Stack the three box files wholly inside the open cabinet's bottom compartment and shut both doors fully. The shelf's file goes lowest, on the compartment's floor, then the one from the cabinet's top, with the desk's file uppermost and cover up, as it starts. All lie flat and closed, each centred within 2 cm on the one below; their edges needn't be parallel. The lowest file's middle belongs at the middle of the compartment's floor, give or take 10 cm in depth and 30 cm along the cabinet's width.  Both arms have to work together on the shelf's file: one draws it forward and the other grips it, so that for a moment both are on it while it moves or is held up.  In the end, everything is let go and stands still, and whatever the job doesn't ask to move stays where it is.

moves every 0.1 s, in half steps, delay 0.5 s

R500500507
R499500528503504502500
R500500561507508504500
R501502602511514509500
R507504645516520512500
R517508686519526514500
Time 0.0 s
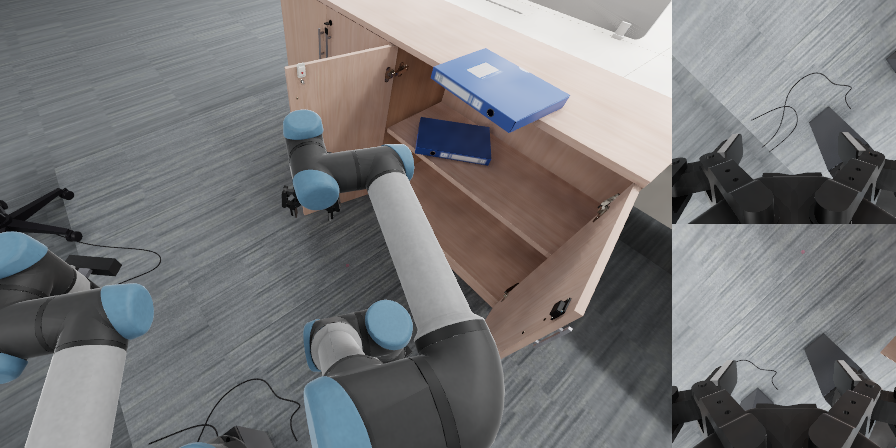C555 R483668373501600500599499489085 L381671302500600497600500490085

R532512726526532516500
R552518760529536518500
R547518707524528515500
R566524726527532514500
R590530743530534516500
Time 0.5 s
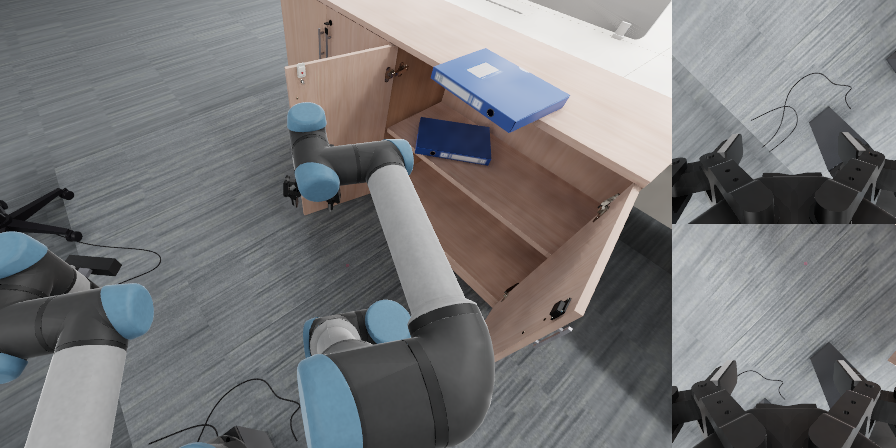C555 R483668384498600505599503484085 L381671302500600497600500490085

R577526695525528513500
R606534720529530513500
R636544736534534514500
R616538689527526510500
R648550706530530512500
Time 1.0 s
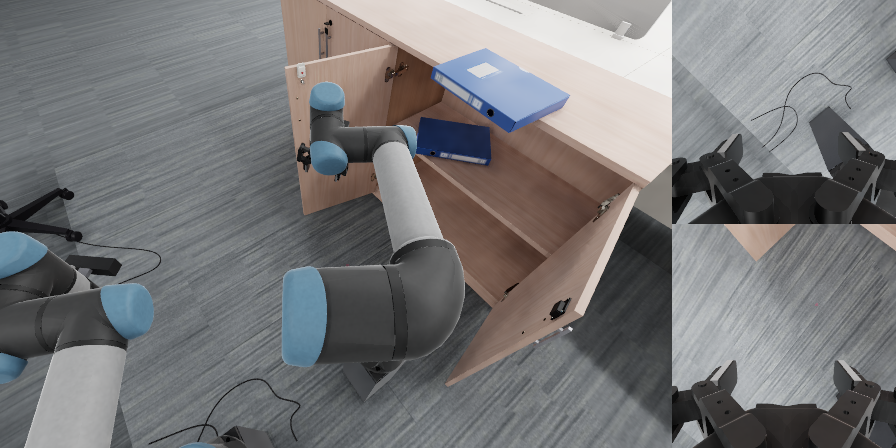C555 R489670418492598519594514470085 L381671302500600497600500490085

R677560712535532512500
R649552667528526508500
R680562674533530508500
R703572669535532508500
R666560630527524505500
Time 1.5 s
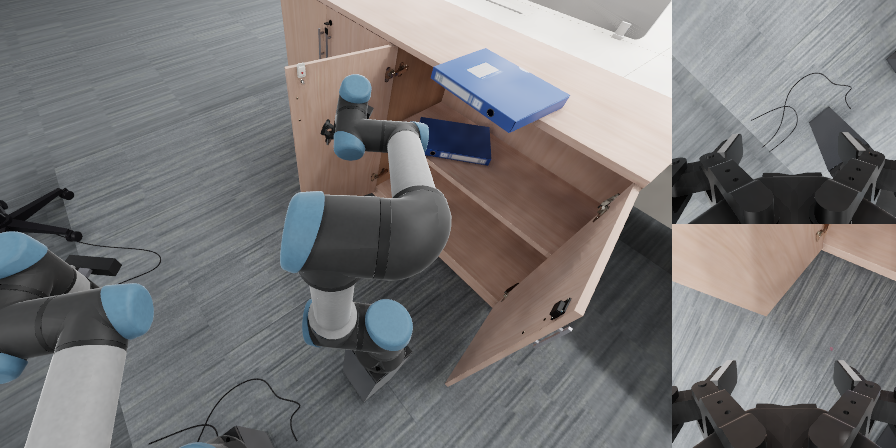C555 R505675451490593536587526458085 L381671302500600497600500490085

R691570629530526504500
R706578619532526505500
R729588612535528505500
R683572584527522502500
R685576569527522502500
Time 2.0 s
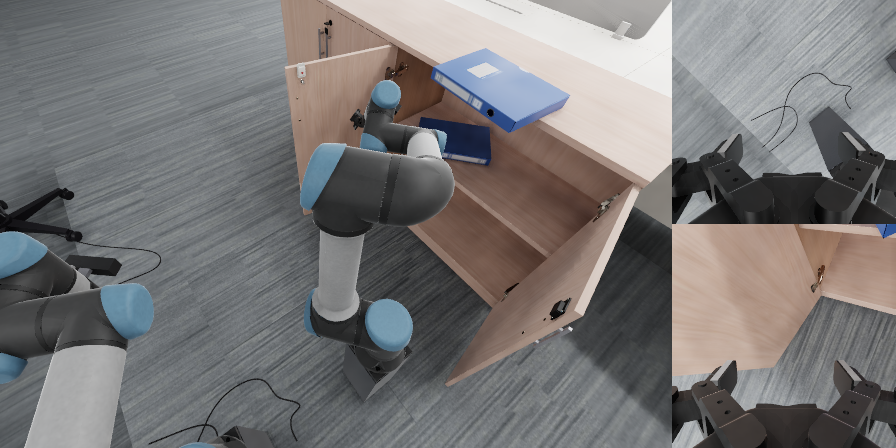C555 R529683479492585552579537451085 L381671302500600497600500490085

R679576553526520500500
R675576544524520499500
R663574532522518499500
R639564522519516500500
R603550512514512499500
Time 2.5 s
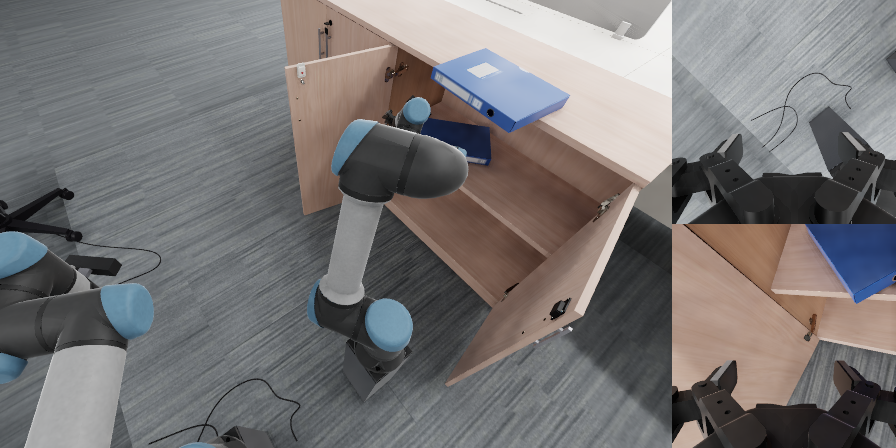C555 R559694497498575566571547448085 L381671302500600497600500490085

R567534506509508501500
R538522502504504500500
R521514501
R510510499
R506508499
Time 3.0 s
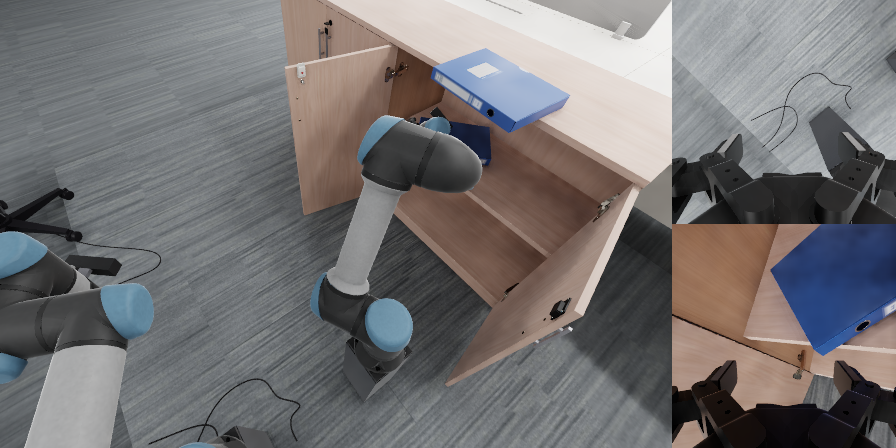C555 R583704503506566575566553448085 L381671302500600497600500490085

R503508499
R503506499
R501504498
hold
hold
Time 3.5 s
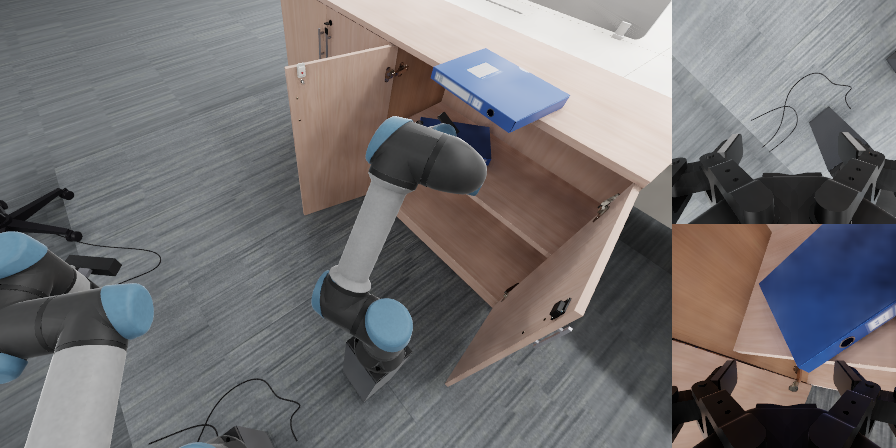C555 R590706504507564576565555448085 L381671302500600497600500490085

hold
R507502507 L505506510500498496500
R515504514 L511510521502498492500
R522504521 L515516528505496489500
R526504526 L519518535504494486500
R529504529 L519520538504494486500
R531504531 L520522540504494486500
R531504531 L520524540505494484500
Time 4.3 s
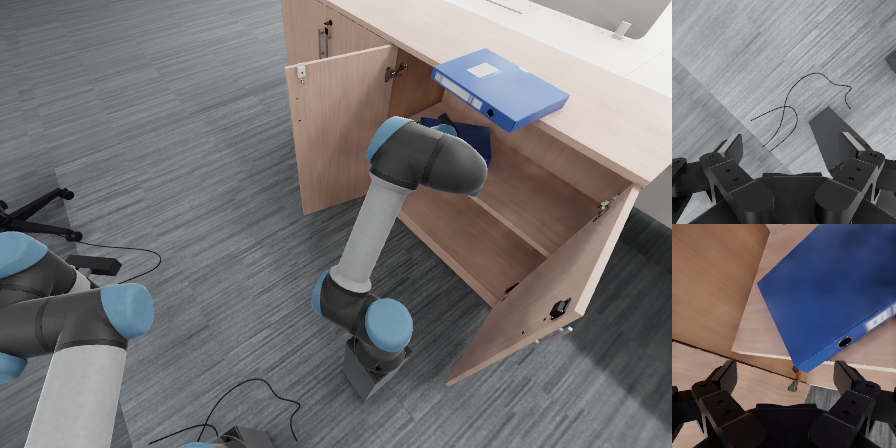C555 R590707504507564576565555448085 L381671302500600497600499490085

R532504529 L520524540505494484500
R532504529 L521524539505492484500
R533506530 L521524539503492483500
R533506530 L521524539503492483500
R532506532 L521524539503494483500
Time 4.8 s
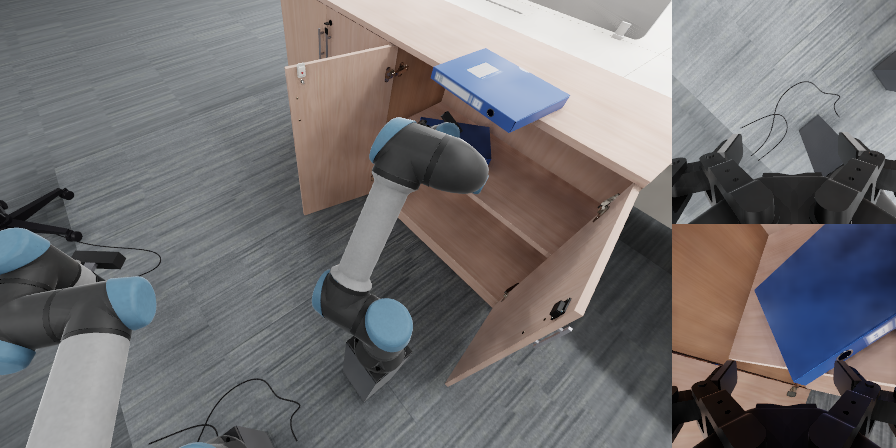C555 R594708507507564576565555448085 L384673308507600500599493493085

R532506532 L522524541503494483500
R532504532 L522524541505494484500
R532504532 L522524541505494484500
R532504529 L519524538504494486500
R532504529 L520524536504494486500
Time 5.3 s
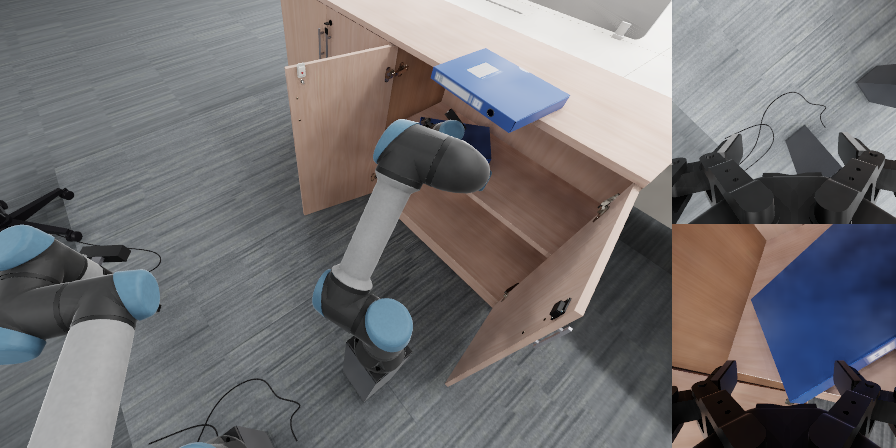C555 R599709512507564576565555448085 L387676314515599503599485496085

R532504529 L520524536502494485500
R532506529 L519524538502494485500
R532506529 L521524539502492485500
R533506530 L520524540503492483500
R532506532 L520524540505492484500
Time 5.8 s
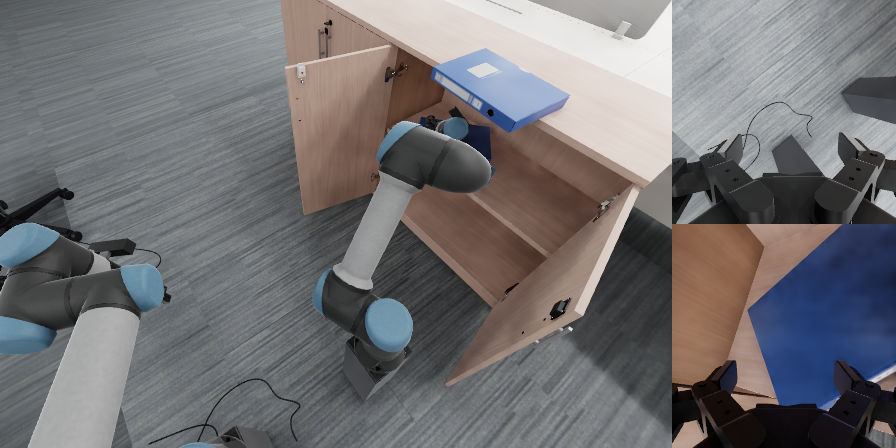C555 R604709516507564576565555448085 L390679320523597506597477498085

R532504532 L520524540505494484500
R531504531 L519524538504494486500
R532508529 L519524538504494486500
R532512529 L519524538502494485500
R532516529 L521524539503494483500
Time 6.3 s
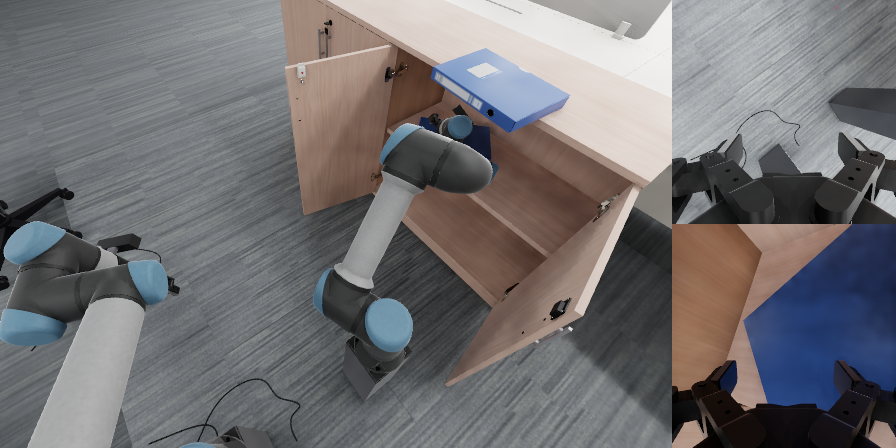C555 R609710521507564576565555448085 L393682326530595508595470501085

R532518529 L521524539503494483500
R531520531 L521524539503494483500
R532520532 L521524539505492484500
R532520532 L521524539505492484500
R532518529 L519524538504492486500
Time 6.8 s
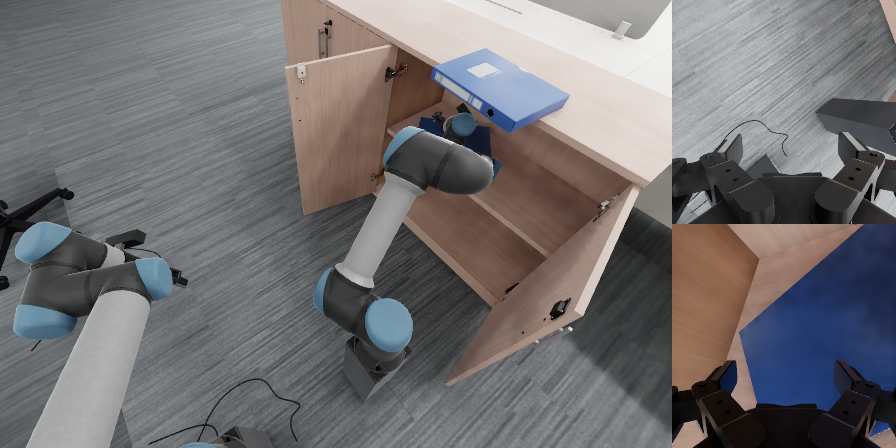C555 R613711525507564576565555448085 L396685332537592512593462503085

R522526521 L519522535504494486500
R515534514 L519522535502494485500
R509540508 L519522535502494485500
R504534505 L515518526502496489500
R494524494 L514518527502496489500
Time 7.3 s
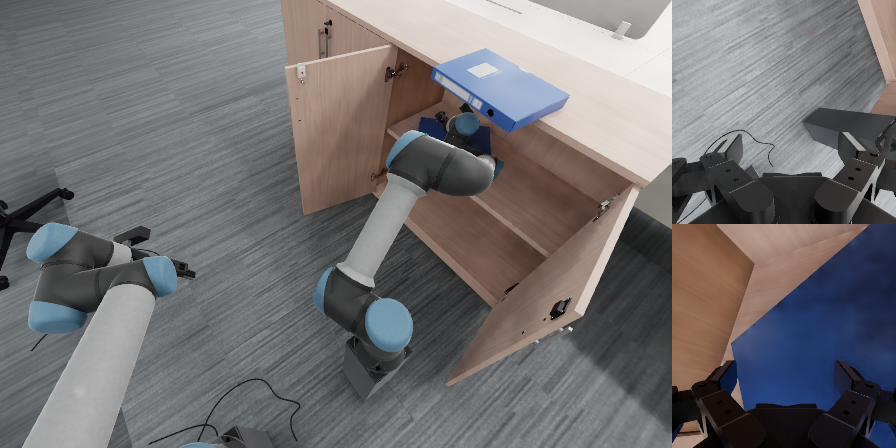C555 R618714530507564576565555448085 L399688338544588515589455505085

R485514482 L514518527503496488500
R477510472 L516520531503494488500
R472508466 L519522535504494486500
R469502462 L520524536504494486500
R467498461 L520524536504494486500
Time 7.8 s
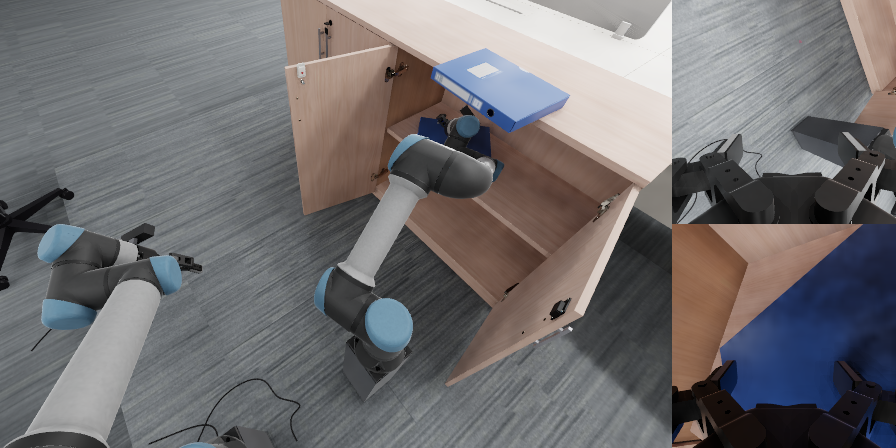C555 R620719532507564576565555448085 L402691343550585518586449506085

R472496469 L517520529503496488500
R472496469 L517520529503496488500
R470496468 L517520529503496488500
R467496466 L520520533502494485500
R466496463 L521522534502494485500
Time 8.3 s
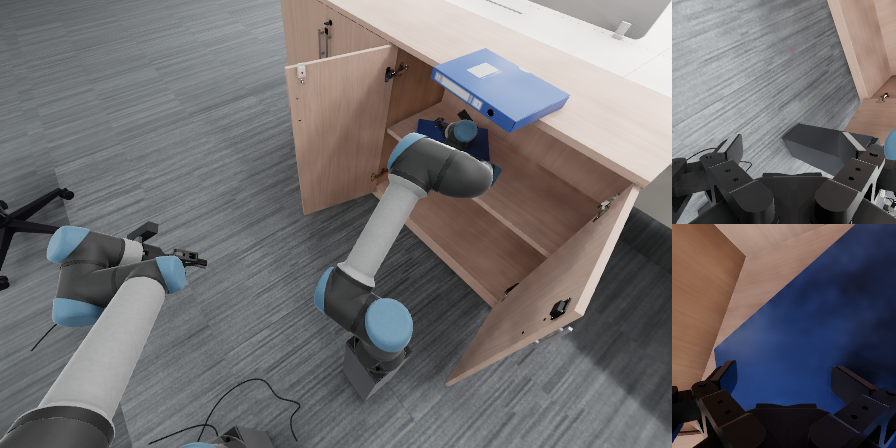C555 R618721528507564576565555447085 L404693348554581522582443507085

R465496462 L522522537502494485500
R463496461 L522522537502494485500
R469494469 L517520529503496488500
R469494469 L517520529503496488500
R468494468 L517520529503496488500
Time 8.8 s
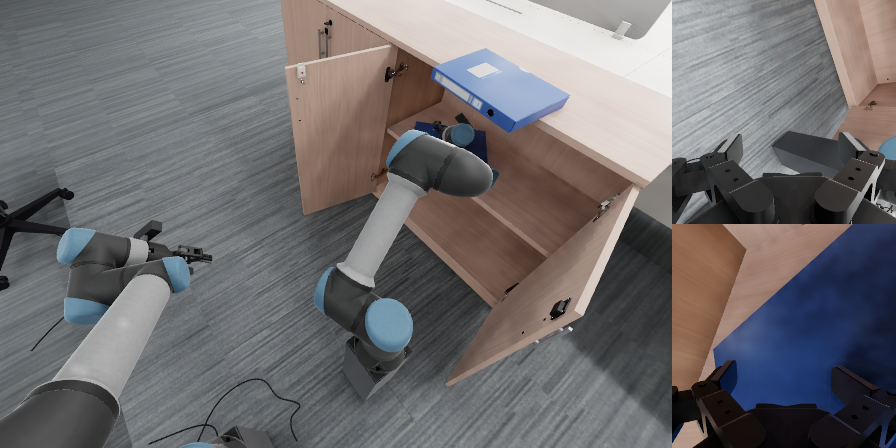C555 R614721523507564576565555447085 L407695353559577525578438508085

R467496466 L520522533504496486500
R464496464 L521522534504494486500
R465496462 L522522537504494486500
R463496461 L522522537504494486500
R469496469 L517520529503496488500
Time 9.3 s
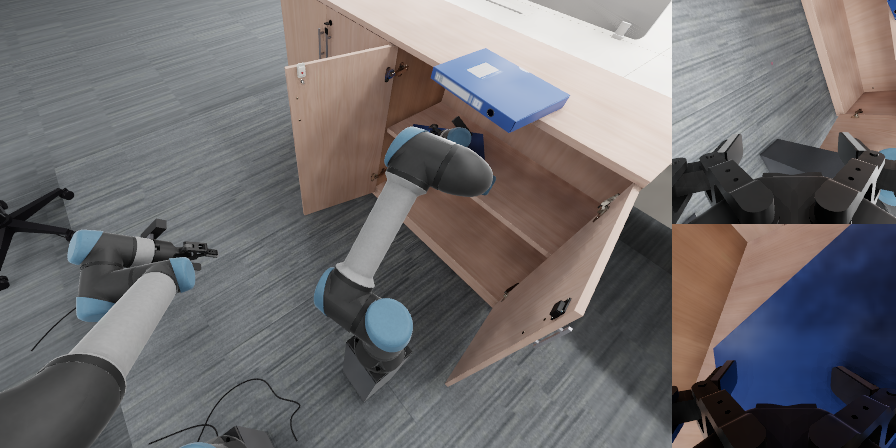C555 R610721518507564576565555448085 L409698358564572528573432509085

R476496478 L517518527503496488500
R482496487 L516516524502496489500
R486484489 L517518527503496488500
R486474489 L519518530503496488500
R486464489 L521520534504496486500
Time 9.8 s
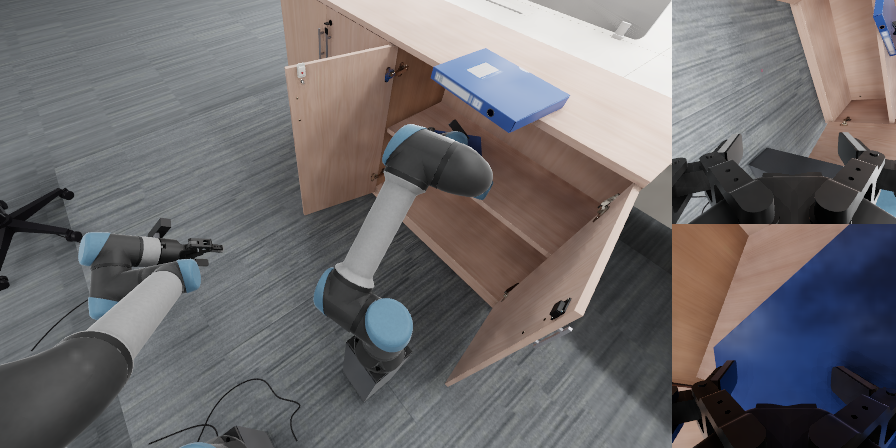C555 R605721512507564576565555448085 L412701363567567531568427509085

R484456488 L522520537504494486500
R485452486 L521520539505494484500
R486456489 L519518535504494486500
R484464481505506503500 L516516531503496488500
R481474477509512505500 L514516530502496489500
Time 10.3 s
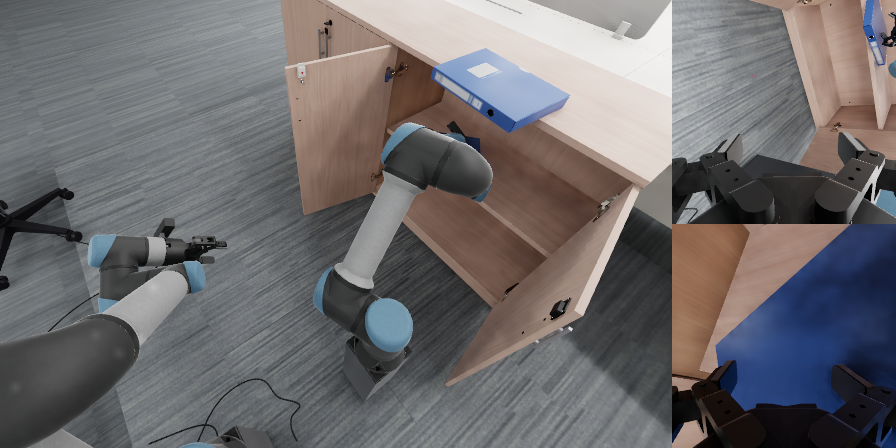C555 R603720510507564576565555448085 L414703368571562534563423510085

R479480469514518508500 L516516531503496488500
R478482463517524510500 L519518535503496488500
R476484459520526513500 L519518538504496486500
R478484463519524512500 L517516534503496488500
R478484463519524514500 L519516535503496488500
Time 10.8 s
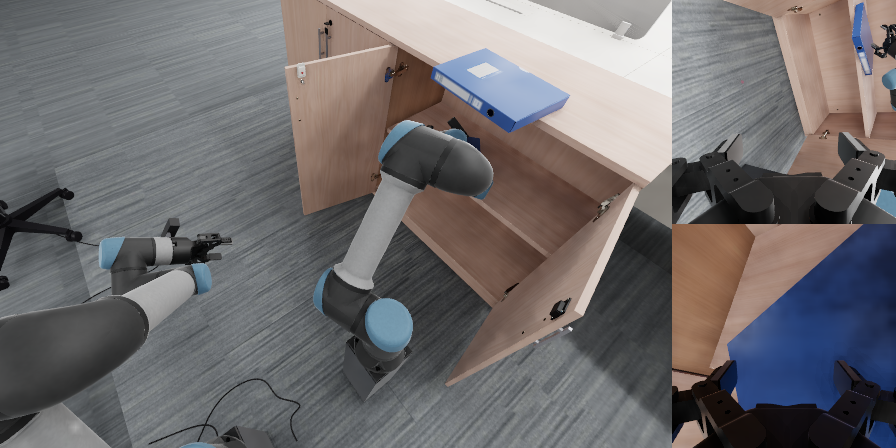C555 R602715508507564576564555447085 L417706373574556537557418510085

R478484463519524514500 L519518535504496486500
R477484460519524514500 L520518536504494486500
R480486464519522512500 L518516532503496488500
R478486463519522512500 L518518532503496488500
R477486460519524512500 L519518535504496486500
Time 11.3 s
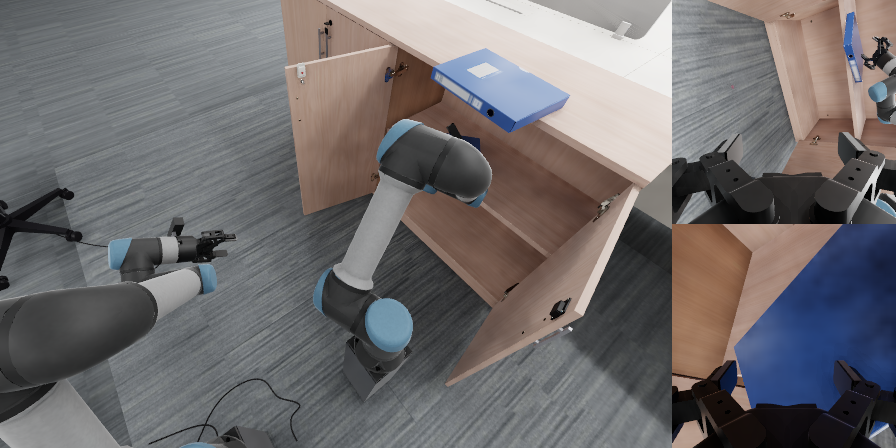C555 R599713503513558580555563445085 L419708378576551540552415510085

R476486459520526513500 L520520536504494486500
R478486463518524513500 L518518532505496489500
R479486461518524513500 L518518532503496488500
R479486461519524514500 L519518535504496486500
R478486459520524513500 L520518536504494486500
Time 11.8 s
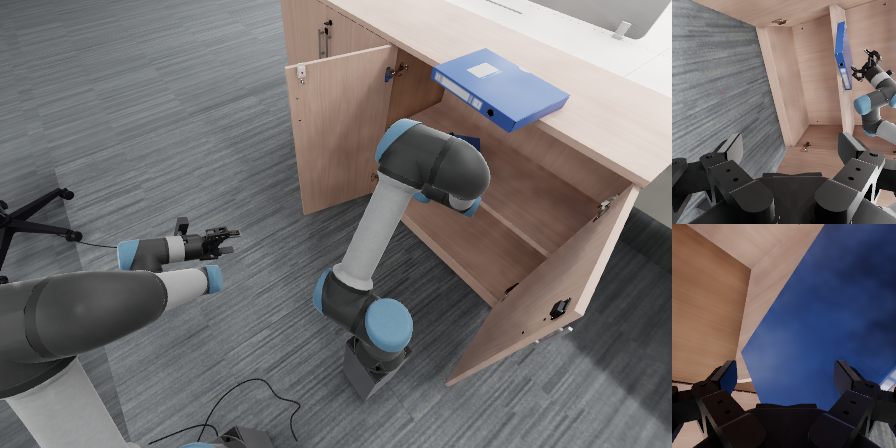C555 R597712497519552583543572446085 L422710382578545543546412509085

R480486464519522512500 L518516532503496488500
R478492463519524512500 L518518532503496488500
R478498463519526514500 L518518532503496488500
R477504460521528515500 L518518532503496488500
R482506468518522513500 L515516526504496490500
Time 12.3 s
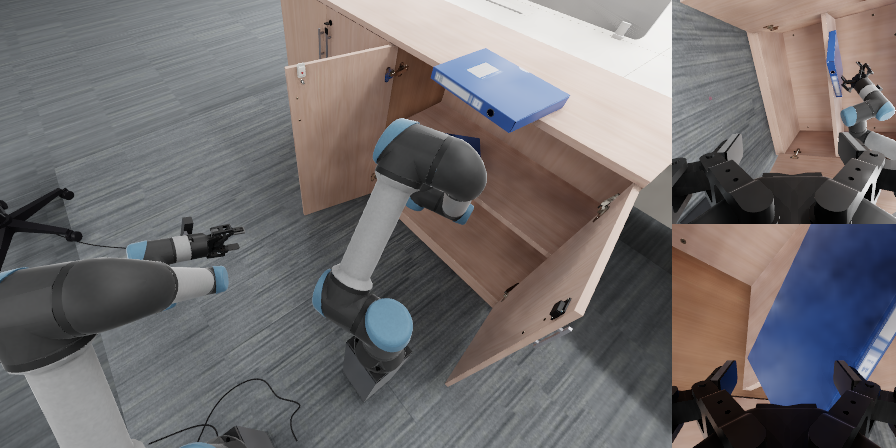C555 R594711491527545585531579448085 L424713388580539546540409509085

R482514468518522513500 L515516528505496489500
R484520469518522513500 L517516529505496489500
R482526468519524514500 L518518532504496486500
R485526472516522512500 L517518529503496488500
R483526473516522512500 L517518529503496488500
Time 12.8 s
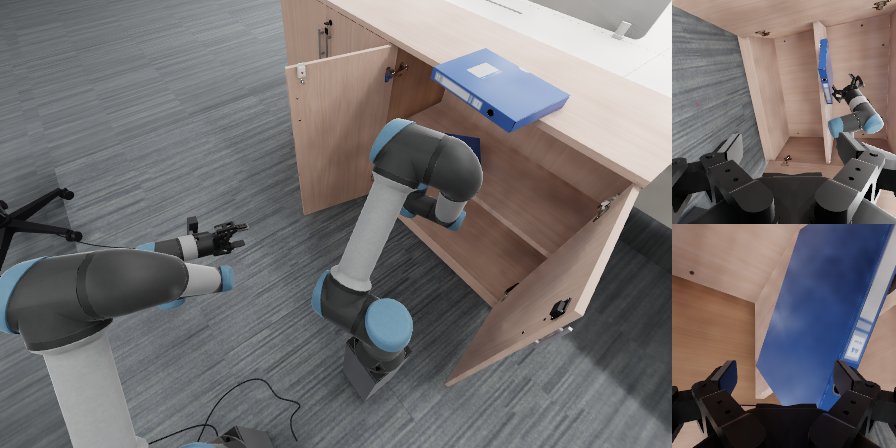C555 R591710486535539585519586453085 L427715392581533548533406508085

R483526473516522512500 L517518529503496488500
R485526474516520512500 L515516528502496489500
R485524474514520511500 L515516528504496490500
R486522477513518510500 L515516526504496490500
R486520480513516510500 L514514523502496492500
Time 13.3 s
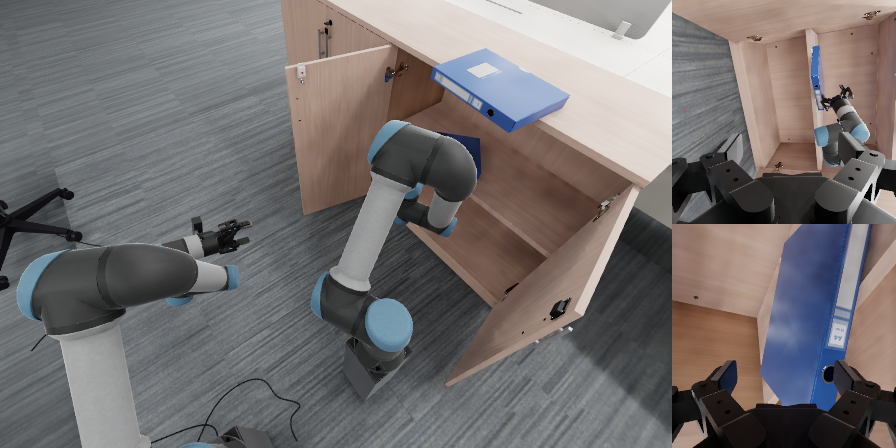C555 R589713481543533584508591460085 L429717397582527551527404506085

R488518481511516509500 L511514521502498492500
R487516483512514507500 L510512518501498494500
R489516484510512506500 L508512517501498494500
R491514485509512505500 L508510514501498494500
R490514487507510507500 L508510514
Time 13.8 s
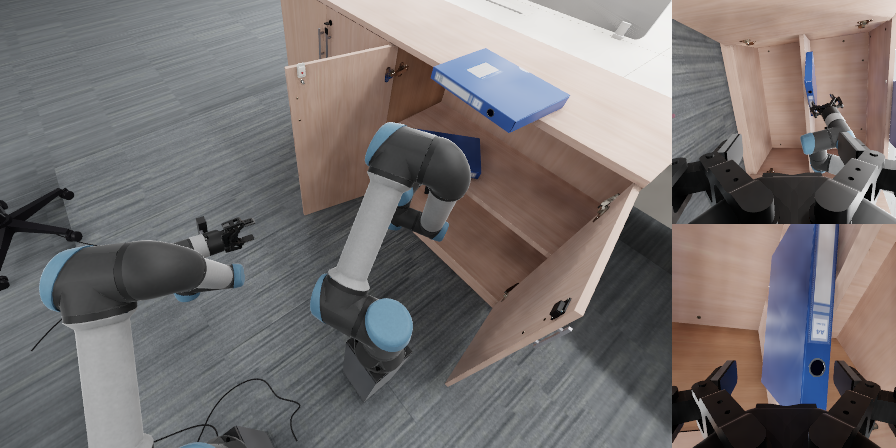C555 R588717477550530582499594467085 L431719401582521553522403505085

R491512488506510506500 L507510511
R492512490506508506500 L507510511500498496500
R492510490507508504500 L505508510
R492510490505506503500 L506508509
R493508493505506503500 L505508508
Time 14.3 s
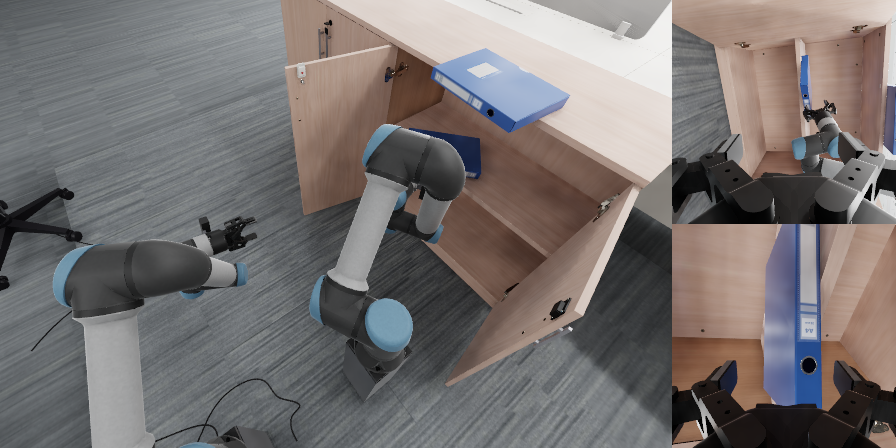C555 R586719475554527579493596472085 L432720404582518554518402504085

R494506494503504502500 L505508508499498497500
R494506494503504502500 L505506508
R494504494503504502500 L505506508500498496500
R494504494503504502500 L505506508
R494506494504504505500 L505506508
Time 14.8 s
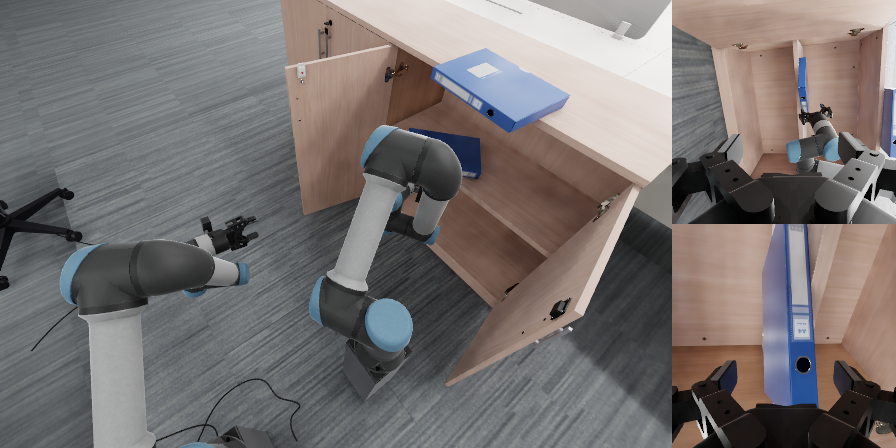C555 R586721473557526578490596476085 L433721405582516555517401504085

R494506494504506505500 L506508506
R494506494504506505500 L506508506
R494506494503506502500 L506508506501500498500
R494506494503504502500 L503508507
R494506494503504502500 L503506507
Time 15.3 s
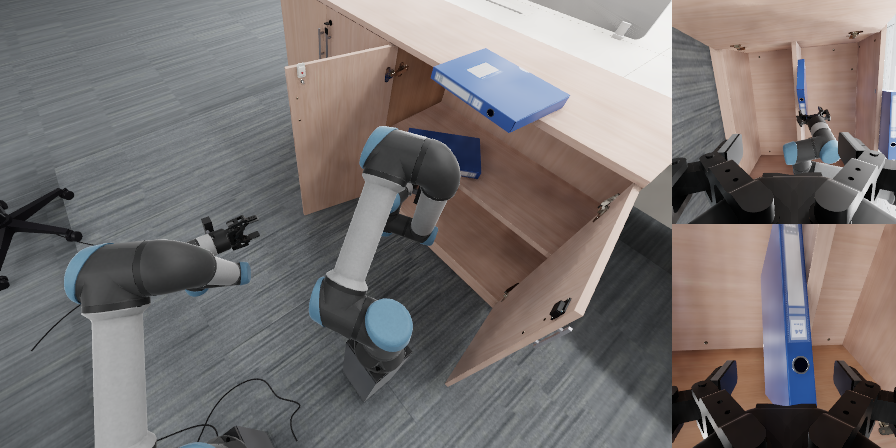C555 R585721473559525577488597478085 L433722406582515556515401504085

R496504495 L503506507501500498500
R495502497 L502506504
R497502498 L503504502
R496500500 L502504501
L502504501
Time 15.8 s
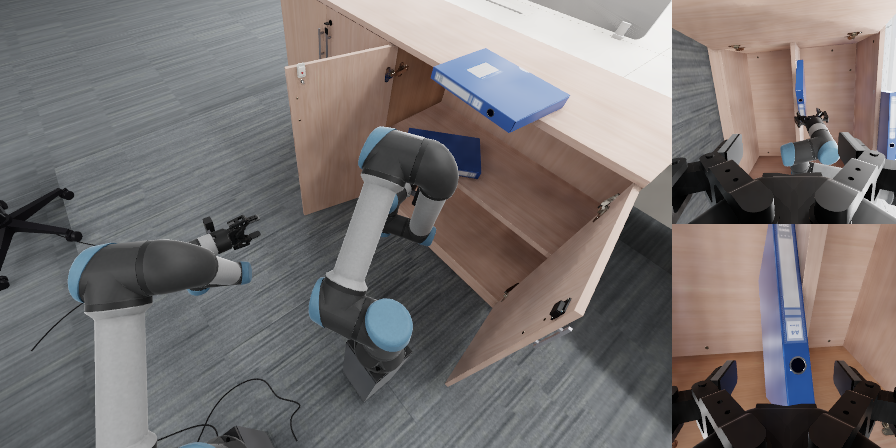C555 R585722472560525576486597480085 L434722407582514556514401504085

L502504501
hold
hold
hold
hold
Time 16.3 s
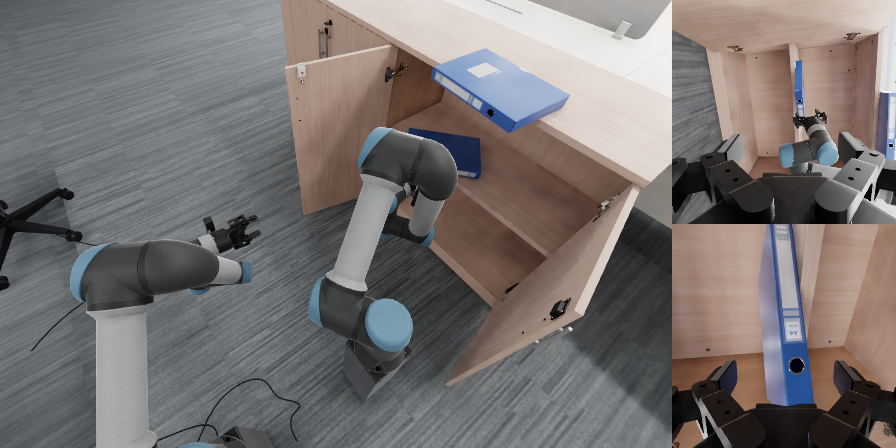C555 R585723471561524575485597481085 L434722408582513556514401503085

hold
R510504511503500499500
R532510543509500494500
R561522580517500487500
R588534613526498481500
R606542626532498475500
R605546619532498475500
R587540591526500476500
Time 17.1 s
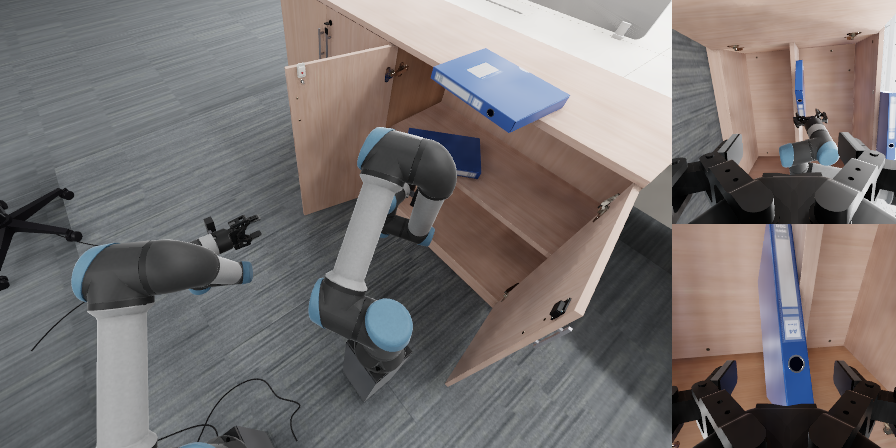C555 R584723472561524576485597481085 L434723408582513556513401503085

R562528559519500484500
R538518533511500490500
R522510518506500494500
R512504507
R507502504
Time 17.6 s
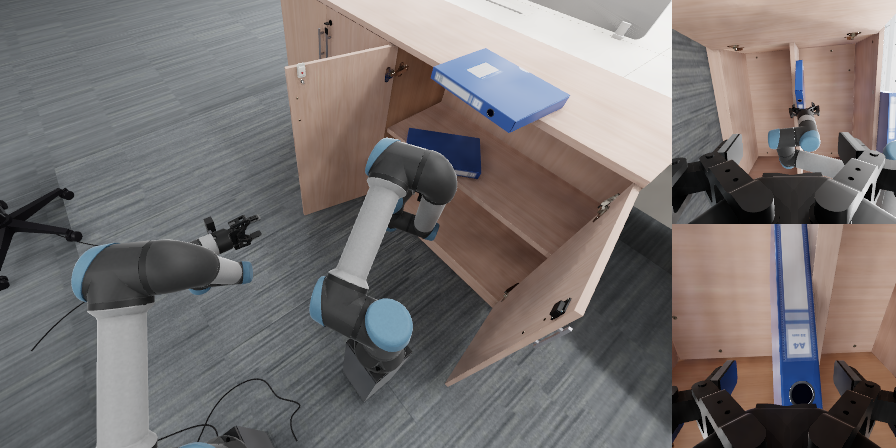C555 R596728487562509578494600493085 L434723408582513556513401503085

R506500501
hold
hold
hold
hold
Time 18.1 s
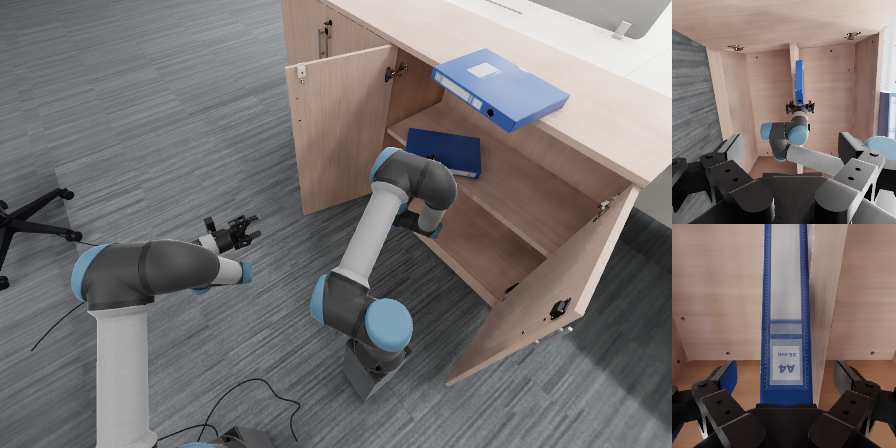C555 R602731493562501578500600500085 L434723408582513556513401503085

hold
hold
R497500501500500500460
R498500499500500500460
R498500499500500500460
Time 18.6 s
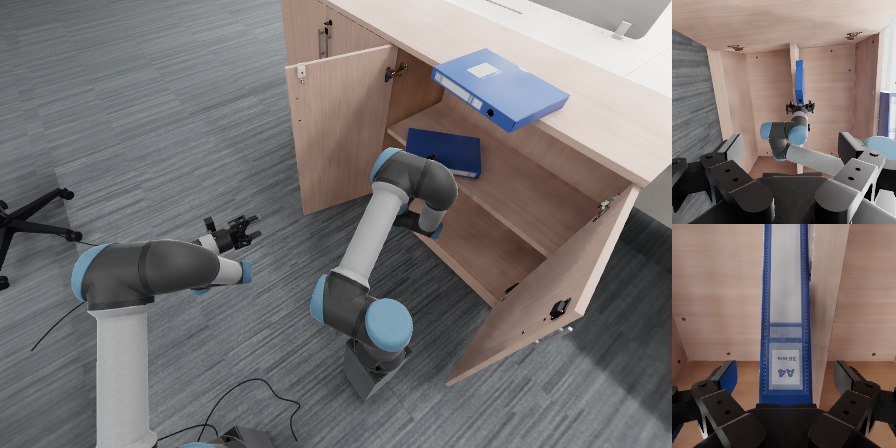C555 R603731493562500578500600500085 L434723408582513556513401503085

hold
R498500499500500500460
R497500501500500500460
R497500501500500500460
R499500502500500500460
R499500502500500500464
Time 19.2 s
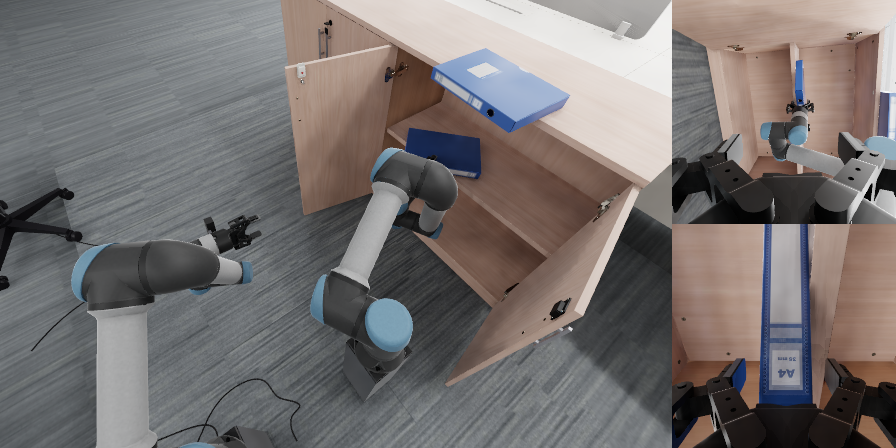C555 R603731493562500578500600500062 L434723408582513556513401503085

R500500500500500500464
R500500500500500500464
hold
hold
hold
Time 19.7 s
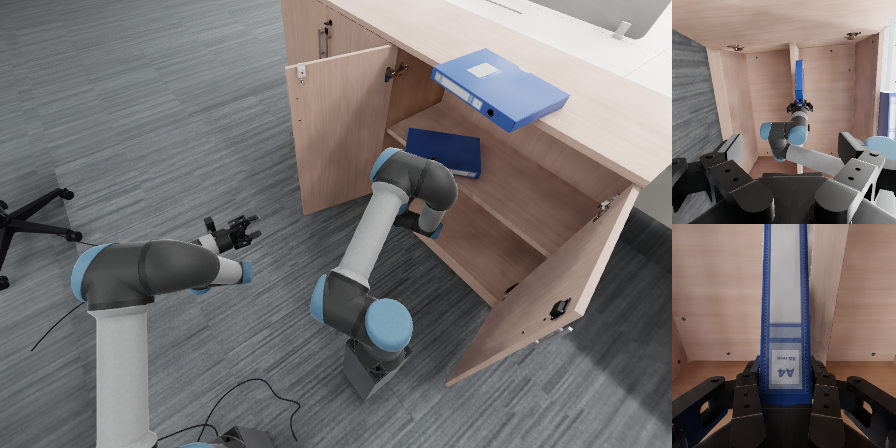C555 R602731493562500578500600500036 L434723408582513556513401503085

hold
R500488500 L511504505501496498500
R500478500 L521506508500494496500
R500466500 L532510513500492496500
R500456500 L540514515500492496500
R502450501 L543518517500492496500
R502448501 L545520518501492494500
R502446501 L547520519501492494500
R500446500 L547522519501492494500
R500456500 L537518516500494496500
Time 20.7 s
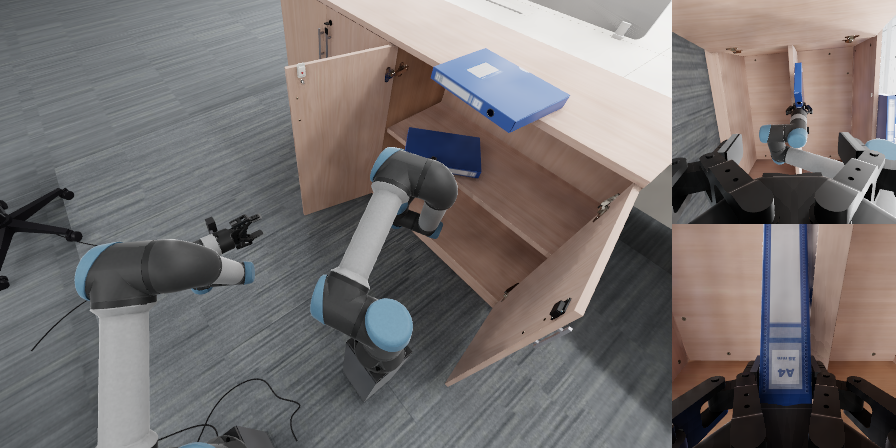C555 R602729493562500578500600500036 L436723409581512558512401503085

R494466491 L534518514500494496500
R486476480 L532518513500494496500
R486484480 L525516508
R482486475 L529516511501494498500
R480488471 L532518513501494498500
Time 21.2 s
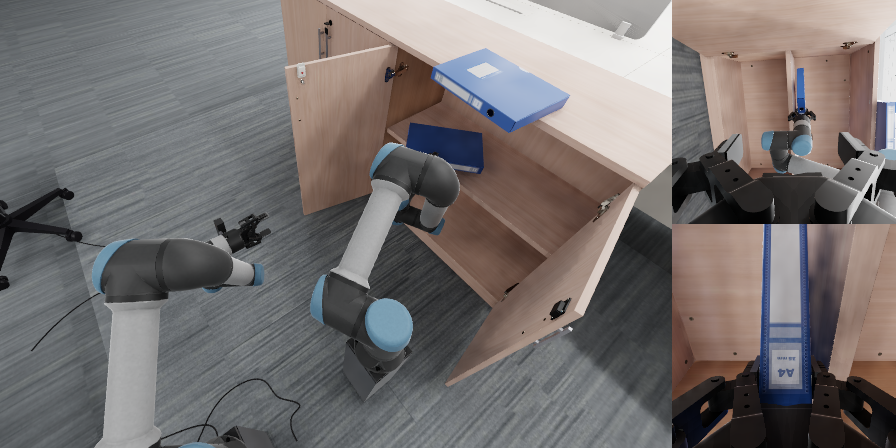C555 R602723493562500578500600500036 L442724411578509562510400503085

R476488466500498500490 L538520514502494497500
R474488463 L542520516500492496500
R472488462 L545522518501492494500
R472488462503496499490 L543520517500492496500
R472488462 L543520517500492496500
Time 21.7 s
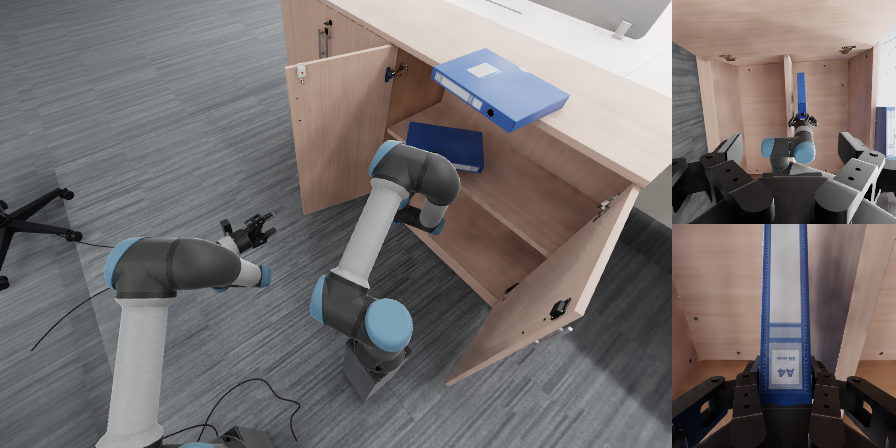C555 R601721490562501578500600499036 L446726413576507564508400502085

R472488462 L543522517500492496500
R472490462 L546522517501492494500
R472490462 L546522517501492494500
R472490462 L548522518501492494500
R472490462 L548522518501492494500
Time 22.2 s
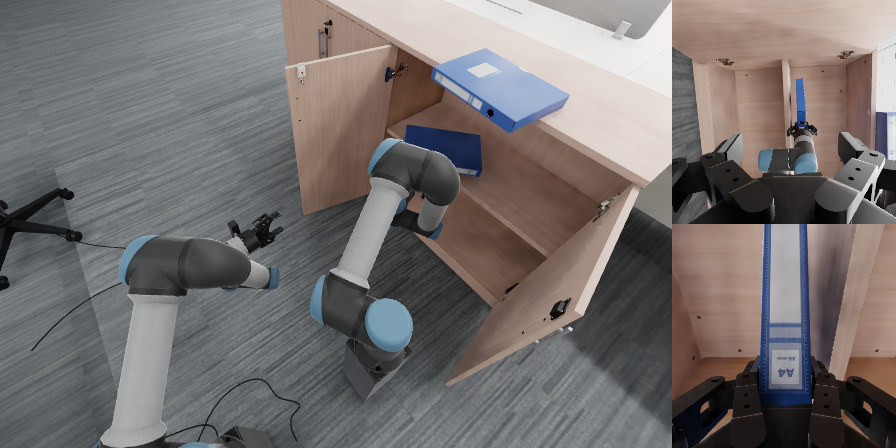C555 R597720485561501579500600499036 L452727416574505567506400501085

R472488462500498500490 L548522518500492496500
R472488462 L548522518500492496500
R477488469 L538520514500494496500
R477490469 L527518510
R475490468503498499490 L517514506
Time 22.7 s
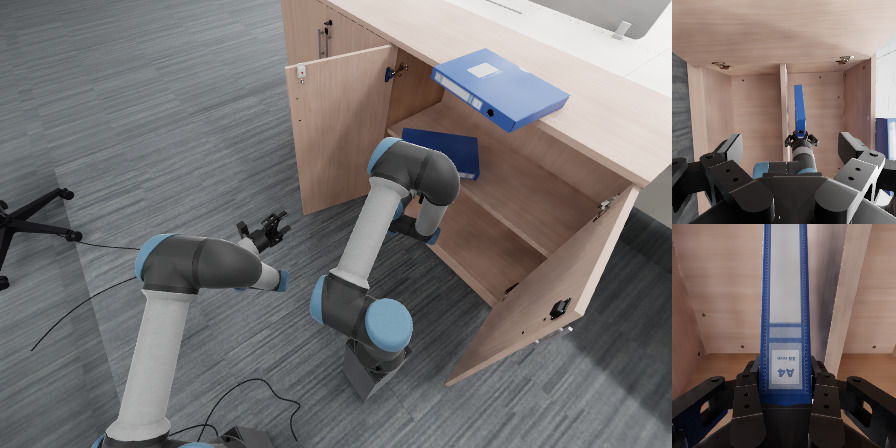C555 R593720479561501580500600499036 L458729419571502571503400501085

R474490465 L512512503
R472490462503496499490 L509510501
R472490462 L507510500
R470490461 L506510499
R471490459 L504508500
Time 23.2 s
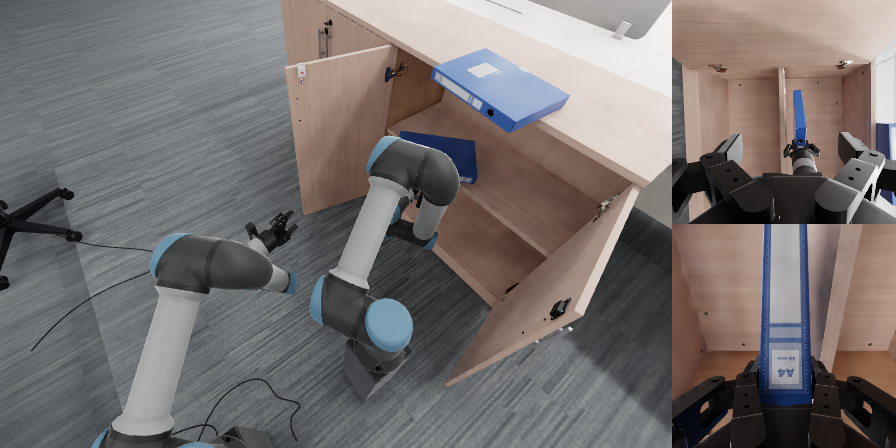C555 R589720474560501580499600499036 L464731421568500573500400500085

R472490462 L503504499
R472490462501496498490
R469490462
R469490462
R469490462501496498490
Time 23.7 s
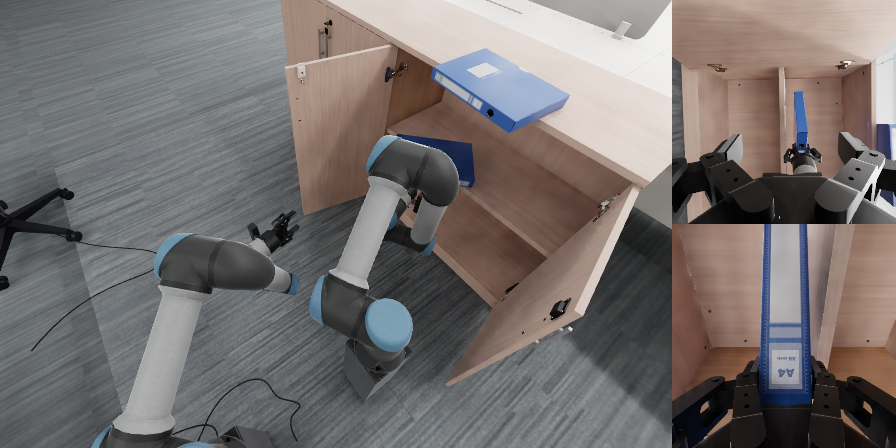C555 R585720468559501581500600499036 L465732421568500573500400500085

R469492462503496499490
R467492461502494501490
R467492461
R474492470
R472494473501492498490
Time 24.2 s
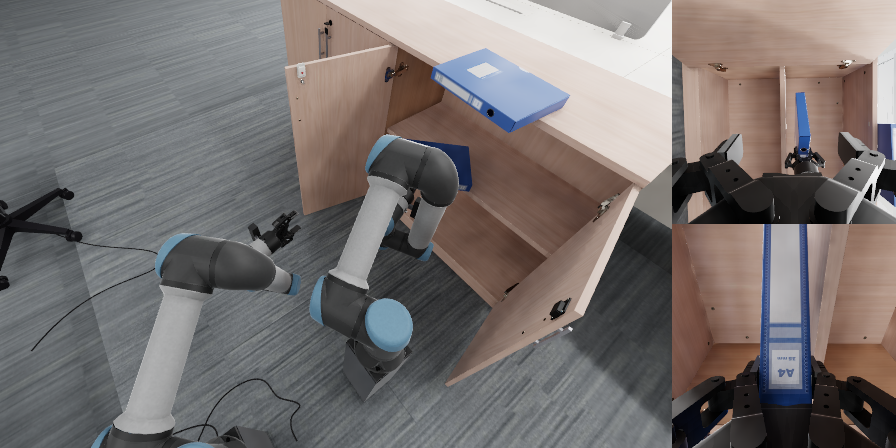C555 R581719463558501581500600499036 L466733421568500573500400500085

R468494476501490498490
R464496475501486498490
R462498474501486498490
R460502473500484500490
R467502477500488500490
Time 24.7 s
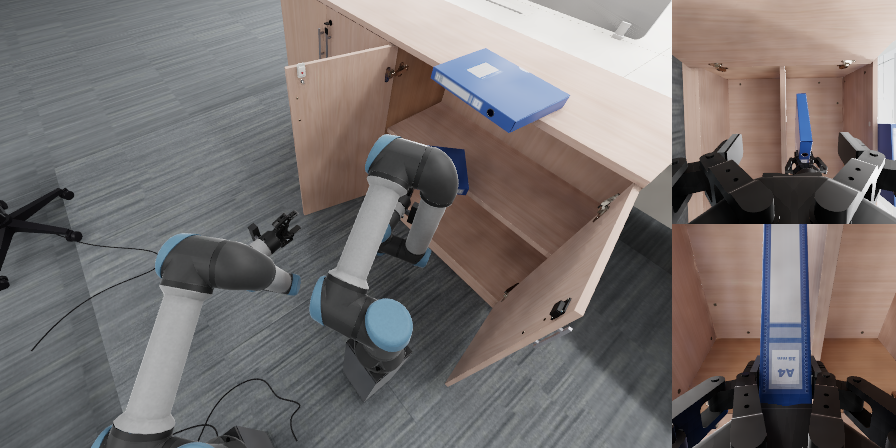C555 R576719457556501583499600499036 L466733421568500573500400500085

R465506481500484500490
R462508486500480500490
R458510488500476500490
R454510491500474500490
R459510491500476500490
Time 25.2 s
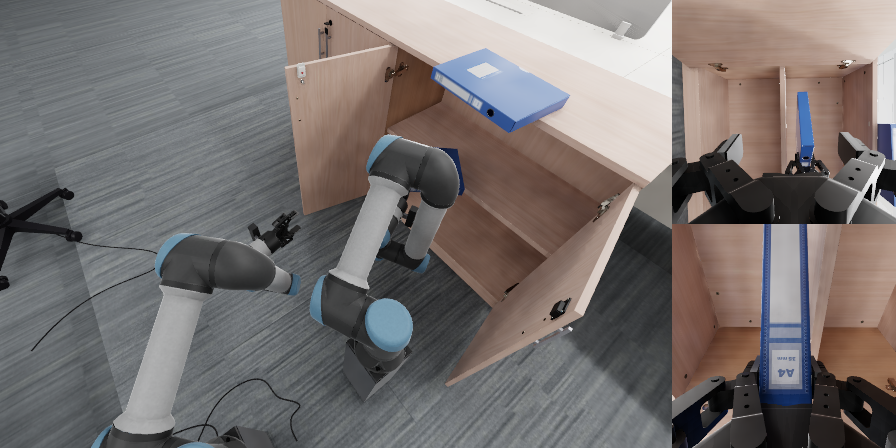C555 R571719454550500586500600500036 L465733421568500573500400500085

R458510493500476500490
R458510493500474500490
R455512493500472500490
R453512492500472500490
R459510494500474500490
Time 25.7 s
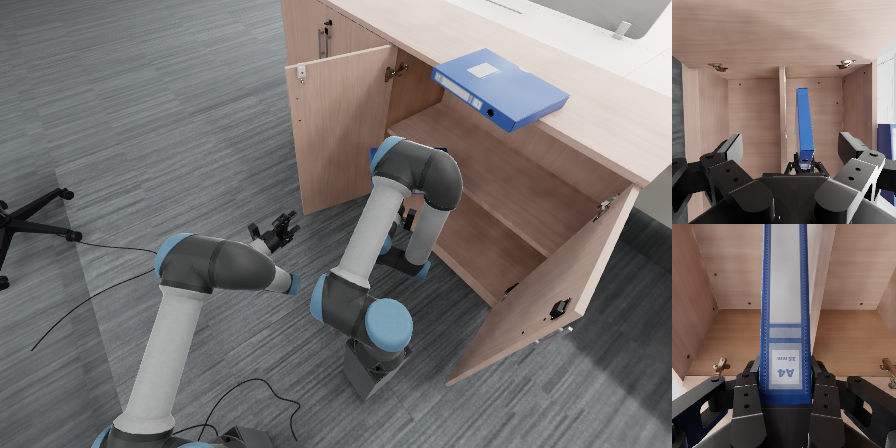C555 R565720452541500591500600500036 L465732421568500573500400500085

R458510493500474500490
R458510493500474500490
R455512493500472500490
R453512492500472500490
R458512493500474500490
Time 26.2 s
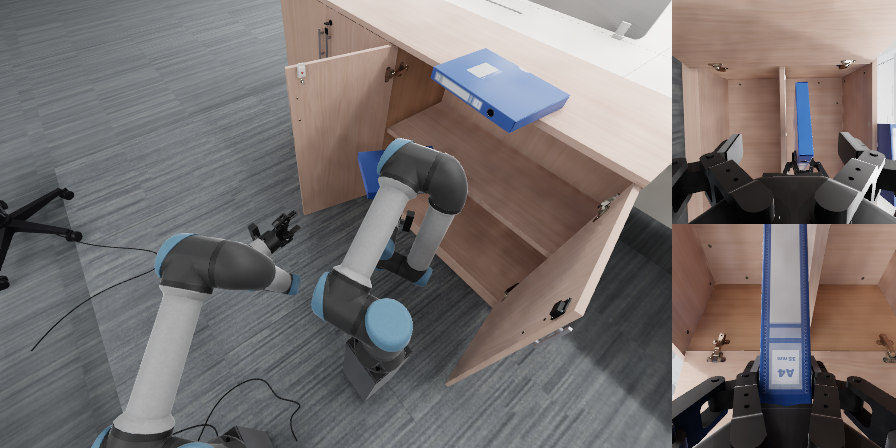C555 R558722451528500596500600500036 L465732421568500573500400500085

R458512493500474500490
R458512493500474500490
R455512493500474500490
R453512492500472500490
R458510493500476500490
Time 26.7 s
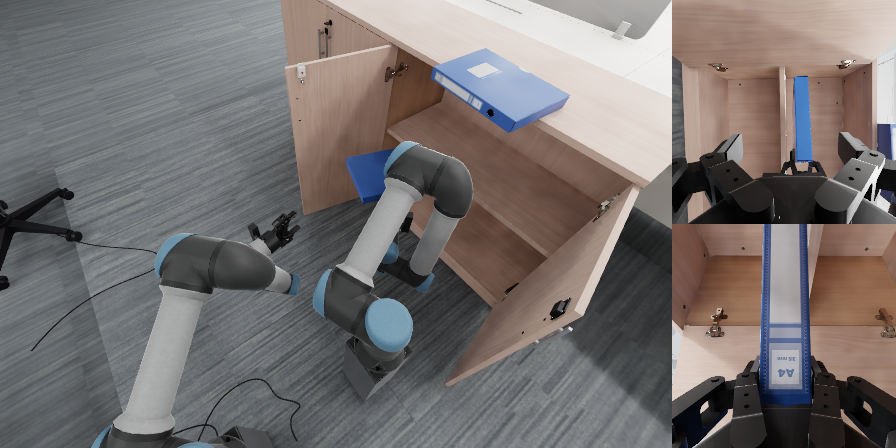C555 R551723450514500599500600500036 L465732421568500573500400500085

R458510493500474500490
R456510494500474500490
R455512493500472500490
R454512495500472500490
R459510494500474500490
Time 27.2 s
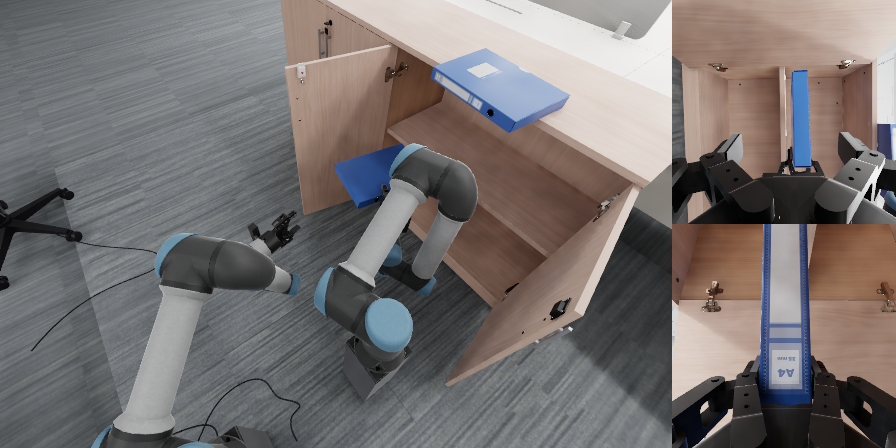C555 R544725449500500600500600500036 L465732421568500573500400500085

R459512494500474500490
R459512494500474500490
R456512494500472500490
R455512493500472500490
R459512494500476500490
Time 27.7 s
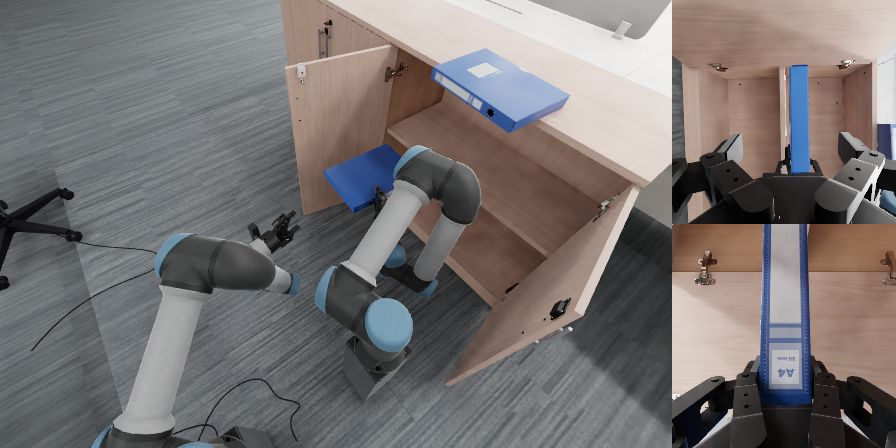C555 R537727448486500599500600499036 L465732421568500573500400500085

R459512494500476500490
R462512493500476500490
R464510494500476500490
R465510495500478500490
R467510496500480500490
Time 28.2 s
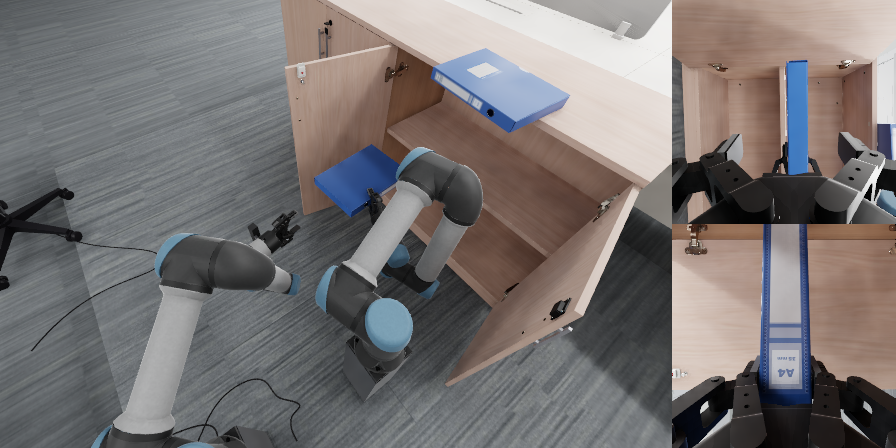C555 R531728447473500596500600500036 L465732421568500573500400500085

R470508496500482500490
R474508496500484500490
R476506497500486500490
R479506496500486500490
R479506496500488500490
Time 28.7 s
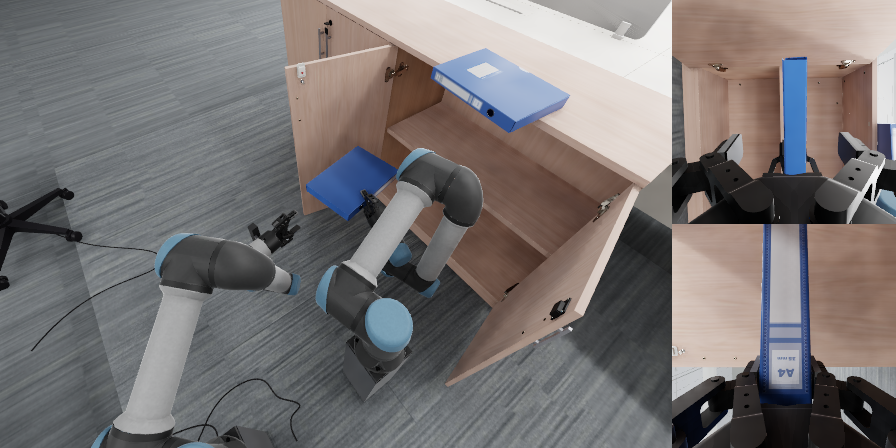C555 R525730446461500592500600500036 L465732421568500573500400500085

R480506497500488500490
R482506498500488500490
R483506497500490500490
R485504498500490500490
R485504498500492500490
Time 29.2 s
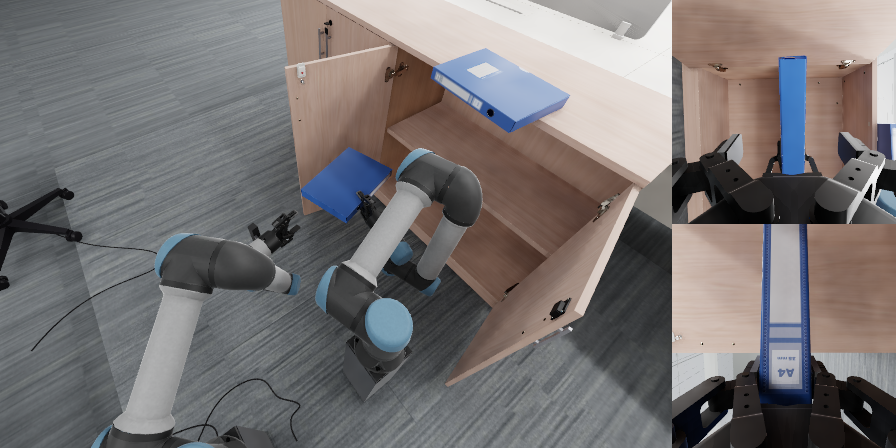C555 R521731446454500589500600500036 L465732421568500573500400500085

R488504497500492500490
R489504498500494500490
R489504498500494500490
R491504499
R491502499
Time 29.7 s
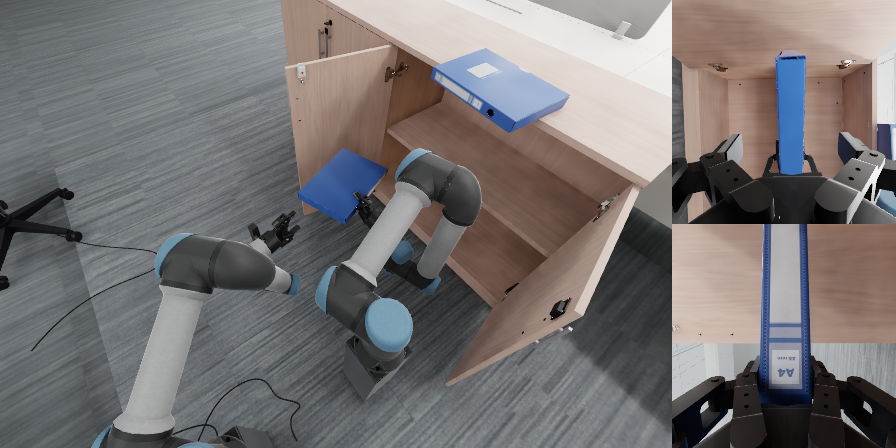C555 R518731446449500586500600500036 L465732421568500573500400500085

R491502499500494500490
R491502499
R491502499500494500490
R491504499
R491504499500494500490
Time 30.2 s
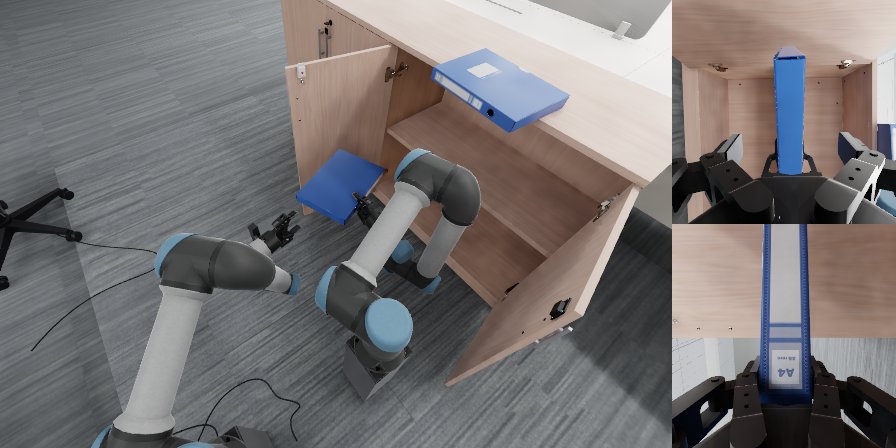C555 R517732445446500584500600500036 L465732421568500573500400500085

R492504498
R492504498500494500490
R494502499
R496502500
hold
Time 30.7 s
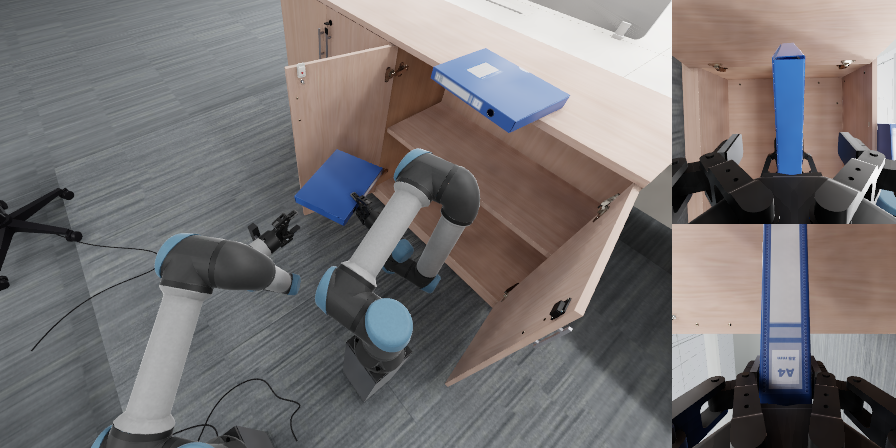C555 R516732445444500583500600500036 L465732421568500573500400500085

hold
hold
hold
hold
hold
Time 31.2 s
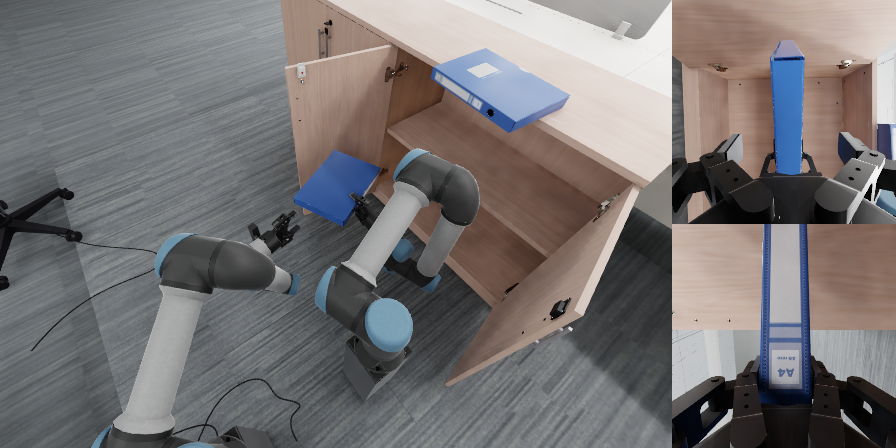C555 R515732445442500582500600500036 L465732421568500573500400500085

L508500510
L515500518
L523502528
L527502536
L531504538
L531504538
L533504539
L528504534
L528504534
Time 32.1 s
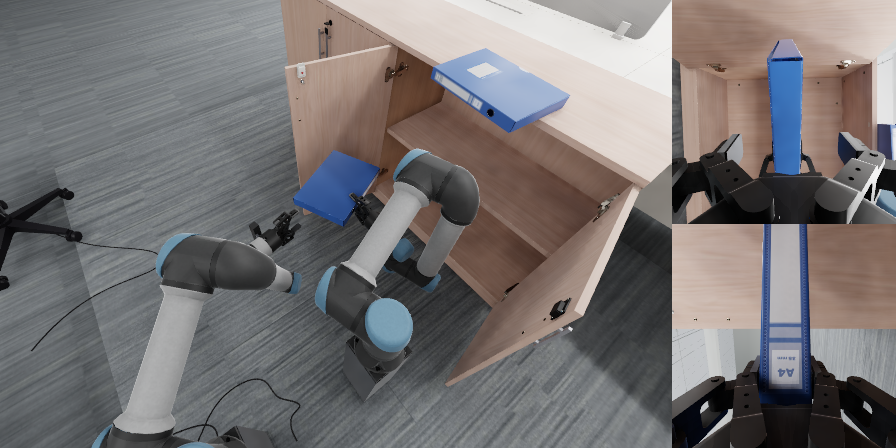C555 R514733445442500581500600500036 L467732423568500573500400500085

L528504534
L531504533
L533504534
L535504535
L536504536
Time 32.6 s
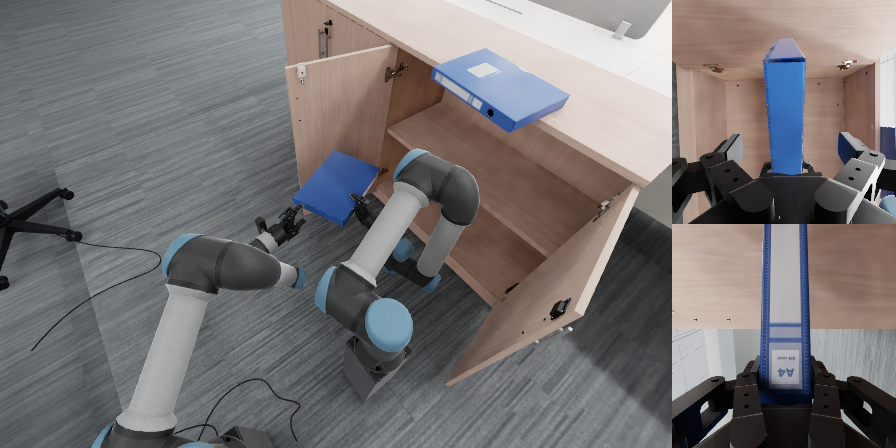C555 R514733445442500581500600500036 L471732429568500573500400500085

L535506538
L535506538
L529506529
L521504520500498500460
L513504513500498500460
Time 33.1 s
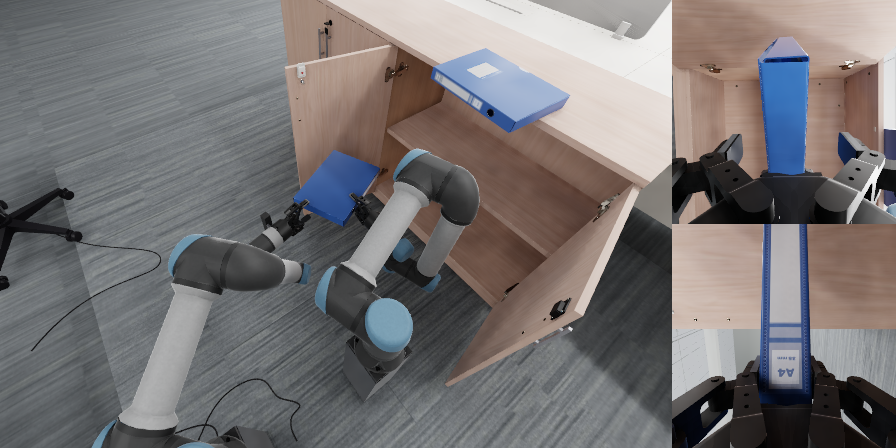C555 R514733445442500581500600500036 L475732434568500573500400500085

L507504507500498500460
L505504503500500500460
L502504501499500502460
L502504501499500502460
L501504498499500502460
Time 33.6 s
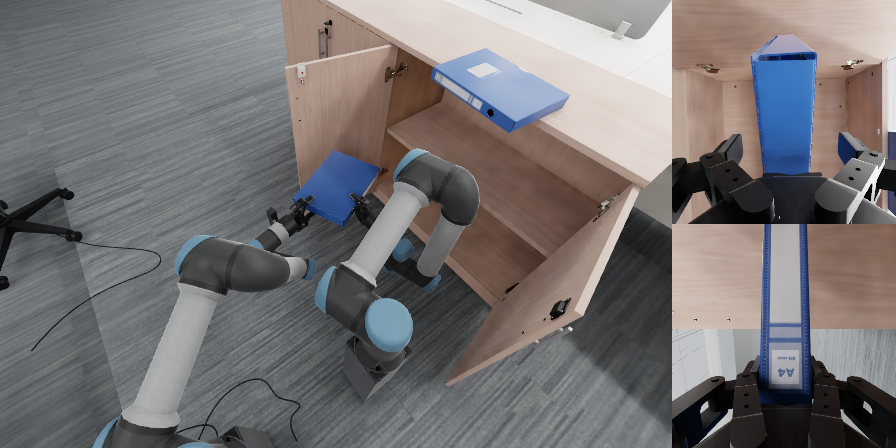C555 R514733445442500581500600500036 L480732439568500573500400500084

L501502498500500500460
L501500498500500500464
L501500498500500500464
L501500498500500500464
hold
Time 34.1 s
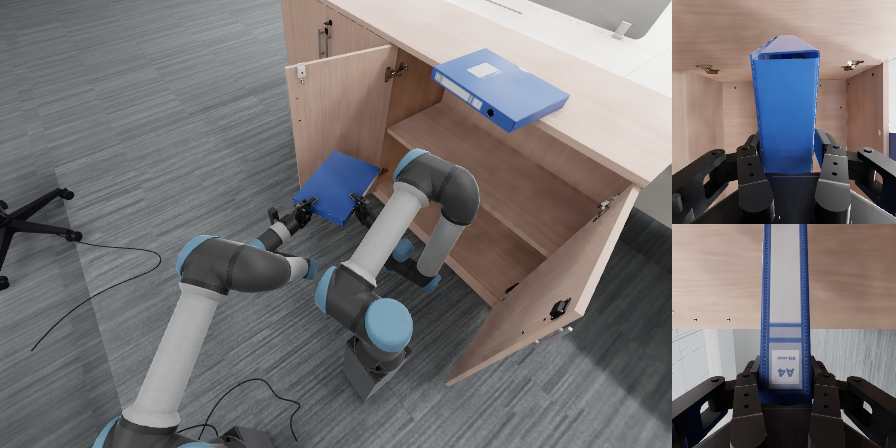C555 R514733445442500581500600500036 L481732440568500574500400500040

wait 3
R500512500 L500510500
R500524500 L500522500
R500534500 L500534500
R500542500 L500542500
R500548500 L502546501
R500550500 L502548501
R500546500 L502546501
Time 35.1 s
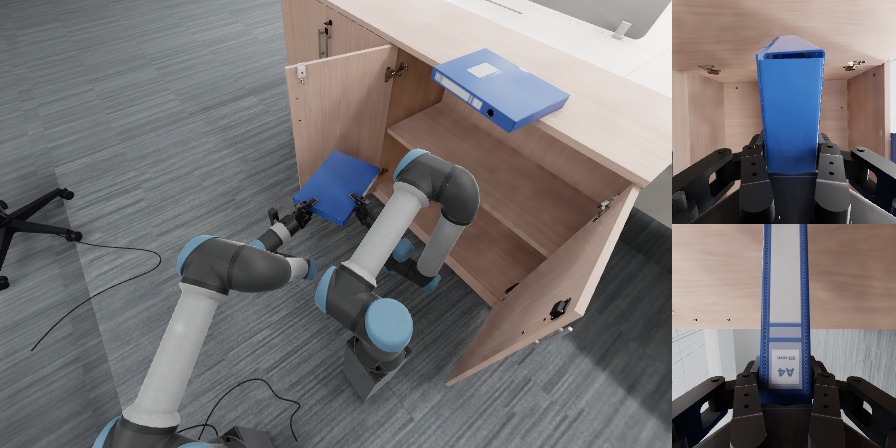C555 R514733445442500581500600500036 L480733439567500574500400500036

R500546500 L502546501
R500548500 L502546501
R500548500 L500548500
R500550500 L500548500
R500550500 L500550500
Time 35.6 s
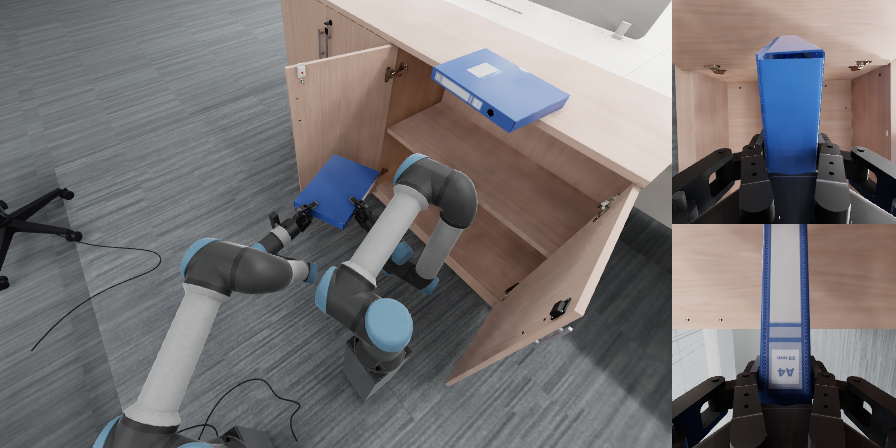C555 R514739445442500581500600500036 L480739439567500574500400500036

R500552500 L502550501
R500548500 L502546501
R500536500 L501534503
R500524500 L499522502
R500514500 L500512500501500498534
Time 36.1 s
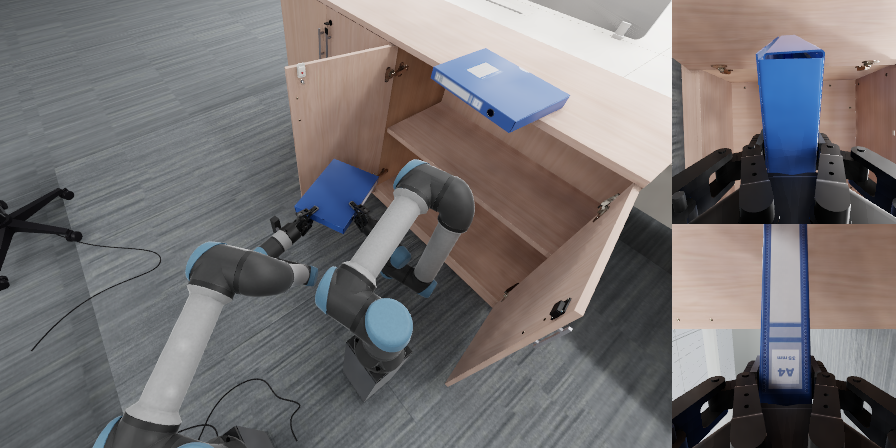C555 R514746445442500581500600500036 L481746439567500574500400500036

R500508500 L500506500501500498534
L500502500500500500534
L499500502500500500534
L499500502500500500527
L499500502500500500512
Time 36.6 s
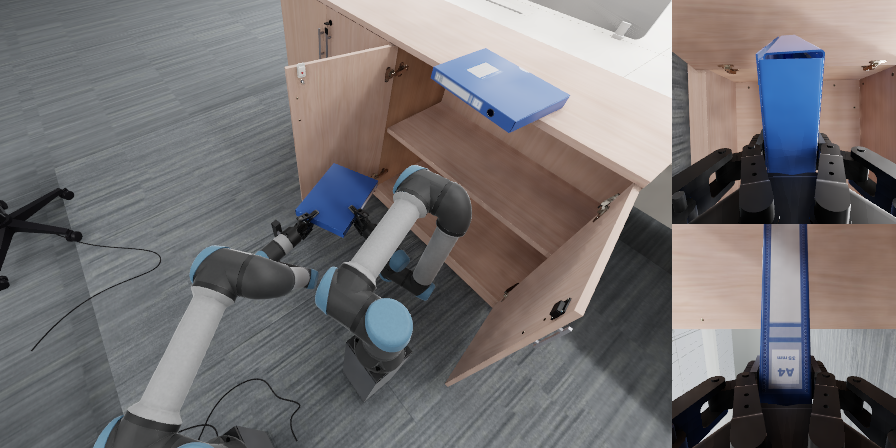C555 R514752445442500581500600500036 L481752439567500574500400500036

hold
hold
hold
hold
hold
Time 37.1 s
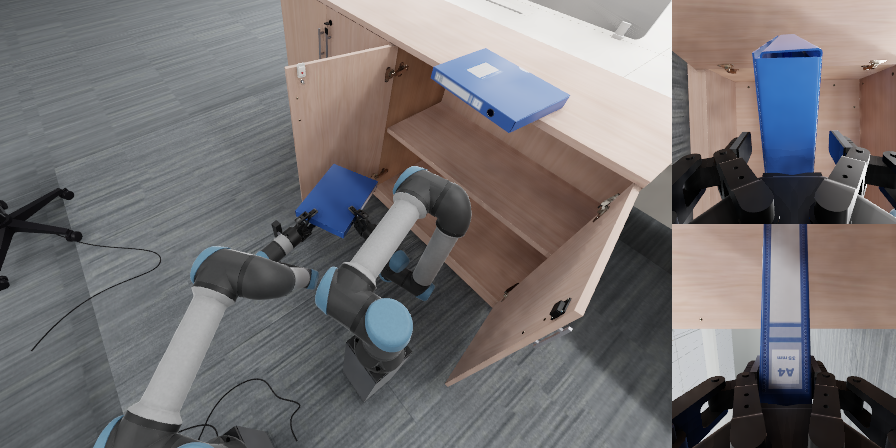C555 R514753445442500581500600500036 L481752439568500574500400500070

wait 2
L489500491500500500515
L483500482500500500515
L475500473500500500515
L470498468500500500514
L469492467
L467490466
L467488466
L467486466
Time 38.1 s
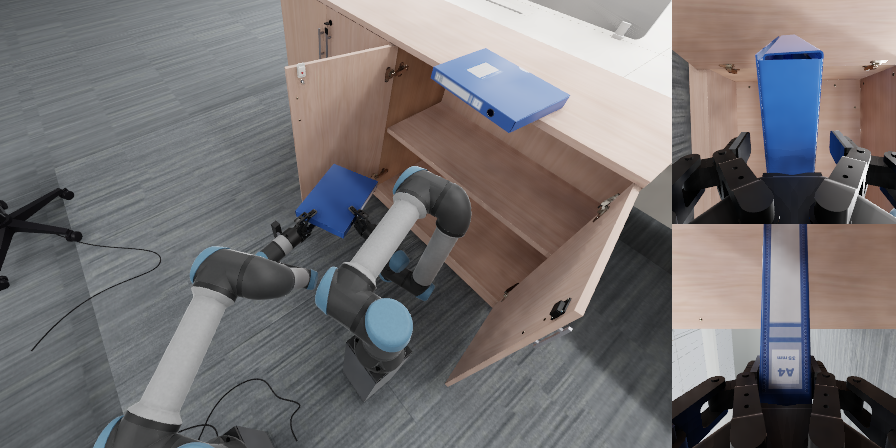C555 R514753445442500581500600500036 L480753438568501574500400501078

L473486472
L473486472
L473486472
L472486469
L469486467
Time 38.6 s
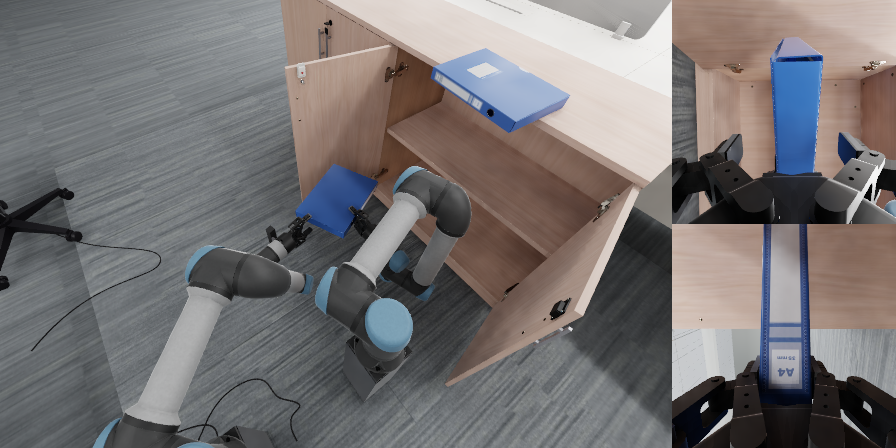C555 R514753445442500581500600500036 L475754433568501574500400501085

L467486466
L467486466
L467486466
L467486466
L473486472
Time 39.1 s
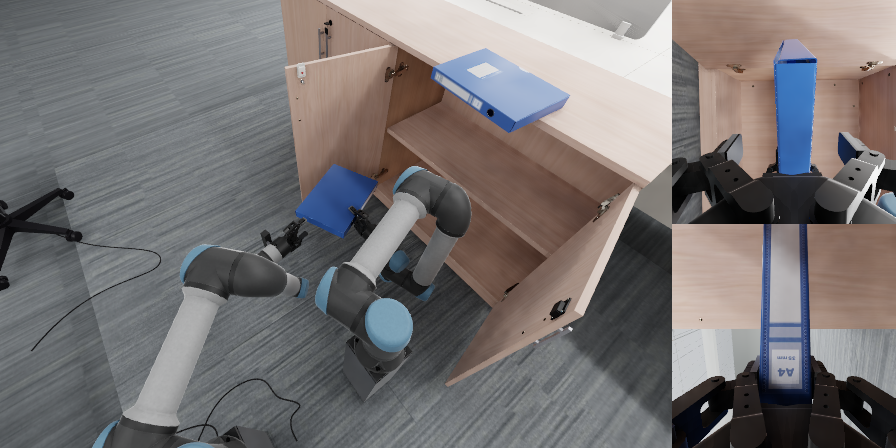C555 R514753445442500581500600500036 L471754429568501574500400501085

R501504498495498497490 L474482477
R501510498490496494490 L474478482
R504516498487494490490 L472474485503498499500
R505520496484492488490 L471470487503496499500
R506522494484488488490 L470470488
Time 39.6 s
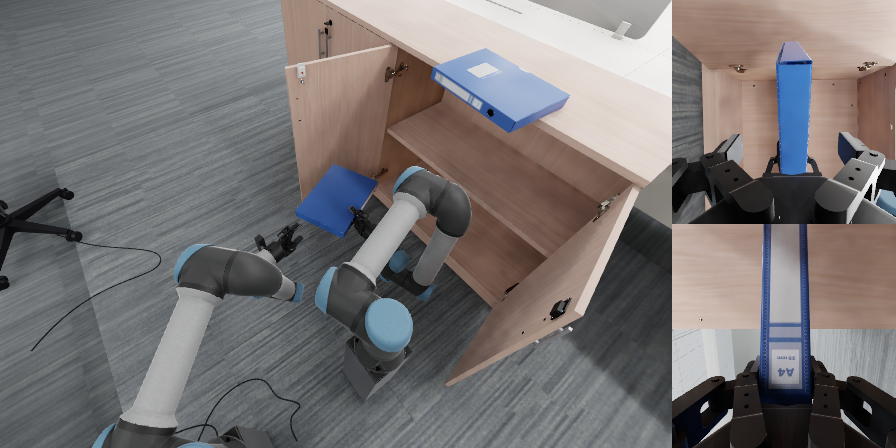C555 R514753445442500581500600500036 L466754423568501574500400501085

R506522494486486489490 L471468489502494501500
R506522494487484490490 L471470489
R504522493489484491490 L473470490
R504522493493484493490 L470470491502496501500
R504520493494482494490 L470470491
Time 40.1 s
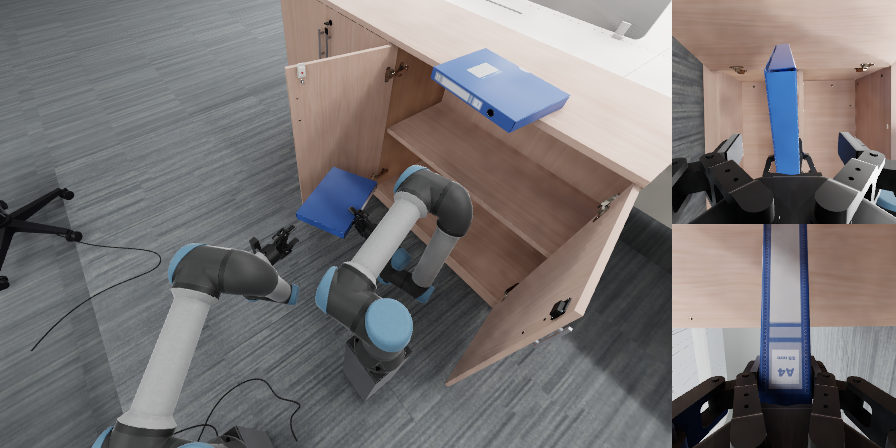C555 R515754445440506580504600495036 L462753420567501574500400501085

R504520493495482497490 L470470491503496499500
R506520494497482498490 L473470490
R506520494498484499490 L473470490501496498500
R506520494500484500490 L473470490500496500500
R506520494500484500490 L473470490
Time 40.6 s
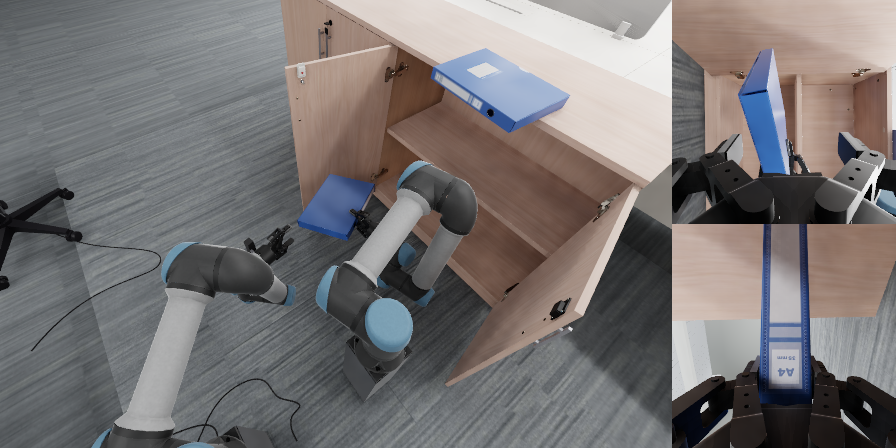C555 R516758444435515574510599489036 L457750418565502576501400502085

R506520494500486500490 L473470490502496501500
R504518493500486500490 L473470490502496501500
R503516495502488501490 L474472489
R503514495502490501490 L477474491502496501500
R503512495502490501490 L479474492
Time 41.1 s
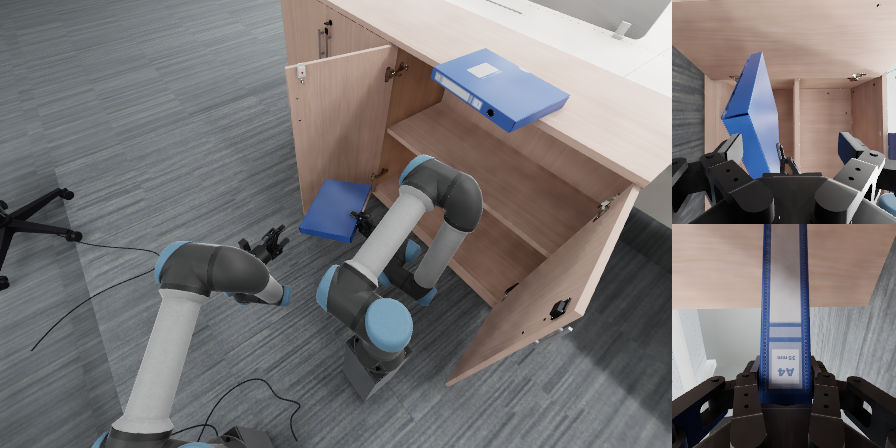C555 R516761444429518568513598488036 L453748417564502577501400502085

R504510498502492501490 L481476493
R504510498501492503490 L481476493503496499500
R504508498501494503490 L484478495
R504510498502494504490 L484478495
R506510499502494504490 L486478496
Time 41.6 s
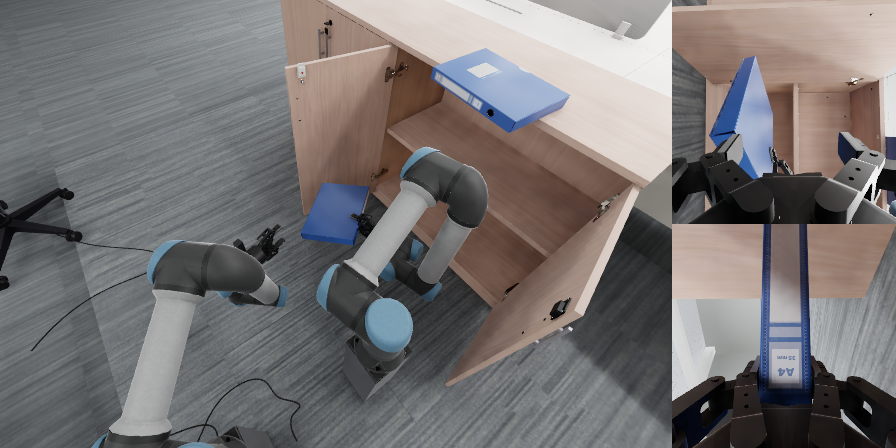C555 R517764443424518563514598489036 L449745415562503578501400502085

R506510499503494502490 L486480496
R506508501503494502490 L488480497500498500500
R506506501503494502490 L489480495
R506506501503496502490 L490482496
R504506500 L490482496
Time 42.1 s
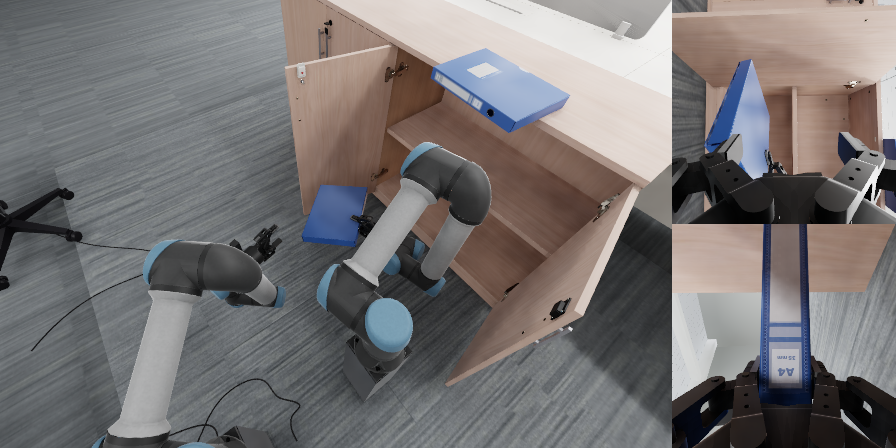C555 R517765442421517560513599489036 L447744414561502579501400502085

R504506500503496502490 L492484498
R504506500 L492484498
R506506501502498504490 L494484499503498499500
R506504501 L494486499
R506504501 L494486499
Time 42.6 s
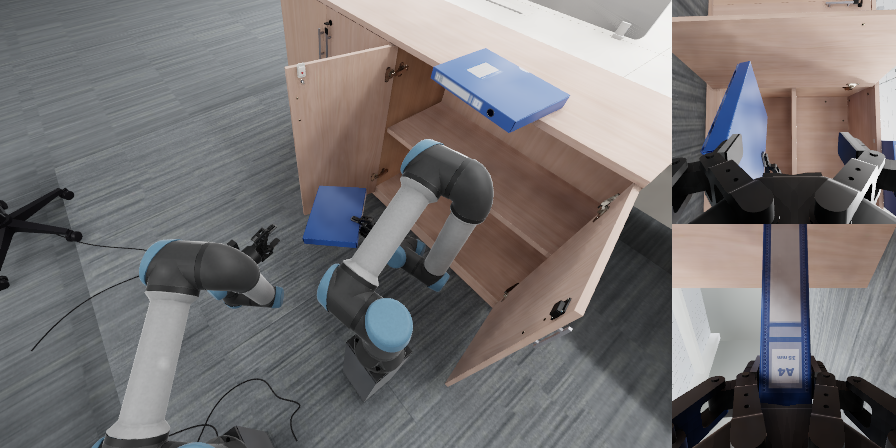C555 R518767442419515557512599491036 L445742413561503579501400503085

R506504501503498502490 L494484499
R505504503 L493484500
R505504503 L493484500
R505504503503498502490 L493484500
R504504500 L494484499
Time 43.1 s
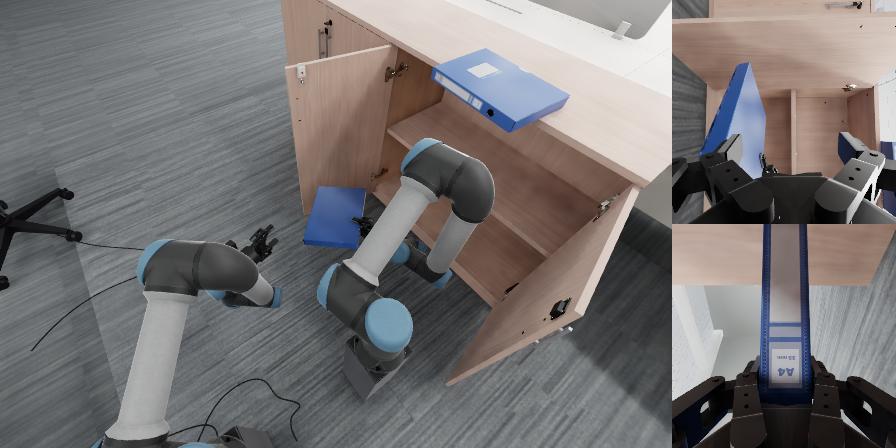C555 R518768441418513556510599492036 L444742413560503580501400503085

R504506500502498504490 L494484499502498501500
R504504500 L494484499
R505502503 L496486500
R505502503 L497486501
R505500503 L497488501
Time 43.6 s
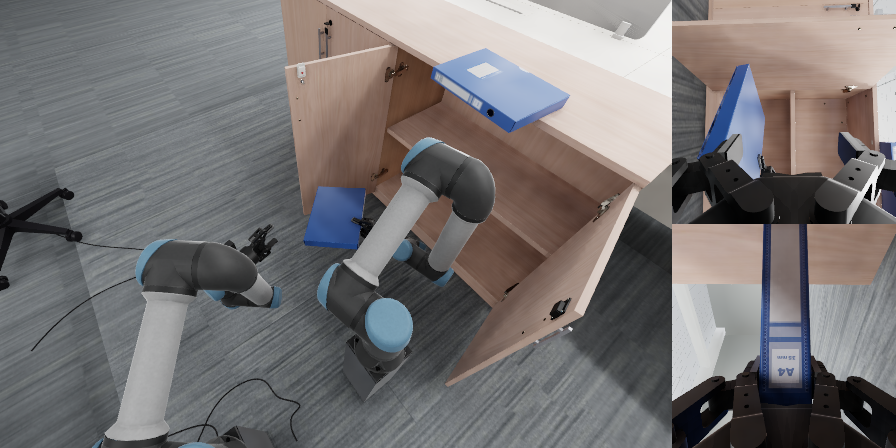C555 R518768441417512555510599493036 L443741413560503580501400502085

R505500503 L499488502
R503500502 L499490502
L500492500
L500494500
hold
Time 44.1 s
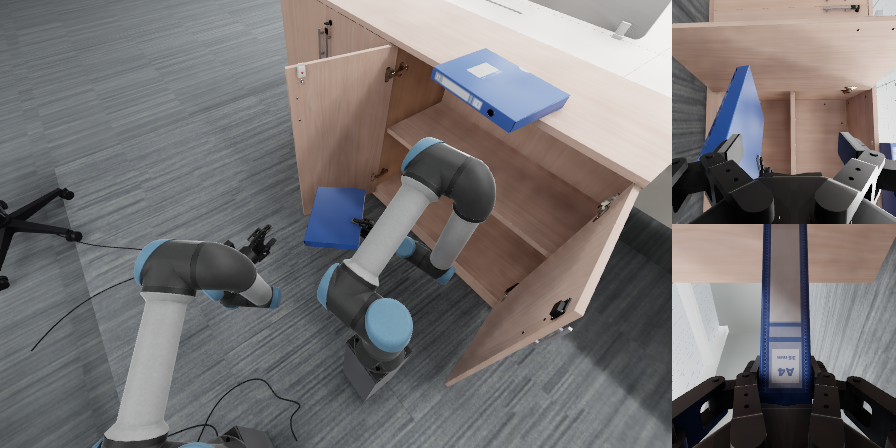C555 R518769441417510555508599494036 L442741412559503580501400503085

hold
hold
hold
hold
hold
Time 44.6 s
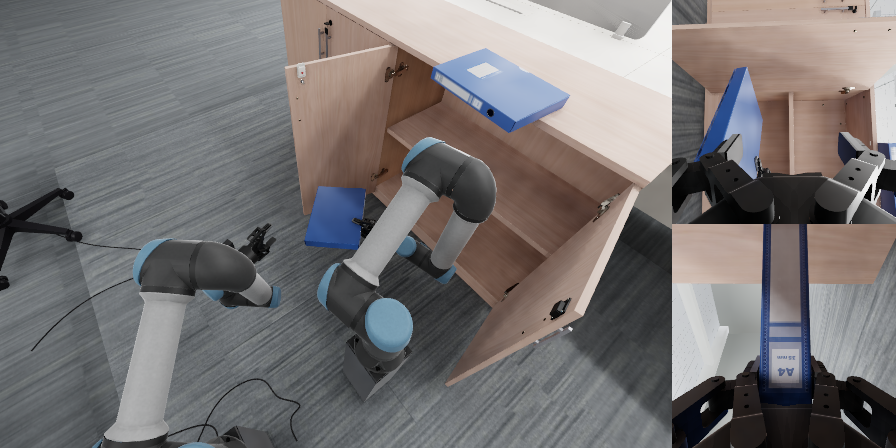C555 R519769442417510555508600494036 L442739412559502581501400502085

R497500501
R496498510501506506490
R497494520505514510490
R497490531508522517490
R502488543511532523490
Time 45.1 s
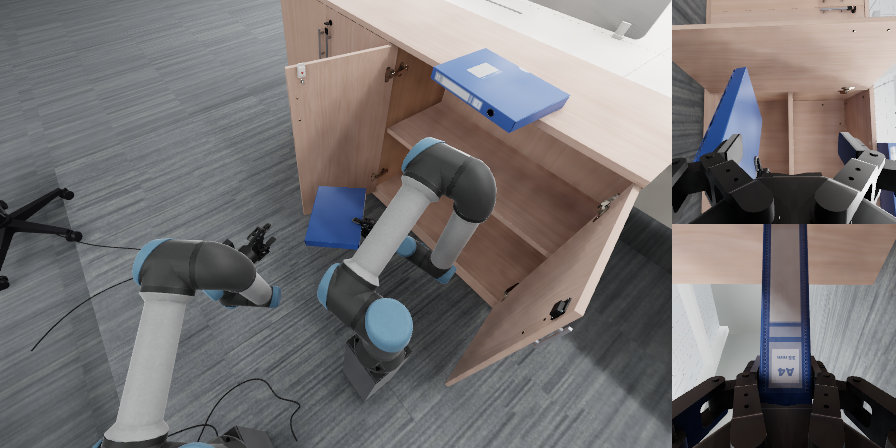C555 R519769442417510555508600495036 L442739412559502581501400502085

R505490553513540529490
R516492559515550533490
R527500559514558534490
R541508556513564536490
R554520550511568535490
R565530540508572533490
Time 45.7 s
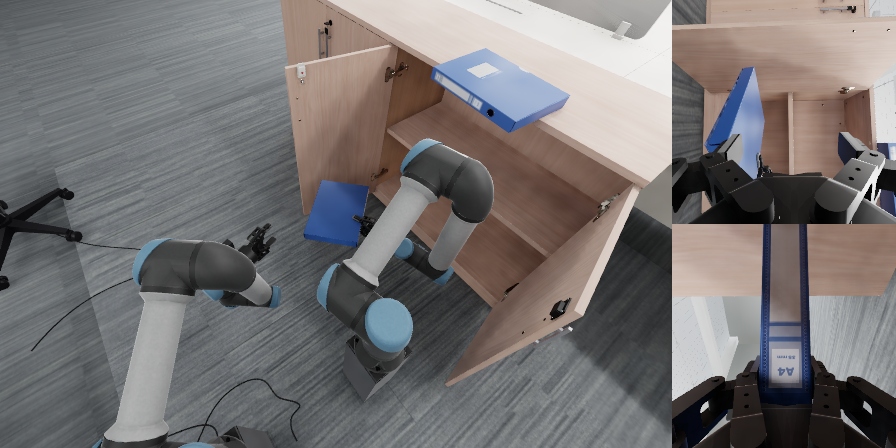C555 R519767445421503562502600497036 L442739412559502581501400502085

R574542529504572531490
R579552516502572527490
R580558504498568522490
R575562492496562518490
R568560485495554516490
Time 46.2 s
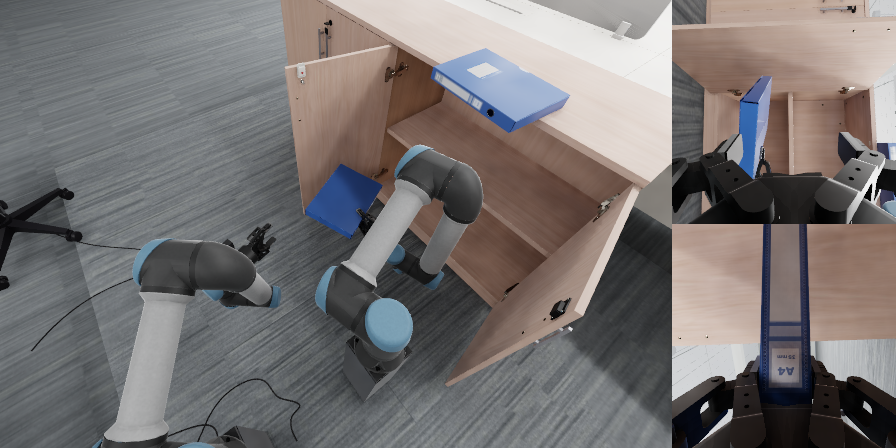C555 R523767454444485582484599507036 L442739412559502581501400502085

R555554482494544513490
R540542485495532509490
R525530490497522505490
R513520494498512503490
R505514496499506502490
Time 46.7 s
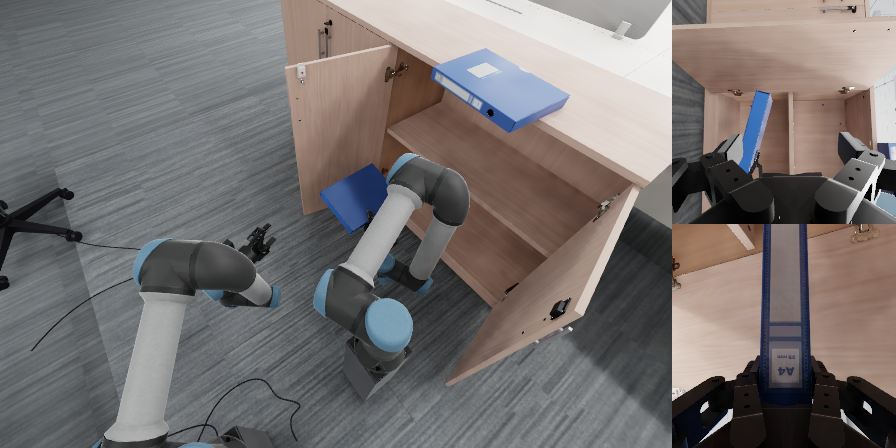C555 R535773457480479596475596516036 L442739412559502581501400502085

R501510498
R498506499
R498506499
R498504499
hold
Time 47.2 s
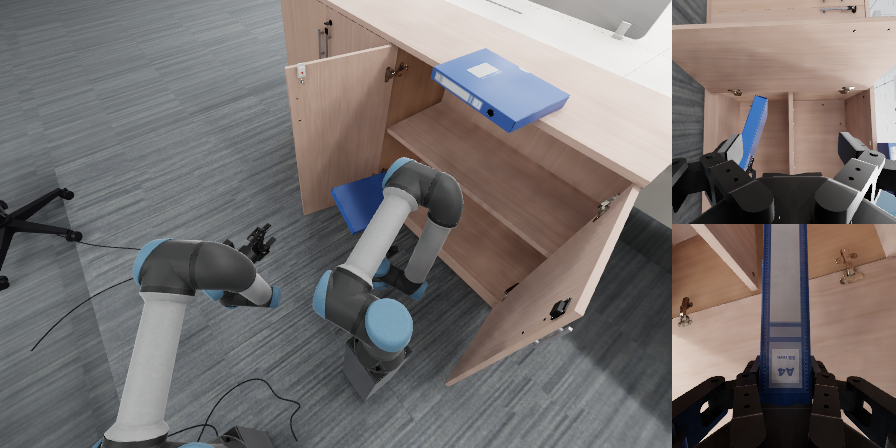C555 R541778455497480598474595519036 L442739412559502581501400502085

hold
hold
hold
hold
R503500502
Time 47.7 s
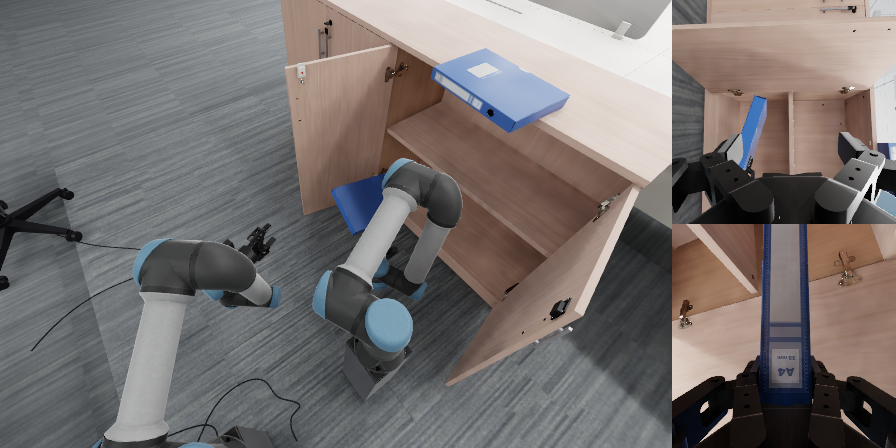C555 R542779455498480598473595519036 L442739412559502581501400502085

R514506508500506500490
R532512517500514500490
R554524526499522502490
R577534535499532502490
R598546544497540501490
R618556549496550502490
R634566549494556501490
R644576548493564500490
R652582544490570501490
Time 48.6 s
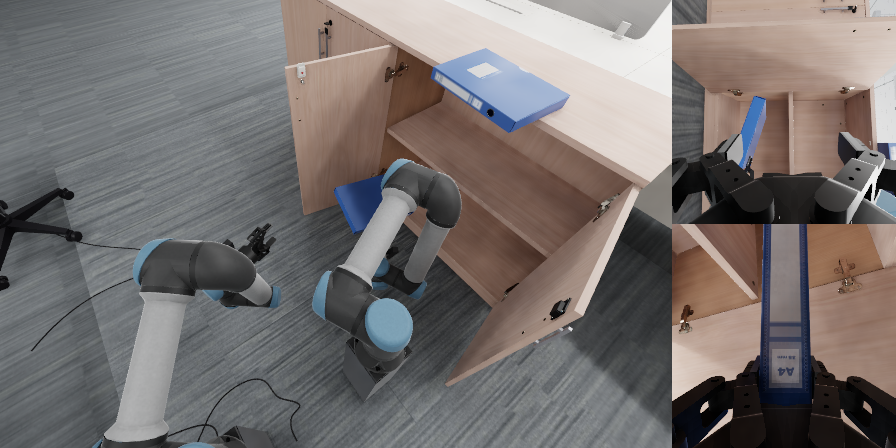C555 R545781456502480598474595520036 L442739412559502581501400502085

R656588537488574500490
R655590527486578501490
R649592517482580498490
R640590506479580499490
R628588494477580500490
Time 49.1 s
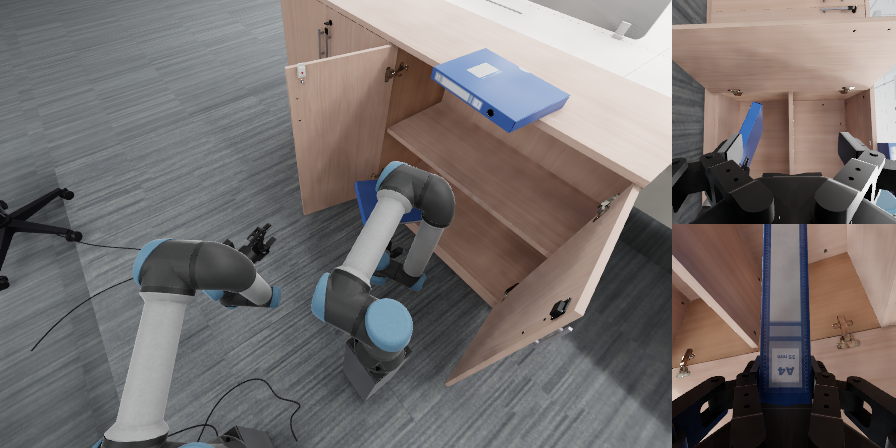C555 R562789464527482595480595524036 L442739412559502581501400502085

R614582483475580499490
R598576474475578499490
R582568466475574499490
R566560461474570500490
R549552458474566500490
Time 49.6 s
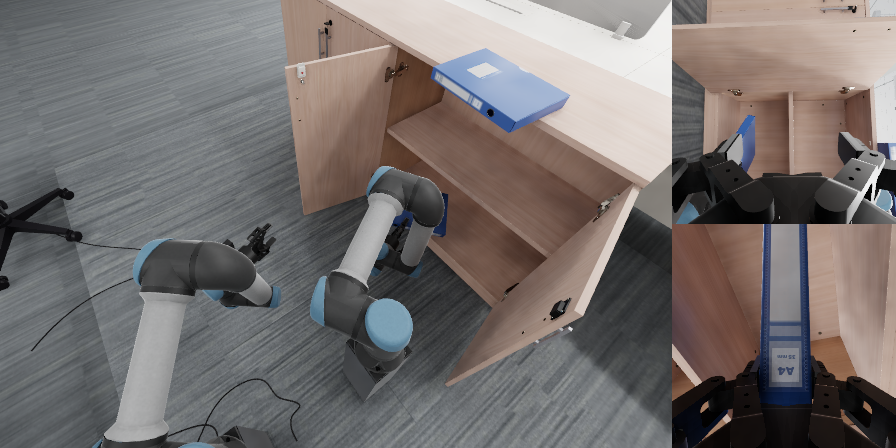C555 R585802468562488578490597523036 L442739412559502581501400502085

R535542458477560500490
R522534460477554500490
R513526463481544500490
R507520469484536499490
R503514476488526500490
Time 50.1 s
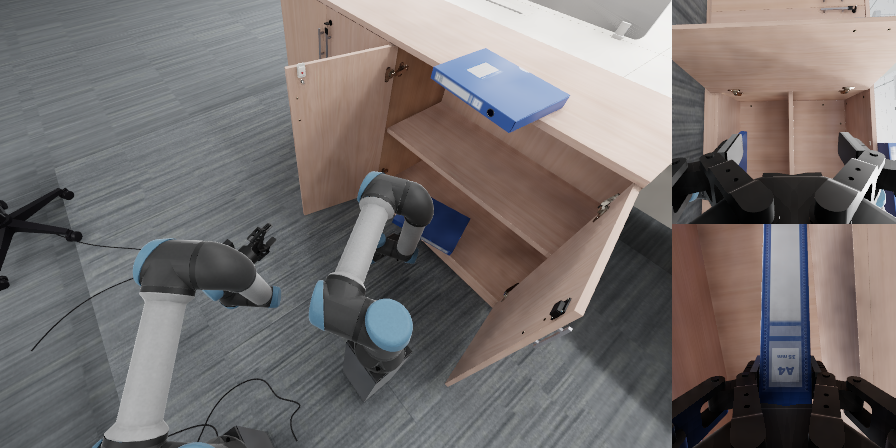C555 R600814464587496548498599513036 L442739412559502581501400502085

R501508484493516500490
R499506490496510500490
R499504494
hold
hold
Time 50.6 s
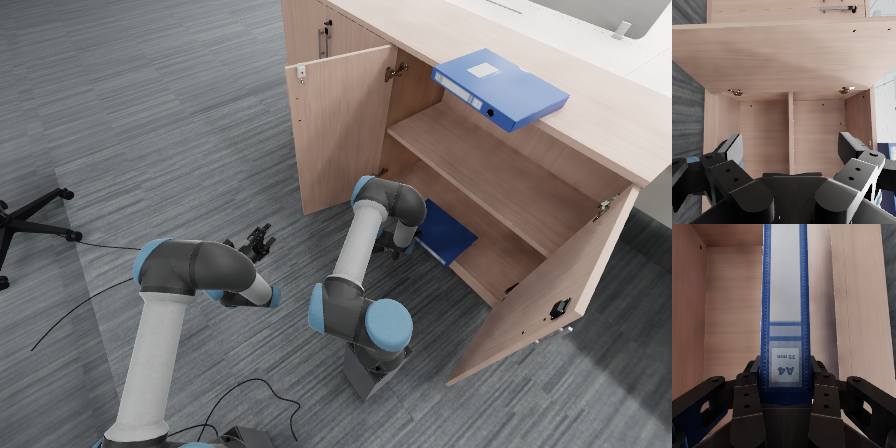C555 R604818459597499524500600503036 L442739412559502581501400502085

hold
hold
hold
hold
hold
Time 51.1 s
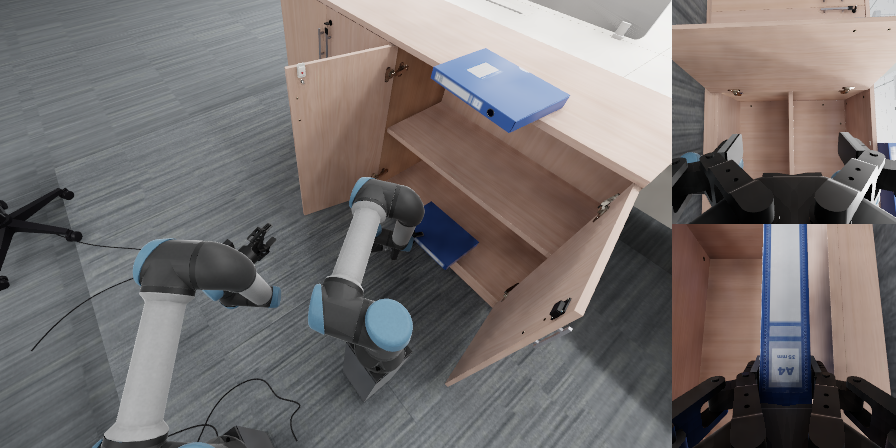C555 R604819457598500519500600500036 L442739412559502581501400502085

R509504508 L490494496
R517512515 L481488493498498499500
R522518521 L472484488498496499500
R529522525 L464478485
R529522525 L463476487500494500500
R531522526 L462474486
R531524526 L460472485499494502500
R533524527 L458470484499494502500
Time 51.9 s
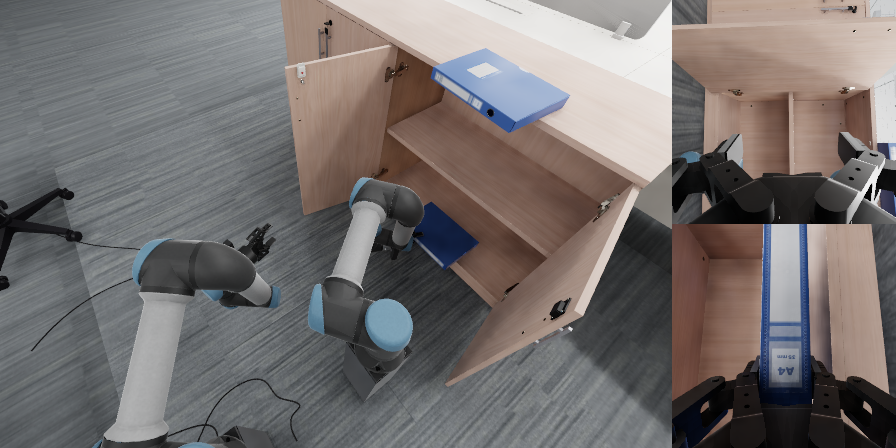C555 R605820458598500518500600500036 L442739412559502581501400502085

R534526528 L458470484499494502500
R533524527 L460472485
R530526523 L460472485500494500500
R529530522 L460472485
R528534519 L458472484500494500500
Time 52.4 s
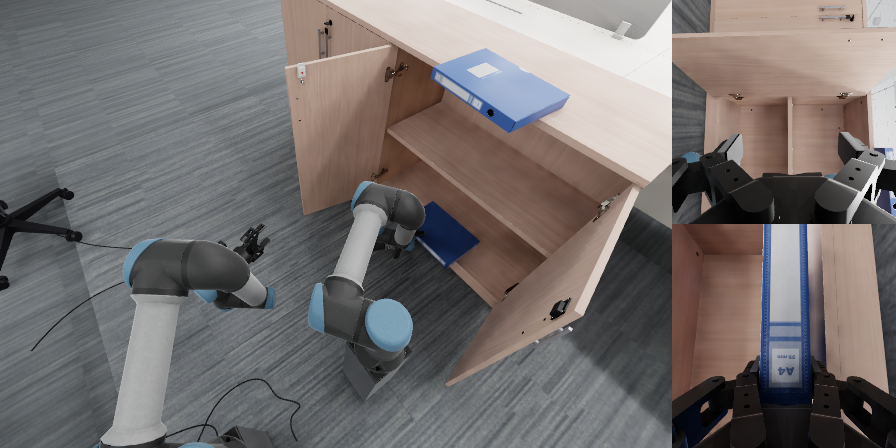C555 R608823462598500518500600500036 L437736410557503582501400503085

R524530515 L463474487
R517522510 L466476486
R513514506 L470476488502496501500
R508508502500500500529 L477482491
R506504501500500500529 L483486494
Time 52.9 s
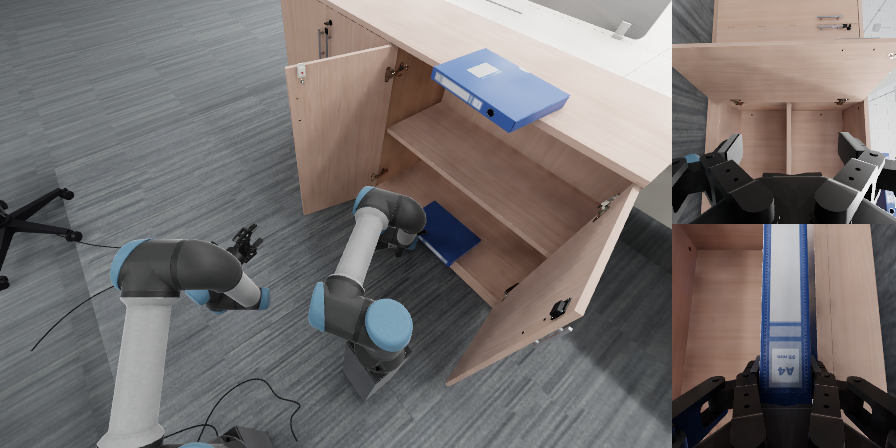C555 R613827466598500518500600500036 L431733408555504584501400504085

R504502500500500500529 L489488495
R504500500500500500529 L492490498
R503500499500500500523 L496492500
R503500499500500500508 L496494500
L497494501
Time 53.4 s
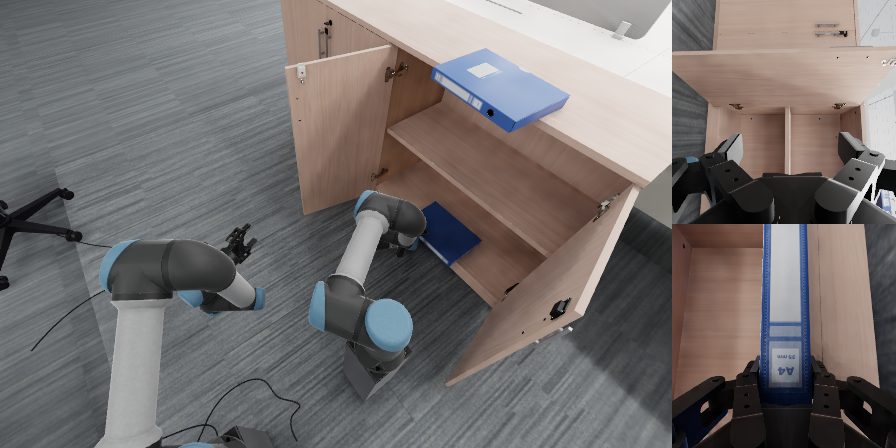C555 R615831467598500519500600500036 L426730406553504585501400504085

L498496499
hold
hold
hold
hold
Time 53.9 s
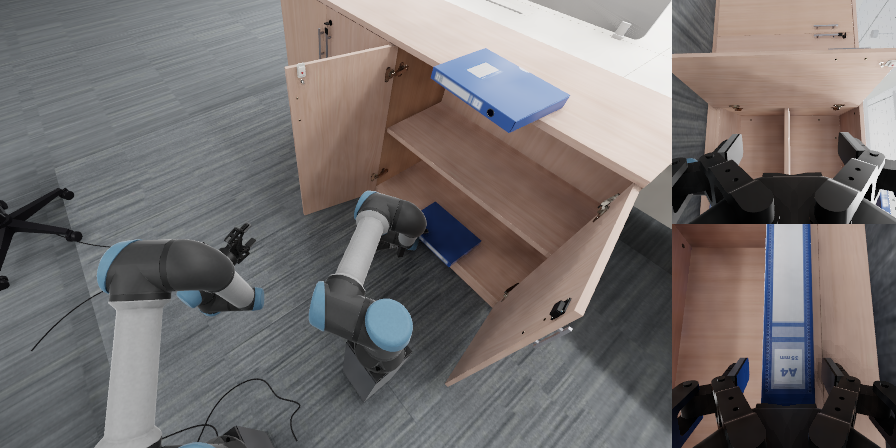C555 R615831468598500519500600500065 L426729406553504585502400504085

hold
R488500497 L490496496497498501500
R475500494 L481490493
R465500492 L471484489497496501500
R456498492 L466480486497494501500
R452496494 L462478486500494500500
R451494496 L462478486500494500500
R451492496 L460478485500494500500
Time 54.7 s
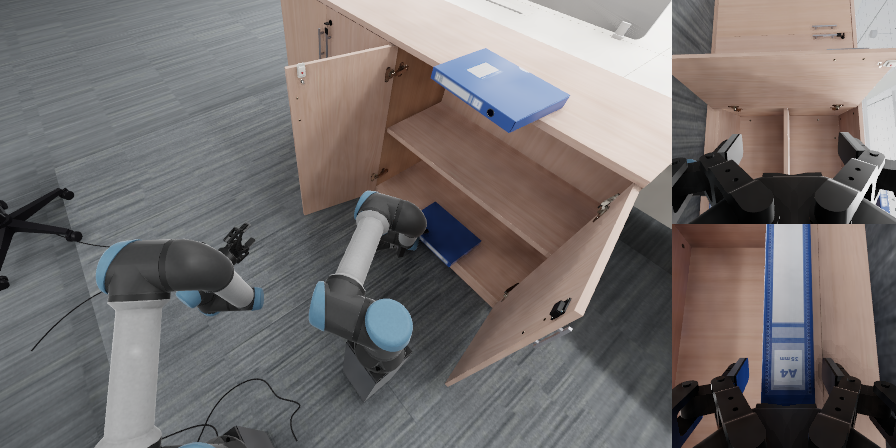C555 R615831467598500519500600500065 L425729405552504585502400503085

R451492496 L460476485499494502500
R461492499 L468480487
R479492492502490501520 L468480487
R495492485502482501520 L468482487497496501500
R509492477502472501520 L466480486
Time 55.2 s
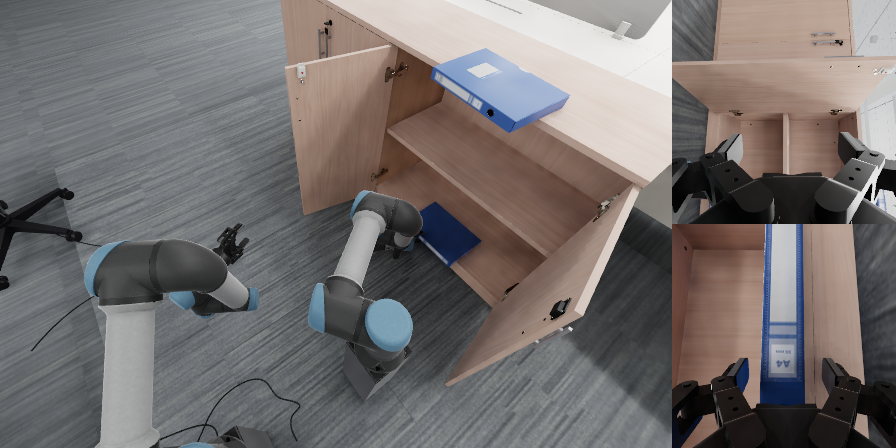C555 R609832465598500518500600499065 L420726403550504586502400504085

R514490478502472501520 L468482487498496499500
R520490475503468499506 L468482487498494499500
R521490473501466498500 L466480486
R525490471501464498500 L464480485497494501500
R521490473501466498500 L468482487
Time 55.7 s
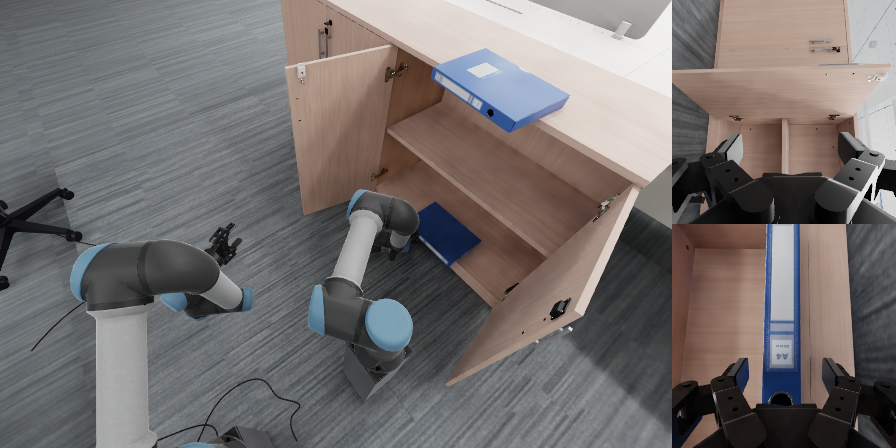C555 R604832463598500522500600499072 L415722401548505587503400504085

R522490471501466498500 L466480486497494501500
R523490470502466501500 L466480486
R524490468502464501500 L463480487500494500500
R524490472502466501500 L468482487
R519490481464476475500 L470482488500496500500
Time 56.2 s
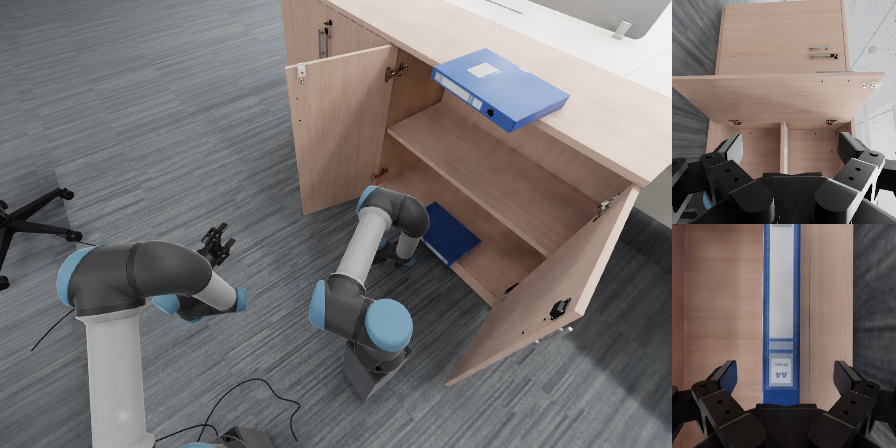C555 R607832459593501538500600499085 L410719399546506589502400505085

R511490490425484449500 L471484489497496501500
R507490497392492424500 L473484490497496501500
R504490500370496406500 L473484490497494501500
R505490503358498399500 L474484489
R504492505354498394500 L474484489
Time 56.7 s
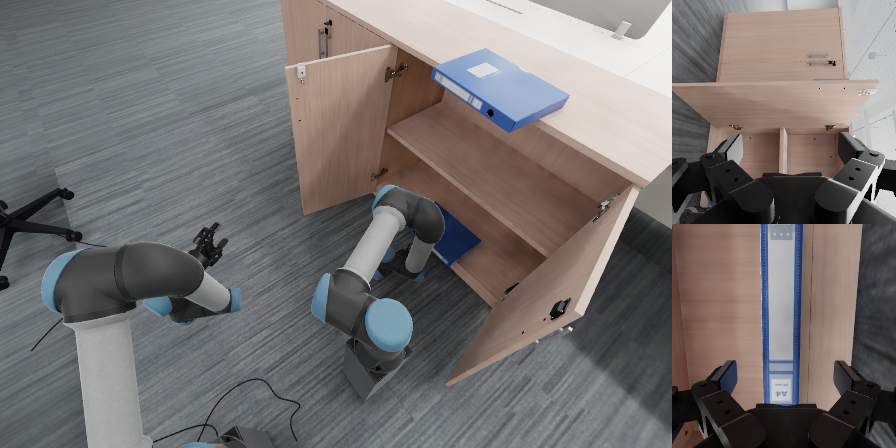C555 R610832454584501554500600499085 L405716397544506590502400505085

R504492505349498391500 L472484488498494499500
R504492505345498389500 L471484489
R506490506370494425500 L471484489498494499500
R509490508393492460500 L471484489498494499500
R511488509416492495500 L474484489497494501500
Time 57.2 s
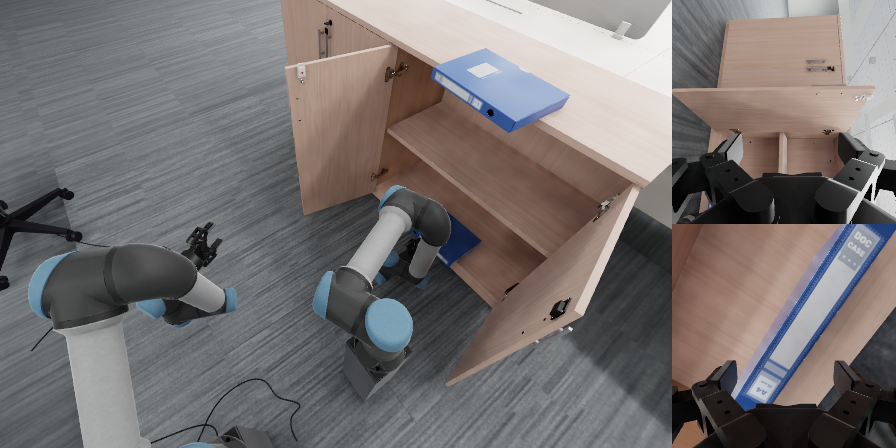C555 R611832452582501558535580450085 L401714395541507591503400506085

R513488510437494522500 L474484489497494501500
R513486510450496540500 L474484489497494501500
R513486510456498548500 L474484489497494501500
R519486514470500538500 L470482488498492499500
R526488518479500527500 L466478486498492499500
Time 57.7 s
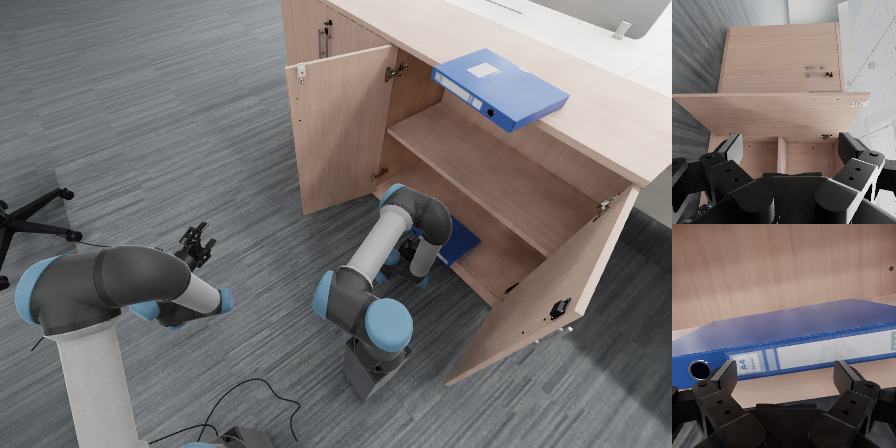C555 R611832453581506558557512419085 L397711394539507592502400507085

R532488524489500514500 L463476484498490499500
R538490530496500507500 L461474483497490501500
R541490532 L461474483497490501500
R543492533 L461474483497490501500
R545492534 L461474483497490501500
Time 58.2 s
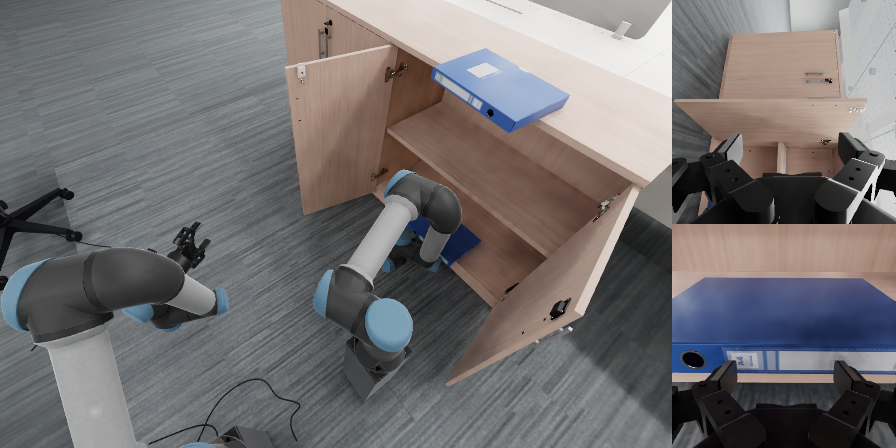C555 R613832454576535554558500419085 L393708392536508593502400508085

R543494533 L461476483497490501500
R542496531 L462474481496488500500
R541498530 L462474481497488498500
R541500530 L462474481497488498500
R541500530 L462474481497488498500
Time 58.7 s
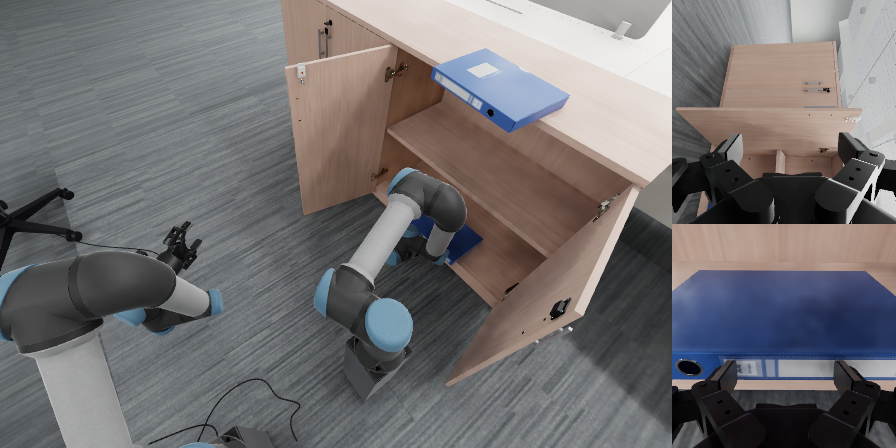C555 R618831457574541553558500419085 L388704389532509594502400508085

R541502530 L462474481496488500500
R542502528 L462472481496488500500
R542502528 L462472481496488500500
R540502527 L462472481497488501500
R540500527 L462472481497486501500
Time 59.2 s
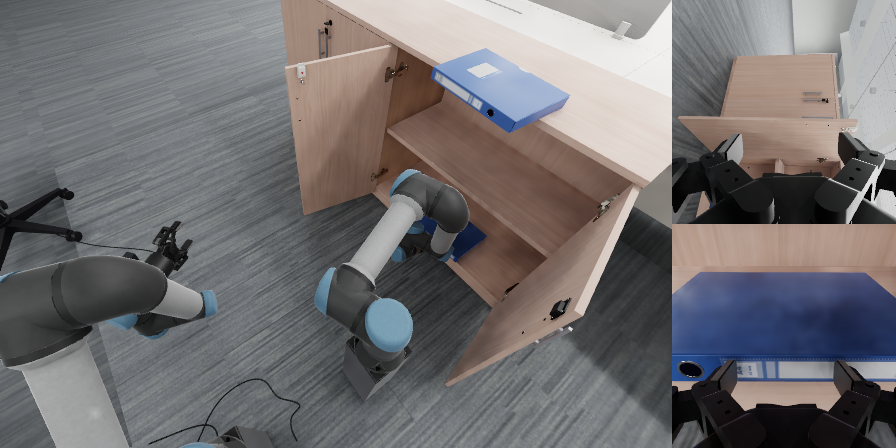C555 R624830462574541553558500419085 L382700387526510596502401510085

R539500529 L463472480497486501500
R539500529 L463472480497486498500
R541500530 L463472480497486498500
R541502530 L463472480497486498500
R542502528 L463472480496486500500
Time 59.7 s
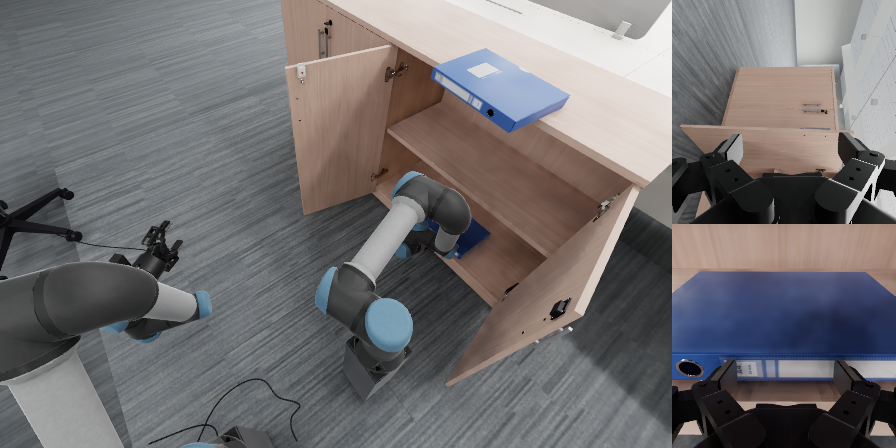C555 R629831466574541553558500419085 L377696384521511597501401512085

R542502528 L463472480496486500500
R540502527 L465472481496486500500
R531500522 L467476482496486500500
R521500515 L470478484497488498500
R505494503 L470478484497486498500
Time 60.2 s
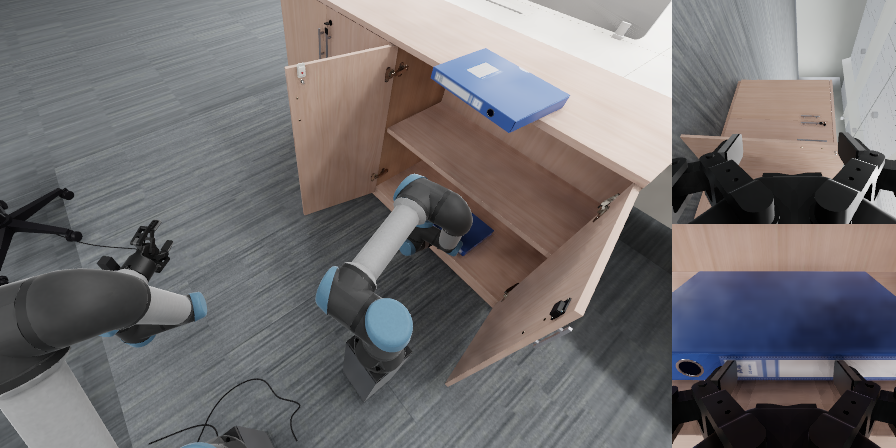C555 R635831470574541553558500419085 L372691381514513598500401513085

R491488492 L468476483497486498500
R481482486 L468474480497484498500
R474474482 L466472479496484500500
R471468482 L466470479494484499500
R469466481 L466470479494484499500
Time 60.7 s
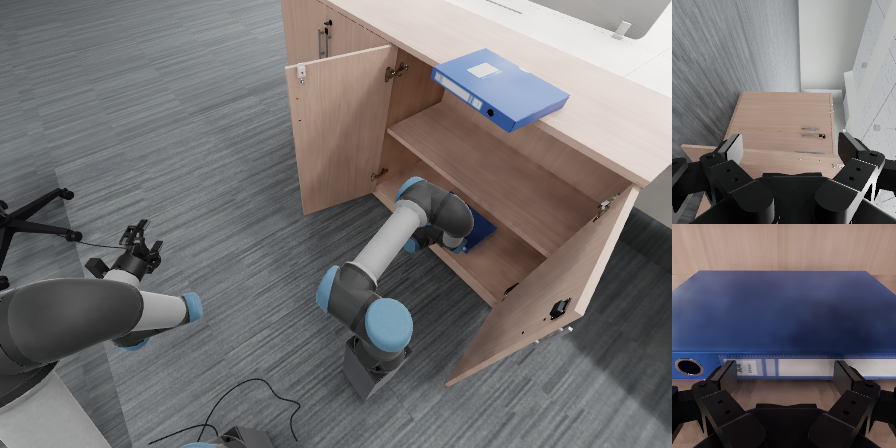C555 R640831473574541553558500419085 L367687378507514599499401514085

R469464481 L464470478494484499500
R467464482 L464472478497484498500
R467464482 L464472478497484498500
R467464482 L464472478497484498500
R467464482 L466472479497484498500
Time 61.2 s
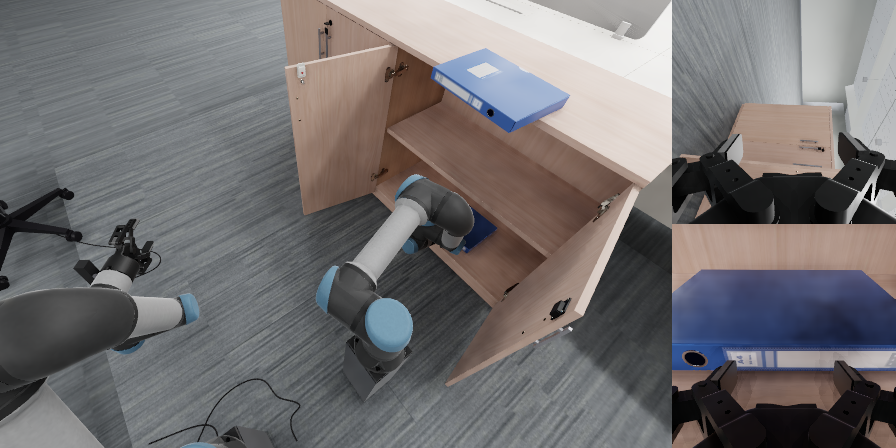C555 R637830471574541553558500419085 L362683375500516599497401516085

R468462483 L466470479494484499500
R469462481 L466470479494482499500
R469462481 L466470479494482499500
R468464480 L464472478496482500500
R467464482 L464472478497484498500
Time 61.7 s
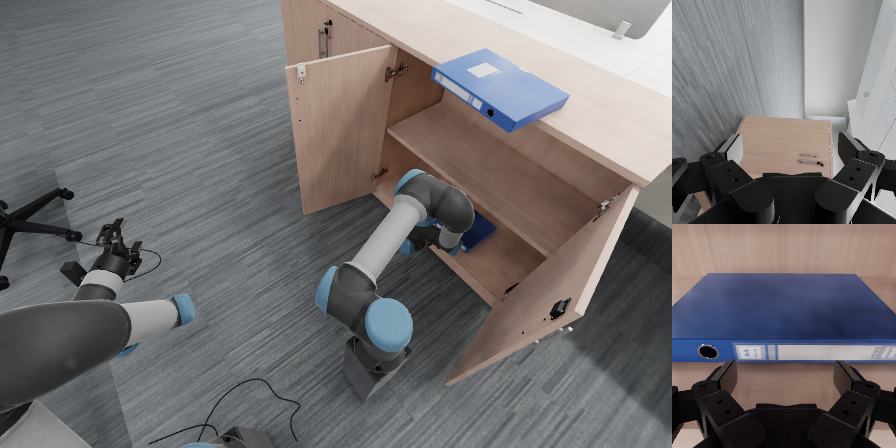C555 R632826467574541553558500419085 L357678372492518598495402517085

R475470487 L473480483497488498500
R483476494 L481486488497492498500
R491482499 L490494494
R496486502 L495498497
R500488504 L497500498
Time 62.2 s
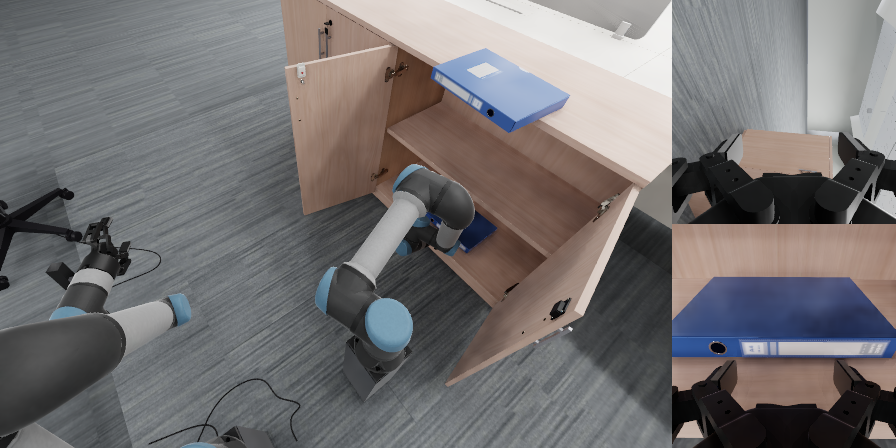C555 R627822463574541553558500419085 L352673369484520597493402519085

R501490506
R501490506
R501494503
R501496503
hold
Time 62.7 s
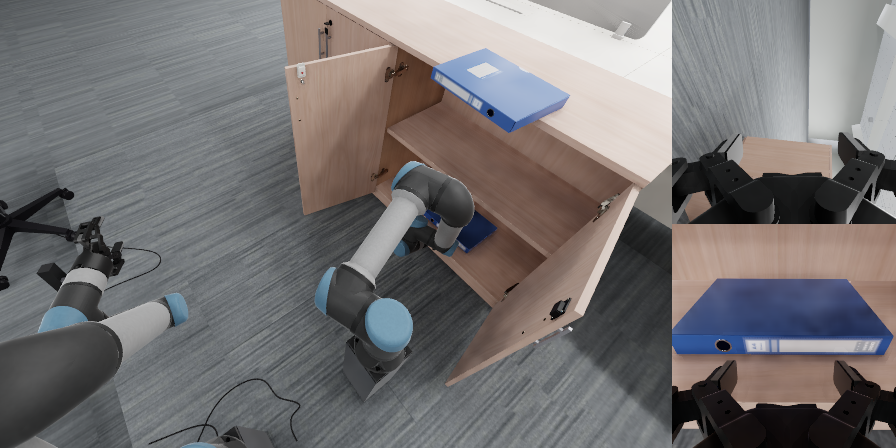C555 R624820462574541553558500419085 L350671367480521596492402520085

hold
hold
hold
R496490502502502501500
R484454514506504501500
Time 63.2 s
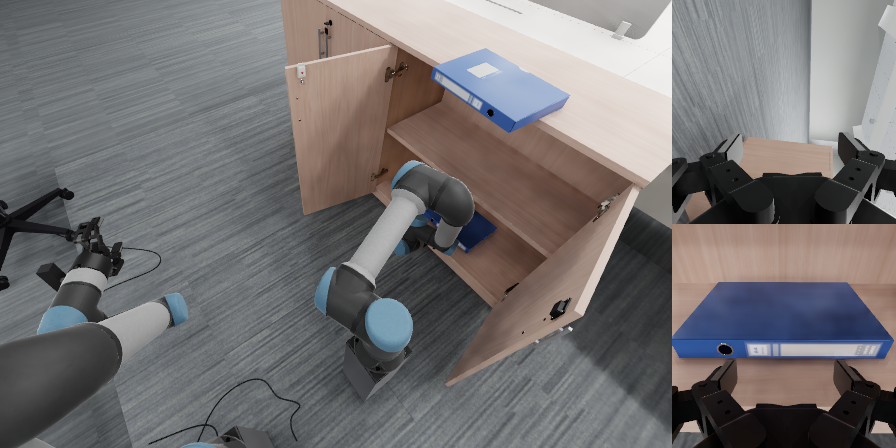C555 R624819462574541553558500419085 L349671367480522595492402521085

R464400527514506504500
R435336540522510506500
R403274546531514510500
R415308535526512507500
R389268528534514509500
R361234513540516511500
R382282505534512509500
R355248484542514512500
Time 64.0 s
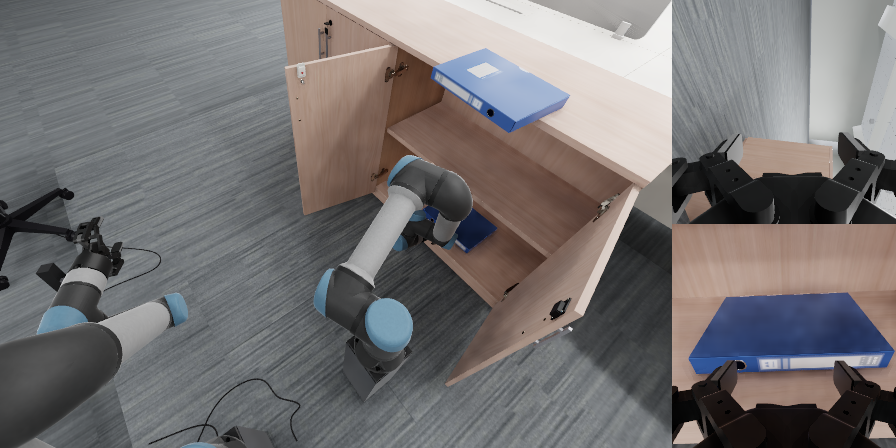C555 R621808465575539553556505417085 L349671367480522595492402520085

R391314482531510510500
R364282458539512512500
R343256431545512514500
R369302438538510511500
R355288411543512515500
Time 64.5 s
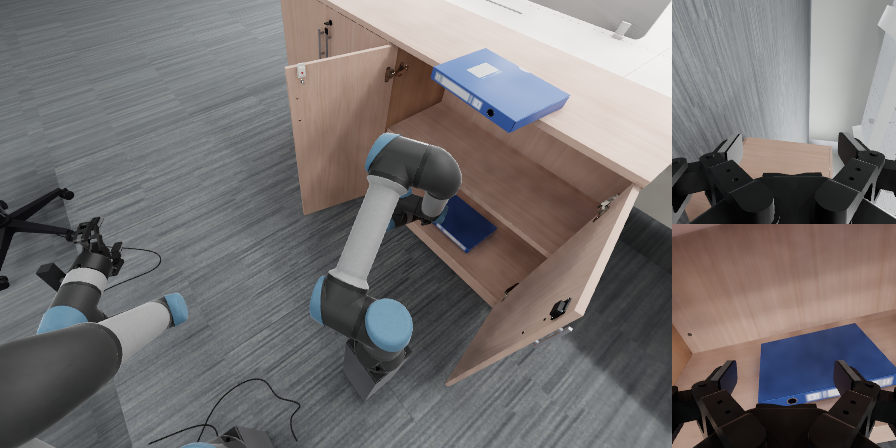C555 R604773470577533554549523416085 L349671367480522595492402520085

R353292388546512517500
R384338406537508513500
R385342389538508514500
R396360387537508513500
R408376390534506514500
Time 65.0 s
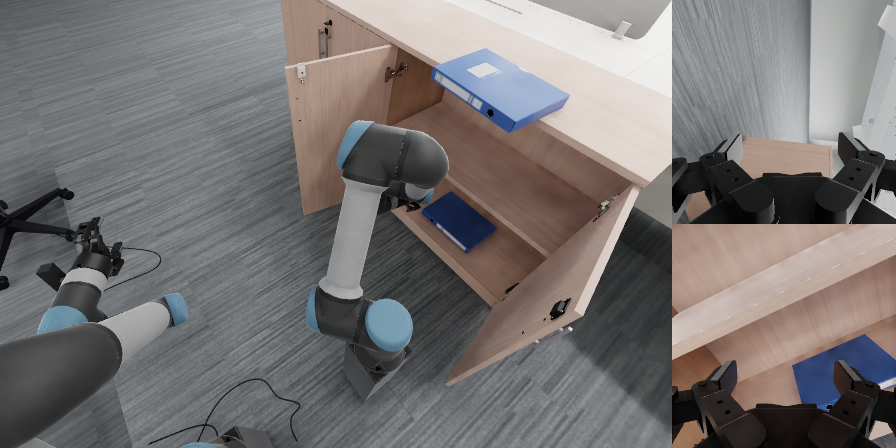C555 R584739464579526556542543420085 L349671367480522595492402520085

R428404407529506511500
R451436435519504507500
R471464459511502505500
R486484477
R493494489
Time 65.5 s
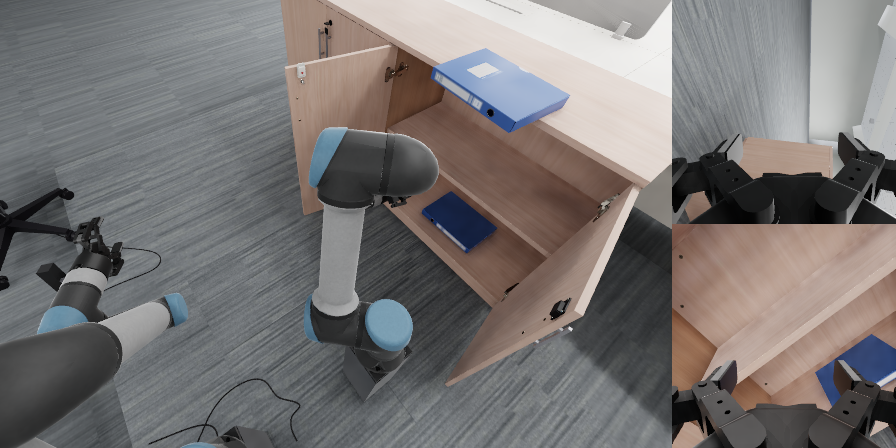C555 R565713449580520557535561429085 L349671367480522595492402520085

R497498493
hold
hold
hold
hold
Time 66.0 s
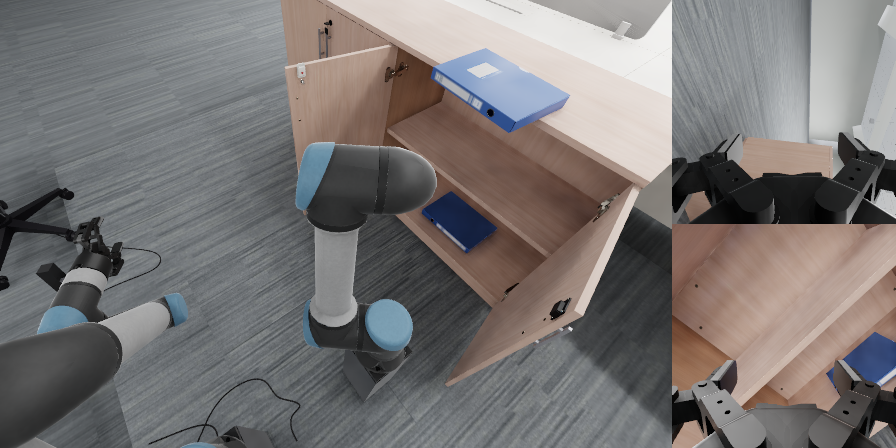C555 R558703440580517557531570435085 L349671367480522595492402520085

R502498504
R506484513504502505500
R512462526509506508500
R520434543517510515500
R529404556525514520500
R537374565532518524500
R545344568537522527500
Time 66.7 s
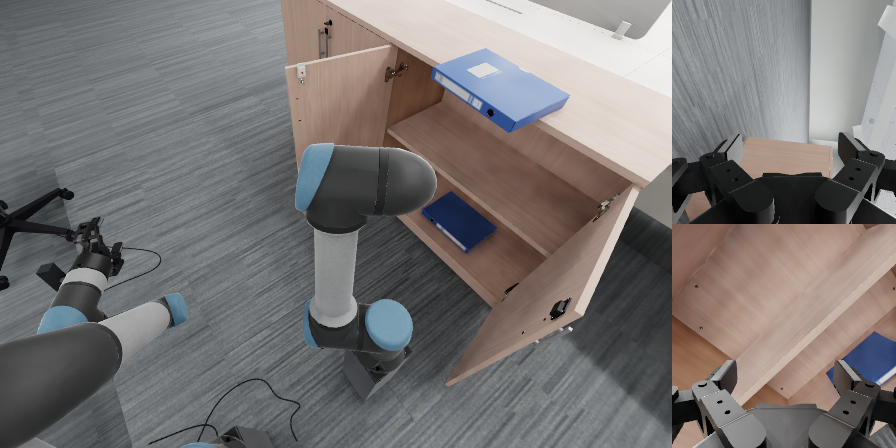C555 R558703439580517557531570435085 L349671367480522595492402520085

R550318564542524531500
R554296554546526533500
R553278540547528534500
R554266524550530533500
R551260505550530533500
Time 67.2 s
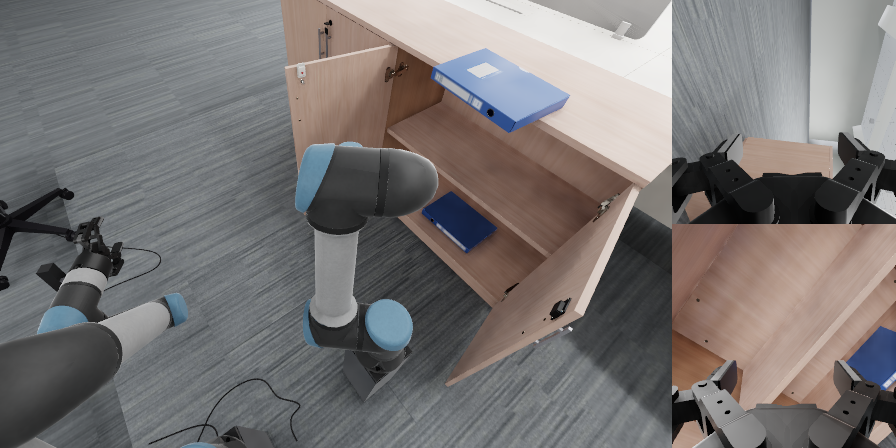C555 R560693445582519554522577440085 L349671367480522595492402520085

R547262489549530530500
R542274474546528528500
R535292463544526524500
R528318458537522520500
R522350460532518517500
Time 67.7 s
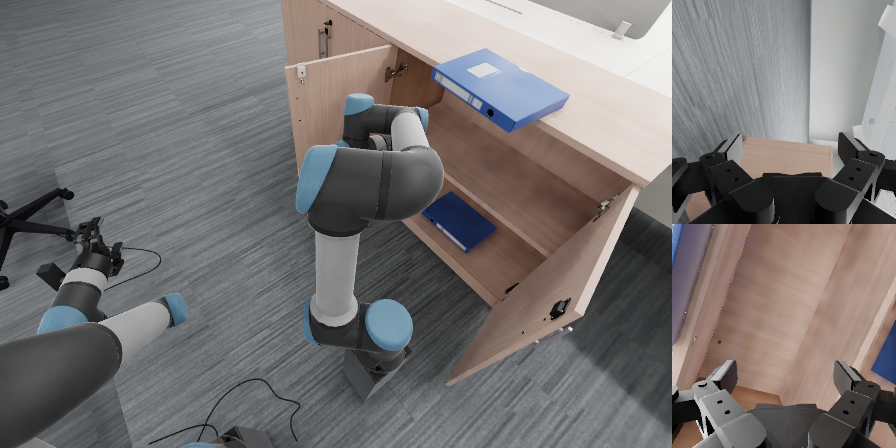C555 R568663453585522548500591458085 L349671367480522595492402520085

R515388467523514512500
R512426477516508508500
R508456486510506504500
R507476493506504501500
R505486496
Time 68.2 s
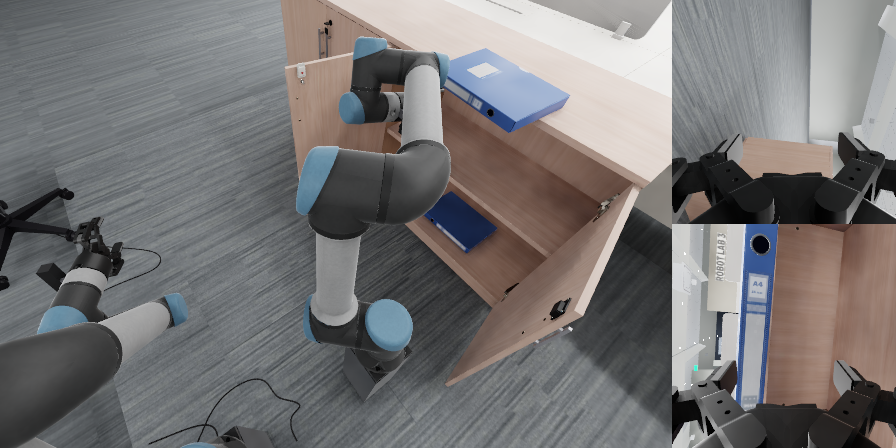C555 R573632450588524541483597481085 L349671367480522595492402520085

R504490498
R503494499
R503494499
R502496501
hold
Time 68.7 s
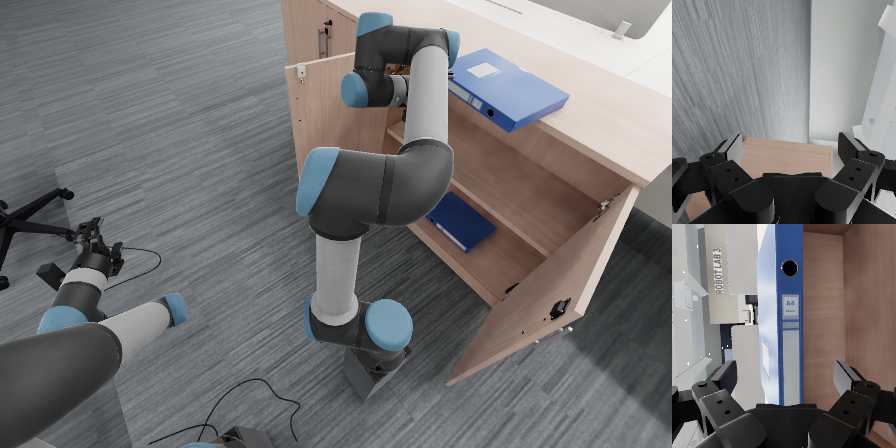C555 R574621446589524539478597490085 L349671367480522595492402520085

hold
hold
hold
R500504500
R500504500
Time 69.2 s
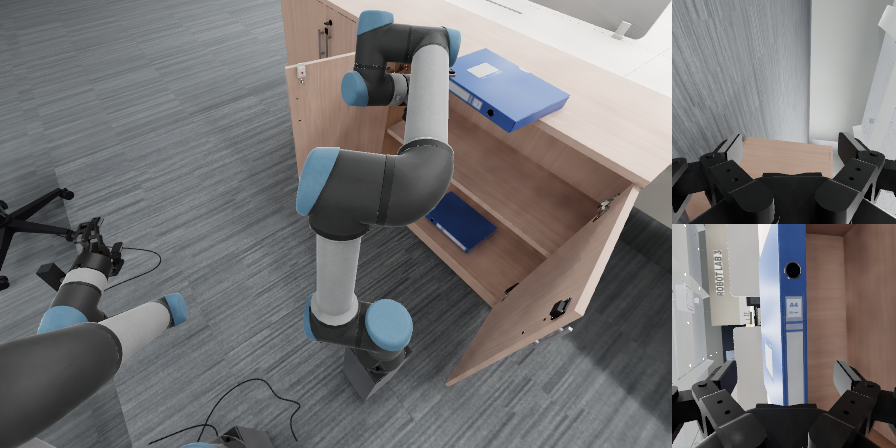C555 R575620446589524538478597491085 L349671367480522595492402520085

R500504500
R500504500
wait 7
R506502506
R521510515502498497500
R543520529505498491500
R567530544508498486500
R588536552510498480500
R606536553513498475500
R613532549513500471500
R611526540512502470500
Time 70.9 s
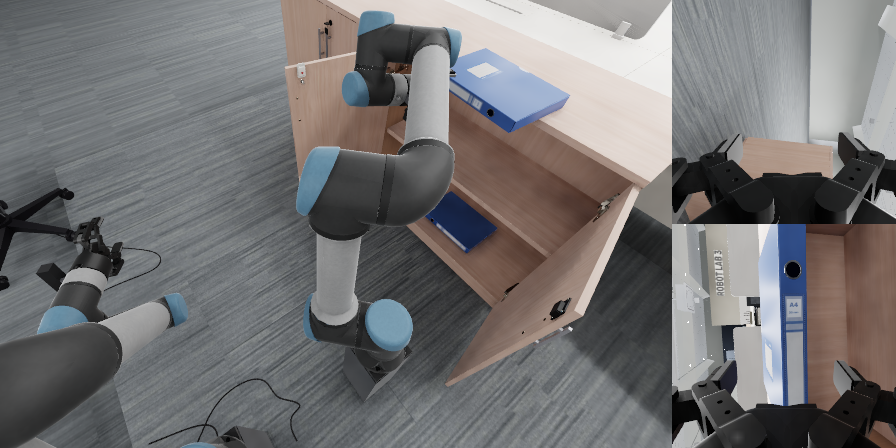C555 R576620447589524538478597491085 L349671367480522595492402520085

R600516528511502471500
R578508518507502476500
R553504509505502484500
R530500504504500490500
R516498501
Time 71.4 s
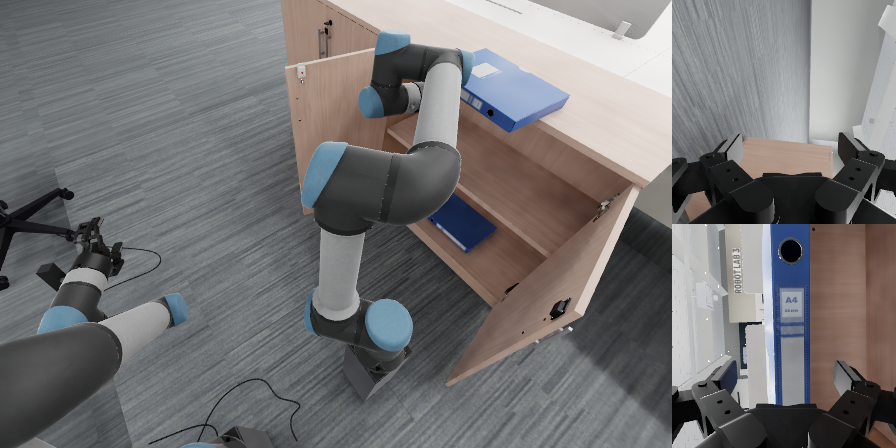C555 R589626454591512540488599496085 L349671367480522595492402520085

R507496500
R503496499
R501494498
R499496497
R498496499
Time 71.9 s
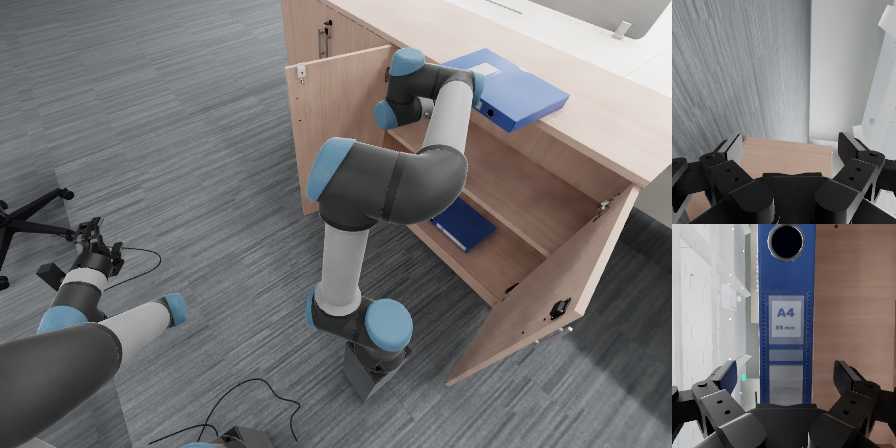C555 R600628457592501540499600499085 L349671367480522595492402520085

hold
hold
hold
hold
R500500500500502500460
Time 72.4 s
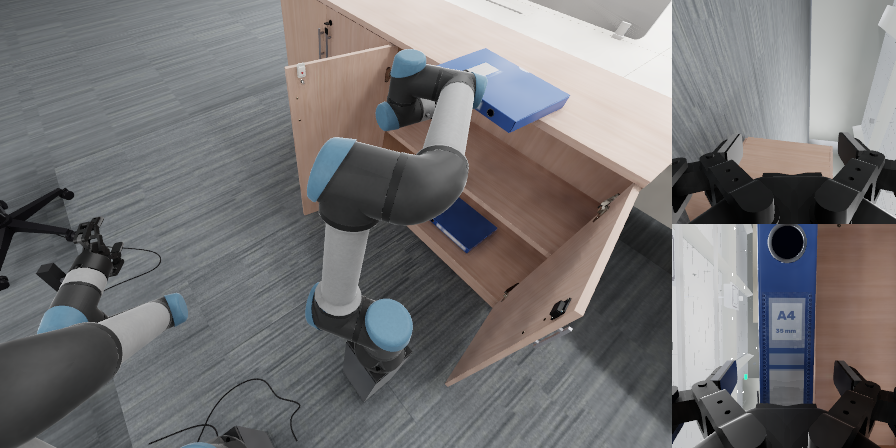C555 R601628457592500540500600500085 L349671367480522595492402520085

R500500500500502500460
R500500500500500500460
hold
R499502502500500500460
R499502502500500500460
R499502502500500500460
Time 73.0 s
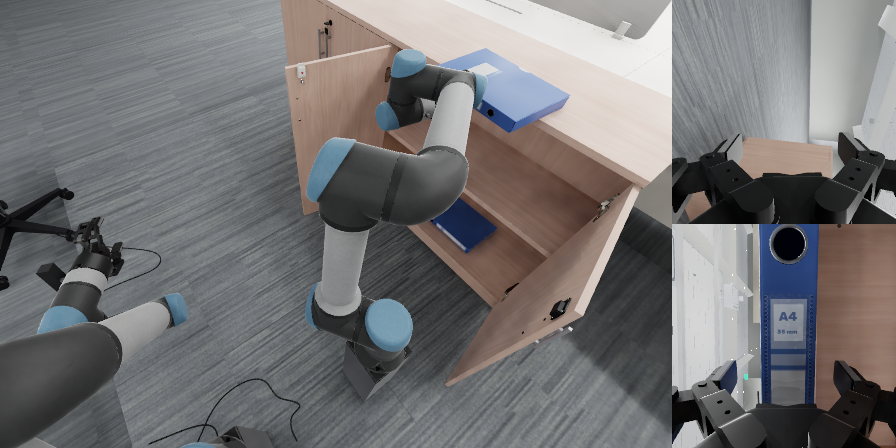C555 R600628457592500540500600500085 L349671367480522595492402520085

R499502502500500500460
R502502501500500500466
R502500501500500500465
R500500500500500500465
R500500500500500500465
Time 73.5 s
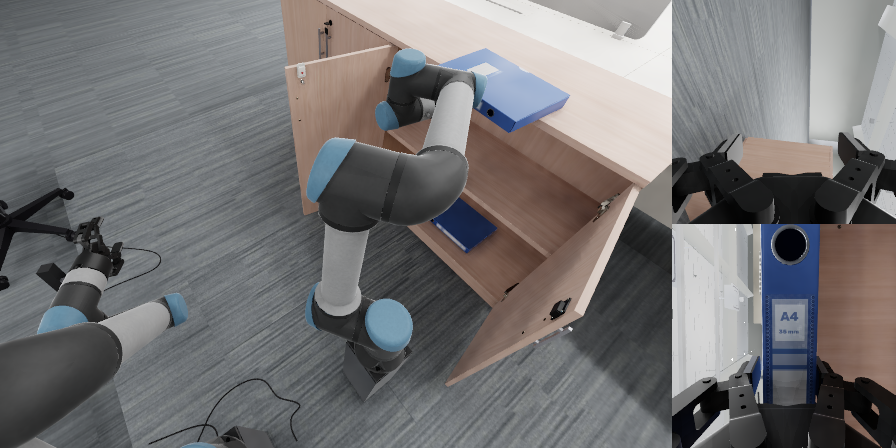C555 R600627457592500540500600500039 L349671367480522595492402520085

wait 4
R500488500
R500476500
R500464500
R500456500
R500450500
R500448500
R501448498
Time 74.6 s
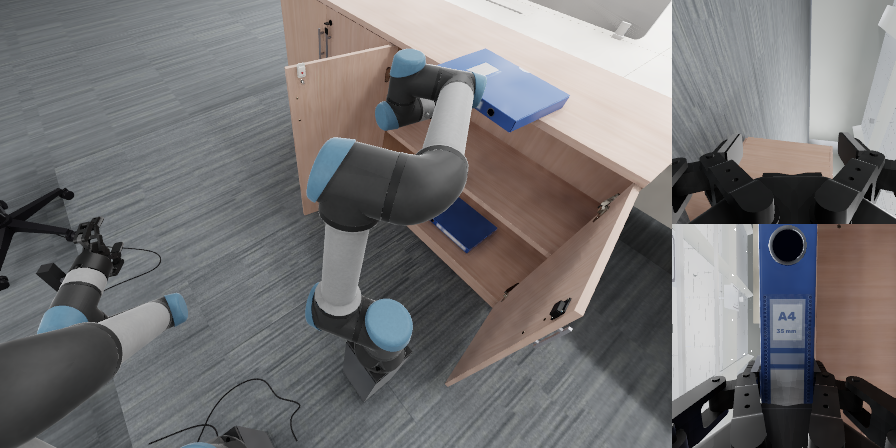C555 R600627457592500540500600500035 L349671367480522595492402520085

R501454498
R501466498
R501476498
R501486498
R501490498
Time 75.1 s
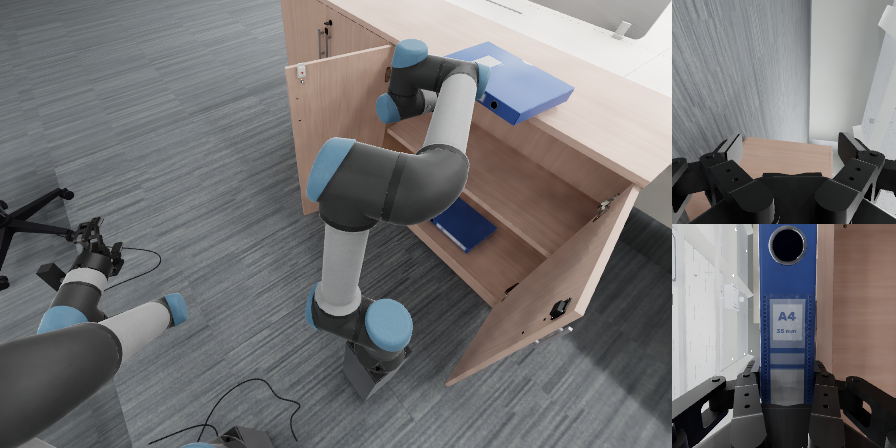C555 R600621457592500540500600500035 L349671367480522595492402520085

R501494498
R501496498
R501496498
hold
hold
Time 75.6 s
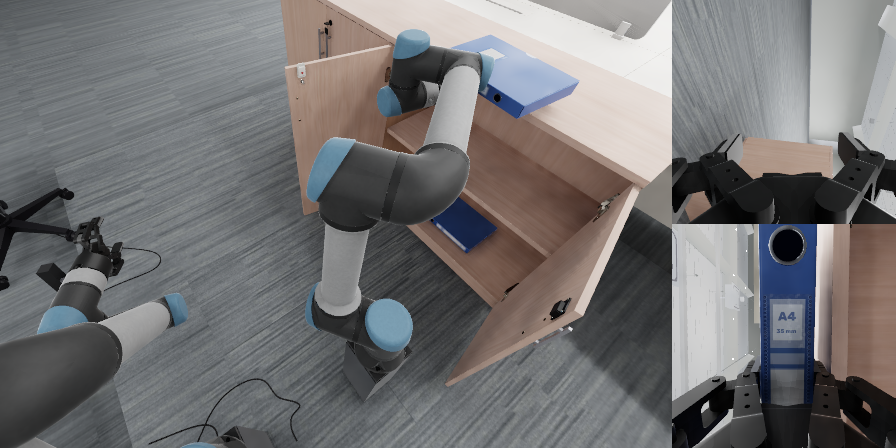C555 R600617457592500540500600500035 L349671367480522595492402520085

R465494500500492500490
R375484501500474500490
R257476487500450500490
R273480487500454500490
R194482460500436500490
R265490462500450500490
R219494431500436500490
R288498440500452500490
R272502421498446499490
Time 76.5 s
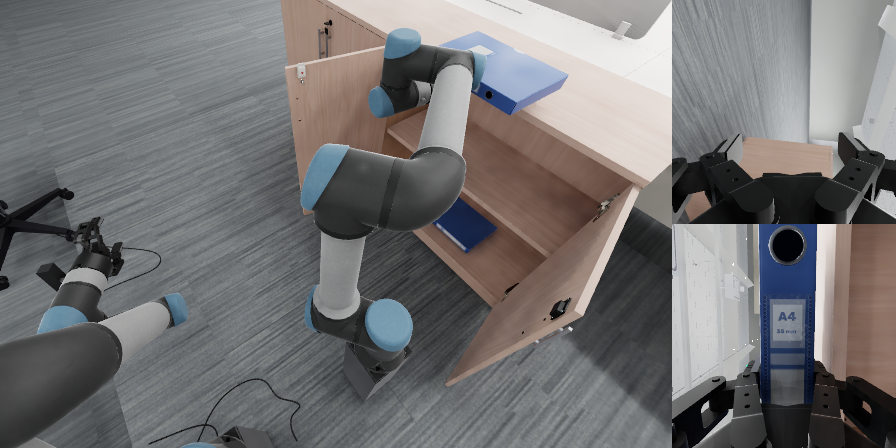C555 R588615457588500548500600500035 L349671367480522595492402520085

R306506423498452499490
R356506440498464499490
R406508459500476500490
R447506475500486500490
R472506488500494500490
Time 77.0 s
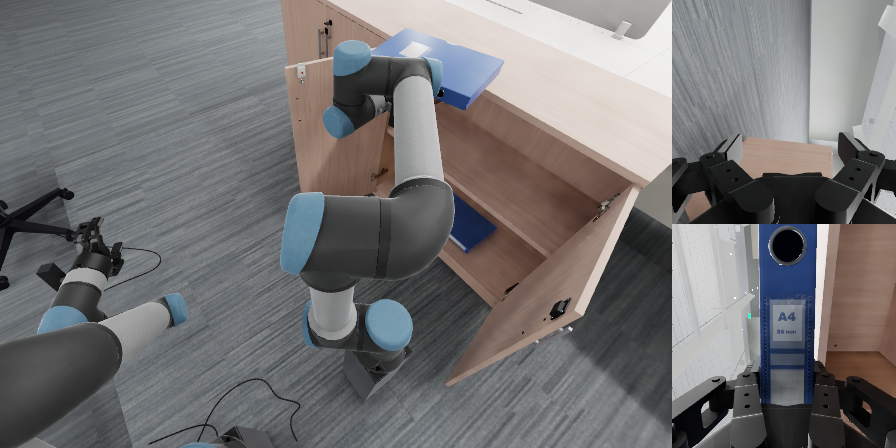C555 R550612451570500571500600501035 L349671367480522595492402520085

R485506493
R492506498
R497504498
hold
hold
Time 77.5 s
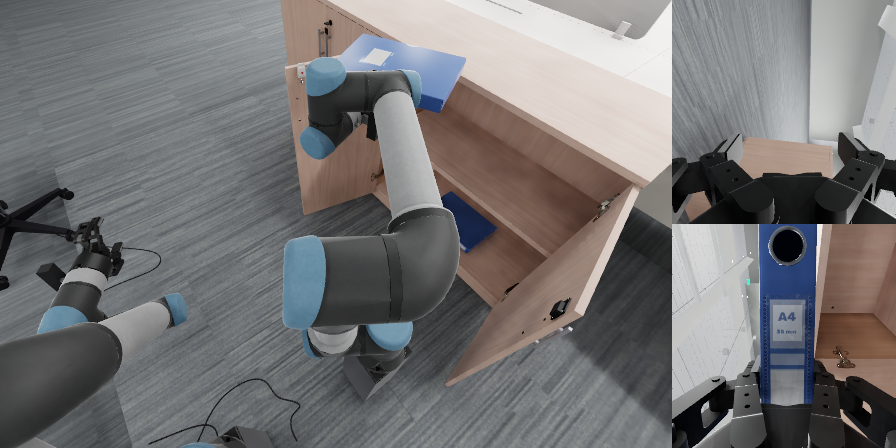C555 R530612443557500582500600500035 L349671367480522595492402520085

hold
hold
hold
R500512507
R499548525496500502490
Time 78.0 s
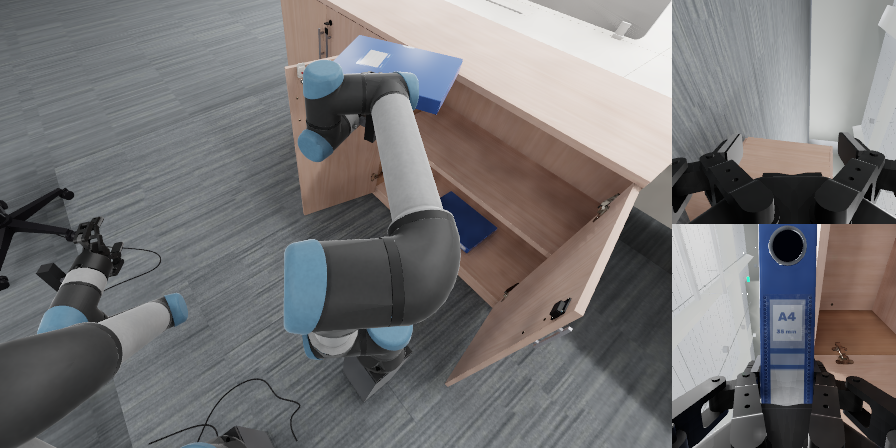C555 R528613442557500582500600500035 L349671367480522595492402520085

R498606548495500504490
R497678571491498506490
R498750583489498507490
R499716567490498505490
R498762560489500507490
R499698539490500505490
R501752529489500507490
R502800508488500509490
R503752499489500507490
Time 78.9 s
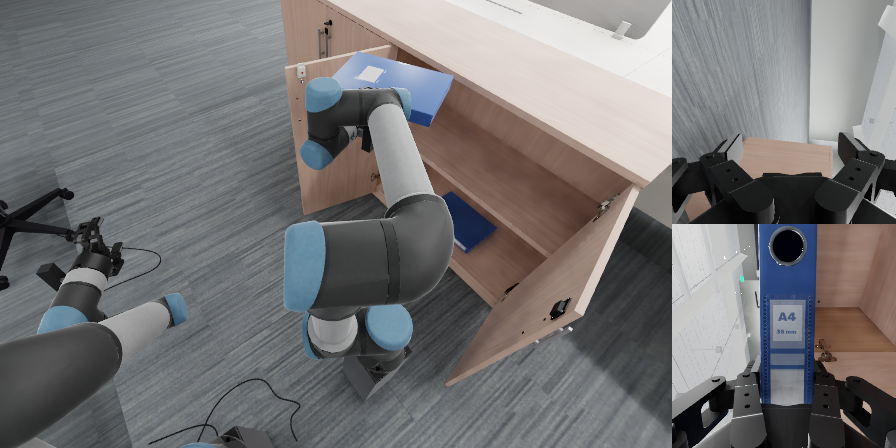C555 R528631450556503583498600498035 L349671367480522595492402520085

R504790474488500509490
R503714472490500505490
R506746445489500507490
R506766417486500508490
R506716426489500507490
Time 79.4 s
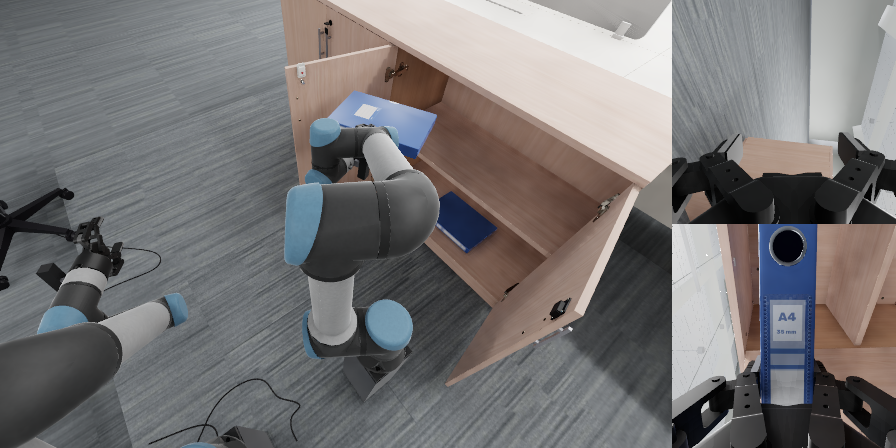C555 R528667456556509582495600492035 L349671367480522595492402520085

R506722403488500509490
R506708387488500509490
R506696375488500509490
R506670379489500507490
R504628402491500506490
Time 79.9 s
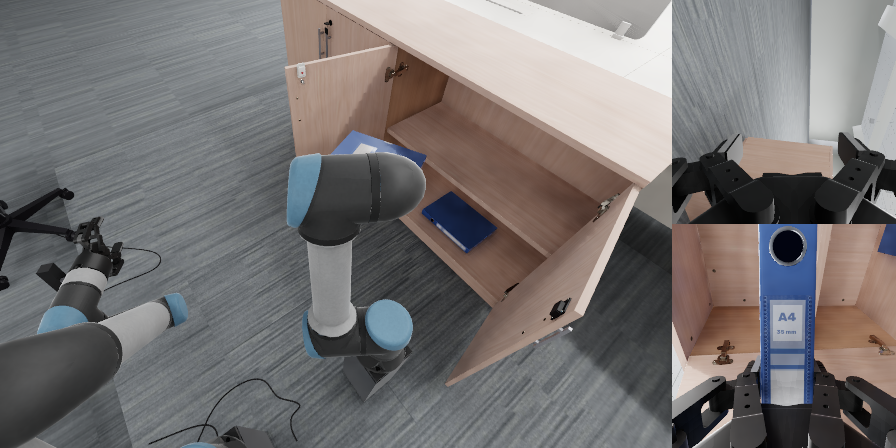C555 R528705450556516582491599487035 L349671367480522595492402520085

R504584432492500505490
R502550459
R502526478
R502514489
R501508494
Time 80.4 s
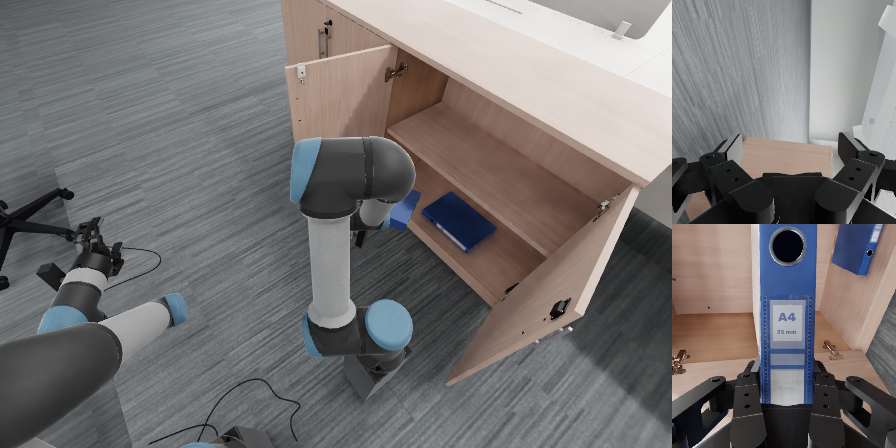C555 R529735434555523580487597481035 L349671367480522595492402520085

R501506498
R501506498
hold
hold
hold
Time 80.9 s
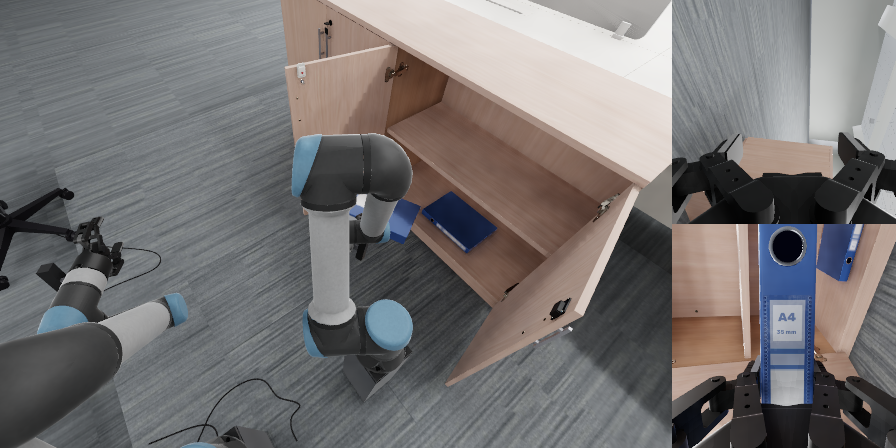C555 R529742428554526580485597479035 L349671367480522595492402520085

hold
hold
R505502510503502499490
R523514535504506498490
R553534575507512497490
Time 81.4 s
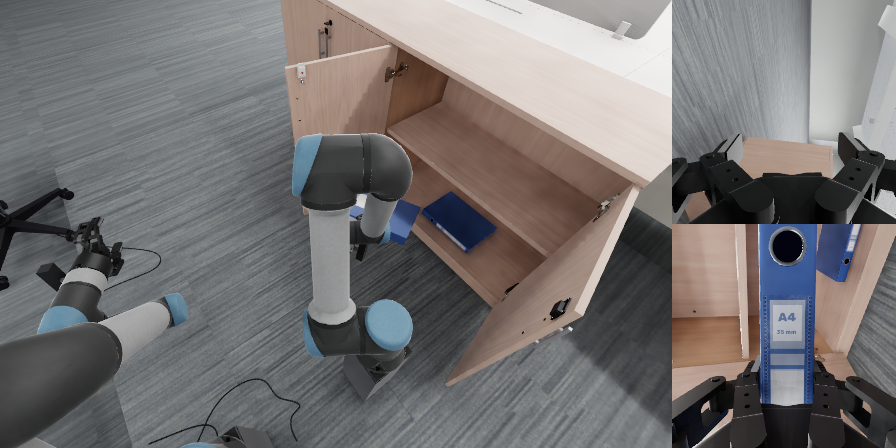C555 R530743427554527580485596478035 L349671367480522595492402520085

R591558615509518494490
R636588649512526491490
R682620670513532490490
R653602636512526491490
R686628633513530490490
R715652620513532487490
R679626591511526490490
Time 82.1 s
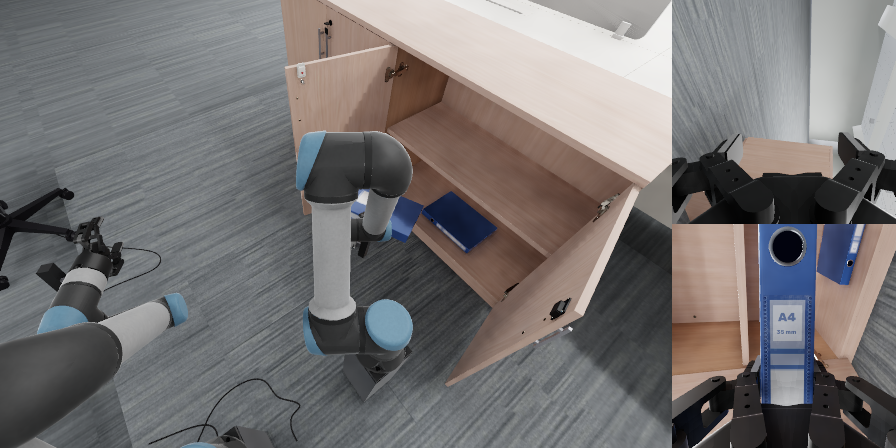C555 R535747435558524578486597481035 L349671367480522595492402520085

R708652578510530487490
R729670556511532486490
R683638538509526489490
R698654518508528486490
R696658498508528486490
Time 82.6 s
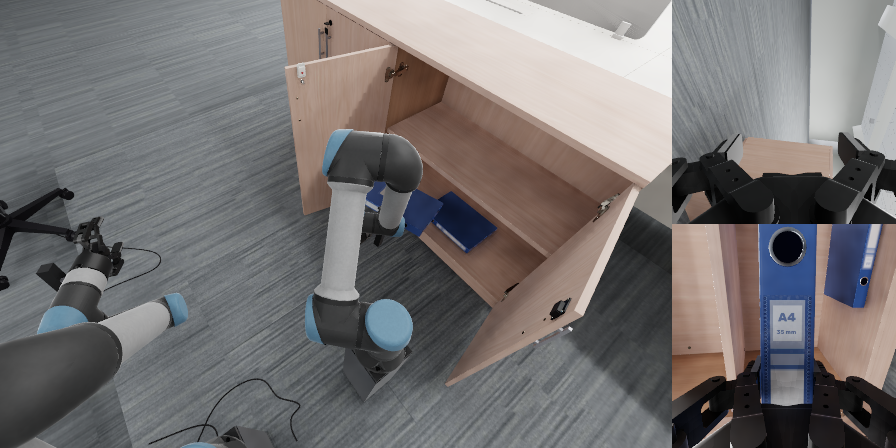C555 R561765456570516569488599489035 L349671367480522595492402520085

R694662483508528486490
R675648471508526486490
R634616469506520490490
R589578477504514493490
R552546485503508495490
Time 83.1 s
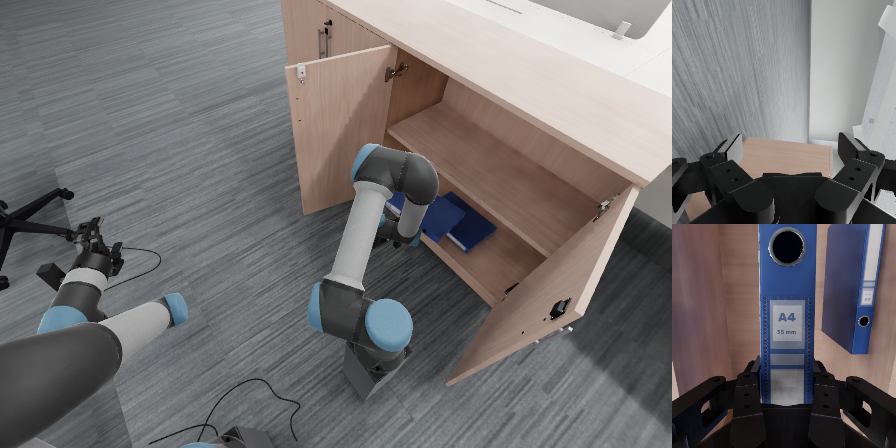C555 R591788465581508559493600496035 L349671367480522595492402520085

R526522492
R513510498
R506504501
hold
hold
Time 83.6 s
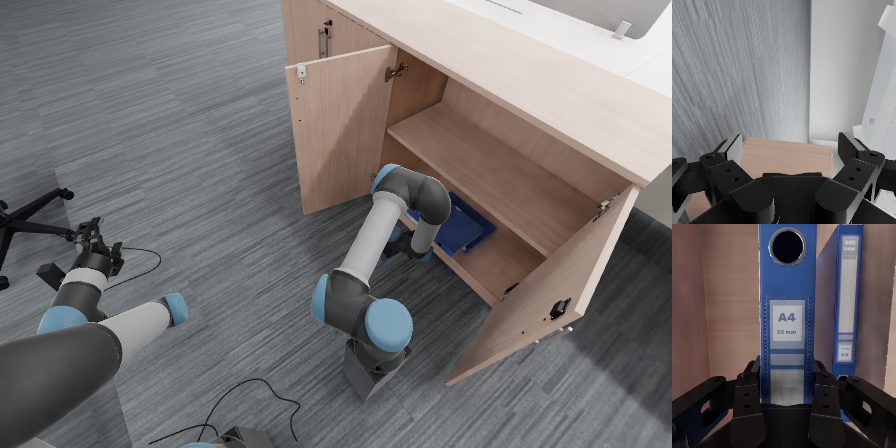C555 R614807461587501549499600500035 L349671367480522595492402520085

hold
hold
hold
hold
hold
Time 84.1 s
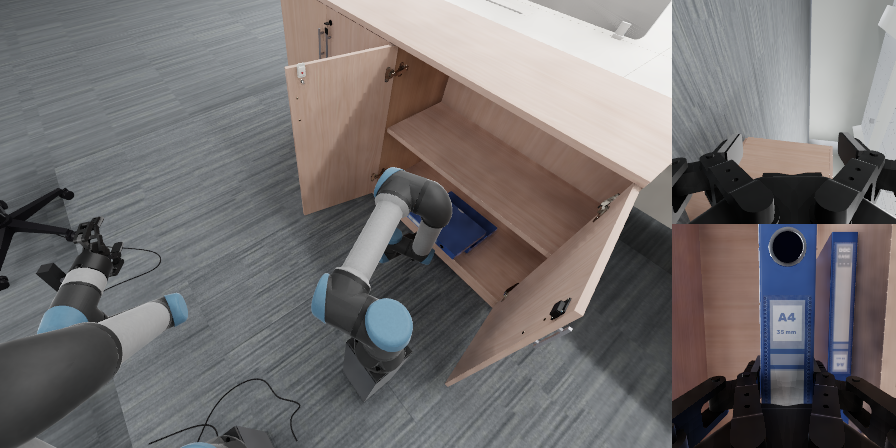C555 R617810461588500547500600500035 L349671367480522595492402520085

R507506504 L491494495500496500500
R515512509 L485486491500492500500
R524518515 L476478485498488499500
R531522519 L472474481497486501500
R531522519 L470472479496486500500
R532524520 L469472478496486500500
R534526521 L469472478497484498500
R534526521 L467470477497484498500
R536528522 L467468477497484498500
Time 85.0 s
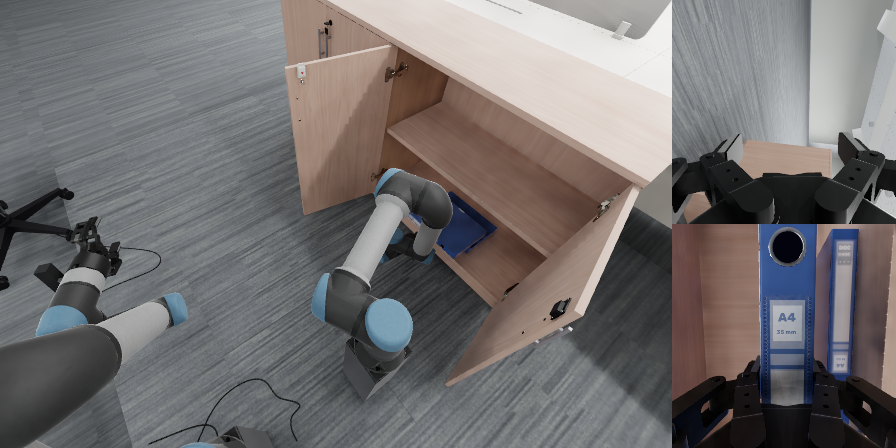C555 R618810462588500548500600501035 L348669366477522595491402520085

R532526520 L469470478497484498500
R531530519 L469470478496484500500
R528532519 L467468477496484500500
R526536518 L467466477496484500500
R522532514 L472470481498486499500
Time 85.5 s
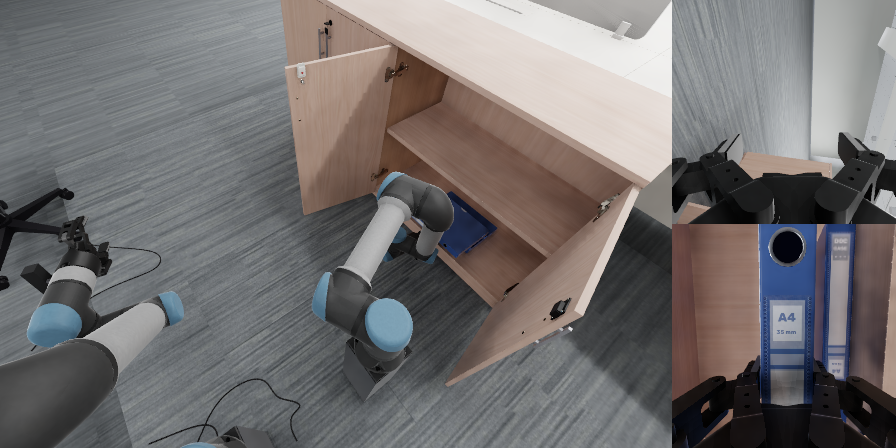C555 R623814465588500548500600501035 L343665363470524592489403521085

R515524509 L473472483498488499500
R509516505 L474474484498490499500
R504510500499498502530 L481480488500492500500
R503506499499498502530 L486486492
R501504498499498502530 L491490495
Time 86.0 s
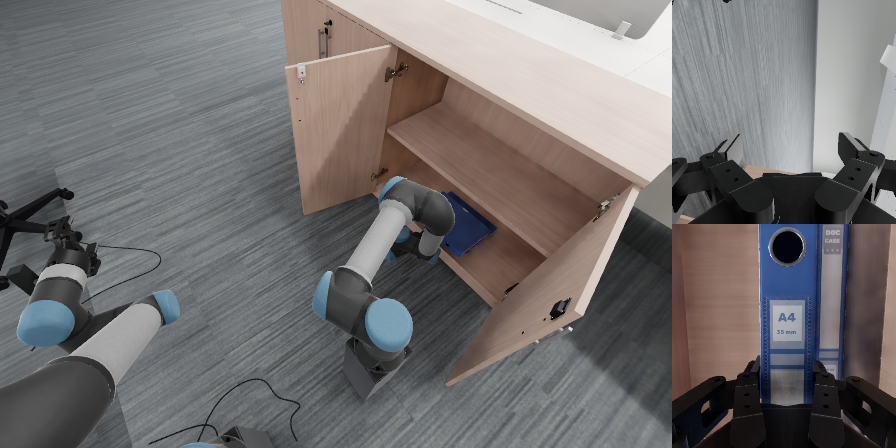C555 R628818468588500548500600501035 L339661360463526589487404523085

R500502500500500500530 L495494497
R498500499500500500523 L497494498
R498500499500500500508 L497496498
L498496499
hold
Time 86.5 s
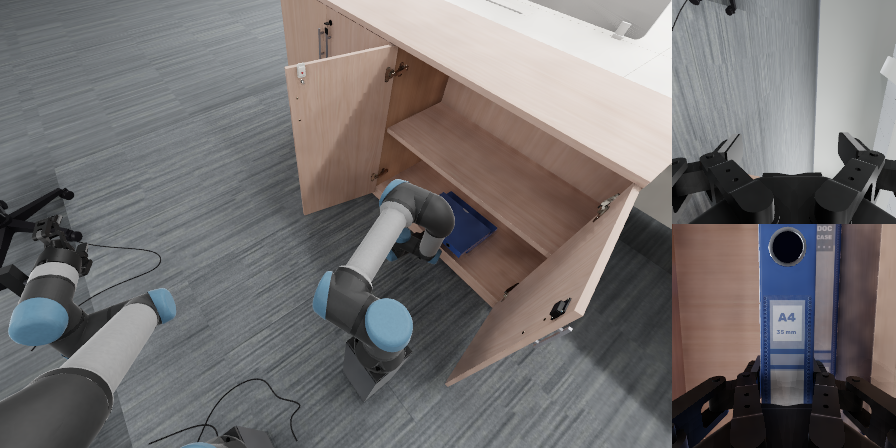C555 R629821469588500548500600500038 L336658358459527587486404523085

hold
hold
hold
hold
hold
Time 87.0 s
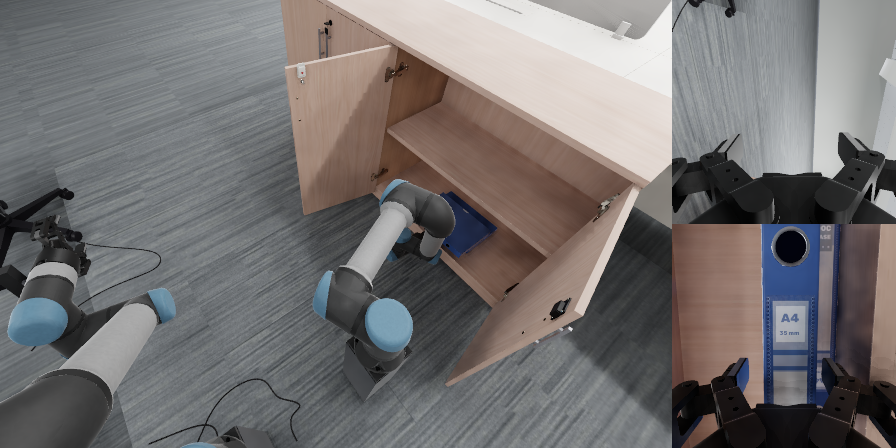C555 R629821469588500548500600500065 L335658358458527587485404522085

R489498495 L493494496498496499500
R480498490 L486488489498492499500
R470498484 L480480483497490498500
R464496482 L475476480496488500500
R460496480 L471472478496486500500
R459494479 L471472475496486500500
R459494479 L471472475496484500500
R459494479 L471472475497484498500
R467494485 L475476480498488499500
R483494482500490500520 L477478481498488499500
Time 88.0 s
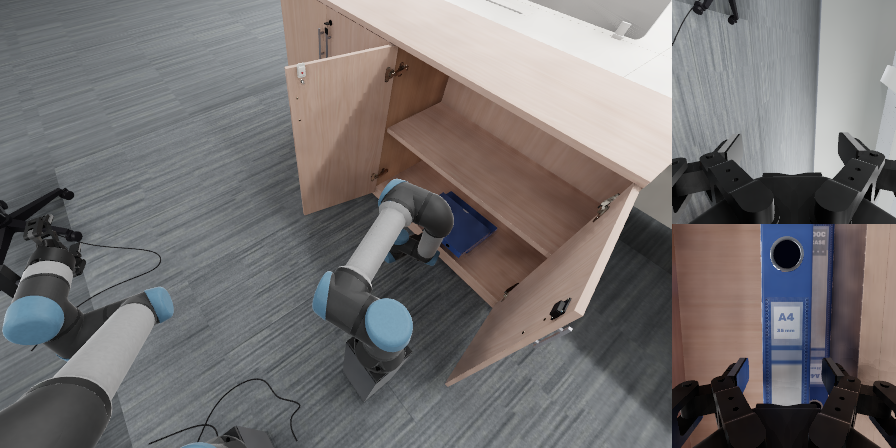C555 R626821467588500548499600500065 L333656356455528585484404523085

R501496479500480500520 L479480480498490499500
R510496480500474500520 L483482482498490499500
R512496484462478474520 L483482482498490499500
R511494490425484449506 L483482482498490499500
R508494495392492424500 L481482481498490499500
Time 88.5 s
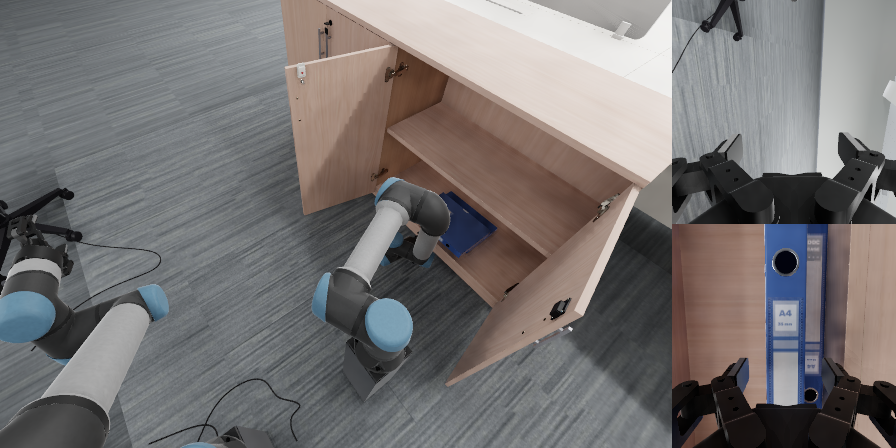C555 R620821464588501548499600500065 L329651352449530581482405524085

R506494499369496408500 L482482480498490499500
R506494501358498399500 L482484480498492499500
R506494501351500395500 L482484480498492499500
R505494503349500391500 L482484480498492499500
R505494503345500389500 L482484480498490499500
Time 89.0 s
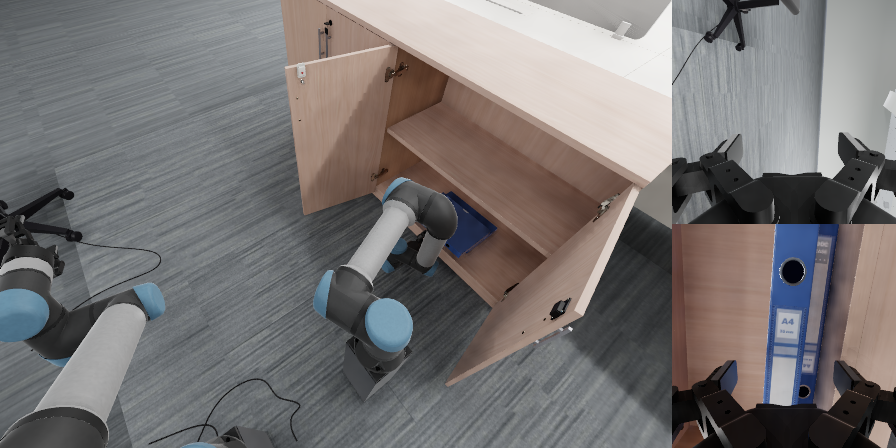C555 R620822461582501557508599487085 L326649350445531578480405523085

R507492504368494424500 L483484478498490499500
R510492506392492462500 L483484478498490499500
R512492507415492497500 L483484478498490499500
R514490508436494524500 L483484478498490499500
R514490508450496540500 L483484478498490499500
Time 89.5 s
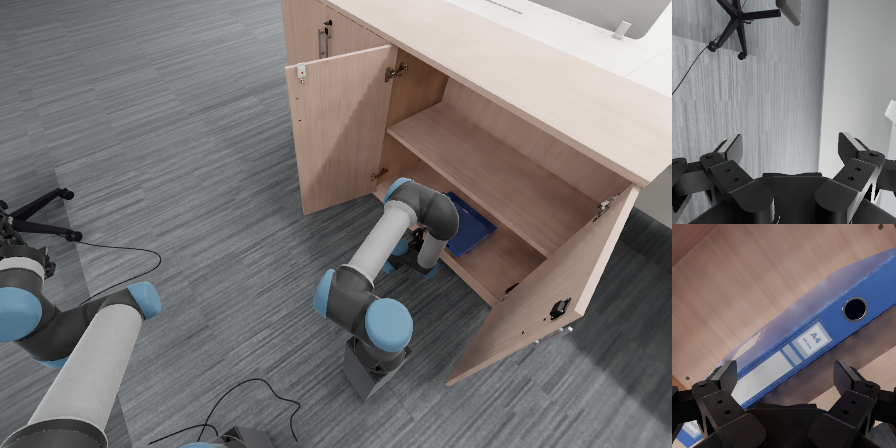C555 R620822460582501558548554431085 L324646347442532575479405523085

R512488507456498548500 L484484476498490499500
R519490512470500538500 L483482473497490498500
R527490517479500527500 L482480468497488498500
R533492523489500514500 L480480464497488498500
R540492527496500507500 L479478461497486498500
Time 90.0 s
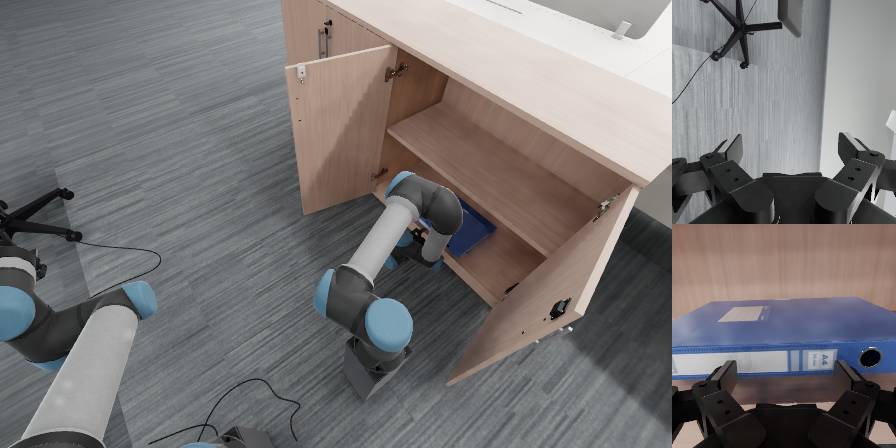C555 R621821461580517557558502418085 L321644344438533571477406523085

R543494529 L477478460497486498500
R545494530 L477478460498486496500
R543498529 L477478460498486496500
R542502528 L477478460498486496500
R531502522 L484484469498490499500
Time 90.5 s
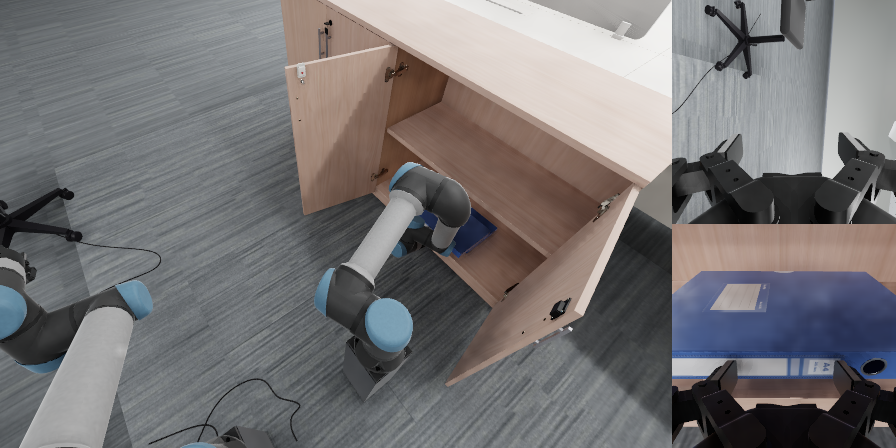C555 R623821463575540553558500418085 L319641339434534567475406523085

R532504520 L485484467498490499500
R532504520 L486484466498490499500
R534506521 L485484463499488497500
R537506523 L483484459499488497500
R539506524 L484484457499486497500
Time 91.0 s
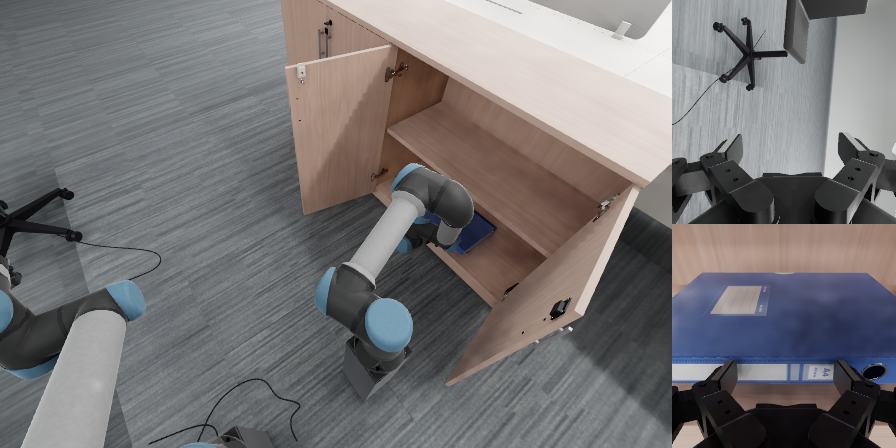C555 R629820467575540553558500418085 L315638334430536562471407523085

R539506524 L482484456498486496500
R539506524 L483482455498486496500
R538506526 L483482455498488496500
R532506520 L485486463498490499500
R524504515 L488488467498492499500
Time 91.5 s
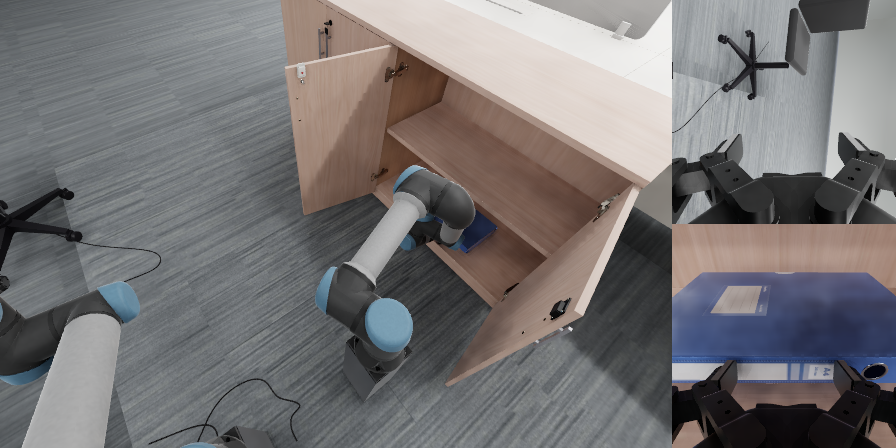C555 R634820470575540553558500418085 L313636328427537558469407521085

R516504508 L490490470498492499500
R501498498 L490490466499492497500
R490490489 L488488462499490497500
R480484483 L488488458499490497500
R475478480 L488488455499488497500
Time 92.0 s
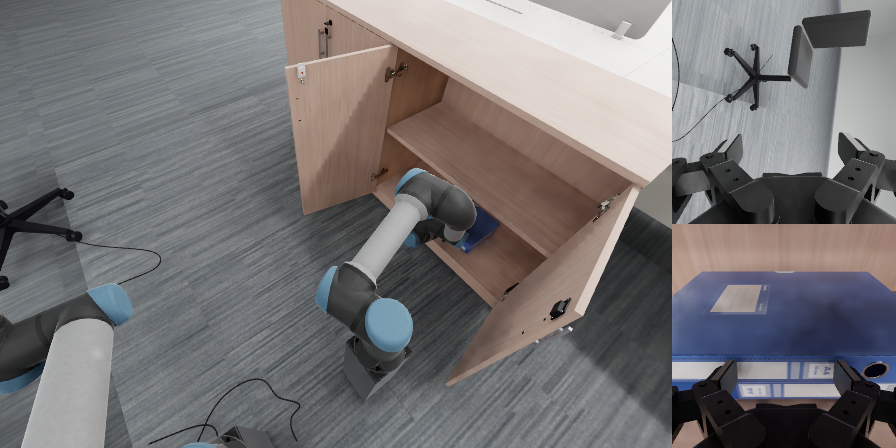C555 R639821474575540553558500418085 L311633322424539552466408520085

R470472479 L489488453499488497500
R470470479 L487488452499488497500
R469468478 L487488452498488496500
R470468479 L489488453498488496500
R476474485 L491490464499492497500
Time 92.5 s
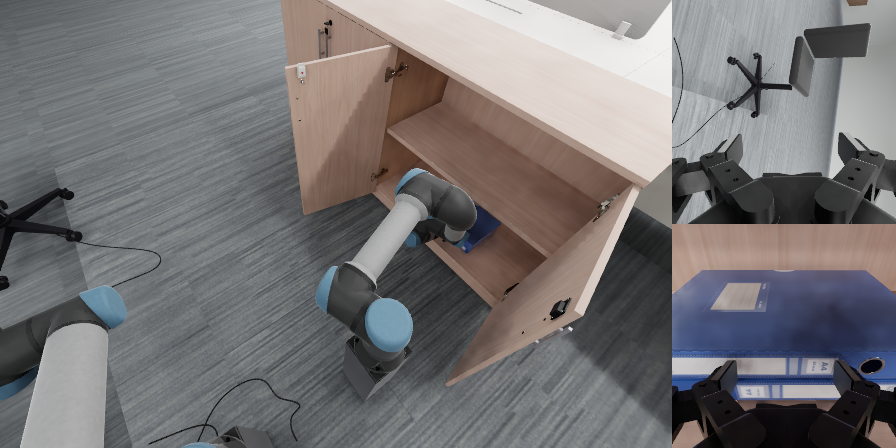C555 R639820474574541553558500418085 L309631317423540549464409519085

R478476486 L492490467499492497500
R480476487 L491492469499492497500
R480476487 L491492469499492497500
R480476487 L491492469499492497500
R481478488 L493492470499494497500
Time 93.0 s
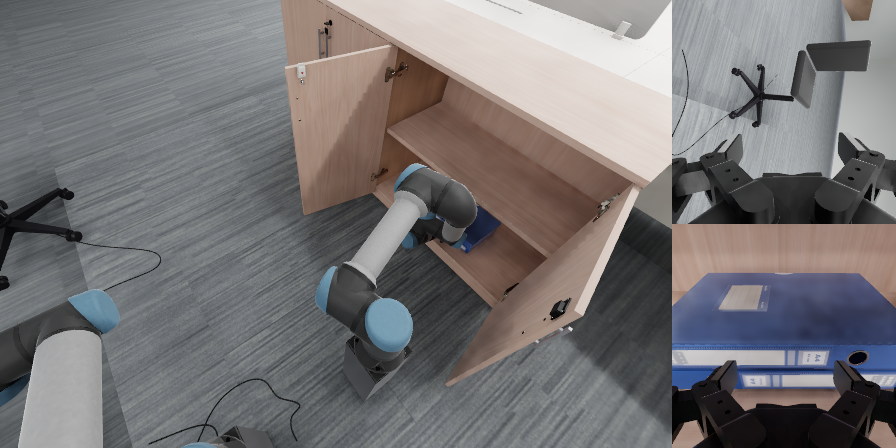C555 R634817470574541553558500418085 L307630310420542544462409518085

R483480490 L493492472498494499500
R485480491 L494494475
R486482492 L495494478500494500500
R487482494 L495496481
R489484495 L495496481
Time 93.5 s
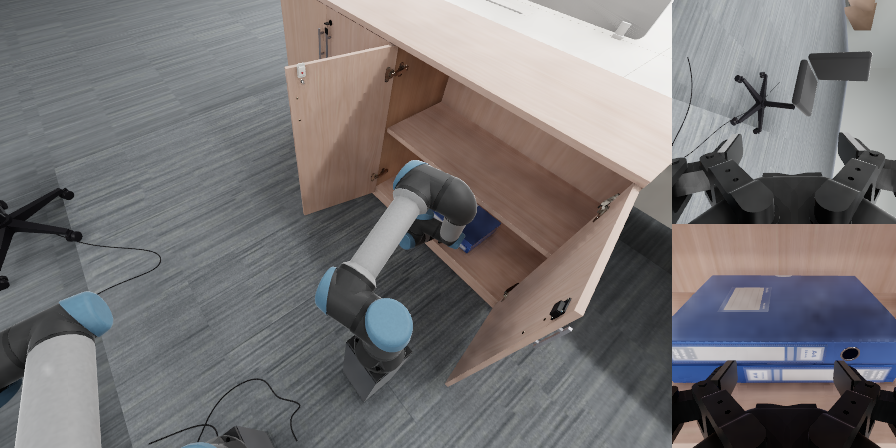C555 R630814467574541553558500418085 L306628305419543540460410516085

R490484496 L496496483499496497500
R490486496 L496498483
R492486498 L497498486
R493488496 L497498489498496499500
R495488497 L497498489
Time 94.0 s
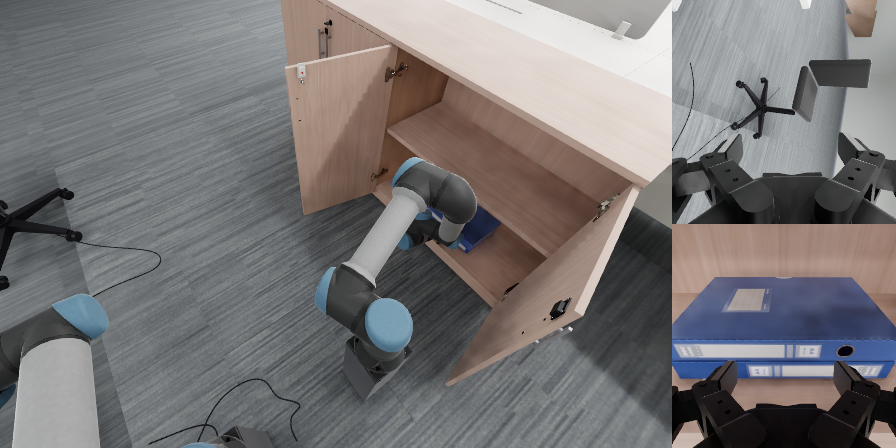C555 R628812466574541553558500418085 L305627301418544538459410515085

R497488498 L498498492
R496488500 L498498492
R496488500 L498498492
R496490500 L498498492501498498500
R496490500 L498498492
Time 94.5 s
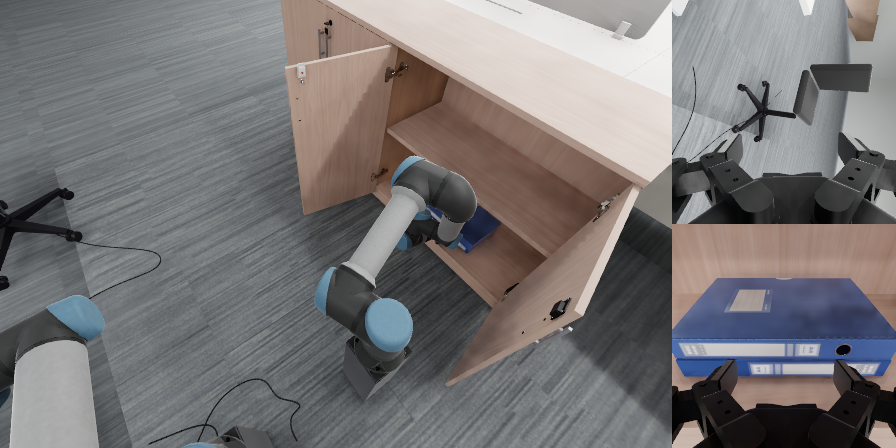C555 R626811465574541553558500418085 L305627299418545536458411515085

R496490500 L497498493
R496490500 L497498493
R496490500 L497498493
R496490500 L498498492500498500500
R497490501 L500498493
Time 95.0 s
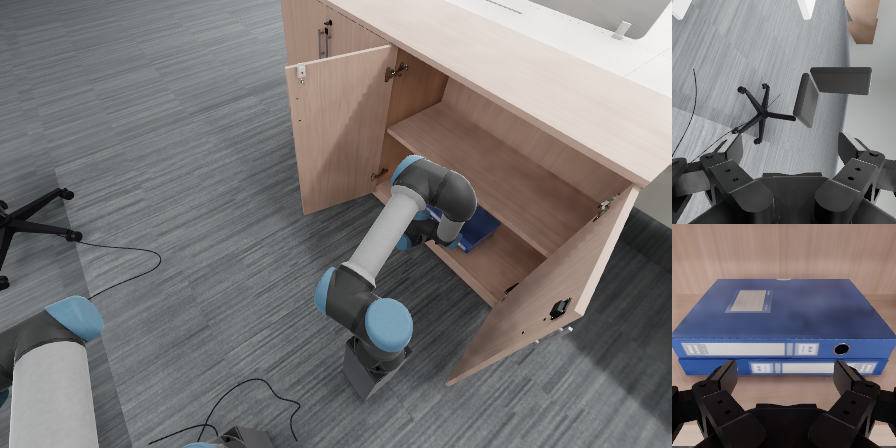C555 R625810464574541553558500418085 L304627297418545535458411515085

R497490501 L499498494
R499492502
R501492503
R501492503
R502494504
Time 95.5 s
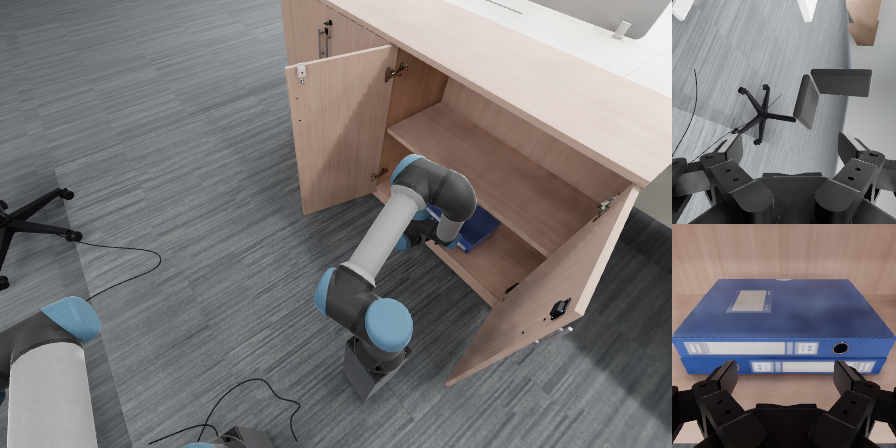C555 R624810463574541553558500418085 L304626296418545535457411514085

R502494501
R502496501
hold
hold
hold
hold
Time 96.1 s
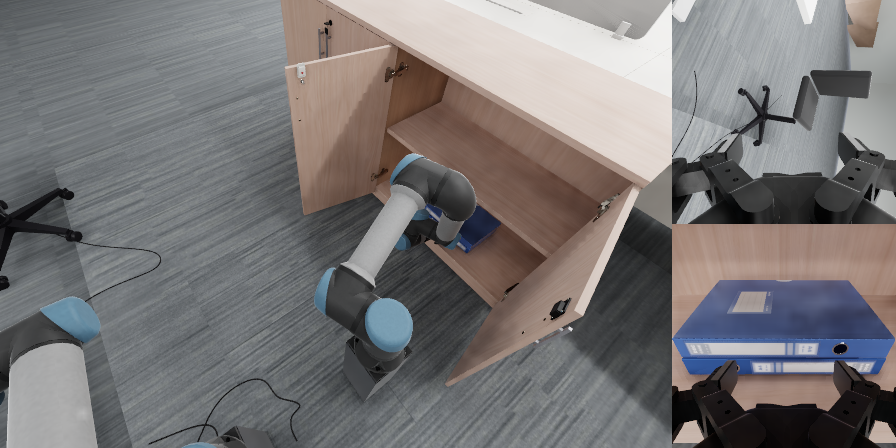C555 R624809463574541553558500418085 L304626296417545534457411514085

hold
L495500490498496499500
L480496457499488497500
L457490406499474494500
L436482341498460492500
L421474273498444487500
L436478306497452489500
L440472257498440487500
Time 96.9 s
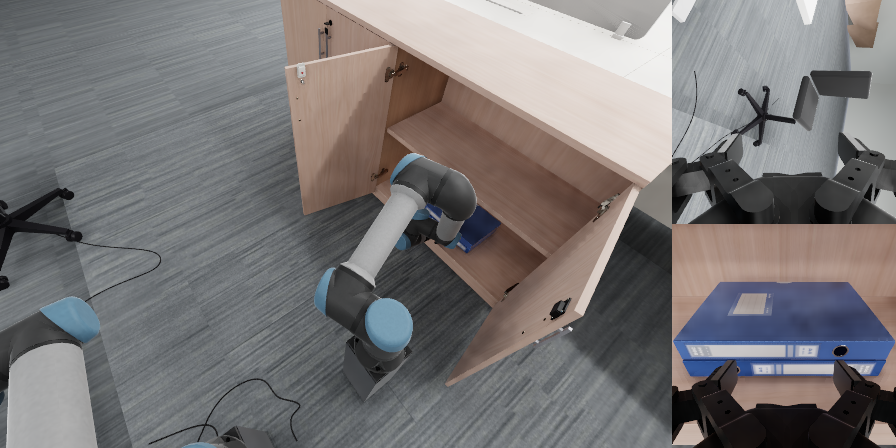C555 R624809463575540553558500418085 L304626295417545534457411514085

L454468211499430486500
L466474261500442488500
L485468211499432486500
L496476284499450490500
L519472237500438488500
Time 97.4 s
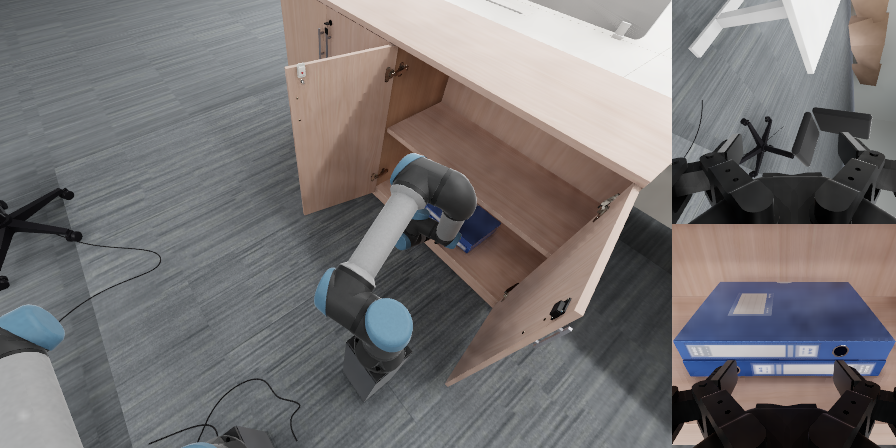C555 R624809463575540553558500418085 L295623272414549516451413505085

L547466198501428487500
L545472251502440489500
L574468224503432488500
L561476298504450490500
L587474279504444490500
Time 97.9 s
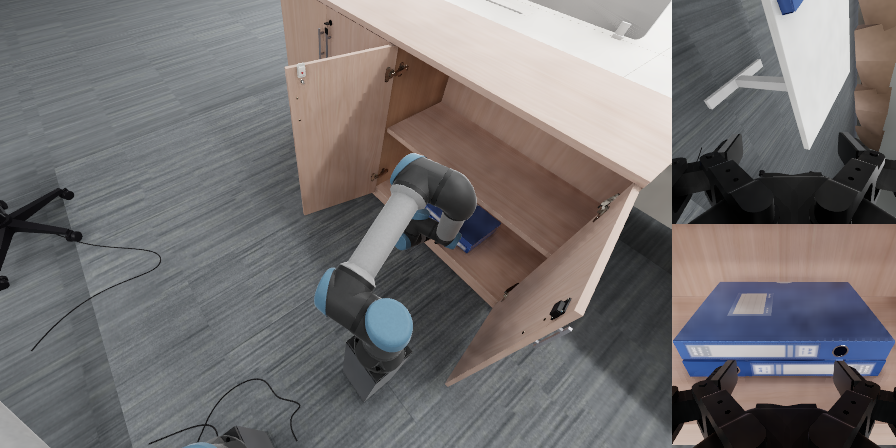C555 R624809463575540553558500418085 L290619234417555488446416489085

L607472272505440489500
L590478318504452490500
L602478323504452490500
L598480349502458492500
L582484379501466494500
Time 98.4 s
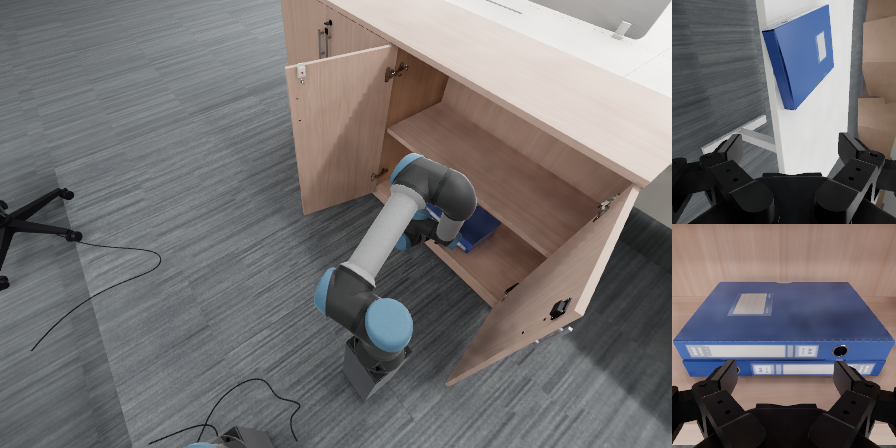C555 R624809463575540553558500418085 L297614195428559464448420471085

L558490416502476497500
L536494449501486498500
L518498474501492498500
L507500488
L503500495
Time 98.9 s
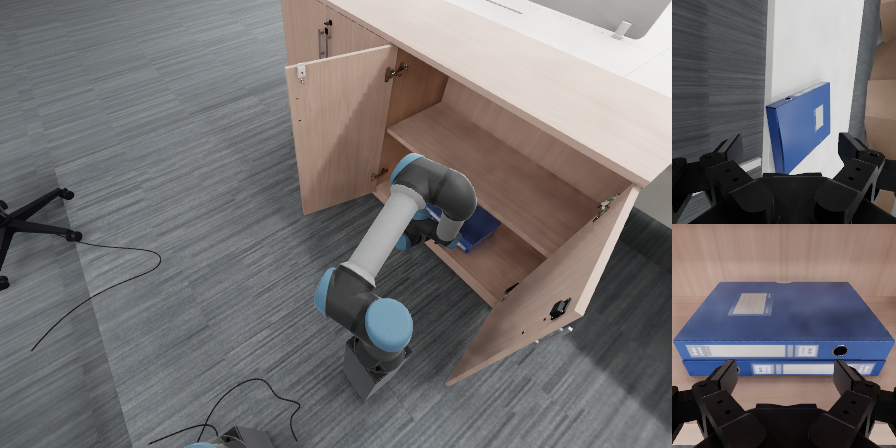C555 R624809463575541553558500418085 L312610167443563448454422457085

hold
hold
hold
hold
L494502501500502500500
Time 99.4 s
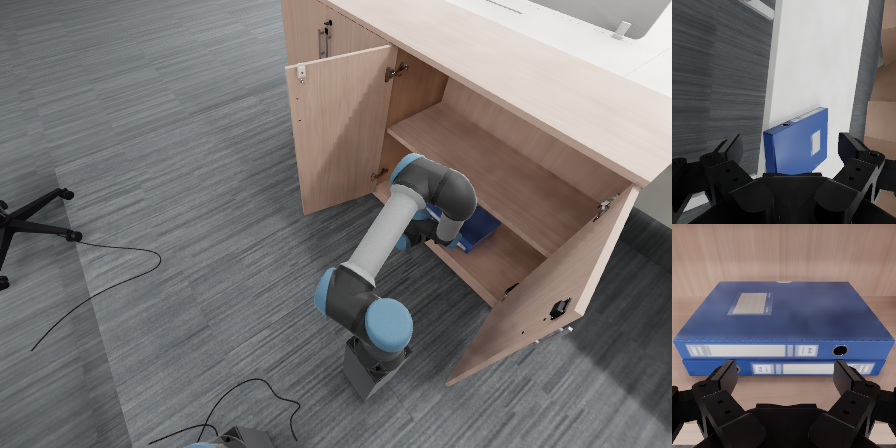C555 R624809463575541553558500418085 L318609158448564444457423453085

L479504504498508496500
L456506506495516492500
L428508510491528488500
L400512514489538484500
L372518518484550481500
L349526520480560479500
L329532522475568475500
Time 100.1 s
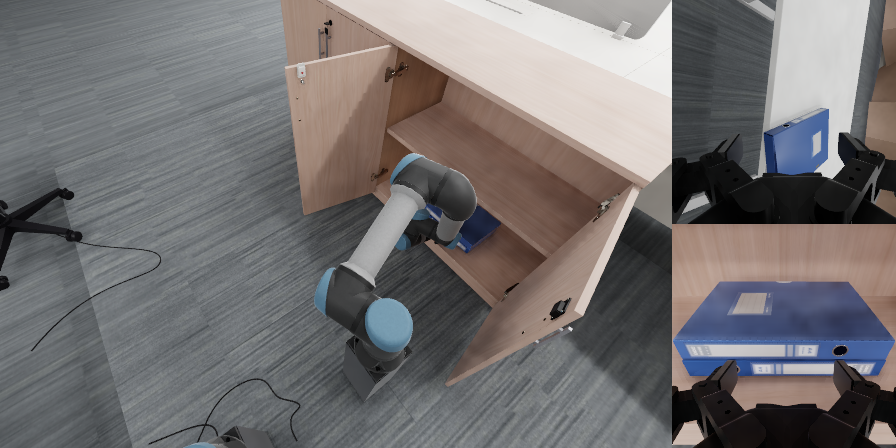C555 R624809463575541553558500418085 L317609158448565444456424453085

L317540523472574476500
L308548523468578476500
L303556522466580479500
L304562521462582481500
L310566519463580484500
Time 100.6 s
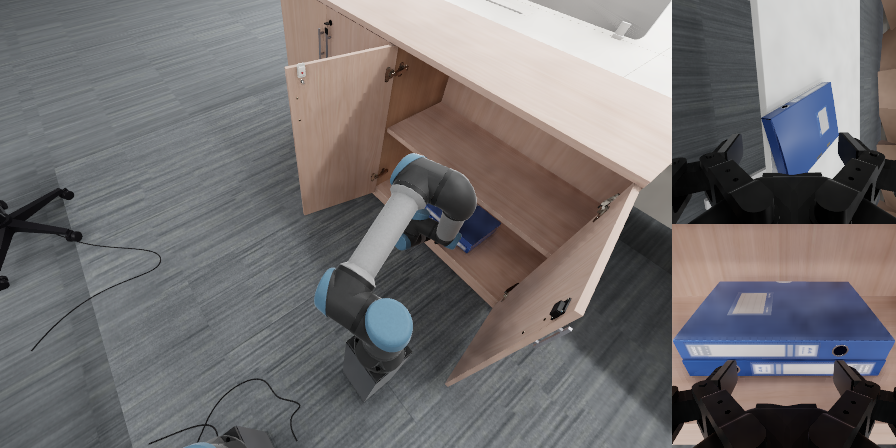C555 R624809463575541553558500418085 L302612160443566451441426469085

L321570519461578488500
L335570516463572491500
L355566514465566492500
L375560512470558496500
L400550509473546498500
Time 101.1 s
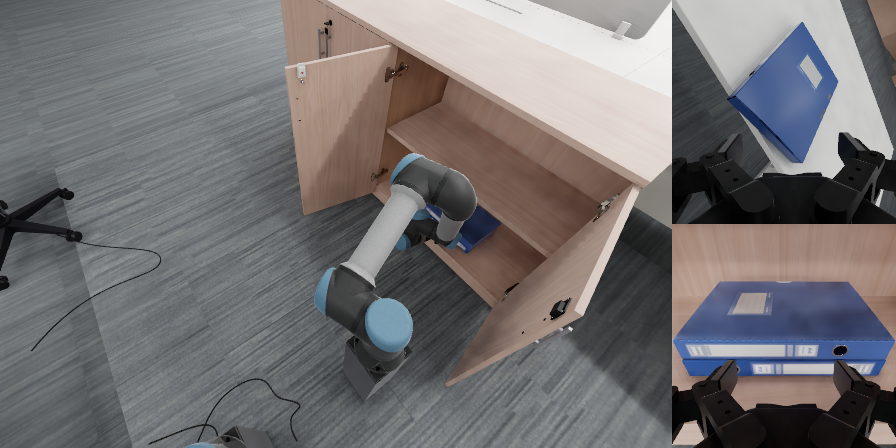C555 R624809463575541553558500418085 L273619163435567465427432508085

L428538507481534500500
L455524505488522500500
L474514505493514500500
L486506503496508500500
L492502502
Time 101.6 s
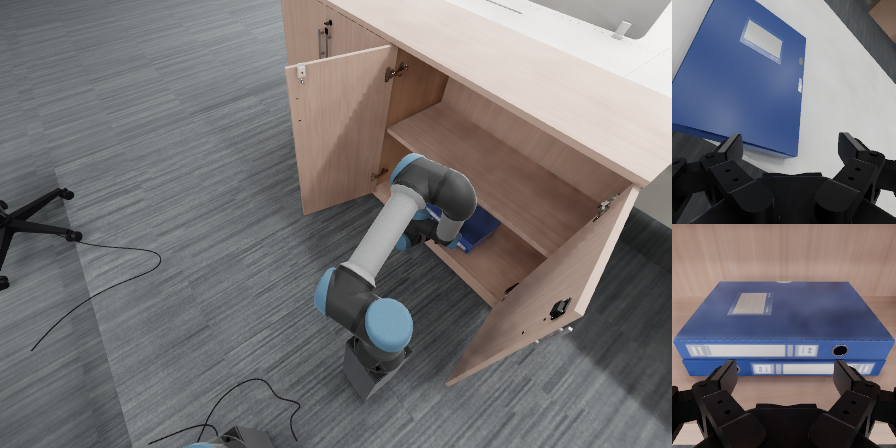C555 R624809463575541553558500418085 L249629165428565477433441545085

L496500502
hold
hold
hold
R495496497503500502500 L493504493
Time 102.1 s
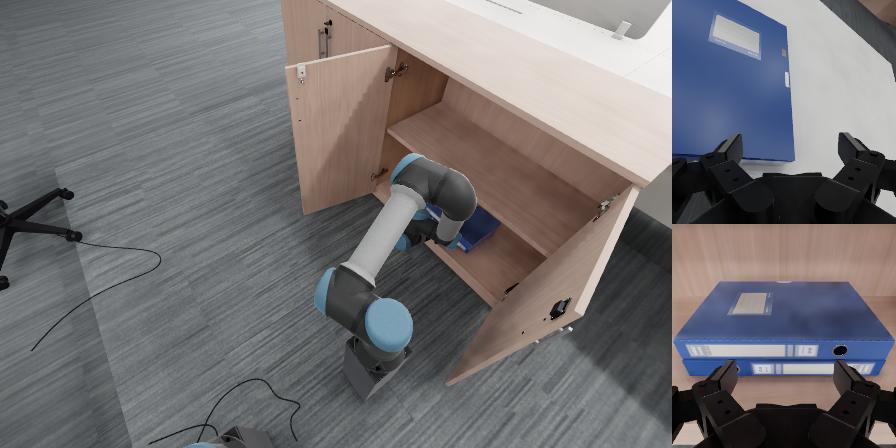C555 R624809463575541553558500418085 L242633166426564482438445556085

R488492493506498506500 L484510483
R483488490509498508500 L478514475
R481482486513496510500 L474518470
R479480485515496509500 L470518468
R479478485515496509500 L472520466
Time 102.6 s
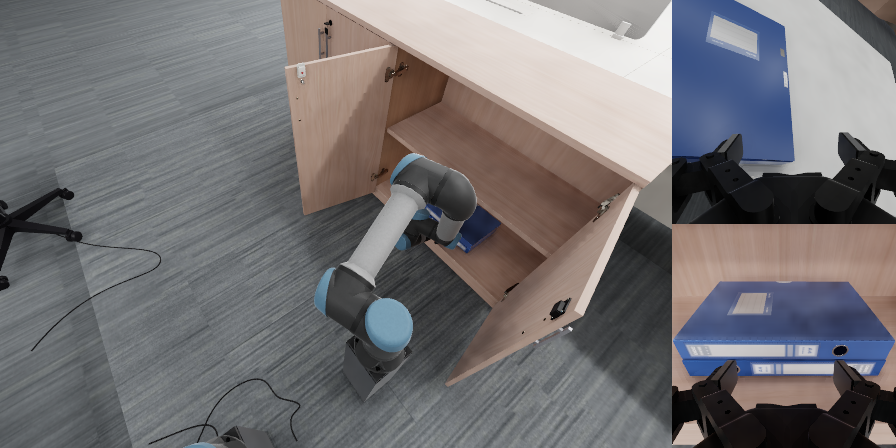C555 R624809463575541553558500418085 L242633166426564482439445557085

R479476485515496509500 L470520465
R481478486514496508500 L474518470
R482478487514496508500 L474518470
R482478487514496508500 L472518469
R481478486515496509500 L472518466
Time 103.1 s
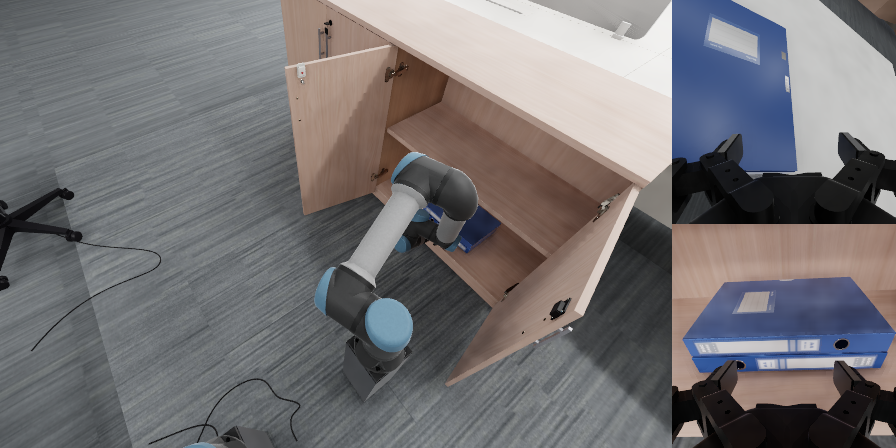C555 R621808461572541556559506419085 L239635163425564482439445558085

R481476486515498509500 L472518466
R479476485515498509500 L470518465
R479476485515498509500 L470520465
R479476485515496509500 L470520465
R482478487514496508500 L474518470
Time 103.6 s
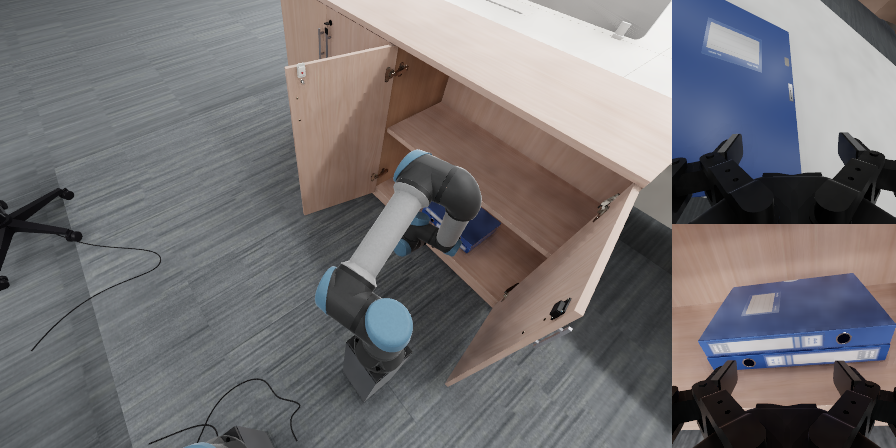C555 R618806459569541560560514421085 L234638158425564482439445558085

R481478486515496509500 L476522471
R479476485515496509500 L477526472
R477476484517496510500 L477530472
R475474483517496510500 L476532471
R475474483519496512500 L476534471
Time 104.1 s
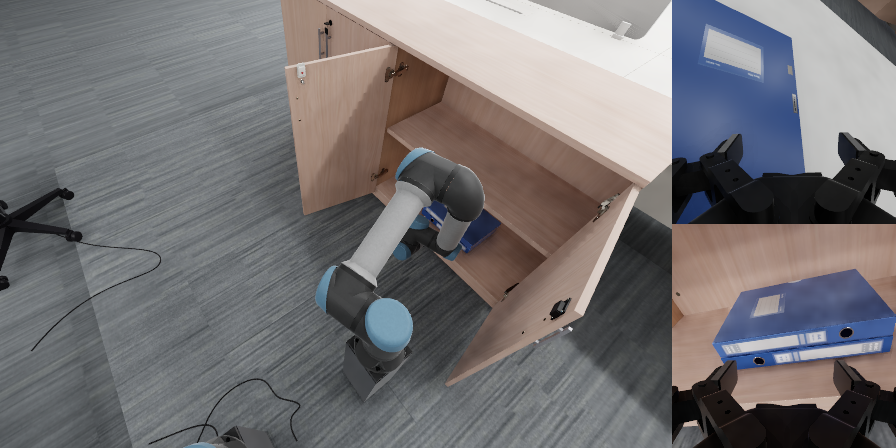C555 R614803457566539564560523424085 L230641153425564482439445558085

R474472482519496512500 L476534471
R479476485515496509500 L480528476
R477476484515496509500 L487532483
R475474483517496510500 L493536489
R474472482519496512500 L497542493
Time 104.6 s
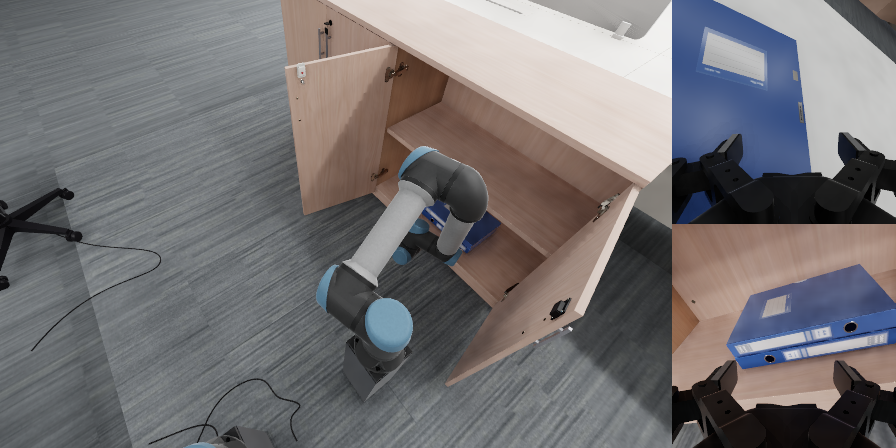C555 R611801454562538569561532427085 L226644149425564482439445558085

R479476485515496509500 L499536497
R479476485515496509500 L507528507
R479476485517496510500 L518520516
R477476484517496510500 L526514526
R474474482519496512500 L532508532
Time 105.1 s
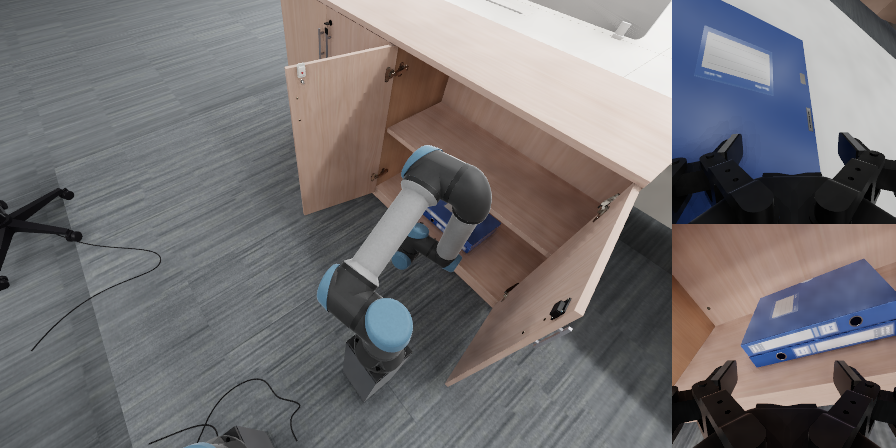C555 R607798451558535573560542432085 L223649146425564482439445558085

R474474482519496512500 L535504535
R473472479519496512500 L537502539
R479478485515496509500 L529500529
R479476485515496509500 L530500532
R479476485515496509500 L530500532
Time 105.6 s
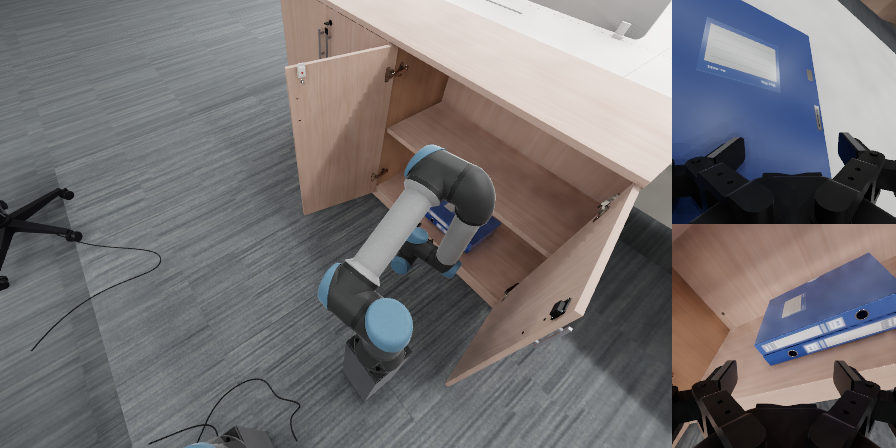C555 R603795449555532577559550437085 L224653147425564482439445558085

R477476484517496510500 L533500534
R474474482516494512500 L535500538
R472474481518494513500 L537500539
R472474481518494513500 L539500540
R479478485514496508500 L531500531
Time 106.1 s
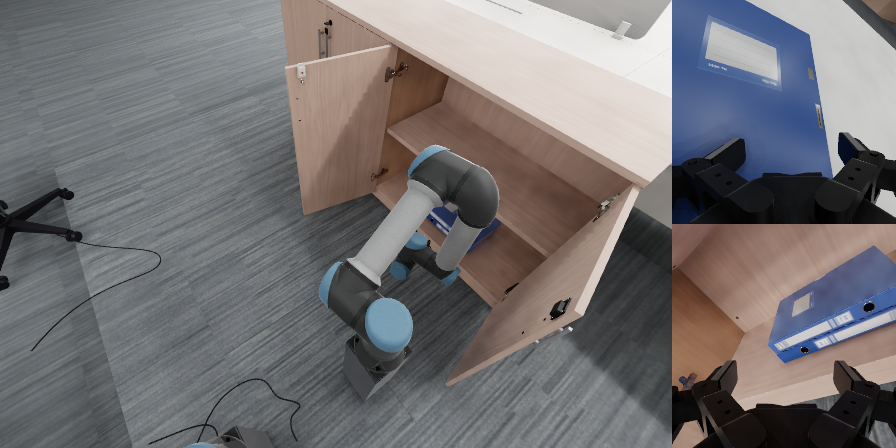C555 R599793446551529581557559443085 L229653152425564482439445558085

R481480486512496507500 L521498523
R480480487512496507500 L515498514
R475480487511494509500 L512488512
R469478486513494510500 L513478513
R466478484512492512500 L515468514
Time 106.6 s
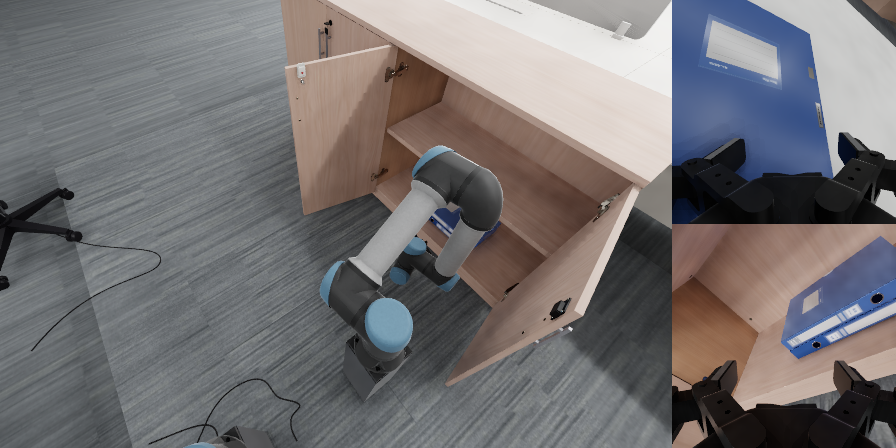C555 R595790443547525584555567450085 L233653157425564482439445558085

R461476483513492513500 L517460515
R461474483513492513500 L517456515
R466478486510492511500 L515458514
R468478487511492509500 L520464517503494507500
R470480488509492508500 L525472520505488510500
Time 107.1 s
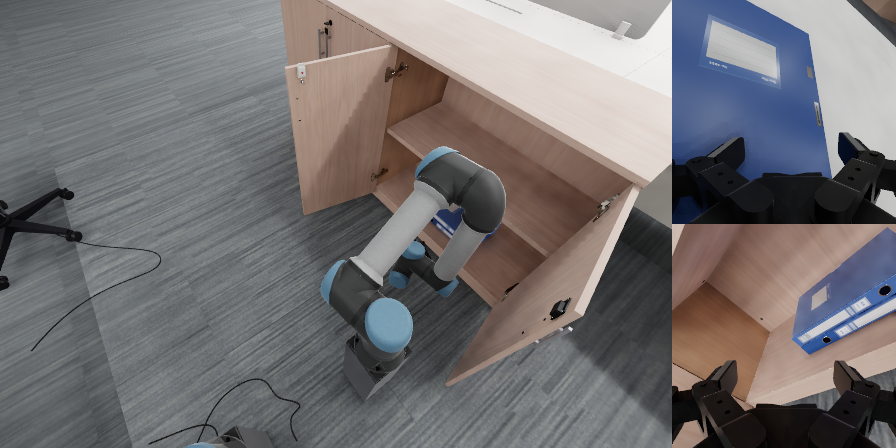C555 R591787441544522587553572455085 L235652159425564482439445558085

R467480489508492510500 L533478523509482515500
R464480490506490509500 L538484526510478518500
R462482489506490509500 L542486528511476521500
R464482490506490509500 L542488528511476521500
R461482490505490508500 L542488528511476521500
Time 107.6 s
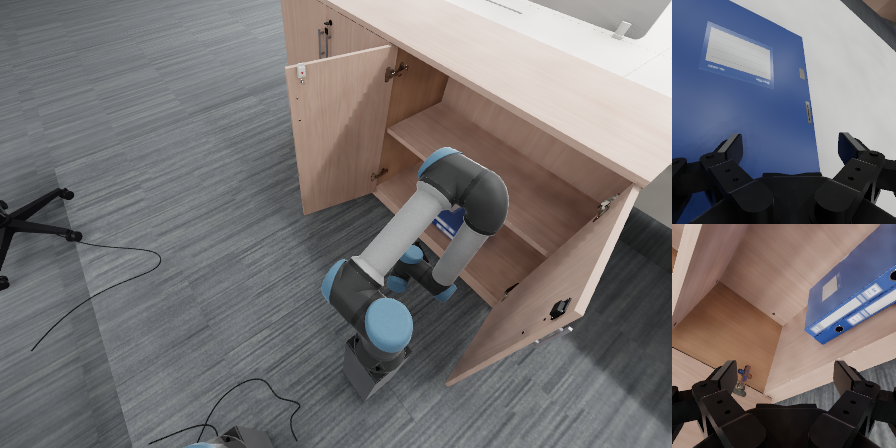C555 R585785439539519590550578462085 L237647161425564482439445557085

R461480490505490508500 L543488529511476521500
R459480491504488509500 L544490527511476521500
R460482492504488509500 L543490526512476519500
R462482493504488509500 L543490526512476519500
R462482493503488507500 L543490526511476521500
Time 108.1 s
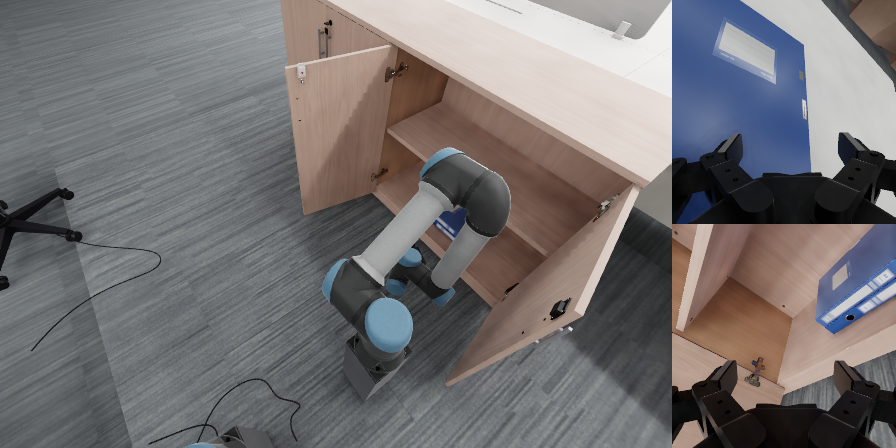C555 R580783437533518593548581467085 L242645164422558477439437548085

R462482493503490507500 L544490527511474521500
R464484494503490507500 L543490526511476521500
R464484494503490507500 L543490526511476521500
R461484495500488507500 L544490527511476521500
R461484495500488507500 L544490527511476521500
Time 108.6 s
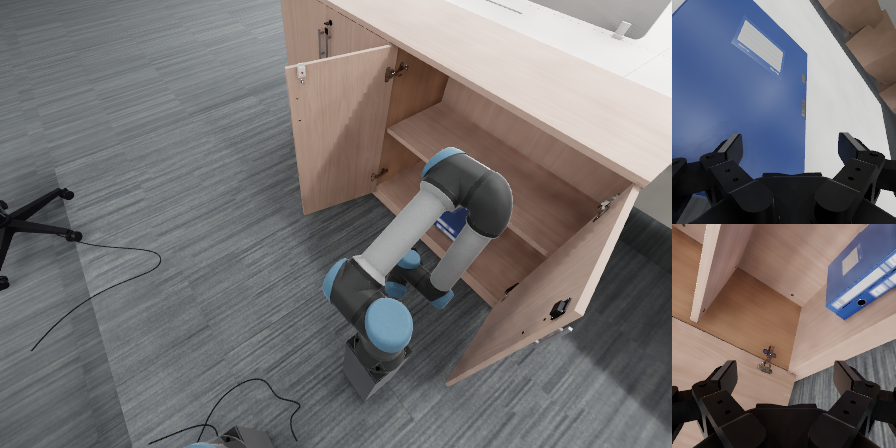C555 R573781436527518595546584471085 L248644168420552470441428537085

R463484496500488507500 L543490526512476519500
R461484495500488507500 L543496526511474521500
R458484495500488507500 L543500526512474522500
R456484494500486507500 L543506526512472522500
R461486495501488506500 L537506523511476521500
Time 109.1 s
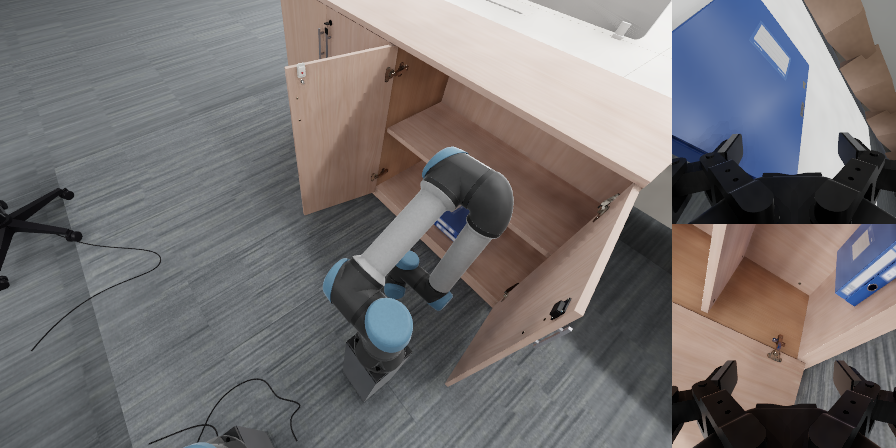C555 R568779435521518596544586475085 L253643172419545463444421525085

R461486495501488506500 L537512520511476521500
R461486495500488507500 L535516519511476521500
R459486494500488507500 L537520520511476521500
R461486495500488507500 L533520518512478519500
R461486495500488507500 L532522520510478518500
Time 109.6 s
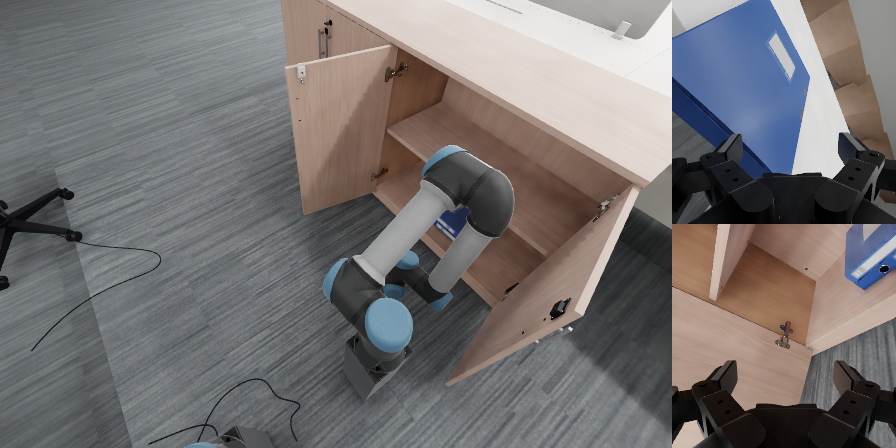C555 R561777434514519597543588477085 L259644176420539455451414514085

R463486496501488506500 L531522519510478518500
R463486496501490506500 L529522518510478518500
R464486497501490506500 L527522517508478517500
R467488496500490504500 L524522515509482515500
R470488496500492504500 L522522514508482514500
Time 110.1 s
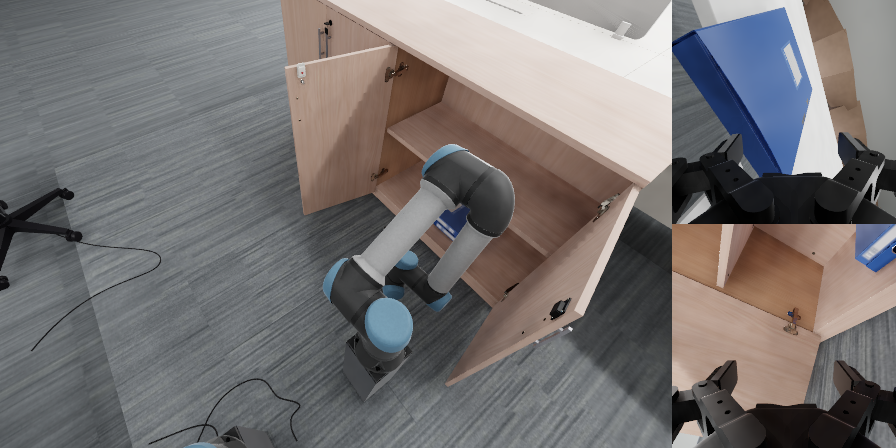C555 R555776433507519598541589480085 L264646178422534447459409503085

R473490498500492504500 L520520513507484511500
R476490497500492504500 L519520512507486511500
R478490498501492503500 L518518509505488510500
R478492498501494503500 L518516509505488510500
R480492497501494503500 L516516508505490508500
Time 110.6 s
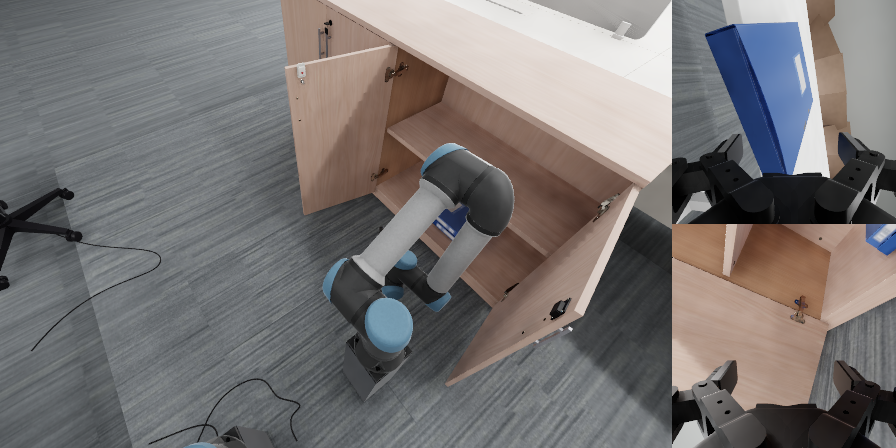C555 R550774432501519598539590482085 L268649181425529440467406495085

R482492498 L514514508505490508500
R485492498 L512514507503490507500
R487492499501496503500 L512512507503492507500
R487492499 L510512506504492505500
R488494500 L509510505502494504500
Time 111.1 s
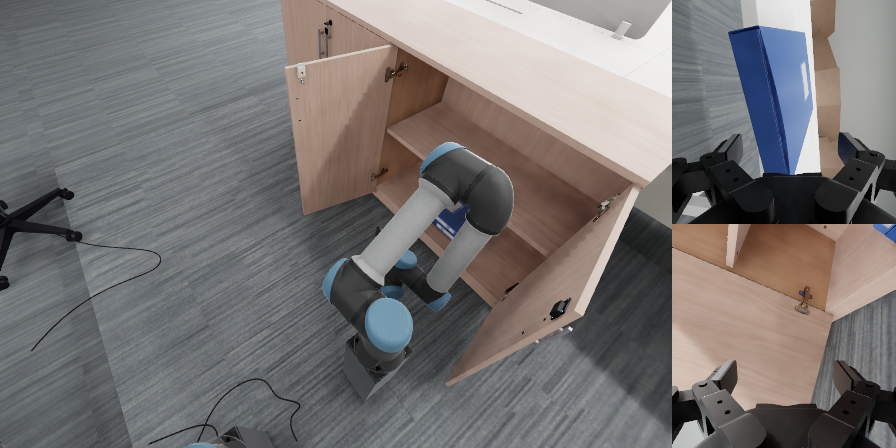C555 R547773432497519598538591484085 L270651182428527436474404489085

R491494499 L509510505502494504500
R491494499500496500500 L509510505
R491494499 L509510505501496503500
R491494499 L509510505502496504500
R493494500501498503500 L508508502502496504500
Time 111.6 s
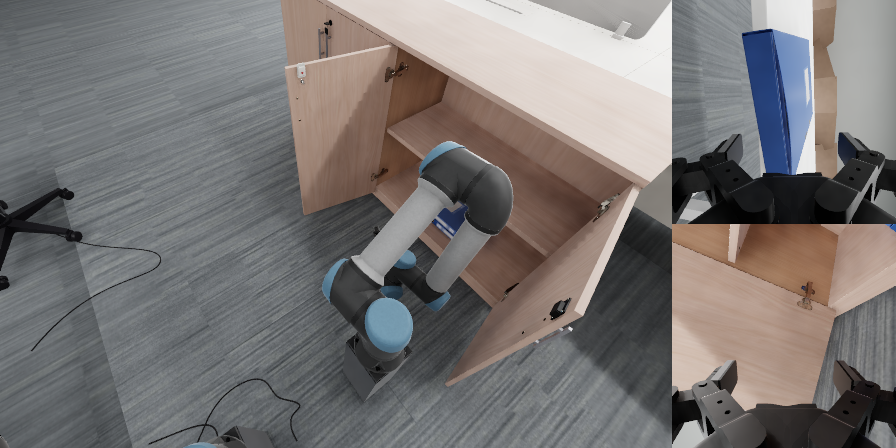C555 R545773432495519598537591484085 L271653183430526433478403486085

R494494499 L508508502502494504500
R493494500 L508508502502494504500
R493494500502498501500 L509508505502494504500
R493494500 L509510505502494504500
R493496500500496500500 L509510505
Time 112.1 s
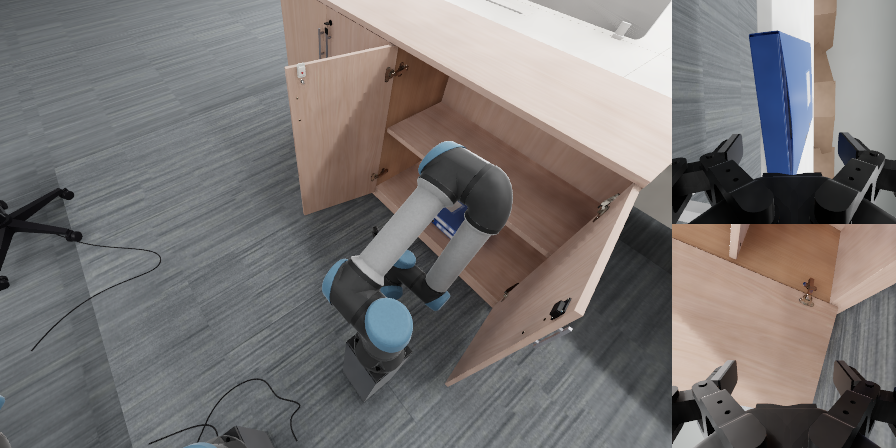C555 R543772432494519598537592485085 L272654184431525432480403485085

R494496499 L507508504
R494496499 L505508503
R497496501 L505506503
R500496500 L503504502
R502496501 L504504500
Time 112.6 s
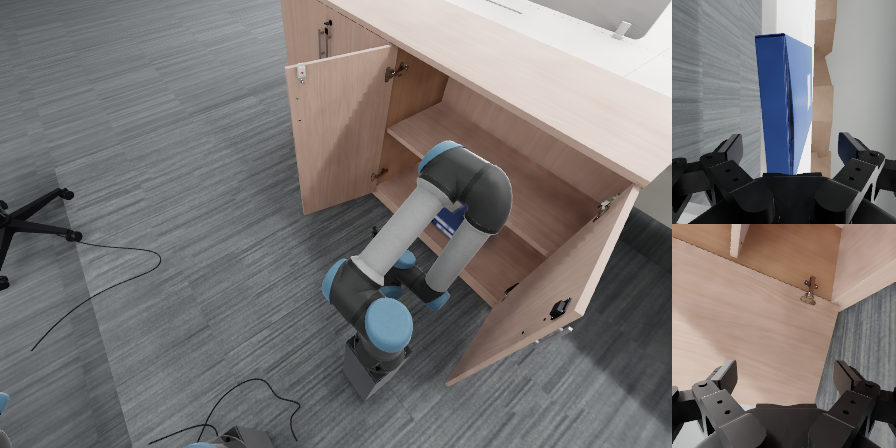C555 R543772431493518598536592485085 L273654184432524430483403483085

L503504499
hold
hold
hold
hold
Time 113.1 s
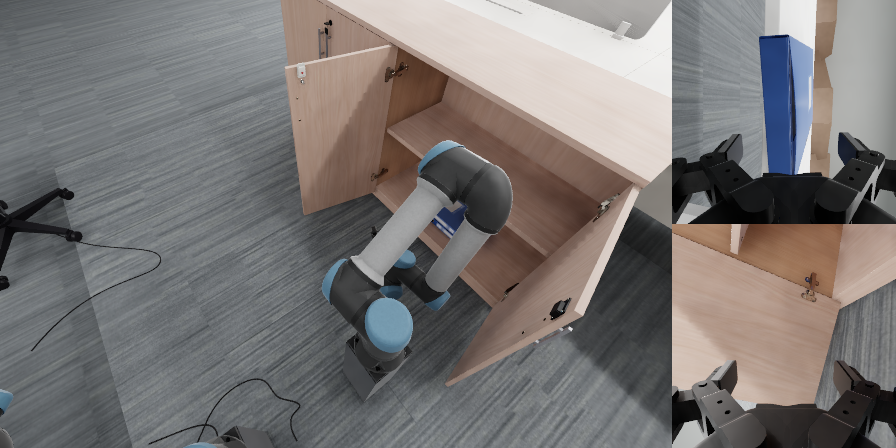C555 R542772431491519598536592486085 L274655185433524430483403483085

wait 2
R488498497501498503500 L493504493497500505500
R476494497500494504500 L483508485493500507500
R465492495500490507500 L476512478489500510500
R456490494500488507500 L473516472487500513500
R452488494500486507500 L470518468484498514500
R455490493500488507500 L473516472487498513500
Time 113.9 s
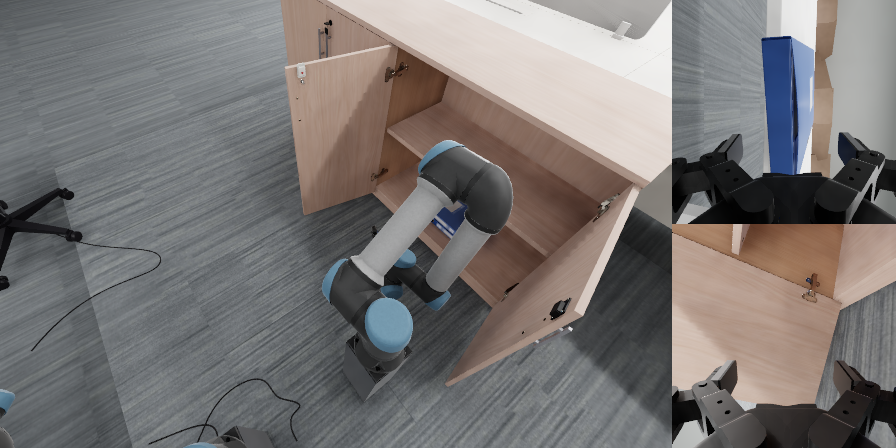C555 R542771431491519598537592486085 L274656185433524430483403483085

R455490493500486507500 L473516472487500513500
R455490493500486507500 L471516471487500513500
R452488494500486507500 L470518468485500512500
R450488493499486509500 L469518467484500514500
R449488492499486509500 L469520467484500514500
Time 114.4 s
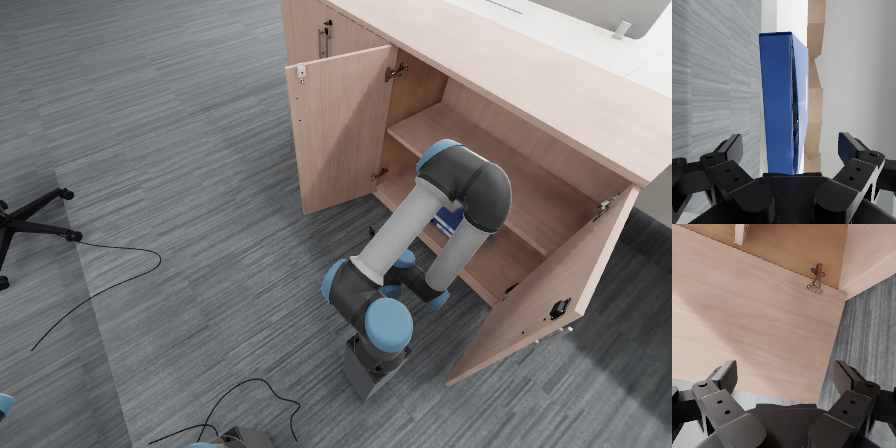C555 R537770431487518597535593488085 L271658182432517429488401488085

R455488493499486506500 L473516472487500513500
R456490494499488506500 L473512472489500510500
R459490494499488506500 L473508472494500506500
R461490495499488506500 L475506473
R464490494500488507500 L475504473
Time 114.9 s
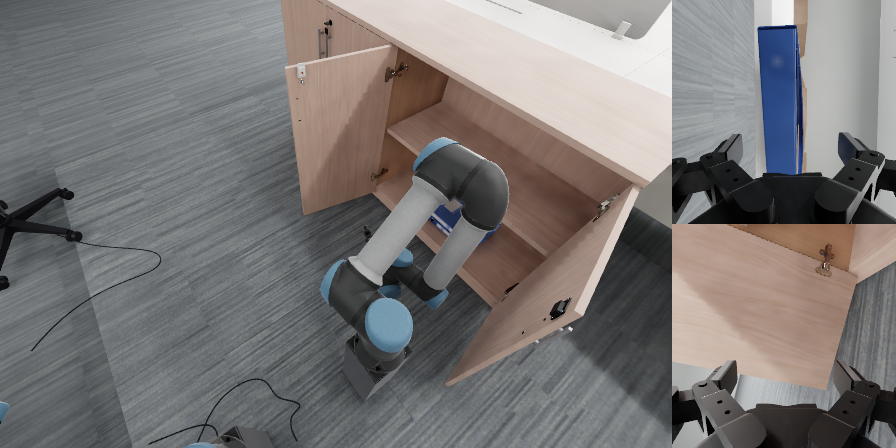C555 R531769430479517596532594490085 L267660178431507428495400495085

R465492495501490506500 L476502474
R468492495501490506500 L477502476
R472494497500492504500 L482500480
R474494496500494504500 L483500482
R476494497500494504500 L484500483
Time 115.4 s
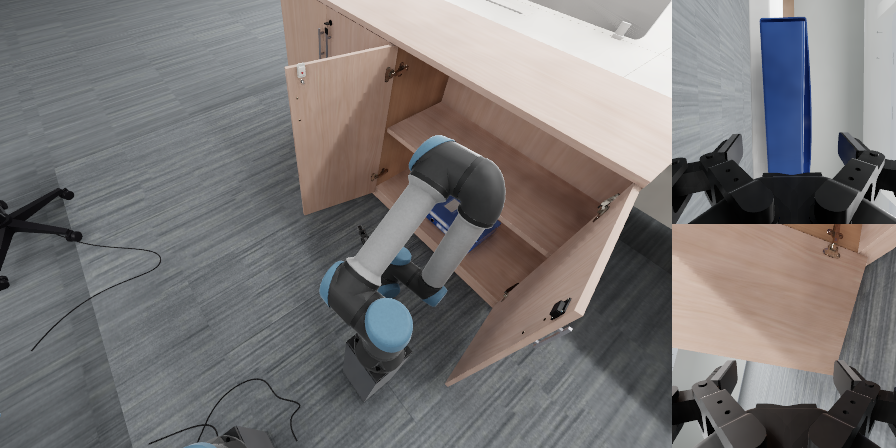C555 R525767429473517595529595491085 L263662174431501428499400500085

R479496496501494503500 L484500483
R480496497501494503500 L485502486
R480496497499494502500 L485502486
R483496497 L487502487
R483496497499496502500 L488500488
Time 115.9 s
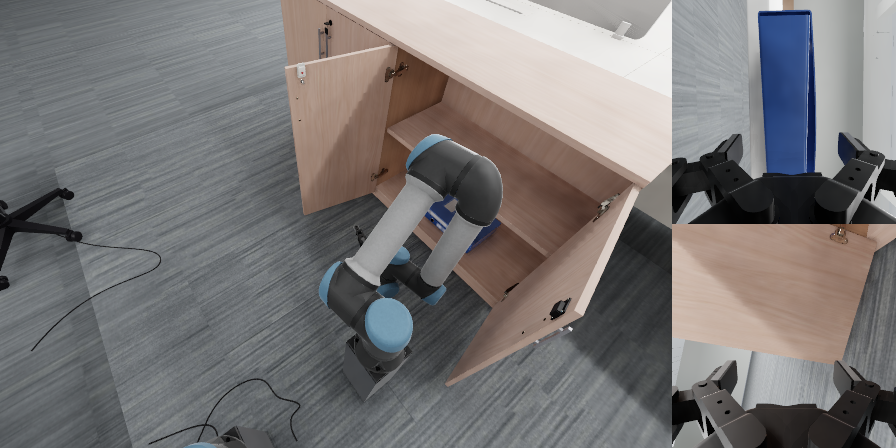C555 R521766429468516594527596493085 L260663171431500428500400500085

R485496498 L490500489
R487496499501496503500 L490500489
R487498499 L492500490
R489498498 L491500492
R489498498 L491500492
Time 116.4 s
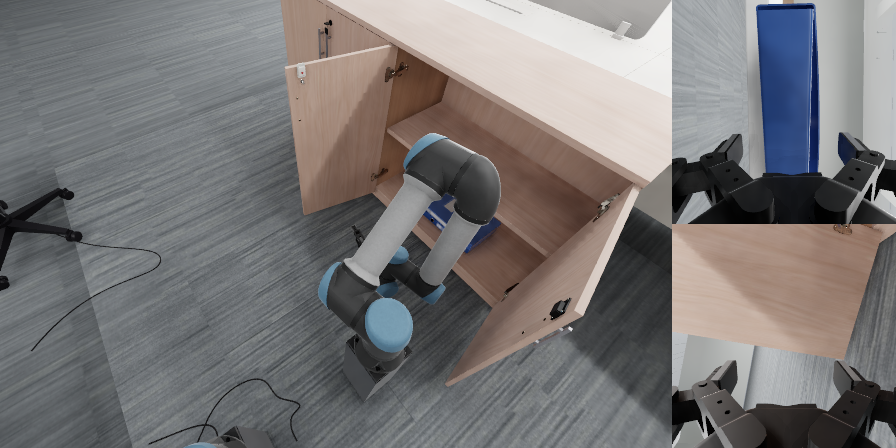C555 R518765428466516593526596493085 L258663169431500428500400500085

R489498498499496502500 L491500492
R488498497 L491500492
R488498497 L493500493
R489498498 L494500491
R489498498501496503500 L494500491
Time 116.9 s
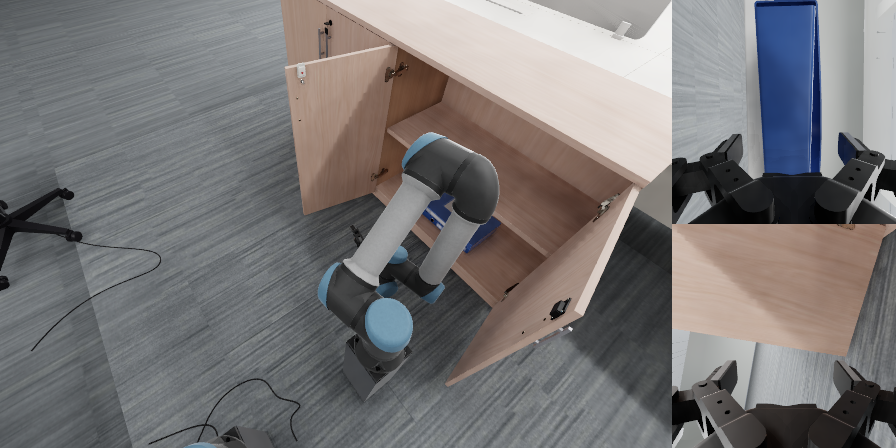C555 R517765428464515592525597494085 L257663167431500428500400500085

R489498498 L492500490
R489498498 L493500493
R491500499 L493500493
R493500500 L496500495
R494502499 L495500497
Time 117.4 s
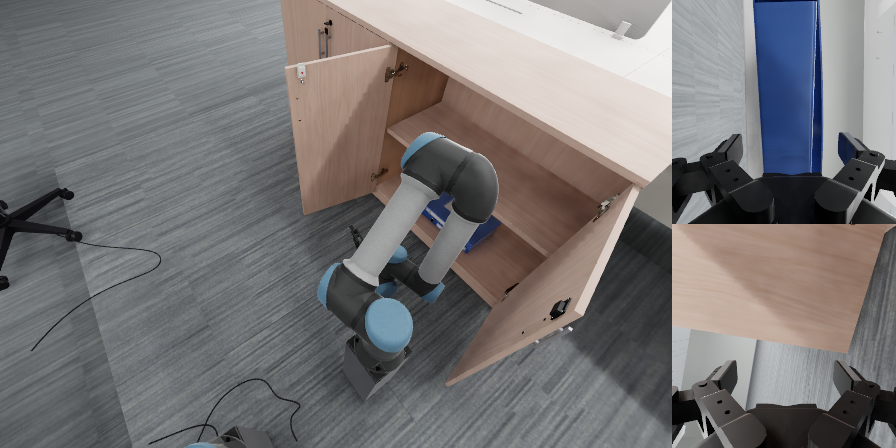C555 R516764428463515592525597494085 L256663167431500428500400500085

R494502499 L497500498
R497502498
hold
hold
hold
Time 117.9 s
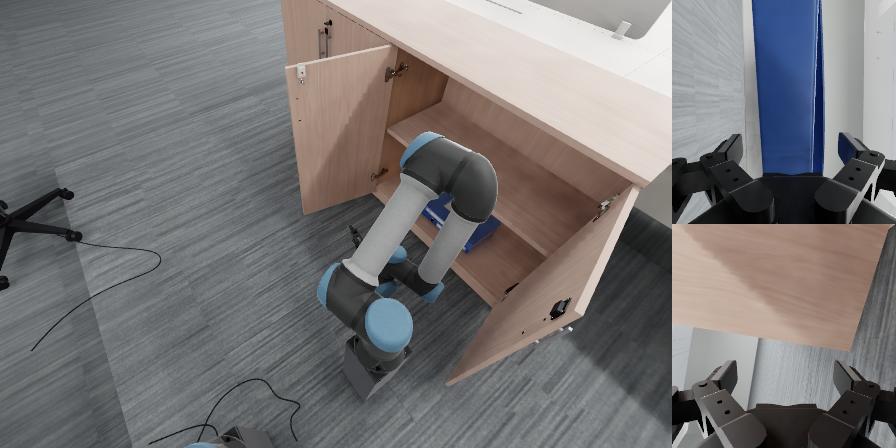C555 R515764428462515591524597495085 L255663166431500428500400500085

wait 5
L500500500500500500460
L500500500500500500460
L500500500500500500460
L500500500500500500460
L500500500500500500460
L500500500500500500460
L500500500500500500460
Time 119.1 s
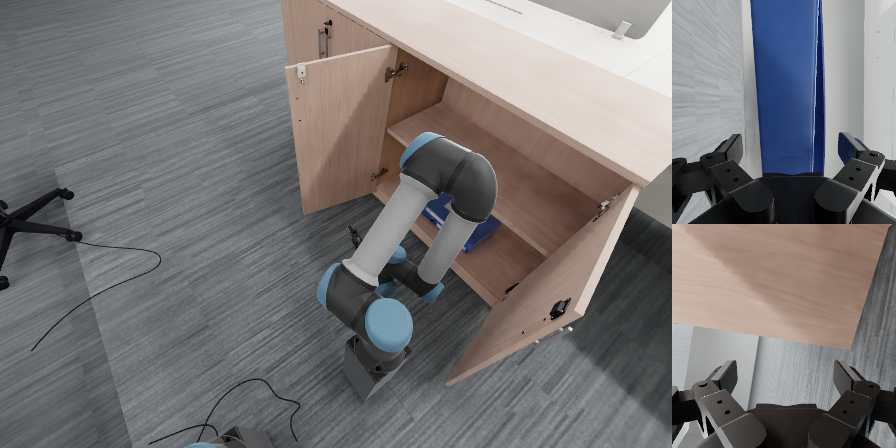C555 R514764427462515591524597494085 L255663166431500428500400500084

L500500500500500500460
L500500500500500500466
L500500500500500500465
L500500500500500500465
hold
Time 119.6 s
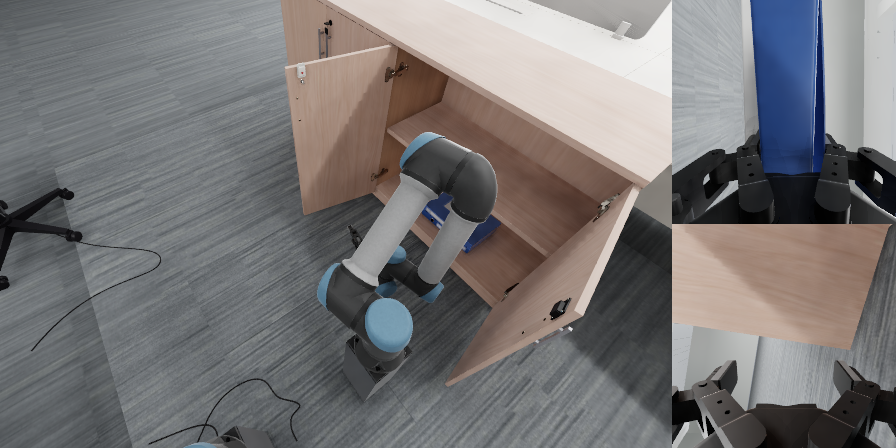C555 R514764427462515591524597494085 L255663166431500428500400500039

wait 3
L500488500
L500476500
L500464500
L503454499
L503446499
L503442499
L503440499
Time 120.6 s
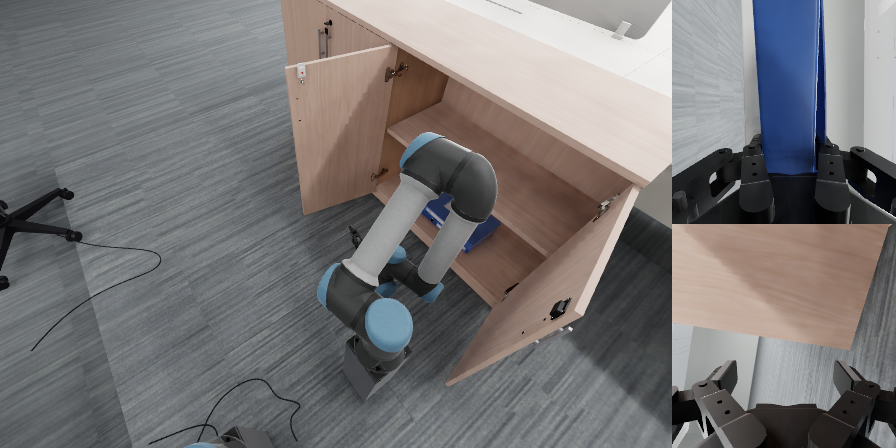C555 R514764427462515591524597494085 L255663166431501428499400500035

L503446499
L503456499
L502468501
L500478500
L500482500
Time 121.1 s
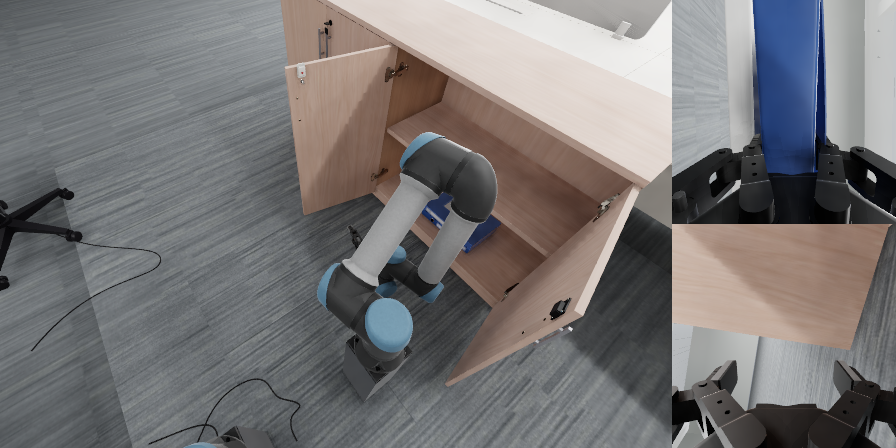C555 R514764427462515591524597494085 L255658166431501428499400500035

L502486501
L503486499
L503488499
L503492499
L500496500
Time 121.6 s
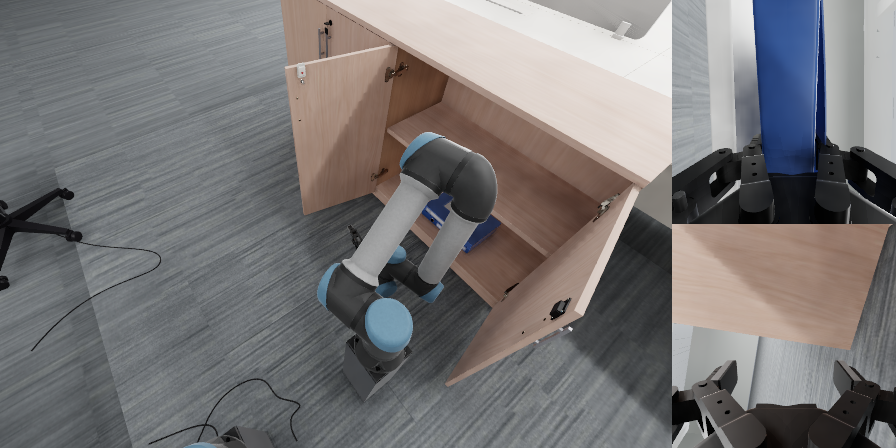C555 R514764427462515591524597494085 L255653166431501428499400500035

hold
hold
hold
hold
hold
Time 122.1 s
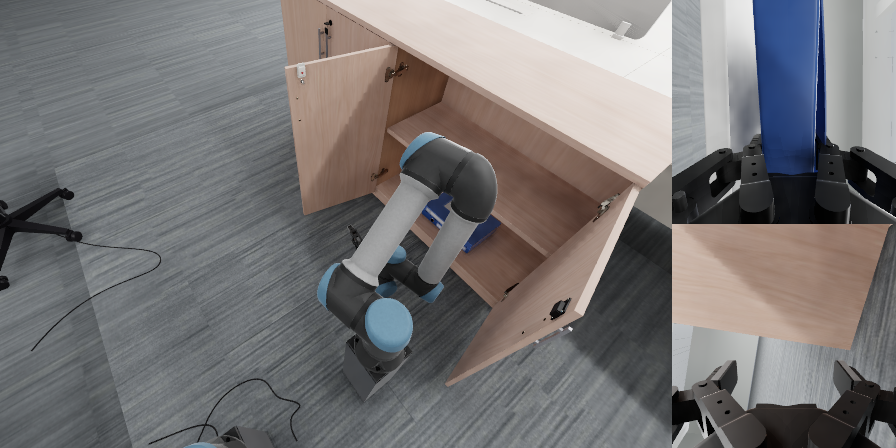C555 R514764427462515591524597494085 L255652165431501428499400500035

L493502512500504500490
L470500549500516500490
L440496609500532500490
L408490681500554500490
L385484760500576500490
L405486723500564500490
L406482780500578500490
L436486714500558500490
L440482778500576500490
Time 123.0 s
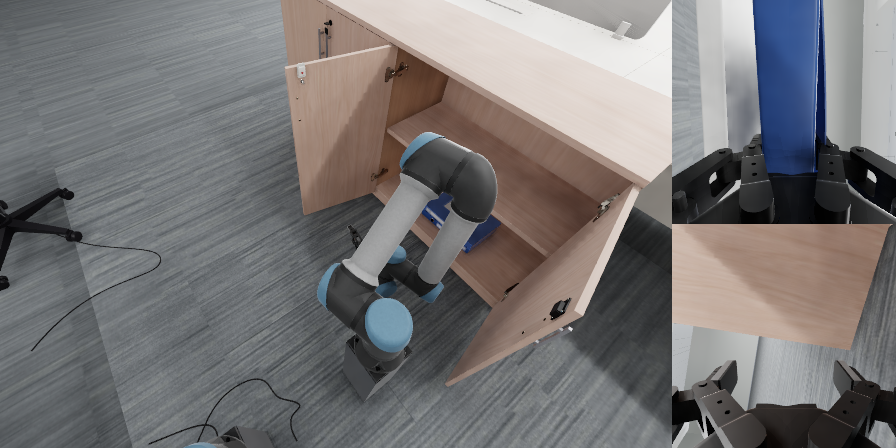C555 R514764427462515591524597494085 L252651171427500432500400500035

L459484716500558500490
L468480785500576500490
L482484724500558500490
L498480790500576500490
L505484726500558500490
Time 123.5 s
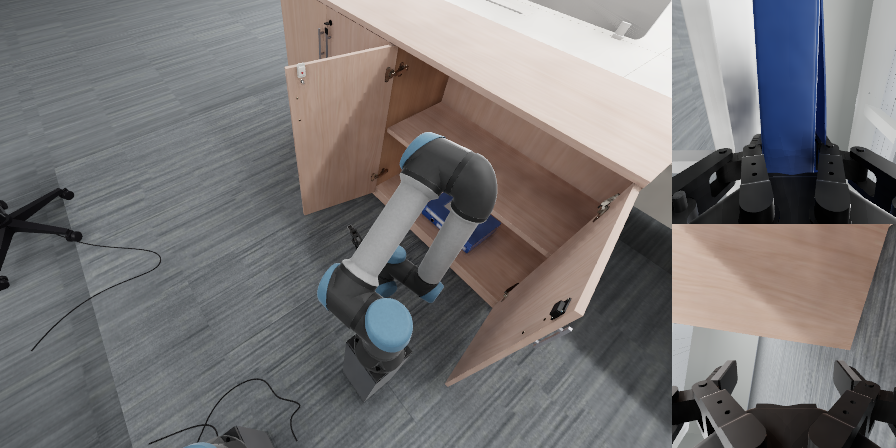C555 R514764427462515591524597494085 L237649206408500461500400500035

L527480782500574500490
L525484715500556500490
L549480760500570500490
L572480781500576500490
L563482729500562500490
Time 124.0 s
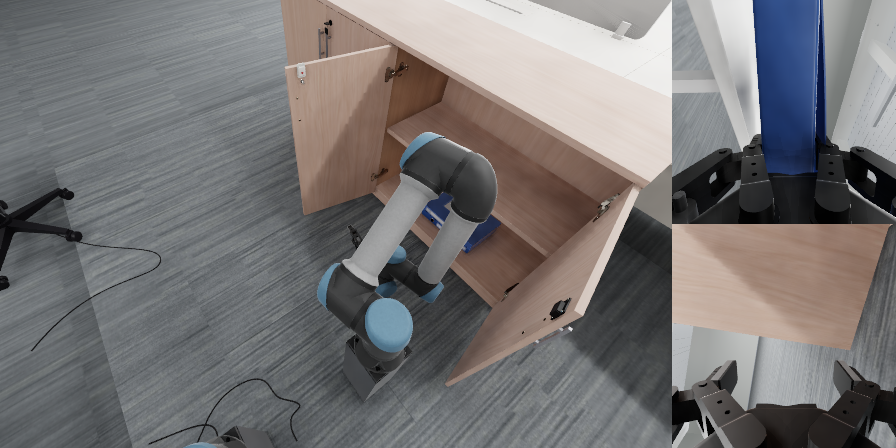C555 R514764427462515591524597494085 L232647243400500495500400500035

L577482730500564500490
L577484700500556500490
L569486662500546500490
L552490614500532500490
L534492570501520503490
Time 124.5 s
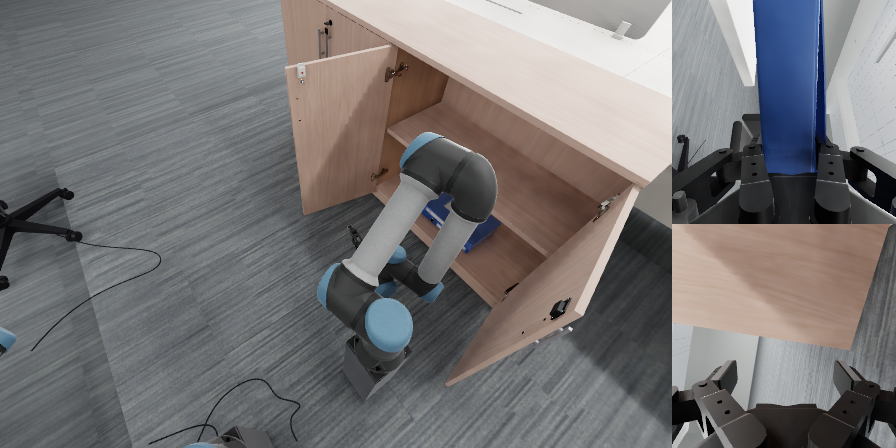C555 R514764427462515591524597494085 L237645281404501529499400500035

L519494538501510503490
L509494520
L505496510
L503500507
L502500504
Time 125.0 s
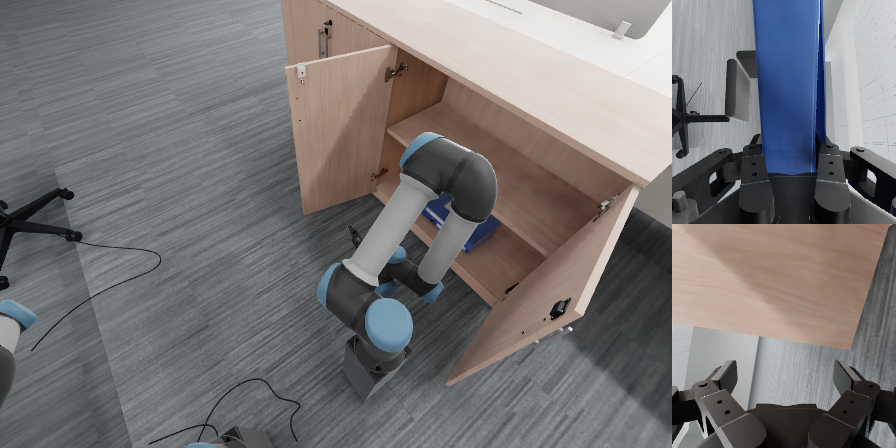C555 R514764427462515591524597494085 L247643309416501554499400500035

hold
hold
hold
hold
hold
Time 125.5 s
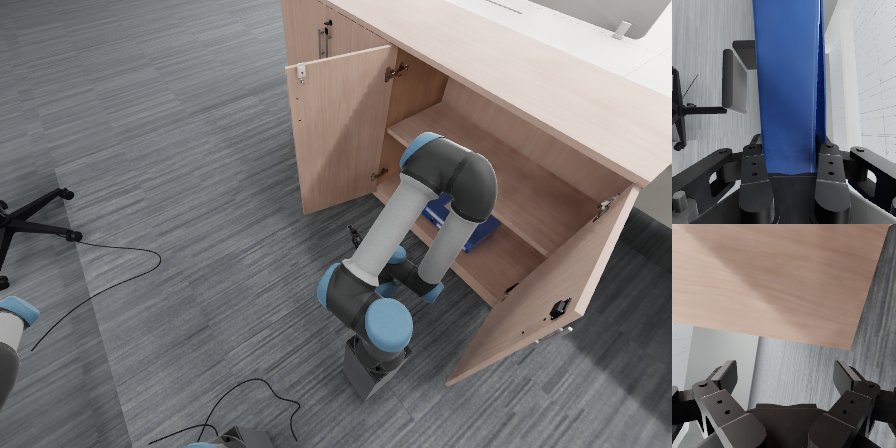C555 R514764427462515591524597494085 L249642312417500556500400500035

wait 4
L503512523499506497490
L518536589499520497490
L548576689499540497490
L597624804500566500490
L592610770500560500490
L577584707500546500490
L628618762500560500490
L605592700502548501490
L691652796502574501490
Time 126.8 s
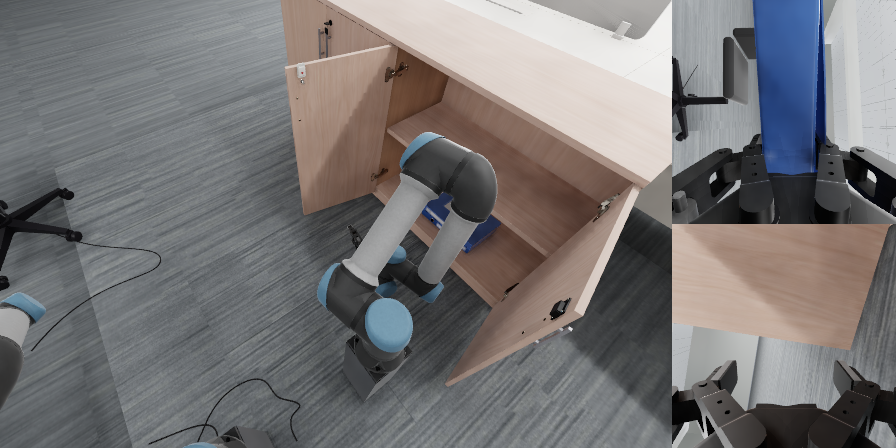C555 R514764427462515591524597494085 L251646322422500562500400500035

L663624736502560501490
L632596679502546501490
L717648732500568500490
L677618679500554500490
L646594641500544500490
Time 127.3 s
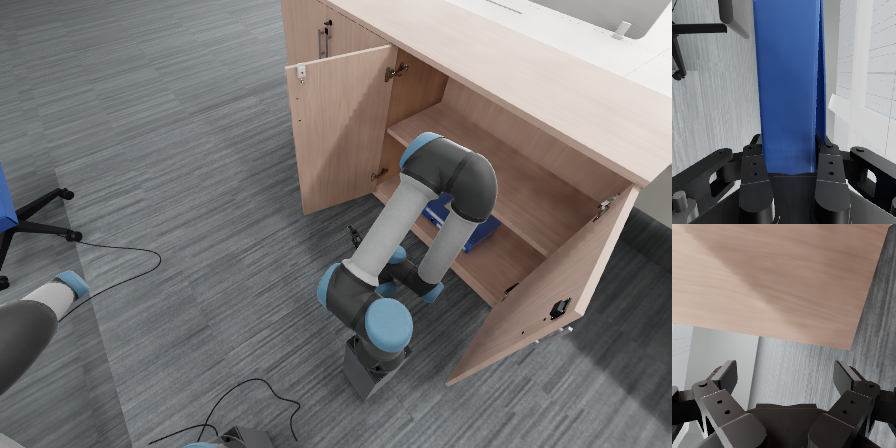C555 R514764427462515591524597494085 L266663360444501583500400500035

L746652688500566500490
L704622646500554500490
L669600615502544501490
L770658645502566501490
L719626609502552501490
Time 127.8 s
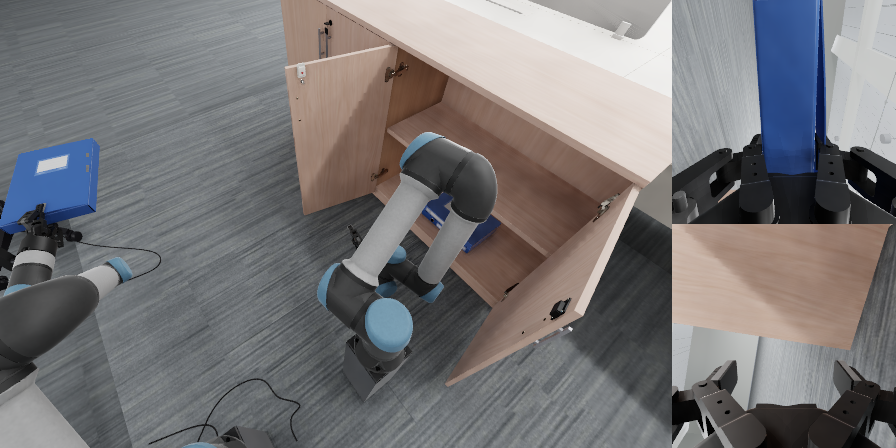C555 R514764427462515591524597494085 L292682393472500596500400500035

L680602585500542500490
L775656594500564500490
L721624568500550500490
L680600552500542500490
L763646546500558500490
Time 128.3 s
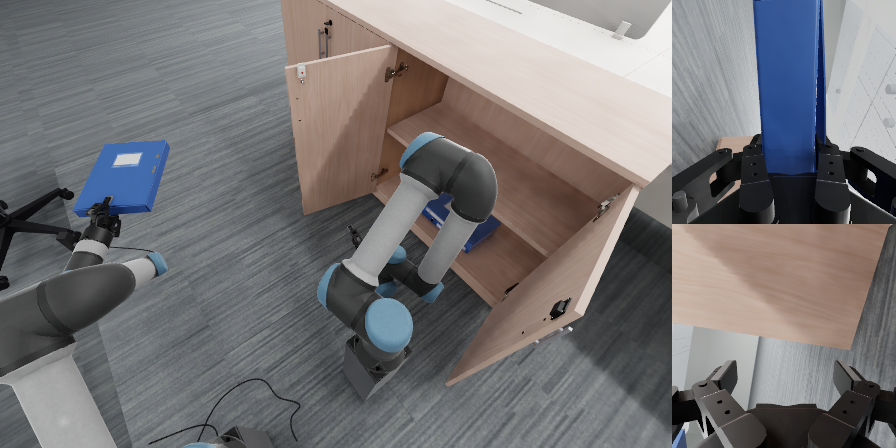C555 R514764427462515591524597494085 L321701415499500600500400500035

L708616532500546500490
L794664518502566501490
L732630509502552501490
L770652488502560501490
L702614485500546500490
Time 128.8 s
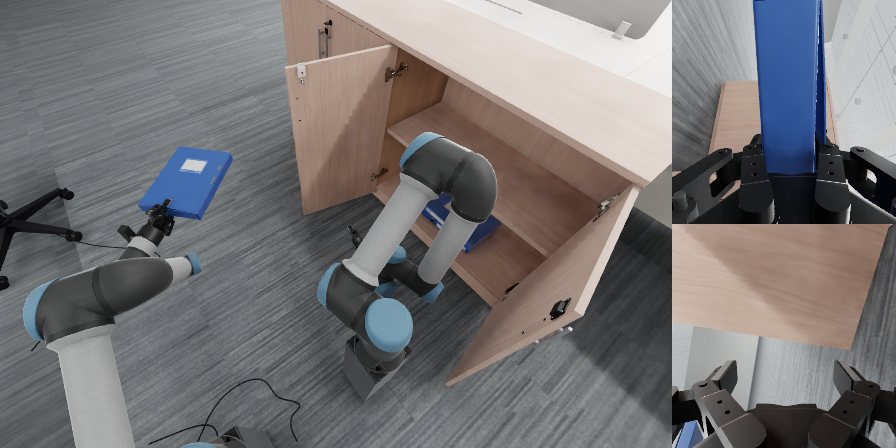C555 R514764427462515591524597494085 L355720427526500597500400501035

L705618471500546500490
L669598470500538500490
L622572477500528500490
L579546483500518500490
L543524491500510500490
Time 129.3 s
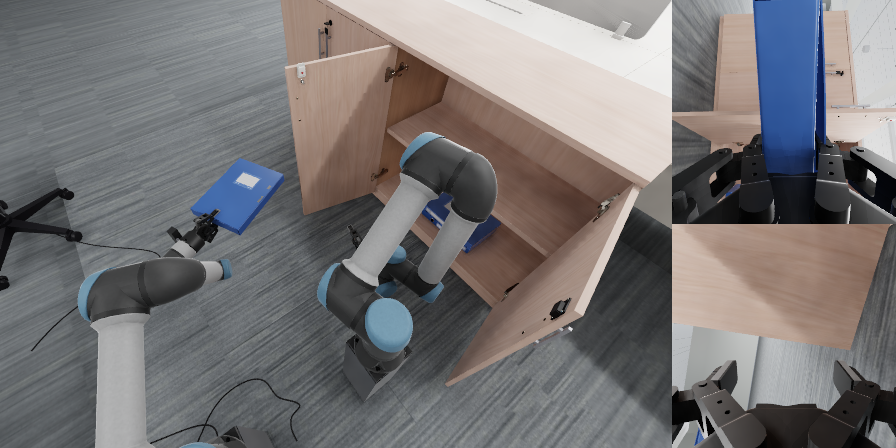C555 R514764427462515591524597494085 L392741430552500586500400500035

L522512495
L511506497
L507502500
hold
hold
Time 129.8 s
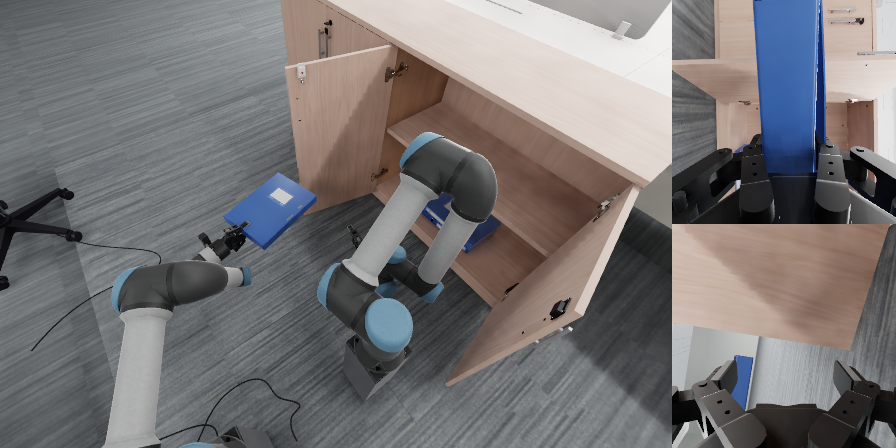C555 R514764427462515591524597494085 L414754427566500575500400501035

hold
hold
hold
hold
R490500505500496500500
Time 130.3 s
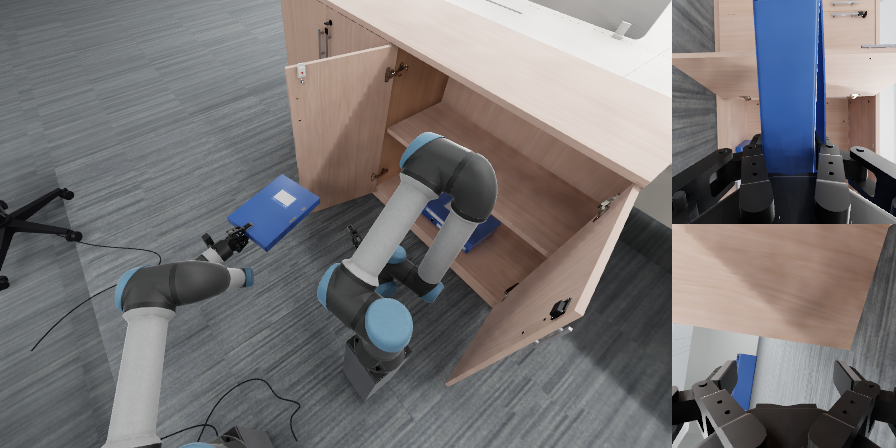C555 R514764427462515591524597494085 L416755426567500574500400501035

R459500517500488504500
R412496533501478510500
R355490549501466517500
R296482558501454522500
R246470555501446529500
R289472542501456522500
R267462528500452526500
R262454513500454526500
R265452501498454527500
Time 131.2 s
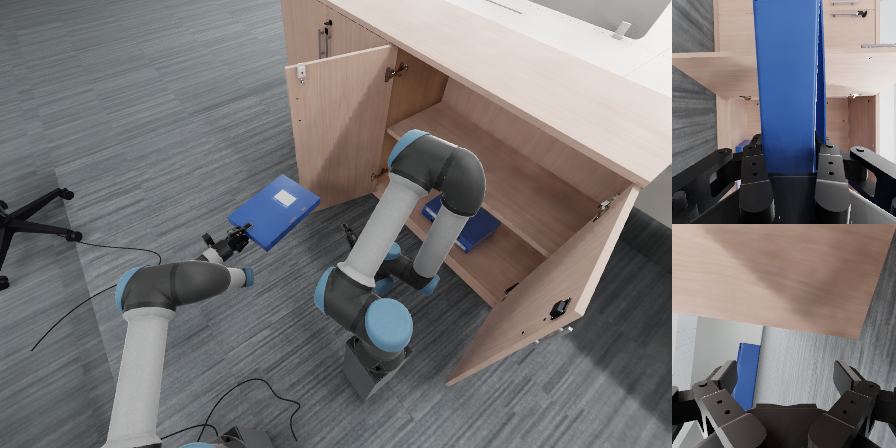C555 R505764431454513588521598496085 L417755427568500574500400500035

R300456492498462522500
R358466490498474515500
R414478492499484509500
R454486495500492504500
R478492498
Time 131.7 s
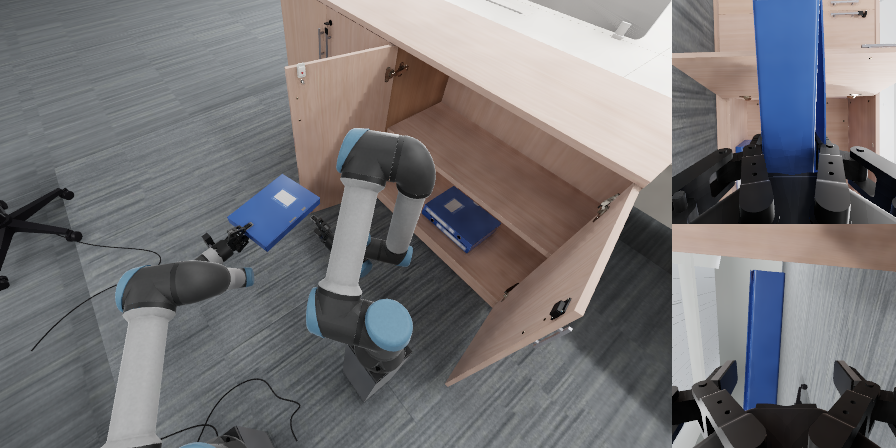C555 R471760437433506574508600500085 L417755427567500574500400500035

R488496500
R494498501
hold
hold
hold
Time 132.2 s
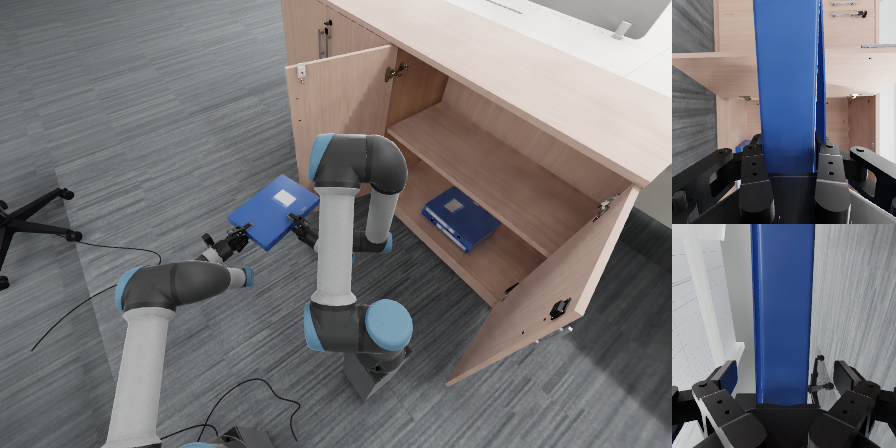C555 R451756436423501564501600500085 L416755427567500574500400500035

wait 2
R503500499500500500460
R503500499500500500460
R501500498500500500460
hold
R500500500500500500460
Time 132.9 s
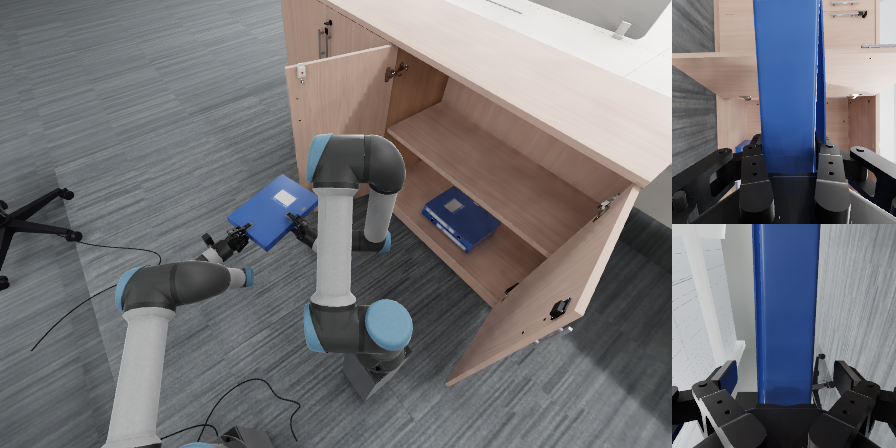C555 R450755436423500564500600500085 L416755427567500574500400500035

R500500500500500500460
R500500500500500500460
R500500500500500500460
R500500500500500500467 L500500500500500500467
R500500500500500500466 L500500500500500500467
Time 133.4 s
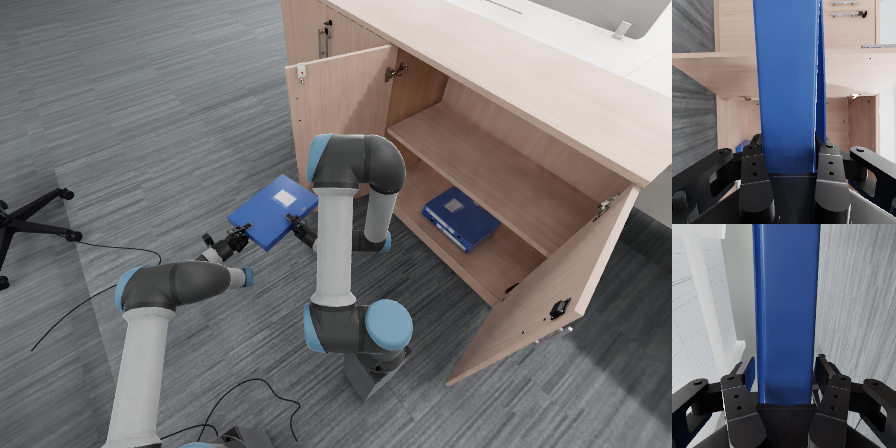C555 R450755436423500564500600500049 L416755427567500574500400501035

R500500500500500500466 L500500500500500500467
hold
hold
hold
hold
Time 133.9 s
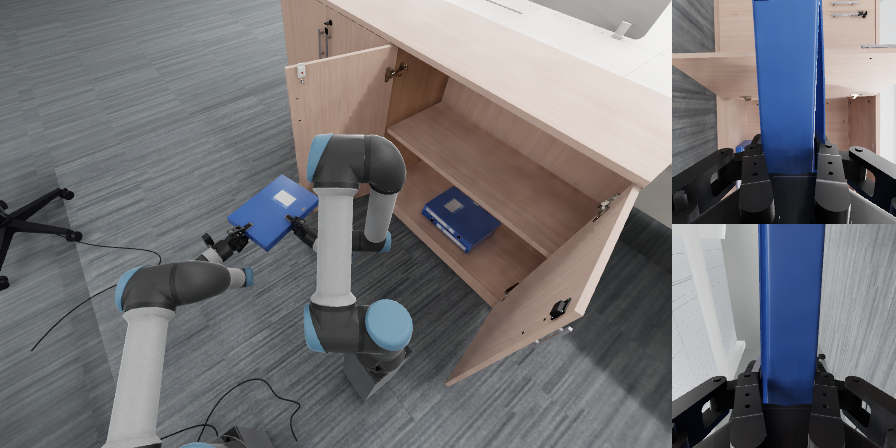C555 R450755436423500564500600500034 L416755427567500574500400501034

L500500500500500500537
L500500500500500500537
L500500500500500500537
L500500500500500500537
R500500500500500500464 L500500500500500500527
R500500500500500500465 L500500500500500500512
R500500500500500500465
hold
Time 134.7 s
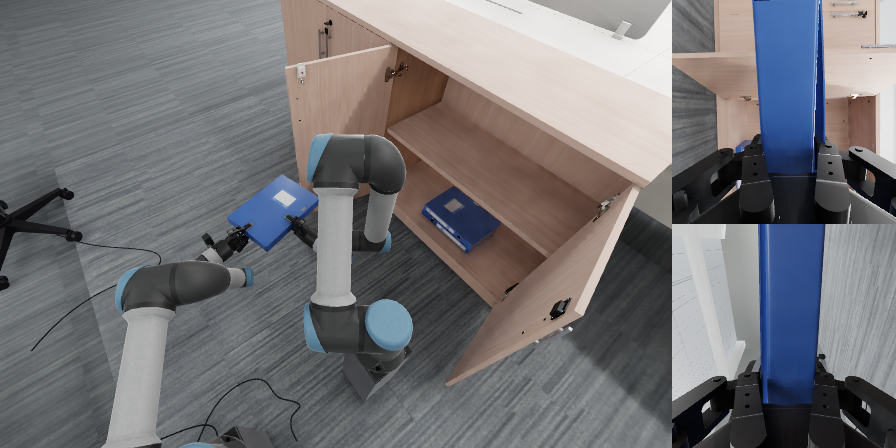C555 R450755436423500564500600500035 L416755427567500574500400501038

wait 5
L492500490500500500515
L483500482500500500515
L476500474500500500515
L470500468500500500514
L468500464
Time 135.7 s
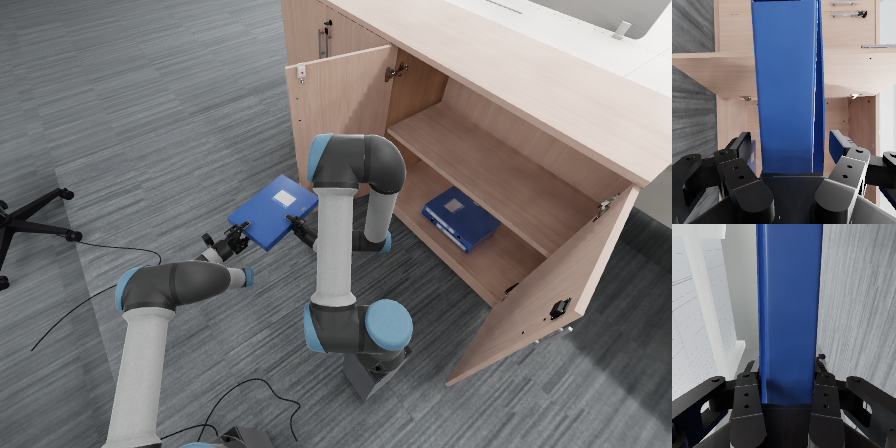C555 R450755436423500564500600500035 L416755427567500574500400501070

L466500463
L466500463
L466500463
L472500469
R507500493 L476492471
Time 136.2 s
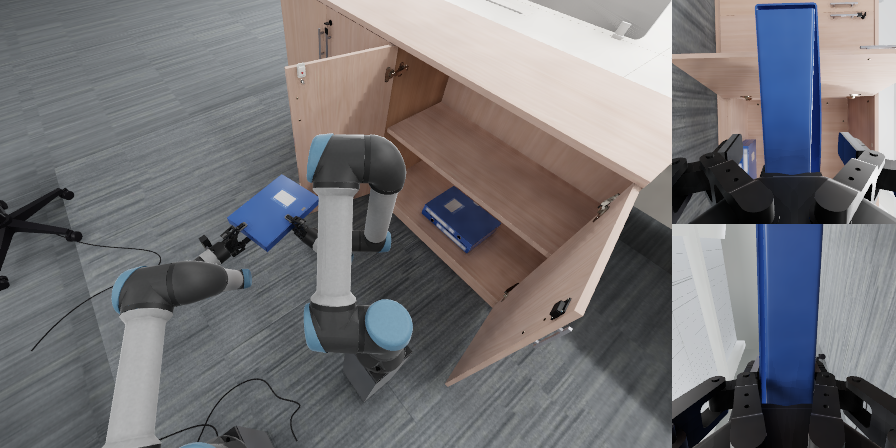C555 R450755436423500564500600500035 L414755424567501574500400501085

R515500488 L477484472
R520498482 L476476471
R525498478 L476472471
R528498477 L473470472
R528498477 L475470473
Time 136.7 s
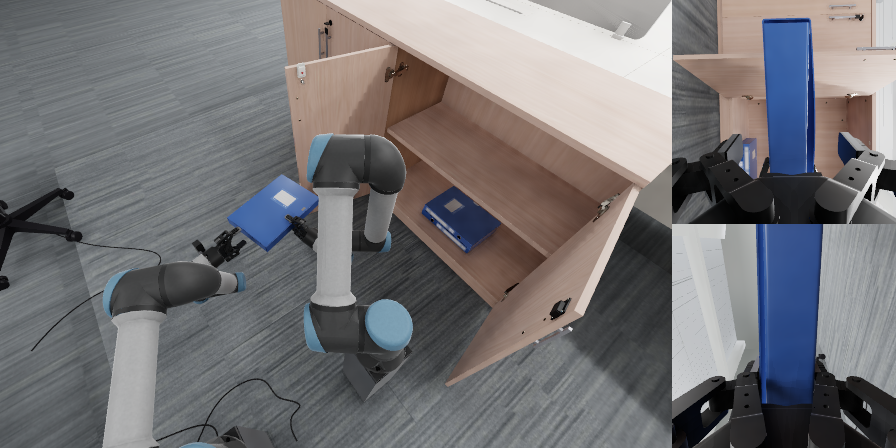C555 R450755436423500564500600500035 L409755419567501574500400501085

R528498477 L475470473
R526498481 L478472475
R522498483 L480476479
R522498483 L486484484
R519498484 L490490489
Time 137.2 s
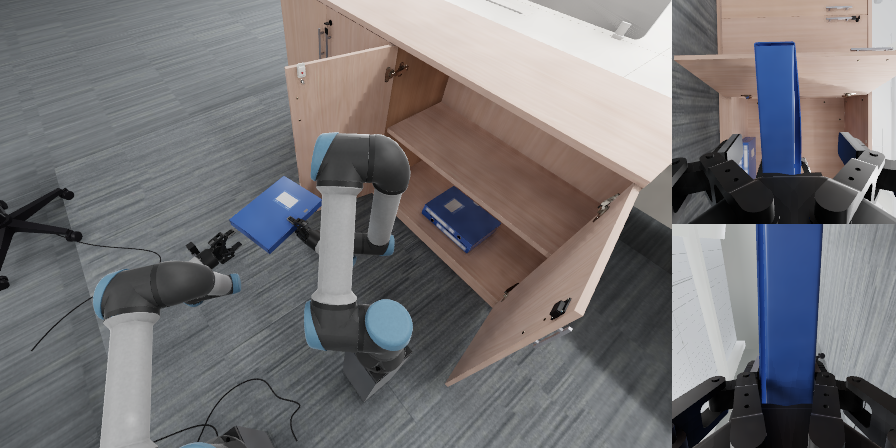C555 R453755433423500564500600499035 L406752415567501574500400501085

R519498484 L495494492
R519498484 L498498496
R518498485
R517498487
R515498488
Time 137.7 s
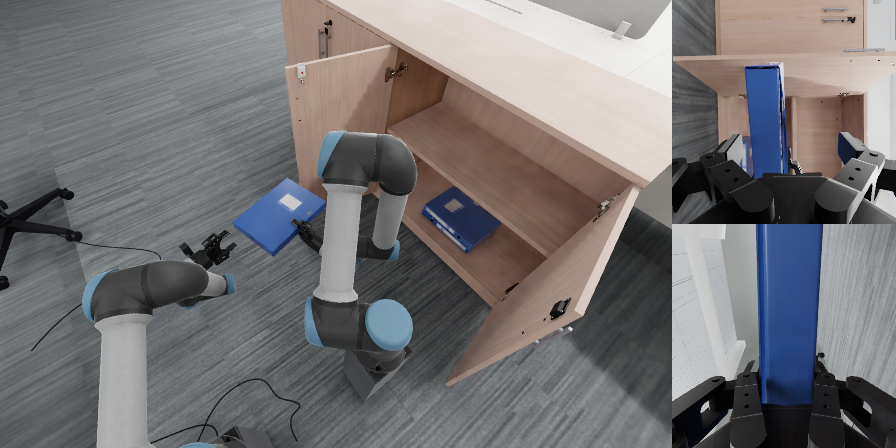C555 R457755430423500564500600499035 L402748412567501574500400501085

R513498490
R513498490
R511498490
R510498492
R510498492
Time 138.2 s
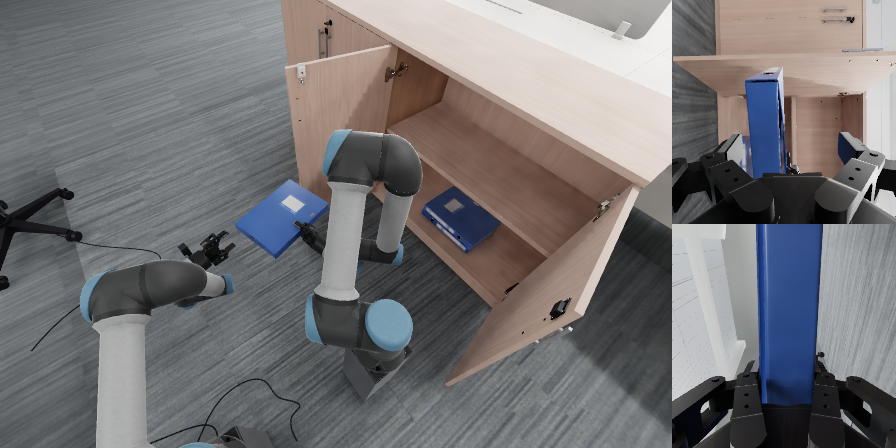C555 R460755428423500564500600500035 L402748411567500574500400501085

R509500494
R509500494
R508500495
R506500494
R506500494
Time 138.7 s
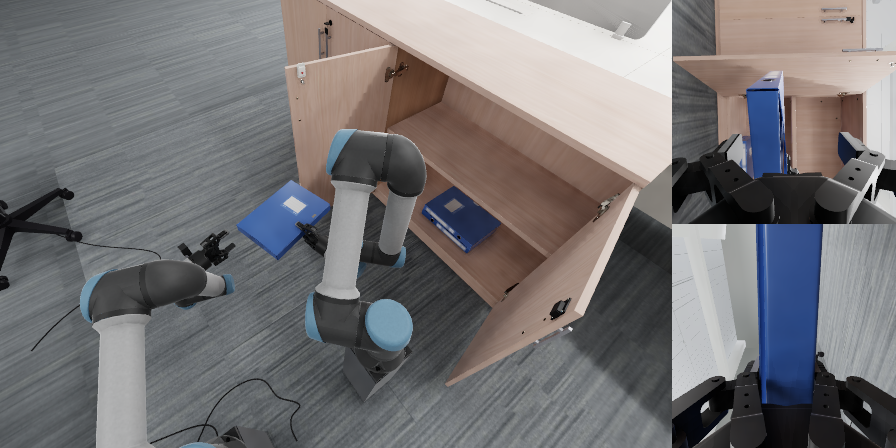C555 R461754427423500564500600500035 L402747411567500574500400501085

R506500494
R506500494
R506500494
R506500494
R507500493
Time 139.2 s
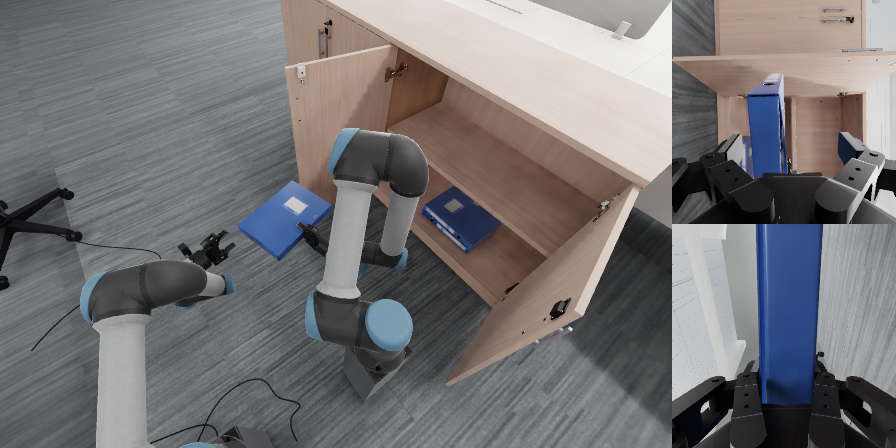C555 R463754426423500564500600500035 L402747411567500574500400500085

R506500494
R505500496
R502502497
hold
hold
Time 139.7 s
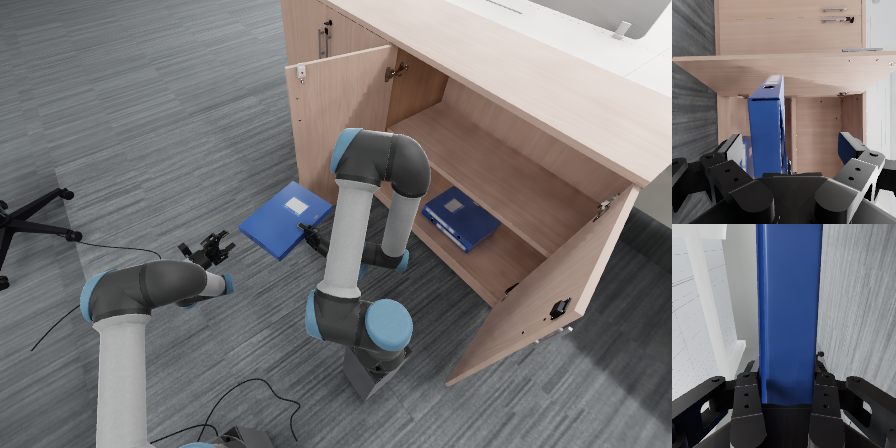C555 R463754425423500564500600500035 L402747411567500574500400500085

hold
hold
R505504508500502500490
R521510527500510500490
R548518560500522500490
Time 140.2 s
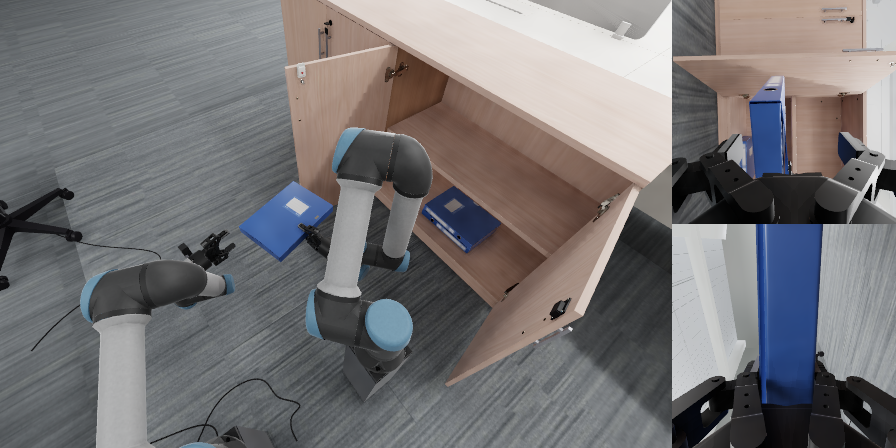C555 R464754424423500564500600500035 L402748411567500574500400501085

R583528598500536500490
R624540635500550500490
R667552664500564500490
R709564683500578500490
R674552644500564500490
R705560647500572500490
R738568644500580500490
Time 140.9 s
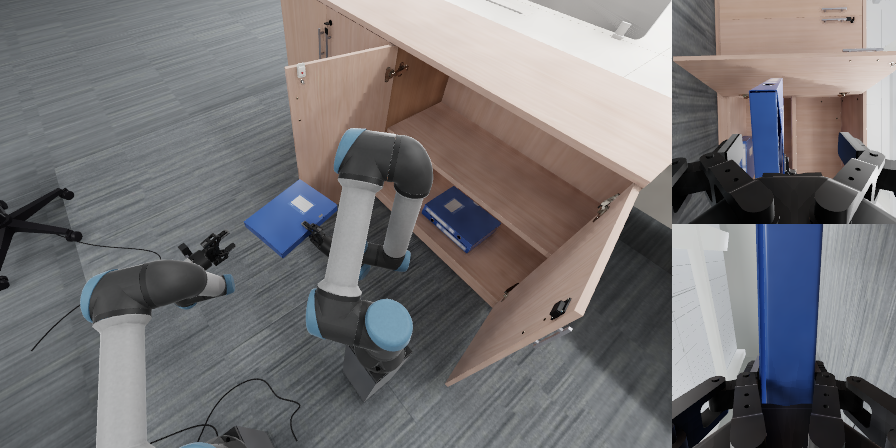C555 R469756430428500569500600500035 L402748411567500574500400501085

R697556611500564500490
R739564612500576500490
R771572601500586500490
R723560576500570500490
R760568566500580500490
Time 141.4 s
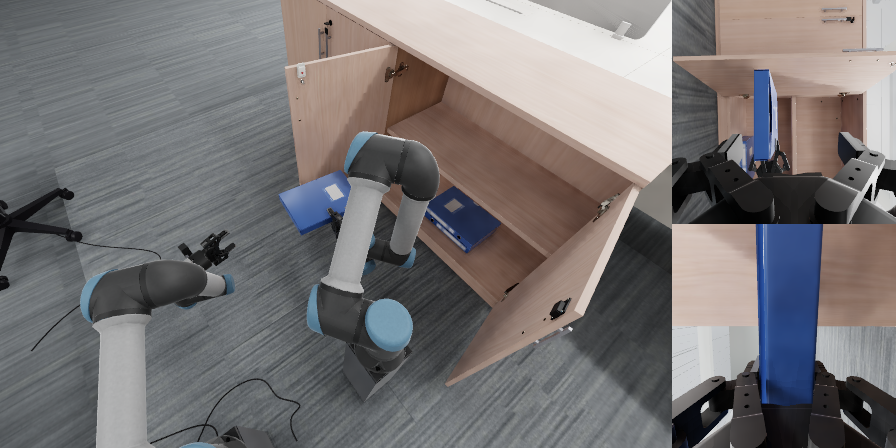C555 R495764454456500590500600500035 L402748411567500574500400501085

R784576545500586500490
R730560531502570501490
R755568513502578501490
R766572492502584501490
R712558487500568500490
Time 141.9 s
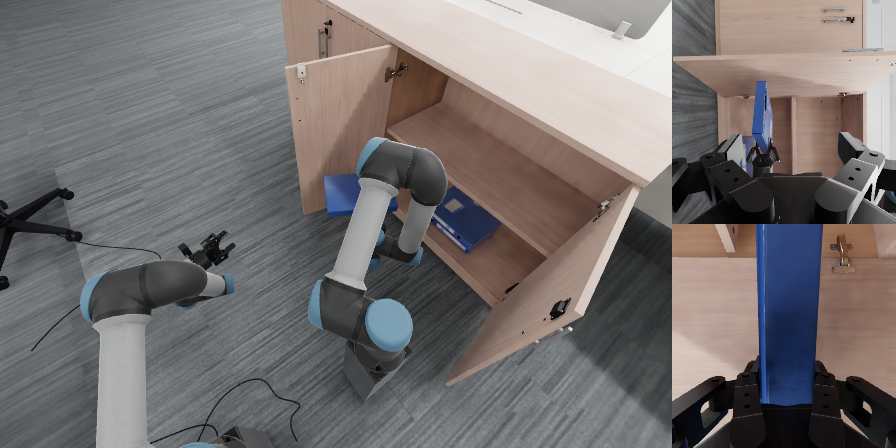C555 R531774470494500600500600500035 L402748411567500574500400501085

R724564468500572500490
R722564451500574500490
R725568436500576500490
R715566425500576500490
R688560423500568500490
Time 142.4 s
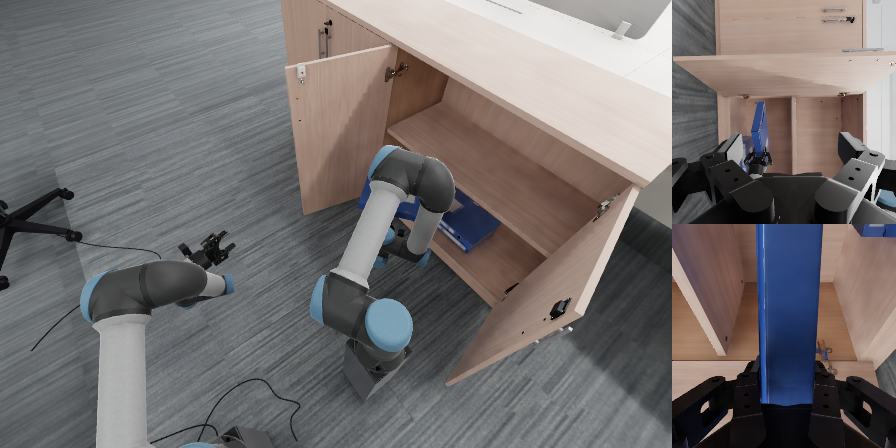C555 R569784474534500594500600500035 L402748411567500574500400501085

R652550429500558500490
R609536445500542500490
R570524463500528500490
R540514480500516500490
R522506490500508500490
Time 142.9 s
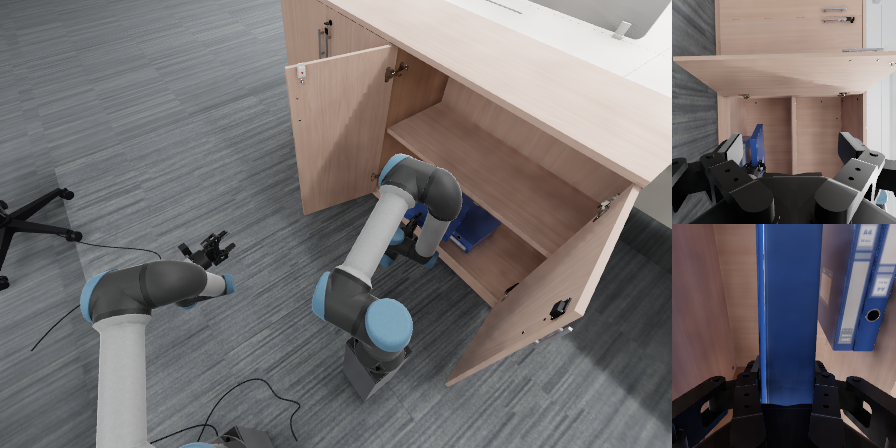C555 R602794467567500574500600500035 L402748411567500574500400501085

R511502497
R506500499
hold
hold
hold
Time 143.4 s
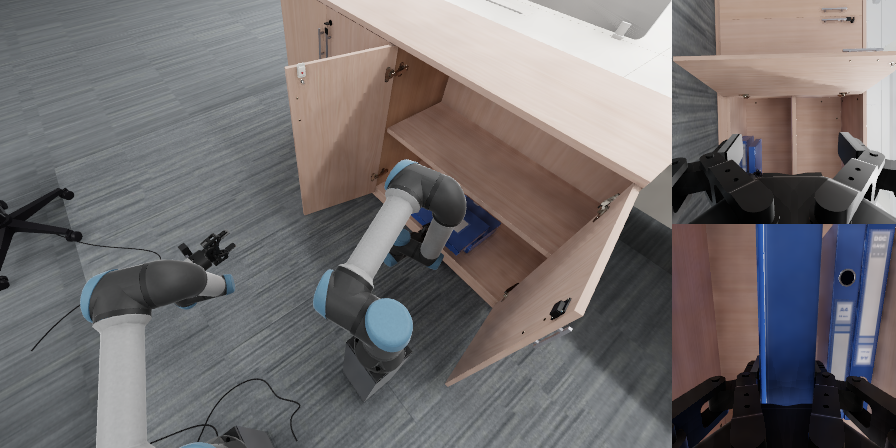C555 R617800459581500559500600500035 L402748411567500574500400501085

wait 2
R506506509 L495492492
R514512516 L491486485499496502500
R521518523 L486478477497494501500
R526522526 L482472472496492502500
R526522526 L479470473496492502500
R528524527 L477468472498490503500
R528524527 L477466472498490503500
R529526529 L478464470498490503500
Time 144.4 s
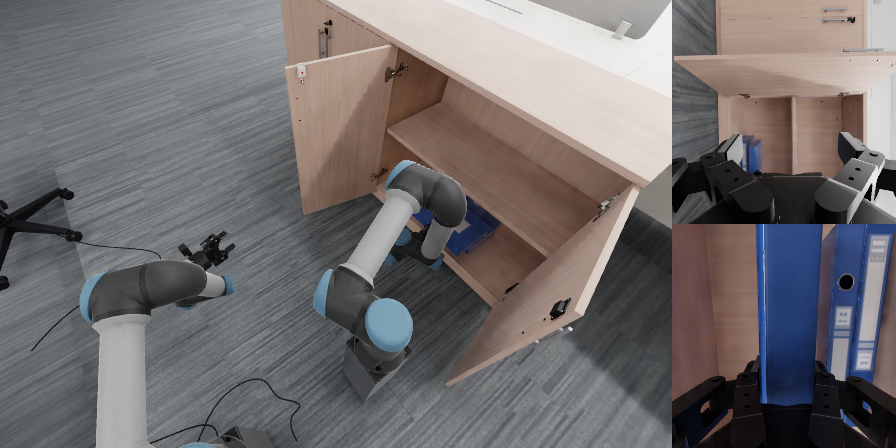C555 R619800460582500558500600500035 L402748410567501574500400501085

R529526529500502500490 L477464469496490502500
R527524528 L478464470496492502500
R526528526 L479466473496492502500
R524530522 L479466473498492503500
R523534519 L479466473498490503500
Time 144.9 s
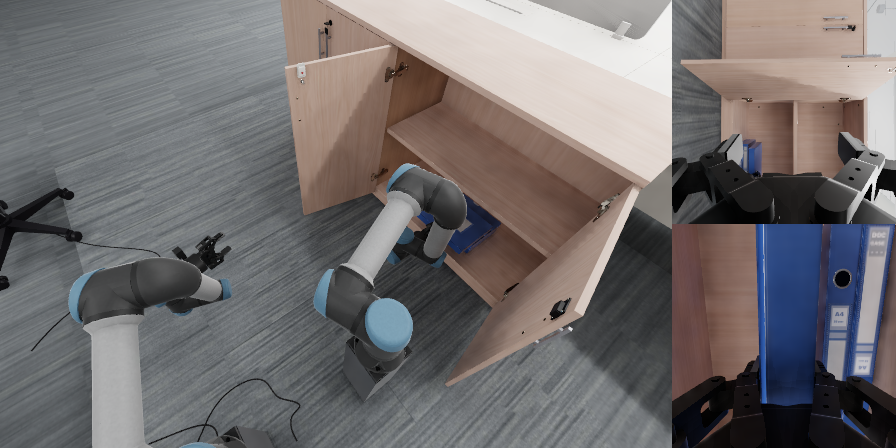C555 R623804464582500558500600500035 L399744406564503577501400504085

R519530514 L481472477498492503500
R514524511 L482472480498492503500
R507514507 L484474481498494503500
R504508505500500500530 L487478487
R502504501500500500530 L491484492
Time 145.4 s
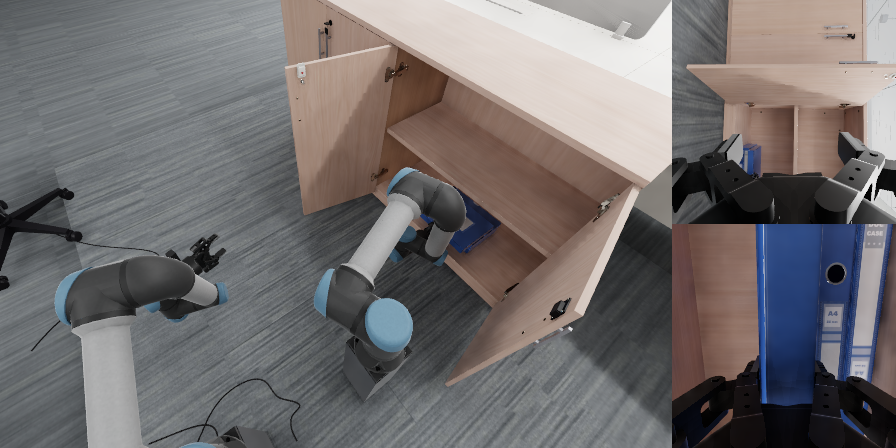C555 R628808468582500557500600500035 L396740401561506579502400506085

R500502500500500500530 L493488496
R500502500500500500530 L496490500
R500500500500498500524 L496492500
R500500500500498500508 L496492502
L497492501
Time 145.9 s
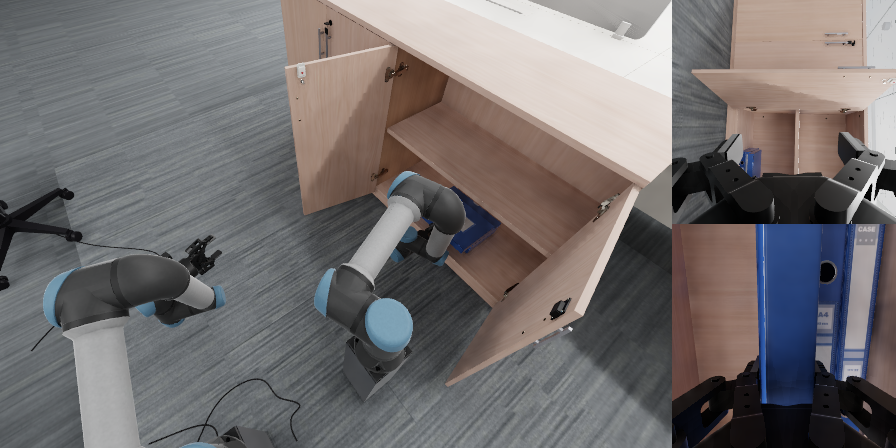C555 R630811469582500557500600500035 L394737398558508581503400508085

L497494501
hold
hold
hold
hold
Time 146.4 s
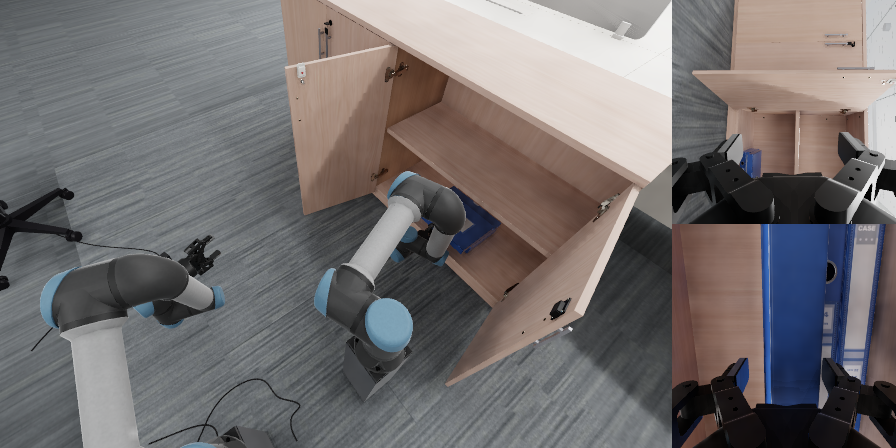C555 R630811469582500557500600500065 L394736397557509582503400508085

hold
R490500494 L495496492498498499500
R480500487 L491488485497494501500
R472498481 L486482477496492502500
R464498478 L483476473496492502500
R461496476 L481474470496490502500
R461494476 L479472469494490501500
R460494478 L479472469494490501500
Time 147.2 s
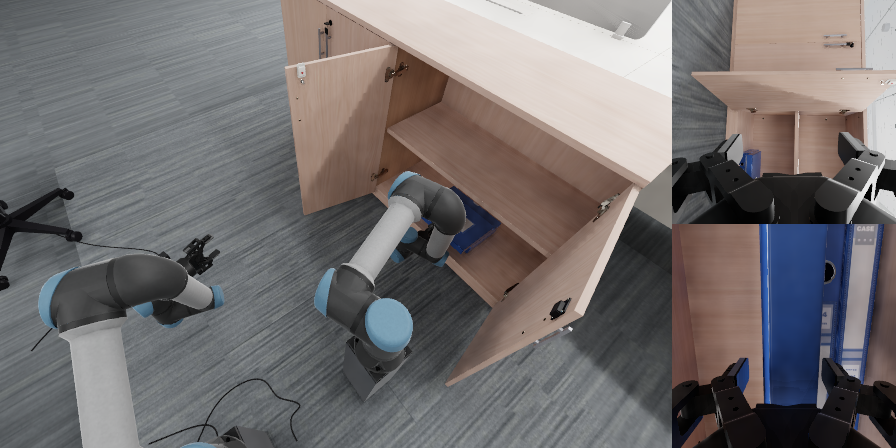C555 R629811469582500557500600500065 L393736397557509582503400508085

R460492478 L480470467494490501500
R468492483 L483476473496492502500
R477492488465500474520 L488484481496496502500
R486492496428500449520 L493490489
R493492500392500424520 L493490489499498502500
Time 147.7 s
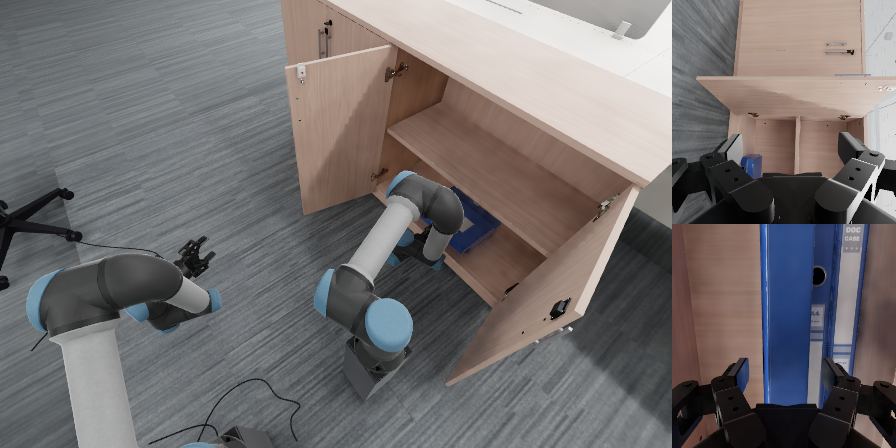C555 R624812465582501557500600499065 L391732393553511584504401510085

R496494502369500408520 L491488488497496501500
R500494504358500399506 L489486484
R500494504351500395500 L488482481497494501500
R500494504348500392500 L486482480496494502500
R500494504344500390500 L486480477496494502500
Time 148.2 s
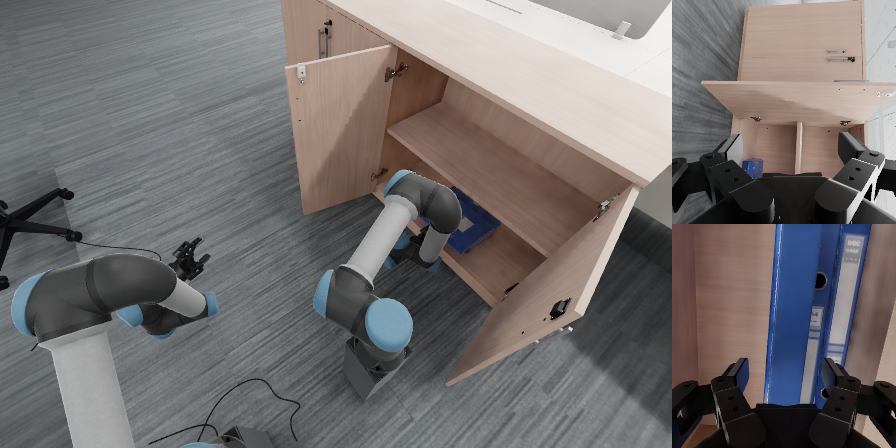C555 R620812462582501557508599487072 L388729390550513586504401513085

R503494507369494427500 L486480477496492502500
R505494508392492462500 L486480477496492502500
R507492511417490498500 L486480477496492502500
R510490511436492524500 L486480477496494502500
R510490511450494540500 L486482477496494502500
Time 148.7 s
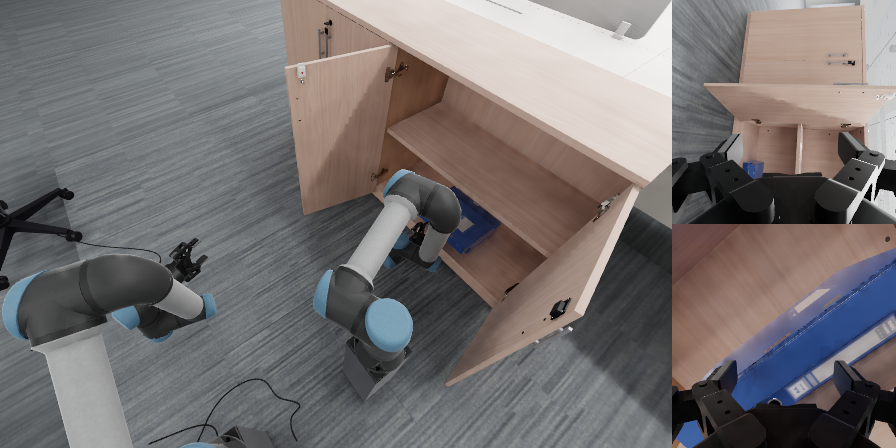C555 R620812462582501557548554431085 L387727387548515587505401514085

R511488509456496548500 L486482477497494501500
R518488513470498538500 L482478475496492502500
R526490518481500528500 L482476472496492502500
R535490524491500515500 L480474471496492502500
R542492528496500507500 L479472469494490501500
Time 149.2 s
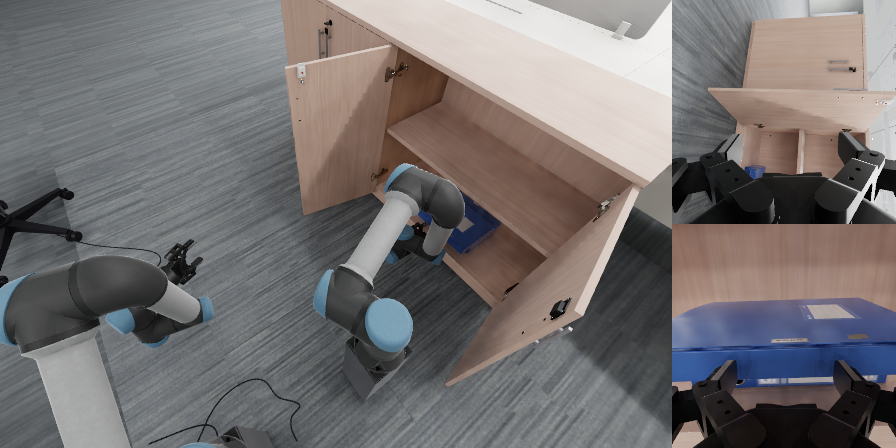C555 R620812463581517557557502418085 L385724384544517588505401516085

R545492530 L478472468494490501500
R547494531 L479470466493490503500
R546498528 L479470466493490503500
R544500527 L479472466493490503500
R543502526 L479472466495490504500
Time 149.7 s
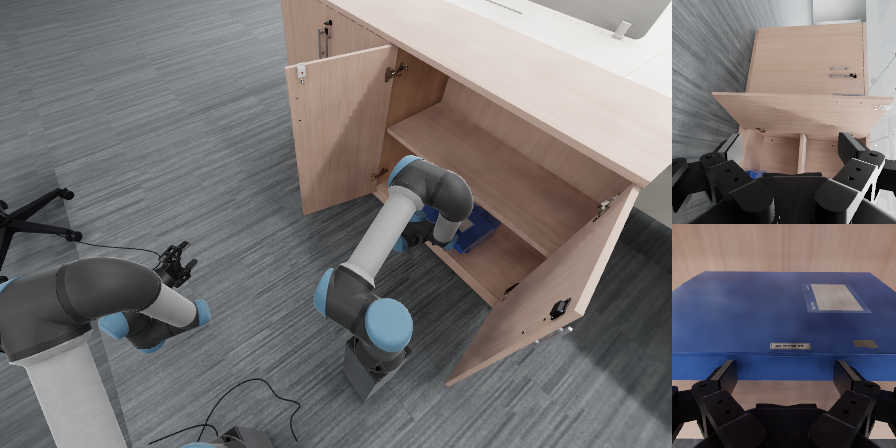C555 R623812464575540553558500419085 L382721380541519589506402518085

R543504526 L479472466496490502500
R543504526 L478472468496490502500
R543504526 L478472468494490501500
R544506524 L478472468493490503500
R545506526 L479472466493490503500
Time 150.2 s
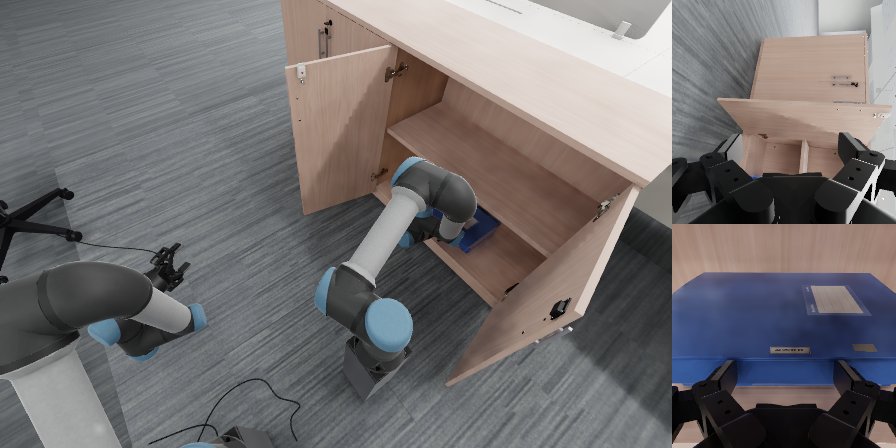C555 R629811468574541553558500419085 L379716375536522591506403522085

R545506526 L479472466493490503500
R544506524 L480472467494492501500
R532504520 L481474470496492502500
R520504513 L481474470496492502500
R503498502 L481474470496492502500
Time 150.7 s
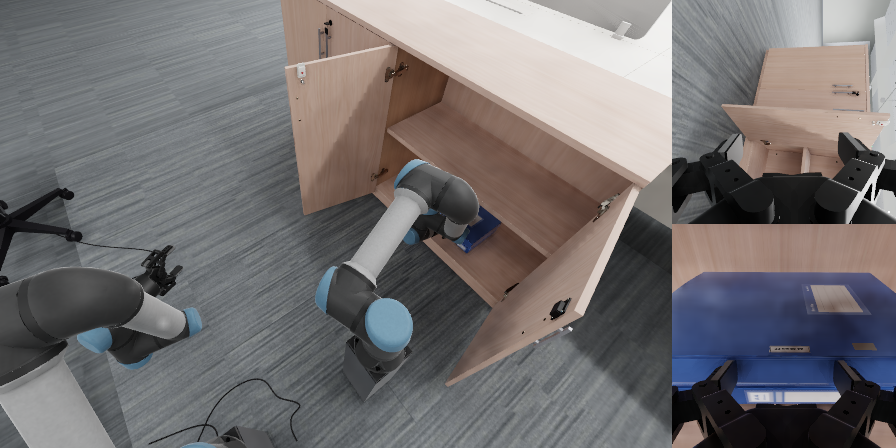C555 R636811472574541553558500419085 L376712370531525592506403524085

R491490492 L479474469493490503500
R481484486 L479472469493490503500
R474478482 L479472466493490503500
R469472481 L479472466493490503500
R468470480 L479472466494490501500
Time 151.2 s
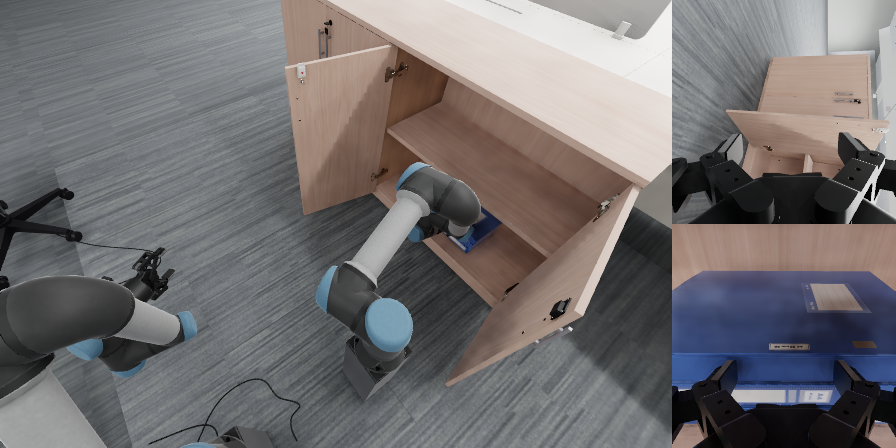C555 R641811475574541553558500419085 L373708365526528592506404527085

R468468480 L479472466494490501500
R467466482 L479472466496490502500
R473472486 L482476472496492502500
R475472487 L486484480496494502500
R477474488 L491490488
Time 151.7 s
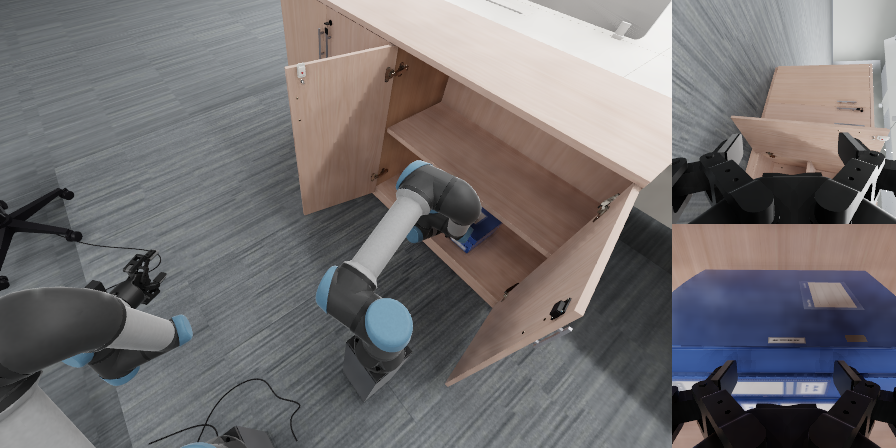C555 R638810473574541553558500419085 L370703361521531593506405530085

R479474489 L495494492
R479474489 L496496495
R480476490 L498498496
R481478493
R483478494
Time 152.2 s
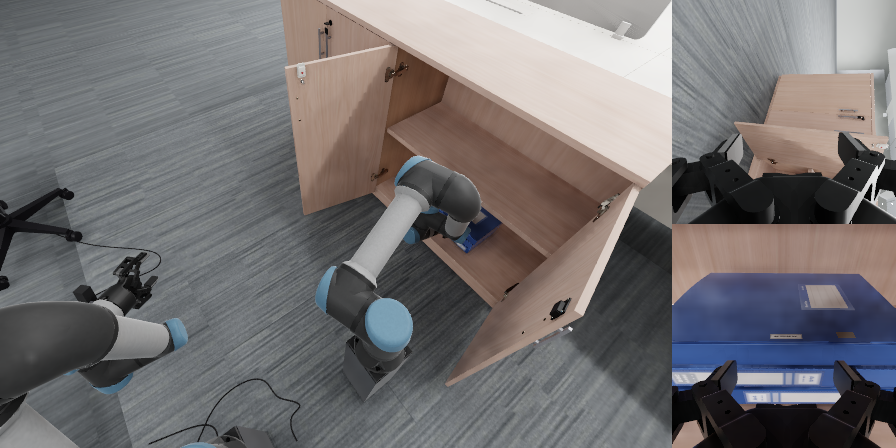C555 R634807469574541553558500419085 L367699356517533593506406533085

R484480495 L499500497
R484480495
R487482494
R489484495 L501498498
R490484496
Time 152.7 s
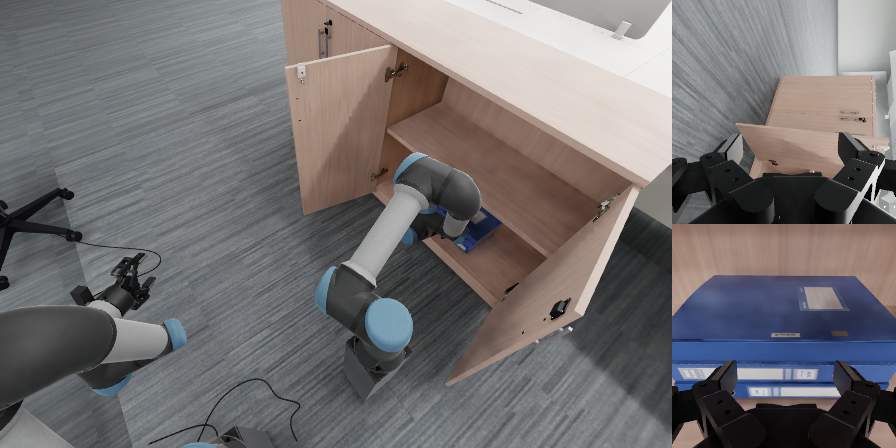C555 R631804467574541553558500419085 L366699355516534593506406533085

R491486499
R491486499 L500498500
R491486499
R493486500
R493486500 L498500499
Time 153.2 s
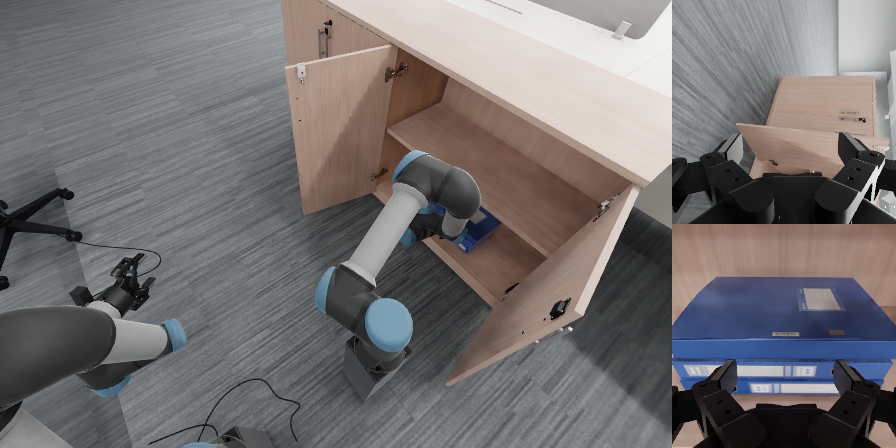C555 R629802466574541553558500419085 L366699355516534593506406534085

R494488501
R494488501
R494488501
R494488501
R494488501
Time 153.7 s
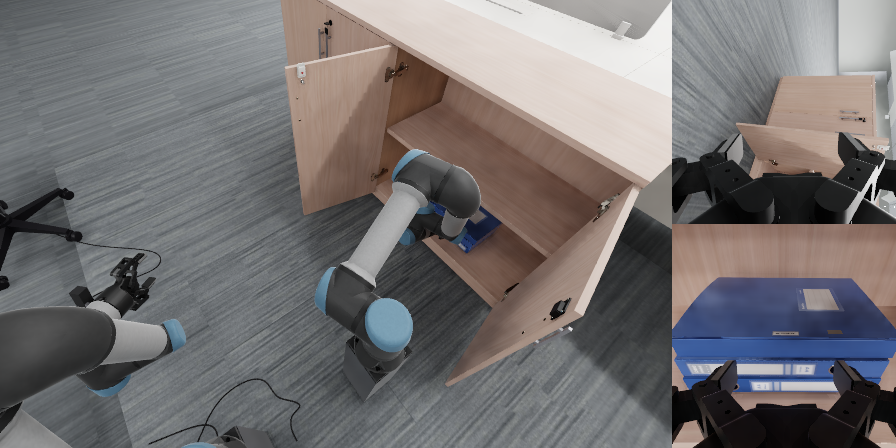C555 R627802465574541553558500419085 L366698355516534593506406534085

R493488500 L500500500
R493488500
R494488501 L500498500
R496490502
R498490503
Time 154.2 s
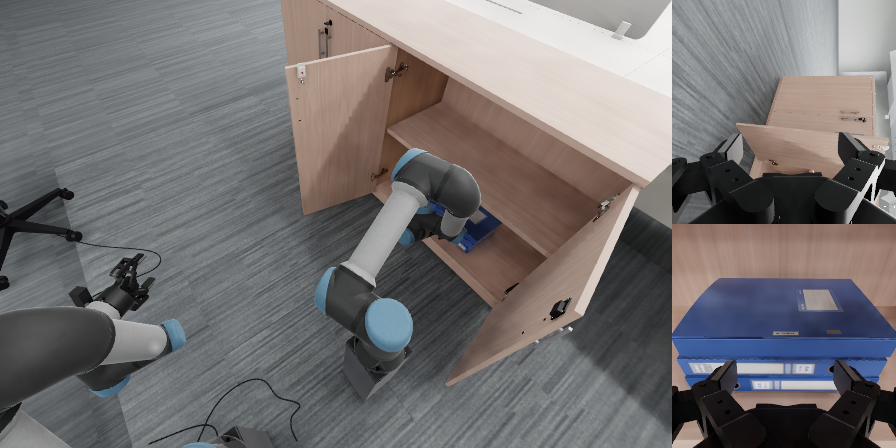C555 R626801464574541553558500419085 L366698355516534593506406534085

R498492503
R500492504
R501494503
R501496503
hold
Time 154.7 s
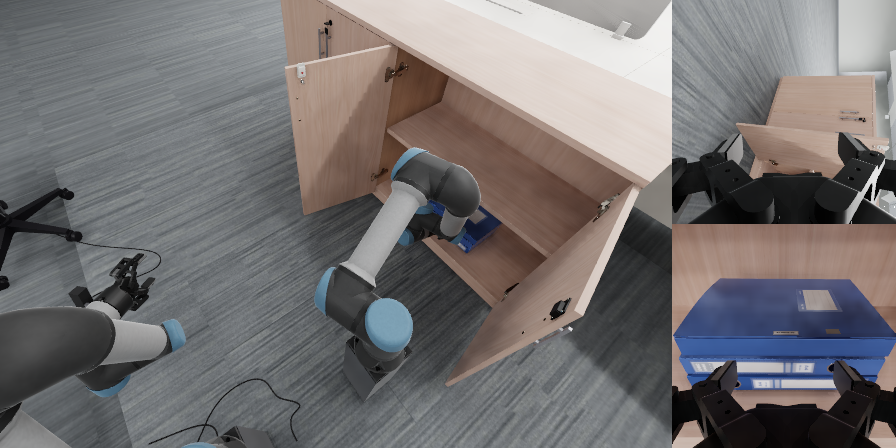C555 R626800464574541553558500419085 L366698355516534593506406534085

hold
hold
hold
R491498506
R465488530500496496500
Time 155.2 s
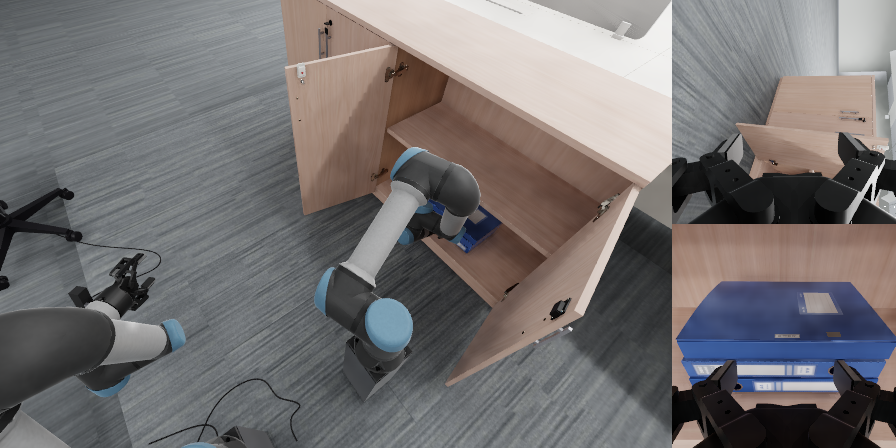C555 R625799464574541553558500419085 L366698355516534593506406534085

R422470562502490492500
R367448602504482486500
R305426638506474483500
R330436616505478484500
R280420633509474482500
R331438596507480485500
R269418612510476483500
R319436584507480488500
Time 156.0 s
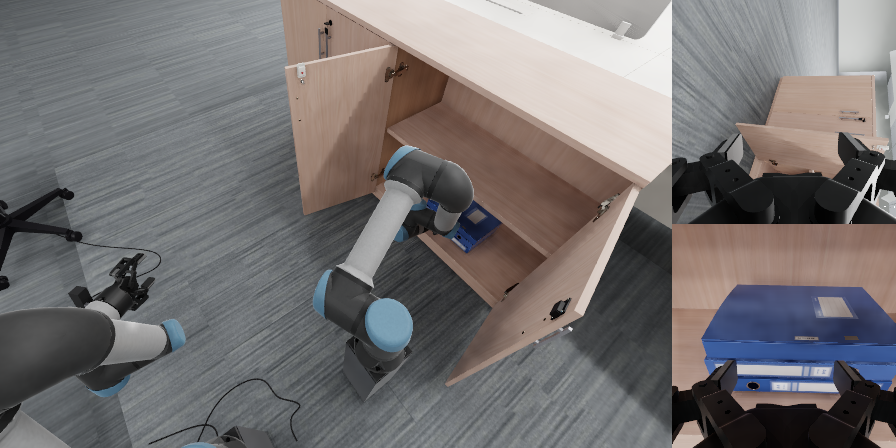C555 R617796470574538556561499421085 L366698355516534593506406534085

R246412597512474484500
R299430571509480489500
R221408575514474485500
R279428554511480490500
R202406549515472488500
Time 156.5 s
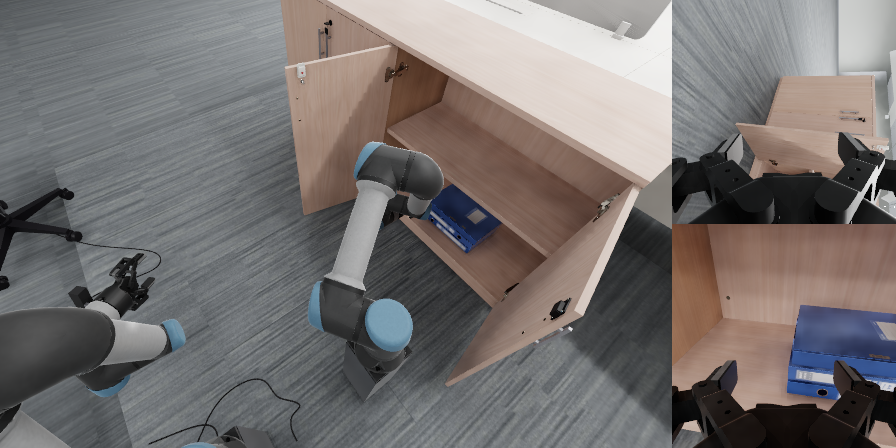C555 R588786488569530566570496429085 L366698355516534593506406534085

R265426534511478490500
R192404520516472489500
R261426511512480491500
R194406490517474492500
R264428487513480494500
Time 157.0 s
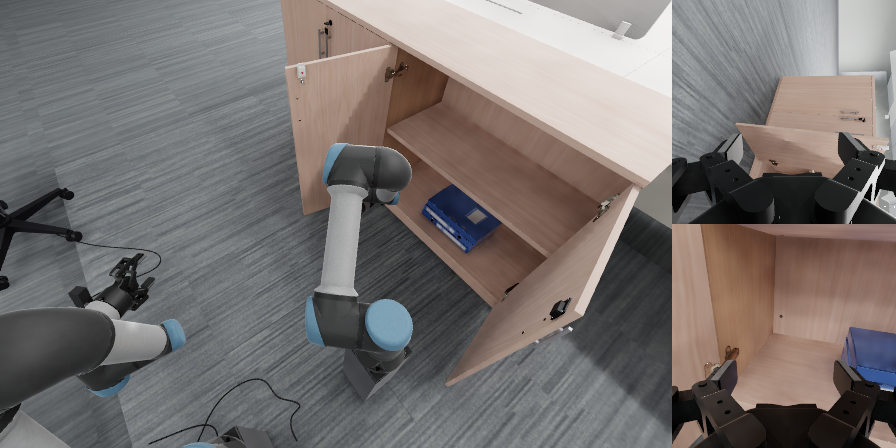C555 R553774500562522575578494437085 L366698355516534593506406534085

R206410463517476496500
R274430467513482498500
R226416442515478498500
R293436451512482500500
R257424426513480498500
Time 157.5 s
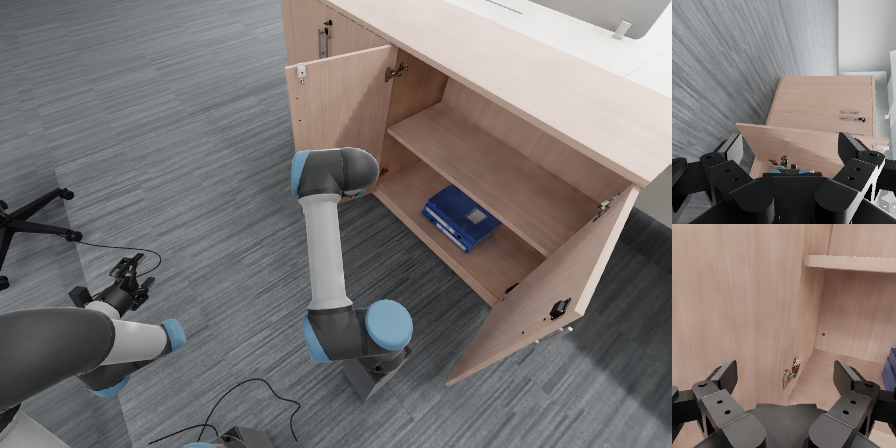C555 R512762503553514584585494447085 L366698355516534593506406534085

R317442439510484499500
R292434419512482500500
R289434408511482502500
R298436404511482502500
R335448417508486502500
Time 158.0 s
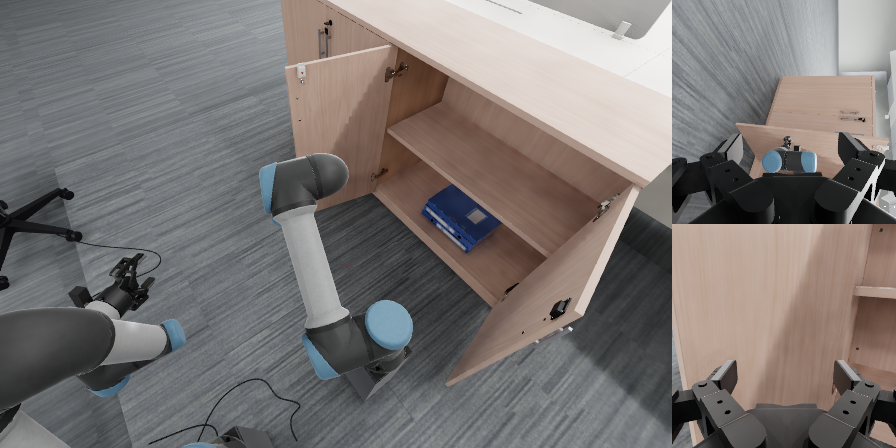C555 R474751496544507590590496456085 L366698355516534593506406534085

R387462443506490501500
R432476465503494502500
R464486482
R484492492
R492494498
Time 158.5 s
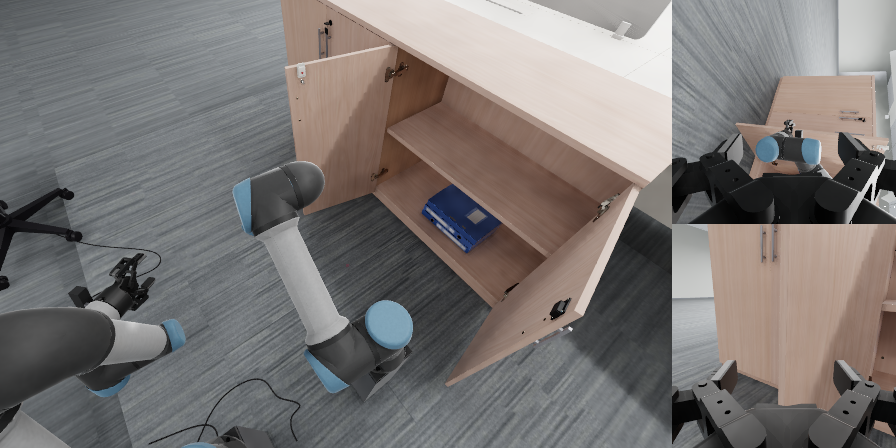C555 R443742484535502594594498465085 L366698355516534593506406534085

R496496500
hold
hold
hold
hold
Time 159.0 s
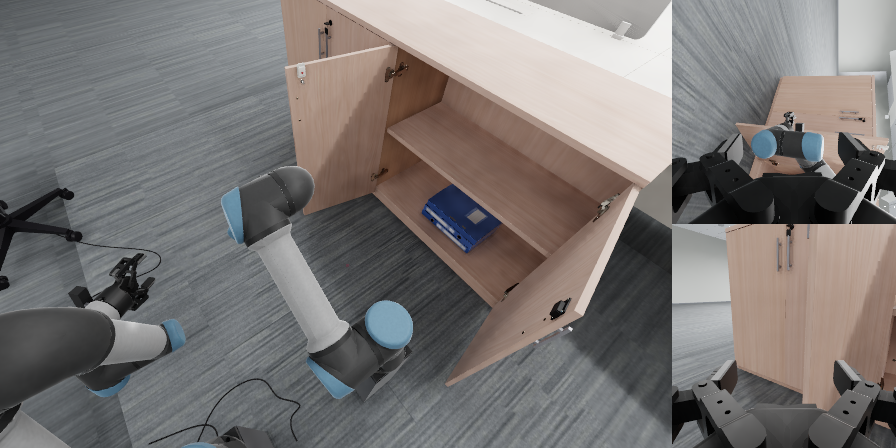C555 R433738478532501595595500468085 L366698355516534593506406534085

hold
R500502507
R497502524
R492504551500502500500
R487508582500504500500
R485512608500508500500
R487514633498508499500
R491516649498510499500
R498514656498512499500
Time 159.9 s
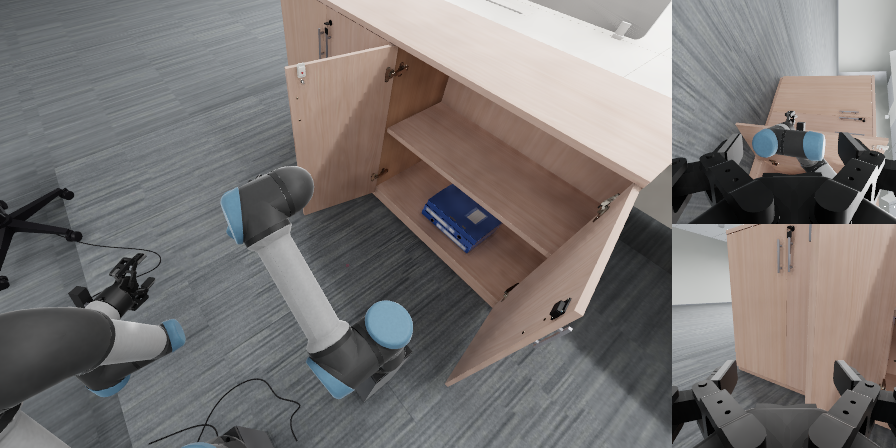C555 R432737479532500595595500468085 L366698355516534593506406534085

R508514655498512499500
R515512648498512499500
R525512635498512499500
R531510618498510499500
R534510598498510499500
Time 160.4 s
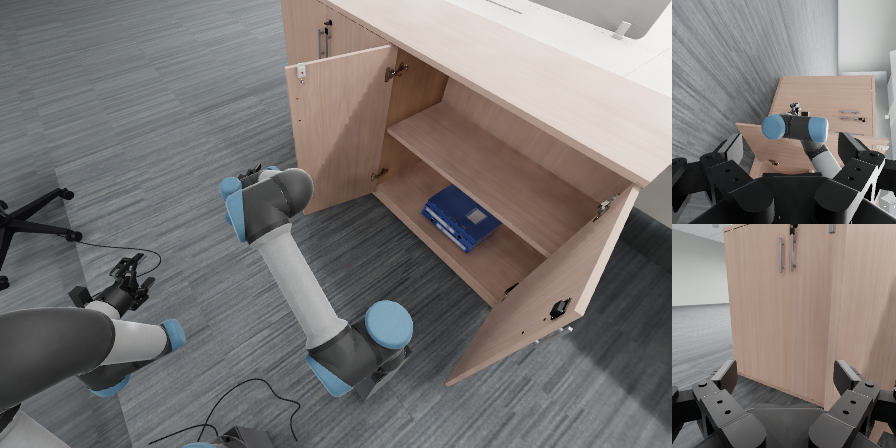C555 R429737496535500594594501465085 L366698355516534593506406534085

R533510576498508499500
R528512554
R521514534
R515514518
R511516509
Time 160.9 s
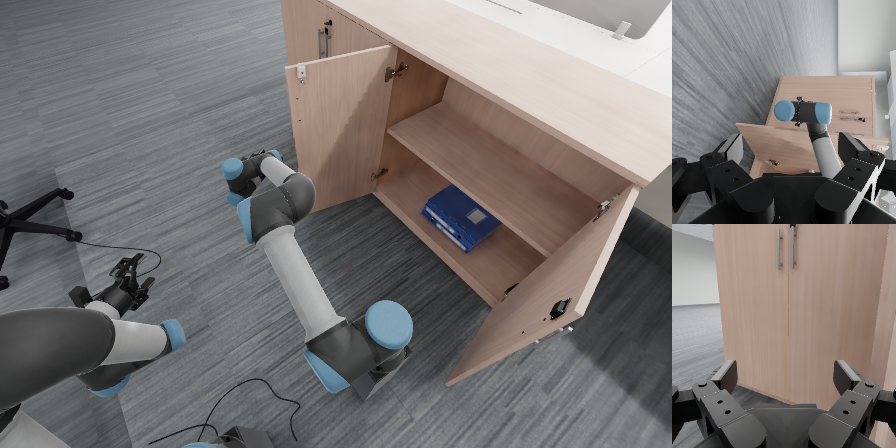C555 R430737518541500591591501459085 L366698355516534593506406534085

R507516504
R506516501
R504516500
R504514500
R503512499
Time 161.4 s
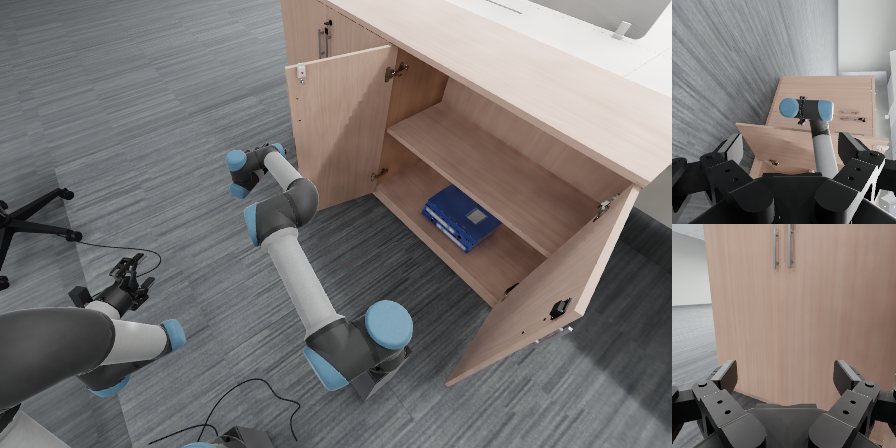C555 R433736526543500590590501457085 L366698355516534593506406534085

R503508499
hold
hold
hold
hold
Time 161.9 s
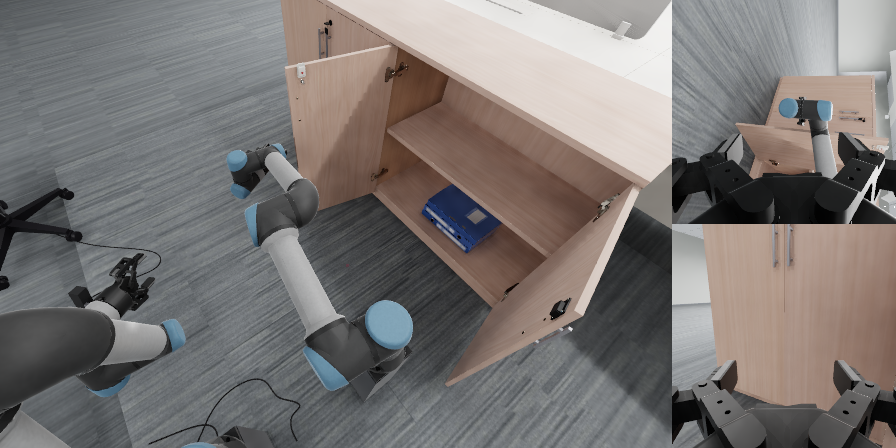C555 R434737526543500590590500457085 L366698355516534593506406534085

R510498504
R521496508
R532494513
R540490515
R543488517
R545488518
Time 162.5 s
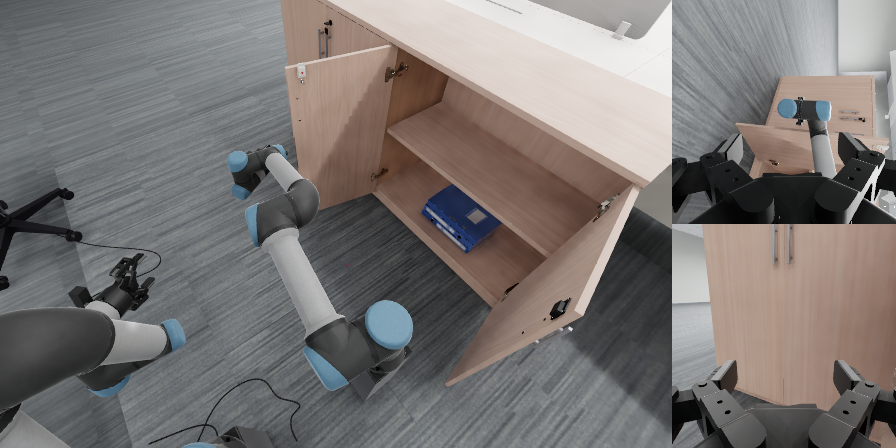C555 R434739526543501590590500457085 L366698355516534593506406534085

R536486515
R528486501
R523486486
R519486472
R519486465
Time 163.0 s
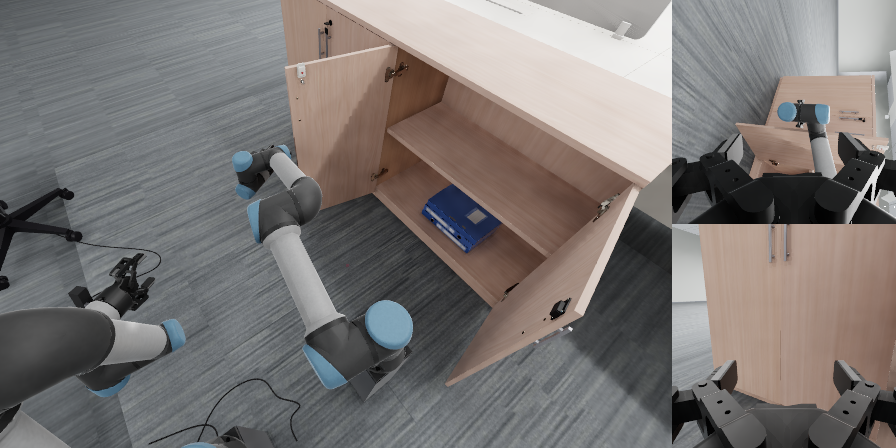C555 R439740527543501590590499457085 L366698355516534593506406534085

R520486460
R519484458502502501500
R520484456
R518484464
R519484465
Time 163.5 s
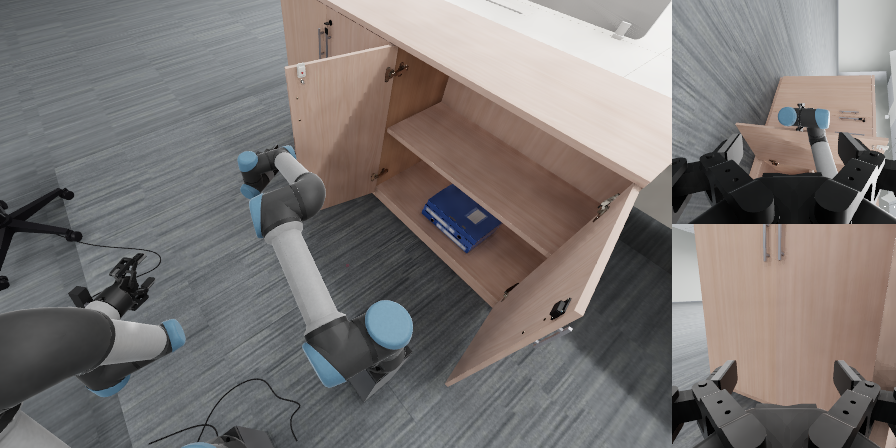C555 R444740527543501590590499457085 L366698355516534593506406534085

R519484465
R520484463
R521484461
R522484460
R523486458
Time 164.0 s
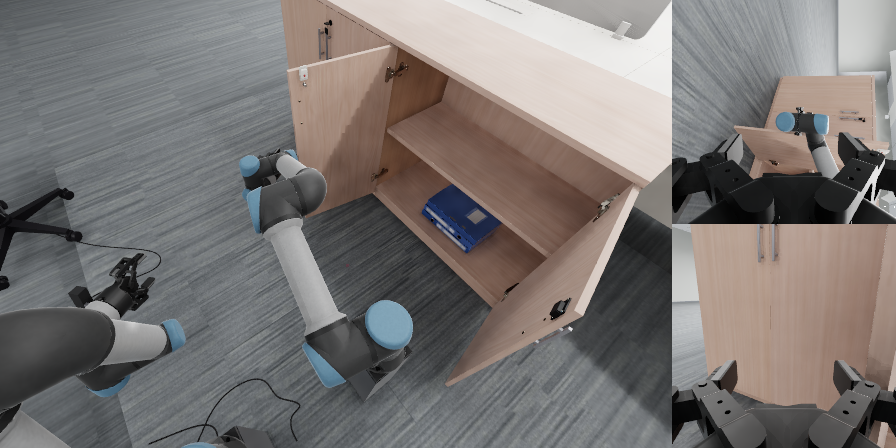C555 R446740520544501590590499456085 L366698355516534593506406534085

R523486458
R521486466502502501500
R520486468
R523486467
R524486465
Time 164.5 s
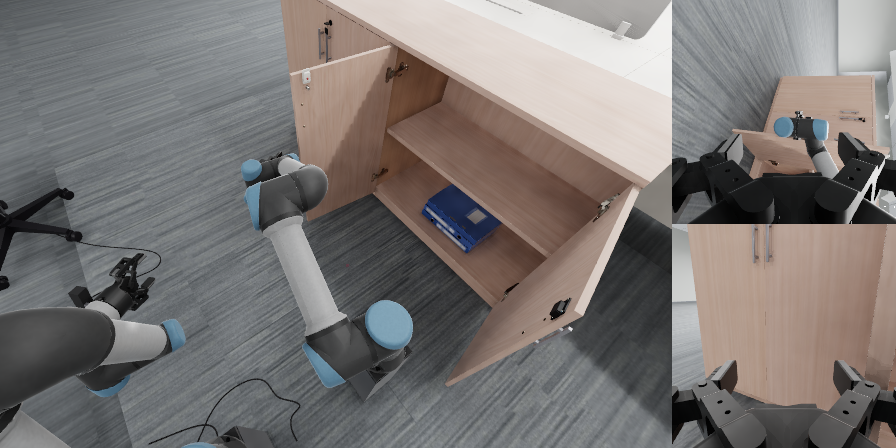C555 R449740515544501590590499456085 L366698355516534593506406534085

R527486463
R527486463
R529488461
R529488461
R523488470
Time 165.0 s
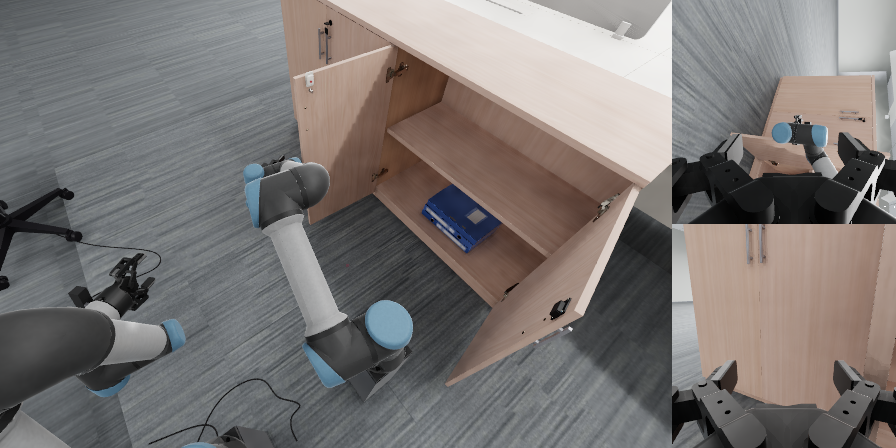C555 R453740509544501590590499456085 L366698355516534593506406534085

R523488470
R525488471
R527488467
R528486466
R531486465
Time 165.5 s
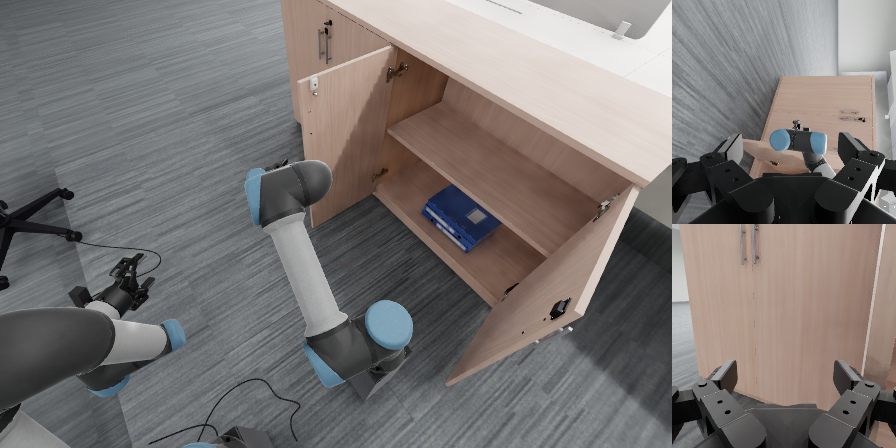C555 R457740503544501590590499456085 L366698355516534593506406534085

R531488465
R531488465
R525488471
R525488471
R525488471502498501500
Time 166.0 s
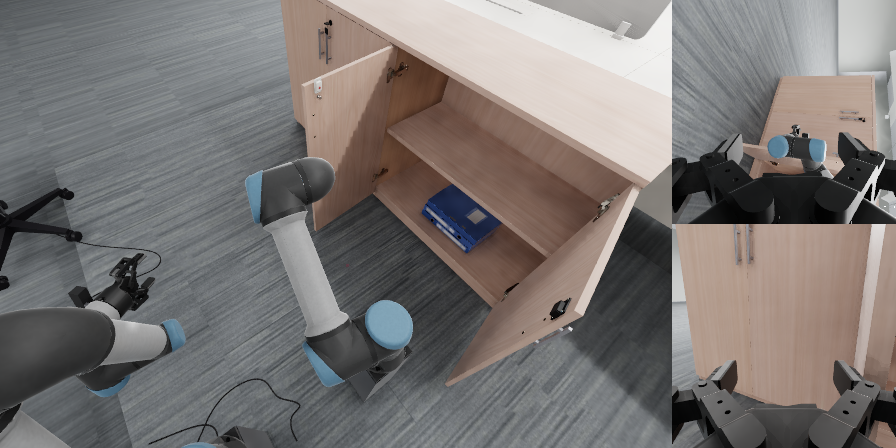C555 R461739498544501590590499456085 L366698355516534593506406534085

R528488470
R529488468502496501500
R530488467502494501500
R533488466502494501500
R533488466502494501500
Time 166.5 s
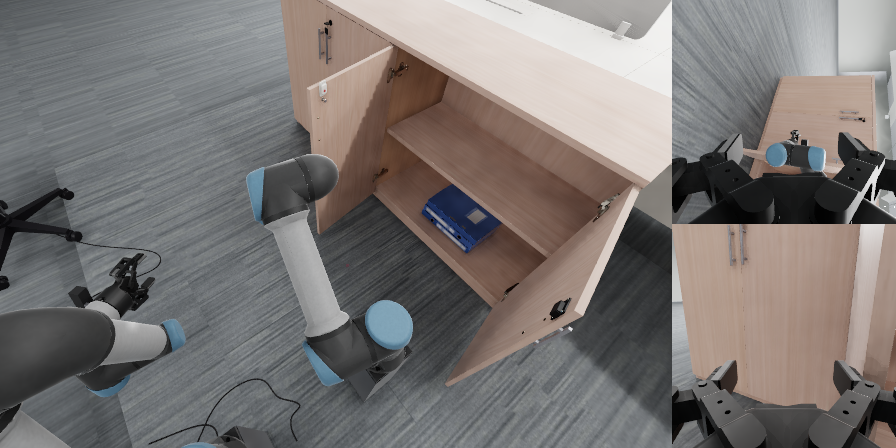C555 R465739492544501590590499456085 L366698355516534593506406534085

R526490474
R526490474
R527490475502496501500
R531490472502494501500
R532490470502494501500
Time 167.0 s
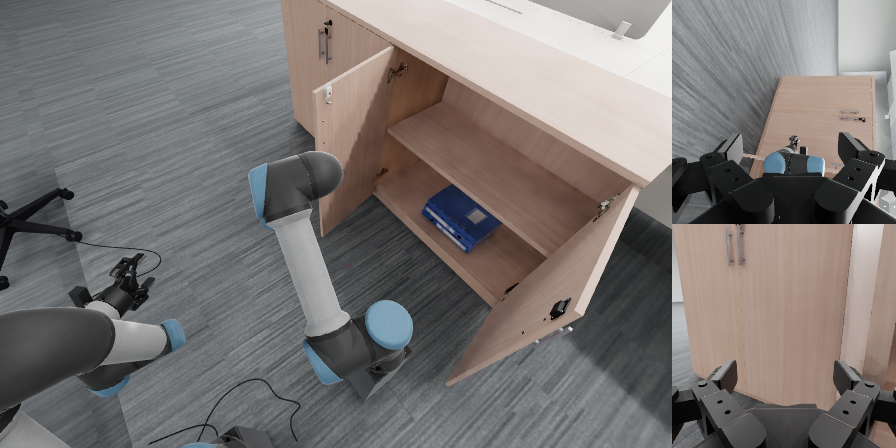C555 R469739487542501591591499458085 L366698355516534593506406534085

R535490470502494501500
R536488468502494501500
R536488468
R529488476
R529490476502496501500
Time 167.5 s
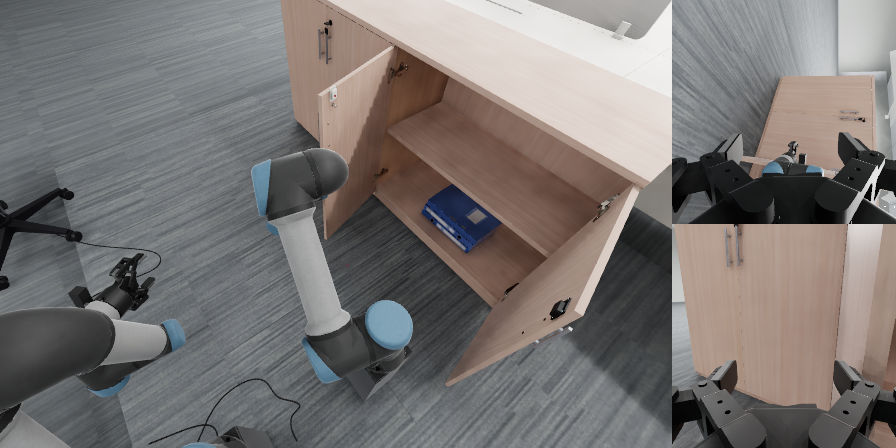C555 R474739483540501592592499460085 L366698355516534593506406534085

R529490476502496501500
R532490475502494501500
R535490474503494499500
R537490474503494499500
R537490474502494501500
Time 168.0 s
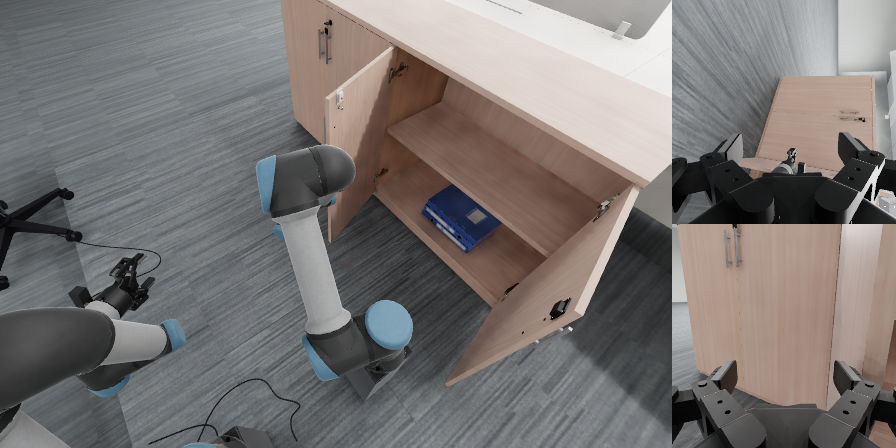C555 R479739478538501593593499462085 L366698355516534593506406534085

R538490472502494501500
R530490478
R531490479502494501500
R531490479502494501500
R535492477502492501500
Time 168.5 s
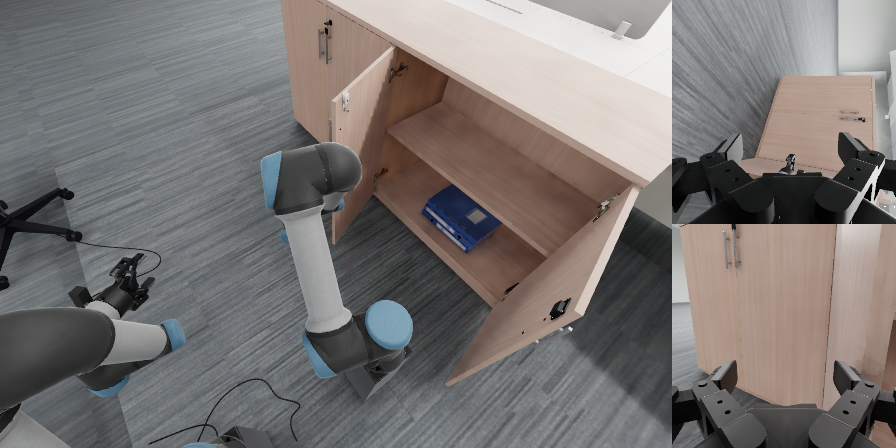C555 R484739474535501594594499465085 L366698355516534593506406534085

R538492476502492501500
R539492475502492501500
R541490476502492501500
R541490476502492501500
R533490480502494501500
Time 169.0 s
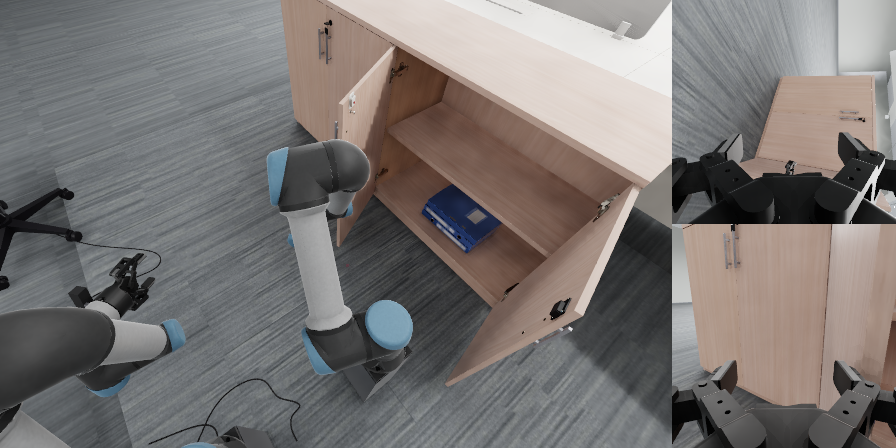C555 R489739470532501595595500468085 L366698355516534593506406534085

R532492482502494501500
R534492483503492499500
R537492483503492499500
R540492480503492499500
R540492480502492501500
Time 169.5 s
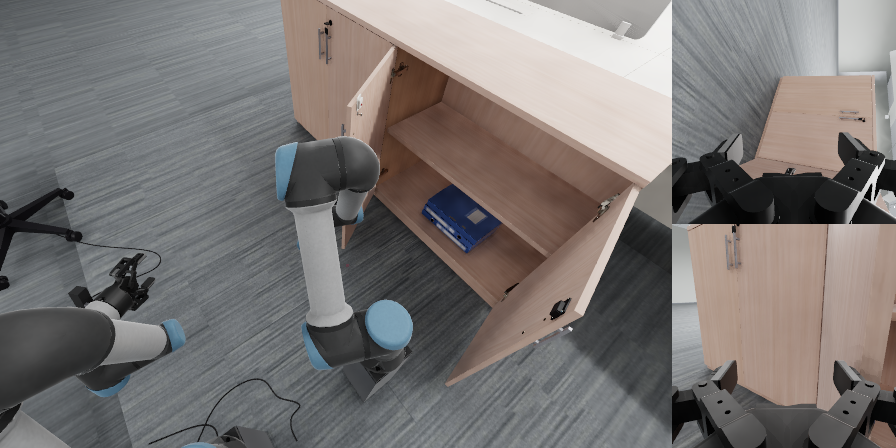C555 R495739466528501596596500472085 L366698355516534593506406534085

R543492480500492500500
R543492480500492500500
R535492484500492500500
R515490495502500501500
R494490506502508501500
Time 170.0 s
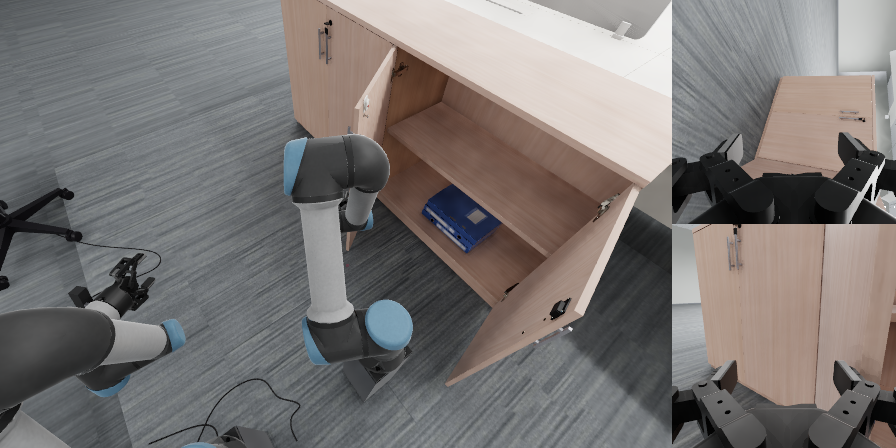C555 R500739463524500597597500476085 L366698355516534593506406534085

R477492514502516501500
R470492519503520499500
R463494522502522501500
R460496523500522500500
R459496524500524500500
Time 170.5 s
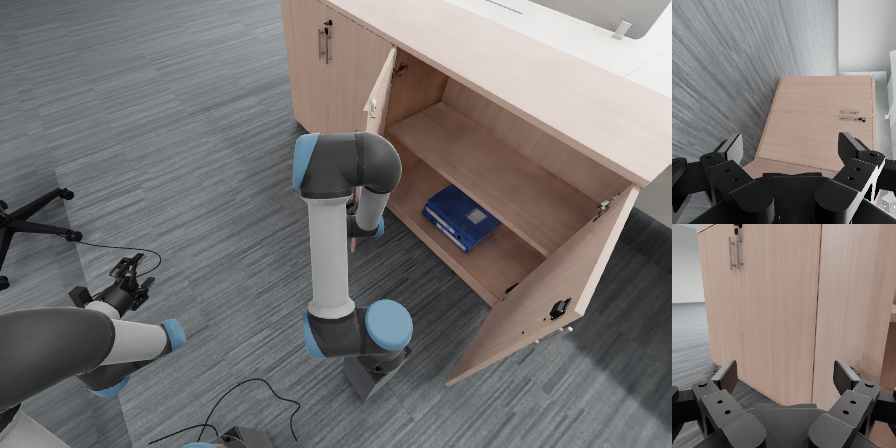C555 R506739460521501598598500479085 L366698355516534593506406534085

R460498523500522500500
R476498528500522500500
R490498531500520500500
R505498538500520500500
R513498541500520500500
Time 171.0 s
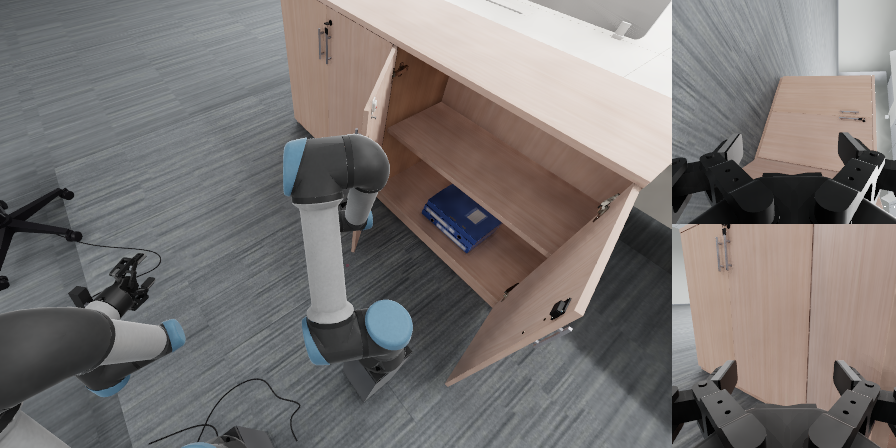C555 R502738462531500595595500469085 L366698355516534593506406534085

R515498540502518501500
R518498539502518501500
R520498540502518501500
R520498543500520500500
R522498544500520500500
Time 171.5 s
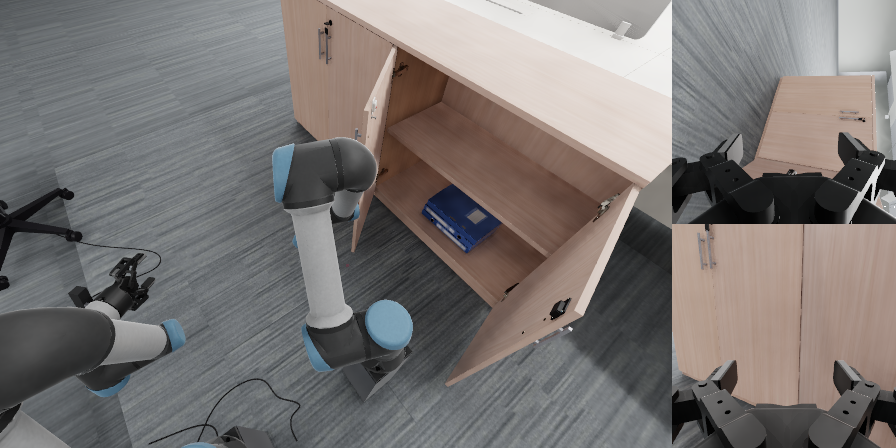C555 R499738466541501591591500459085 L366698355516534593506406534085

R520498540500518500500
R520498540500518500500
R520498540500518500500
R522498541500520500500
R523498542500520500500
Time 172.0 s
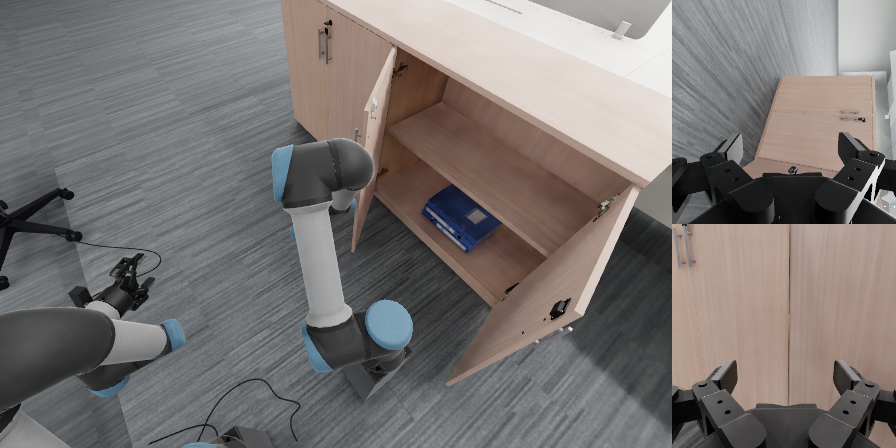C555 R502738472550500587587500450085 L366698355516534593506406534085

R523498540500520500500
R530498528500514500500
R534498516500510500500
R541498506
R544498501
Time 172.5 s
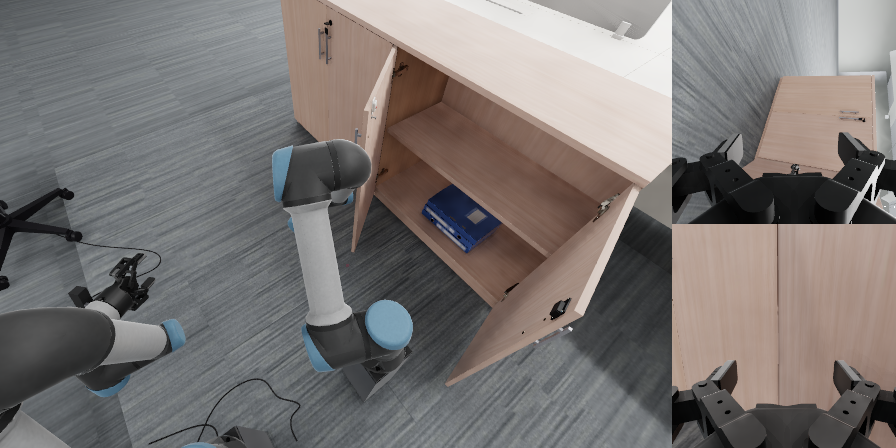C555 R505738478558500581581500442085 L366698355516534593506406534085

R547498496
R549496497
R550494495
R545492495
R546492498
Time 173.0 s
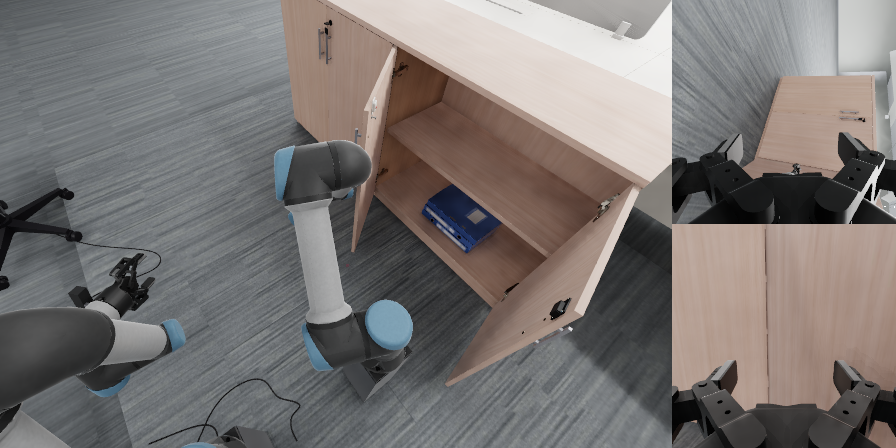C555 R510738481563501577577500437085 L366698355516534593506406534085

R546492498
R548492499
R548490499
R549490500503498499500
R549490500
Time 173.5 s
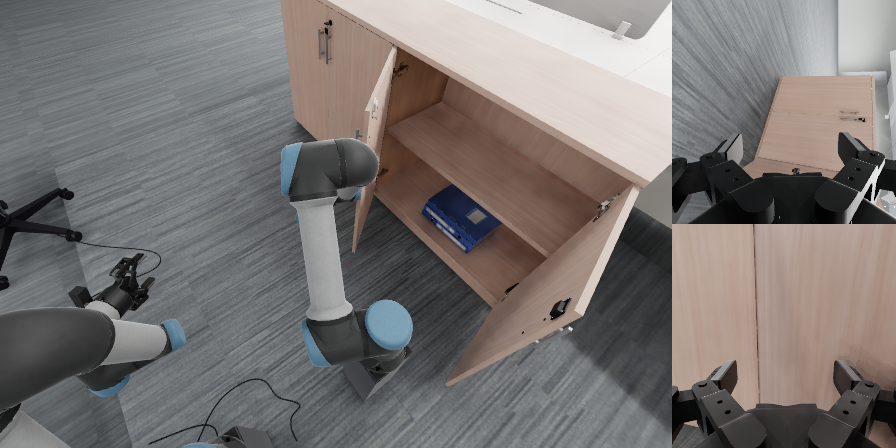C555 R517739480564501577577499436085 L366698355516534593506406534085

R549490500
R545490499
R545490499
R547490500502496501500
R548490502
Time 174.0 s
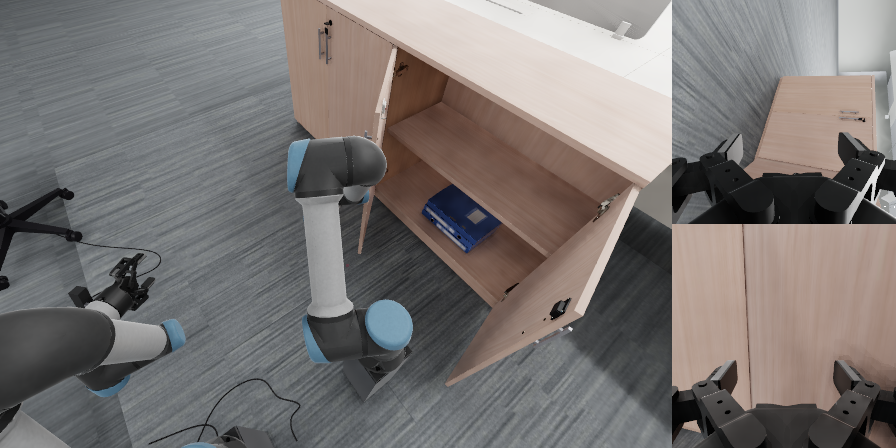C555 R524739480564501577577499436085 L366698355516534593506406534085

R548490502
R550490503502494501500
R550492503
R550492503502494501500
R546492502
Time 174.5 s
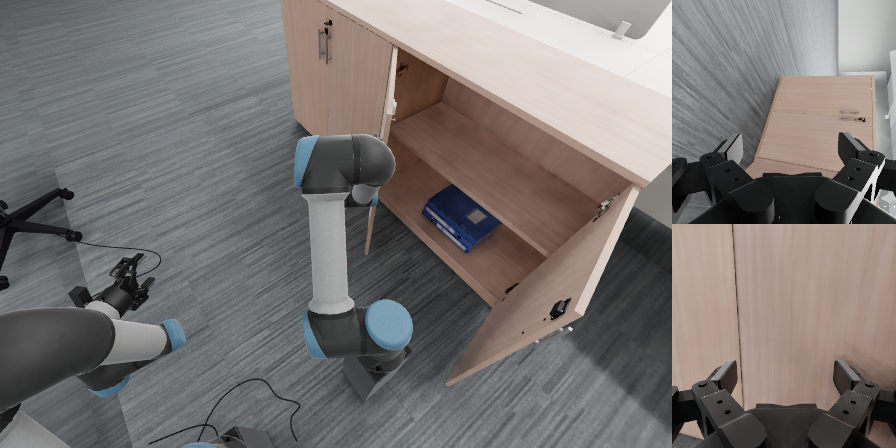C555 R531739479563501578578499437085 L366698355516534593506406534085

R546490505503494499500
R545490507
R547490508503494499500
R549490509
R549490509500494500500
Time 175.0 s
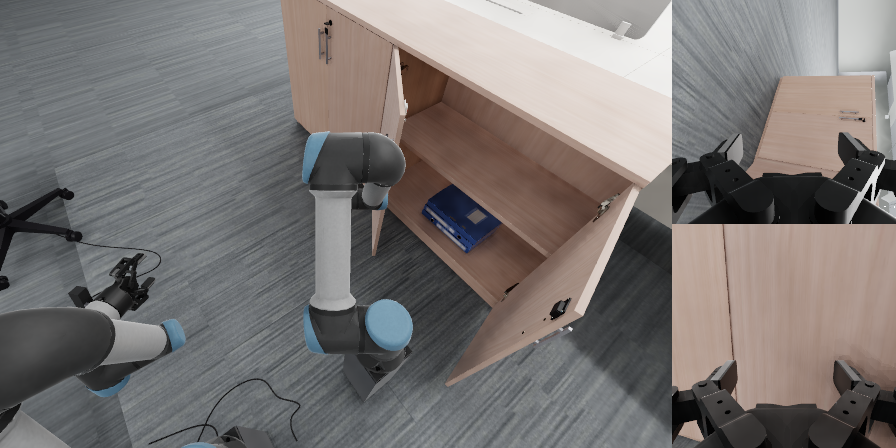C555 R539739479561501579579500439085 L366698355516534593506406534085

R550490510
R550490510500494500500
R546492509
R545492511503494499500
R545492514503492499500
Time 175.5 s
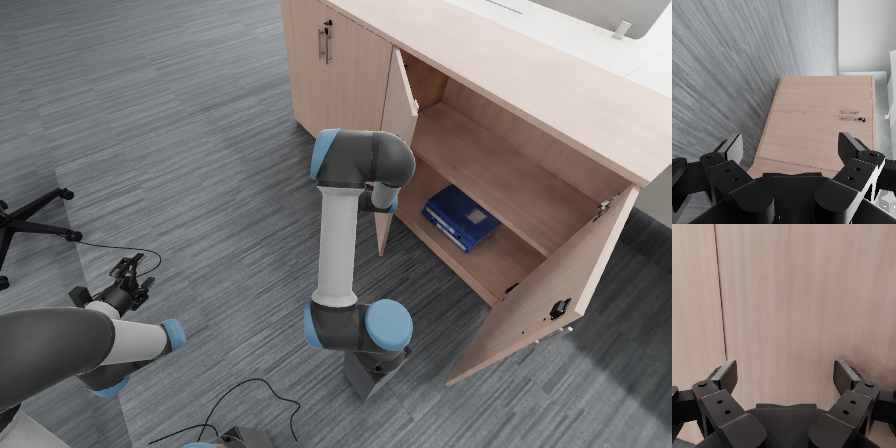C555 R546739480559500581581500441085 L366698355516534593506406534085

R545490514503492499500
R547492515502492501500
R547492515500492500500
R549492516500492500500
R549492516500492500500
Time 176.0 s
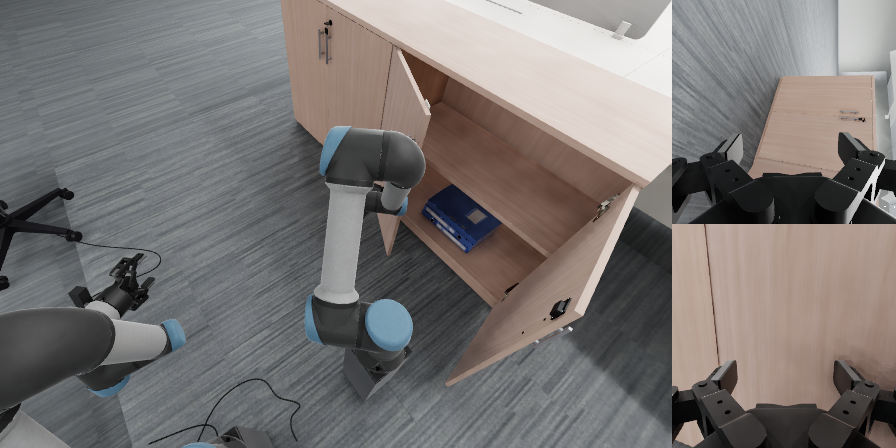C555 R553739481556501583583500444085 L366698355516534593506406534085

R544490516503492499500
R545490518503492499500
R544490520503490499500
R545490523503490499500
R546492524500488500500
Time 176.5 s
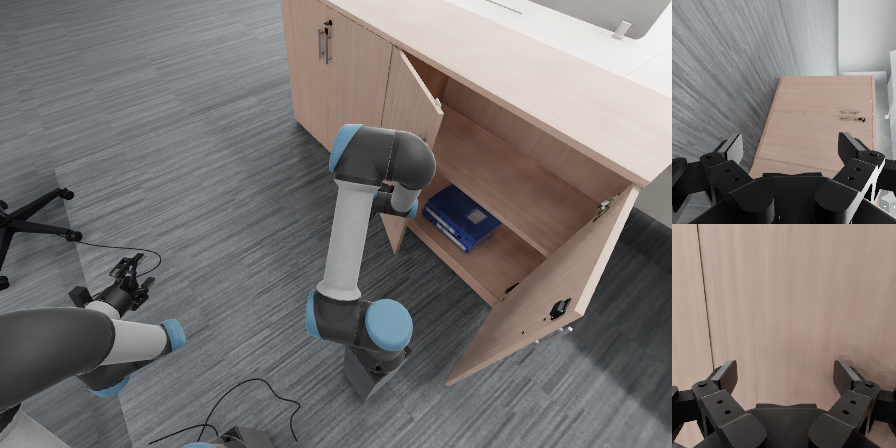C555 R560739483553501585585500447085 L366698355516534593506406534085

R546494524500488500500
R546496524500488500500
R546496524500488500500
R543496522500488500500
R542496523500488500500
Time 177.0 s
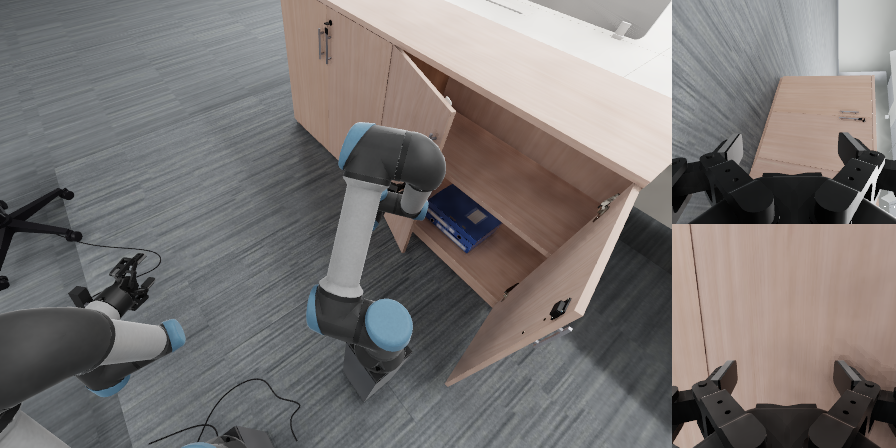C555 R566738485549500587587500451085 L366698355516534593506406534085

R541498525500488500500
R538498526500490500500
R536498525500490500500
R535498524500490500500
R531498522500492500500
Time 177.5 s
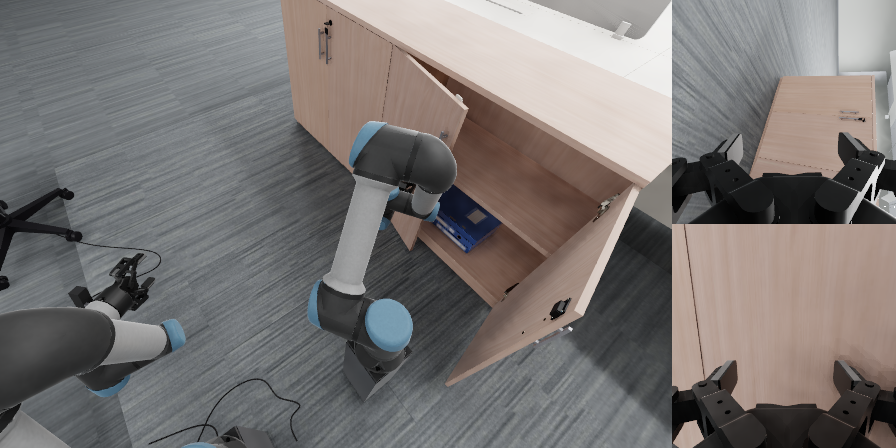C555 R573738488543501590590500457085 L366698355516534593506406534085

R530498521503492499500
R526498518503492499500
R523498519503494499500
R522498518500494500500
R518496516
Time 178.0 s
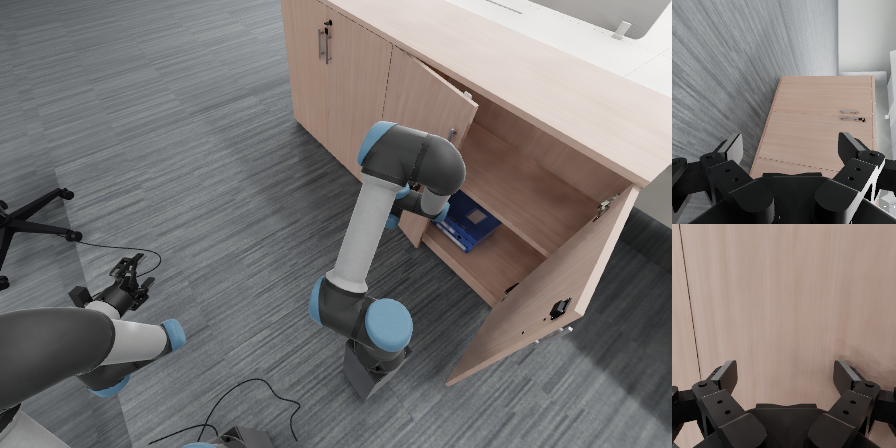C555 R578738491538501593593500462085 L366698355516534593506406534085

R518498513500496500500
R516498512
R514498511500496500500
R513498510
R511498509
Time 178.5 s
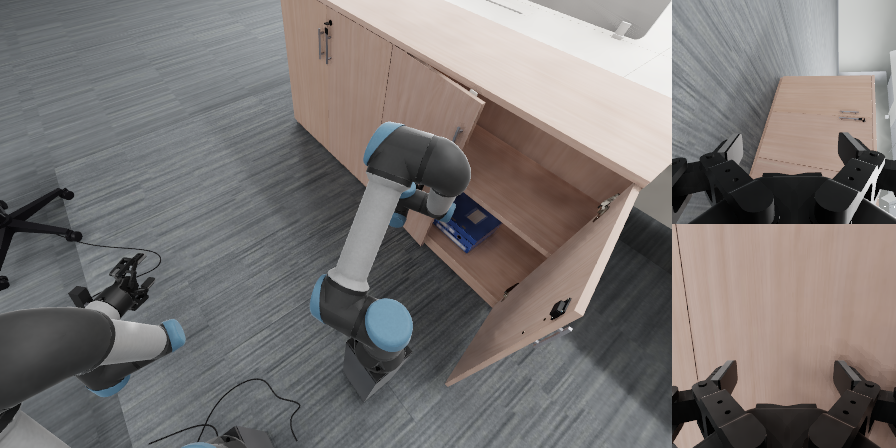C555 R582738493534500594594500466085 L366698355516534593506406534085

R511498509500496500500
R509498508
R509498508
R509498508
R509498508
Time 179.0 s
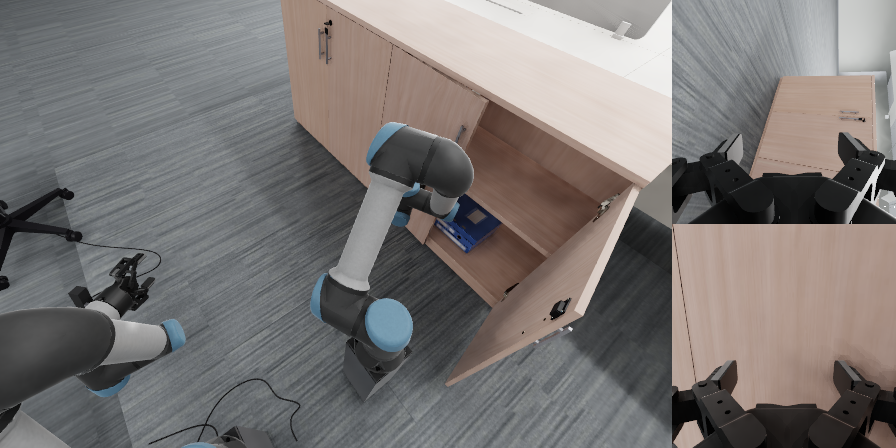C555 R584738495533500595595500467085 L366698355516534593506406534085

R509498508500498500500
R509498508
R509498508500496500500
R509498508
R509498508
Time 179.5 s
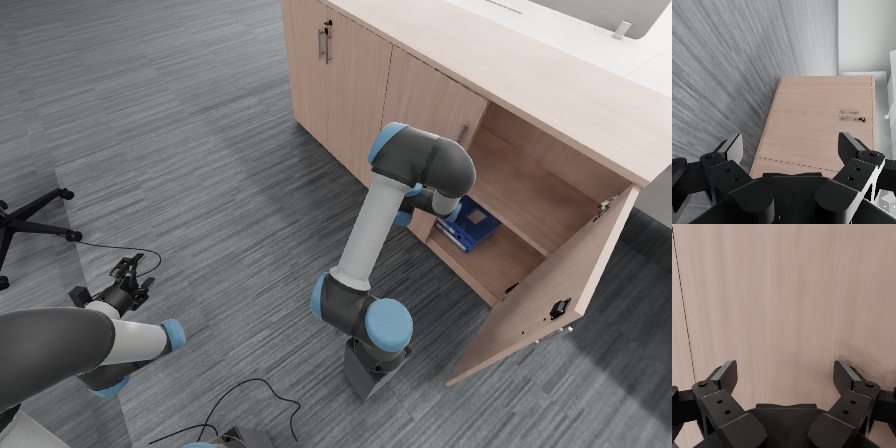C555 R585738496531501595595500469085 L366698355516534593506406534085

R509498508
R509498505500498500500
R507498504
R507498504
R505498503
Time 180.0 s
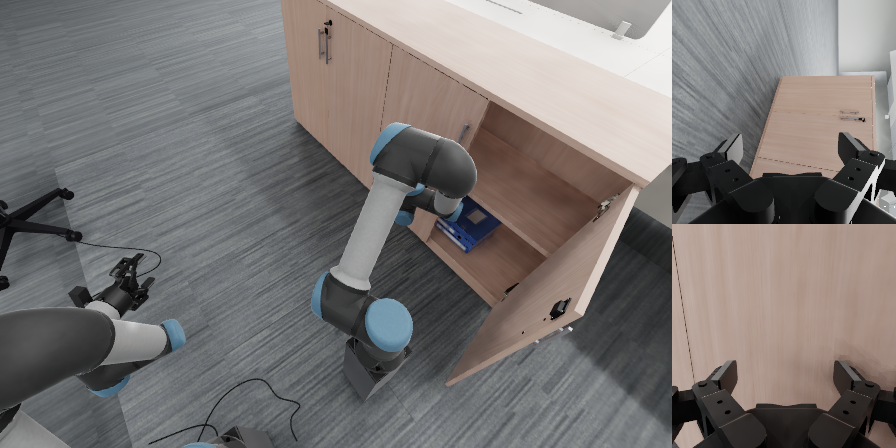C555 R586738496530501595595500470085 L366698355516534593506406534085

R504498505
R503498502
R503498502
hold
hold
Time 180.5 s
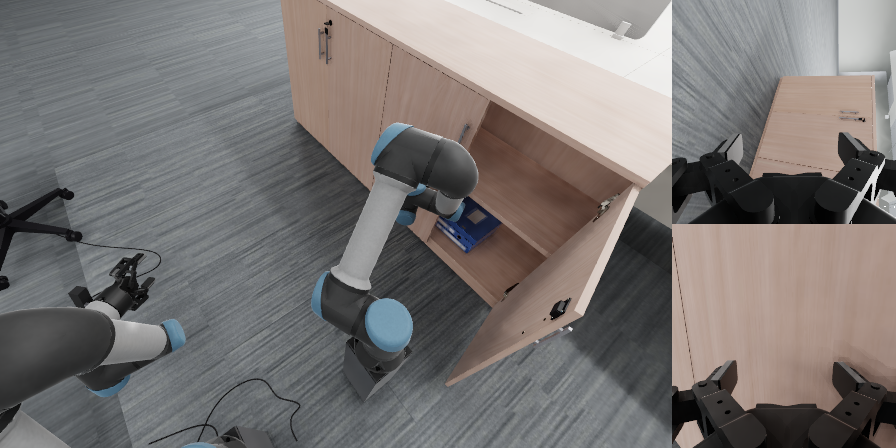C555 R587738497529501596596500471085 L366698355516534593506406534085

hold
hold
hold
R488478481
R461432438
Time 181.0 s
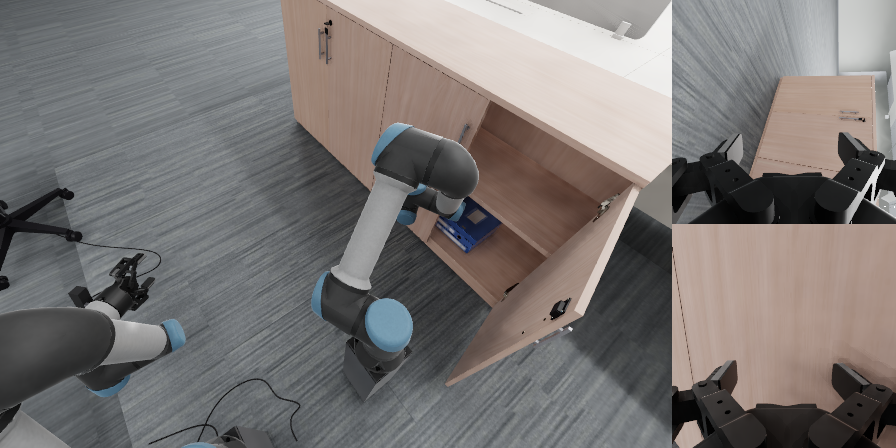C555 R587738497529501596596500471085 L366698355516534593506406534085

R434392394
R426384380
R439406401
R457438432
R475464461
R486480480
R492490490
R496494495
hold
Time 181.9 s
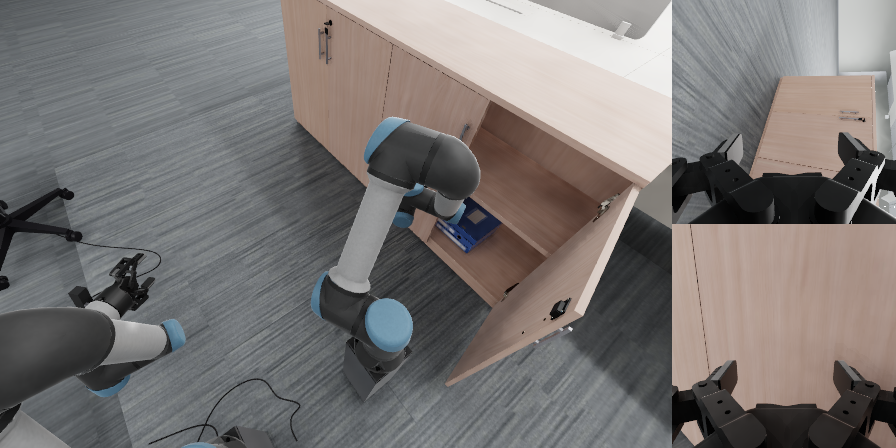C555 R580726485529501596596500471085 L366698355516534593506406534085

hold
hold
hold
hold
hold
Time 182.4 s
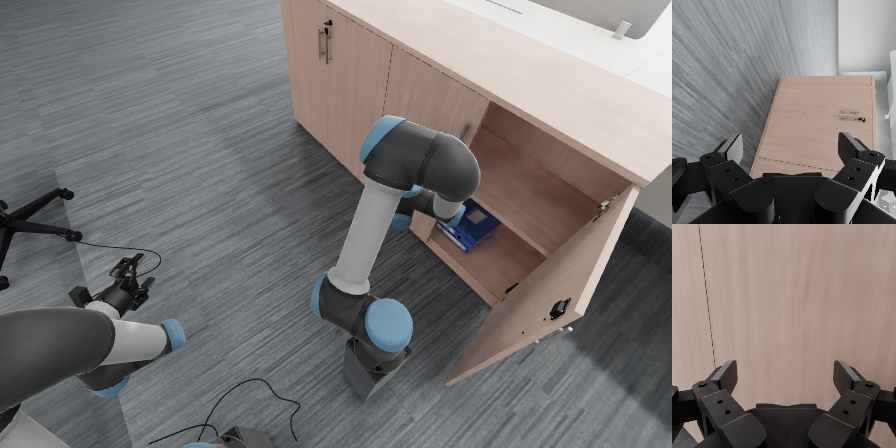C555 R577722481529501596596500471085 L366698355516534593506406534085

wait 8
R501498498
R508492495
R518482490496500502500
R529468483493500503500
R545454473491500506500
R555438464489502507500
R564424453487502510500
R572410441484502511500
R574398426483502513500
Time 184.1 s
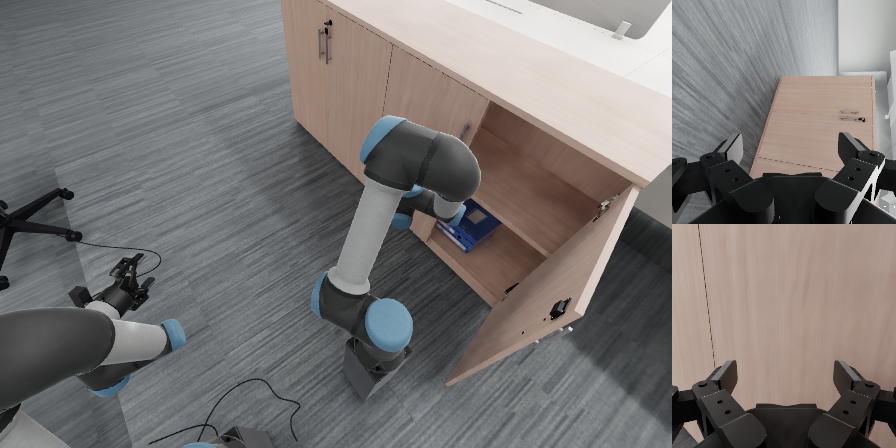C555 R578722481529501596596500471085 L366698355516534593506406534085

R572386413483502516500
R567376398481504519500
R560368384482504522500
R548360372483504525500
R534354361484504526500
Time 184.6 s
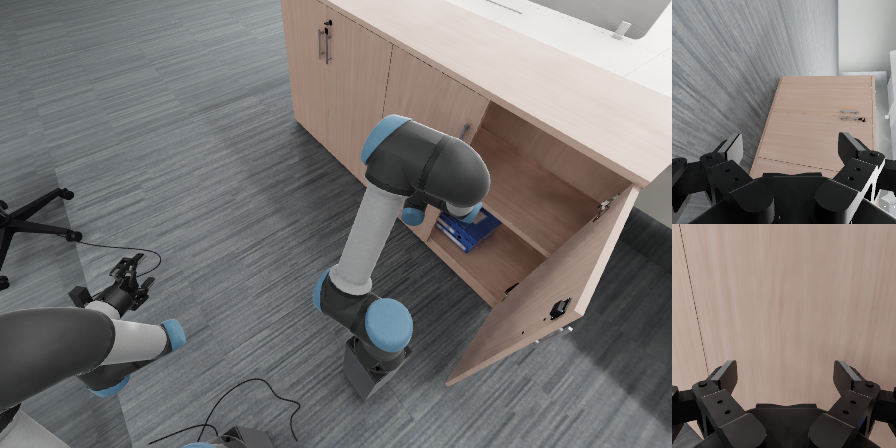C555 R586713475529509595596503471085 L366698355516534593506406534085

R517350353487504529500
R500346347488504530500
R480346345490506531500
R463346346492506533500
R444350351495506532500
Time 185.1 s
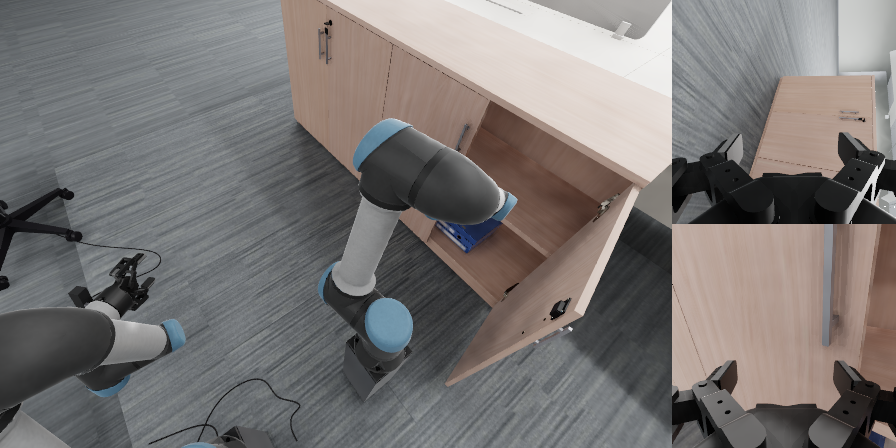C555 R595696460529521593595510469085 L366698355516534593506406534085

R430354358496506533500
R417358367499506532500
R408366378502506532500
R403374391503506530500
R399384405506508529500
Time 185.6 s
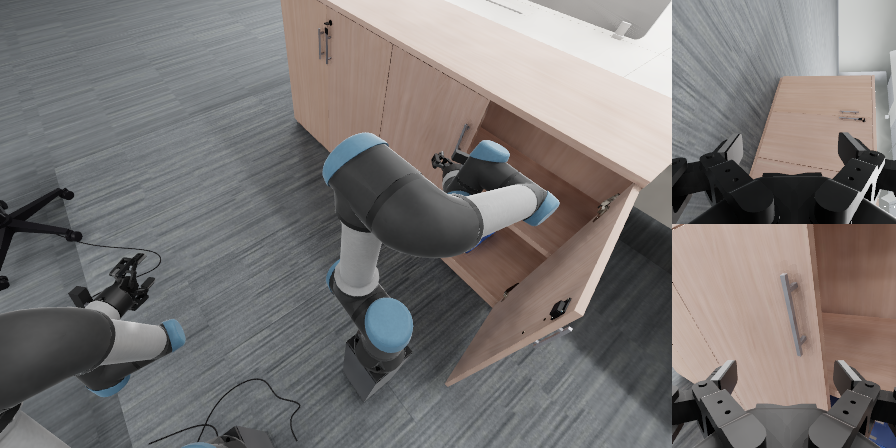C555 R595674437526532591591522466085 L366698355516534593506406534085

R399394419506508525500
R405406432507508523500
R414420445506506520500
R426432457506506518500
R440446468506504513500
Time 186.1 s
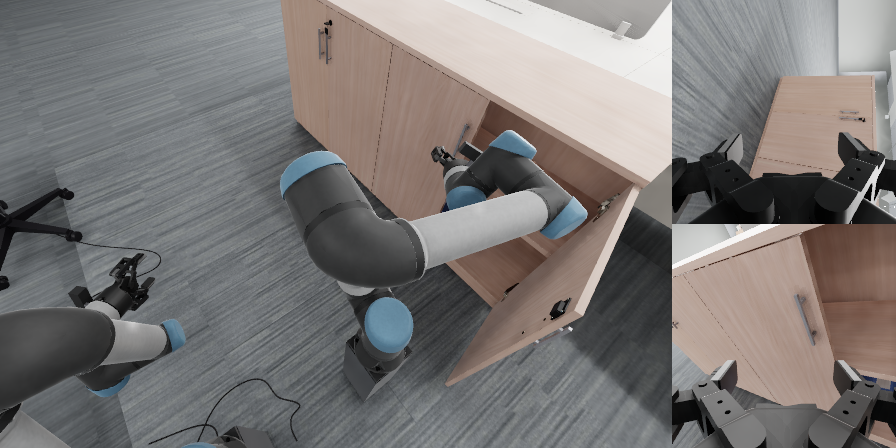C555 R583654418523537590585537463085 L366698355516534593506406534085

R455462477504504509500
R471474487504502505500
R484484492
R491490495
R497494498
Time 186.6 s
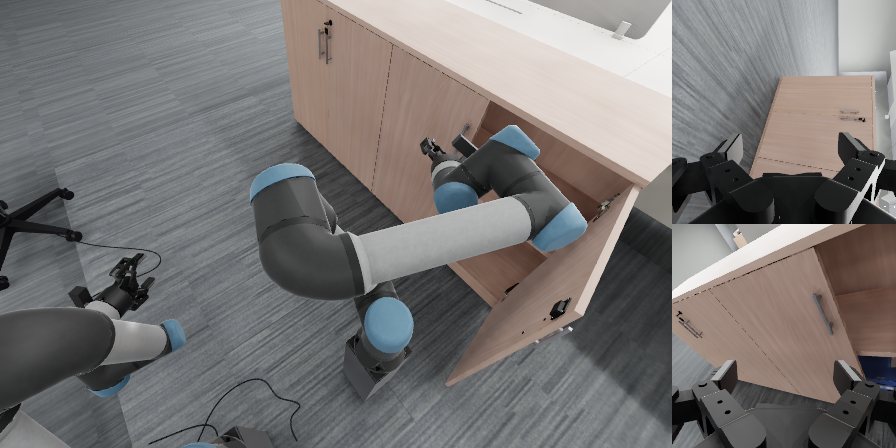C555 R570641408521537590579548461085 L366698355516534593506406534085

hold
hold
hold
hold
R512498496498504503500
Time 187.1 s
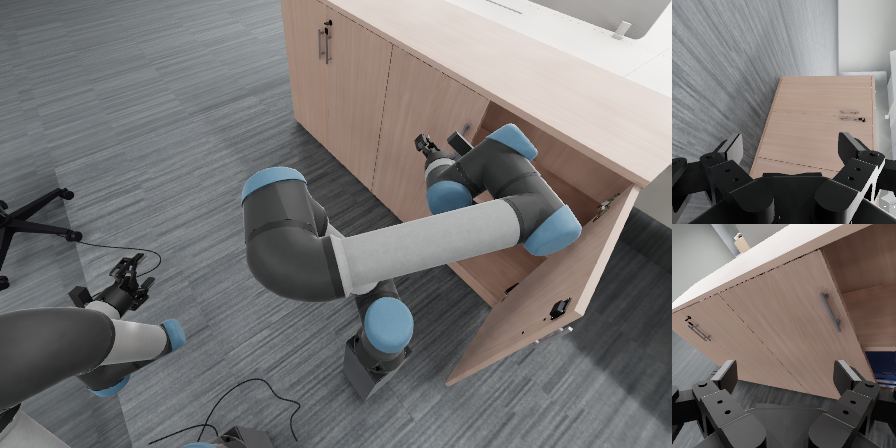C555 R565637406521536591577551462085 L366698355516534593506406534085

R543492487496510510500
R592480472492522521500
R651468449489534533500
R706458417486548545500
R752450380485558559500
R705462396490548548500
R724460361492554556500
R732460325495558562500
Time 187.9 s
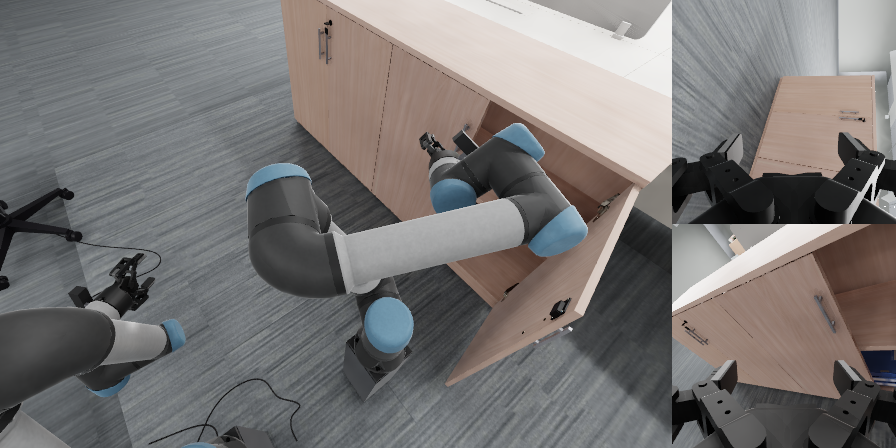C555 R569635404523538589573554458085 L366698355516534593506406534085

R685468351497548550500
R697466313500554557500
R640478356503538542500
R651476318505544550500
R652476286509548555500
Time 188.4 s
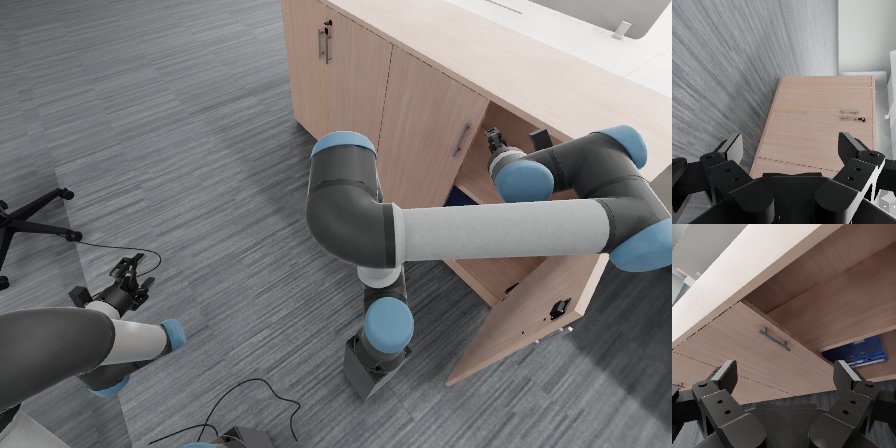C555 R601629390534551579544566439085 L366698355516534593506406534085

R621482323508538545500
R617482302509542546500
R601486301512538542500
R587488309513536541500
R567490342511528532500
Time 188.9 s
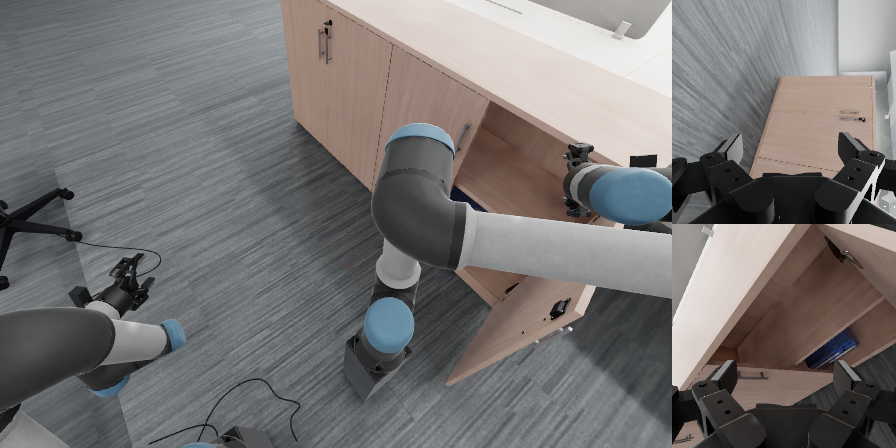C555 R628624365538561570508573432085 L366698355516534593506406534085

R542494390508520521500
R525498433506512513500
R512502465503506507500
R506502483
R505504491
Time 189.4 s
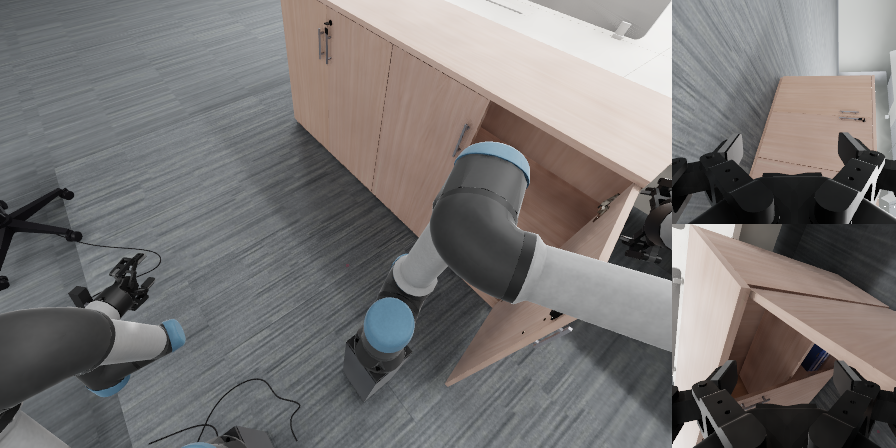C555 R645621336537566565477575438085 L366698355516534593506406534085

R503504495
R502504497
hold
hold
hold
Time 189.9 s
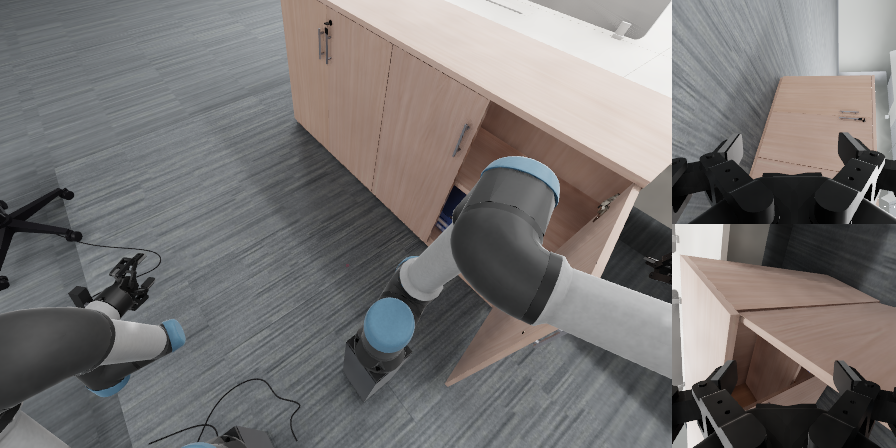C555 R649620326537567565467575442085 L366698355516534593506406534085

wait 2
R502510501499498502500
R503522499
R504534498496494502500
R505542496496494502500
R505548496496492502500
R505550496496492502500
R505552496496492502500
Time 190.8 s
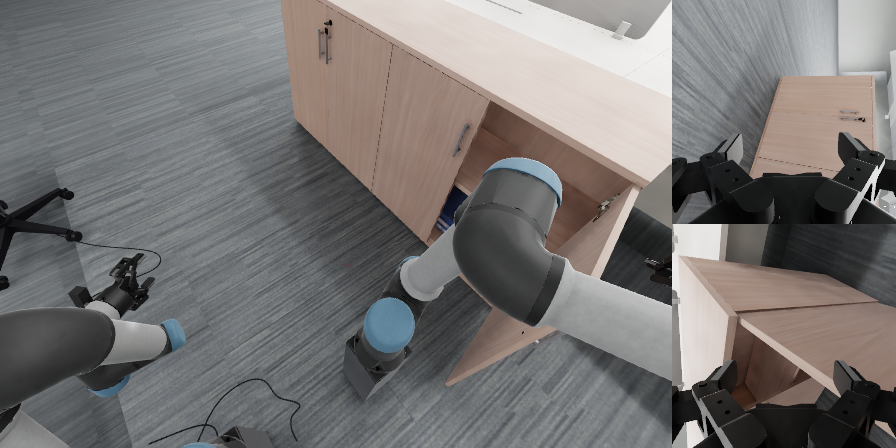C555 R650621325537567565467574442085 L366698355516534593506406534085

R504544498496494502500
R504544498496494502500
R504546498496494502500
R505548496496494502500
R505550496496492502500
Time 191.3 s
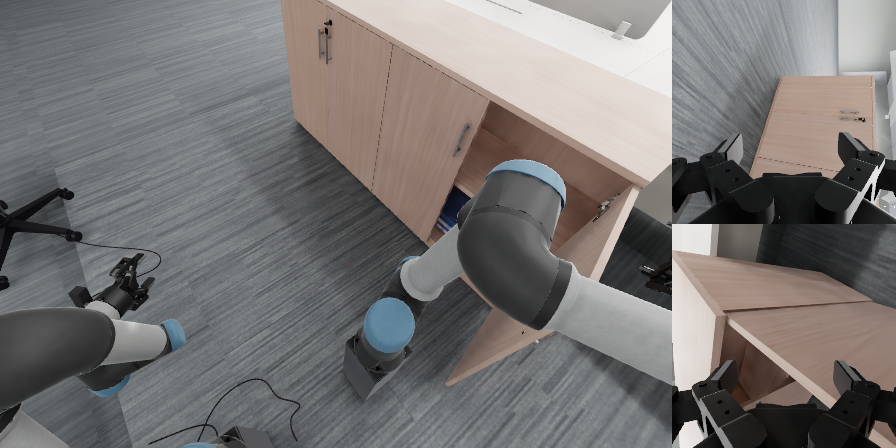C555 R650626324534568565468573439085 L366698355516534593506406534085

R505552496496492502500
R505552496496492502500
R505552496496492502500
R505544496497494501500
R504546498497494501500
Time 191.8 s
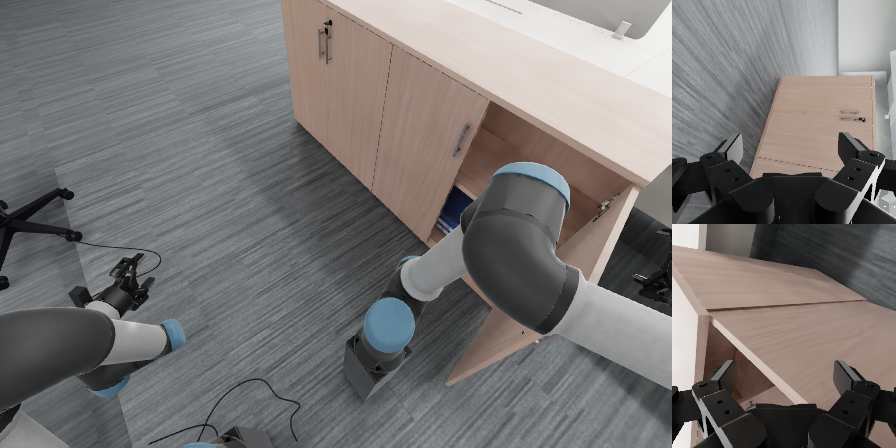C555 R651633323531570564469571437085 L366698355516534593506406534085

R503546499497494501500
R502548501496494502500
R502550501496492502500
R501552503496492502500
R499552502496492502500
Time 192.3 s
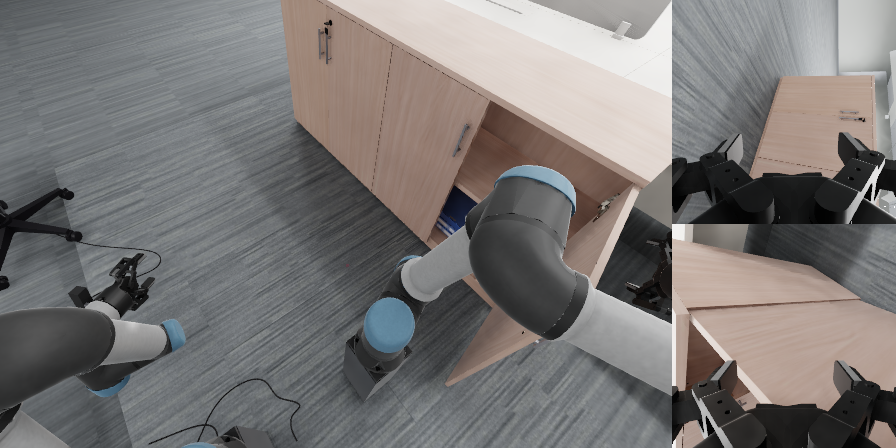C555 R652640322528572564471570434085 L366698355516534593506406534085

R499548502496492502500
R491540511497494501500
R484530518
R478524529
R472518534500496500500
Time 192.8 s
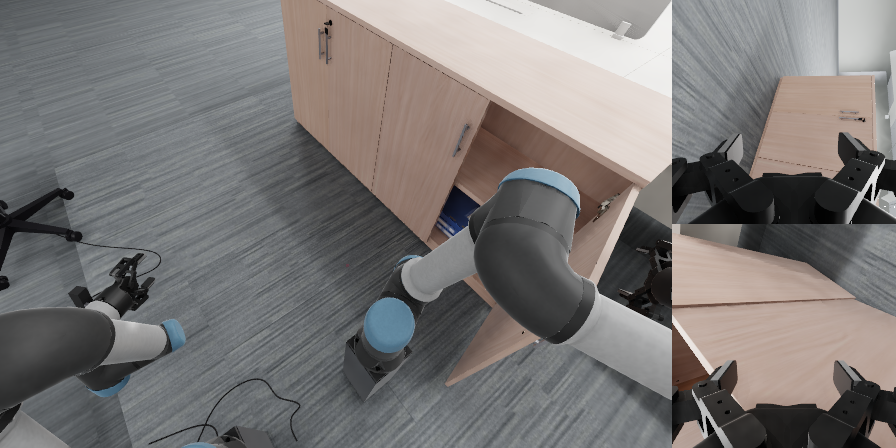C555 R652647322525573563473568432085 L366698355516534593506406534085

R470514538
R467512538
R467512538500496500500
R470510533
R469510535
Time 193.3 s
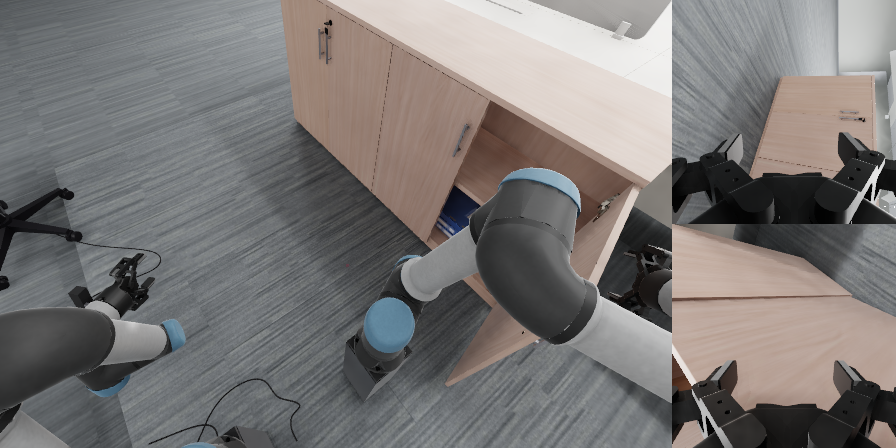C555 R651653323523574563474567431085 L366698355516534593506406534085

R469510535498496499500
R468510537
R467510538
R466510540500496500500
R466510540
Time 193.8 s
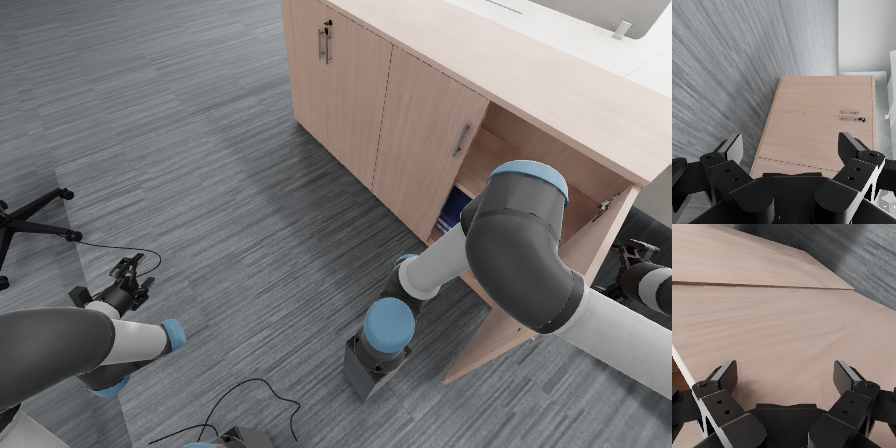C555 R647655328522574563475567430085 L366698355516534593506406534085

R466510540
R471510536
R473508537
R473508540
R472506542
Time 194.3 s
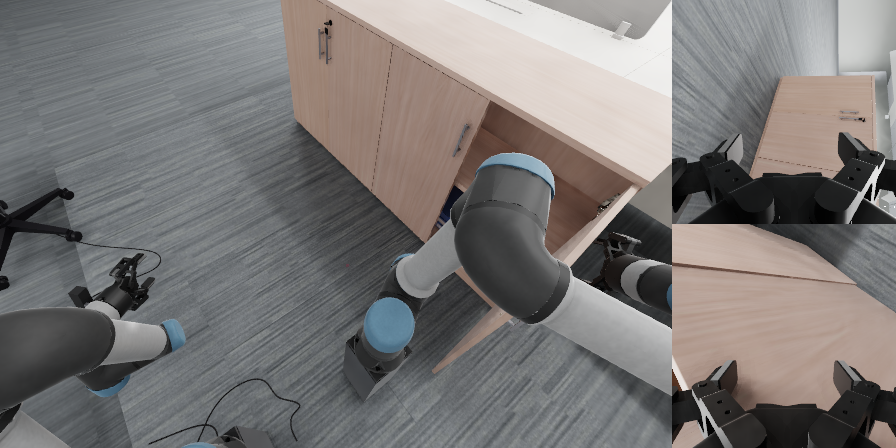C555 R642657333521574563476567430085 L366698355516534593506406534085

R471506543
R473506544
R472506546
R472506546
R477504537
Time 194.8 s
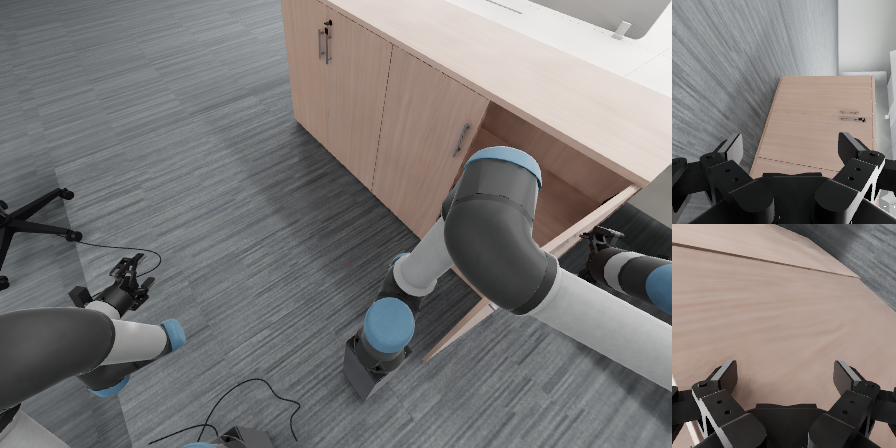C555 R638658339520574564477567429085 L366698355516534593506406534085

R479502539500502500500
R482500541500504500500
R482500545501506498500
R482500548501508498500
R481500550501508498500
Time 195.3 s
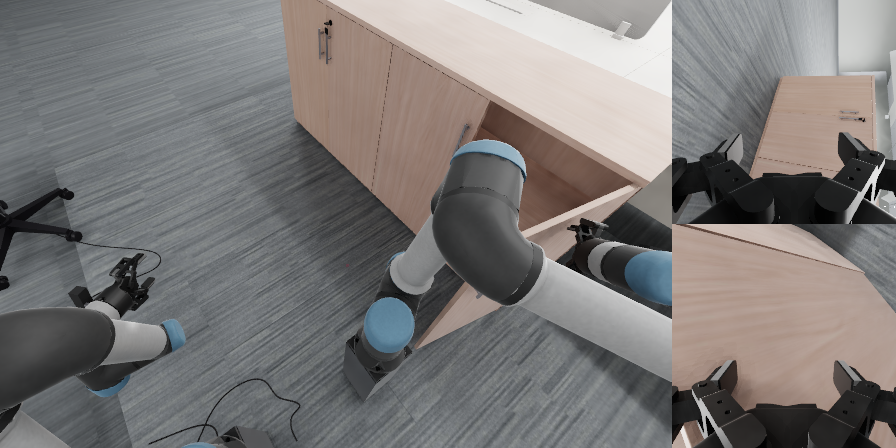C555 R634659345520574564477567429085 L366698355516534593506406534085

R481498550501508498500
R483498551500508500500
R484498544500508500500
R486498545500508500500
R486498545500508500500
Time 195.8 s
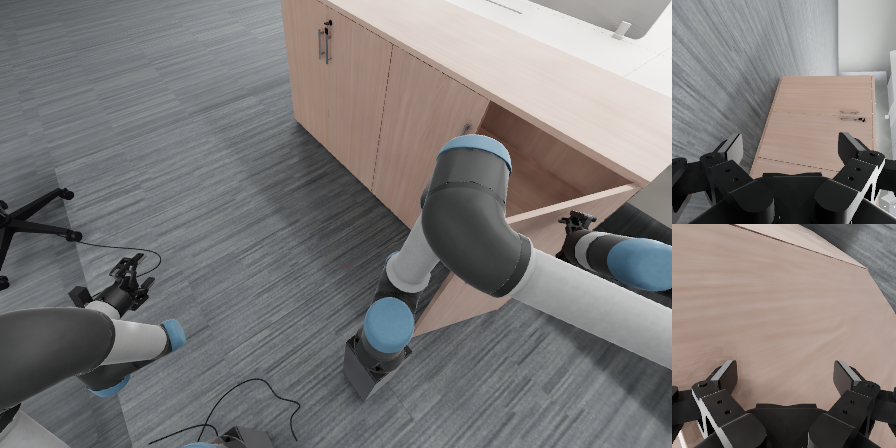C555 R632660350522574563475567430085 L366698355516534593506406534085

R488500547500508500500
R489500549500510500500
R489500549500510500500
R489500552499510497500
R489498552499510497500
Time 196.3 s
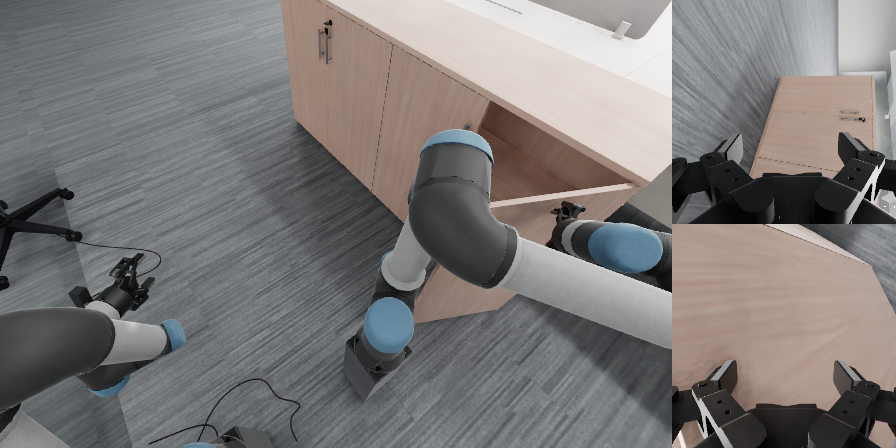C555 R630660357524574562472567431085 L366698355516534593506406534085

R491498541499508497500
R495498542501510498500
R500496542500510500500
R505496545500512500500
R506496548500512500500
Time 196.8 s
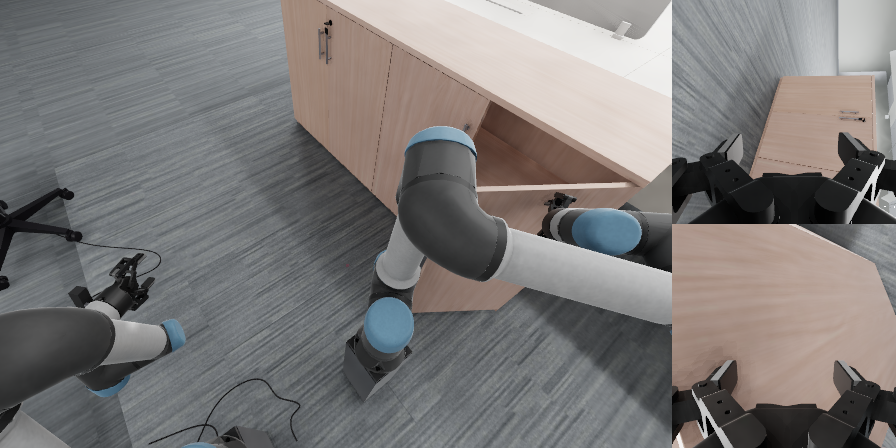C555 R628660364527575561469567432085 L366698355516534593506406534085

R507496549501514498500
R509496550501514498500
R509496550501514498500
R509496543501512498500
R509496543501512498500
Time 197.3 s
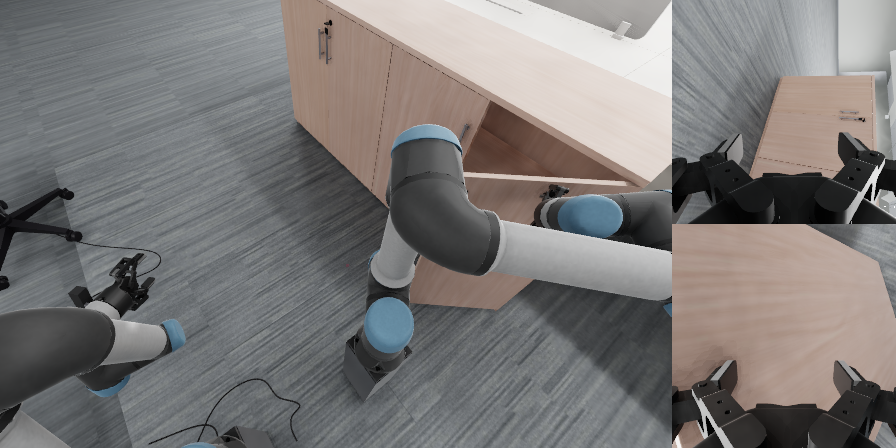C555 R628660371530575559465567434085 L366698355516534593506406534085

R511498544500512500500
R511498547500512500500
R510498548500514500500
R511498551500514500500
R511498551501514498500
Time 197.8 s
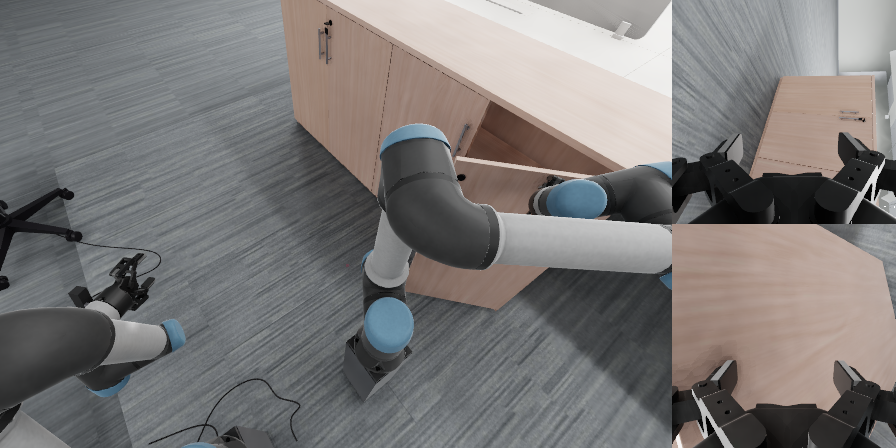C555 R629660377535574557461567437085 L366698355516534593506406534085

R511498551501514498500
R511498544501512498500
R513498543501512498500
R517498541500512500500
R520500543500514500500
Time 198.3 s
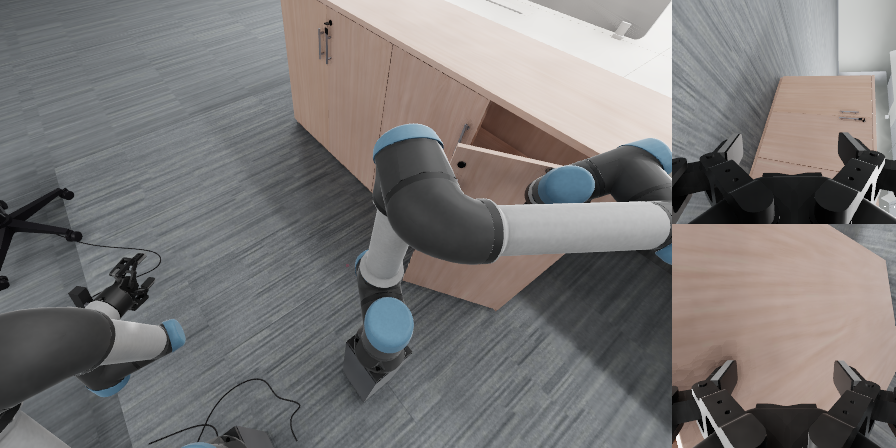C555 R630660384538575554456567440085 L366698355516534593506406534085

R523500542500514500500
R525500543500514500500
R527498545500514500500
R527498545501516498500
R523498540501514498500
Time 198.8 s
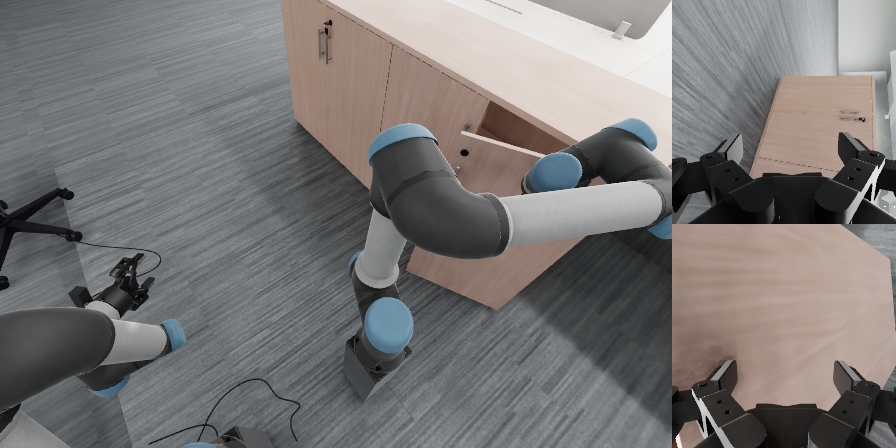C555 R632660391542574552452567443085 L366698355516534593506406534085

R523498540501514498500
R521498539500512500500
R521498539500512500500
R520498536500512500500
R519498535500512500500
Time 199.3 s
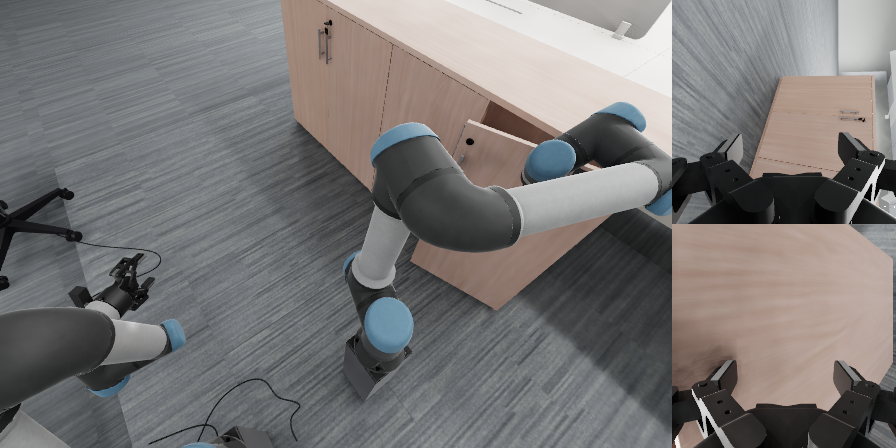C555 R636660397546575548448567446085 L366698355516534593506406534085

R518498532501510498500
R517498529501510498500
R515500528501508498500
R513500524500508500500
R511500523500506500500
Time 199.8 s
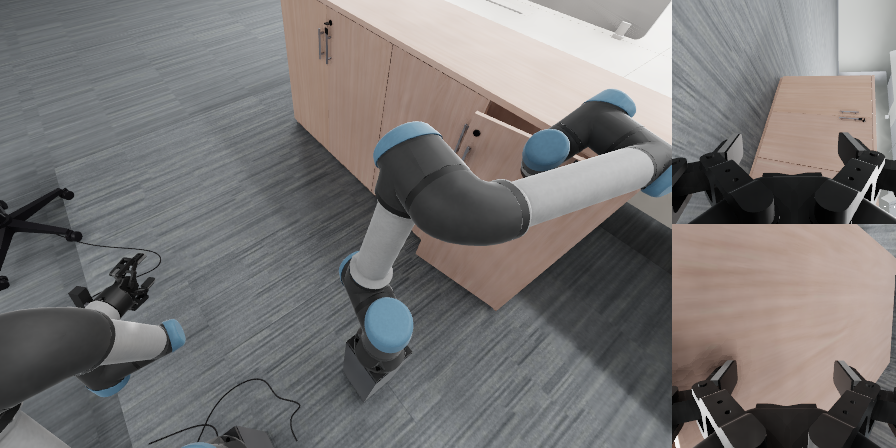C555 R639660402549575545445566450085 L366698355516534593506406534085

R511498521500506500500
R509498520
R508498517500506500500
R506500513
R506500513
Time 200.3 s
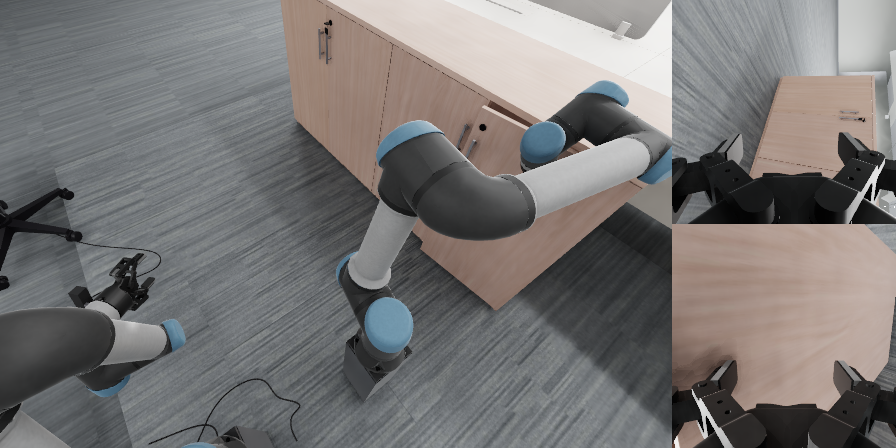C555 R642660406552574542442567453085 L366698355516534593506406534085

R505500510
R505500510
R506498509500502500500
R506498509
R506498509500504500500
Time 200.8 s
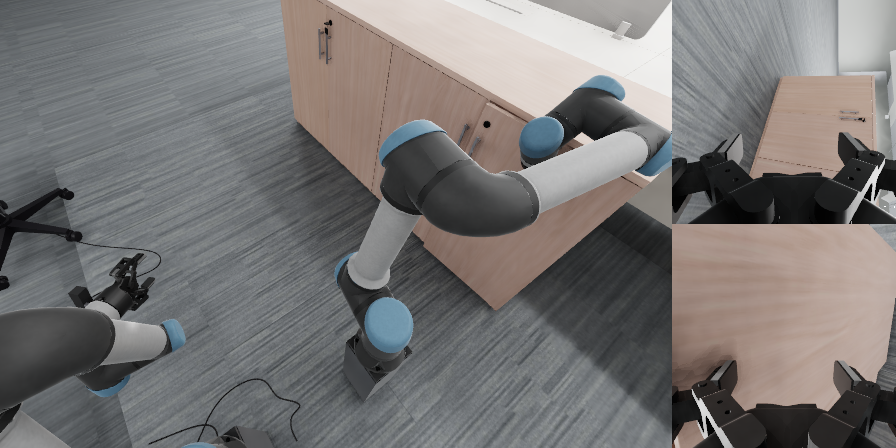C555 R643660408553575541441567454085 L366698355516534593506406534085

R506500509
R506500509
R505500508
R505500508
R505500508502502501500
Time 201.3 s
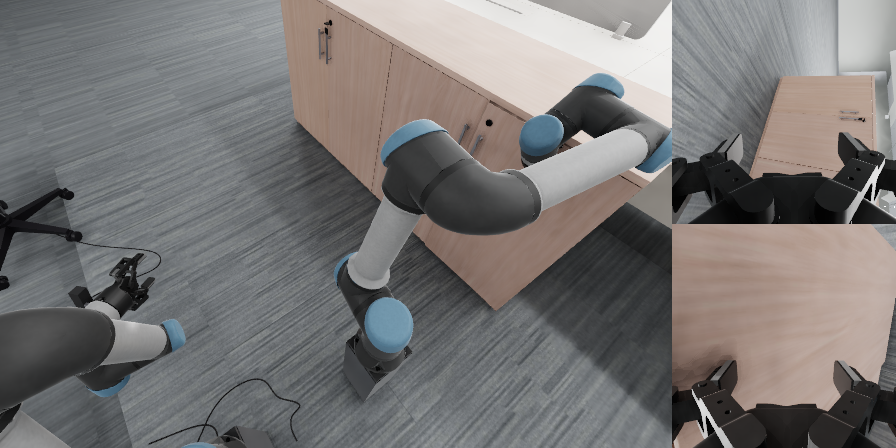C555 R644660409553575540440567455085 L366698355516534593506406534085

R505500508
R506498509
R505498508501502498500
R503498507
R503498507
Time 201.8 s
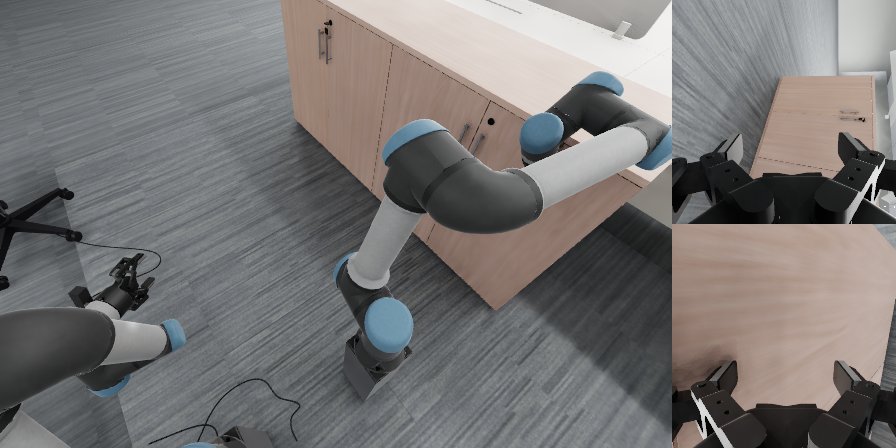C555 R645660410554575539440566456085 L366698355516534593506406534085

R502498504
R502498504
hold
hold
hold
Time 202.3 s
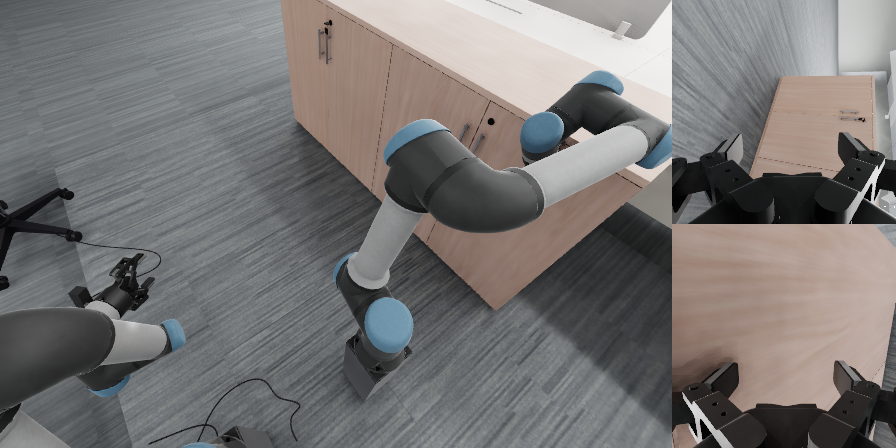C555 R646660411554575539439566456085 L366698355516534593506406534085

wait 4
R470464479
R416402439
R386372418
R398388426
R423422446
R454456467
R474480482
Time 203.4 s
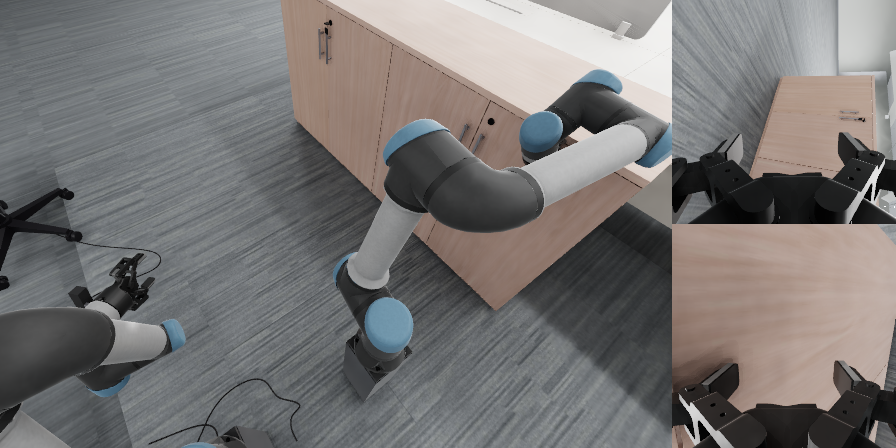C555 R645658411555574539440567457085 L366698355516534593506406534085

R486490489
R493496493
R496500495
R498500496
hold
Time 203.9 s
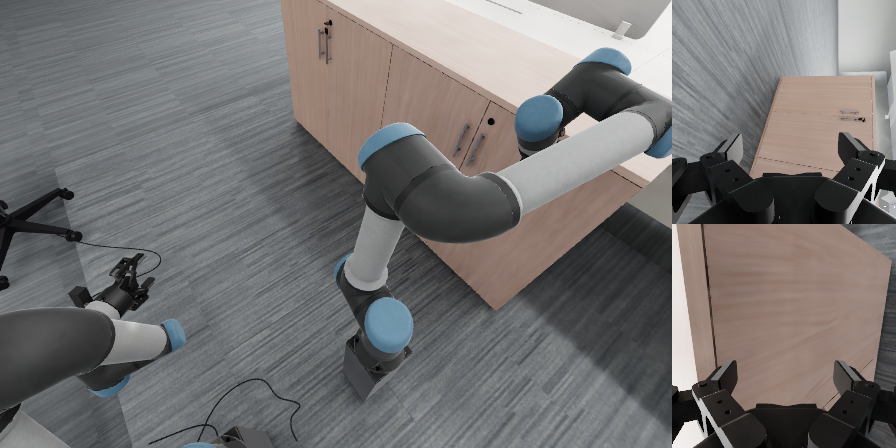C555 R633644403555574539440567457085 L366698355516534593506406534085

hold
hold
hold
hold
hold
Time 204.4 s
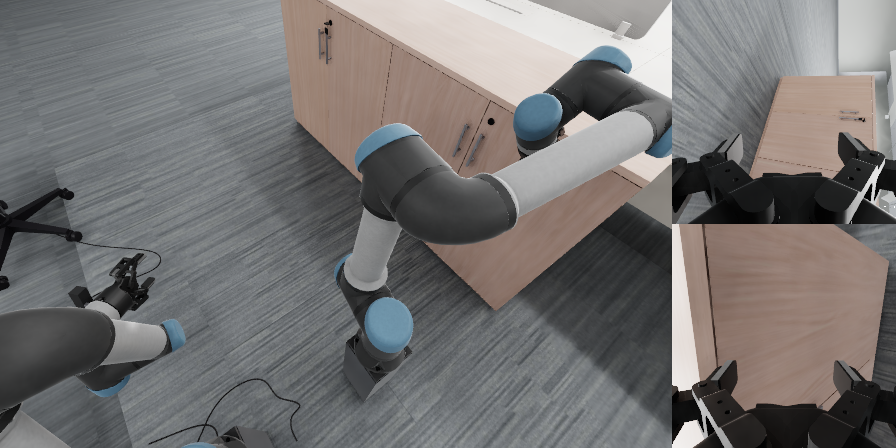C555 R632643401555574539440567457085 L366698355516534593506406534085

hold
hold
hold
hold
hold
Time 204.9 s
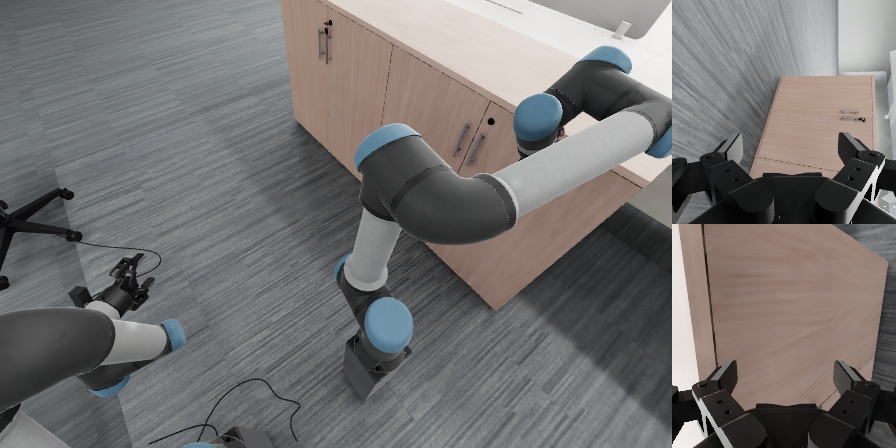C555 R632643401555574539440567457085 L366698355516534593506406534085

hold
hold
hold
hold
hold
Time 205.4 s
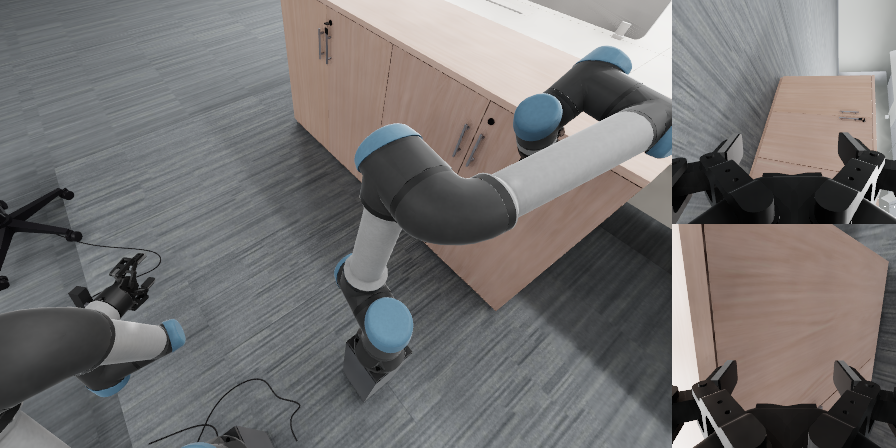C555 R632643401555574539440567457085 L366698355516534593506406534085

hold
hold
hold
hold
hold
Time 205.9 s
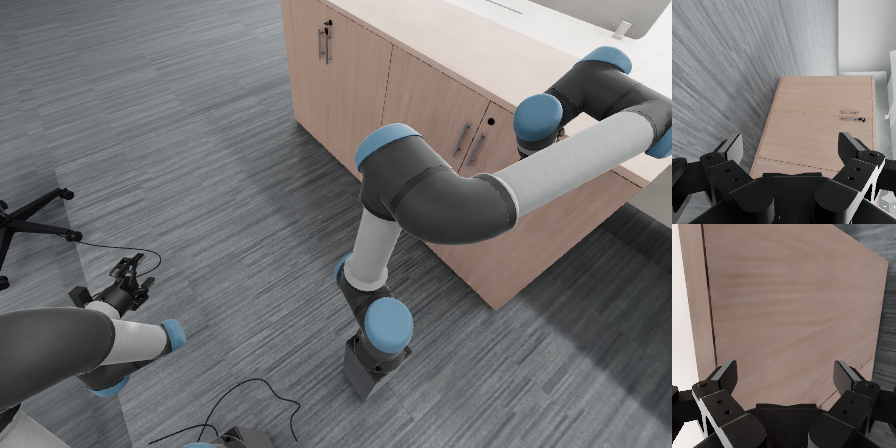C555 R632643401555574539440567457085 L366698355516534593506406534085

done
